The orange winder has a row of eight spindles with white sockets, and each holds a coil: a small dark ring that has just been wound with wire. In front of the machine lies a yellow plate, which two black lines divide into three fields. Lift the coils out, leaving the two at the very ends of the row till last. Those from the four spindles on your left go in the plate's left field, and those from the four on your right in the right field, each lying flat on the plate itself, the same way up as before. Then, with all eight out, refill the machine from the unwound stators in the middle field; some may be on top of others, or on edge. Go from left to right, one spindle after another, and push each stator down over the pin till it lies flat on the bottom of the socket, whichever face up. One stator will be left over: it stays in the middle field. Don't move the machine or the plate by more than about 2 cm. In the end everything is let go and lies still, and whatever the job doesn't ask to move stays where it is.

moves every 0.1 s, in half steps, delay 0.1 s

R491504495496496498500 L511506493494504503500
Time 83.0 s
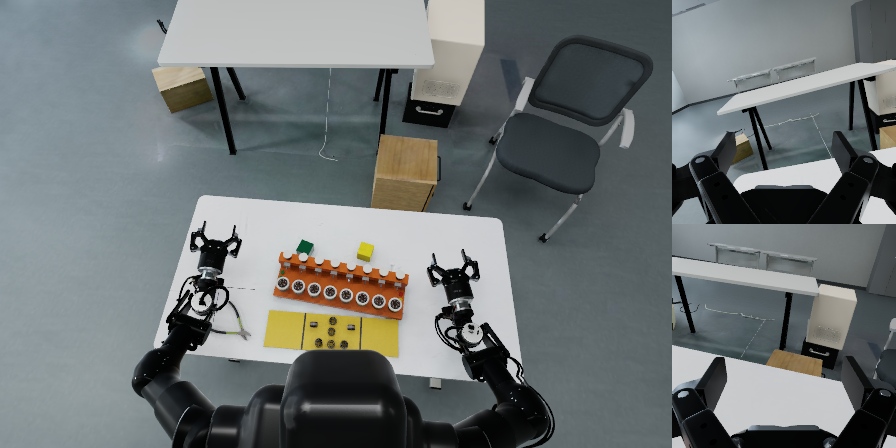C561 R592760375490505599599489510088e610725256 L413755395506497600403478505089e397726276

R481508490491492495500 L523510486490510505500
R466514479483486492493 L540518472483518510492
R457518474479482488493 L549524465477522514492
R453518470477478486490 L553524463475524516490
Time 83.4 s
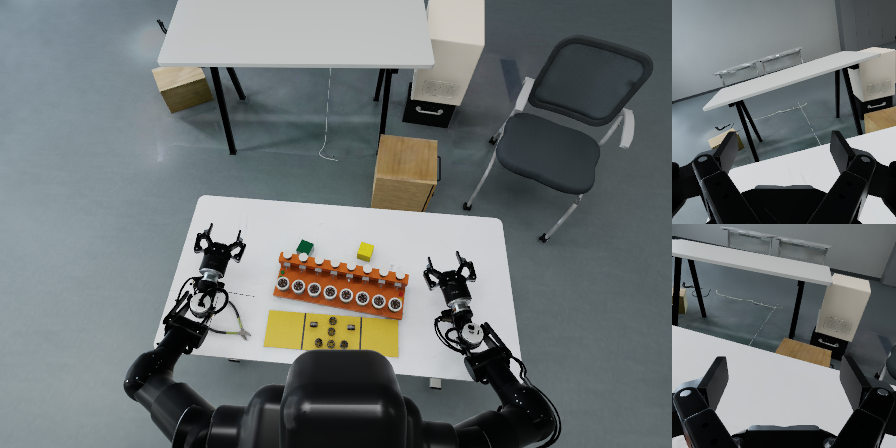C561 R586763371483516597597485520083e613721256 L420758390516509598405473518082e394723275

R453516470477478486494 L553522463475524516494
R453514472477478486492 L553520463475526514492
R453516472477478486494 L553518465475526514494
R453514472477478486491 L551520465475524514492
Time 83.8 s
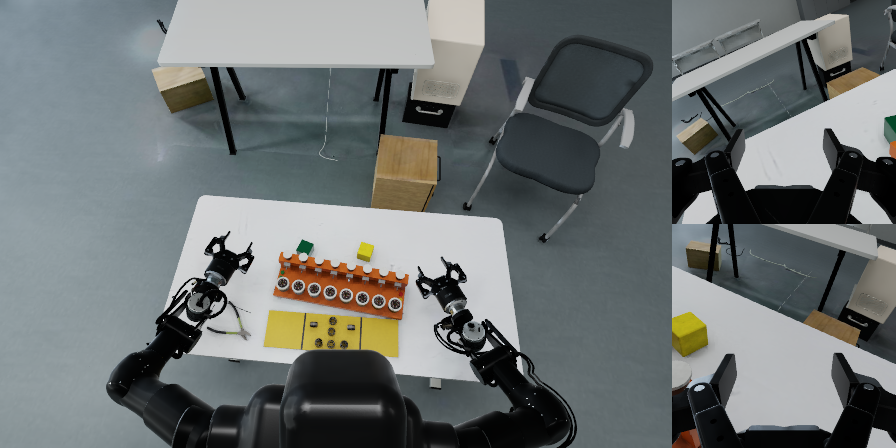C561 R575768364469537588590481540072e616714256 L432763381533532589415468542072e390715274

R455514472477478486494 L553518465475524514494
R455514474477480486492 L553518467475526514492
R455514474477480486495 L551516469475526514495
R451512474479478488492 L551516467477524516493
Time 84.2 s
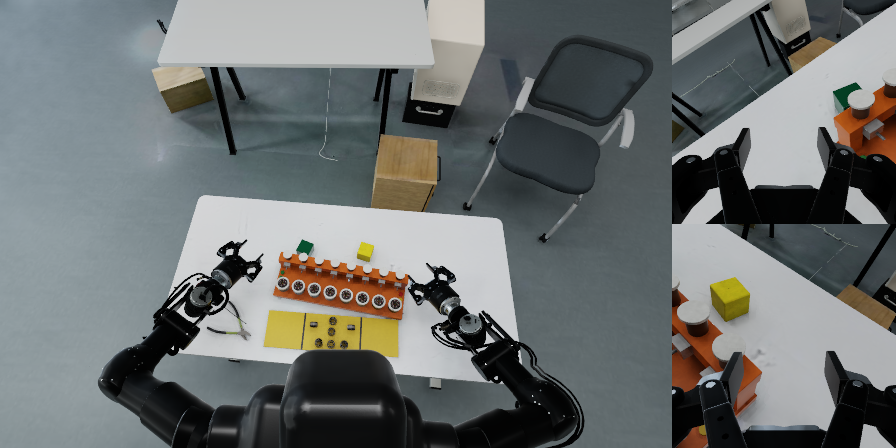C561 R567772359462553576582481554064e617710259 L441768375542549576426470560064e389711276

R453512474479478488494 L551516467477524516495
R453514474477478486492 L553518467475526514492
R449514475477478486494 L555516469475526514494
R449514475477478488492 L555516469477526514492
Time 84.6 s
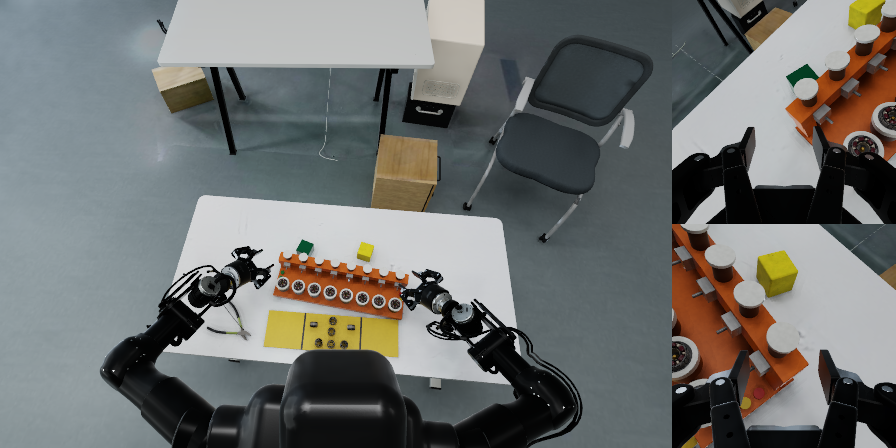C561 R558776353458569559571484569055e615708265 L451772368547567557442475577055e392708282

R449514475477478488494 L555516469477526514494
R452514476479478486492 L555520469475524514492
R449514475479478488494 L557518468475524514494
R456514478481480490493 L555518469477524512492
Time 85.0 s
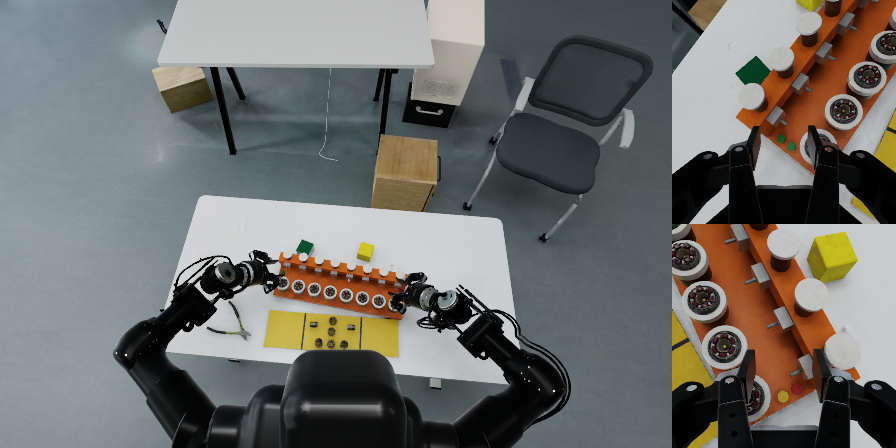C561 R549779346457581539558492581045e611706273 L461776360548580535458485590046e398705291

R466510485485486491495e474472547 L548514475483520510495e543472548
R475506490489490493500e480468538 L535510483487514509500e536468539
R485504495493492495500 L525506490491512509500
R485504493494494497500 L525506488490510505500
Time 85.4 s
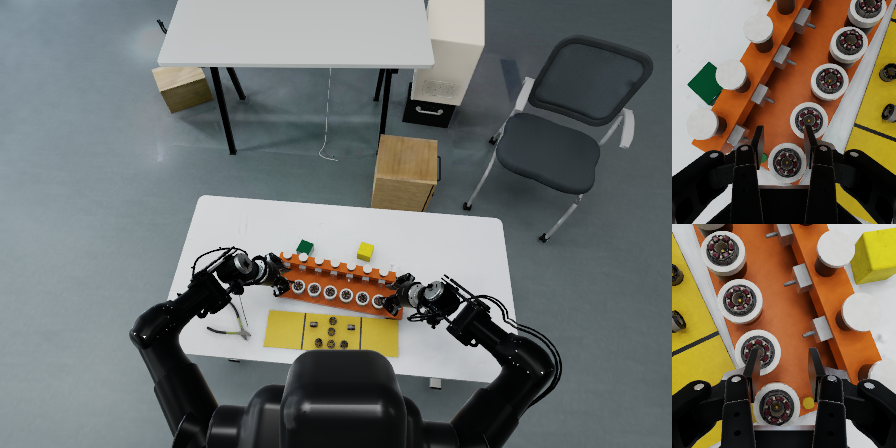C561 R543781343458586529551496586041e607702280 L468778356546586521470493595041e405701299

R491504495496496496500 L515506491494506503500
R492504497496496496500e488474519 L512504495496506502500e518474516
R491506495496496496500e486468523 L509506493496506504500e522468520
R494500501 L506500501
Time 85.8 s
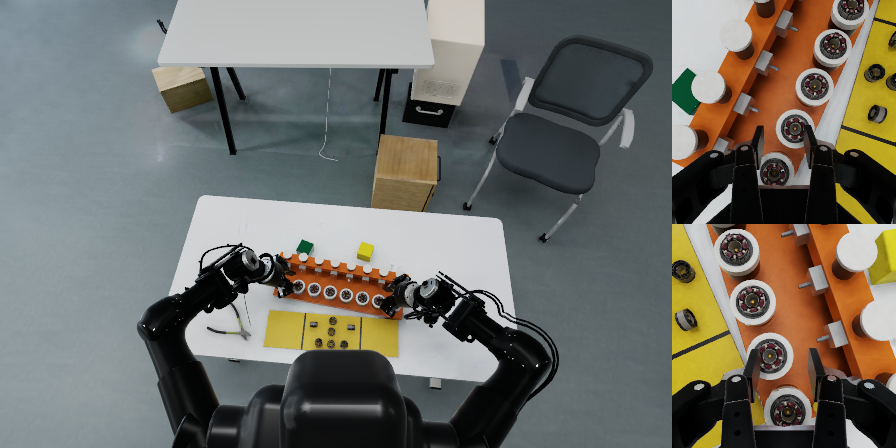C561 R541782341459588524548498588041e605700284 L471780354544588515474497597041e409699302

R494500499498496498500 L508500499498504502495
R491504495496496498500 L510504495494504503495
R492504497e486478517 L509504493e519480512
R491504495496496496494e484472520 L510504495496504502500e521474514
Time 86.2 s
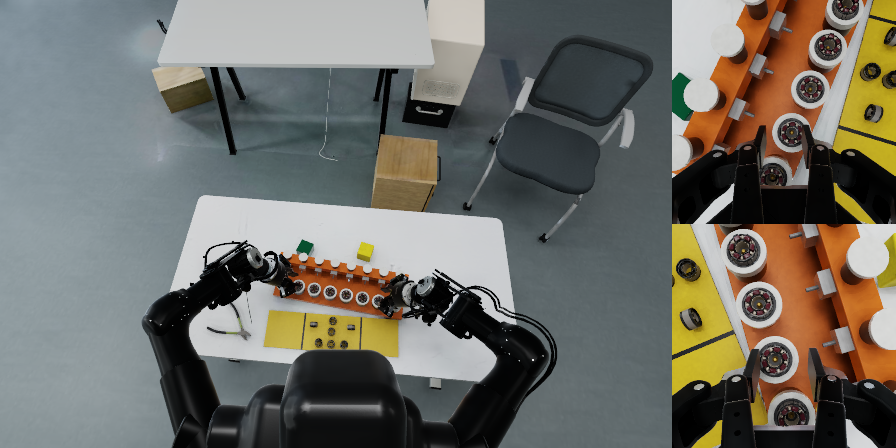C561 R540783340459589521547501588041e603697286 L473780353544589512476499597037e412696304

R494502497495494494494 L508504495498506504500
R492502499 L510502497
R498502500 L506502497
Re494488505 Le509490505
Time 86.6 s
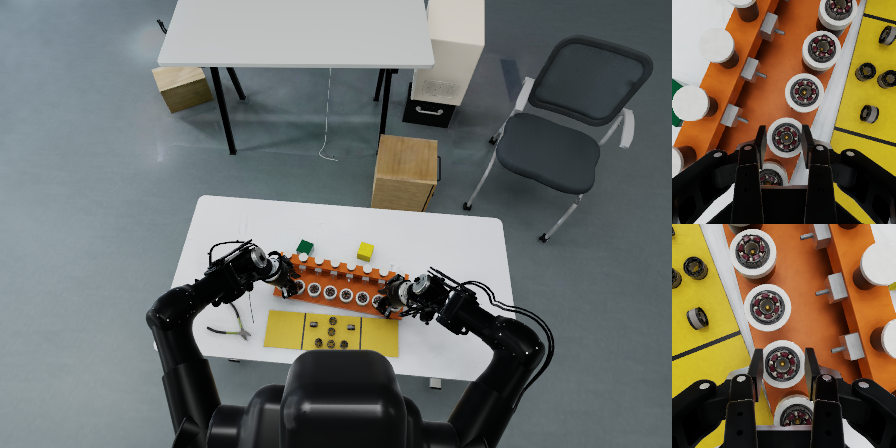C561 R539783340460590519545501590035e601694288 L474781352543590510479500598037e414694306

Re496488504 Le506490503
hold
hold
hold
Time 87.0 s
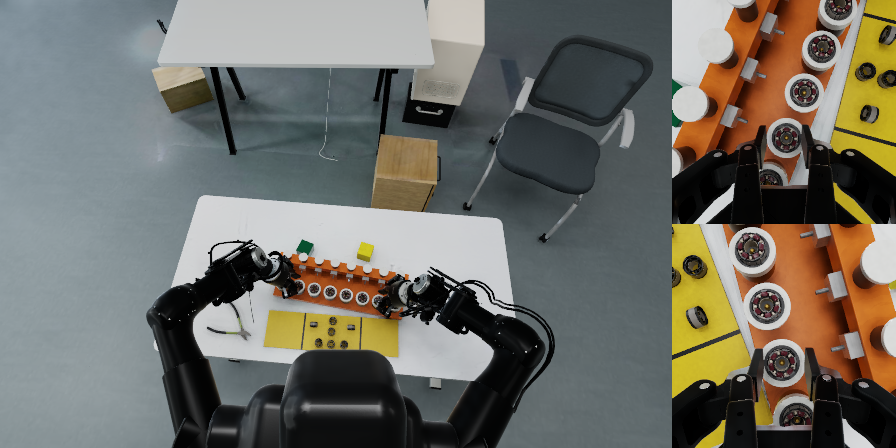C561 R539783340460590519545501590035e600694289 L474781352543590510478500598037e415693306

hold
R500506500 L500506498
R500512500 L500510498
R500512498 L500510500
R500512498e491488509 L498512500e513492507
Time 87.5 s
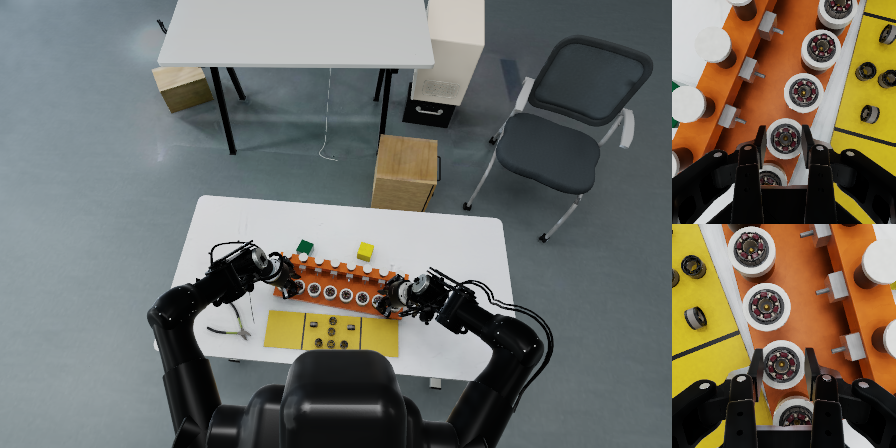C561 R538785340460590518545502589035e600693289 L474782352543590510478500598037e416693306

R500514500e489486509 L500514498e515490507
R502510502 L498510500
R502508500 L500506502
R500508500 L498506502
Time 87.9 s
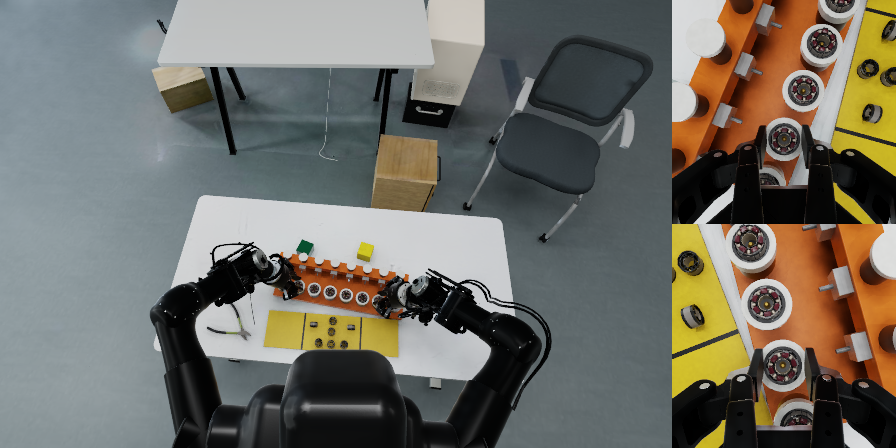C561 R539787340460590519544501590035e598693290 L474784352543590510479500598037e417693307

R502510500 L498510498
R502510500e491492507 L500510498
R502510500e491488507 L500510500e513494505
R502510498 L498508500e513492505
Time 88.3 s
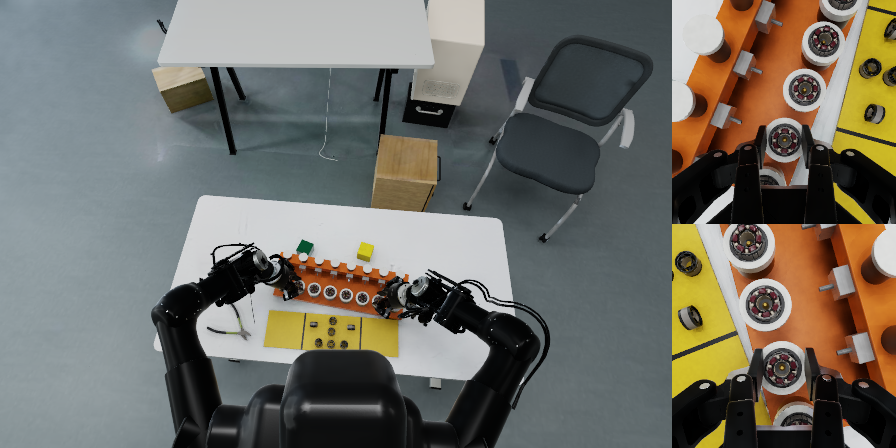C561 R538788340460589519545501590035e598692291 L475785352544589510478500598037e417693307

R500500500 L500500500500500500500
R500500500500500500500
hold
hold
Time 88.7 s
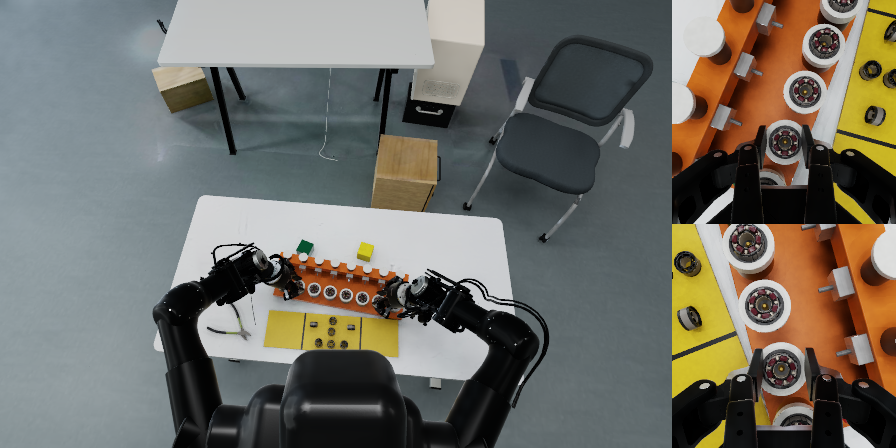C561 R538788340460590519545501589035e597692291 L475785352544589510478500598037e418692307

hold
R504498498 L496498500
R506496495 L494496499
R504498496500500500477 L496496498500500500475
R502498498500500500477 L498500500500500500475
R500498500500500500485 L498500500500500500484
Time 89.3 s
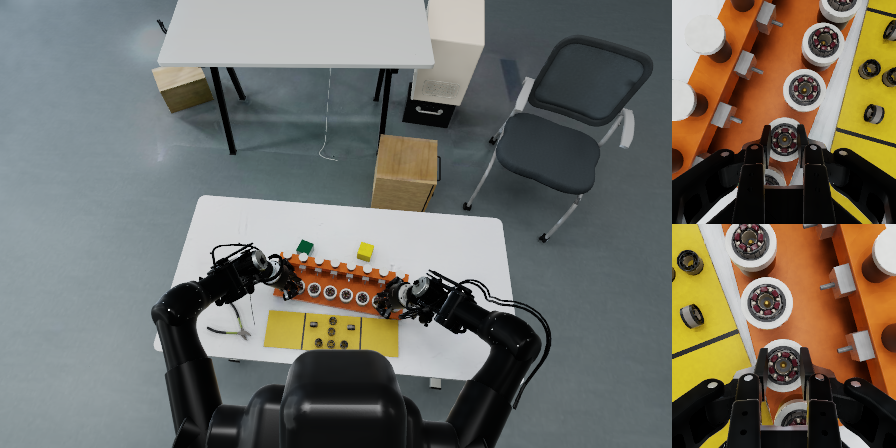C561 R539787340460590519545502590024e598691291 L474785352544589510478500598025e418691307

R500500500500500500489 L498500500500500500487
R500500500500500500489 L500500500500500500487
R500500500500500500489 L500500500500500500487
R500490500 L500490500
R500482500 L500480500
R499474488 L496472484
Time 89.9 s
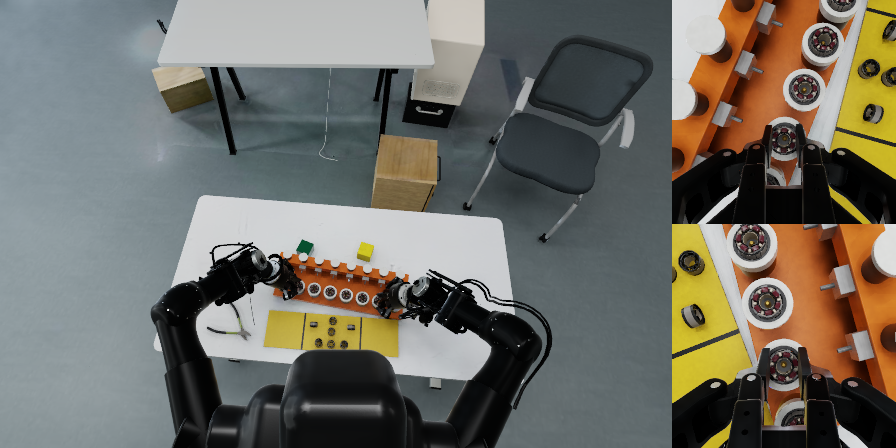C561 R539786340460590519544501590024e599690290 L474783352543590510478500598025e416690307

R496470476 L495468466
R492480457 L491482449
R491492445500502500490e517478484 L490494439
R490510437500508500490e513486489 L489510431
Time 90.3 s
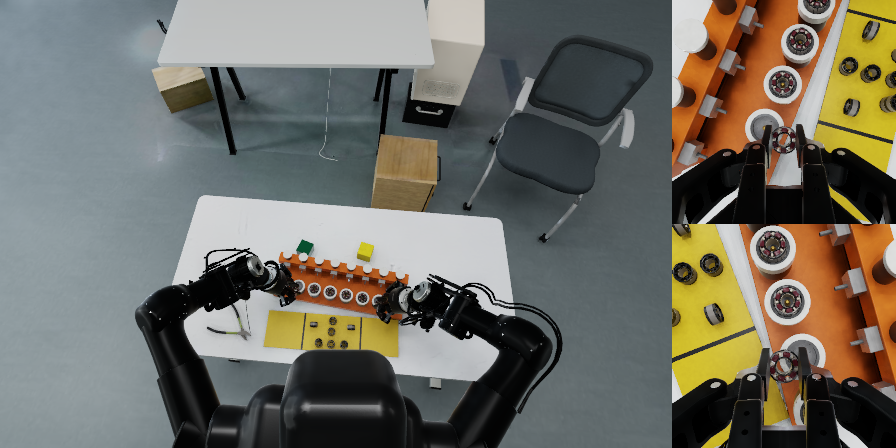C561 R537782332460589519545502589024e602688287 L472780343543590510478500598025e411686303

R494520438500510498490 L487518431e470492481
R494528436498512500490 L487526431e476498482
R494534440498516500490 L488526435
R492536440498516500490 L490528435
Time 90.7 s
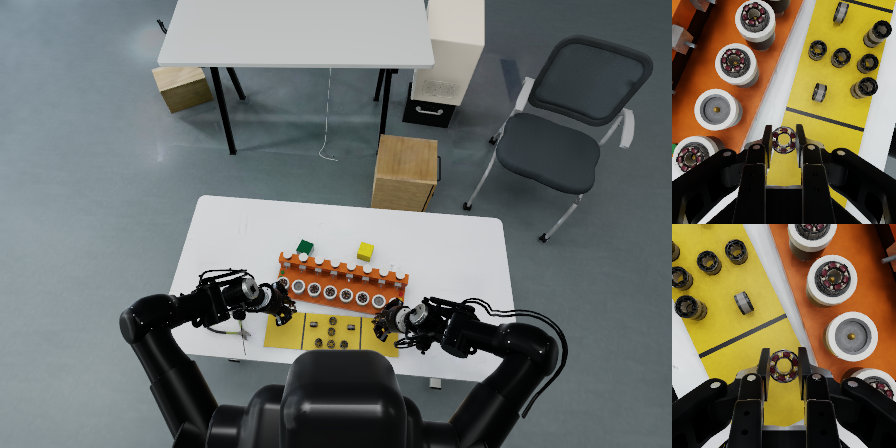C561 R536788319463590524555500583024e604690286 L470785328544589510478500598025e404687299

R490536441498516500490e498526502 L488530435
R491540449498514500490e493528507 L490532439
R494542456496508500490 L491532447
R495532468498506500490 L494524460
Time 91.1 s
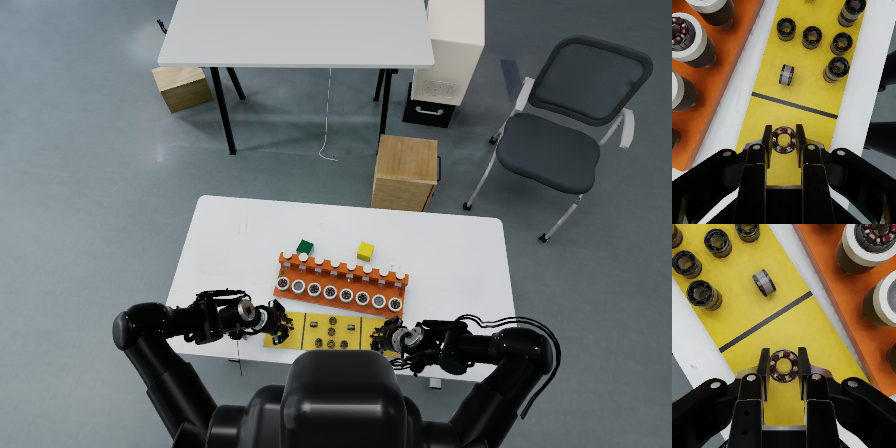C561 R535794312465590527562501578024e604694285 L468791318544589510478500598025e401689297

R496524480 L496524474
R495520488 L498526484
R499514494 L499522488
R502514498 L499516494
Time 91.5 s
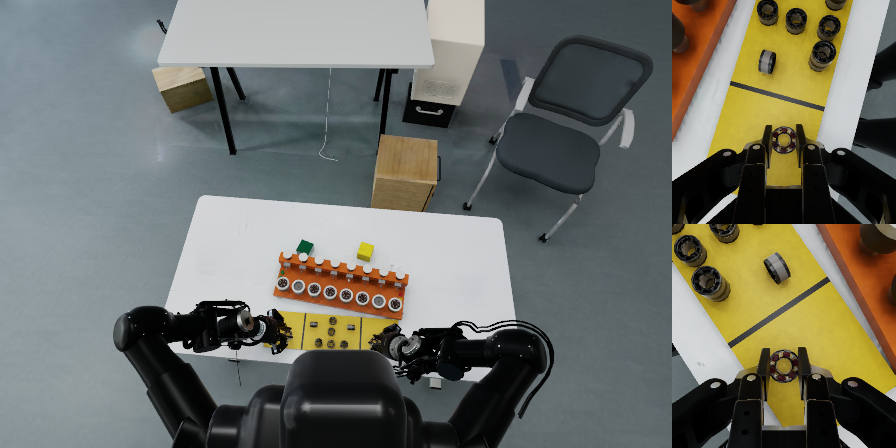C561 R534798309466590527563501578024e603698286 L467796314544589510478500598025e401692297

R500516498 L500516500
R500512498 L500510500
R500512498 L502510500
R500514500 L502512500
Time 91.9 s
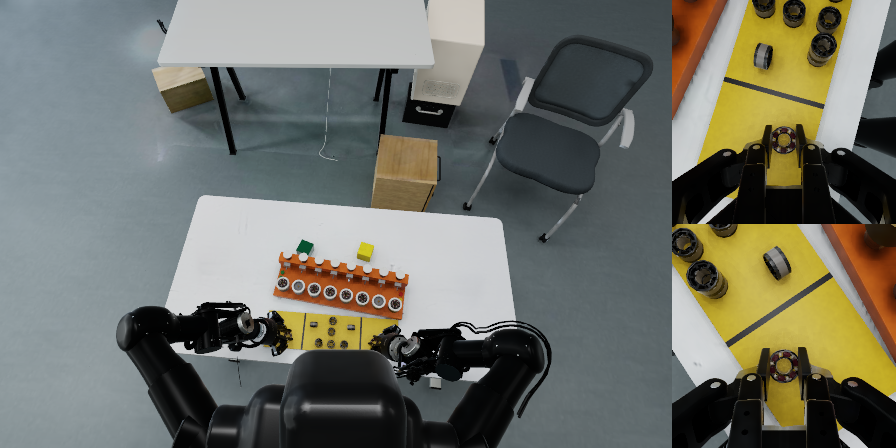C561 R534800309466590528563500577024e602700286 L467798314544589510478500598025e401694297

R500512498 L502512500
R500512498 L500512500
R500514498 L500514502
R500512498 L500510502
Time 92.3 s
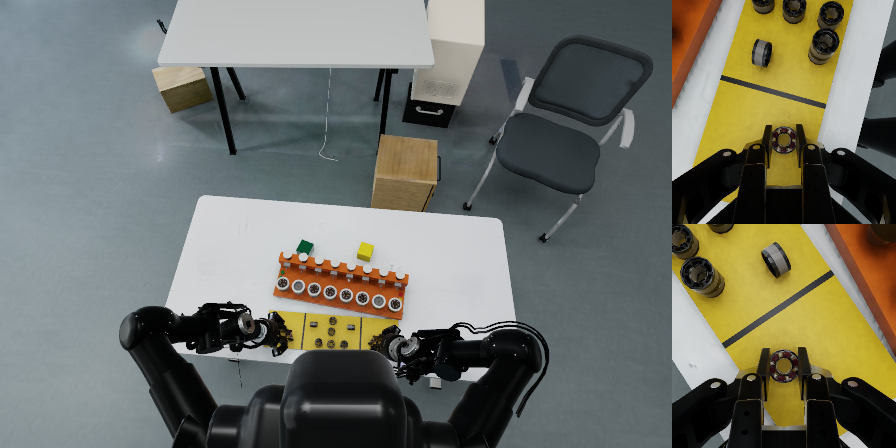C561 R534802309466590528563500577024e602701286 L467800314544589510478500598025e402695297

R500506498 L502504500
hold
hold
hold
R500500498498502500515 L502500500500502500514
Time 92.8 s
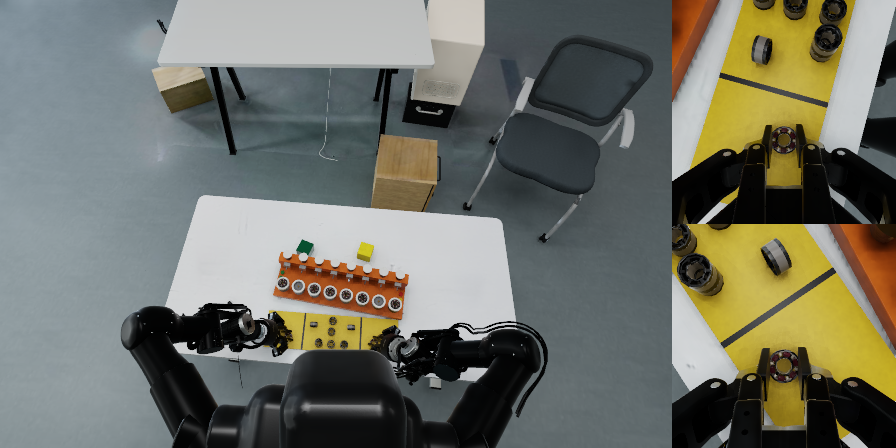C561 R534803309466590527563501577025e602701286 L467801314544590510478500598026e402695298

R500500500498502500515 L502498500500502500513
R500482502500500500511 L500478502500500500510
R500466502 L500460502
R495452513 L515448515
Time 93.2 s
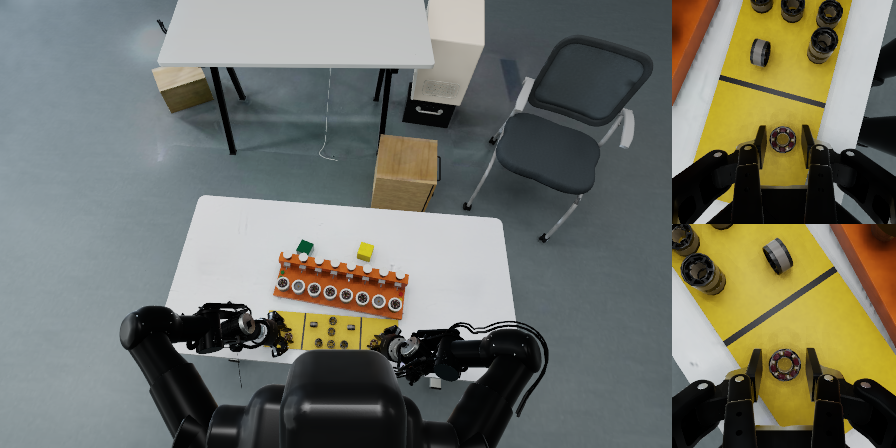C561 R534799309466590527563501577037e602699286 L467796314543590509478501598037e402693298

R492448521 L529446525
R487450537 L544454538
R484458544 L550464539
R483464552 L554470543
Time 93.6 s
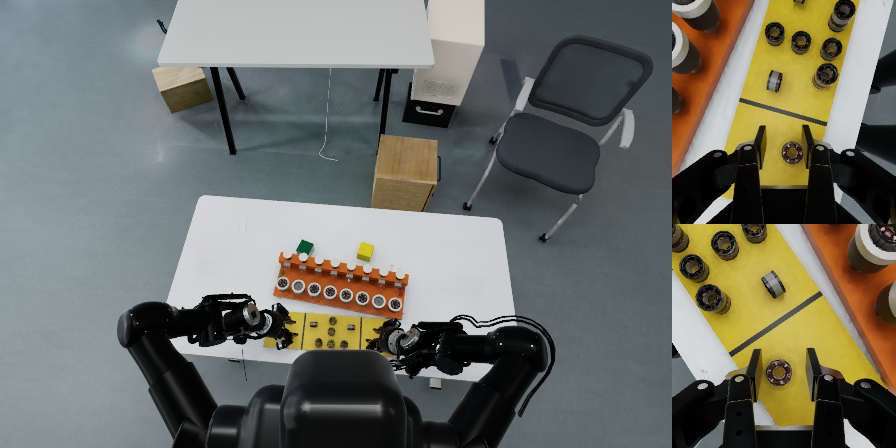C561 R532791315466590527564501577037e602694287 L474789319543590509478500598037e405689300

R479466550 L552472543
R479468552 L554472543
R479468552e470468523 L554472543
R481470554e466464523 L554472543500502502500e557480529
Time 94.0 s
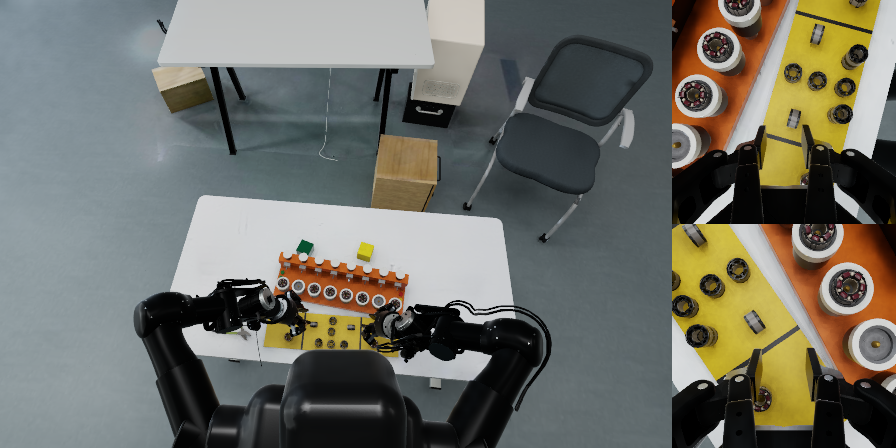C561 R528784326465590527564502577037e597689291 L485783328543590509478501598037e414688305

R483474556 L555474545e561476526
R489482557 L551476547
R490486559 L549480548
R493494555e466484519 L545488550
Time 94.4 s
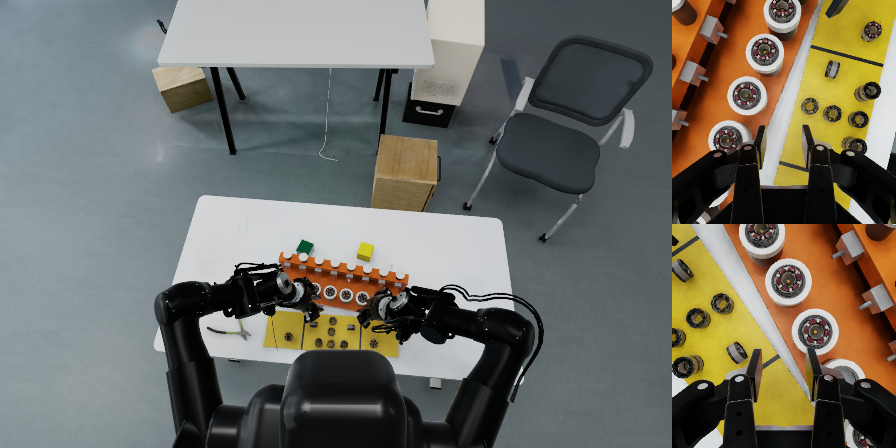C561 R526782335466590527563501577037e592686294 L493779337542590509479500598037e424685309

R496502543e465482517 L539494547e555492513
R501506530 L527498536e547490510
R500506518 L519502530
R501508512 L516506525
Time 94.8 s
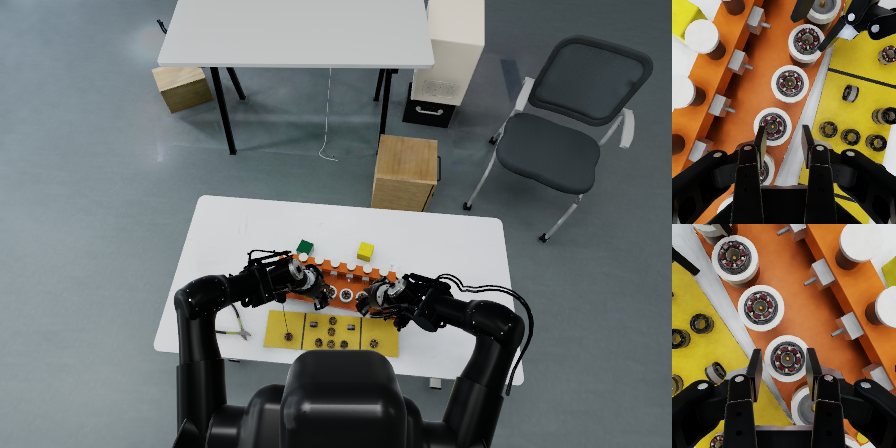C561 R525782342466590527563501577037e587684297 L499779344543590509479500598037e432685311

R500506504 L509506515
R500508502e484490505 L505510506
R500512500e483492508 L502514504
R502512502 L502516502e514502503
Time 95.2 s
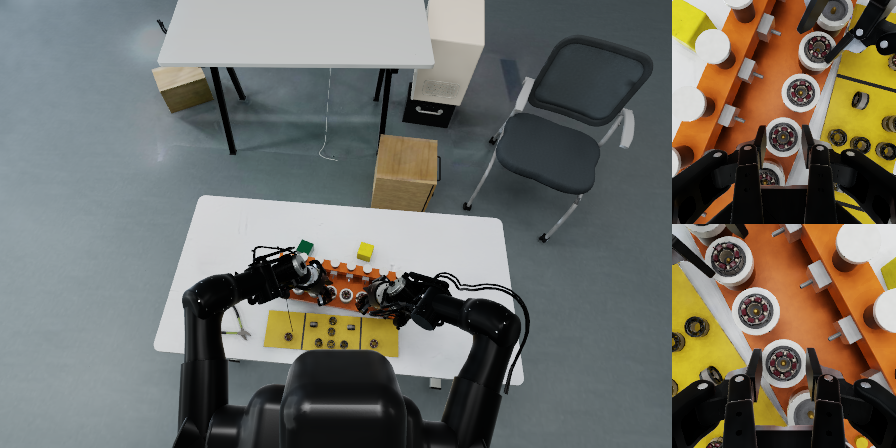C561 R526784343466590527563501577037e586684298 L501781347543590509479500598037e435687312

R500512500 L500516500e514500501
R500510498 L500510500
R500510498 L502508500
R500512500 L502512500
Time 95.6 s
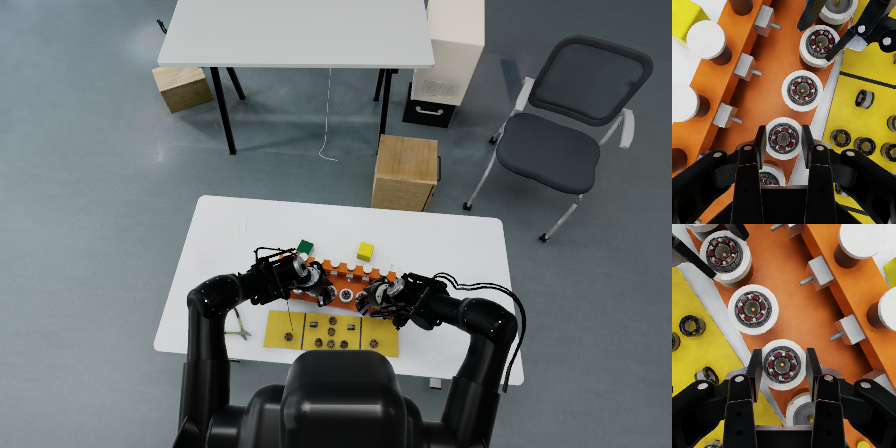C561 R526786343466590527563501577037e584685298 L501783347542590509479500598037e437688312

R500510500 L500510500
R500504498498500500475e490494503 L498504500500500500475
R500502498498500500475e490490503 L500500502500500500475
R500498502500502500483 L500500502500500500484
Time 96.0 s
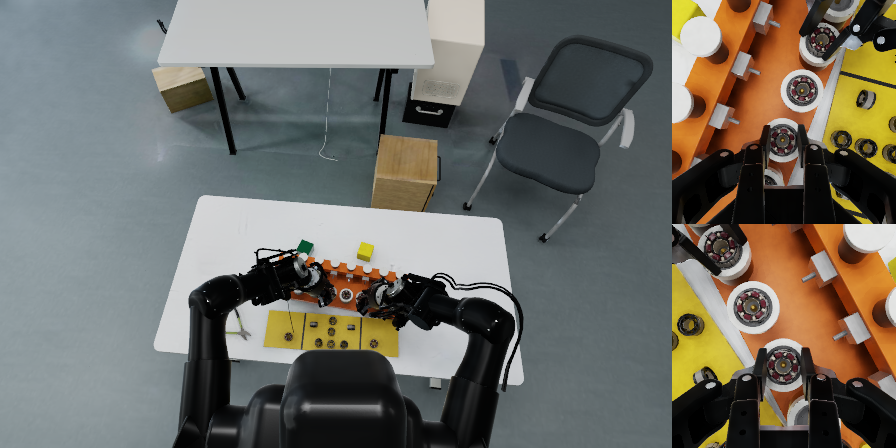C561 R526787343466590526563501577025e584685299 L501784347543590509479500598025e437688312

R500500500500502500488 L500502500500500500488
R500500500500500500488 L498502500500500500488
R500498500500500500488 L498500500500500500488
hold
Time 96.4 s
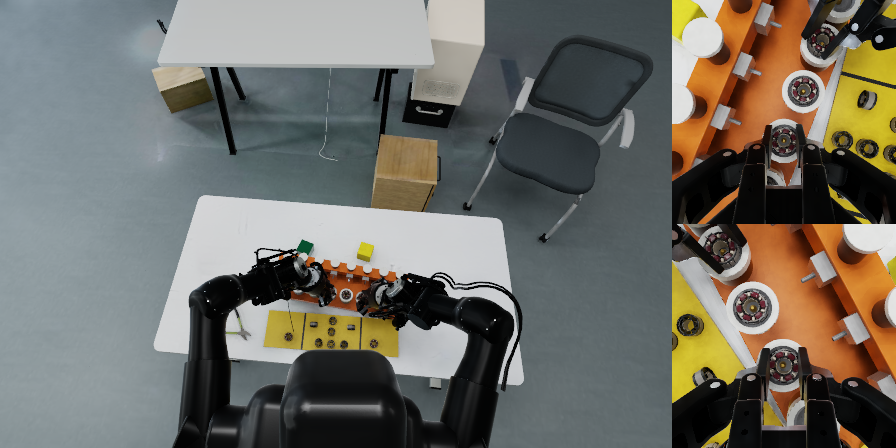C561 R526787343466590527563501577025e583684299 L501784347543590509479500598025e437688312

R500492500 L498492500
R500484500 L500482500
R501476492 L493470487
R500470482 L483466471
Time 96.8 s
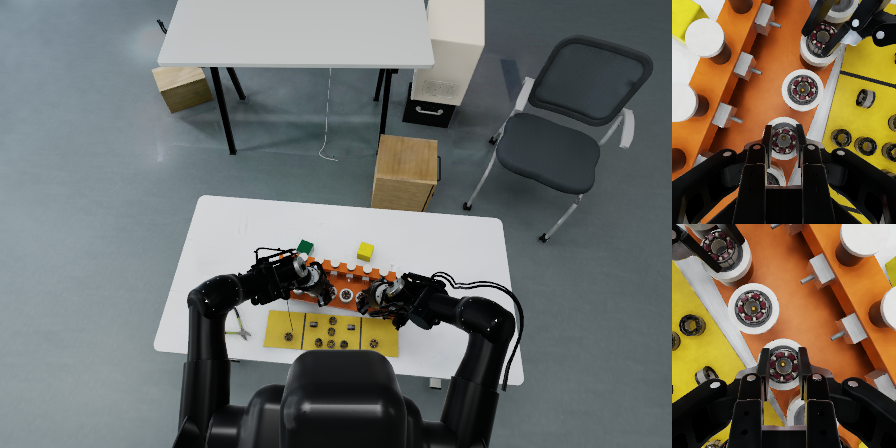C561 R526785342466590527564501577025e584682298 L500782345542590509479500598025e435686312

R500478462 L470478459
R499490448 L461492451
R507508443 L451508454
R517518448 L444516463
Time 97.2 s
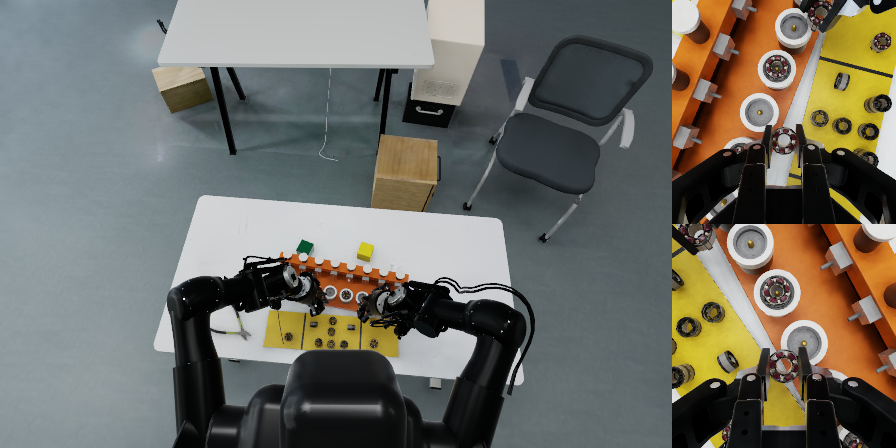C561 R526783334466590527564501577025e588680296 L493780336543590509479500598025e426682310

R530532453 L439524472
R530538459 L439526476
R533544465 L440528478
R531546469 L440528478
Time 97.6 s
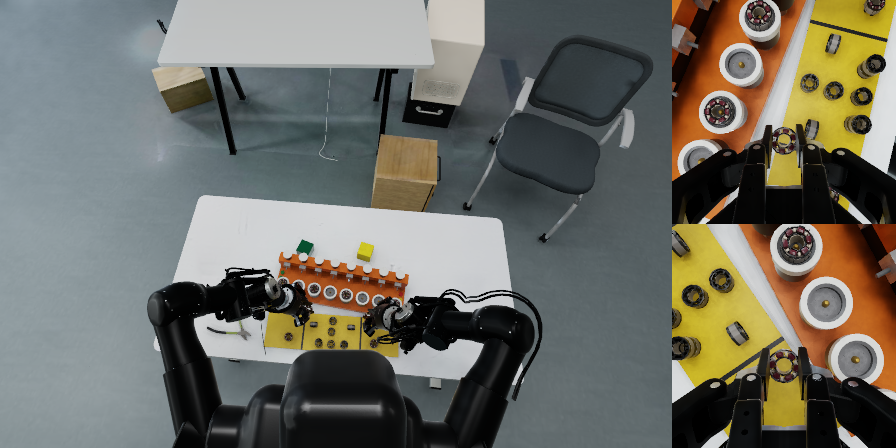C561 R531789326466590527563501577025e592683294 L481786331543590509479500598025e418683307

R526544475 L442532479
R516538480 L450530483
R511528489 L465522487
R505520493 L479522492
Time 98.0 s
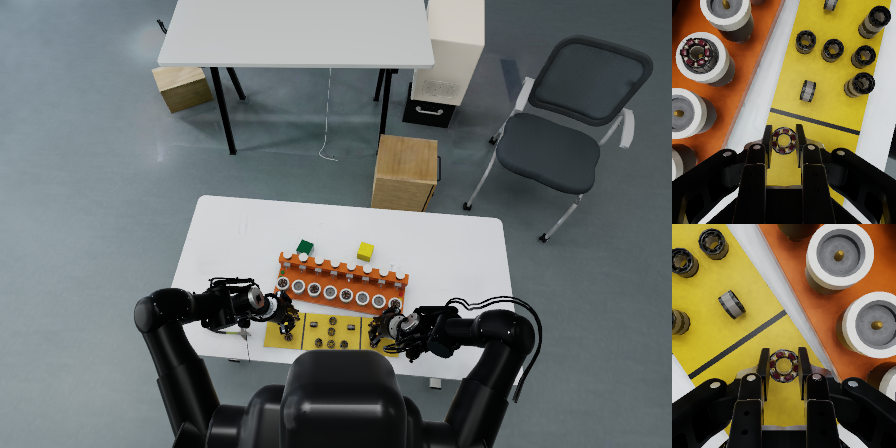C561 R535797322466590527564501577025e593688294 L471792327543590509479500598025e412686304

R502514498 L485524495
R502512498 L488522497
R500512498 L496518500
R500514498 L500516502
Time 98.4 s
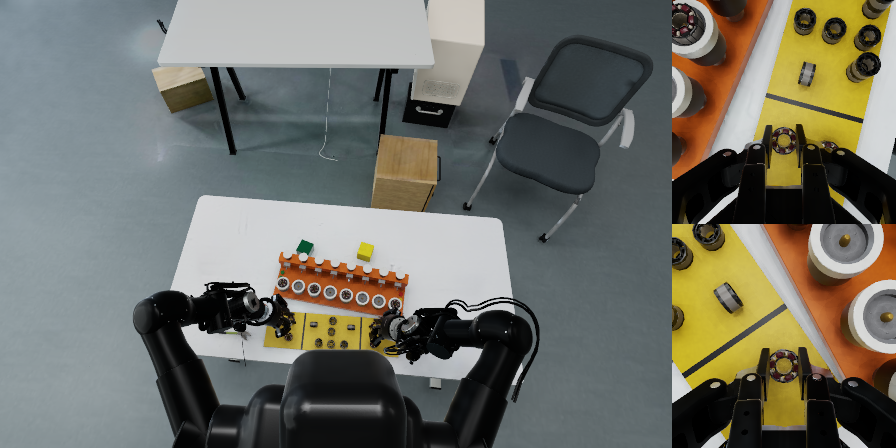C561 R535799322466590527564501577025e593690294 L469796326543590509479500598025e411688304

R500514498 L500516502
R500516498 L500514502
R500512498 L502510502
R500510498 L502510502
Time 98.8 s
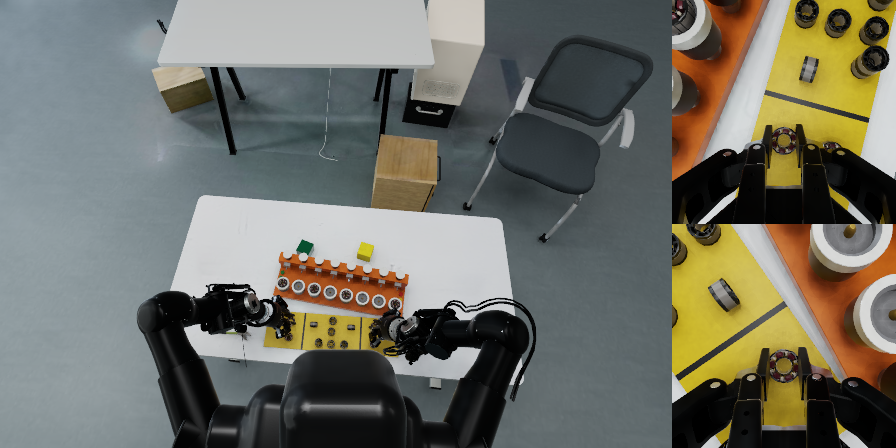C561 R535802322466590527564501577025e592691294 L469799326543590509479500598025e412690305

R500512498 L502512502
R500510498 L500510502
R500506498 L500504502
hold
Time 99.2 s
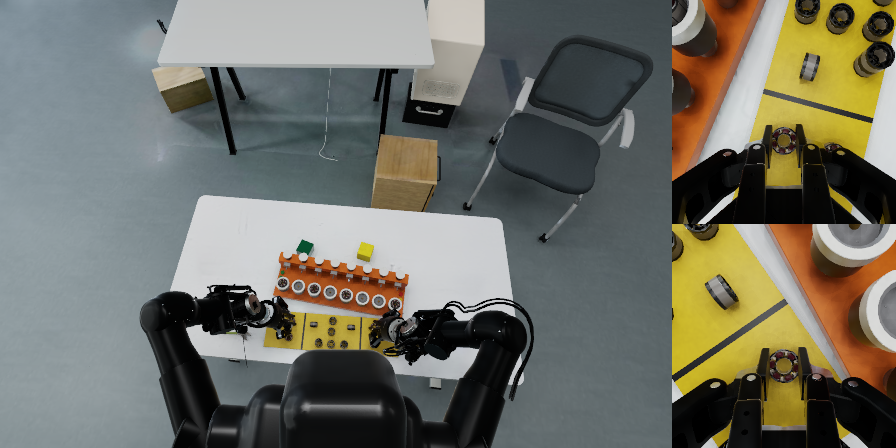C561 R536803322466590527564501577025e592692295 L469801326543590509479500598025e412691305

hold
hold
R500500498500500500514 L500500502500500500514
R500498500500500500514 L500498502500500500514
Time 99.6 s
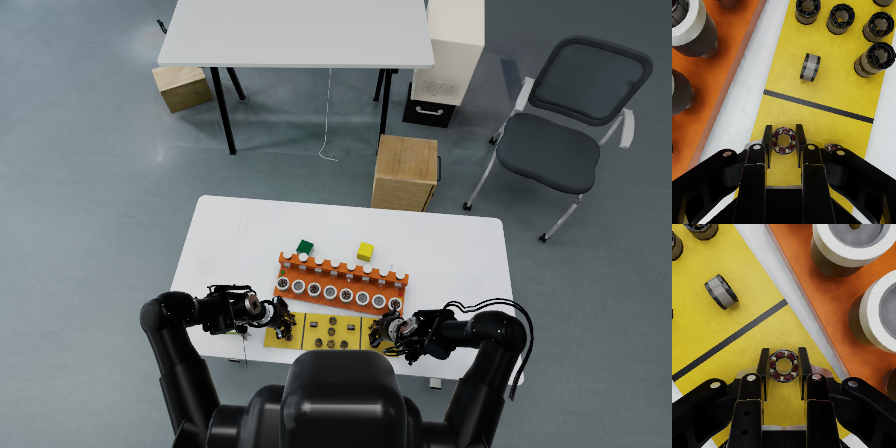C561 R536803322466590527564501577031e592691294 L469801326543590509479500598031e412690305

R498478500500500500511 L500478502500500500511
R498458498 L502460500
R485444511 L511446511
R470440521 L522440520
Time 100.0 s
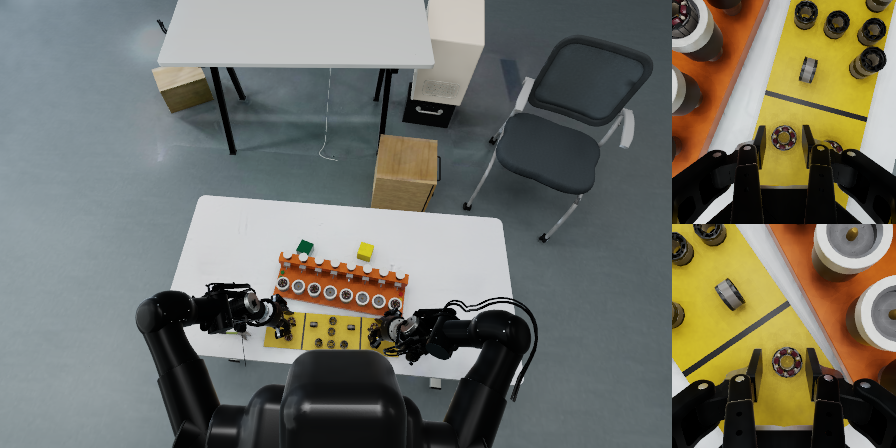C561 R534796323466590526564501577037e592688295 L469793327542590509479501598038e412686305

R453446531 L537442531
R445454529 L543448534
R441458532 L546454538
R441460534 L546456540
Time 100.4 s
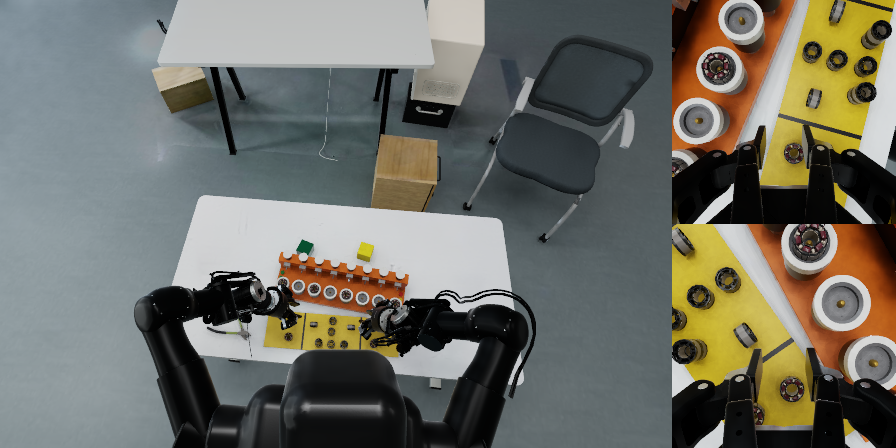C561 R525788327466590526564502577037e587683297 L476785333542590509479501598038e415682305

R443464540 L546462544
R446466543 L547466548
R457476552 L539480553
R469486553 L533490551
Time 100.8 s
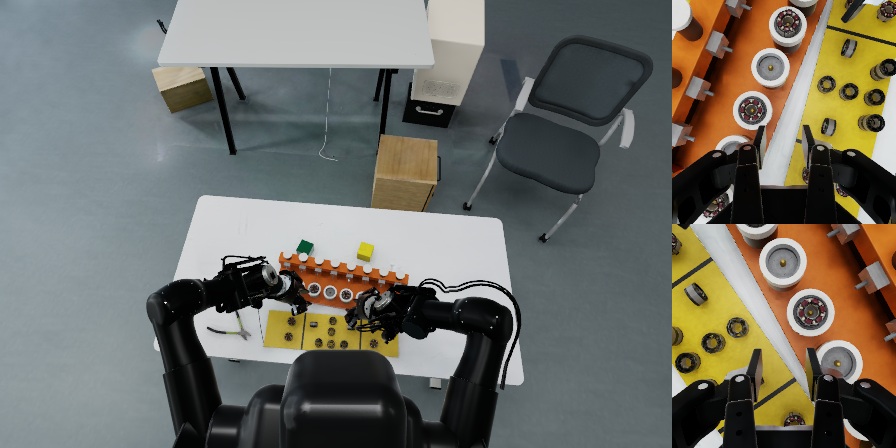C561 R515782337466590526564502577037e580682300 L484779343542590509479500598038e422681308

R484492542 L522496538
R489500535 L516502525
R493504531 L512506519
R494506525 L511506515
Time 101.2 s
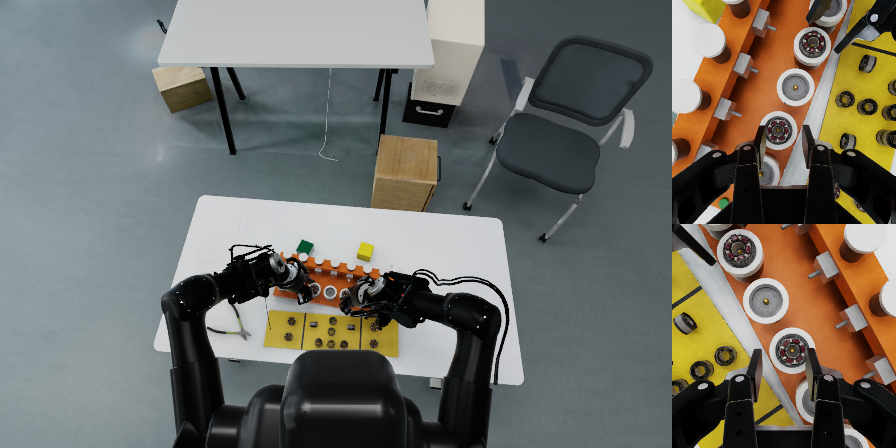C561 R513782344466590527564501577037e575683301 L487780349542590509479500598038e427683310

R497510512 L509508509
R499514506e482498504 L506512503
R500516502e482498504 L504514500
R500514504 L504512500
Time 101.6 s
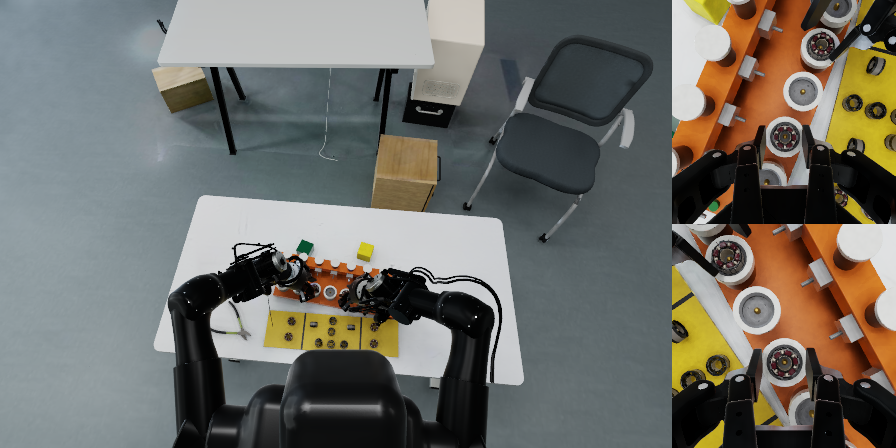C561 R512785345466590527564501577037e573684302 L487782349543590509479500598038e429685311

R500510502 L502508500
R500512500 L502510500
R500512500 L500512500
R500510498 L500510500
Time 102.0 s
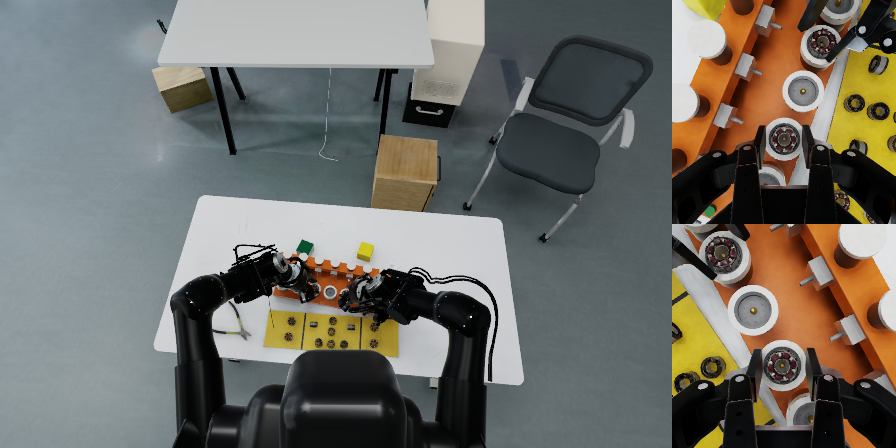C561 R512786345466590527564501577037e572685302 L488784349543590509479500598038e429686311

R500506500500500500475 L500504500500500500474
R500502502500500500475 L502500502500500500474
R500500500500500500483 L502500502500500500483
R502500500500500500489 L500500500500500500487
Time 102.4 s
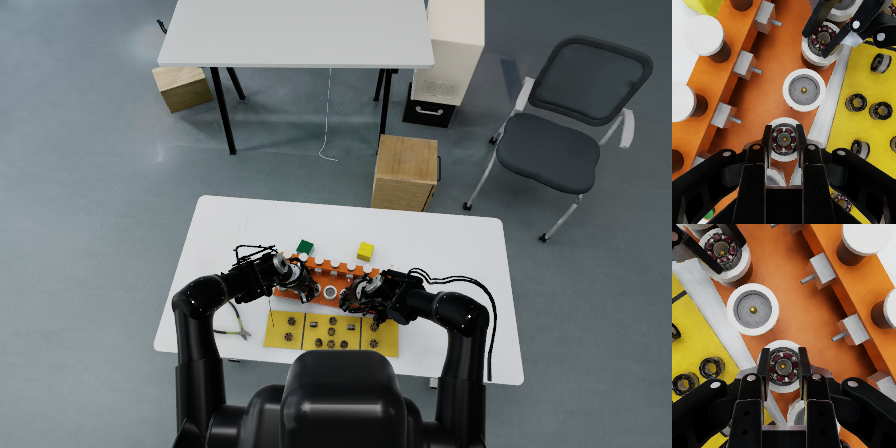C561 R512787345466590527564501577024e572685302 L488785350542590509479500598026e429687311

R502500500500500500489 L500500500500500500487
R500500500500500500489 L500500500500500500487
R500492500 L500490500
R500482500 L500482500
R505472487 L493472489
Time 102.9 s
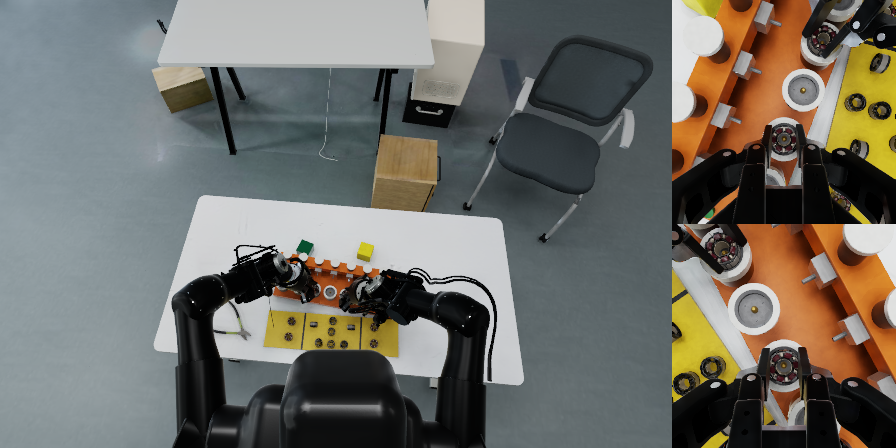C561 R513785345466590527564501577024e573684302 L487783349542590509479500598026e428685310

R507466473 L488468475
R516478454 L478478462
R519490444 L471490452
R531502441 L463502447
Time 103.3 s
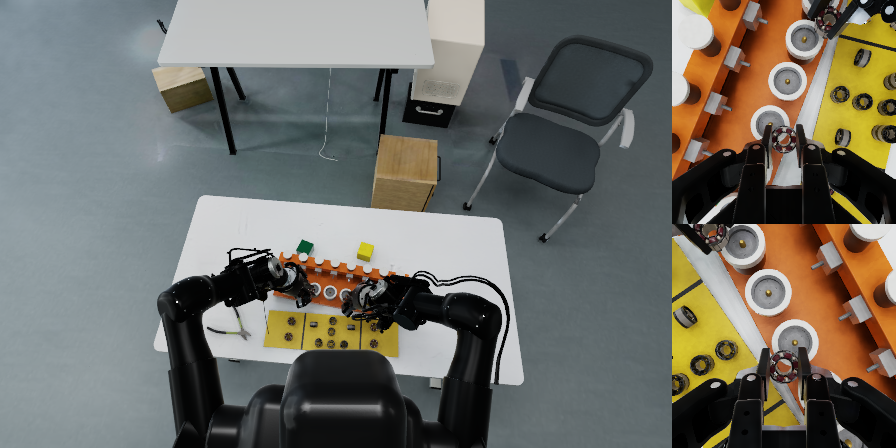C561 R515782337466590527564501577024e578680300 L483780342542590509479500598026e422681308

R539508444 L459508450
R548514451 L455514454
R550520453 L456518456
R552522457 L454520456
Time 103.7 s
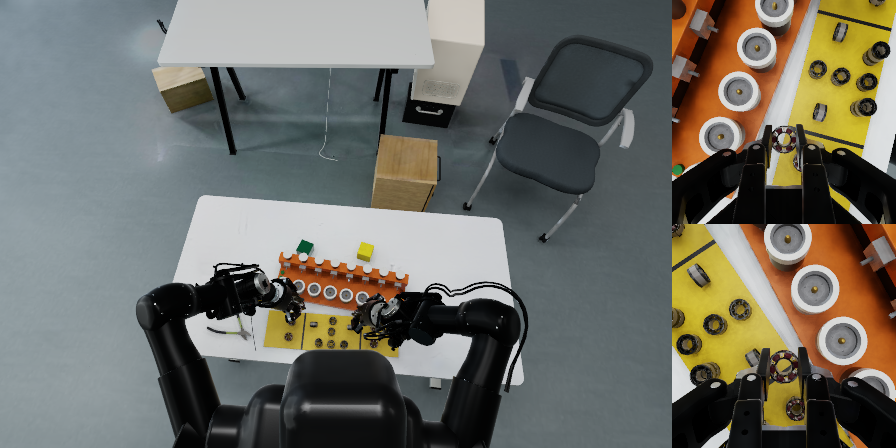C561 R524785327466590527563501577024e586679297 L475783332542590509479500598025e414680304

R552522457 L454522456
R552520457 L454522456
R552520457 L454522456
R550522457 L454522458
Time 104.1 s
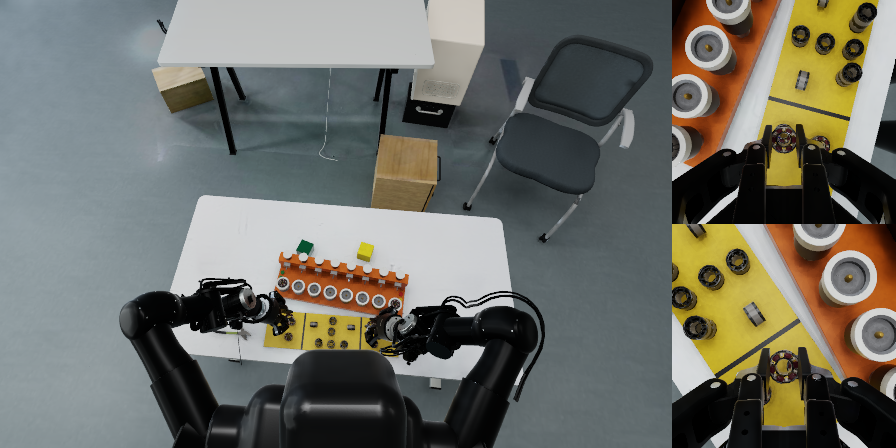C561 R535789317466590527563501578024e594681292 L465788323542590509479500598025e406681300

R552522457 L454522458
R548526459 L460526462
R541526468 L469528469e474520482
R530522475 L476524476e481518486
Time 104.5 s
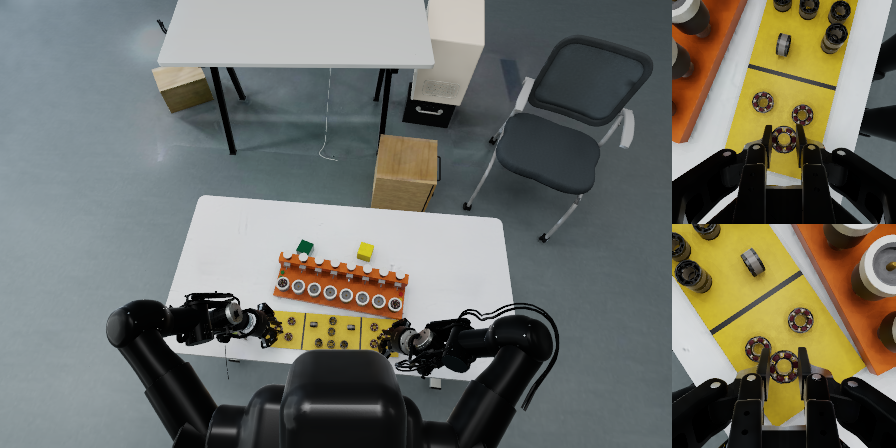C561 R543794311466590527563501577024e599683289 L458792316542590509480500598025e402683297

R519522484 L487520487
R511524489 L493520495
R508518495 L496514498
R504514498 L498512498
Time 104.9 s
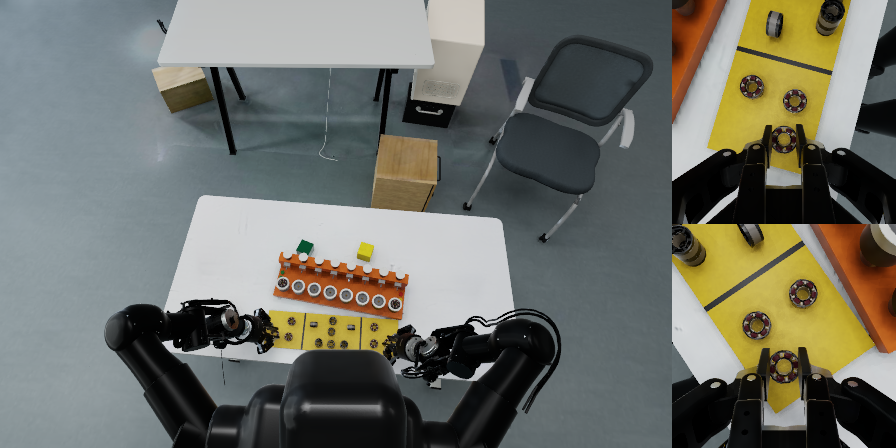C561 R546798308466590527564502577024e601685288 L456796314542590509479500598025e400686296

R500514502 L500514500
R500516500 L500516500
R500516500 L500516500
R500512502 L500510502
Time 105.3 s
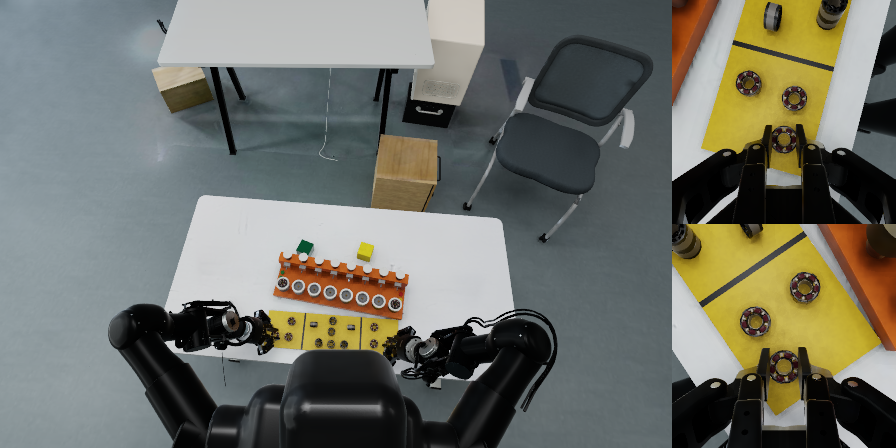C561 R546801308466590527564501577024e600688289 L456799314542590509479500598025e401688297

R500512502 L500510502
R500512502 L500512502
R500510500 L502510502
R498504500 L502504502
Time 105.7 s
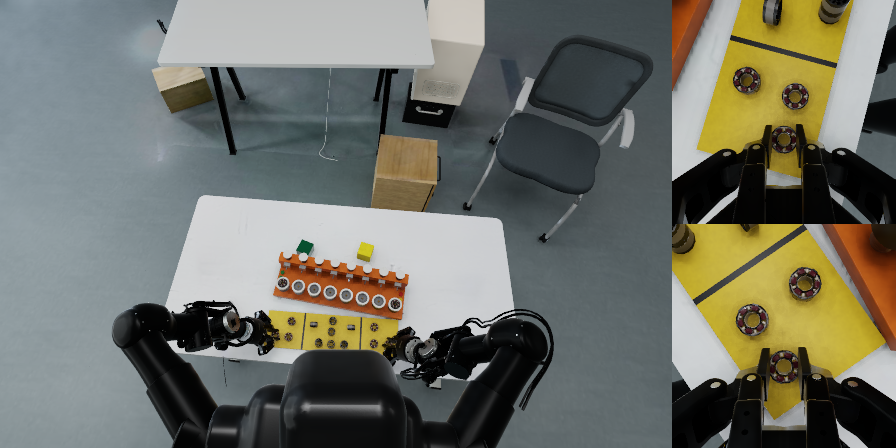C561 R546803308466590527564501577024e600689289 L456801314543590509479500598025e401689297

hold
hold
hold
R500500502500500500515 L500500500500500500514
R500498502500500500515 L500498500500500500513
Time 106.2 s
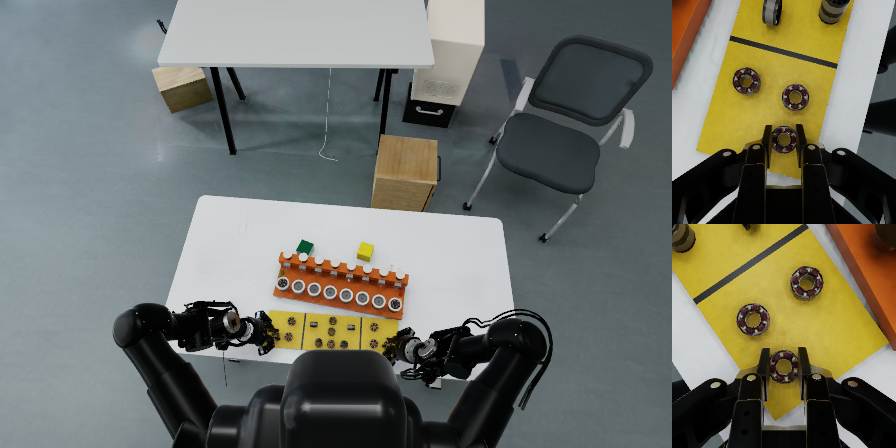C561 R546803308466590527564501577031e600689289 L456801314543590509479500598031e401688297

R500482502500500500511 L500478502502500500510
R500466500 L500458502
R503452510 L500448522
R506446522 L503446536
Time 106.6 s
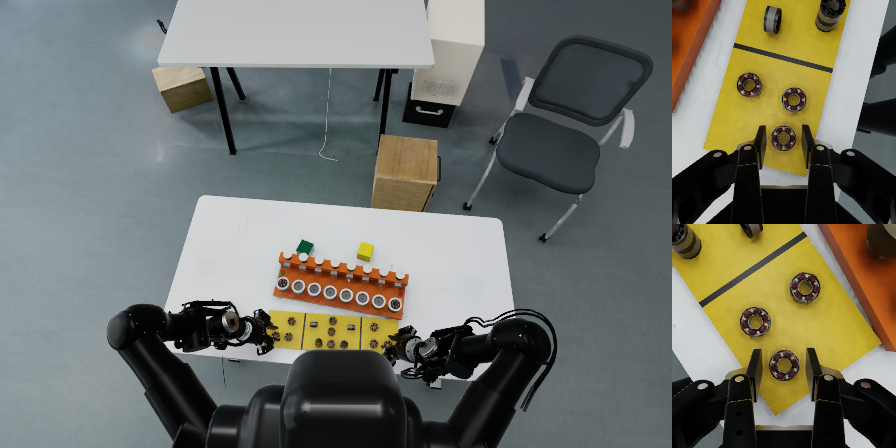C561 R546798308466590526563502577037e600685288 L456795315542590509479500598037e401685296

R508448537 L507450556
R508452545 L508458566
R511456553 L507464570
R511458555 L508466568
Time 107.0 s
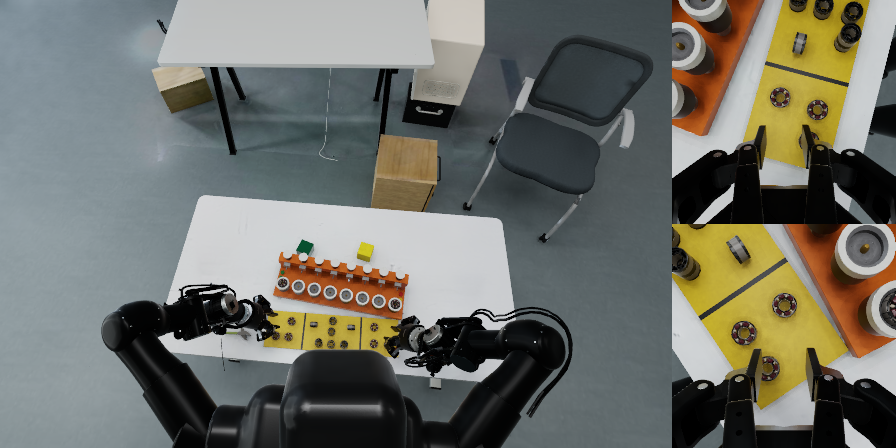C561 R547789315466590526563502577037e602677286 L457787326542590509479500598037e402680297

R511462557 L511468569
R514466559 L510468567
R514474561 L510472567
R514480563 L511474569
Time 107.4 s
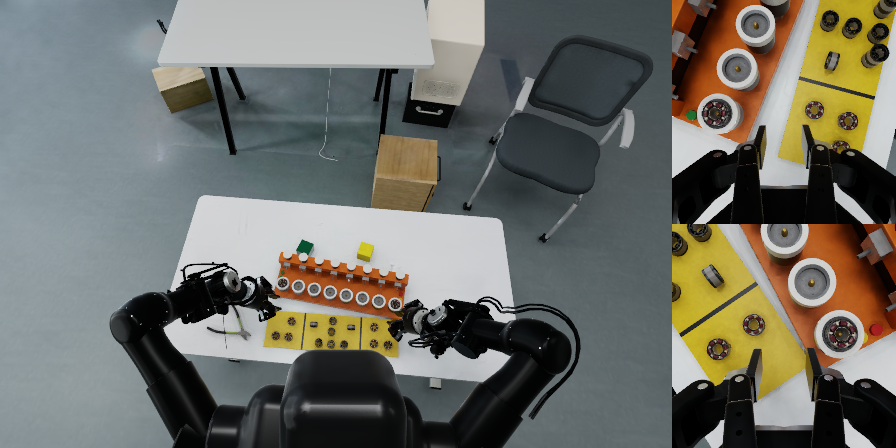C561 R550782326466590526564502577037e601674286 L458781339542590509479500598037e407679300

R509492555 L512484567
R509500547e495514509 L514490561
R505504532e499516506 L512496543
R504506520 L509502533
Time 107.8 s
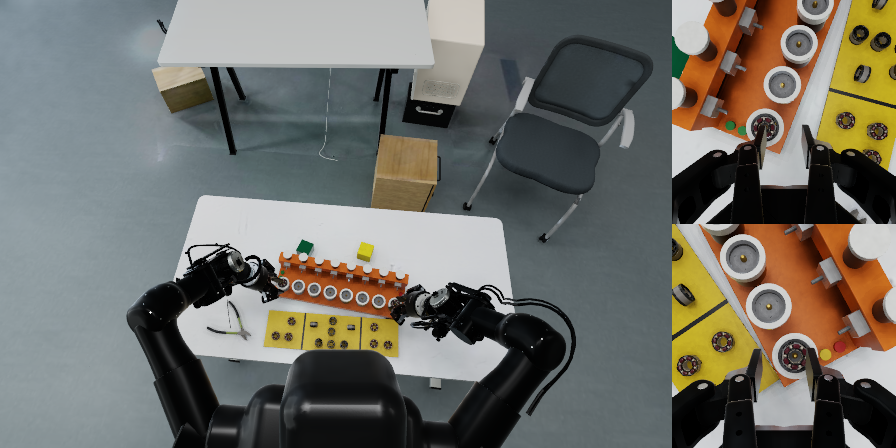C561 R552782336466590527564501577037e599675287 L460779351542590510479499598037e413681304

R501508512 L509508527
R501506508 L508506519
R498508504 L507508509
R498512502 L505510506
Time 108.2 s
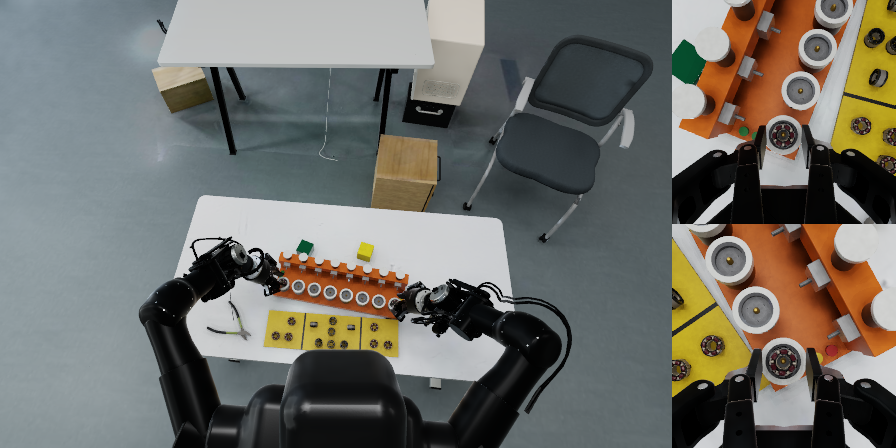C561 R552784337466590527564501577037e599677288 L460781355542590510479499598037e416684306

R498514502 L504514502
R500514502 L504514500
R500508500 L504508500
R500508500 L504508502e513500507
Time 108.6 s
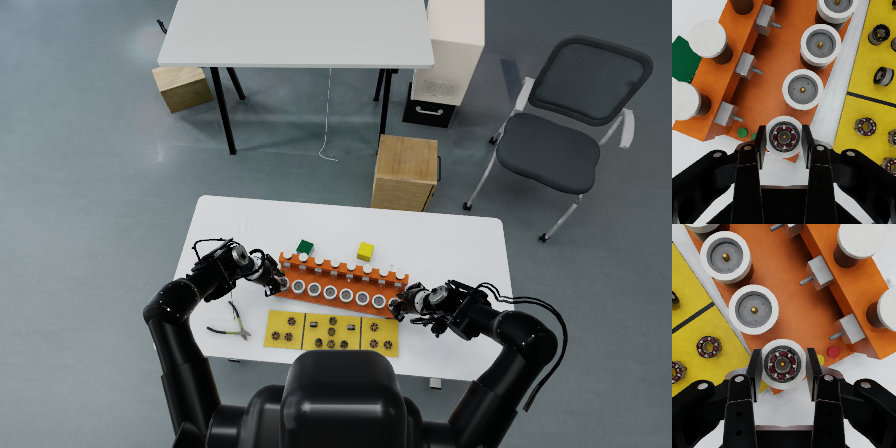C561 R552786337466590527564502577037e598678289 L461783354542590509479500598037e417685307

R498510502 L504510504e515500507
R498510500 L500508502
R500504500502500500475 L500502502500500500475
R500500500502500500475 L500500500500500500475
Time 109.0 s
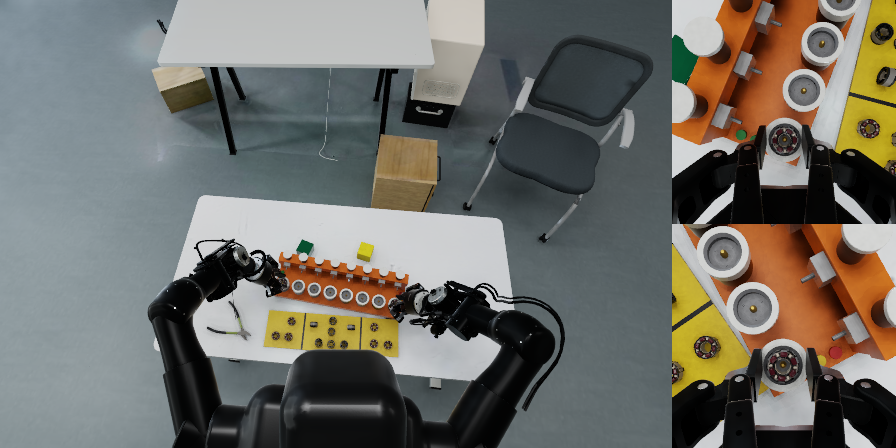C561 R552787338466590527564501577027e598679289 L461785355542590510479500598027e418686307

R500500498500500500483 L502500500500500498483
R502500500500500500488 L502500500500500498487
R502500500500500500488 L500500500500500500487
R502500500500500500488 L500500500500500500487
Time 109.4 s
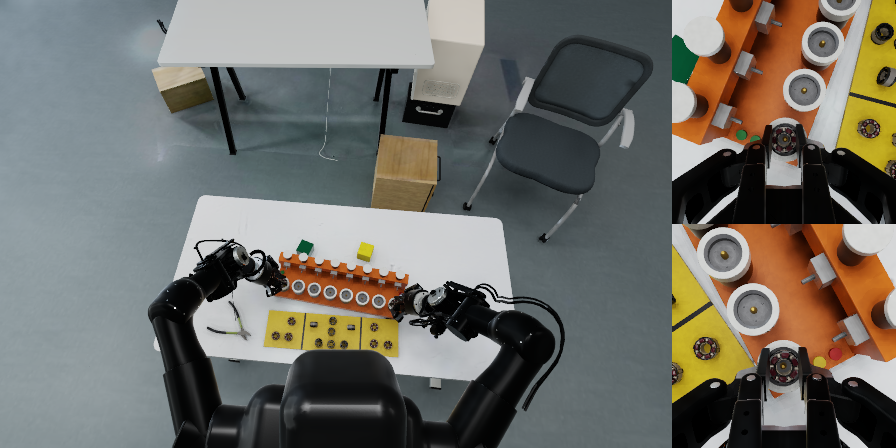C561 R552787338466590527564501577025e598678289 L461785355543590509479500598025e418685307

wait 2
R500492500 L500490500
R500484500 L500482500
R497474490 L497472486
R494468480 L493468469
R488480463 L489482451
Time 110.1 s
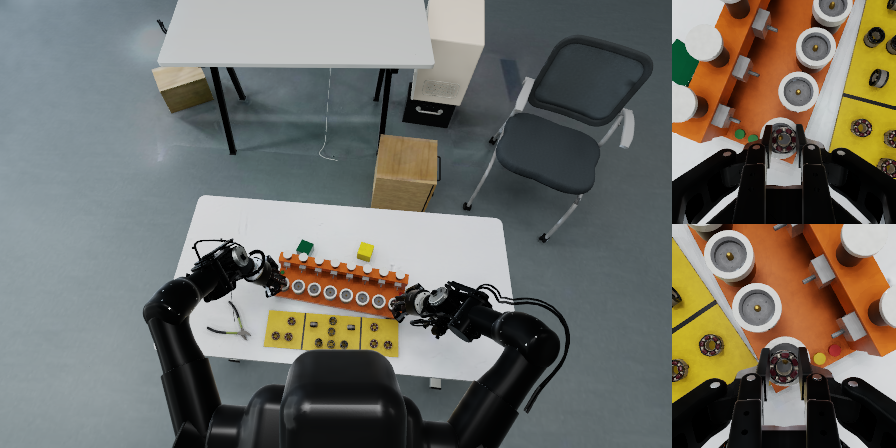C561 R552783335466590527564501577025e600677288 L461781351543590509479500598025e415682305

R487492449 L488496441
R485516443 L488516435
R483532451 L488524439
R486548459 L490534441
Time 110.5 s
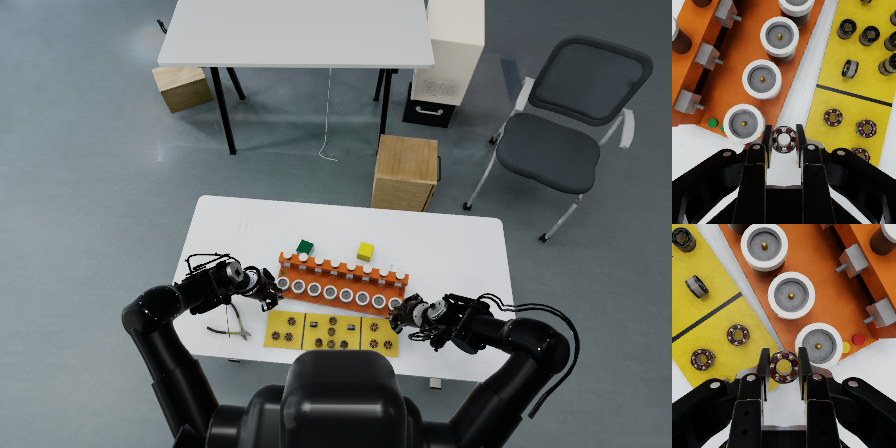C561 R549786326466590528564500577025e601678286 L459784338543590510479499598025e409679302

R485556467 L491540445
R488554477 L493544450
R493544485 L494540458
R497532490 L495532470
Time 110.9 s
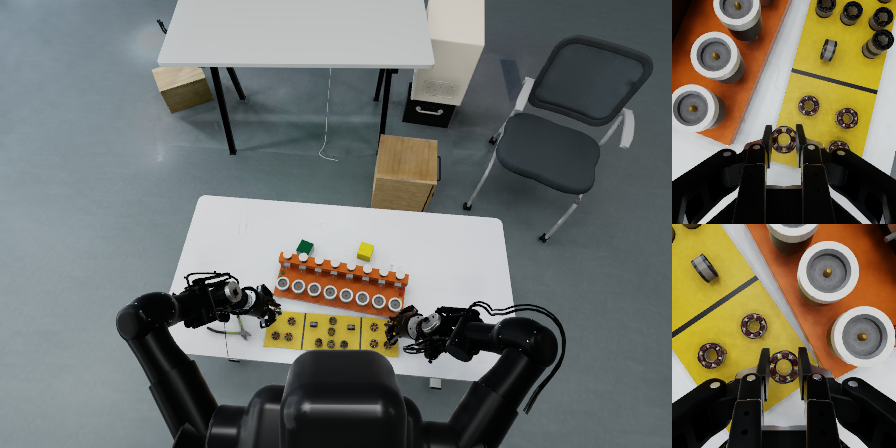C561 R547795322466590527564501577025e600683289 L457792330543590510479499598025e407682301

R497524494 L496528482
R498520498 L499526488
R498512498 L499518492
R500512498 L500514498
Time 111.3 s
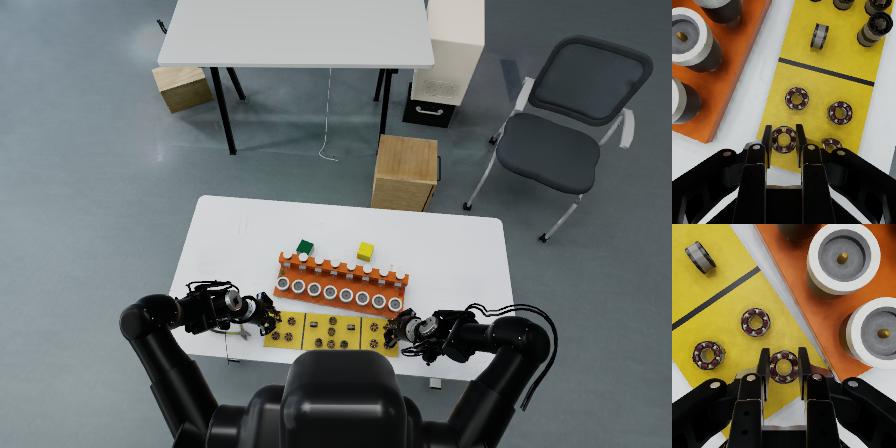C561 R547798321466590527564501577025e599686290 L457796327543590509479500598025e407685301

R500514500 L500514502
R500510500 L500508500
R498508500 L500508500
R498512500 L500512502
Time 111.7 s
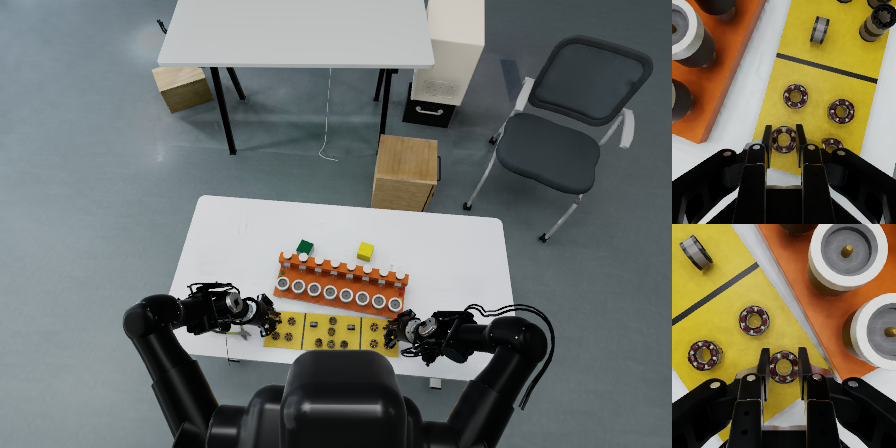C561 R547801321466590527564501577025e599688290 L457798327543590509479500598025e407687302

R498510500e504512498 L500510502
R500510498e504512498 L500510502
R500510502 L500512502
R500508502 L500510502
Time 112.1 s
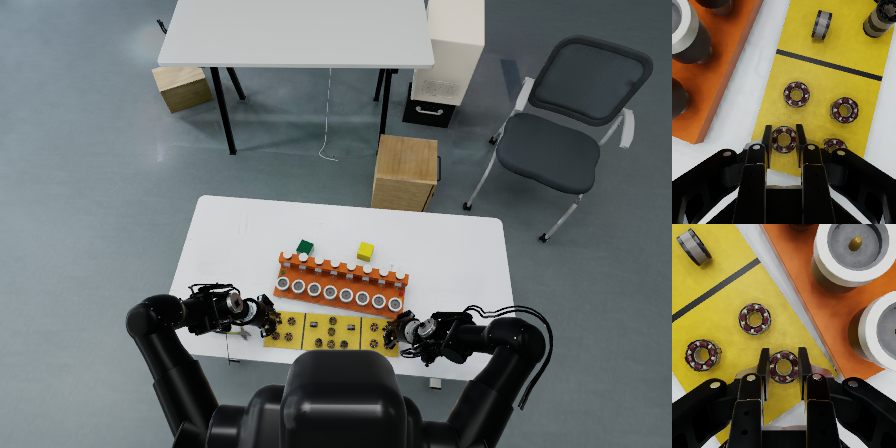C561 R547803321466590527564501577025e599690290 L457801327543590509479500598025e408688302

R498504500 L502504502
hold
hold
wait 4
R500500500500500500514 L500500500500500500514
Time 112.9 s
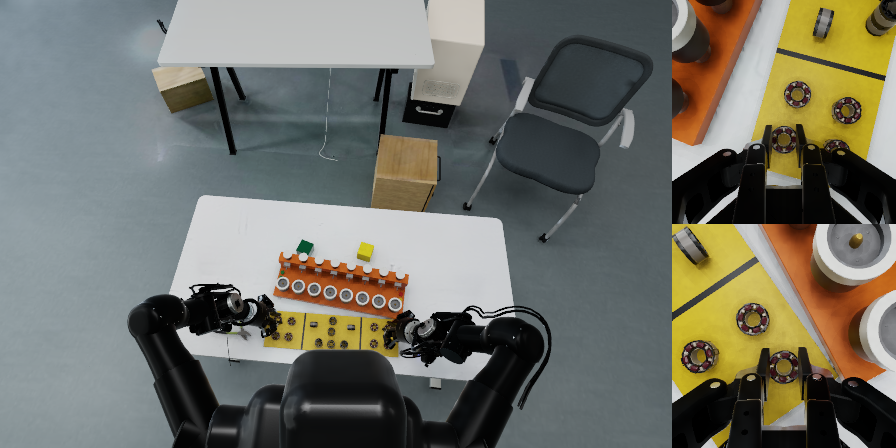C561 R547803321466590527564501577025e599690290 L457801327543590509479500598025e408689302

R500498500500500500511 L500498500500500500510
R500496500500500500508 L502478500500500500507
R500492500 L504460500
R500488498 L525462488500502504500
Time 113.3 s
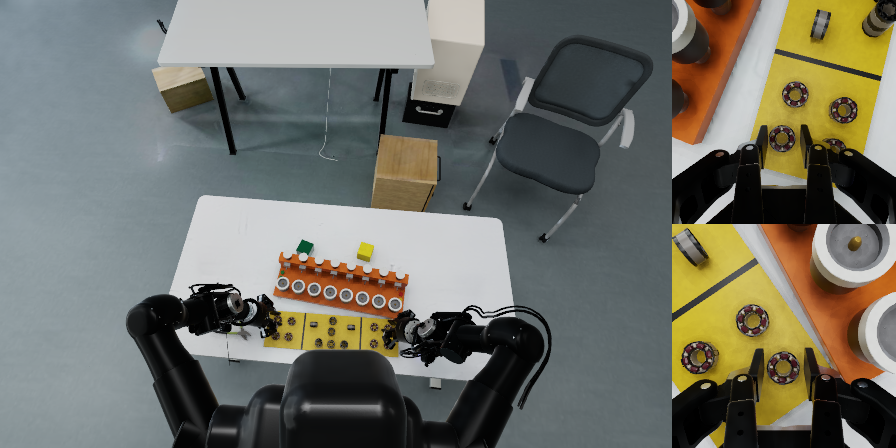C561 R547802321466590527563501577034e599689290 L458797327542590509479500598034e408687302

R502484500 L544474474499504506500
R502478500 L561484464499506506500
R502476500 L561490462499506508500
R502474498 L564494460499506508500
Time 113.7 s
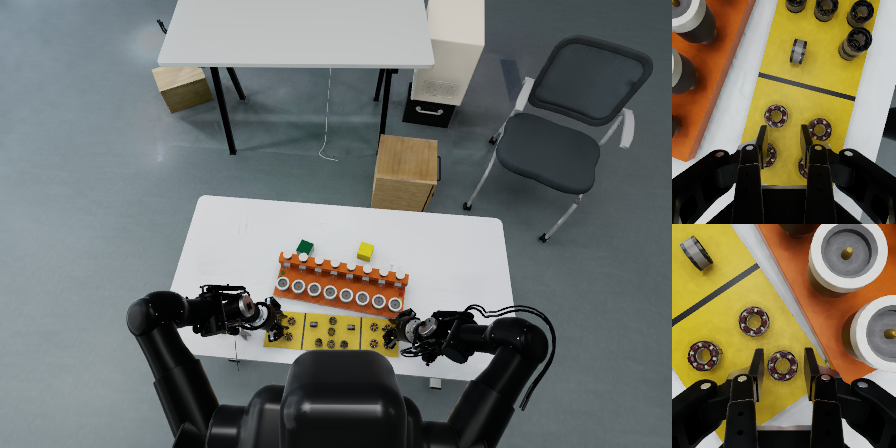C561 R547799321466590527563501577034e600687289 L466794321537593508481499598034e412684304

R502474496 L565494462499506508500
R504476496 L560496460499508508500
R508480495 L555496465499508506500
R508486495 L540496474498504504500
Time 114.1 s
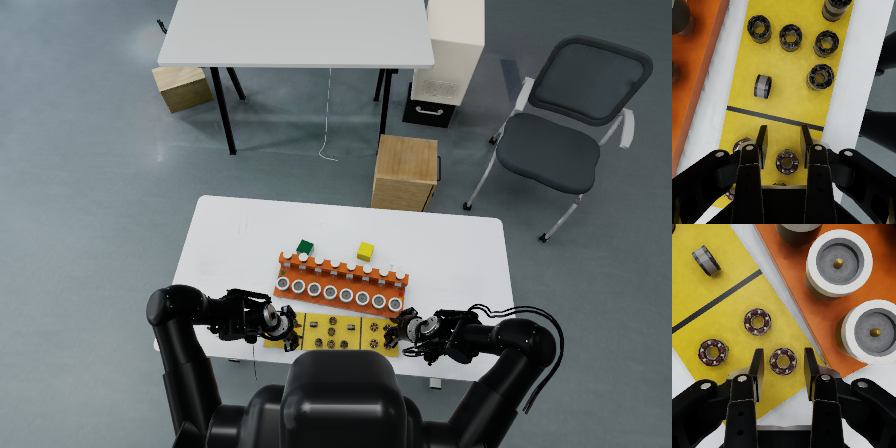C561 R548794321466590528564501577034e601683287 L477794314531595506484499599034e420685308

R507482493 L530496481498504502500
R509478491 L527498483498504502500
R508484495 L519498490
R509486493 L515496493
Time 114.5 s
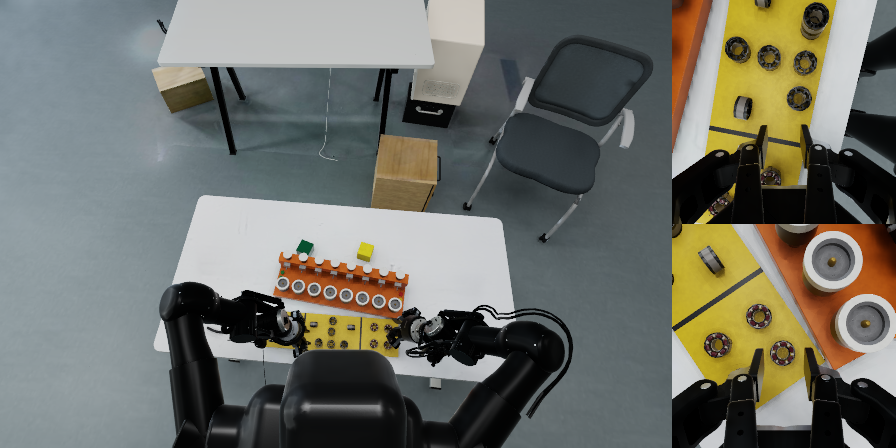C561 R549791320466590528564501577034e603681285 L482794311530595504486500599034e425686310

R511486491 L511496493500500502500e525490506
R509488493 L511498493e527488506
R508490495 L510498495
R509490493 L510498495500502502500
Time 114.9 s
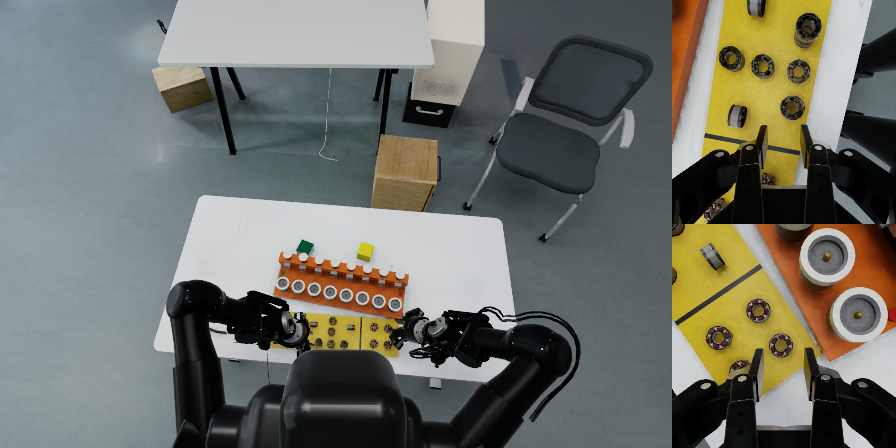C561 R551789319466590528564501577034e605679283 L485793309529596504486500599034e428685310

R507492493 L508498495
R507492493 L512498495
R505492493 L511498493500500502500
R506494495 L511498493e524488504
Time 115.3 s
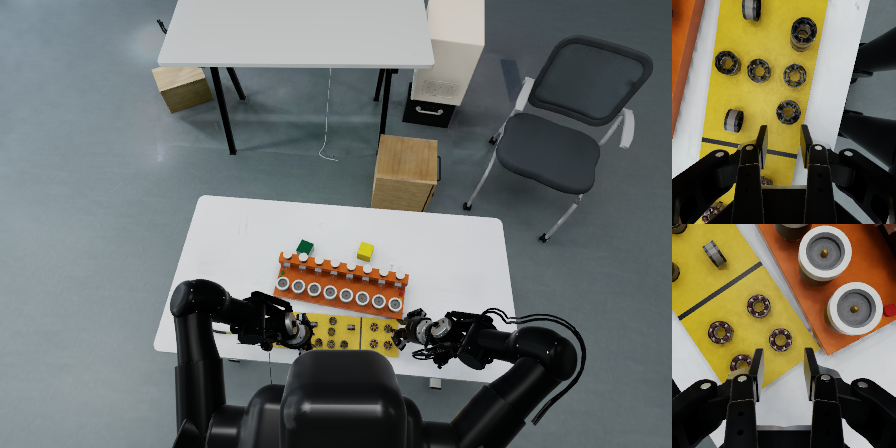C561 R552787318466590528564501577034e606678282 L486793308527596504487499599034e430685311

R502498498 L506498495e520488502
hold
hold
hold
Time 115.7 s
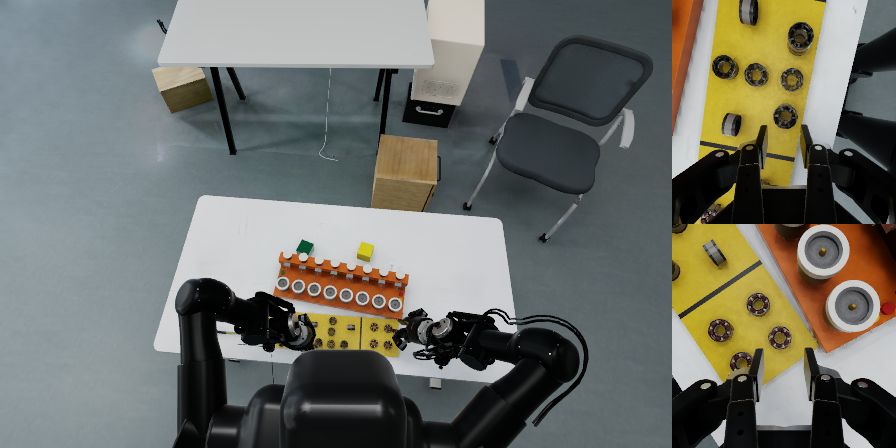C561 R552787318466590527564501577034e606677281 L487793308527596504487499599034e433684311

hold
L508504499
L514508501
L516508502
L516508502
L510504503
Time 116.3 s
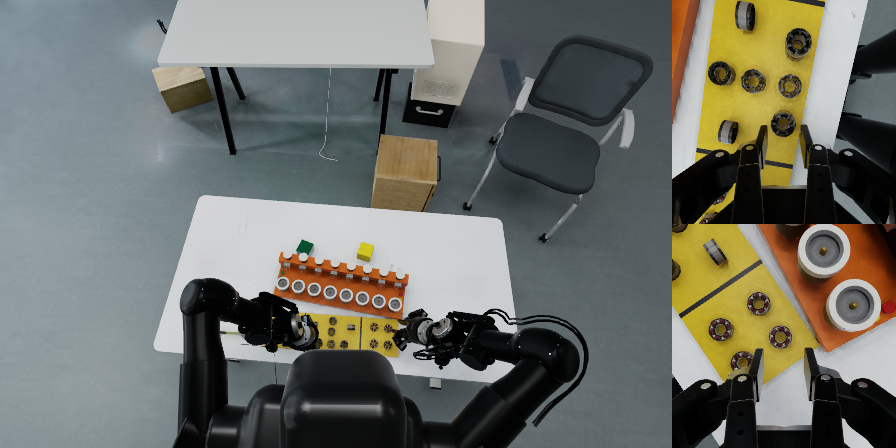C561 R552787318466590527564501577034e606677281 L490795308527596504487500599034e435685312

L508506503
L510508503
L508506501e516500500
L506506501e514500501
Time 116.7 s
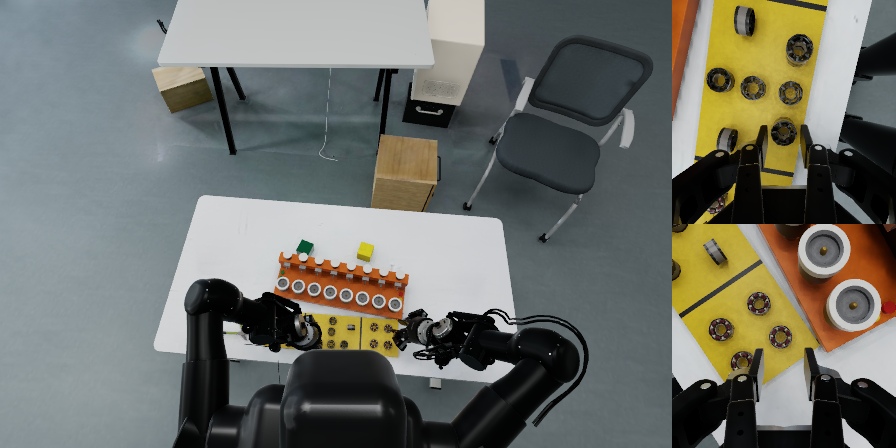C561 R552787318466590527564501577034e606677281 L491796308528596504487500599034e437686312

L502510504
L502508502500500500477
L500504500500500500477
L500502502500500500485
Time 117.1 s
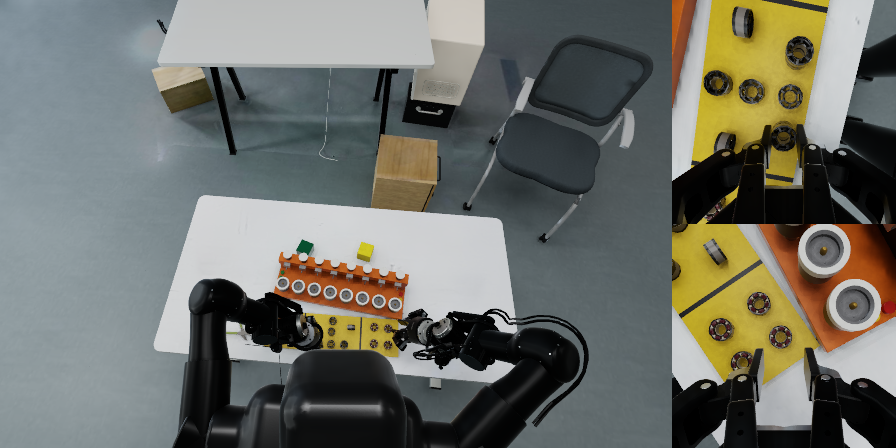C561 R552787318466590527564501577034e606677281 L491797308527596504487500599025e438687312

L500502502500500500488
L500502502500500500488
L498502502500500500488
hold
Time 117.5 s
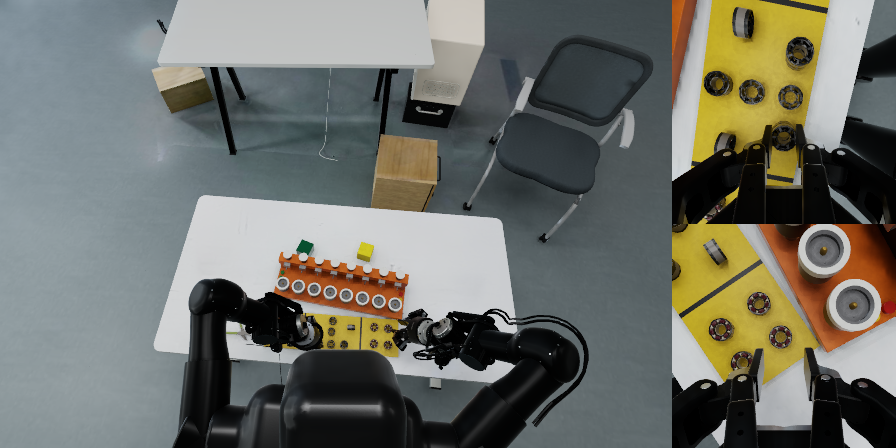C561 R552787318466590527564501577034e606677281 L492797308527596503487500599025e438686312

L495484509
L489464515
L475460536
L465468552
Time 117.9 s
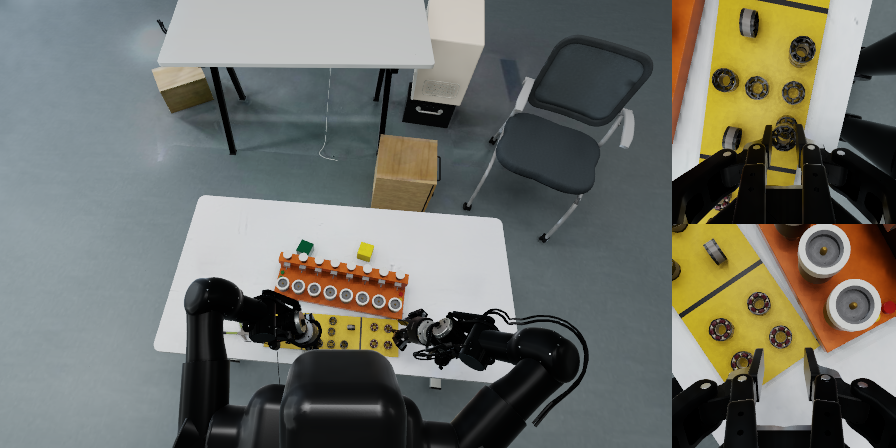C561 R552787318466590527564501577034e606677281 L490792310528596502488501599025e436682311

L456476562
L456478564502496502490
L456478564
L456478564504496500490
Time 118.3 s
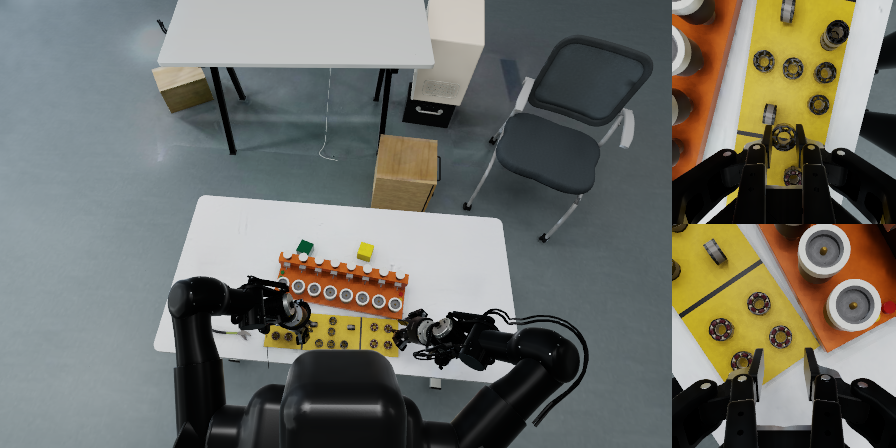C561 R552787318466590527564501577034e606677281 L480787323527596503487501599025e430677309

L456478562
L454478563
L454478565502496500490
L456478564
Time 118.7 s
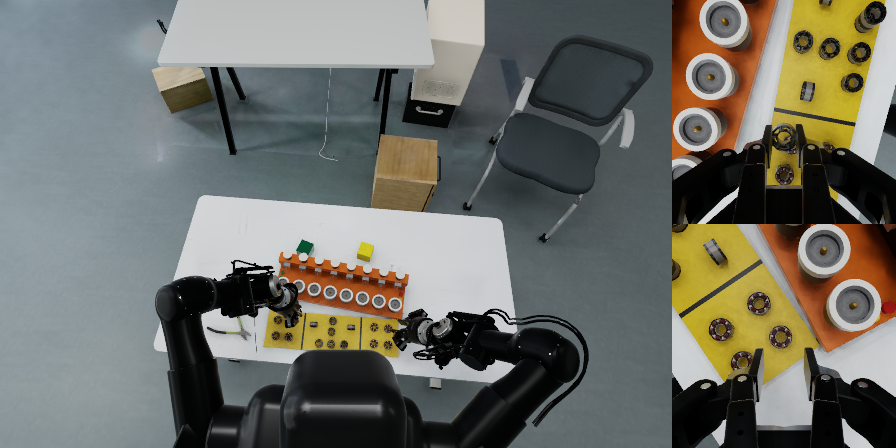C561 R552787318466590527564501577034e606677281 L473784333527596503486501599025e426675308

L458482564
L458484566
L464492564
L471498555
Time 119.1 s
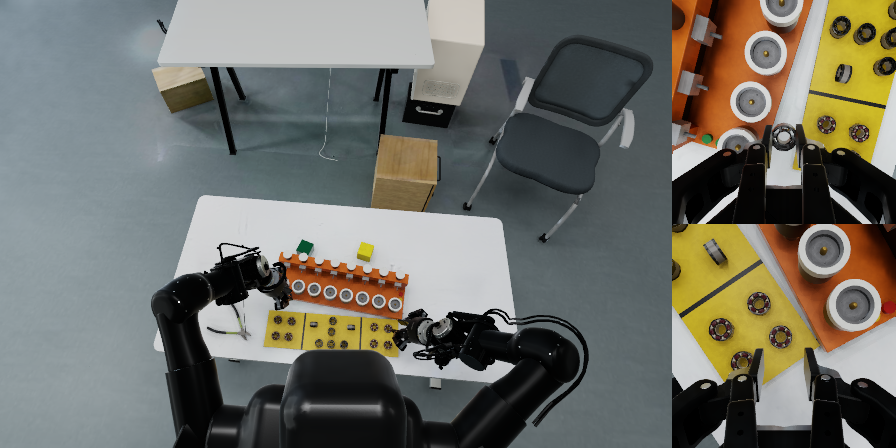C561 R552787318466590527564501577034e606677281 L465780345528596504485500599025e425675308

L480502542
L488502523
L490504519
L490504521
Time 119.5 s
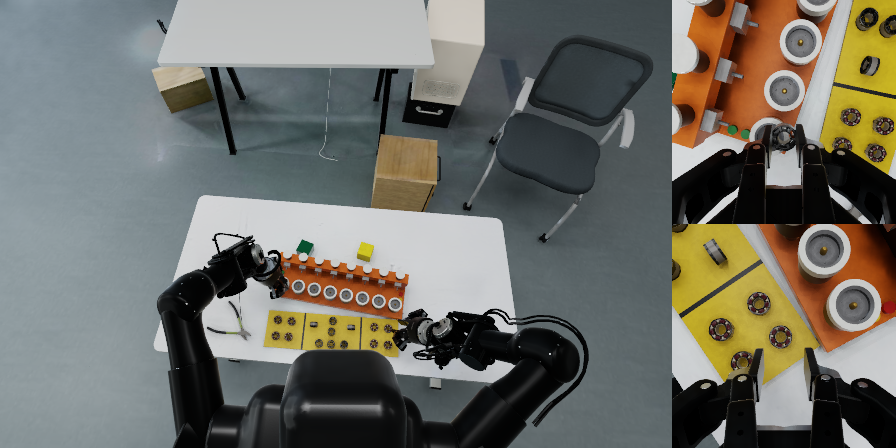C561 R552787318466590527564501577034e606677281 L462781352528596504485500599025e427678309

L490504519
L493506513
L493510511
L495514507
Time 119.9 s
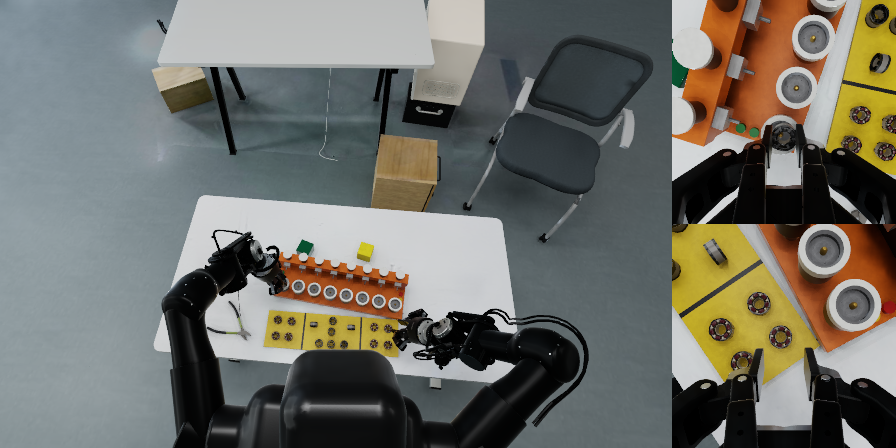C561 R552787318466590527564501577034e606677281 L461782354528596505485500599025e428680310

L496516502
L498510500
L498510502
L498514502e512504503
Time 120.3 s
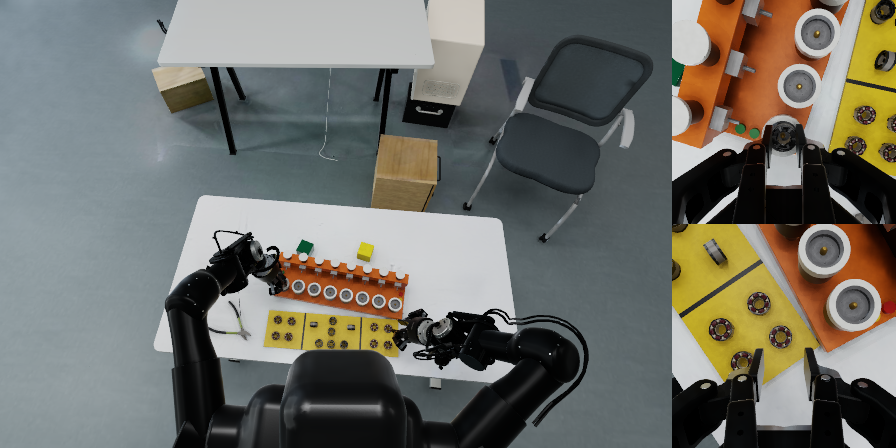C561 R552787318466590527564501577034e606677281 L461784354528596505484500599025e429681310

L498510500e512502503
L498504500
hold
hold
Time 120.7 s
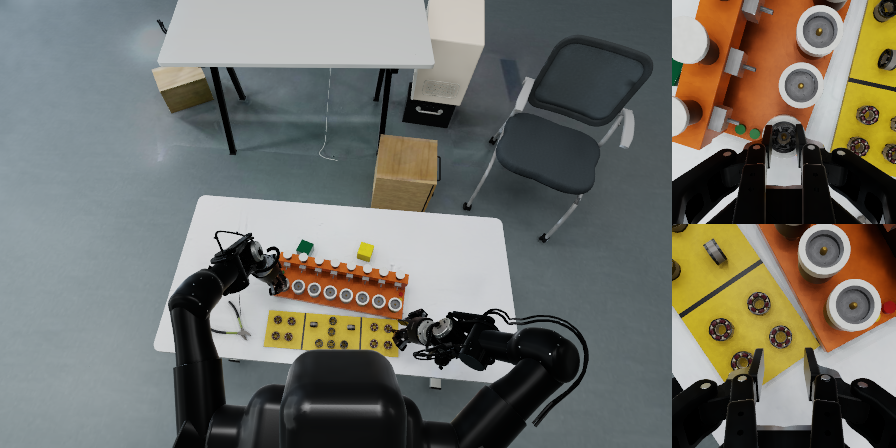C561 R552787318466590527564501577034e606677281 L461785354528596505485500599025e430681310

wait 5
L498502500500498502514
L498502500500498502511
L501484492500500500507
L505464487
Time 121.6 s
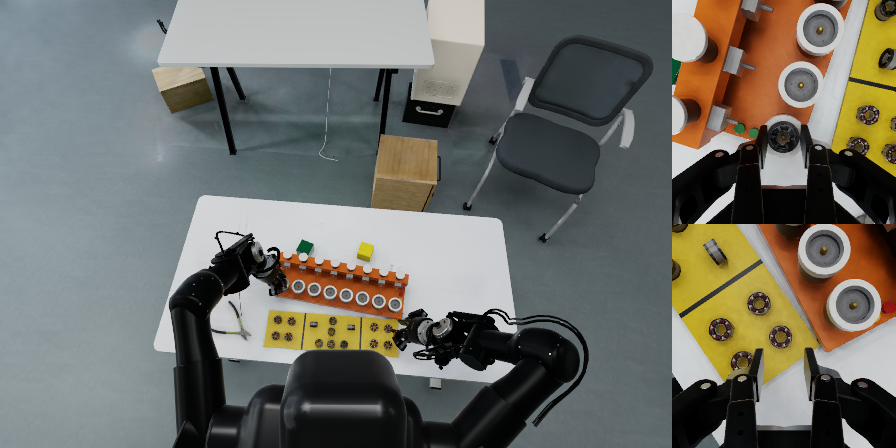C561 R552787318466590527564501577034e606677281 L461784353527596504485500599035e429680310

L515470466
L523486446
L532500431
L532506437
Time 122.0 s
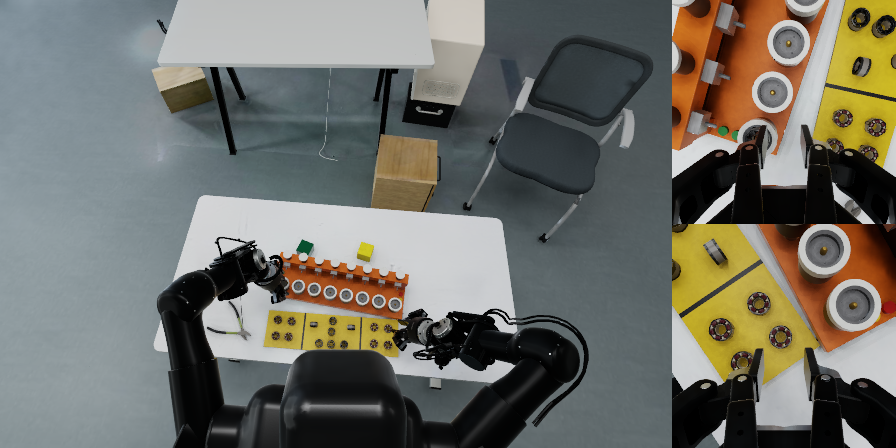C561 R552787318466590527564501577034e606677281 L465781344527596505484499599035e427674308

L534516438
L537522440
L538524438498502500500
L538526436
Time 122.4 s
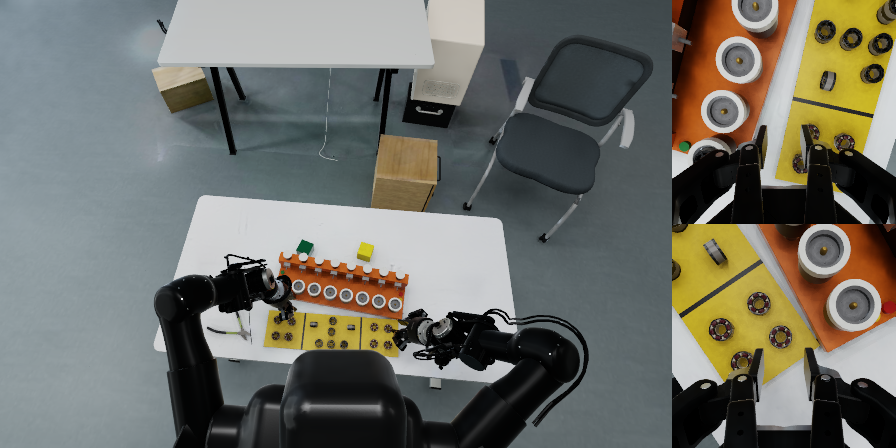C561 R552787318466590527564501577034e606677281 L473786331527596505484499599035e428674308

L536528438498504500500
L536530438
L537528440
L533524443
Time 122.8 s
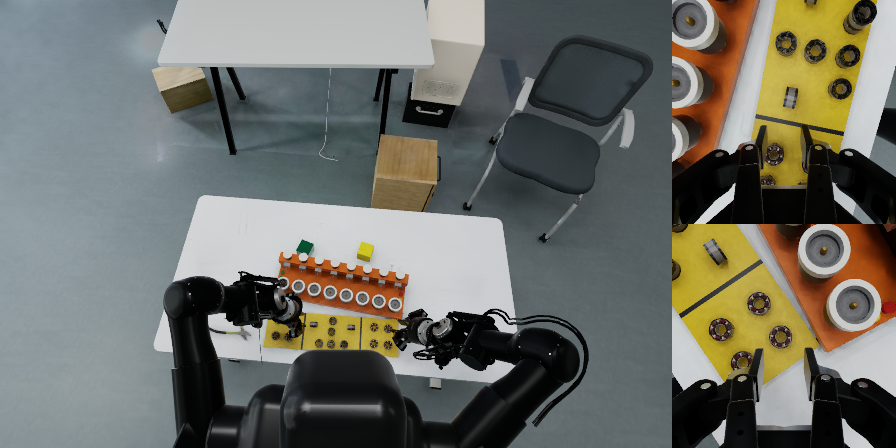C561 R552787318466590527564501577034e606677281 L480791320527596505485499599035e431677310

L522516460
L519514468500504500500
L517514472
L517512470
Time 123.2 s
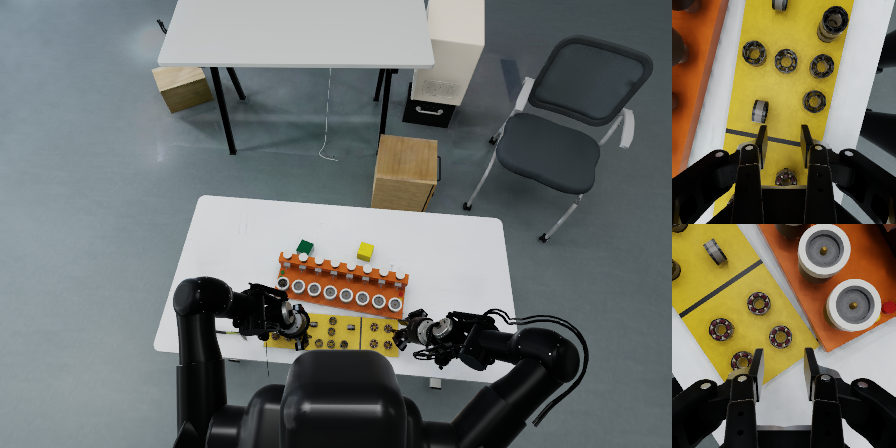C561 R552787318466590527564501577034e606677281 L483794314527596504487499599035e434680311

L514508479
L512506483
L511506485e498516502
L511506485e498516502
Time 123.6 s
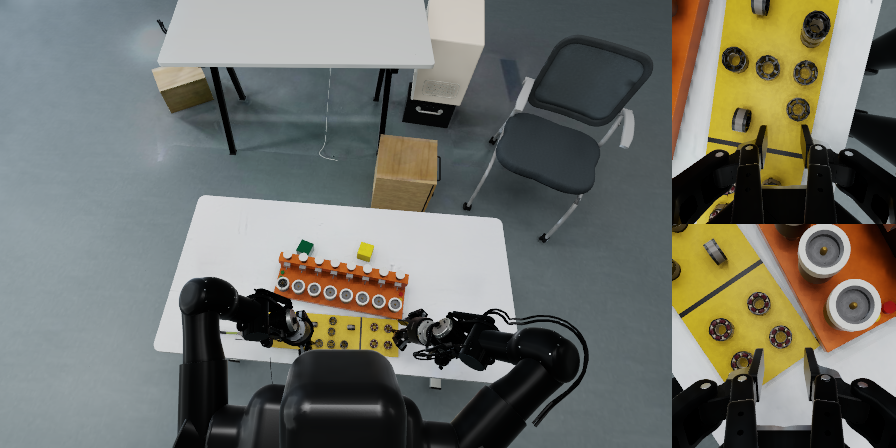C561 R552787318466590527564501577034e606677281 L485795311527596504487499599035e435682311

L505504491
L505504491
L507504489
L507504489
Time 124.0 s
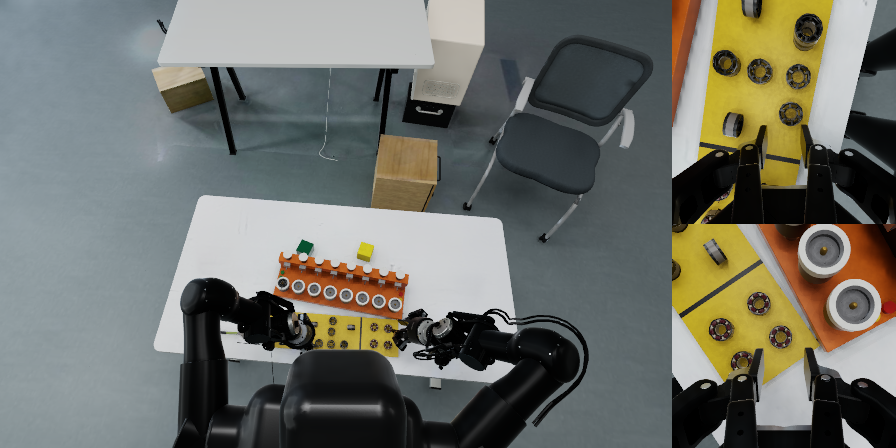C561 R552787318466590527564501577034e606677281 L487797309527596504487499599035e435684312

L505502493
hold
hold
hold
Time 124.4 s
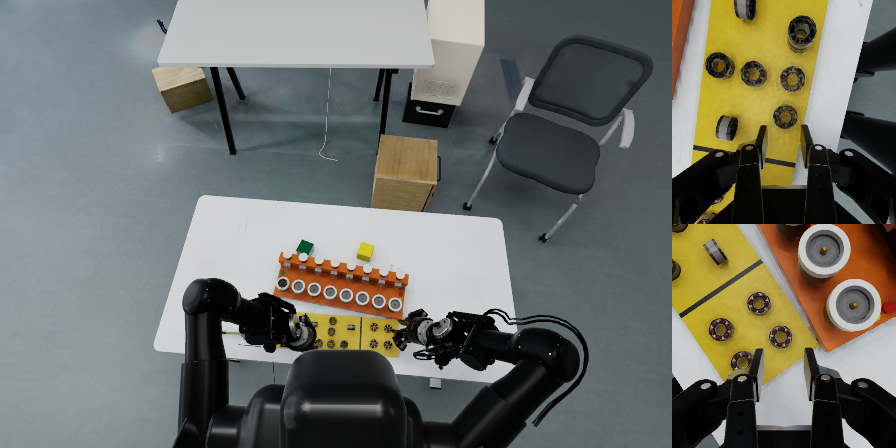C561 R552787318466590527564501577034e606677281 L487797308527596504487500599035e436685312

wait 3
L506504501
L512508501
L516508502
L514508503
L508504503
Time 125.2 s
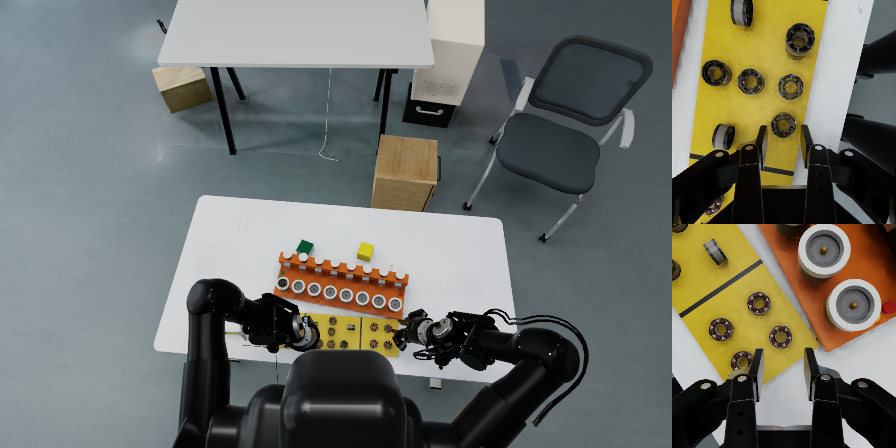C561 R552787318466590527564501577034e606677281 L490798308527596504487500599035e438687312

L506506503
L508508503
L508506501
L504508502
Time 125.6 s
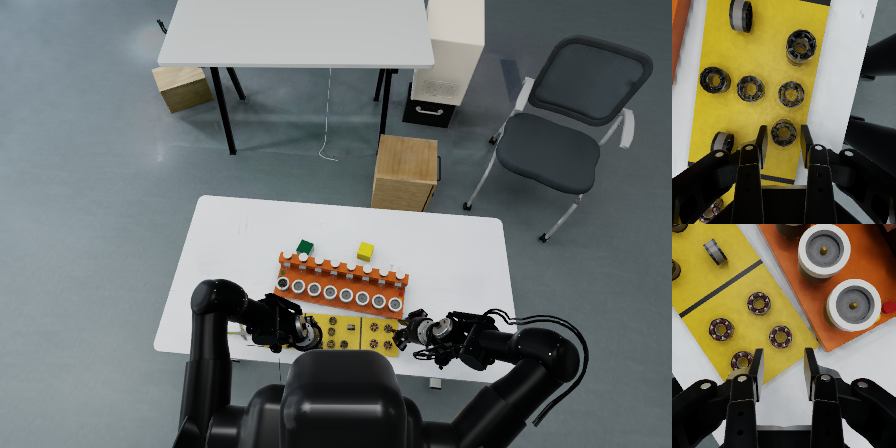C561 R552787318466590527564501577034e606677281 L491800308527596504487500599035e439689312

L502512504e494518501
L502508502500500500477e492516501
L500504502500500500477
L499500506500500500485
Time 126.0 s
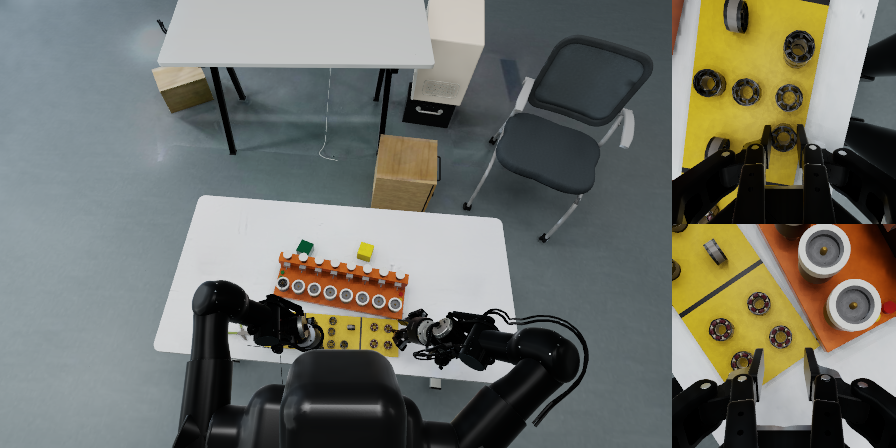C561 R552787318466590527564501577034e606677281 L492801308527596503488500599025e439690312

L499500506500500500488
L498500504502500500487
L498500504502500500488
L498500504
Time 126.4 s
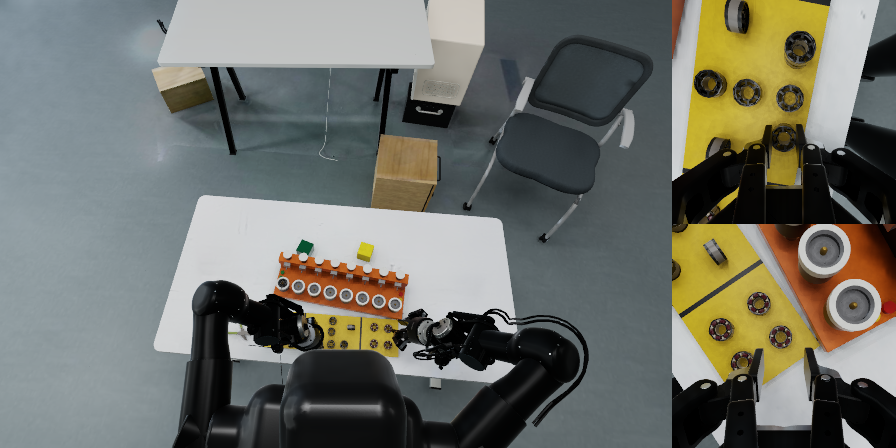C561 R552787318466590527564501577034e606677281 L492801308527596504488500599025e439690312

hold
hold
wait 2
L497482506
L493462513
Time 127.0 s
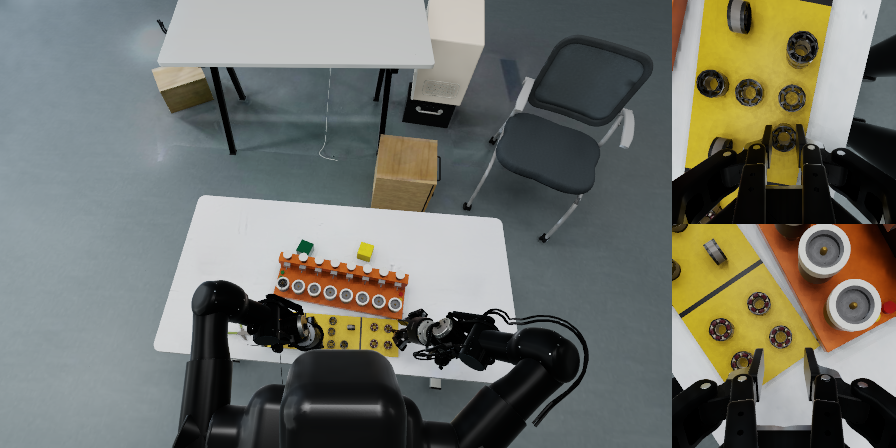C561 R552787318466590527564501577034e606677281 L491800309527596503488500599025e438689312

L485456536
L479460552500498500490
L470464565
L468466565502496500490
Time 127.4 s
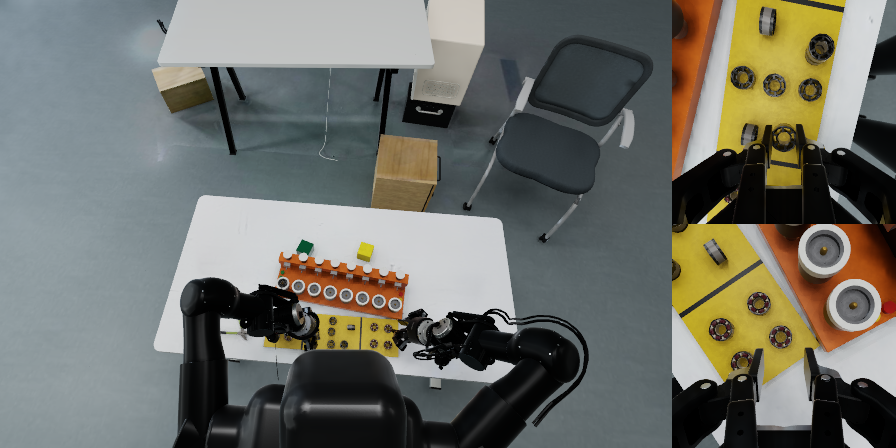C561 R552787318466590527564501577034e606677281 L488792317527596503487501599025e434682311

L470468567
L470468565
L470468565502496502490
L470468565e499476494
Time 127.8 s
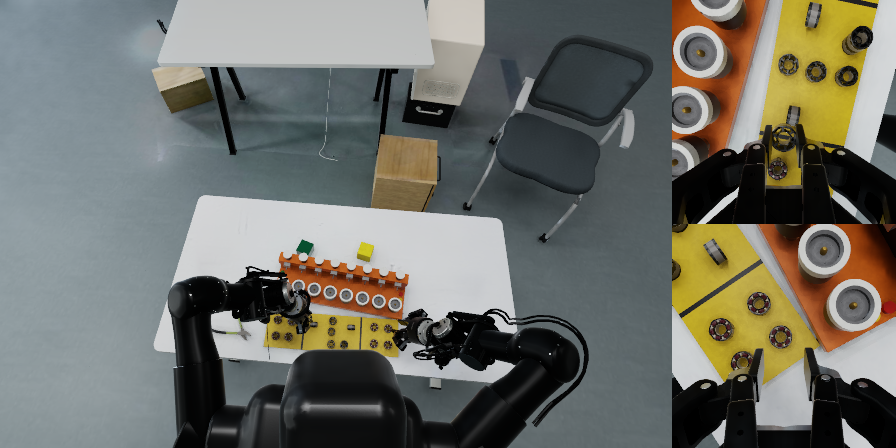C561 R552787318466590527564501577034e606677281 L481785330527596503485501599025e431677310

L472472567
L475476571
L478484566
L485492556
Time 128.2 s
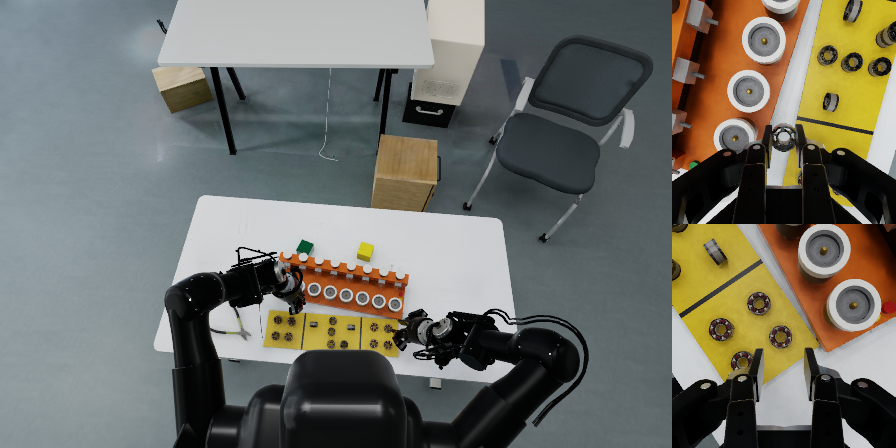C561 R552787318466590527564501577034e606677281 L476781342527596504485500599025e431675309

L488500543
L493502535
L495504529
L498504516
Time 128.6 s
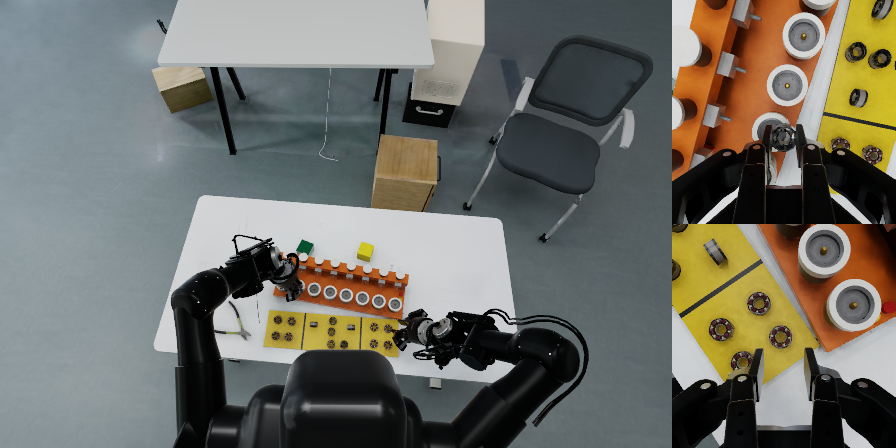C561 R552787318466590527564501577034e606677281 L474781350527596505485500599025e433678310

L497508510
L499510508
L501506506
L502508502
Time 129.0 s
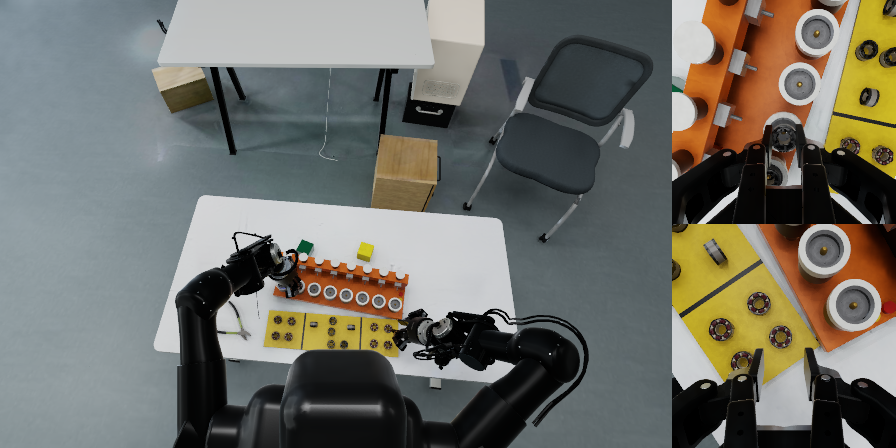C561 R552787318466590527564501577034e606677281 L474782352527596505484500599025e434680311

L502514500
L500512498
L500510498
L502512500
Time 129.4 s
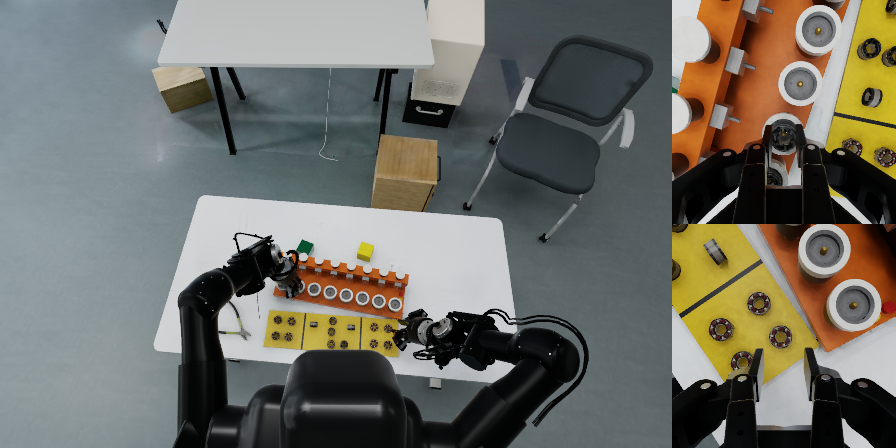C561 R552787318466590527564501577034e606677281 L474784352527596504485500599025e435681311

L502510500
L502506500
hold
hold
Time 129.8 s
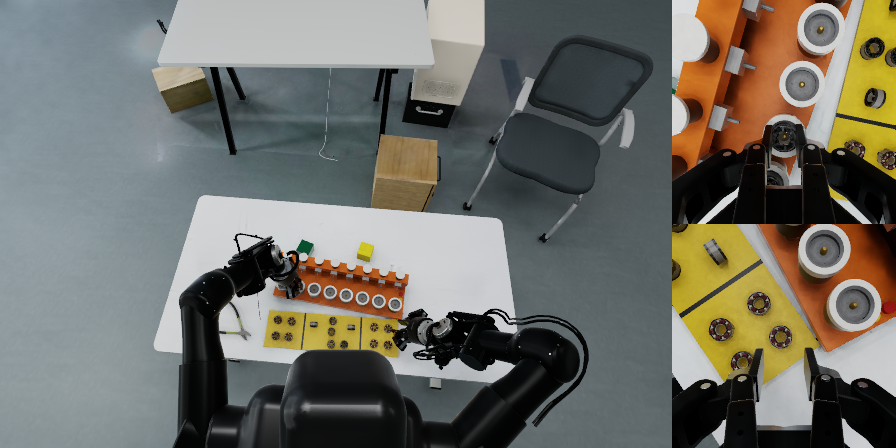C561 R552787318466590527564501577034e606677281 L474785352527596505485500599025e435682311

hold
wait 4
L500502498500498500514
L500500498500498500511
L501484492500500500507
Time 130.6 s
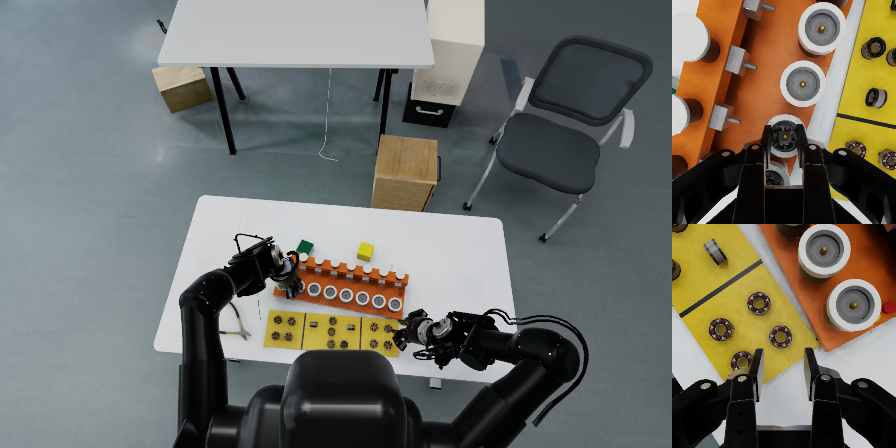C561 R552787318466590527564501577034e606677281 L474785352527596505484499599035e434681311

L503466490
L511470469
L517482448
L522498436498492498500
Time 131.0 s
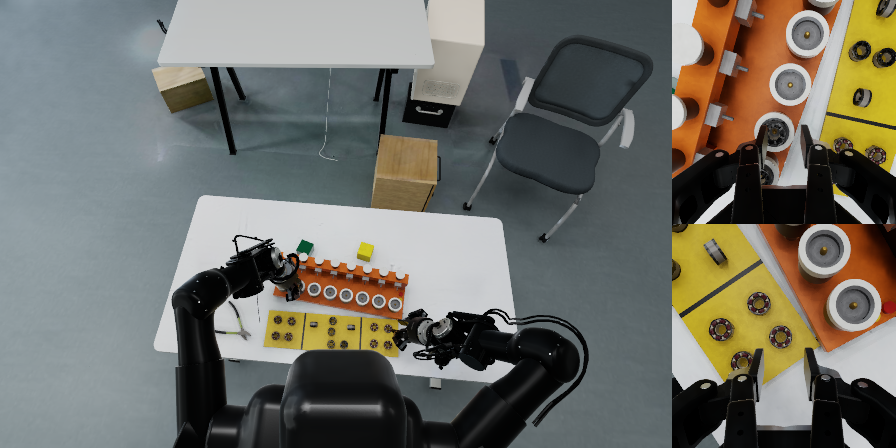C561 R552787318466590527564501577034e606677281 L476781344526596505483499599035e432677310

L525506441498486498500
L531518447500478500500
L536526454500470500500
L538532452498466500500
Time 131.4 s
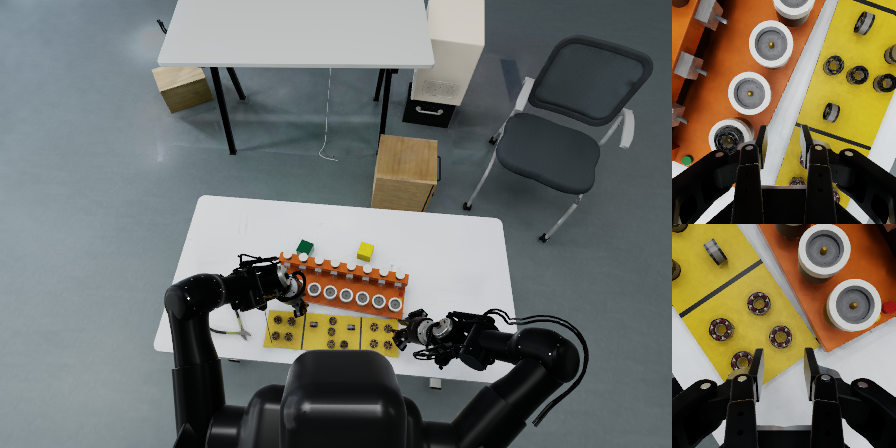C561 R552787318466590527564501577034e606677281 L481784336526596510468499595035e432676310

L538534454498466500500e527522509
L523520468498482500500e527508506
L520518474500486500500
L520518478500478500500
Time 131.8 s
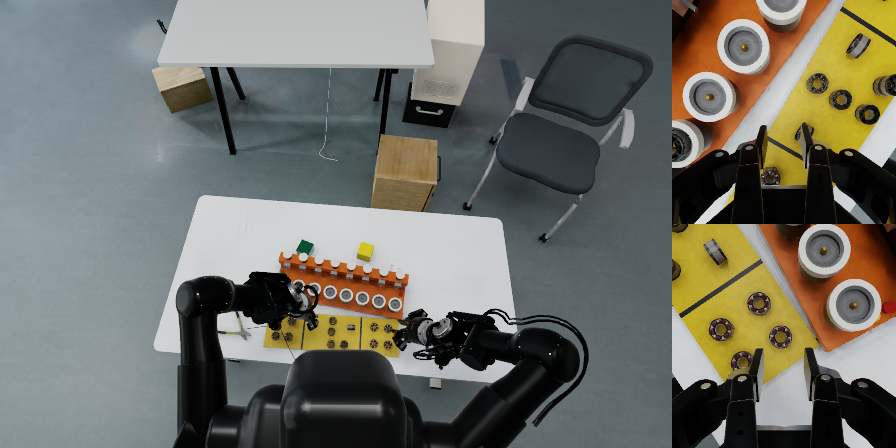C561 R552787318466590527564501577034e606677281 L486789330523596515450499587035e435680311

L521518472498484500500
L516512480500490500500
L514510483500488500500
L514510483498490500500
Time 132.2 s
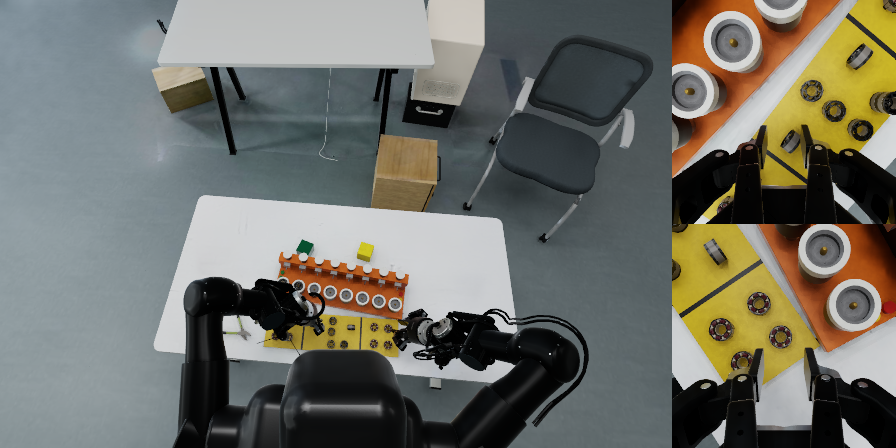C561 R552787318466590527564501577034e606677281 L490792326521596517440499580035e438684312

L513510485498492500500
L507504491
L507504493500494500500
L509506491500492500500e496518500
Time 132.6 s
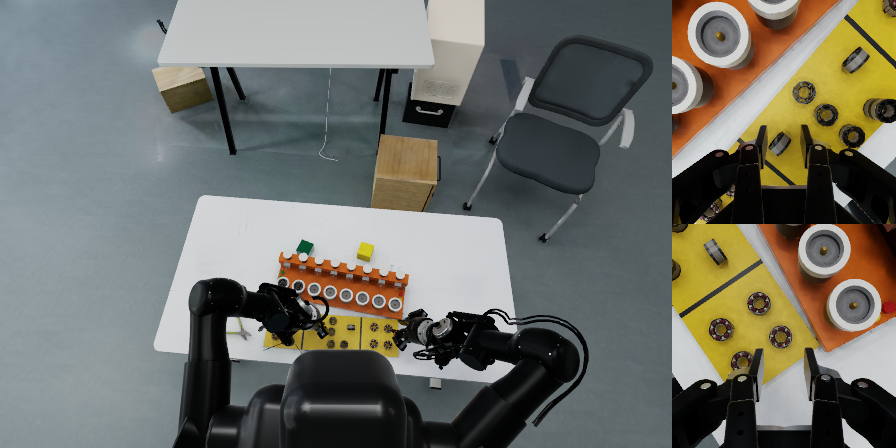C561 R552787318466590527564501577034e606677281 L492794325520596518436499577035e439686312

L509504489e494518501
L507504489498496498500
L505506491500492500500
L505504493
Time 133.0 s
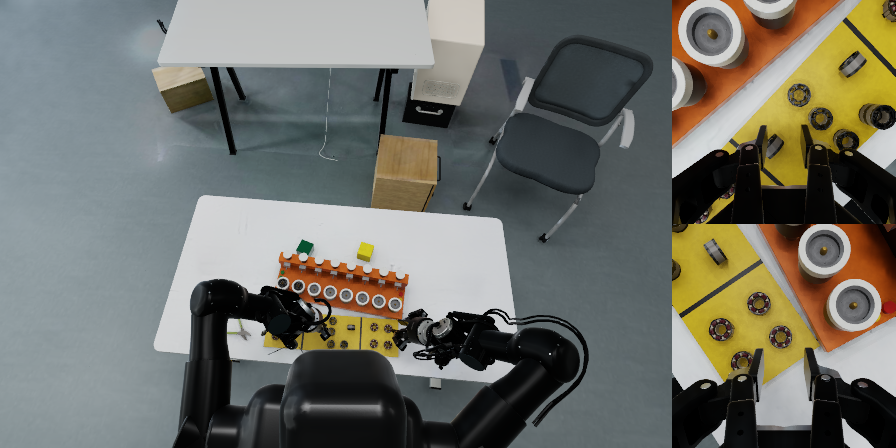C561 R552787318466590527564501577034e606677281 L492795324520596519433499574035e439688312

L505500491
L502498496
hold
hold
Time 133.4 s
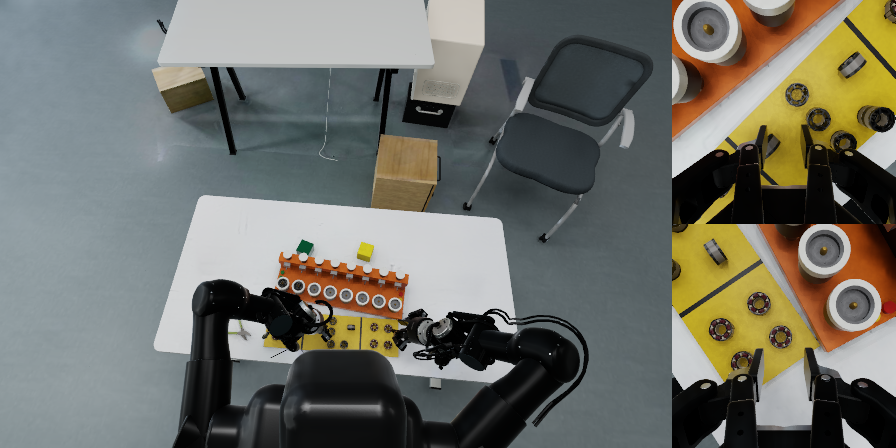C561 R552787318466590527564501577034e606677281 L493795322520596519433500574035e440689312

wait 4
L517508508
L532514515
L529512509
L523510506
L521510506e508524499
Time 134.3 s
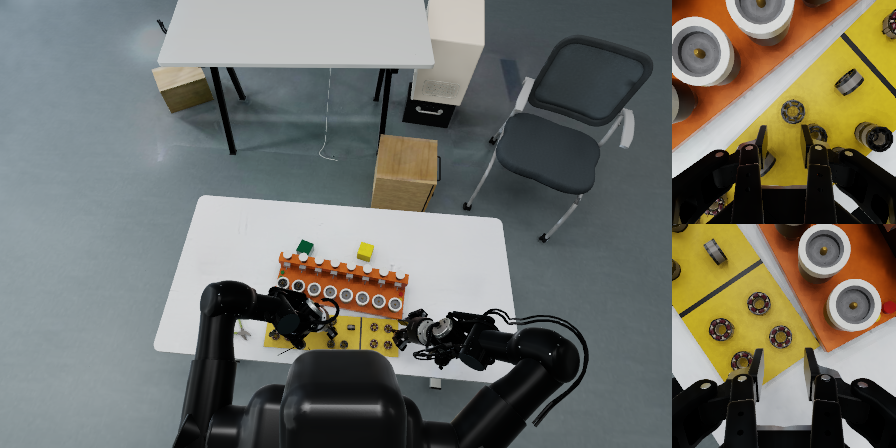C561 R552787318466590527564501577034e606677281 L499797325520596519433499574035e443692312

L518508504e502524500
L512508503
L513508505
L508506503
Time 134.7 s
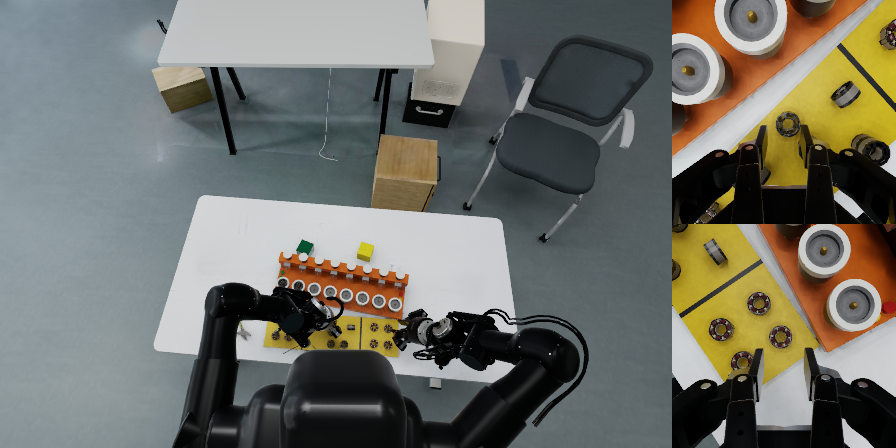C561 R552787318466590527564501577034e606677281 L501798326520596519432499574035e445695312

L510506501
L510508503
L508506503
L506508501
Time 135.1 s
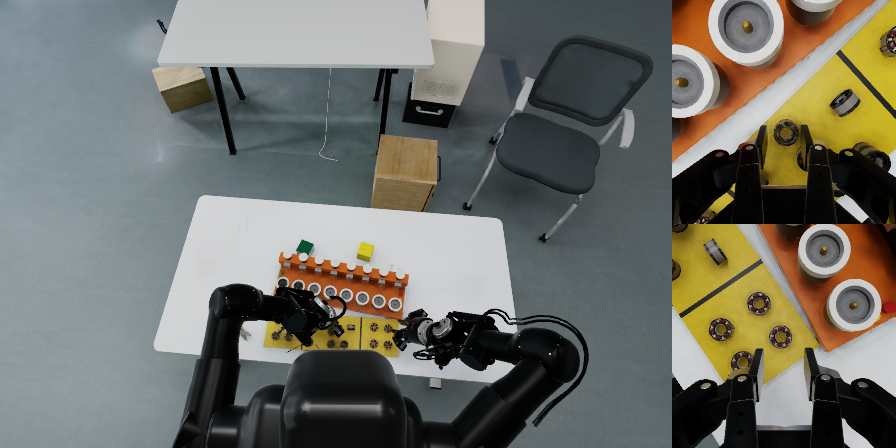C561 R552787318466590527564501577034e606677281 L503799327520596519432499574035e446696312

L506512501
L504510498500502500477e496516498
L500506498500502500477e494514499
L498504498498500500485
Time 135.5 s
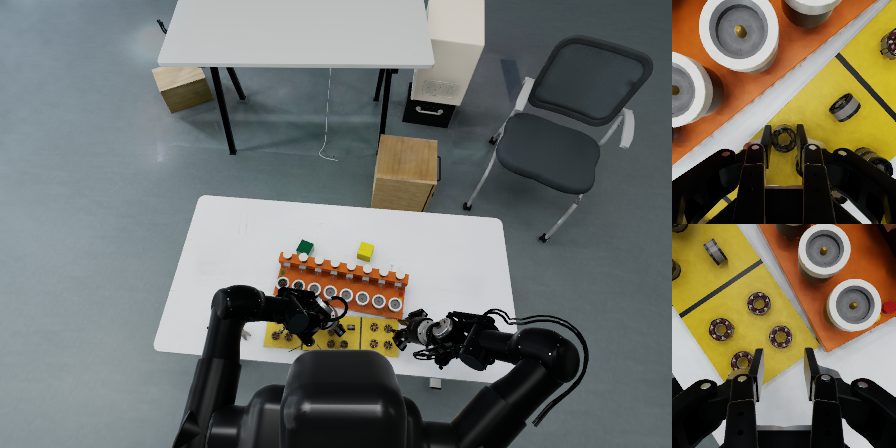C561 R552787318466590527564501577034e606677281 L503800327520596519433500574025e446698312

L498504498500500500488
L498502498500500500488
L498502498500500500488
L498504498
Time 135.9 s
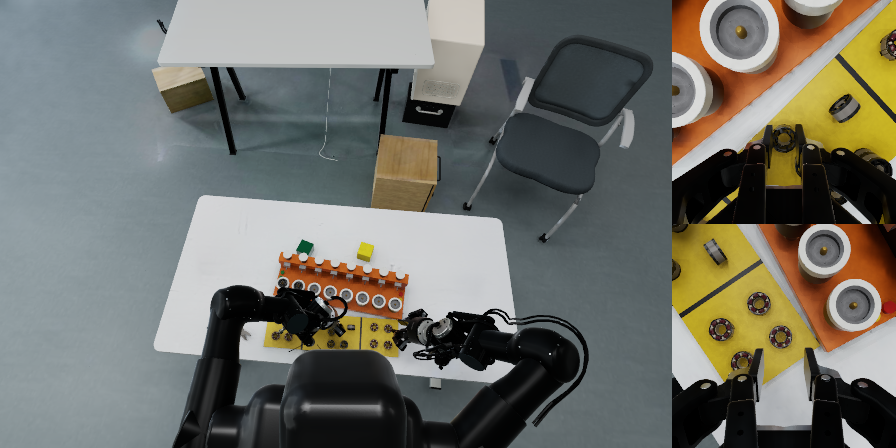C561 R552787318466590527564501577034e606677281 L504800327520596519433500574025e446697312

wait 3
L494482503
L488462505498504500490
L478446520500508500490
L469444531502512500490
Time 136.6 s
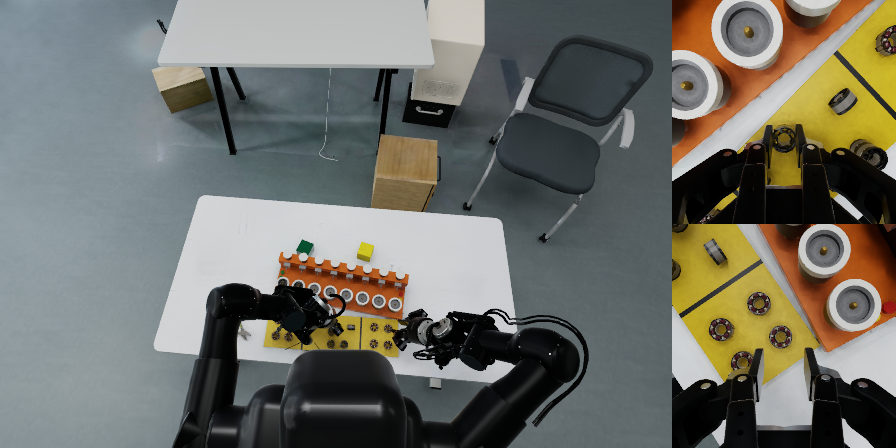C561 R552787318466590527564501577034e606677281 L501795328520596517435501576025e442693312

L461444538502514500490
L457446538502514500490
L456452546502512500490
L459456550502510500490e489442491
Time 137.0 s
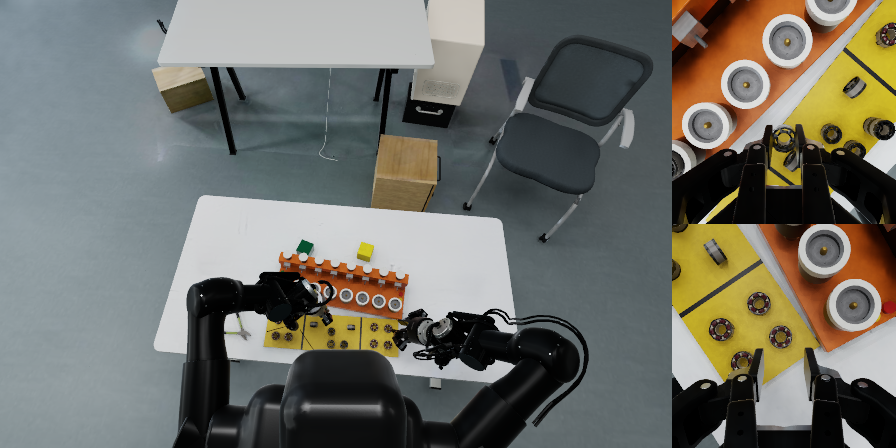C561 R552787318466590527564501577034e606677281 L492784335523596514445501583025e437683312

L469470557e509452493
L480480560504504502490
L488490547
L493498537
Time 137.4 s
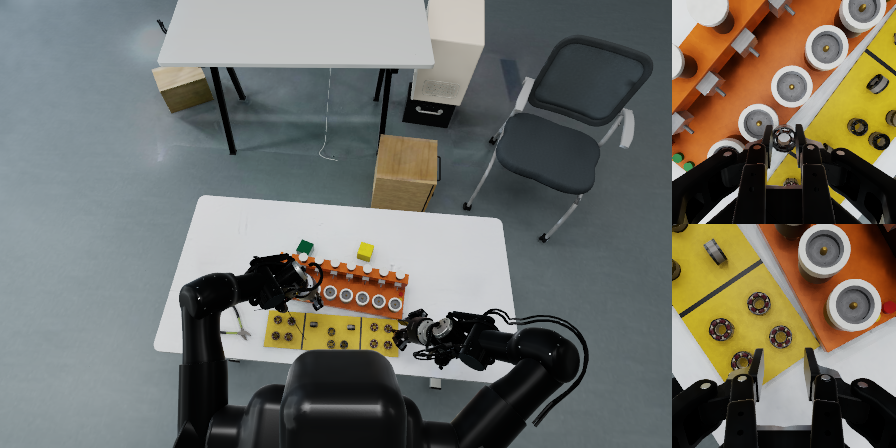C561 R552787318466590527564501577034e606677281 L488780345523596514447500585025e437678311

L497502530e530490499
L498504518e532484499
L499502514
L501506512
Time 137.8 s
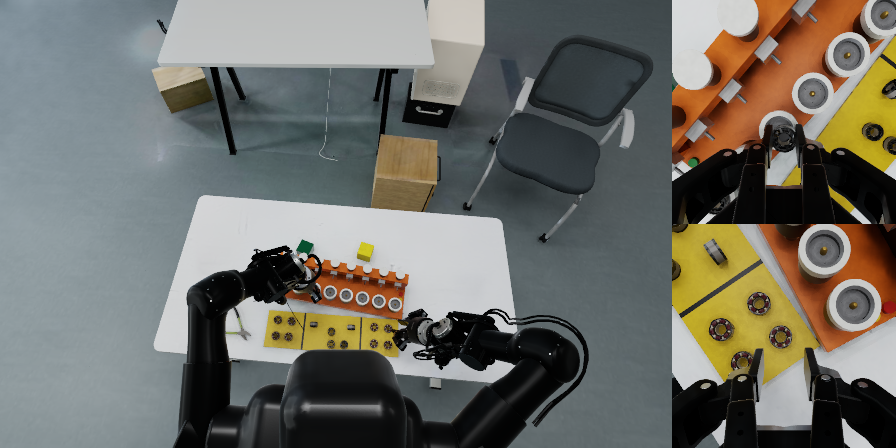C561 R552787318466590527564501577034e606677281 L488781349523596514446500584025e441678311

L501504508
L498508504
L500512500e516498500
L500510500e518494498
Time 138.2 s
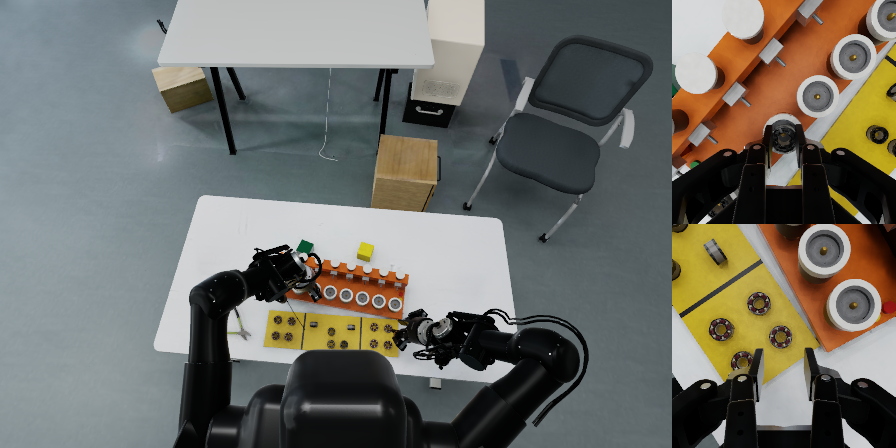C561 R552787318466590527564501577034e606677281 L488783349523596514446500584025e442679311

L500508502
L500512502
L500510500
hold
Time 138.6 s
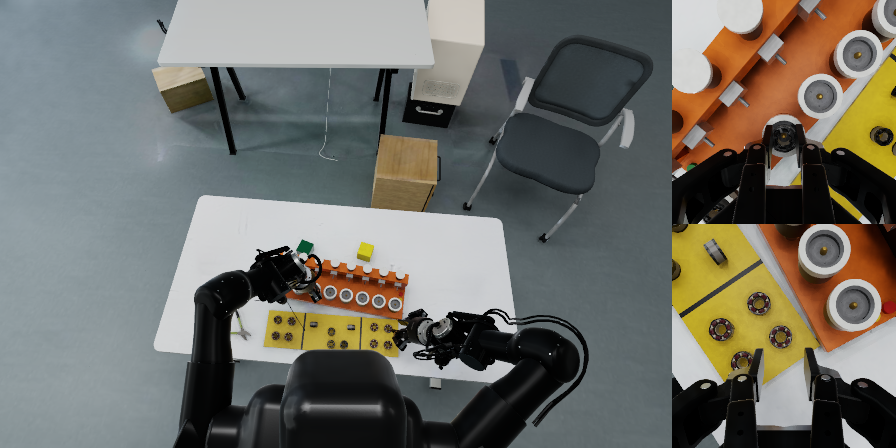C561 R552787318466590527564501577034e606677281 L488784350523596515446500584025e444679311

hold
hold
hold
L500502500500502500514
L500500500500502500511
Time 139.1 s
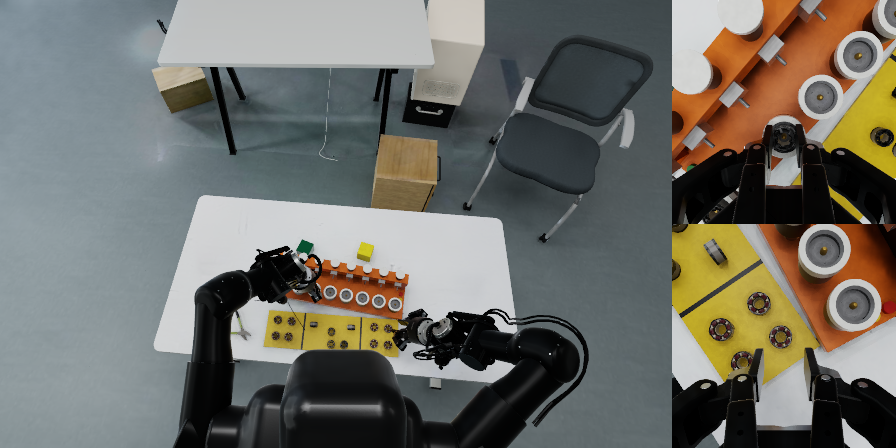C561 R552787318466590527564501577034e606677281 L488785350523596515447500585027e444678311

L499482494500500500508
L501464490
L503470470
L503482449
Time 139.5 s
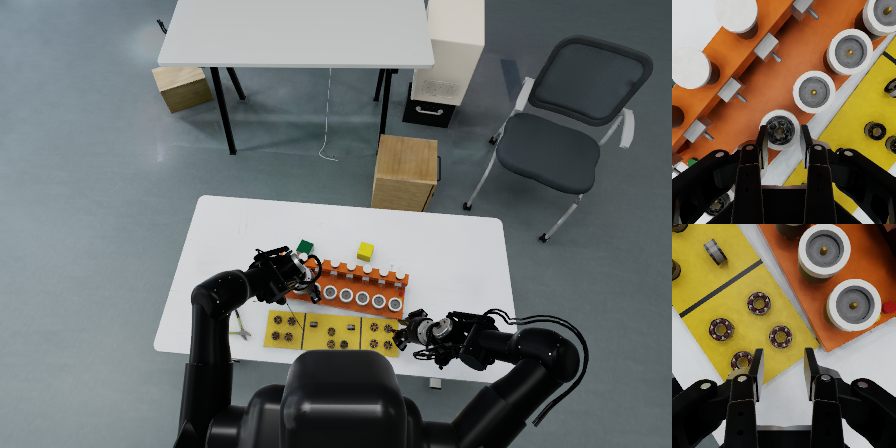C561 R552787318466590527564501577034e606677281 L487781347522596515446499584034e443675310

L506500435
L508508437500498498500e500484496
L514520438e504500500
L513528443500496500500
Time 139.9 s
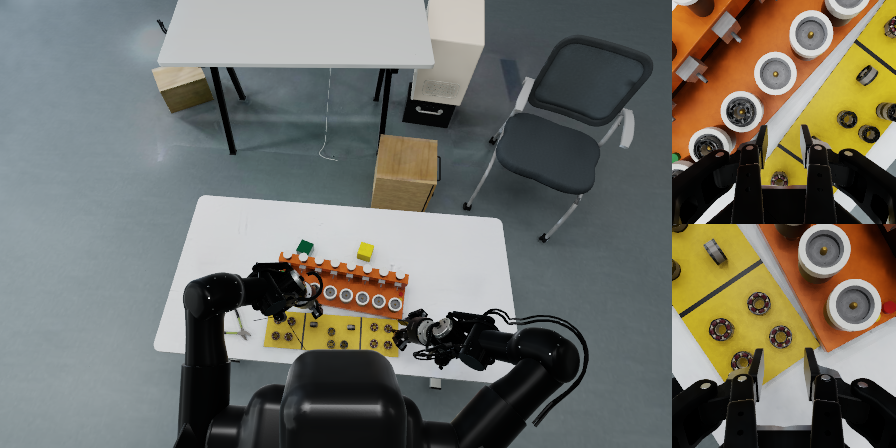C561 R552787318466590527564501577034e606677281 L488783334523596515445499584034e442673310

L517534442
L516536440498496500500
L517534444e493544509
L517528450498498500500e487548509
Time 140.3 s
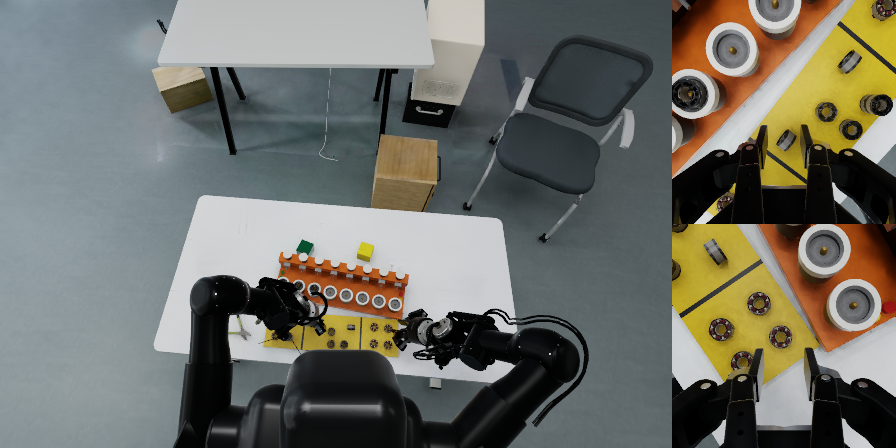C561 R552787318466590527564501577034e606677281 L492790323521596516443499582034e443678311

L513522463498496498500
L511516471
L510514475500498498500
L506508483e494520503
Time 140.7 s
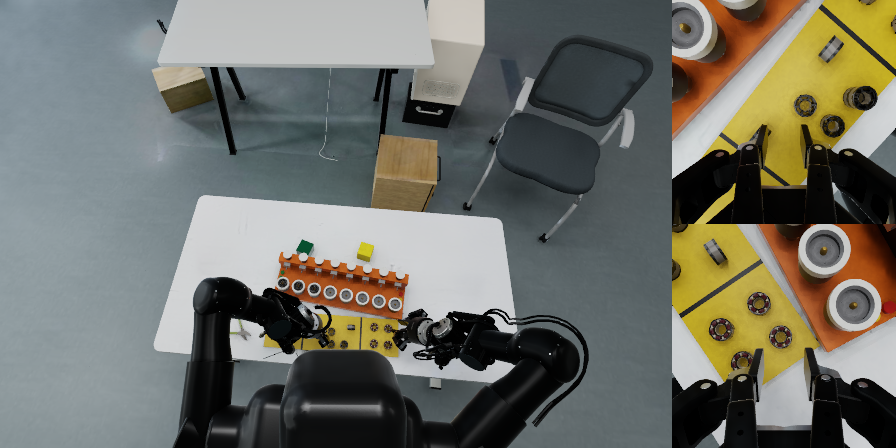C561 R552787318466590527564501577034e606677281 L493794318522596517441499581034e442684312

L505506487e490518501
L505506489
L507506487
L509506487500498500500
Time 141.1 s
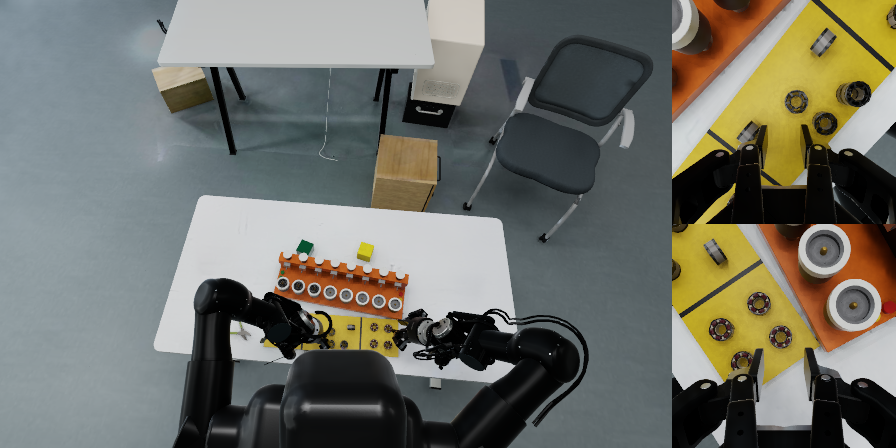C561 R552787318466590527564501577034e606677281 L493795315522596517440499580034e442686312

L507504491
L507504491
L507504489
L505504491
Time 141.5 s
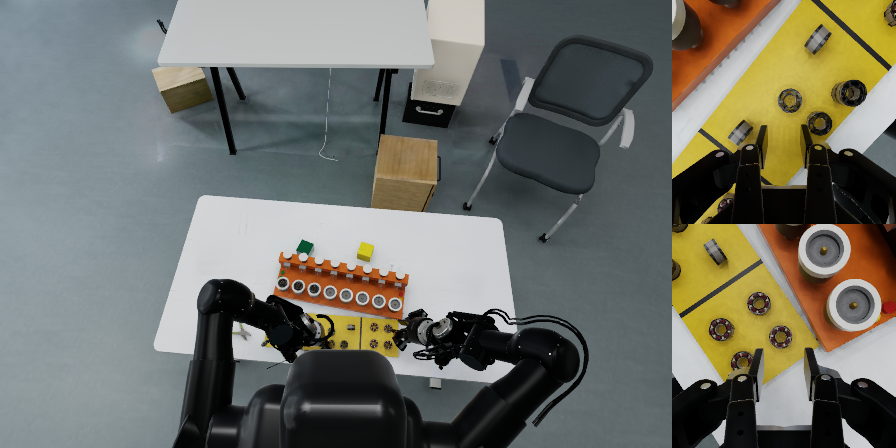C561 R552787318466590527564501577034e606677281 L494797313521596517440499580034e442688312

L504500496e494508501
hold
hold
hold
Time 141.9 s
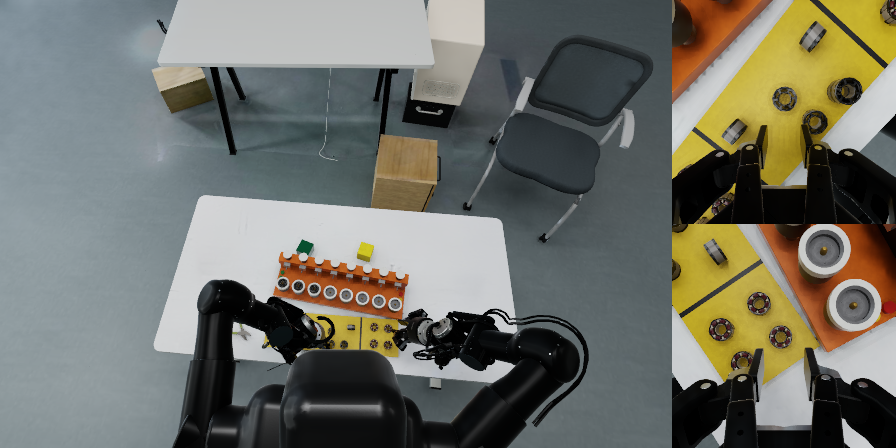C561 R552787318466590527564501577034e606677281 L494797313521596517440499580034e443689312

hold
L517500512
L528504519
L523504514
L517504508
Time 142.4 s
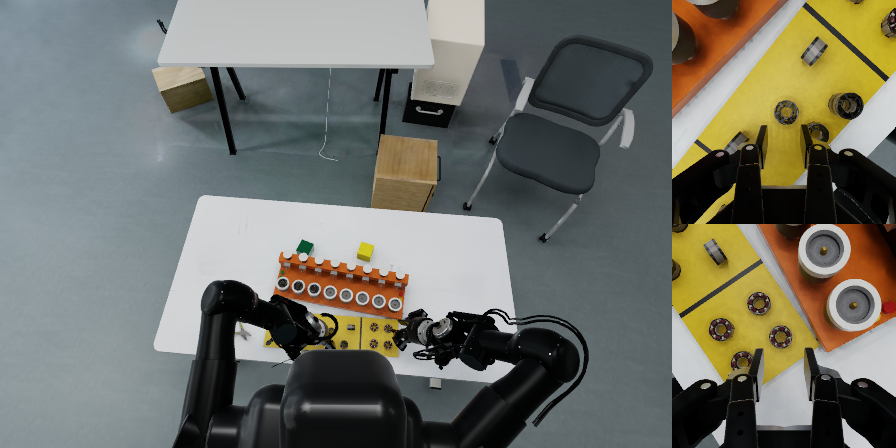C561 R552787318466590527564501577034e606677281 L498797315521596517440499580034e444690312

L517504510
L519504510e500518500
L515506507e498520500
L508504503
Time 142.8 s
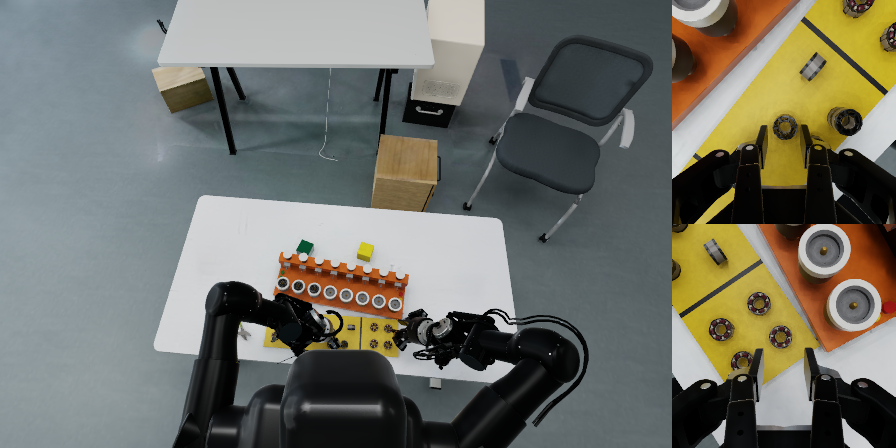C561 R552787318466590527564501577034e606677281 L501798317521596517440499580034e446692312

L506506503
L509510505
L506514503
L502516500
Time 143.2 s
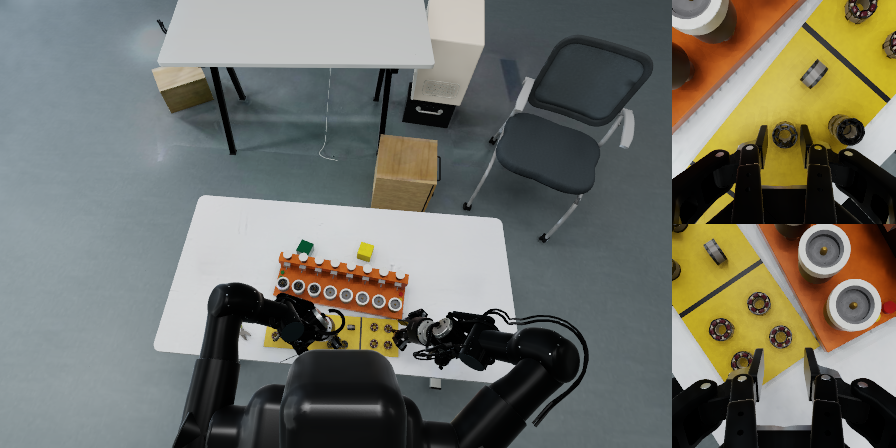C561 R552787318466590527564501577034e606677281 L502800318522596517440499580034e446694312

L500510498500500500477e492518499
L500504500500500500477e490514499
L500502500500498498485
L500502500500498500488
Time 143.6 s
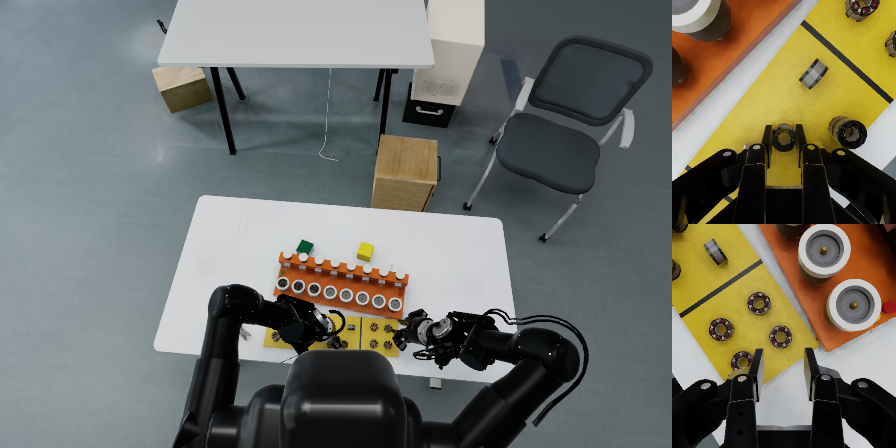C561 R552787318466590527564501577034e606677281 L502801318522596517440500580025e445696312

L498502500500500500488
L498502500500500500488
hold
hold
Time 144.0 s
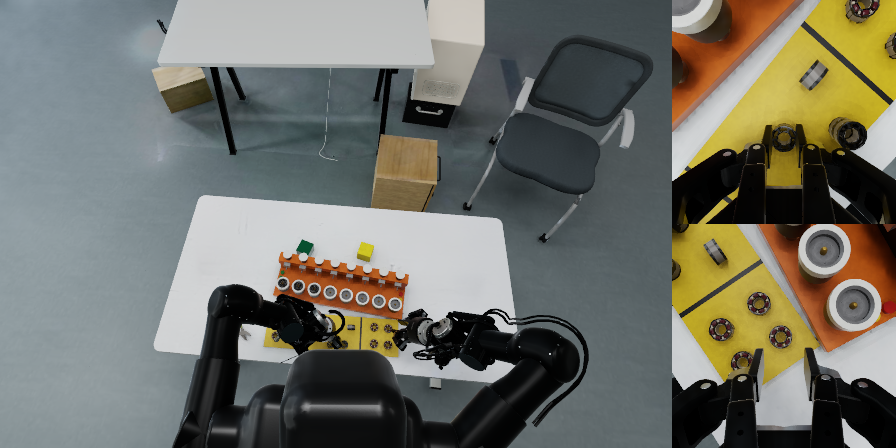C561 R552787318466590527564501577034e606677281 L502801318522596517440500580025e445696312

hold
L499480506
L497460510
L499446532500504500490
L496444547500506500490
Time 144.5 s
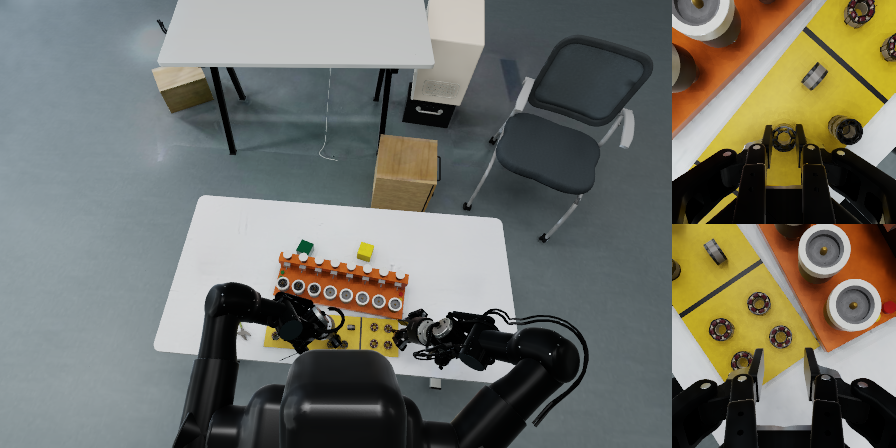C561 R552787318466590527564501577034e606677281 L501794321522596515441500581025e443691312

L496444561502506498490
L496446561504506498490
L494452565502506500490
L498456564
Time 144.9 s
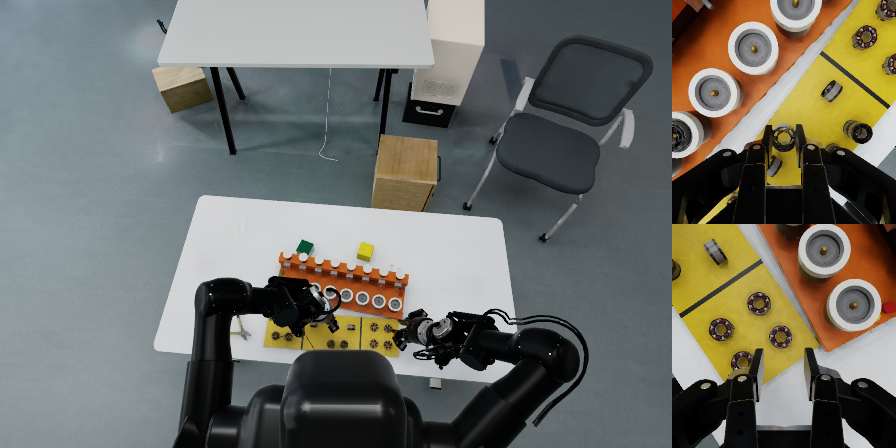C561 R552787318466590527564501577034e606677281 L500785330523596514445501584025e442684312

L500468566502502500490e520470496
L503482558e530476497
L501490550
L504496538
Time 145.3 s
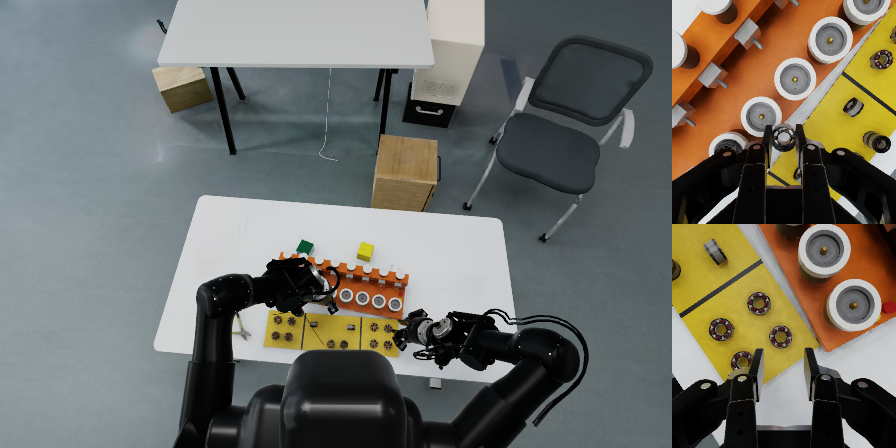C561 R552787318466590527564501577034e606677281 L500781343523596514446500584025e445681311

L503500530
L502504516e524492498
L501506512e524490496
L501506514
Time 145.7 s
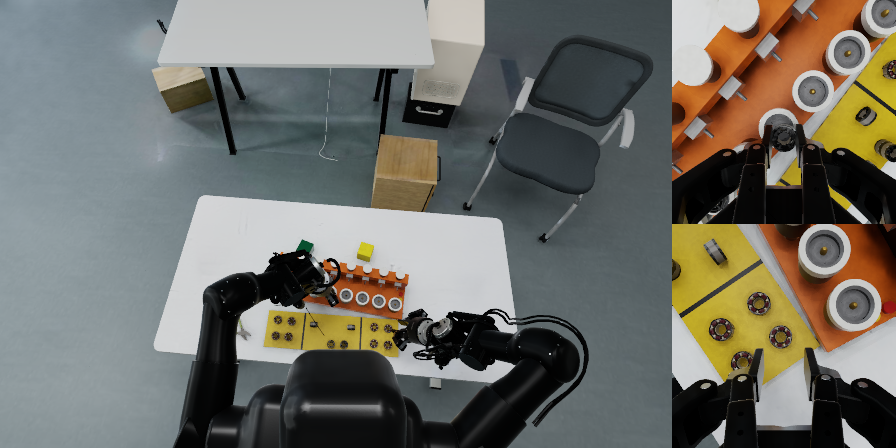C561 R552787318466590527564501577034e606677281 L500781346523596514446500584025e448681311

L503510510
L500514502
L502510498
L500510500
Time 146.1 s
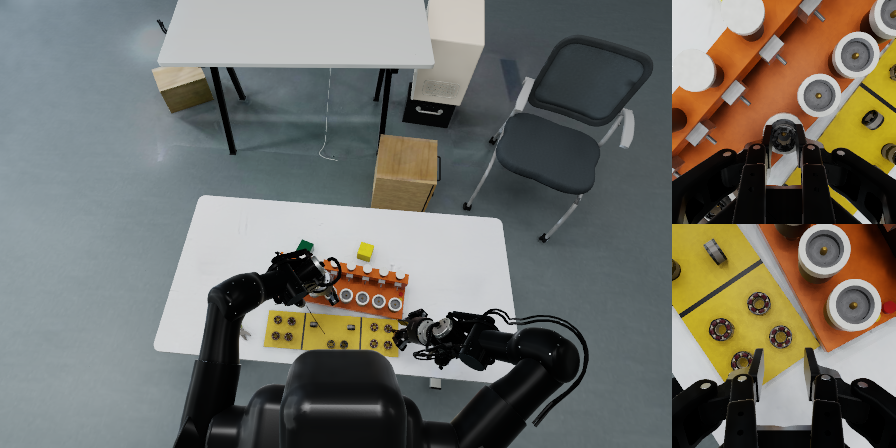C561 R552787318466590527564501577034e606677281 L501783347523596514446500584025e450682311

L500512500e514498499
L500510500e514496497
hold
hold
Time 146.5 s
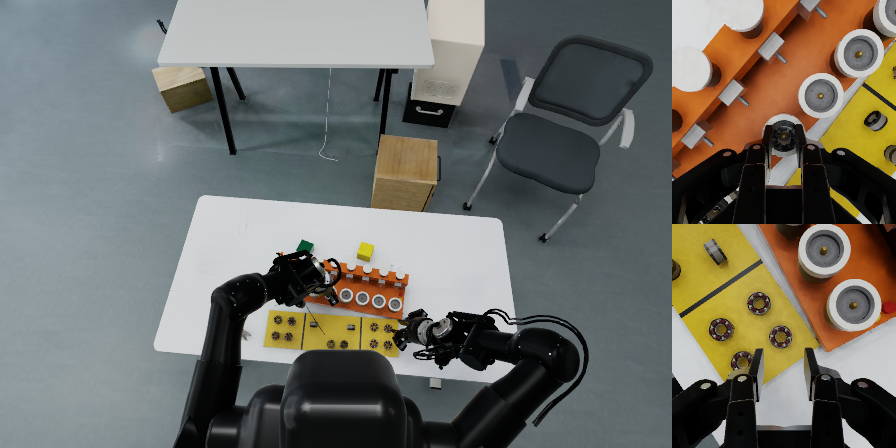C561 R552787318466590527564501577034e606677281 L501785347523596515446500584025e451682311

hold
hold
R500498500 L500502498500502500514
L500500498500502500511
R487502495498496498500 L500480498500500500507
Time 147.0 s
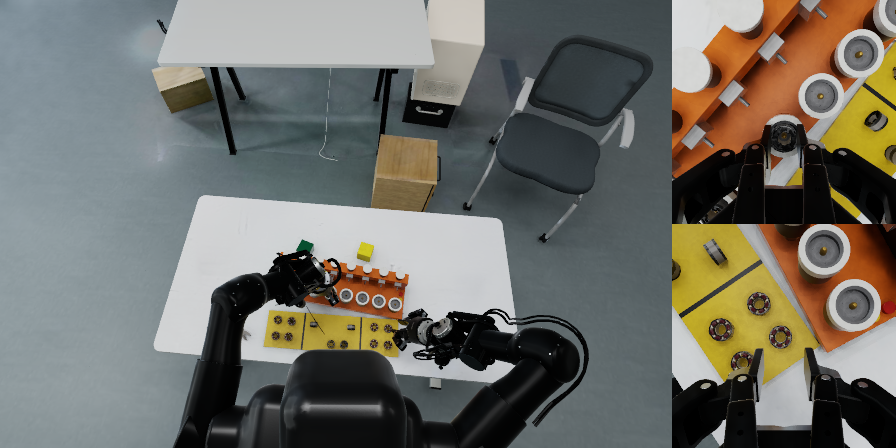C561 R552787318466590527564501577034e605677282 L501785347523596515446500584035e451681311

R475506490498492496500 L498460498
R457508488498486496500 L482448498
R450510485498484496500 L467448489
R448512485498482496500 L452466482
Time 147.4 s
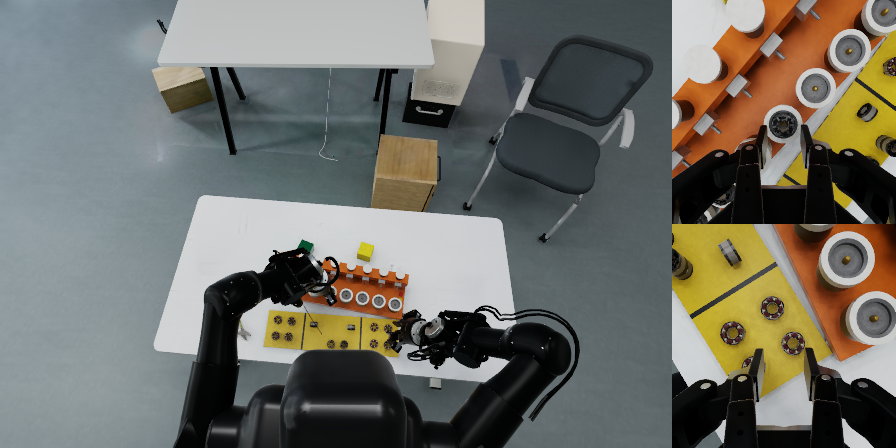C561 R545789315467591523557500582034e601678287 L496776344523596514446500584035e446674310

R448512483497482494500 L444484479e461458488
R448510485497484494500 L435496476e463462487
R448510485497484494500 L435494474
R451512487497484494500 L435494474
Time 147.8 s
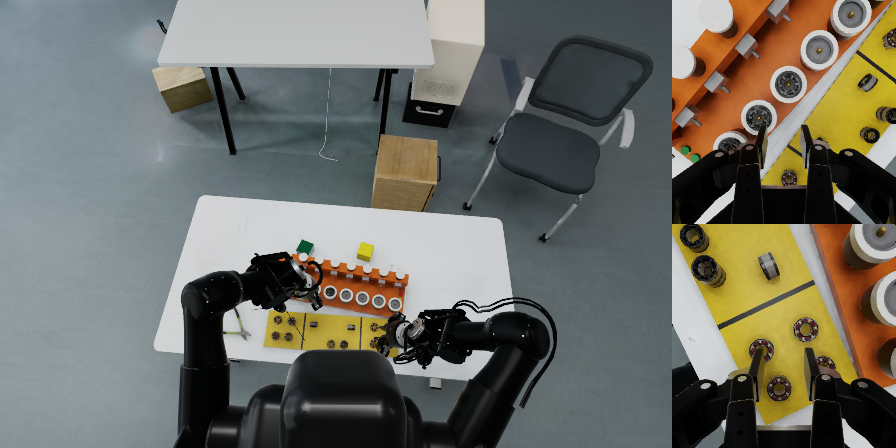C561 R535791312468593517547500588034e593681293 L484775339523596514447500585035e438667307

R449512487497482494500 L435496474
R448510485497482494500 L435496474
R448510485498484496500 L437496474
R451510487498484496500 L437496476
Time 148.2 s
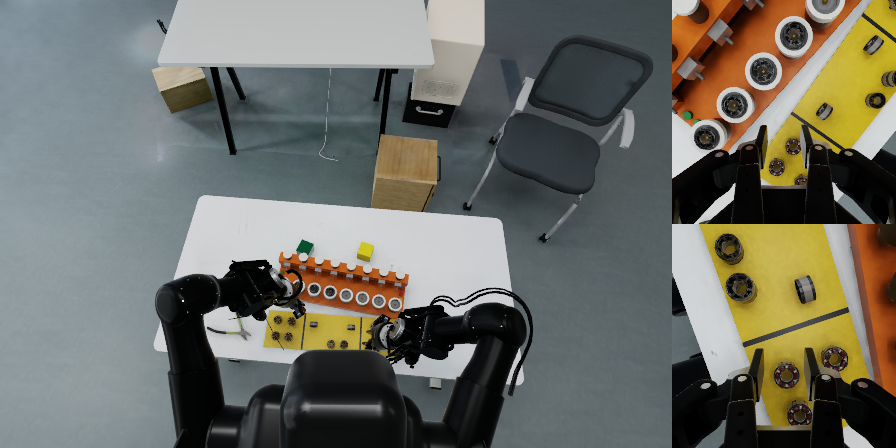C561 R527793309470595512538500593034e585682297 L473775334523596514447500585035e429664305

R453510488497484494500 L437498476
R463508491498488496500 L439498476
R476504496500494498500 L448496477
R488502497 L462496483
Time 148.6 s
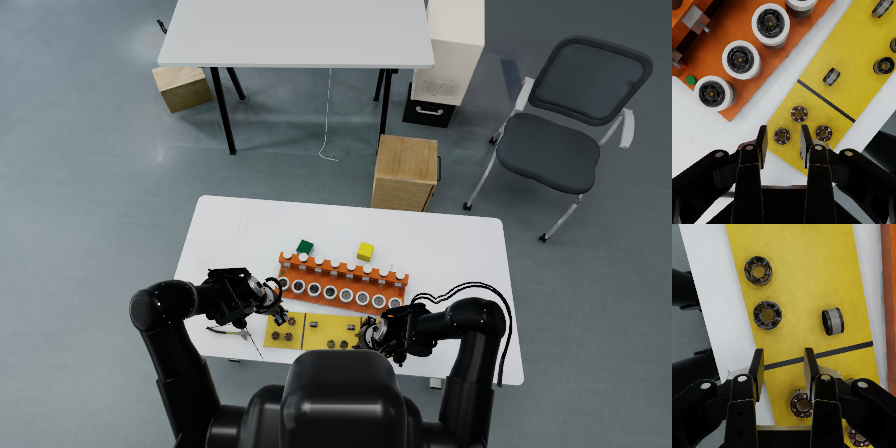C561 R520795307472596509531501595034e578684300 L461775329523596514447500584035e421662301

R488502497500496500500 L471496487
R490502497 L475498488
R492502499e480490504 L483498492
R490502497500496498500e476490504 L487498495
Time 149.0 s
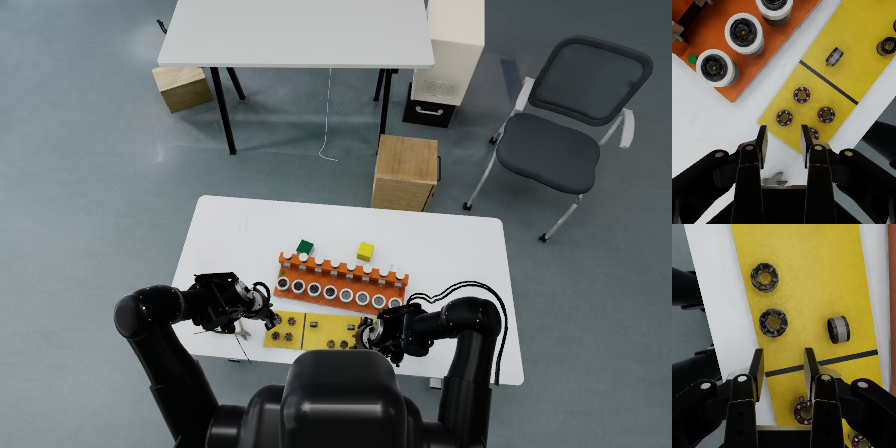C561 R518795307472596508529501596034e576684301 L455775327523596515446500584035e416661298

R490502499500494496500 L487498495
R490502497 L487498493
R488500499500496500500 L487498493
R490500499 L492498497
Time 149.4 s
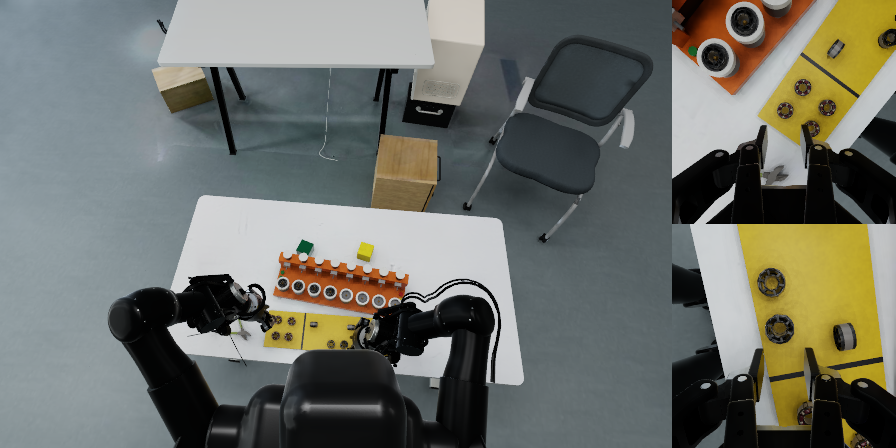C561 R517795306473596506526501596034e573684302 L452775326523596515446500584035e414661297

R490502501 L492498497
R488502499500498498500 L491498495
R492502499e482496504 L492498497
R494500501
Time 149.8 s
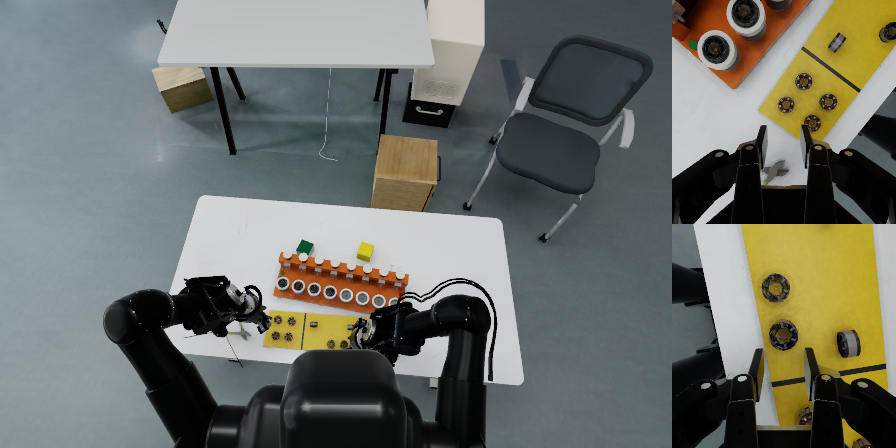C561 R515796305473596506526501597034e571684302 L451775325523596514446500584035e413661296

hold
hold
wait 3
R494504501
R486508503
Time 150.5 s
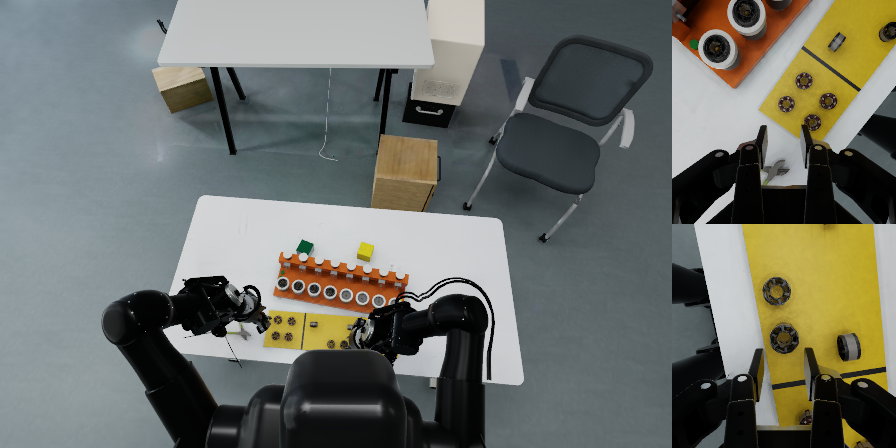C561 R515796306474596506525501597034e569684302 L451775325523596515446500584035e412661296

R484510504
R484508502
R490504499
R490504501
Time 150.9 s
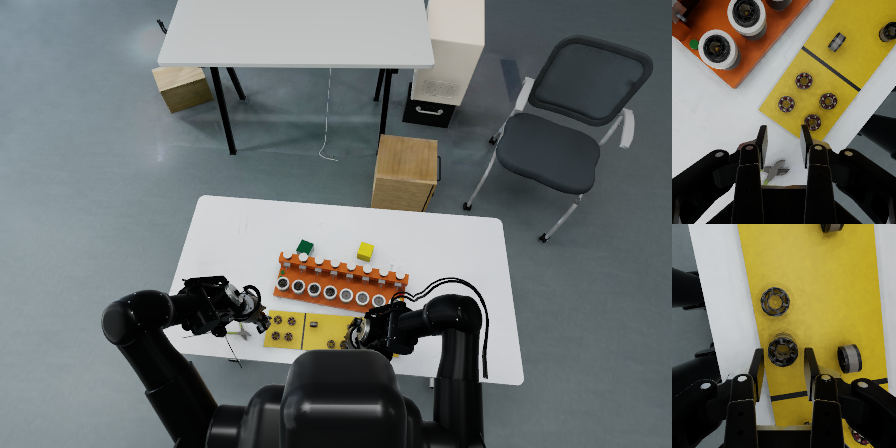C561 R512798307474596506525501597034e567686303 L451775325523596515446500584035e412660296

R490508503
R492506499
R494508499
R494510501
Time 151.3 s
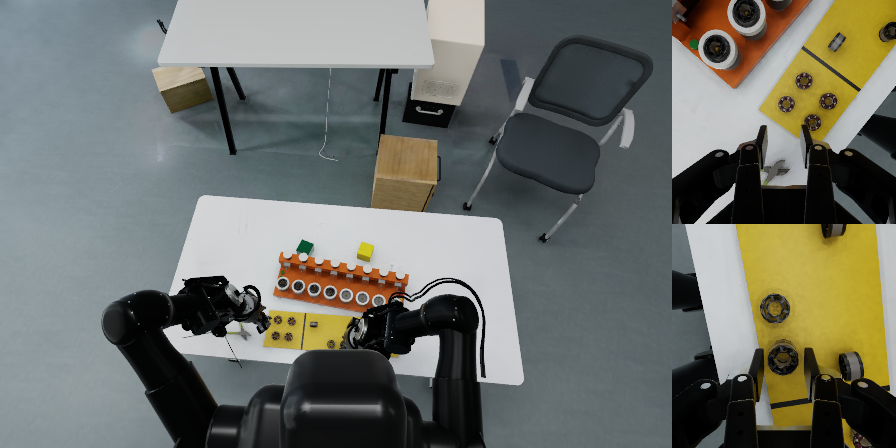C561 R511799307474596506526501597034e566687303 L451775325523596515446500584035e412660296

R496508500500498502477
R498504498500498502477
R502502498500500500485
R502502500500500500488
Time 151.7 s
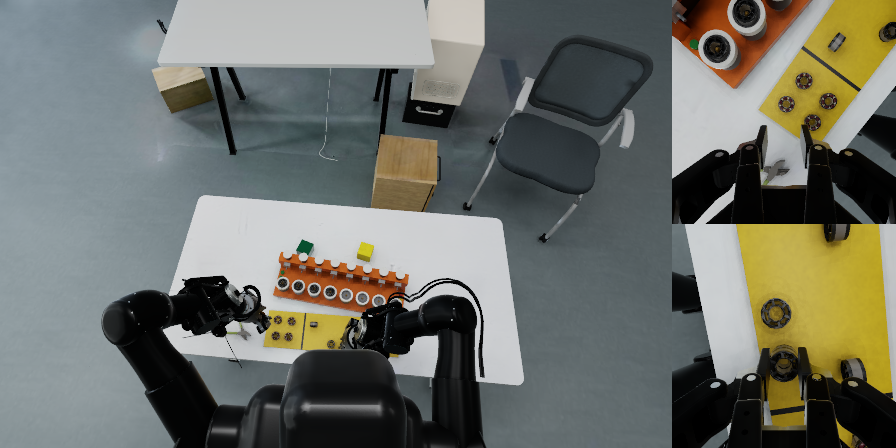C561 R510800307473596506525501597024e566687303 L451775325523596515446500584035e412660296

R502502500500500500488
R502502500500500500488
R503482506
R503464512
R499456536500502500490
R499458554
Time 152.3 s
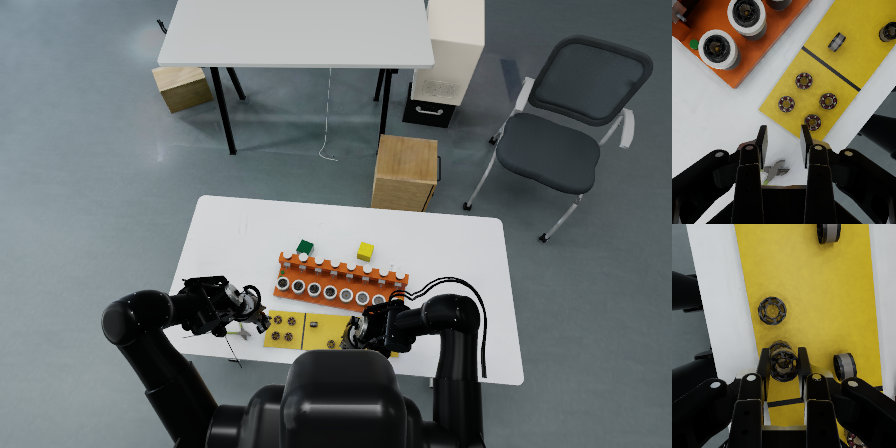C561 R511795309473596505524502597024e567684303 L451775325523596515446500584035e412660296

R501462570502504500490
R501466570
R501466570502504500490
R500466568
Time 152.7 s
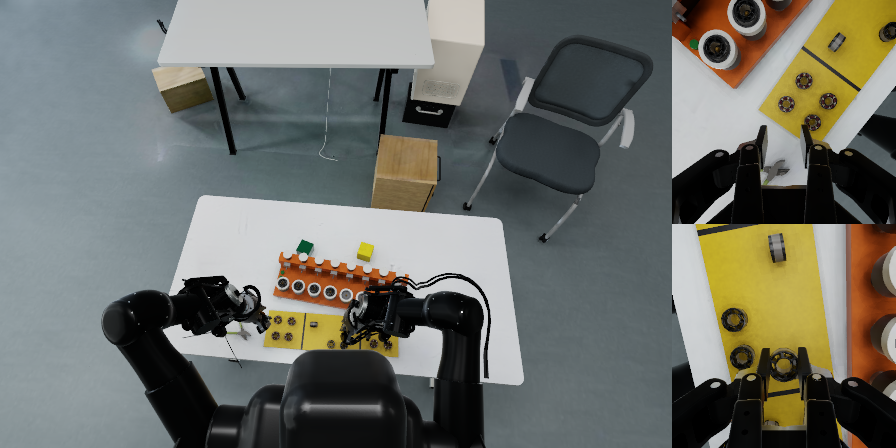C561 R511787324474596505527502596024e566679302 L451775325523596515446500584035e412660296

R498472568
R500476568502502500490
R502488544
R504494538
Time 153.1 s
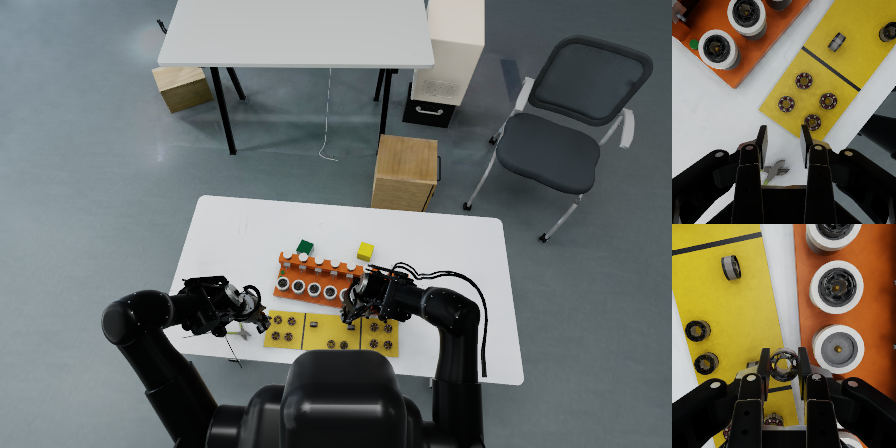C561 R511784334473596507528501596024e563678302 L451775325523596515446500584035e412660296

R504498538e478504502
R504498544e478506502
R500500524
R502502518
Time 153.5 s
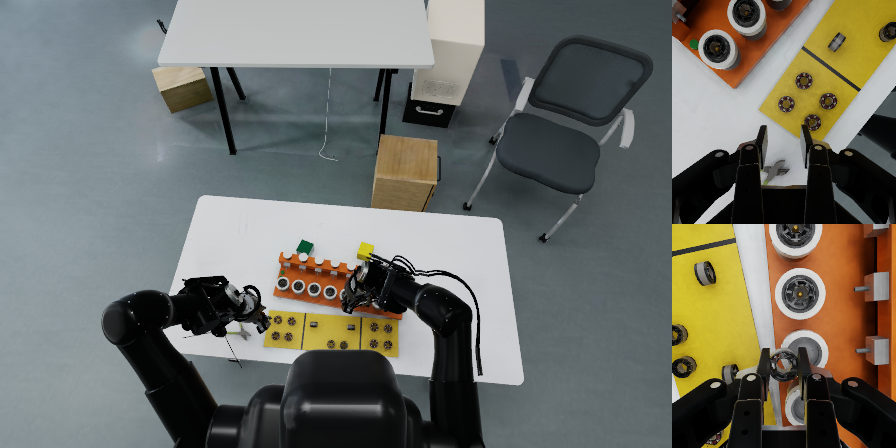C561 R512783341474596507528501596024e561680303 L451775325523596515446500584035e412660296

R502504518
R502502516
R499506508
R501510506
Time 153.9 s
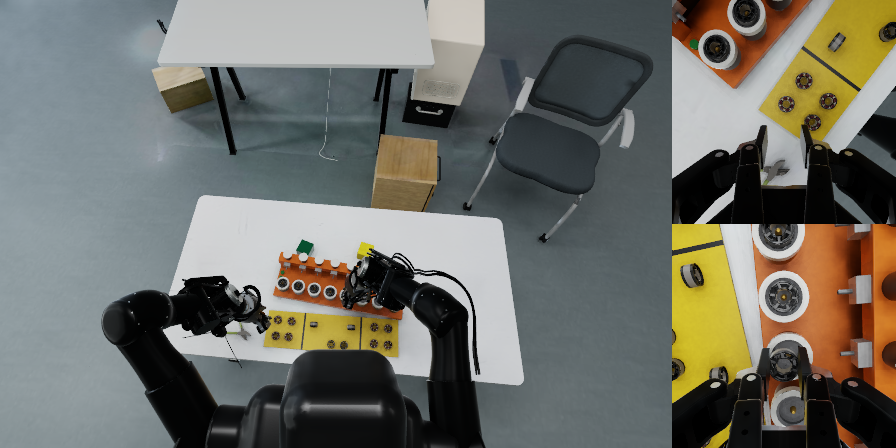C561 R512784344474596506528501596024e559681303 L451775325523596515446500584035e412660296

R500514504
R500516502
R500516500
R500516500
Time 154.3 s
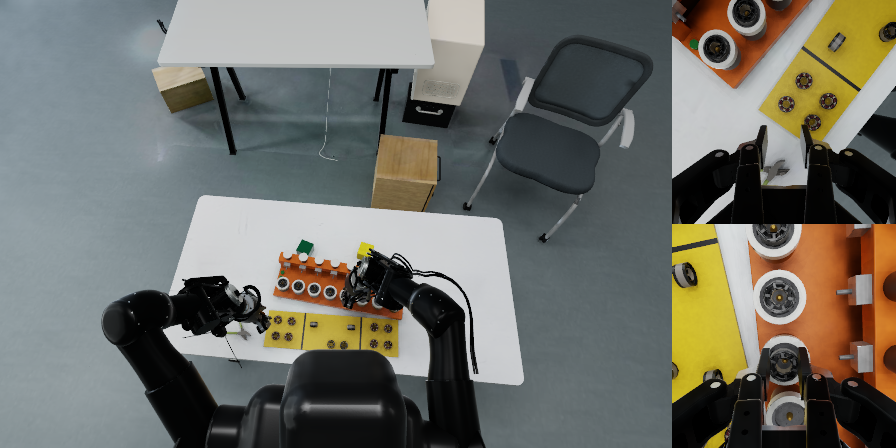C561 R513787344474596506528501596024e559683303 L451775325523596515446500584035e412660296

R500510500
R498504500
R500504498
R500504496
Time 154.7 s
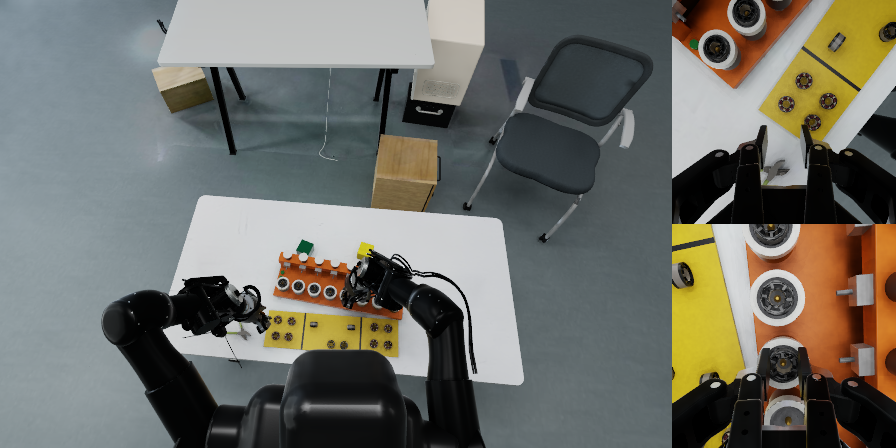C561 R512787345474596507528501596024e558684303 L451775325523596515446500584035e412660296

R502504496
R502504496
R500504496
R500502496
R502502496500500500514
R502502496500500500512
R499484492500500500508
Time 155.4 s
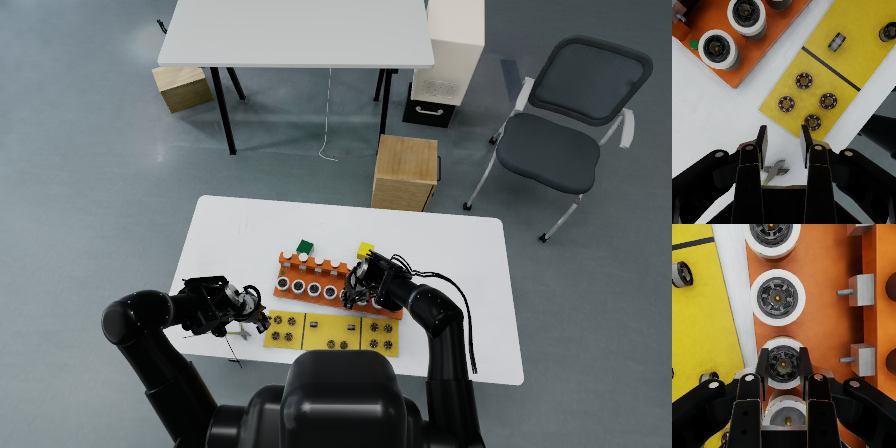C561 R513787344474596507528501596034e559683303 L451775325523596515446500584035e412660296

R499466490
R495468468
R495482446
R496500432
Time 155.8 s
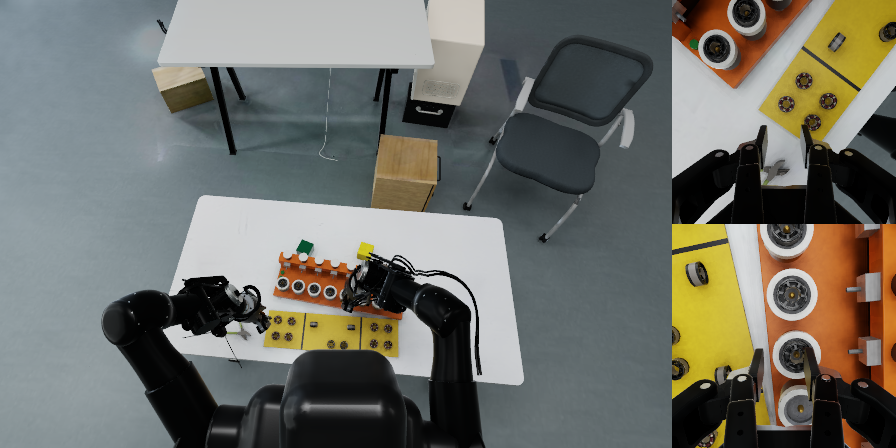C561 R512783338474596507528500596035e562679302 L451775325523596515446500584035e412660296

R500510436
R504522435
R504526439498498502500
R504532439498496502500
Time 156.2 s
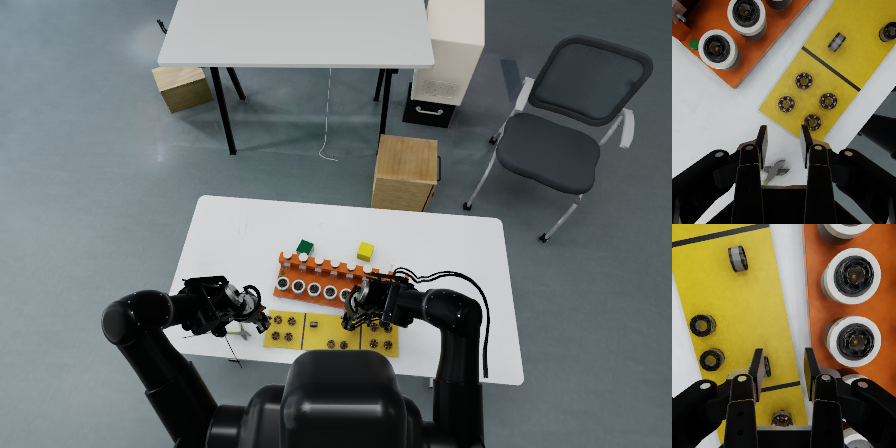C561 R513787325474596507528501596035e566678302 L451775325523596515446500584035e412660296

R506534441
R508534441
R507528449
R506522461498498500500
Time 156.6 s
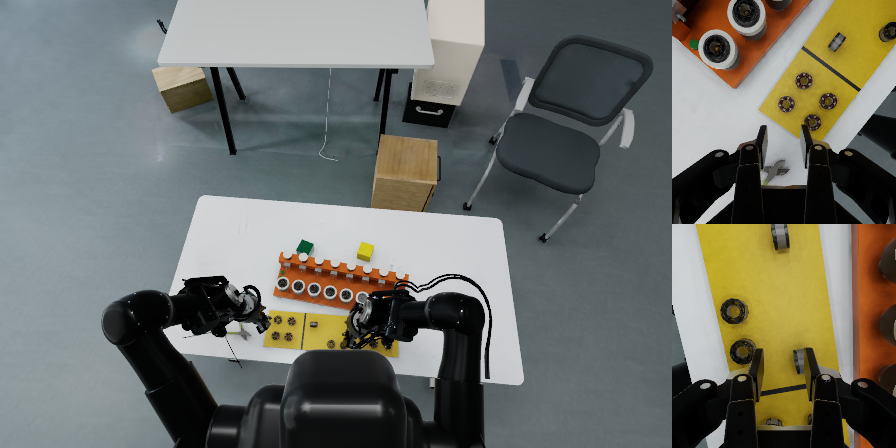C561 R514794314473596506526501596035e568681302 L451775325523596515446500584035e412660296

R505516469
R504514476
R502508484
R503508488
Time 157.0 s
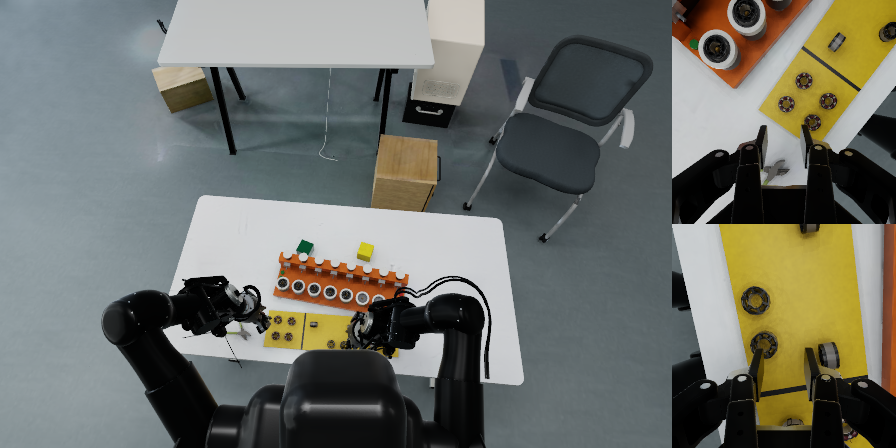C561 R514797310473596506526501597035e568683302 L451775325523596515446500584035e412660296

R501508488
R502508484
R500508484
R501504488
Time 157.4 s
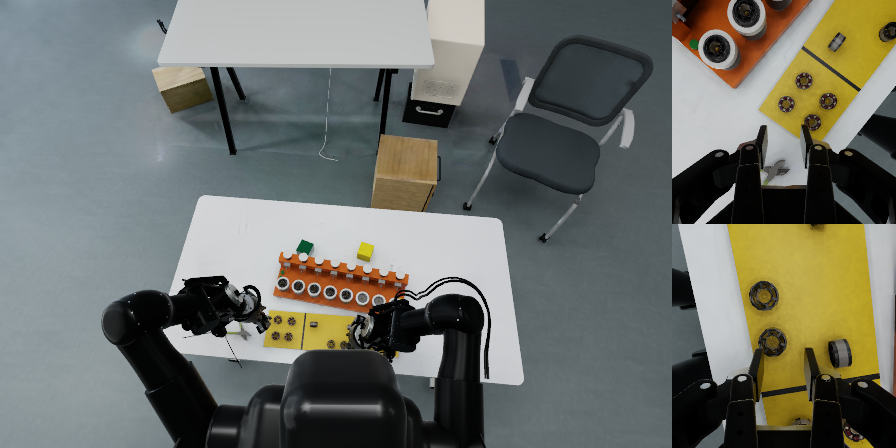C561 R515798308473596506526501597035e568684303 L451775325523596515446500584035e412660296

R501504488
R501506488500498500500
R501506490e510514499
R499502494e510512499
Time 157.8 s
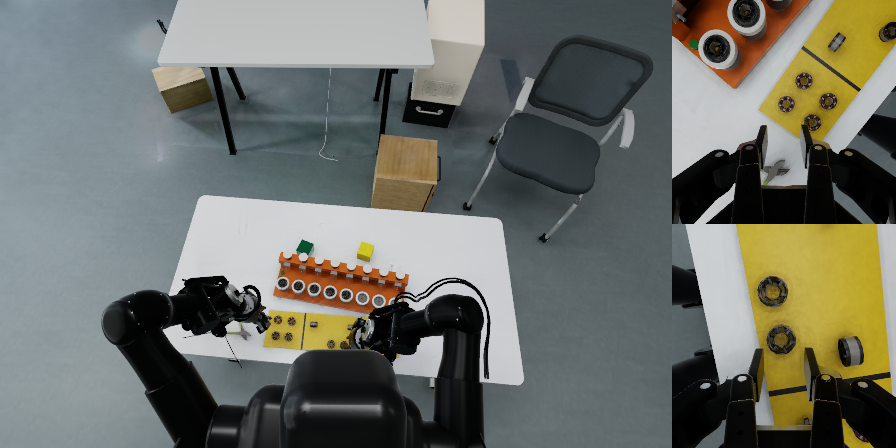C561 R515799306473596506525501597035e569685303 L451775325523596515446500584035e412660296

hold
hold
hold
R494502503
R486506505
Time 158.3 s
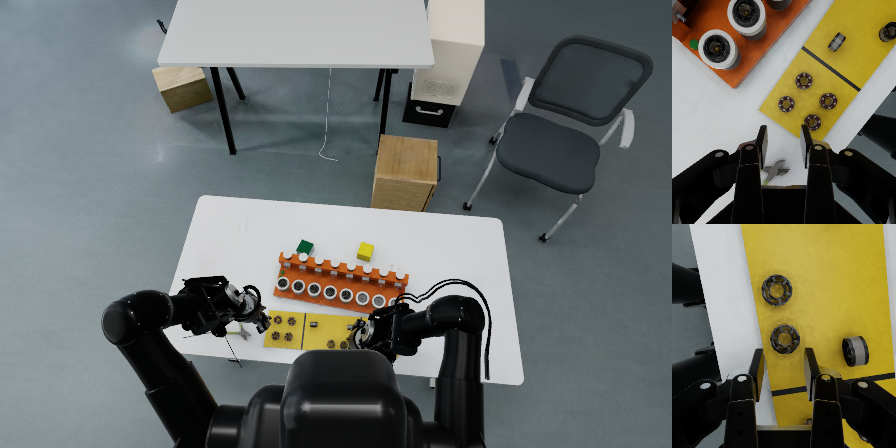C561 R514800306473596506525501597035e569687303 L451775325523596515446500584035e412660296

R484508505
R484508502
R490506501
R490506501
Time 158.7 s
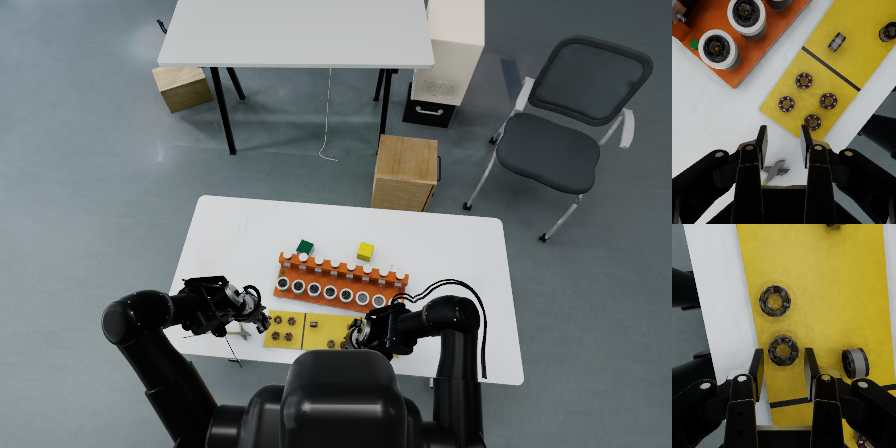C561 R512801307473596506525501597035e567688303 L451775325523596515446500584035e412660296

R490508503
R492506501
R494508501
R494512501
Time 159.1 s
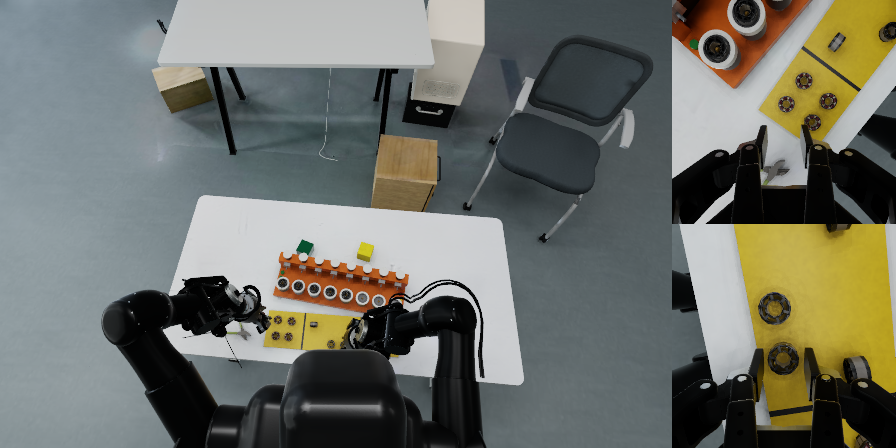C561 R511803307473596506525501597035e566690303 L451775325523596515446500584035e412660296

R496508500500500500477
R498504500500500500477e506512499
R500502500500500500485e508510499
R500502500500500500489
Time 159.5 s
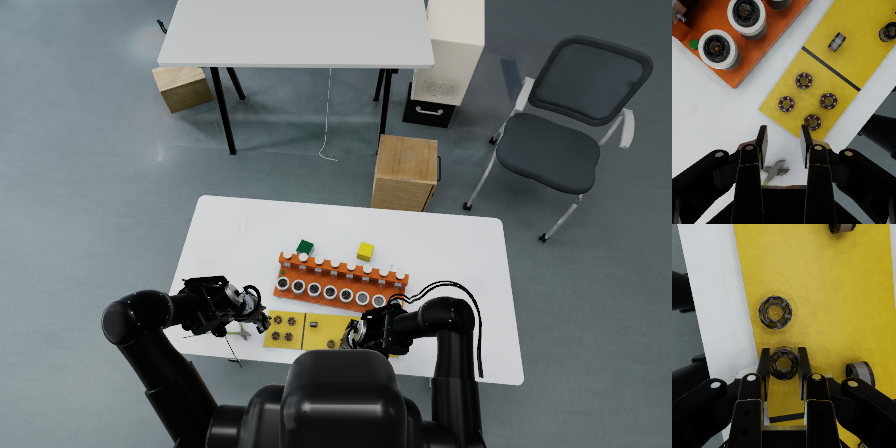C561 R510803307473596506525501597024e566691303 L451775325523596515446500584035e412660296

R500500500500500500489
R500500500500500500489
R503482506
R507462511
R513452533
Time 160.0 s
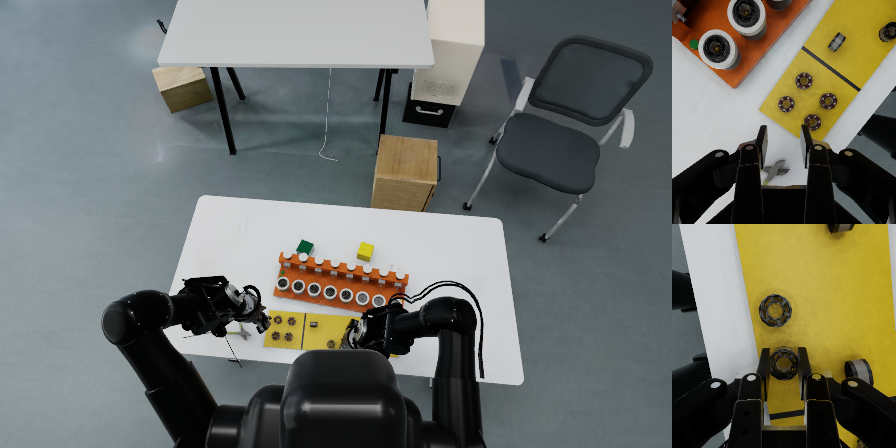C561 R511800308473596505525501597024e568689303 L451775325523596515446500584035e412660296

R521454550502502500490
R526456562504504500490
R528458564
R530460563502504500490
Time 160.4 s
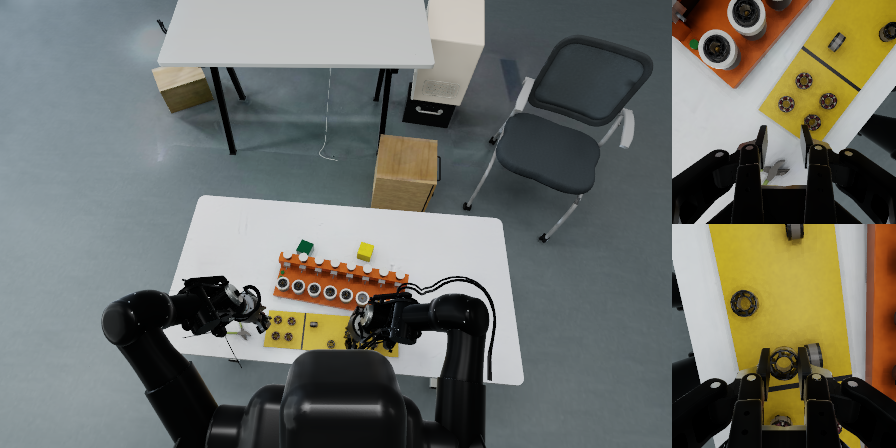C561 R515792317473596505525502597024e571681302 L451775325523596515446500584035e412660296

R532460563e501460492
R530464565502504500490e493464495
R529466570
R526478566
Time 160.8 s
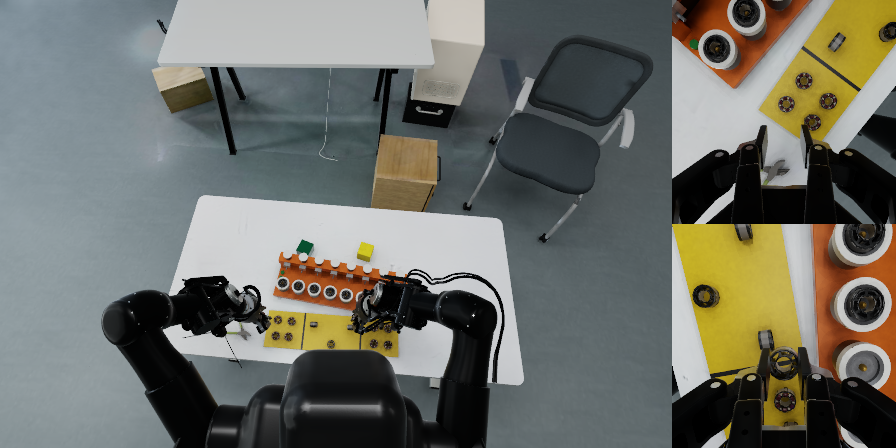C561 R521785329473596506527502596024e571676301 L451775325523596515446500584035e412660296

R522488558
R518494544
R508498523
R506502520
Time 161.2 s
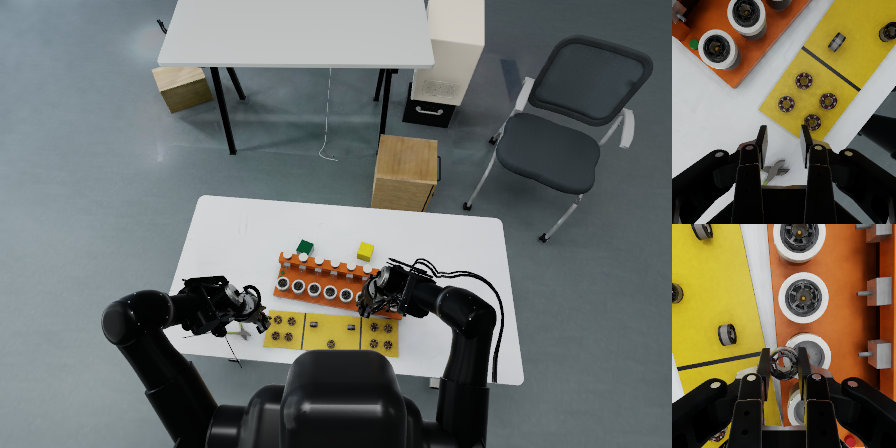C561 R525783338473596507528501596024e571676301 L451775325523596515446500584035e412660296

R506504520
R506502518
R503506512
R503508510
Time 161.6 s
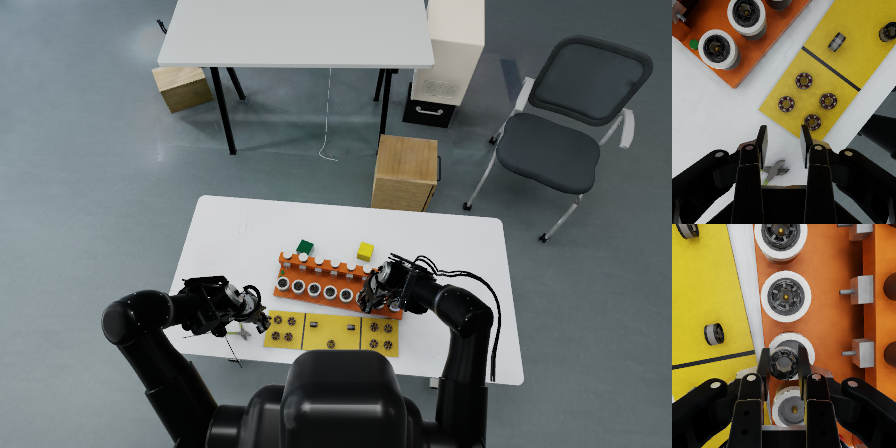C561 R526784341473596507528501596024e570677301 L451775325523596515446500584035e412660296

R503506506
R500508502
R500514500
R500510500
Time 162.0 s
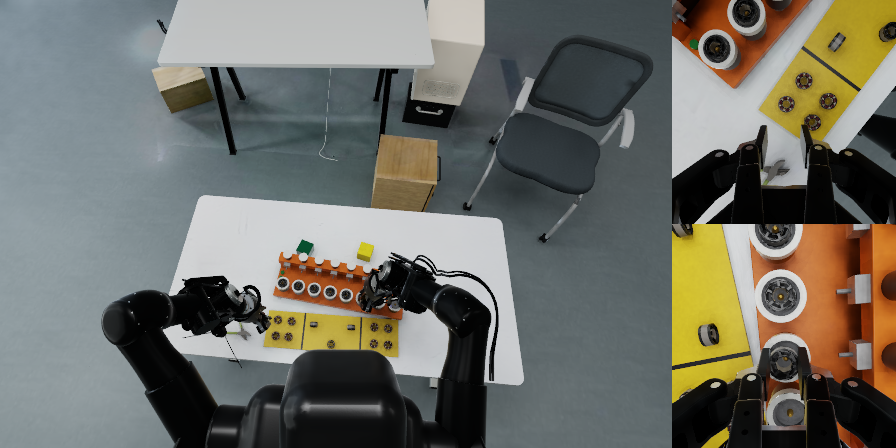C561 R526786341473596507528501596024e570679302 L451775325523596515446500584035e412660296

R500510502
R500512502
R500510500
hold
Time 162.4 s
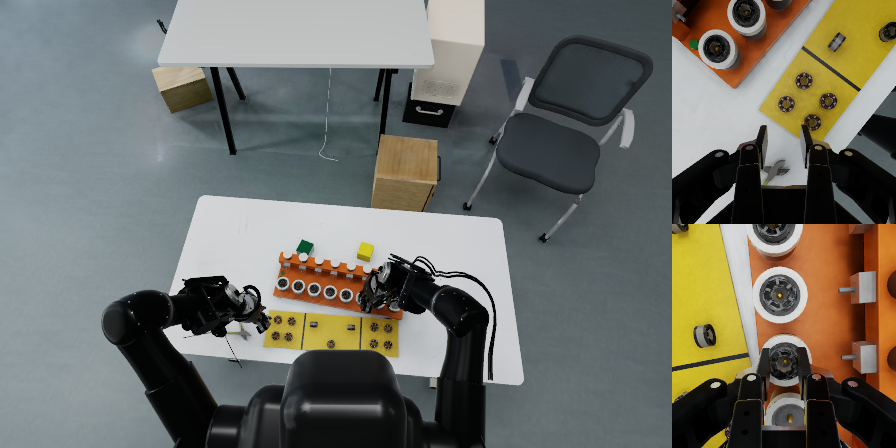C561 R526787341473596507528501596024e569680302 L451775325523596515446500584035e412660296

hold
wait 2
R500500500500500500514
R500500500500500500512
R497484494500500500509
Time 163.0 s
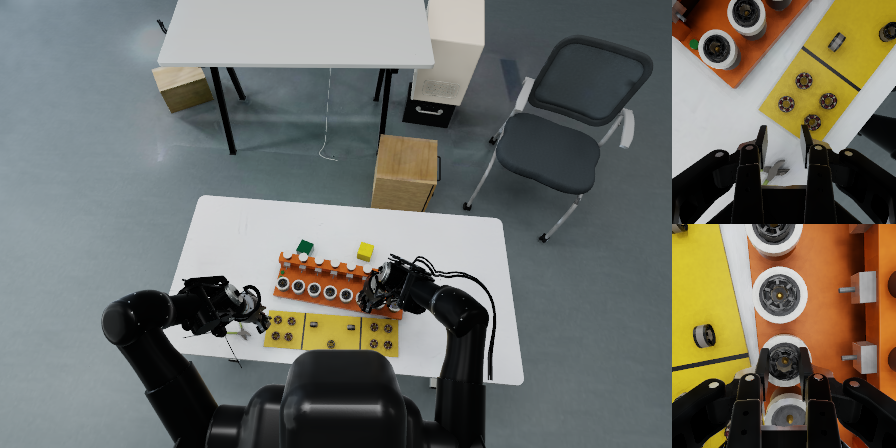C561 R526787341473596507528501596034e570680302 L451775325523596515446500584035e412660296

R493466489
R481470472
R469482453
R464500439
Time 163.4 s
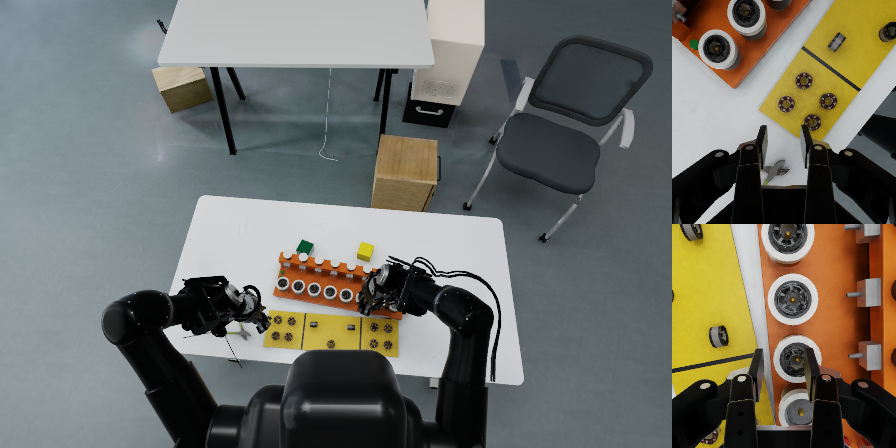C561 R523783336474596507528501596035e570676301 L451775325523596515446500584035e412660296

R464508441
R466518443
R466526441
R468534441498496500500e474516506
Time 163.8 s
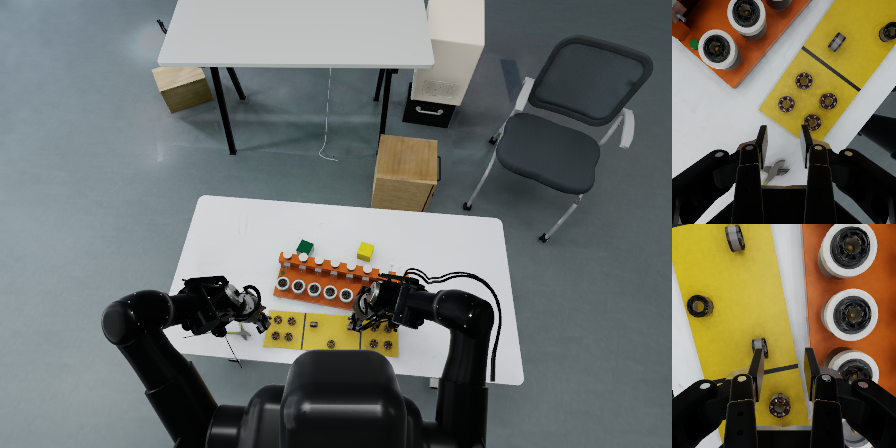C561 R517787325474596508529500596035e569677301 L451775325523596515446500584035e412660296

R466536441e473520507
R471534447
R473530450498496500500
R478520464
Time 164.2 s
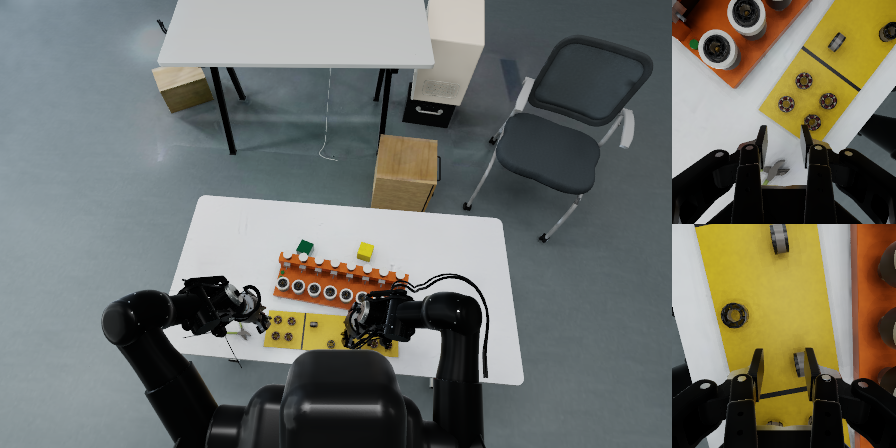C561 R511794315474596507527500596035e565681302 L451775325523596515446500584035e412660296

R481516470
R482514476
R486510479
R491506485
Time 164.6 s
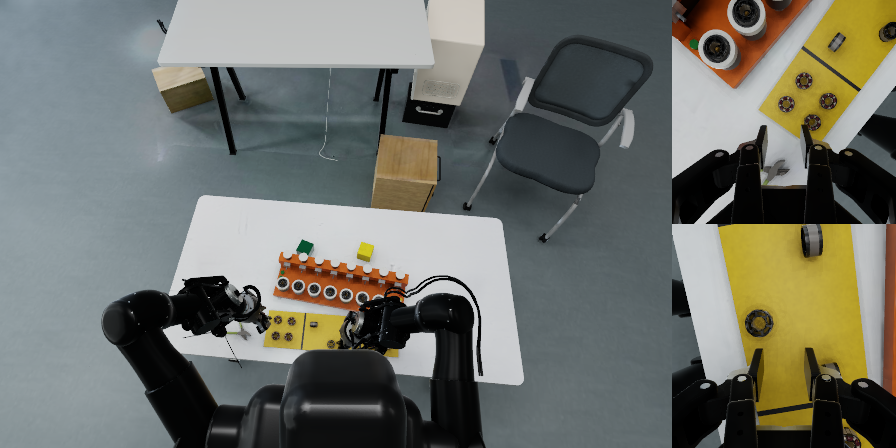C561 R509797311474596506526501597035e563684303 L451775325523596515446500584035e412660296

R491506487e506516501
R489506485e506518501
R491506485
R495504490
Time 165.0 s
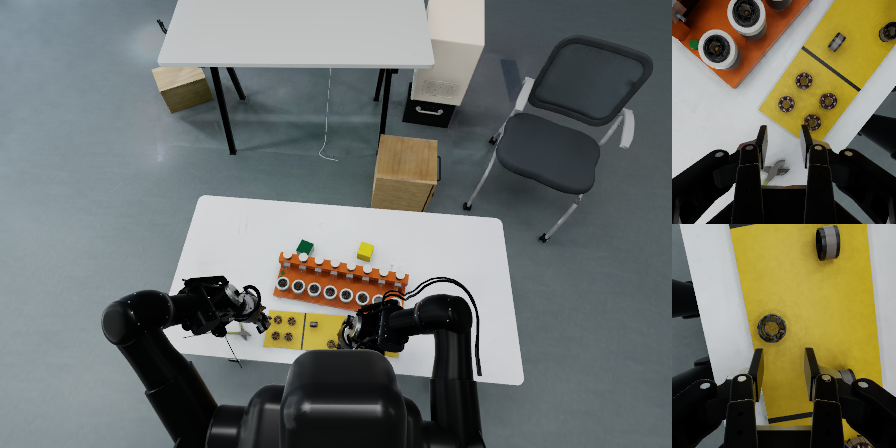C561 R507798308474596507526501597035e563687303 L451775325523596515446500584035e412660296

R493504489
R491504489500498500500
R491504491
R495500494
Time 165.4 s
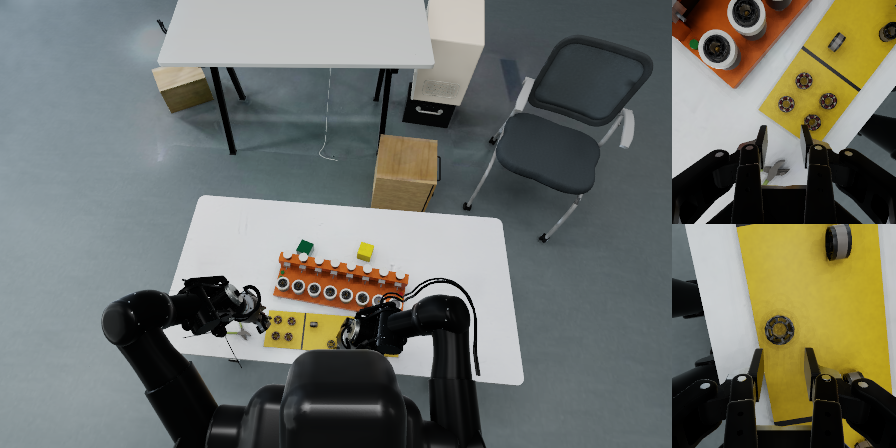C561 R506799306474596506525501597035e562688303 L451775325523596515446500584035e412660296

hold
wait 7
R488504503
R480508506
R484508502
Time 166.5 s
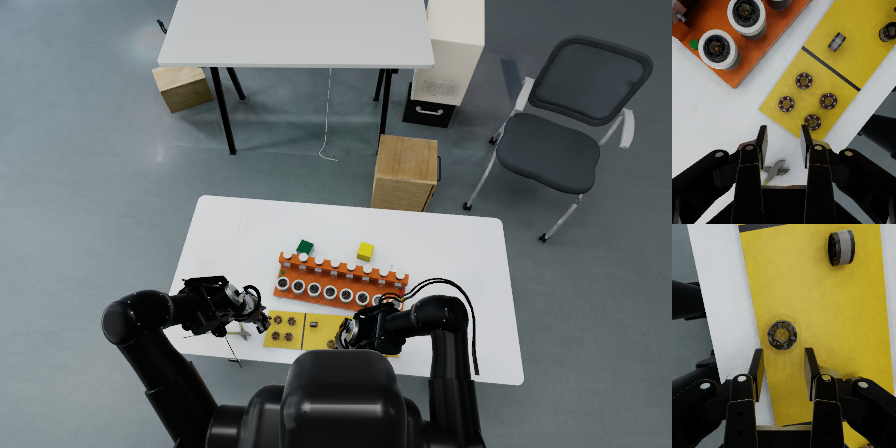C561 R504800307473596507525500597035e561689303 L451775325523596515446500584035e412660296

R488508499
R488508501
R490506501e502516500
R492506501e502516500
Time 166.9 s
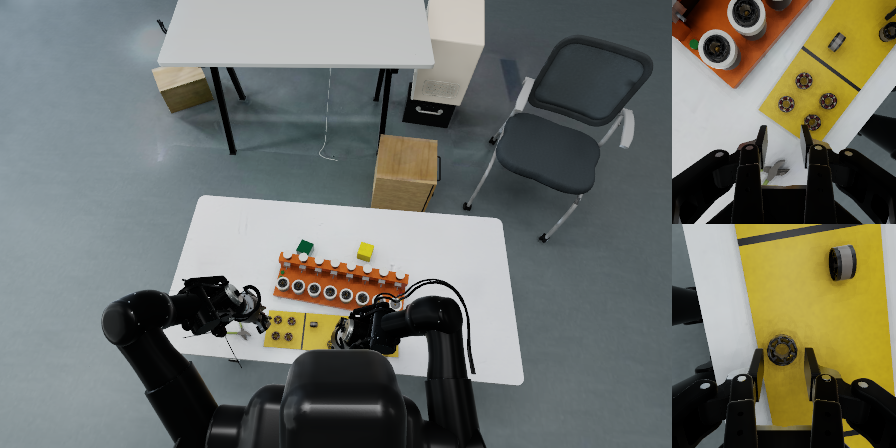C561 R502801307473596506525501597035e559690303 L451775325523596515446500584035e412660296

R490508503
R492508503
R494510499
R496514498
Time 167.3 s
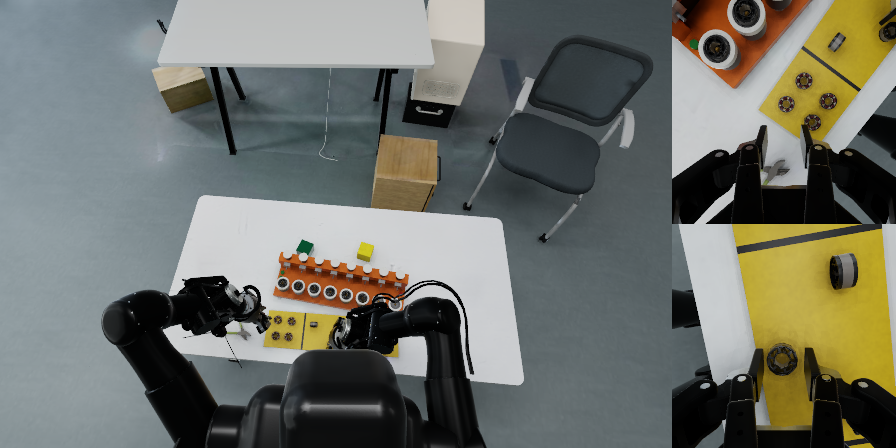C561 R500802308473596506525501597035e559693303 L451775325523596515446500584035e412660296

R498512498
R500506498500500500477
R502504500500500500477
R502504500500500500485
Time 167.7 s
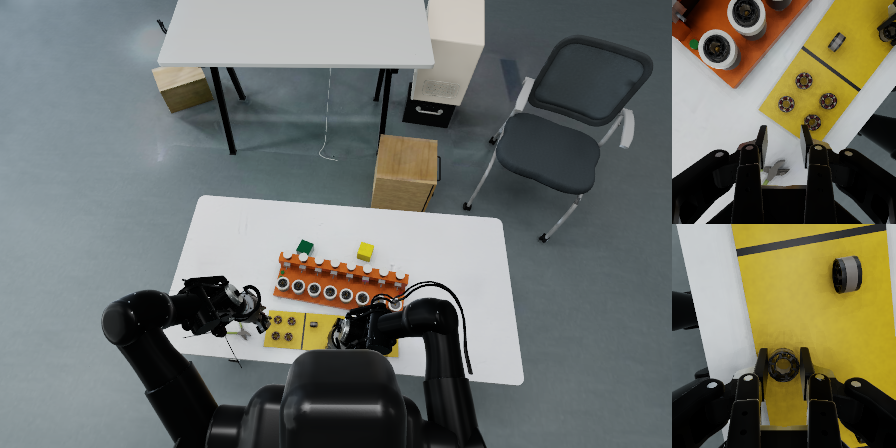C561 R500803308473596506525501597024e558694303 L451775325523596515446500584035e412660296

R502504498500498498489
R504504498500498498489
R504504498500500498489e506506499
R504504498
R504504498
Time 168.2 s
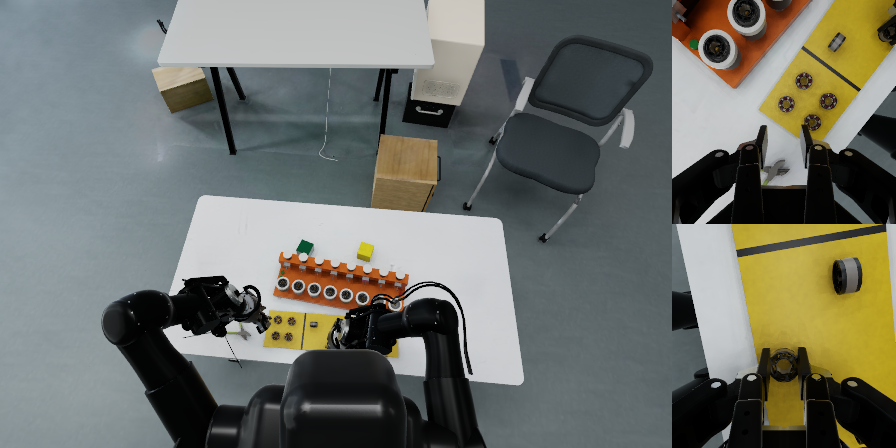C561 R500803308473596507525500597024e558694303 L451775325523596515446500584035e412660296

R504504498
R504504498
R508484503
R515466507
R528460521
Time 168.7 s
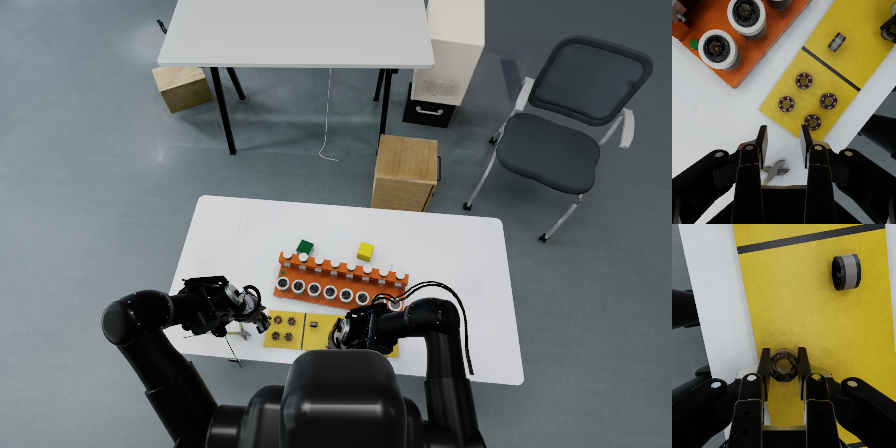C561 R501800309474596506525501597024e561692303 L451775325523596515446500584035e412660296

R545464530
R556470539
R558472541500504500490
R556472541
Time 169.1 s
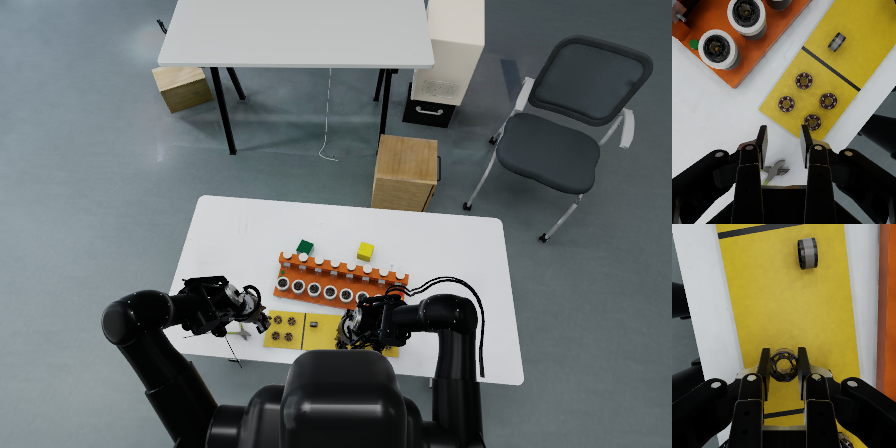C561 R511793316473596506526502597024e568683302 L451775325523596515446500584035e412660296

R556472541e523458490
R556474539e517456490
R558472543502502498490
R558474545
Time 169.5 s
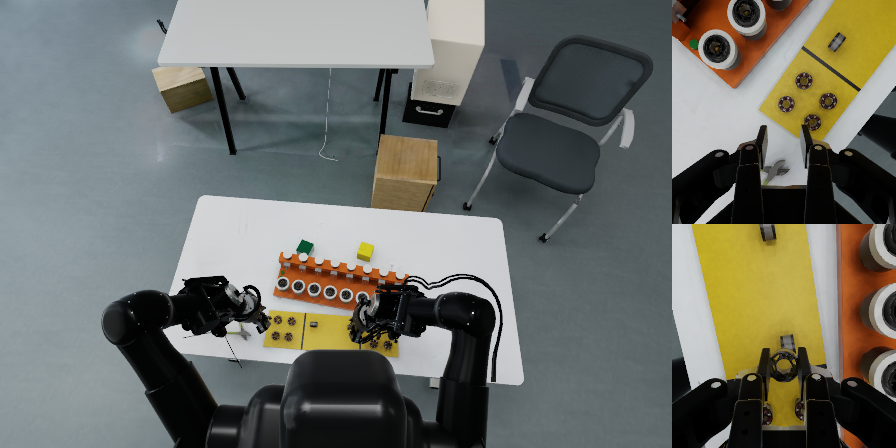C561 R520788321473596505526502596024e573677301 L451775325523596515446500584035e412660296

R558474545502504498490
R557478547
R555484549
R535492533
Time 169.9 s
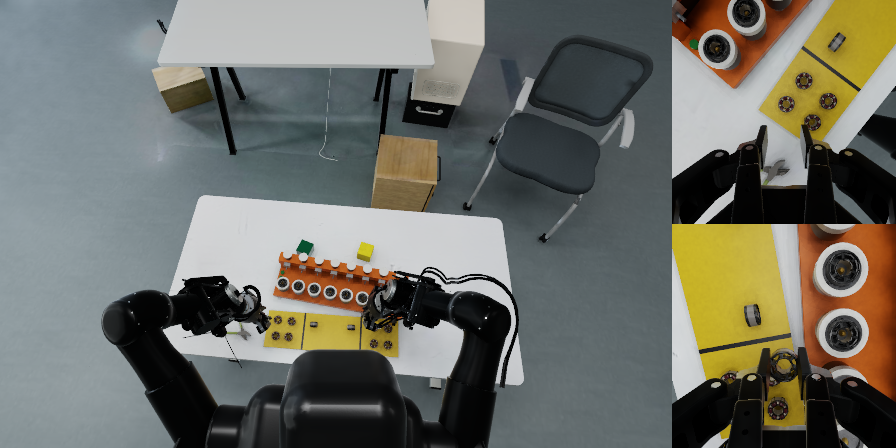C561 R530783330473596506527502596024e577674299 L451775325523596515446500584035e412660296

R529498529
R529500529
R533502533
R520504518
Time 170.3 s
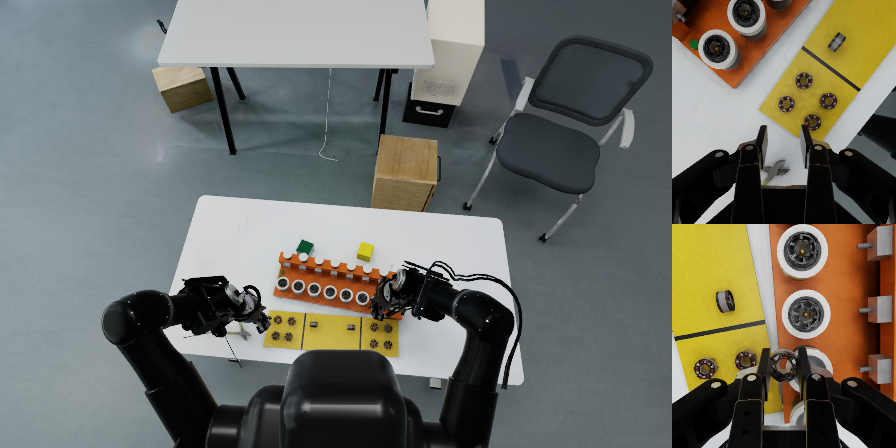C561 R536783336473596507528501596024e578674298 L451775325523596515446500584035e412660296

R515504515
R517506514
R513506511
R509510505
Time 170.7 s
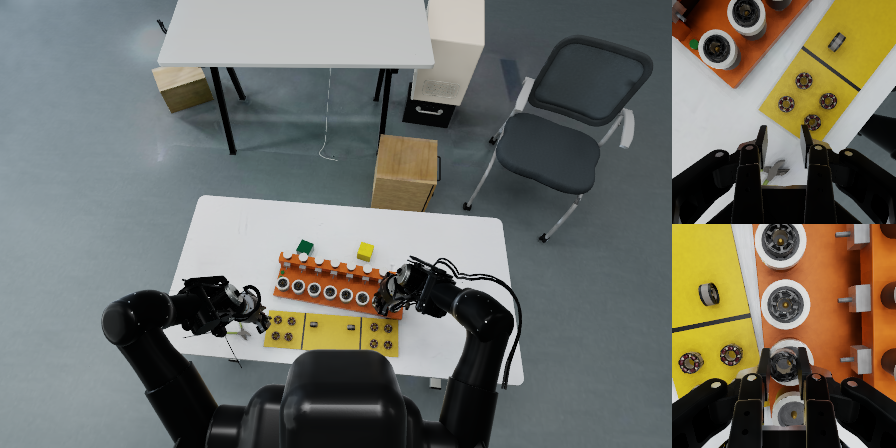C561 R538783339473596507528501596024e579675299 L451775325523596515446500584035e412660296

R506512503
R508516503
R504516502
R504518498
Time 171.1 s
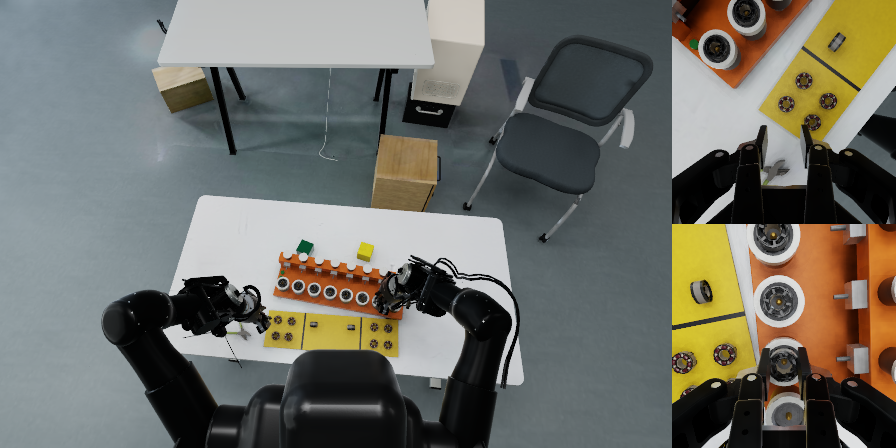C561 R538785339473596507528501596024e578677299 L451775325523596515446500584035e412660296

R504518498
R504512500
R502506498
hold
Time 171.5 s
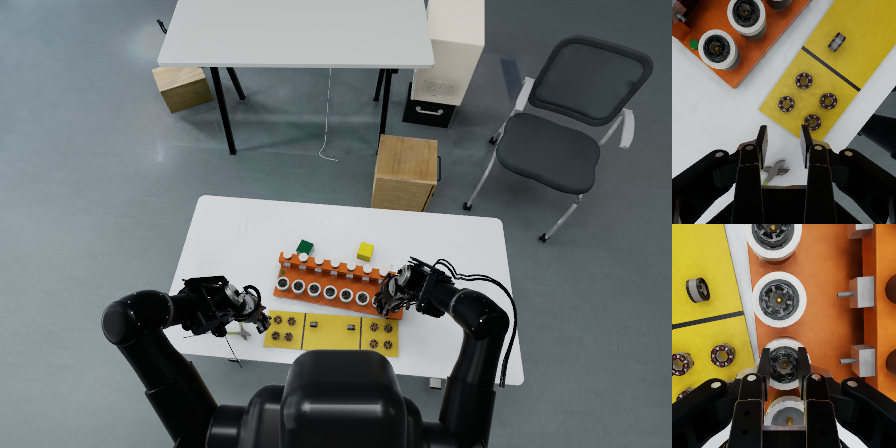C561 R539787339473596507528501596024e578678300 L451775325523596515446500584035e412660296

hold
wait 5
R500500500500502500514
R500500500500502500512
R497482494500500500509
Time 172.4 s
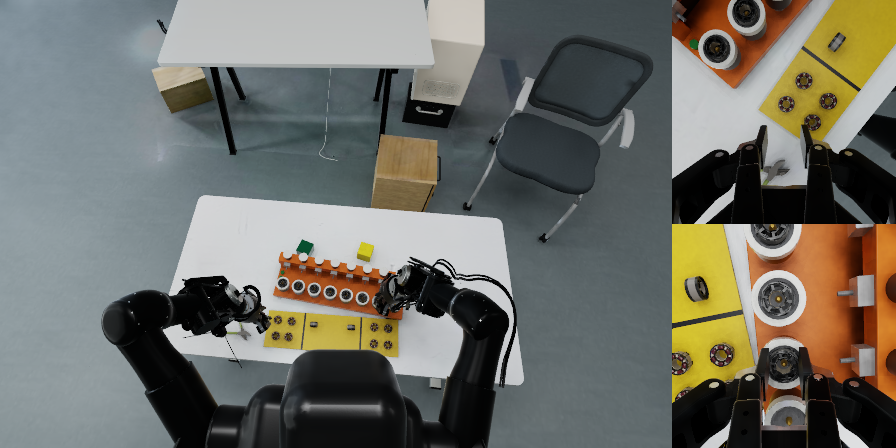C561 R539787339474596507528501596034e578677299 L451775325523596515446500584035e412660296

R493466489
R481470470
R469484451
R462506441498494498500
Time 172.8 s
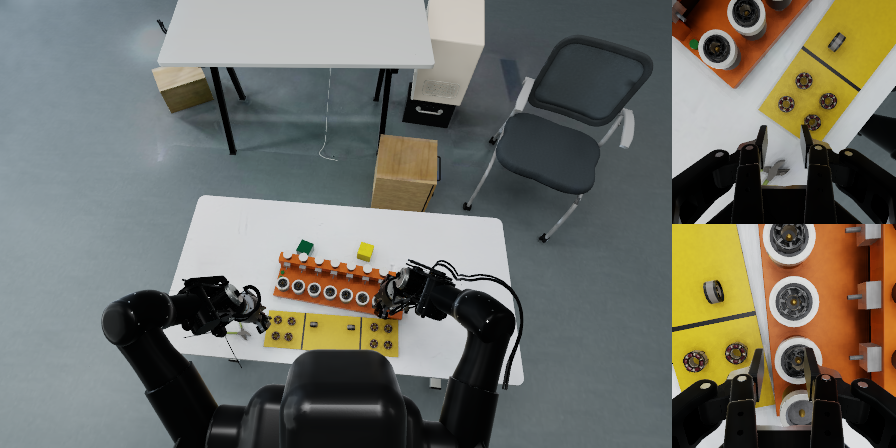C561 R536783333474596507528501596035e578674299 L451775325523596515446500584035e412660296

R461520449500490496500
R460536460499484494500
R465540467497484494500
R472532481497488494500
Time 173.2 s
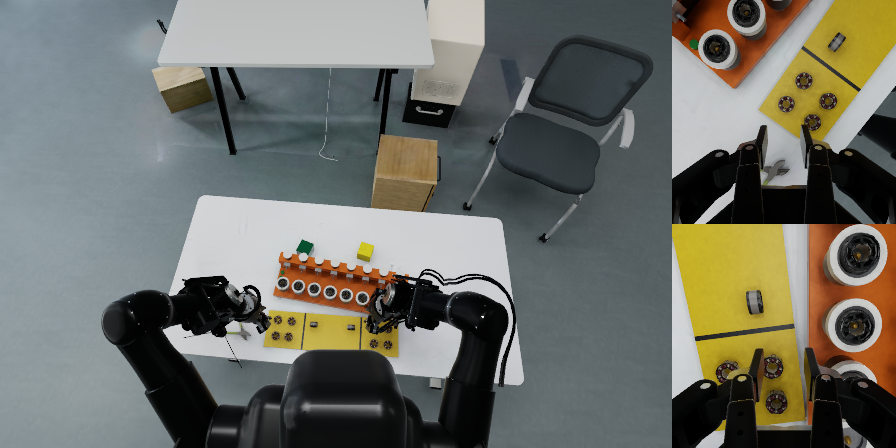C561 R528790324478597504518501598035e574676300 L451775325523596515446500584035e412660296

R479526488499490494495
R481524492500490496495
R485518493500492498500
R489512495500494498500
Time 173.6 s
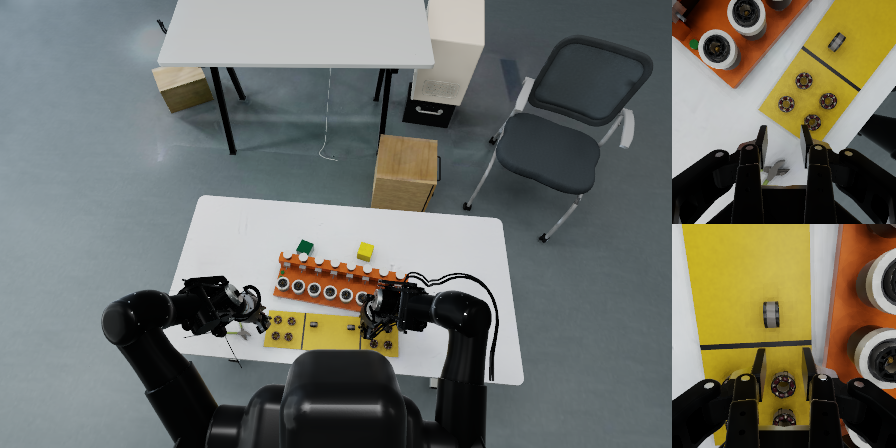C561 R525794322480598502513501599030e569679302 L451775325523596515446500584035e412660296

R492512497
R492512497500496498500
R493512495500496496500
R496508496
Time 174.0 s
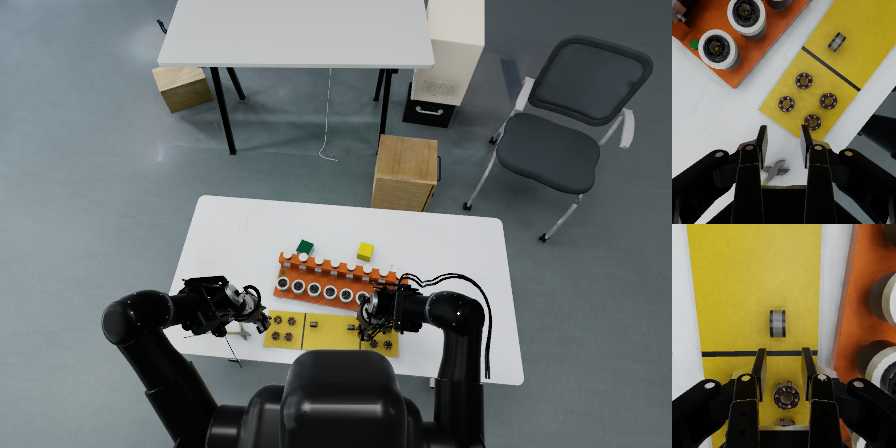C561 R524796321482598501509501600030e567681302 L451775325523596515446500584035e412660296

R496510498500496498500
R494510499
R494508497500498498500
R496504500
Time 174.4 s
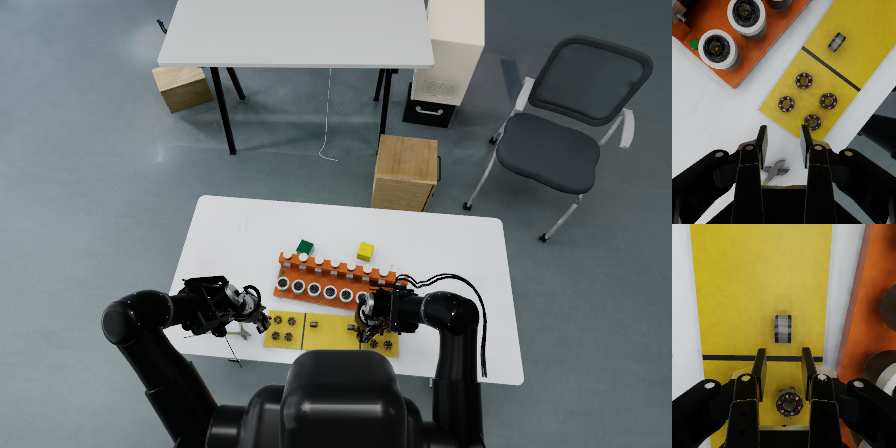C561 R523798320483599500507501600030e565682303 L451775325523596515446500584035e412660296

hold
hold
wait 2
R494504501
R486508501
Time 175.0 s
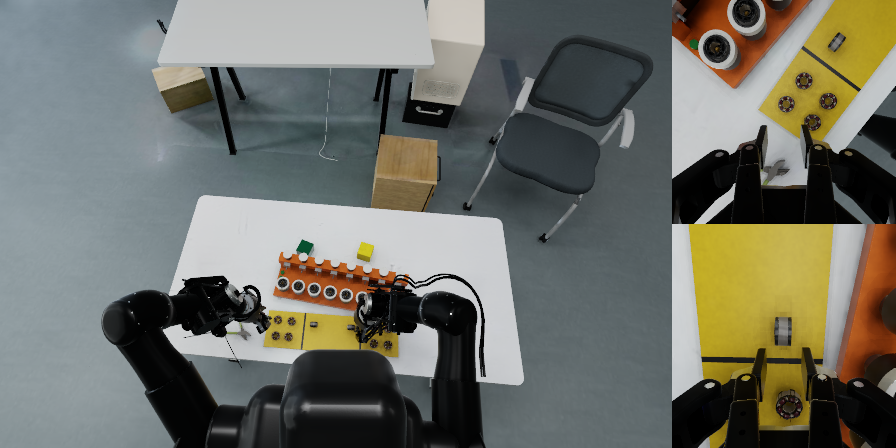C561 R522798321483599501507501600030e564683303 L451775325523596515446500584035e412660296

R484508500
R484506502
R490504501
R490506501
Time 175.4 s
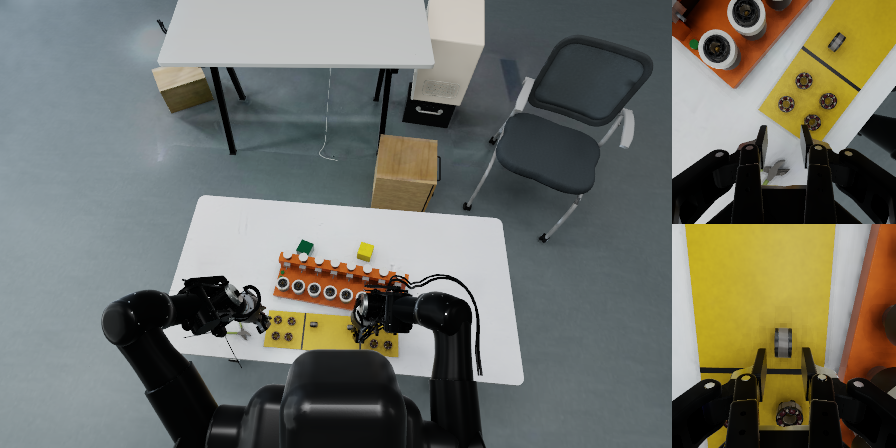C561 R520800321484599500507501600030e562685303 L451775325523596515446500584035e412660296

R488508501
R490504501
R494506501e508514501
R494510501e508518501
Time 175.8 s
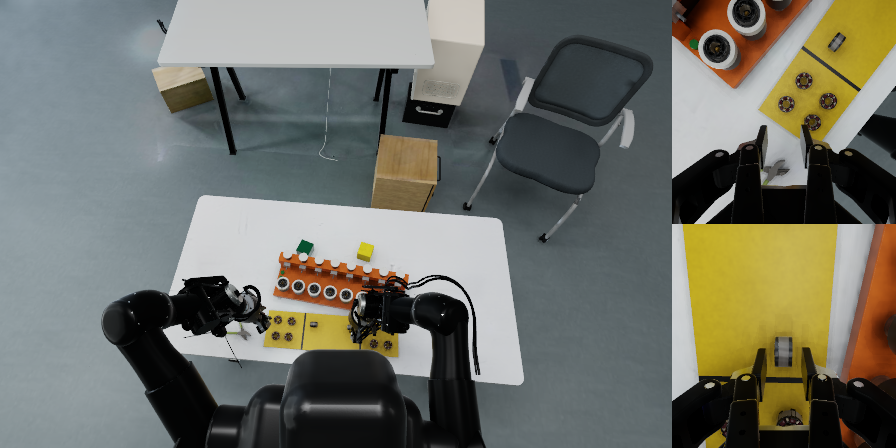C561 R519801321484599501507500600030e561686303 L451775325523596515446500584035e412660296

R496508500500500502475
R498502502500500502475
R498500502500500502486
R500500502500500500492
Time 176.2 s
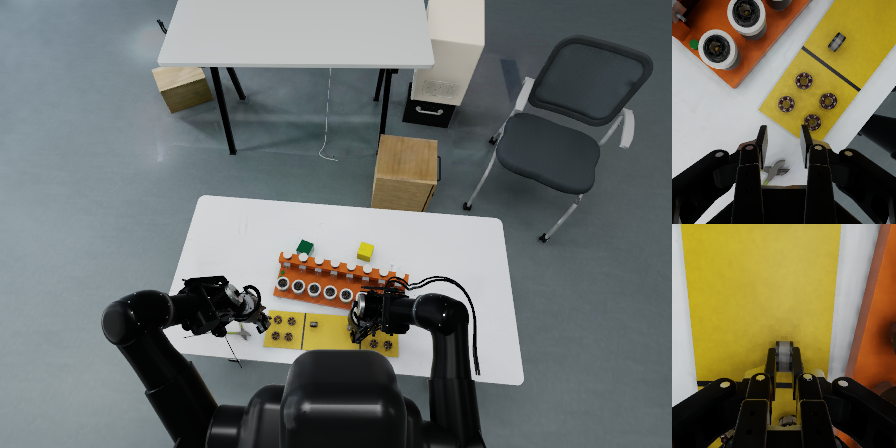C561 R518802321483599500507501600014e562688303 L451775325523596515446500584035e412660296

R500500502500500500492
R500500502500500500492
hold
hold
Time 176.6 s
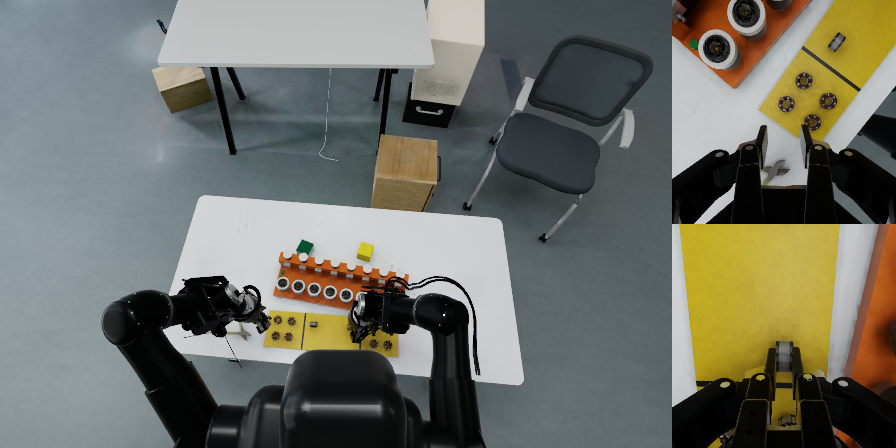C561 R518802321483599500507501600014e562688303 L451775325523596515446500584035e412660296

R498492500502498502490
R498484500504496502490
R498486500510490503490
R498490502516484504490
R498496498520478504490
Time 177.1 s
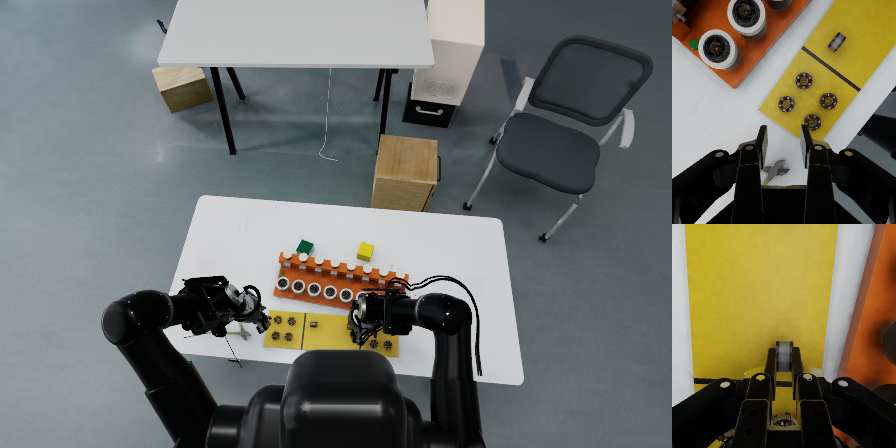C561 R517800321481598506500494600014e564686303 L451775325523596515446500584035e412660296

R500498498525474506490
R500500496525474506490
R504500496523474506490
R502500496523474506490e528514497
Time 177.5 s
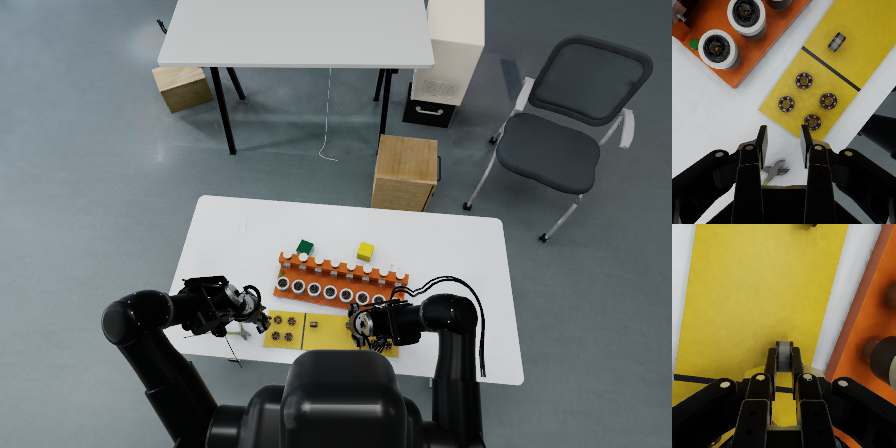C561 R517800322473594522479472594014e567686303 L451775325523596515446500584035e412660296

R502502496524474504490e530520497
R499502494523476506490
R499502494523476506490
R503504494523476506490
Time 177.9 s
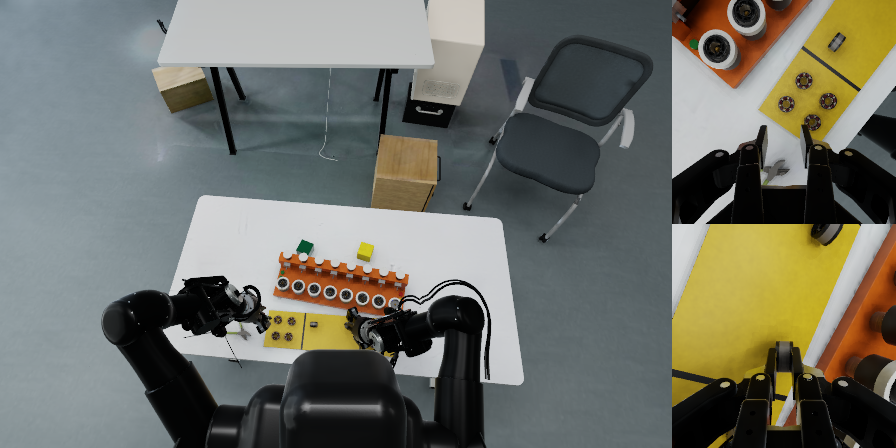C561 R516799323464587533464454581014e570688303 L451775325523596515446500584035e412660296

R501502494523474506490
R503504494524474504490
R502504496524474504490e522526496
R501504492522474504490e527530493
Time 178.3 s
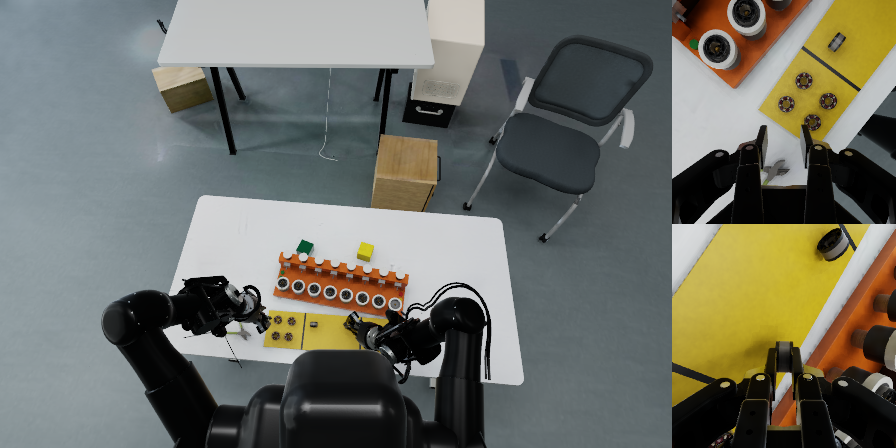C561 R515799323454580539452441565014e572691302 L451775325523596515446500584035e412660296

R504502498523478506490
R506506499520482504490
R506510499516484502490
R504514500508490501490e527528489
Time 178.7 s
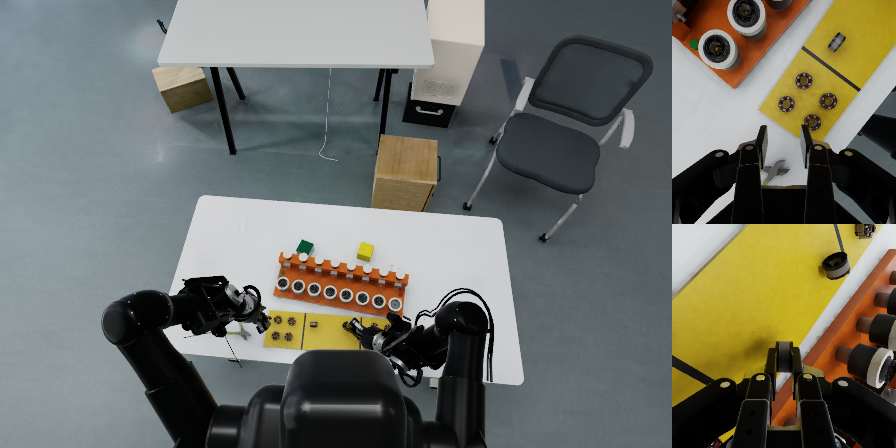C561 R514800323445571543446430547014e576697301 L451775325523596515446500584035e412660296

R502516500e531530487
R507510505
R502504504
hold
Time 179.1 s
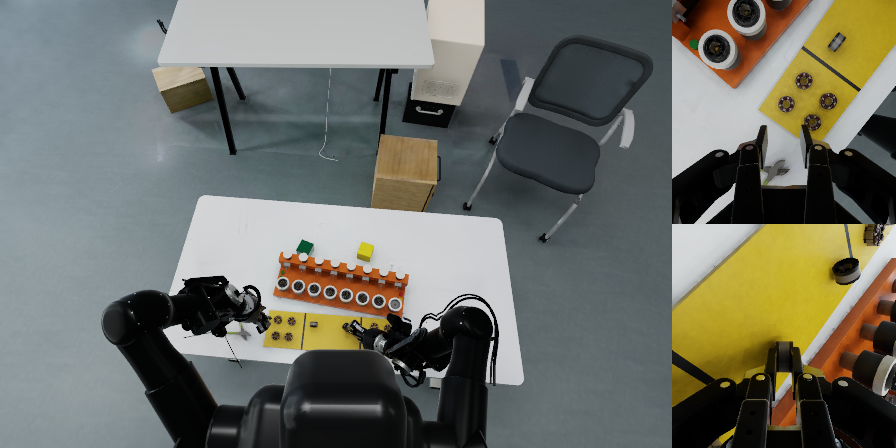C561 R514802322444571542446430546014e579700300 L451775325523596515446500584035e412660296

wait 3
R502498502502500500514
R502498502502500500510
R511496491500500500507
R520494482
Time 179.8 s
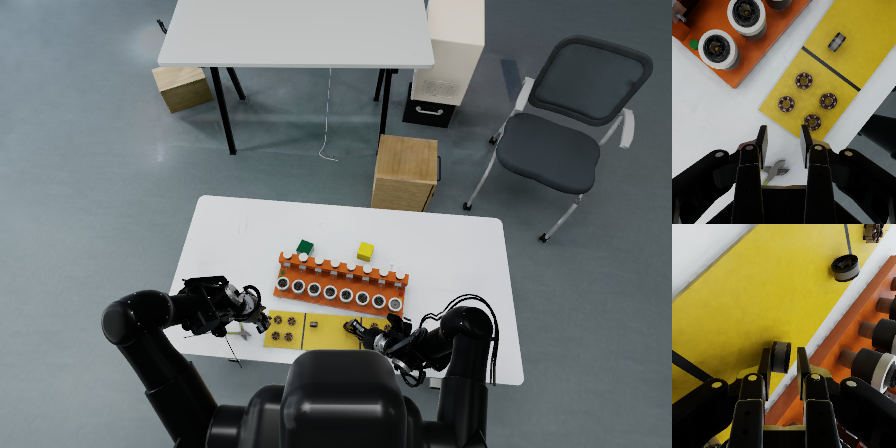C561 R516801322444571543446429546023e581699299 L451775325523596515446500584035e412660296

R524480482e543490486
R523464484e549478483
R517464492498506500500
R510472497496506500500
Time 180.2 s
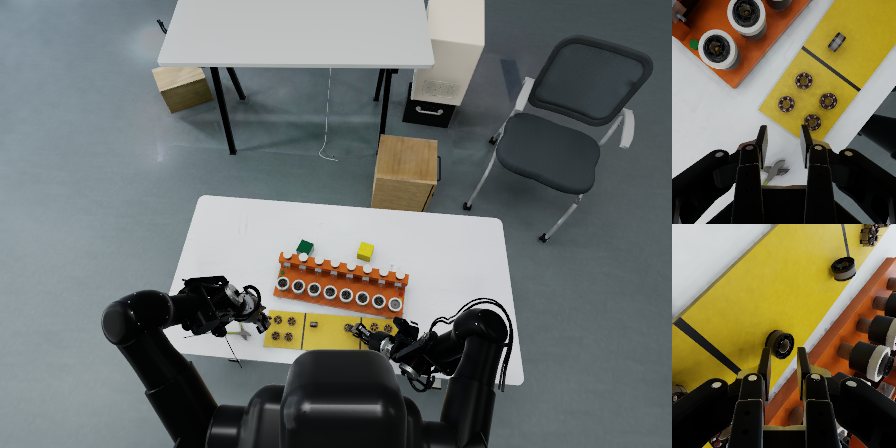C561 R520796319445572543446431547023e586697297 L451775325523596515446500584035e412660296

R504484500492510501500
R502494500486518501500
R500500498480524502500
R500502498476526500500
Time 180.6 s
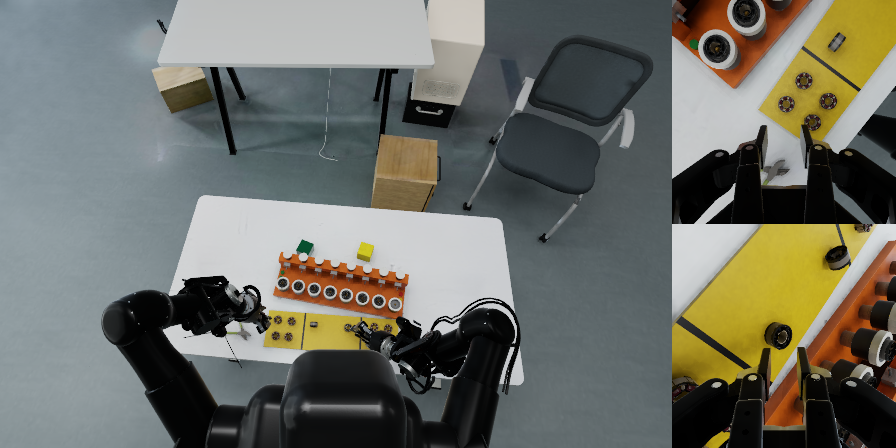C561 R521796318451577541454437563023e588695297 L451775325523596515446500584035e412660296

R500502498476526500500
R498500502478528500500
R498500502476528500505
R498500500476526500505
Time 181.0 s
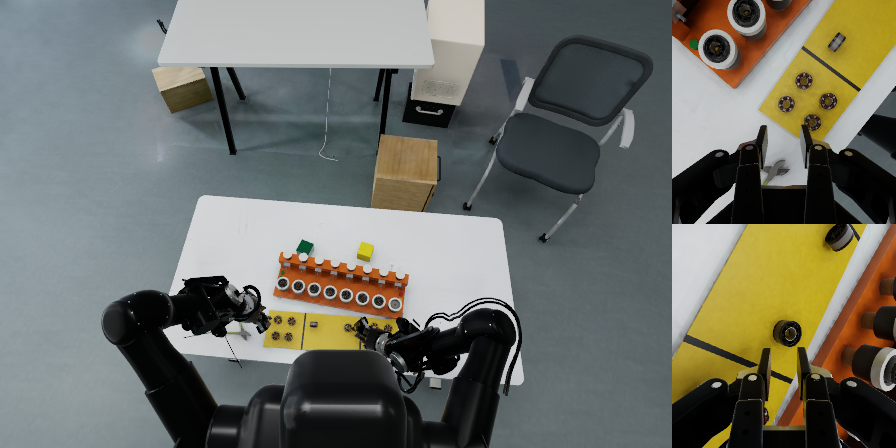C561 R521797317458584536466449579024e588695297 L451775325523596515446500584035e412660296

R500500502478528500505
R500502504478528500500
R498504502476528500500e485492507
R498502502476528500500e481488510
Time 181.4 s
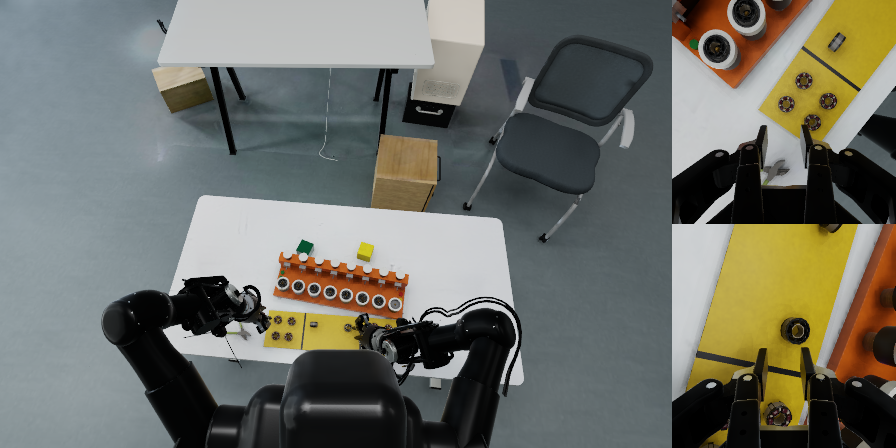C561 R522798316466590528485466593029e587695297 L451775325523596515446500584035e412660296

R496500504478526500500
R498502504478526500500
R498502502478526500500
R500504500478528500500e477488510
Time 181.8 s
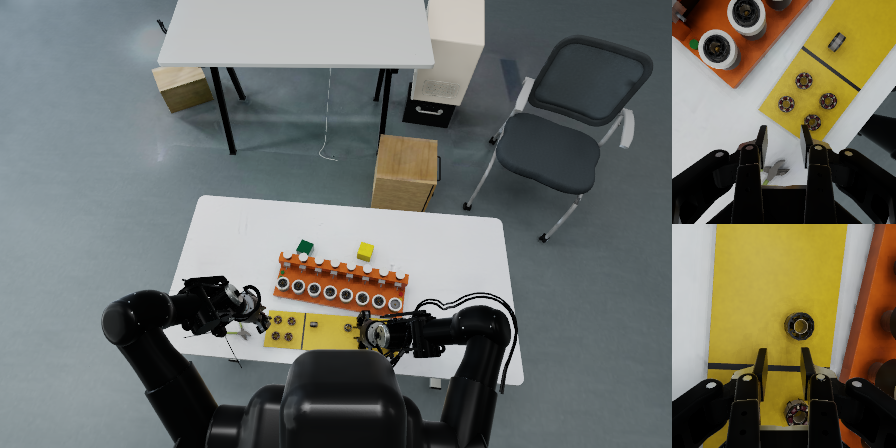C561 R522798316470594518504482598029e584693298 L451775325523596515446500584035e412660296

R500504502478528498505e473482513
R503504506480524498505
R500502504484520500500
R500502502488516499500e481488508
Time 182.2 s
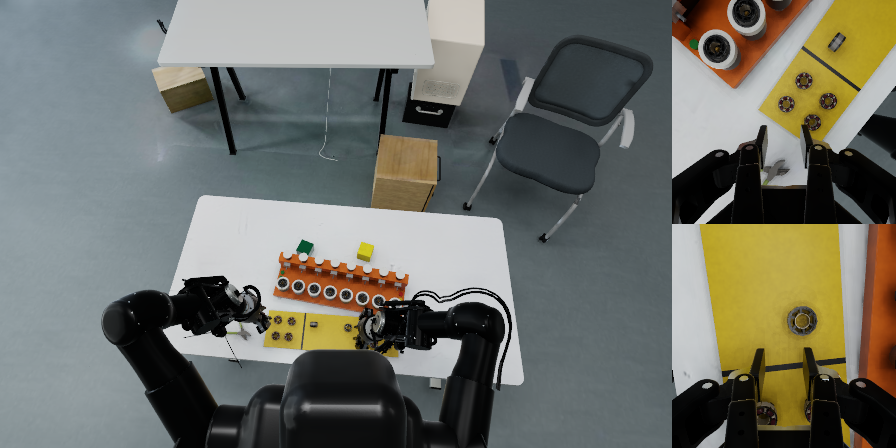C561 R522799316473596509522498597033e581692300 L451775325523596515446500584035e412660296

R498502500492506499500e481486508
R501500506
R502500504
hold
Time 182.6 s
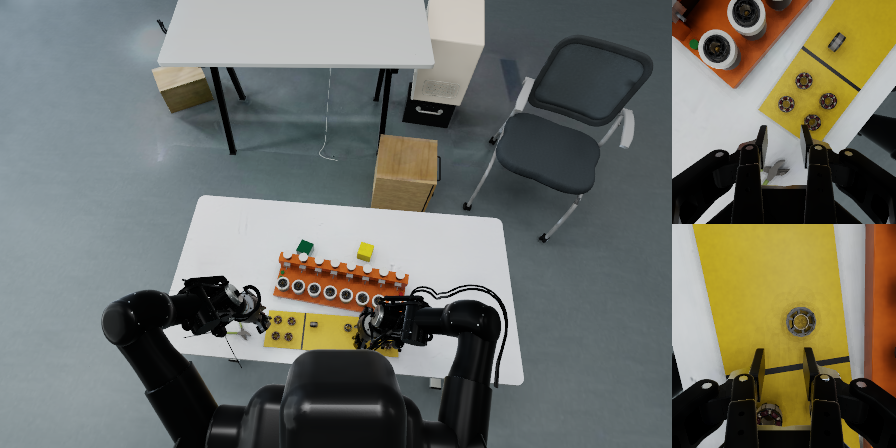C561 R521799316473596506525501597033e579691300 L451775325523596515446500584035e412660296

hold
R489506511
R478510518
R479506512
R483504508e473492507
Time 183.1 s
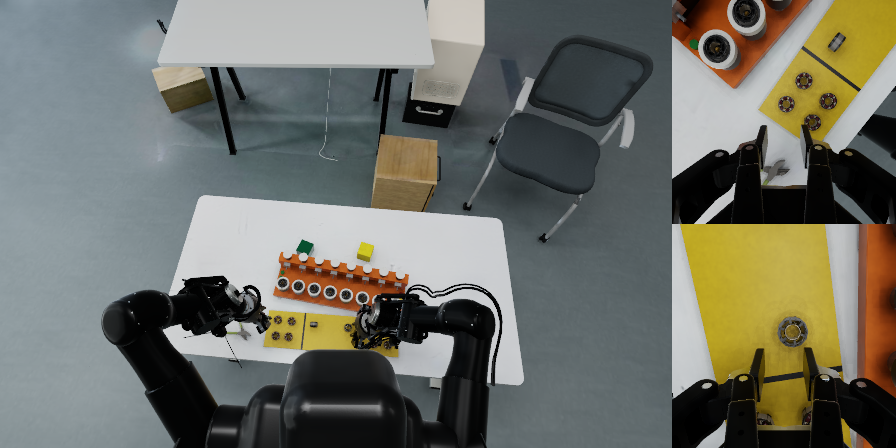C561 R518800318473596506525501597033e575691301 L451775325523596515446500584035e412660296

R485506509e469490507
R487506513
R487504509
R492502505
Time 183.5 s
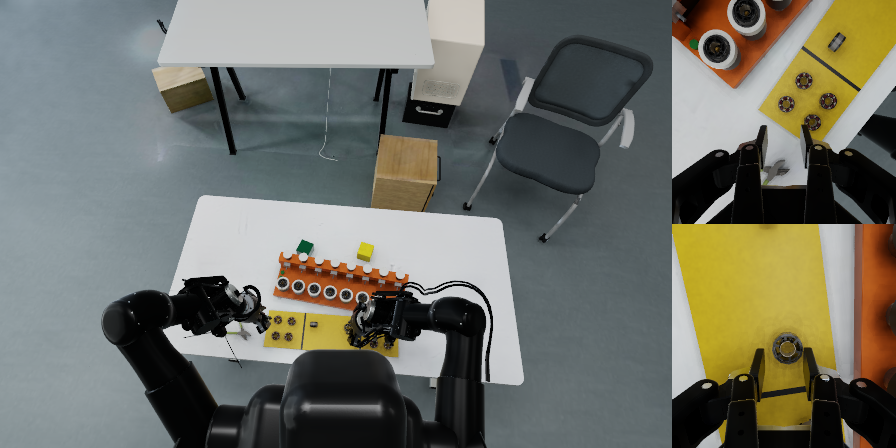C561 R516801320474596506525501597033e572691302 L451775325523596515446500584035e412660296

R492504505
R490506505
R492506503e484496504
R494508501e484498502
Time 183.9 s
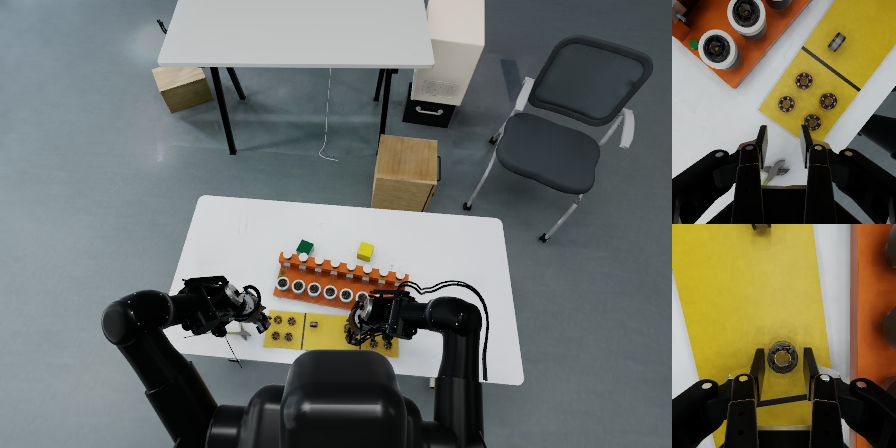C561 R515802321473596506525501597033e570692303 L451775325523596515446500584035e412660296

R498510504
R498508502502500500479
R500504498500500500479
R500502496500500500486
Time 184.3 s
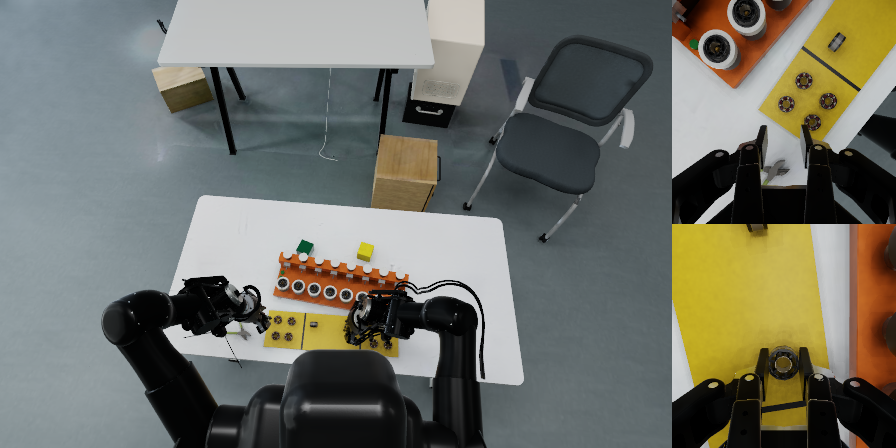C561 R514803322474596507525500597024e568692303 L451775325523596515446500584035e412660296

R500502496500500500489
R500502498500500500489
R500502498500500500489
hold
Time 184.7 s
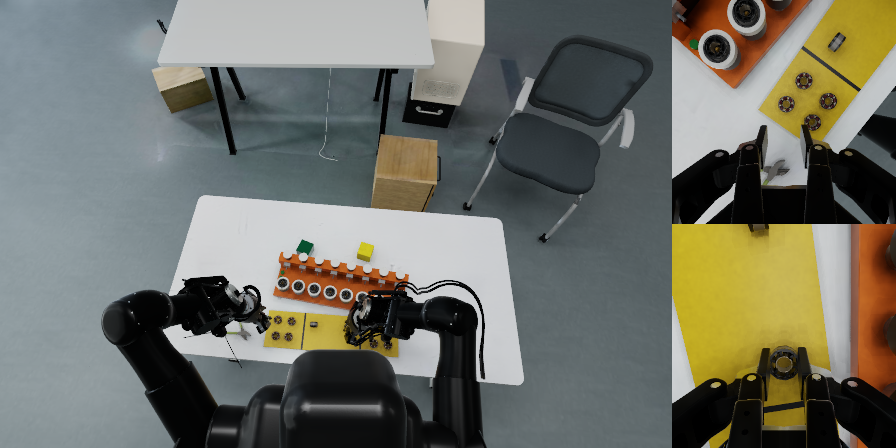C561 R515803321474596506525500597024e569690303 L451775325523596515446500584035e412660296

R506482499
R512464501
R533454509
R547456514500502502490
R560462516
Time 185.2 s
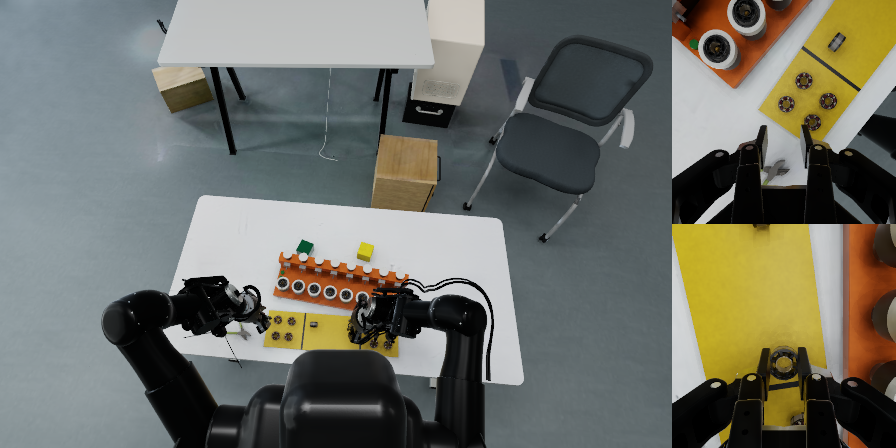C561 R521795322473596506525501597024e574685301 L451775325523596515446500584035e412660296

R564464516500504500490
R564464514
R562464514502504500490e534456481
R562466516e532458479
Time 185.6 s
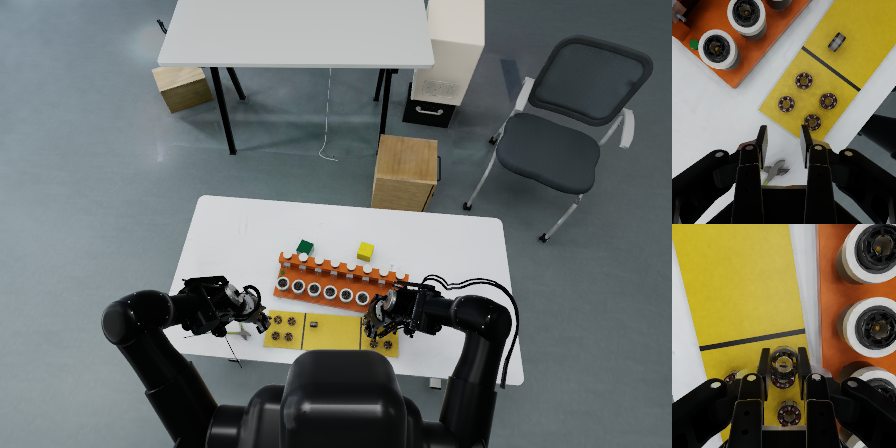C561 R532790324473596506527501596024e582678298 L451775325523596515446500584035e412660296

R564466516
R563470524502504500490
R559476531
R538486524
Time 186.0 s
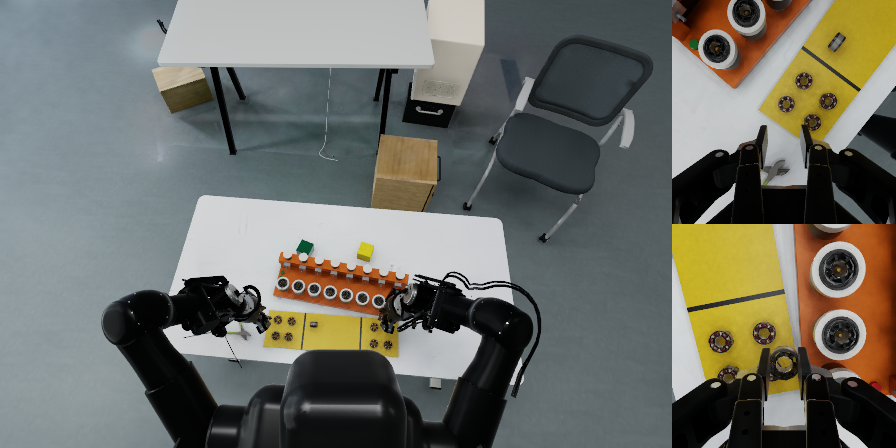C561 R544784328473596506528501596024e587673295 L451775325523596515446500584035e412660296

R531492527
R529496529
R531498535
R518500520
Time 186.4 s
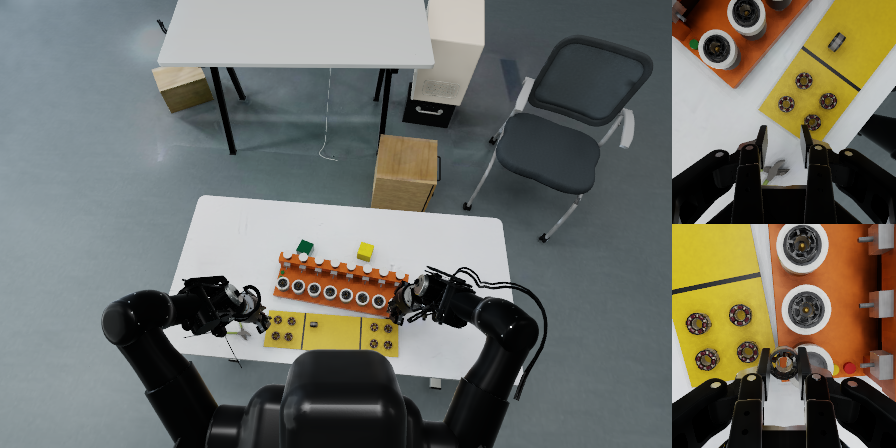C561 R550783333474596507528500596024e588673294 L451775325523596515446500584035e412660296

R513502515
R513504513
R511502511
R507504507
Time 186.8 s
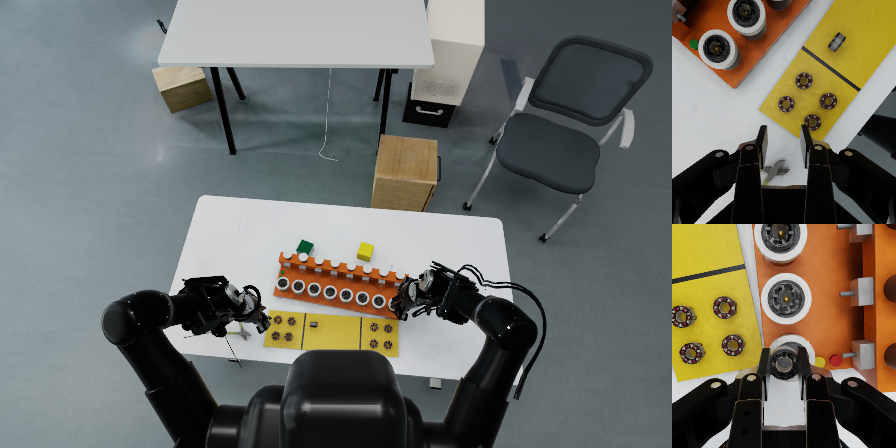C561 R552784336474596508529500596024e588674294 L451775325523596515446500584035e412660296

R505508508
R505514506
R502514502
R500516500
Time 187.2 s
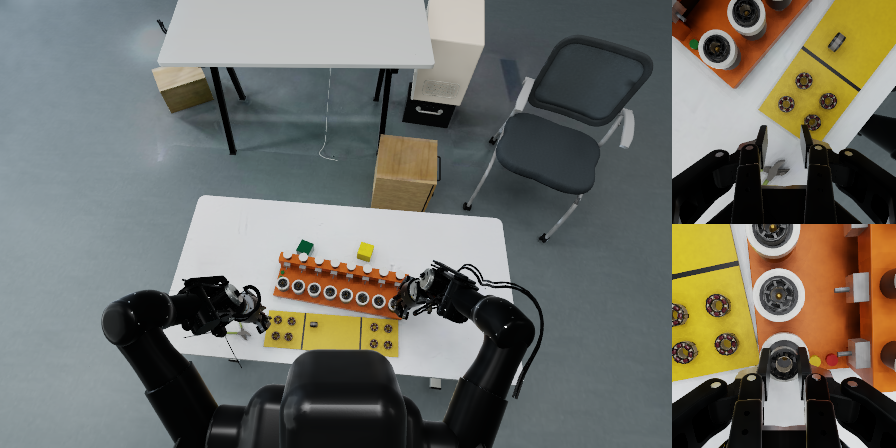C561 R553786336474596507529501596024e588676295 L451775325523596515446500584035e412660296

R500514502
R500508500
hold
hold
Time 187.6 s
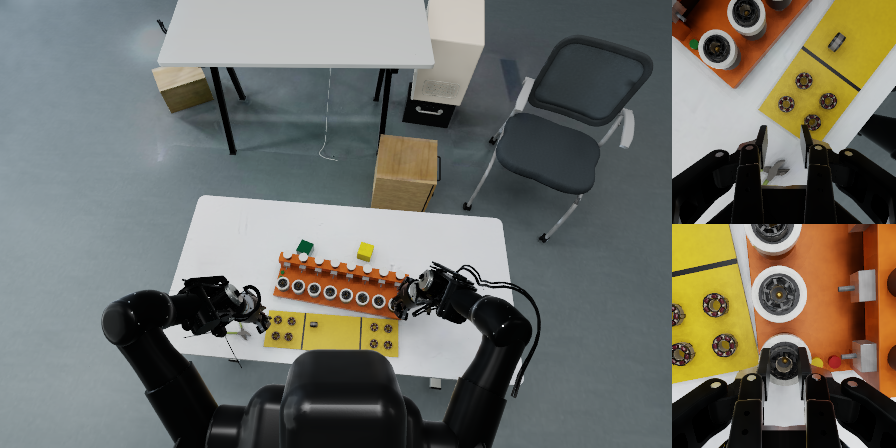C561 R553787336474596507529500596024e588677295 L451775325523596515446500584035e412660296

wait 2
R500500500500500500514
R500500500500500500512
R500482500500500500509
R502462500
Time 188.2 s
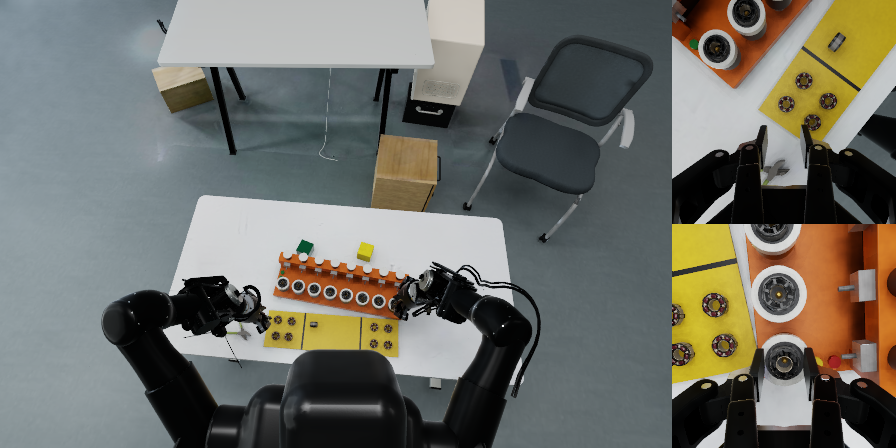C561 R553787336474596507528501596035e588675295 L451775325523596515446500584035e412660296

R510442495
R517434488
R536432473500500500511
R550430459500500500511
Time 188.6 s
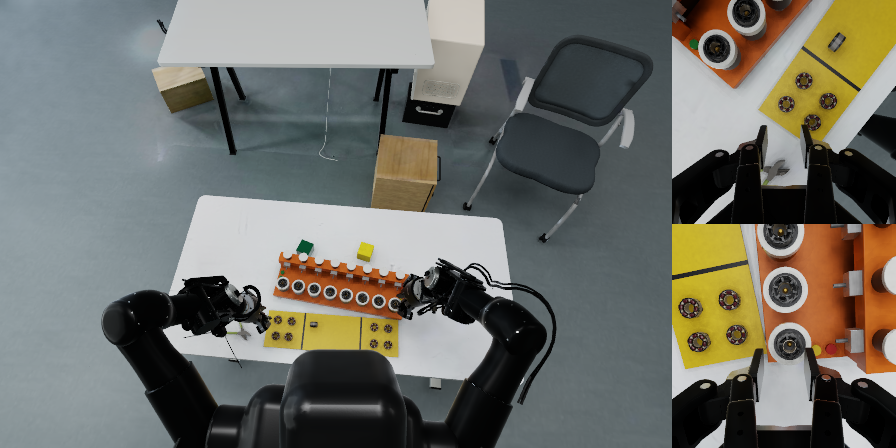C561 R557773332474596507527501596041e593667288 L451775325523596515446500584035e412660296

R547444461500502500512
R534458473502502502506
R519478484
R506492495e497488494
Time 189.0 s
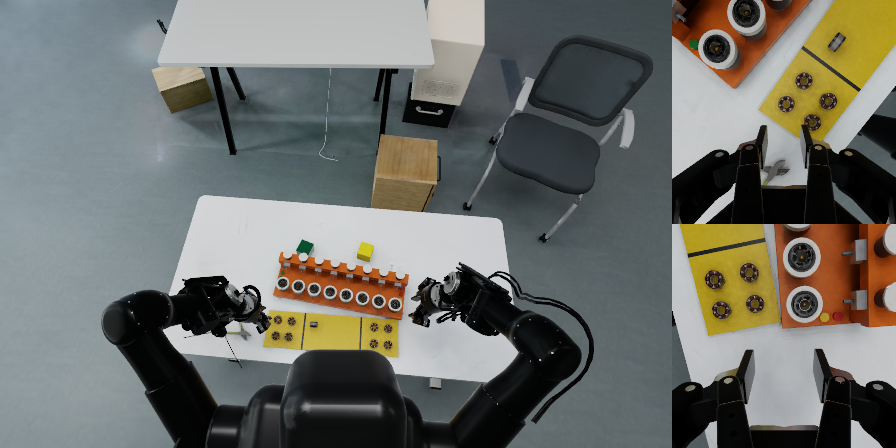C561 R563767327474596507528500596049e598661282 L451775325523596515446500584035e412660296

Re492492503
hold
hold
hold
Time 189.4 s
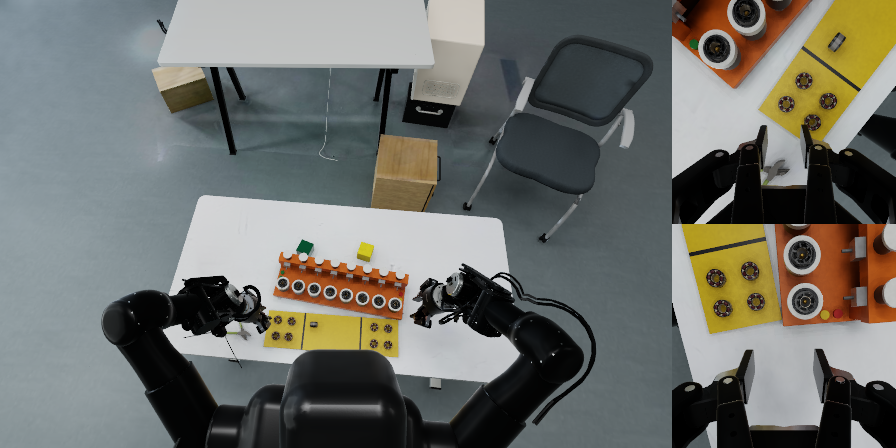C561 R563767327473596507528500596049e598660281 L451775325523596515446500584035e412660296

hold
hold
hold
hold
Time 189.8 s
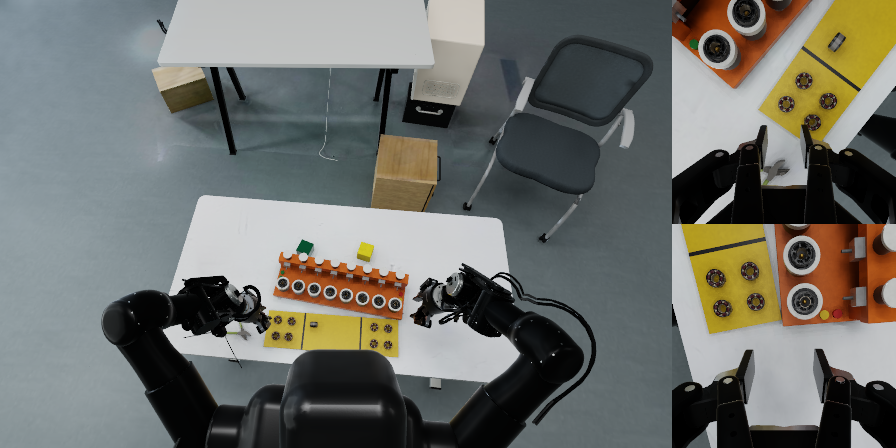C561 R563767327473596507528500596049e598660281 L451775325523596515446500584035e412660296

hold
hold
hold
hold
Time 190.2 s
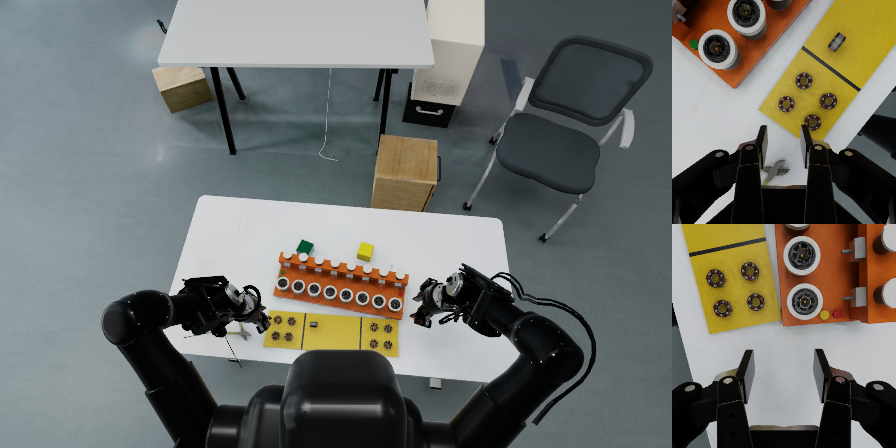C561 R563766327473596507528500596049e598660281 L451775325523596515446500584035e412660296

hold
hold
hold
hold
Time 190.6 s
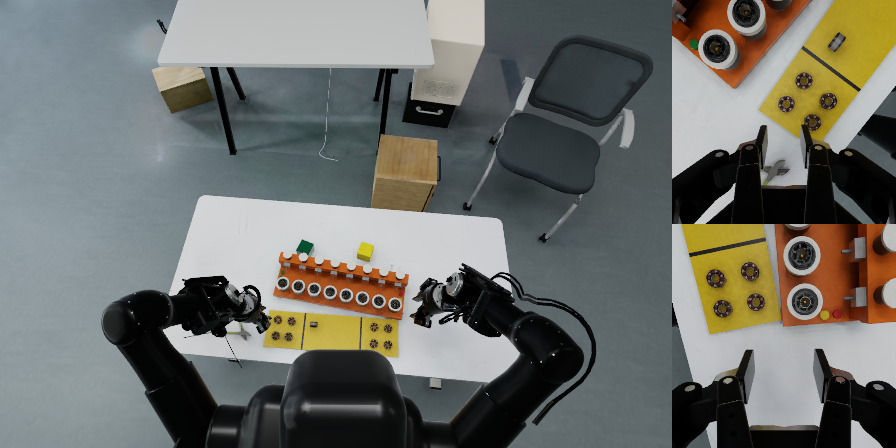C561 R563766327473596507528500596049e598660281 L451775325523596515446500584035e412660296

done
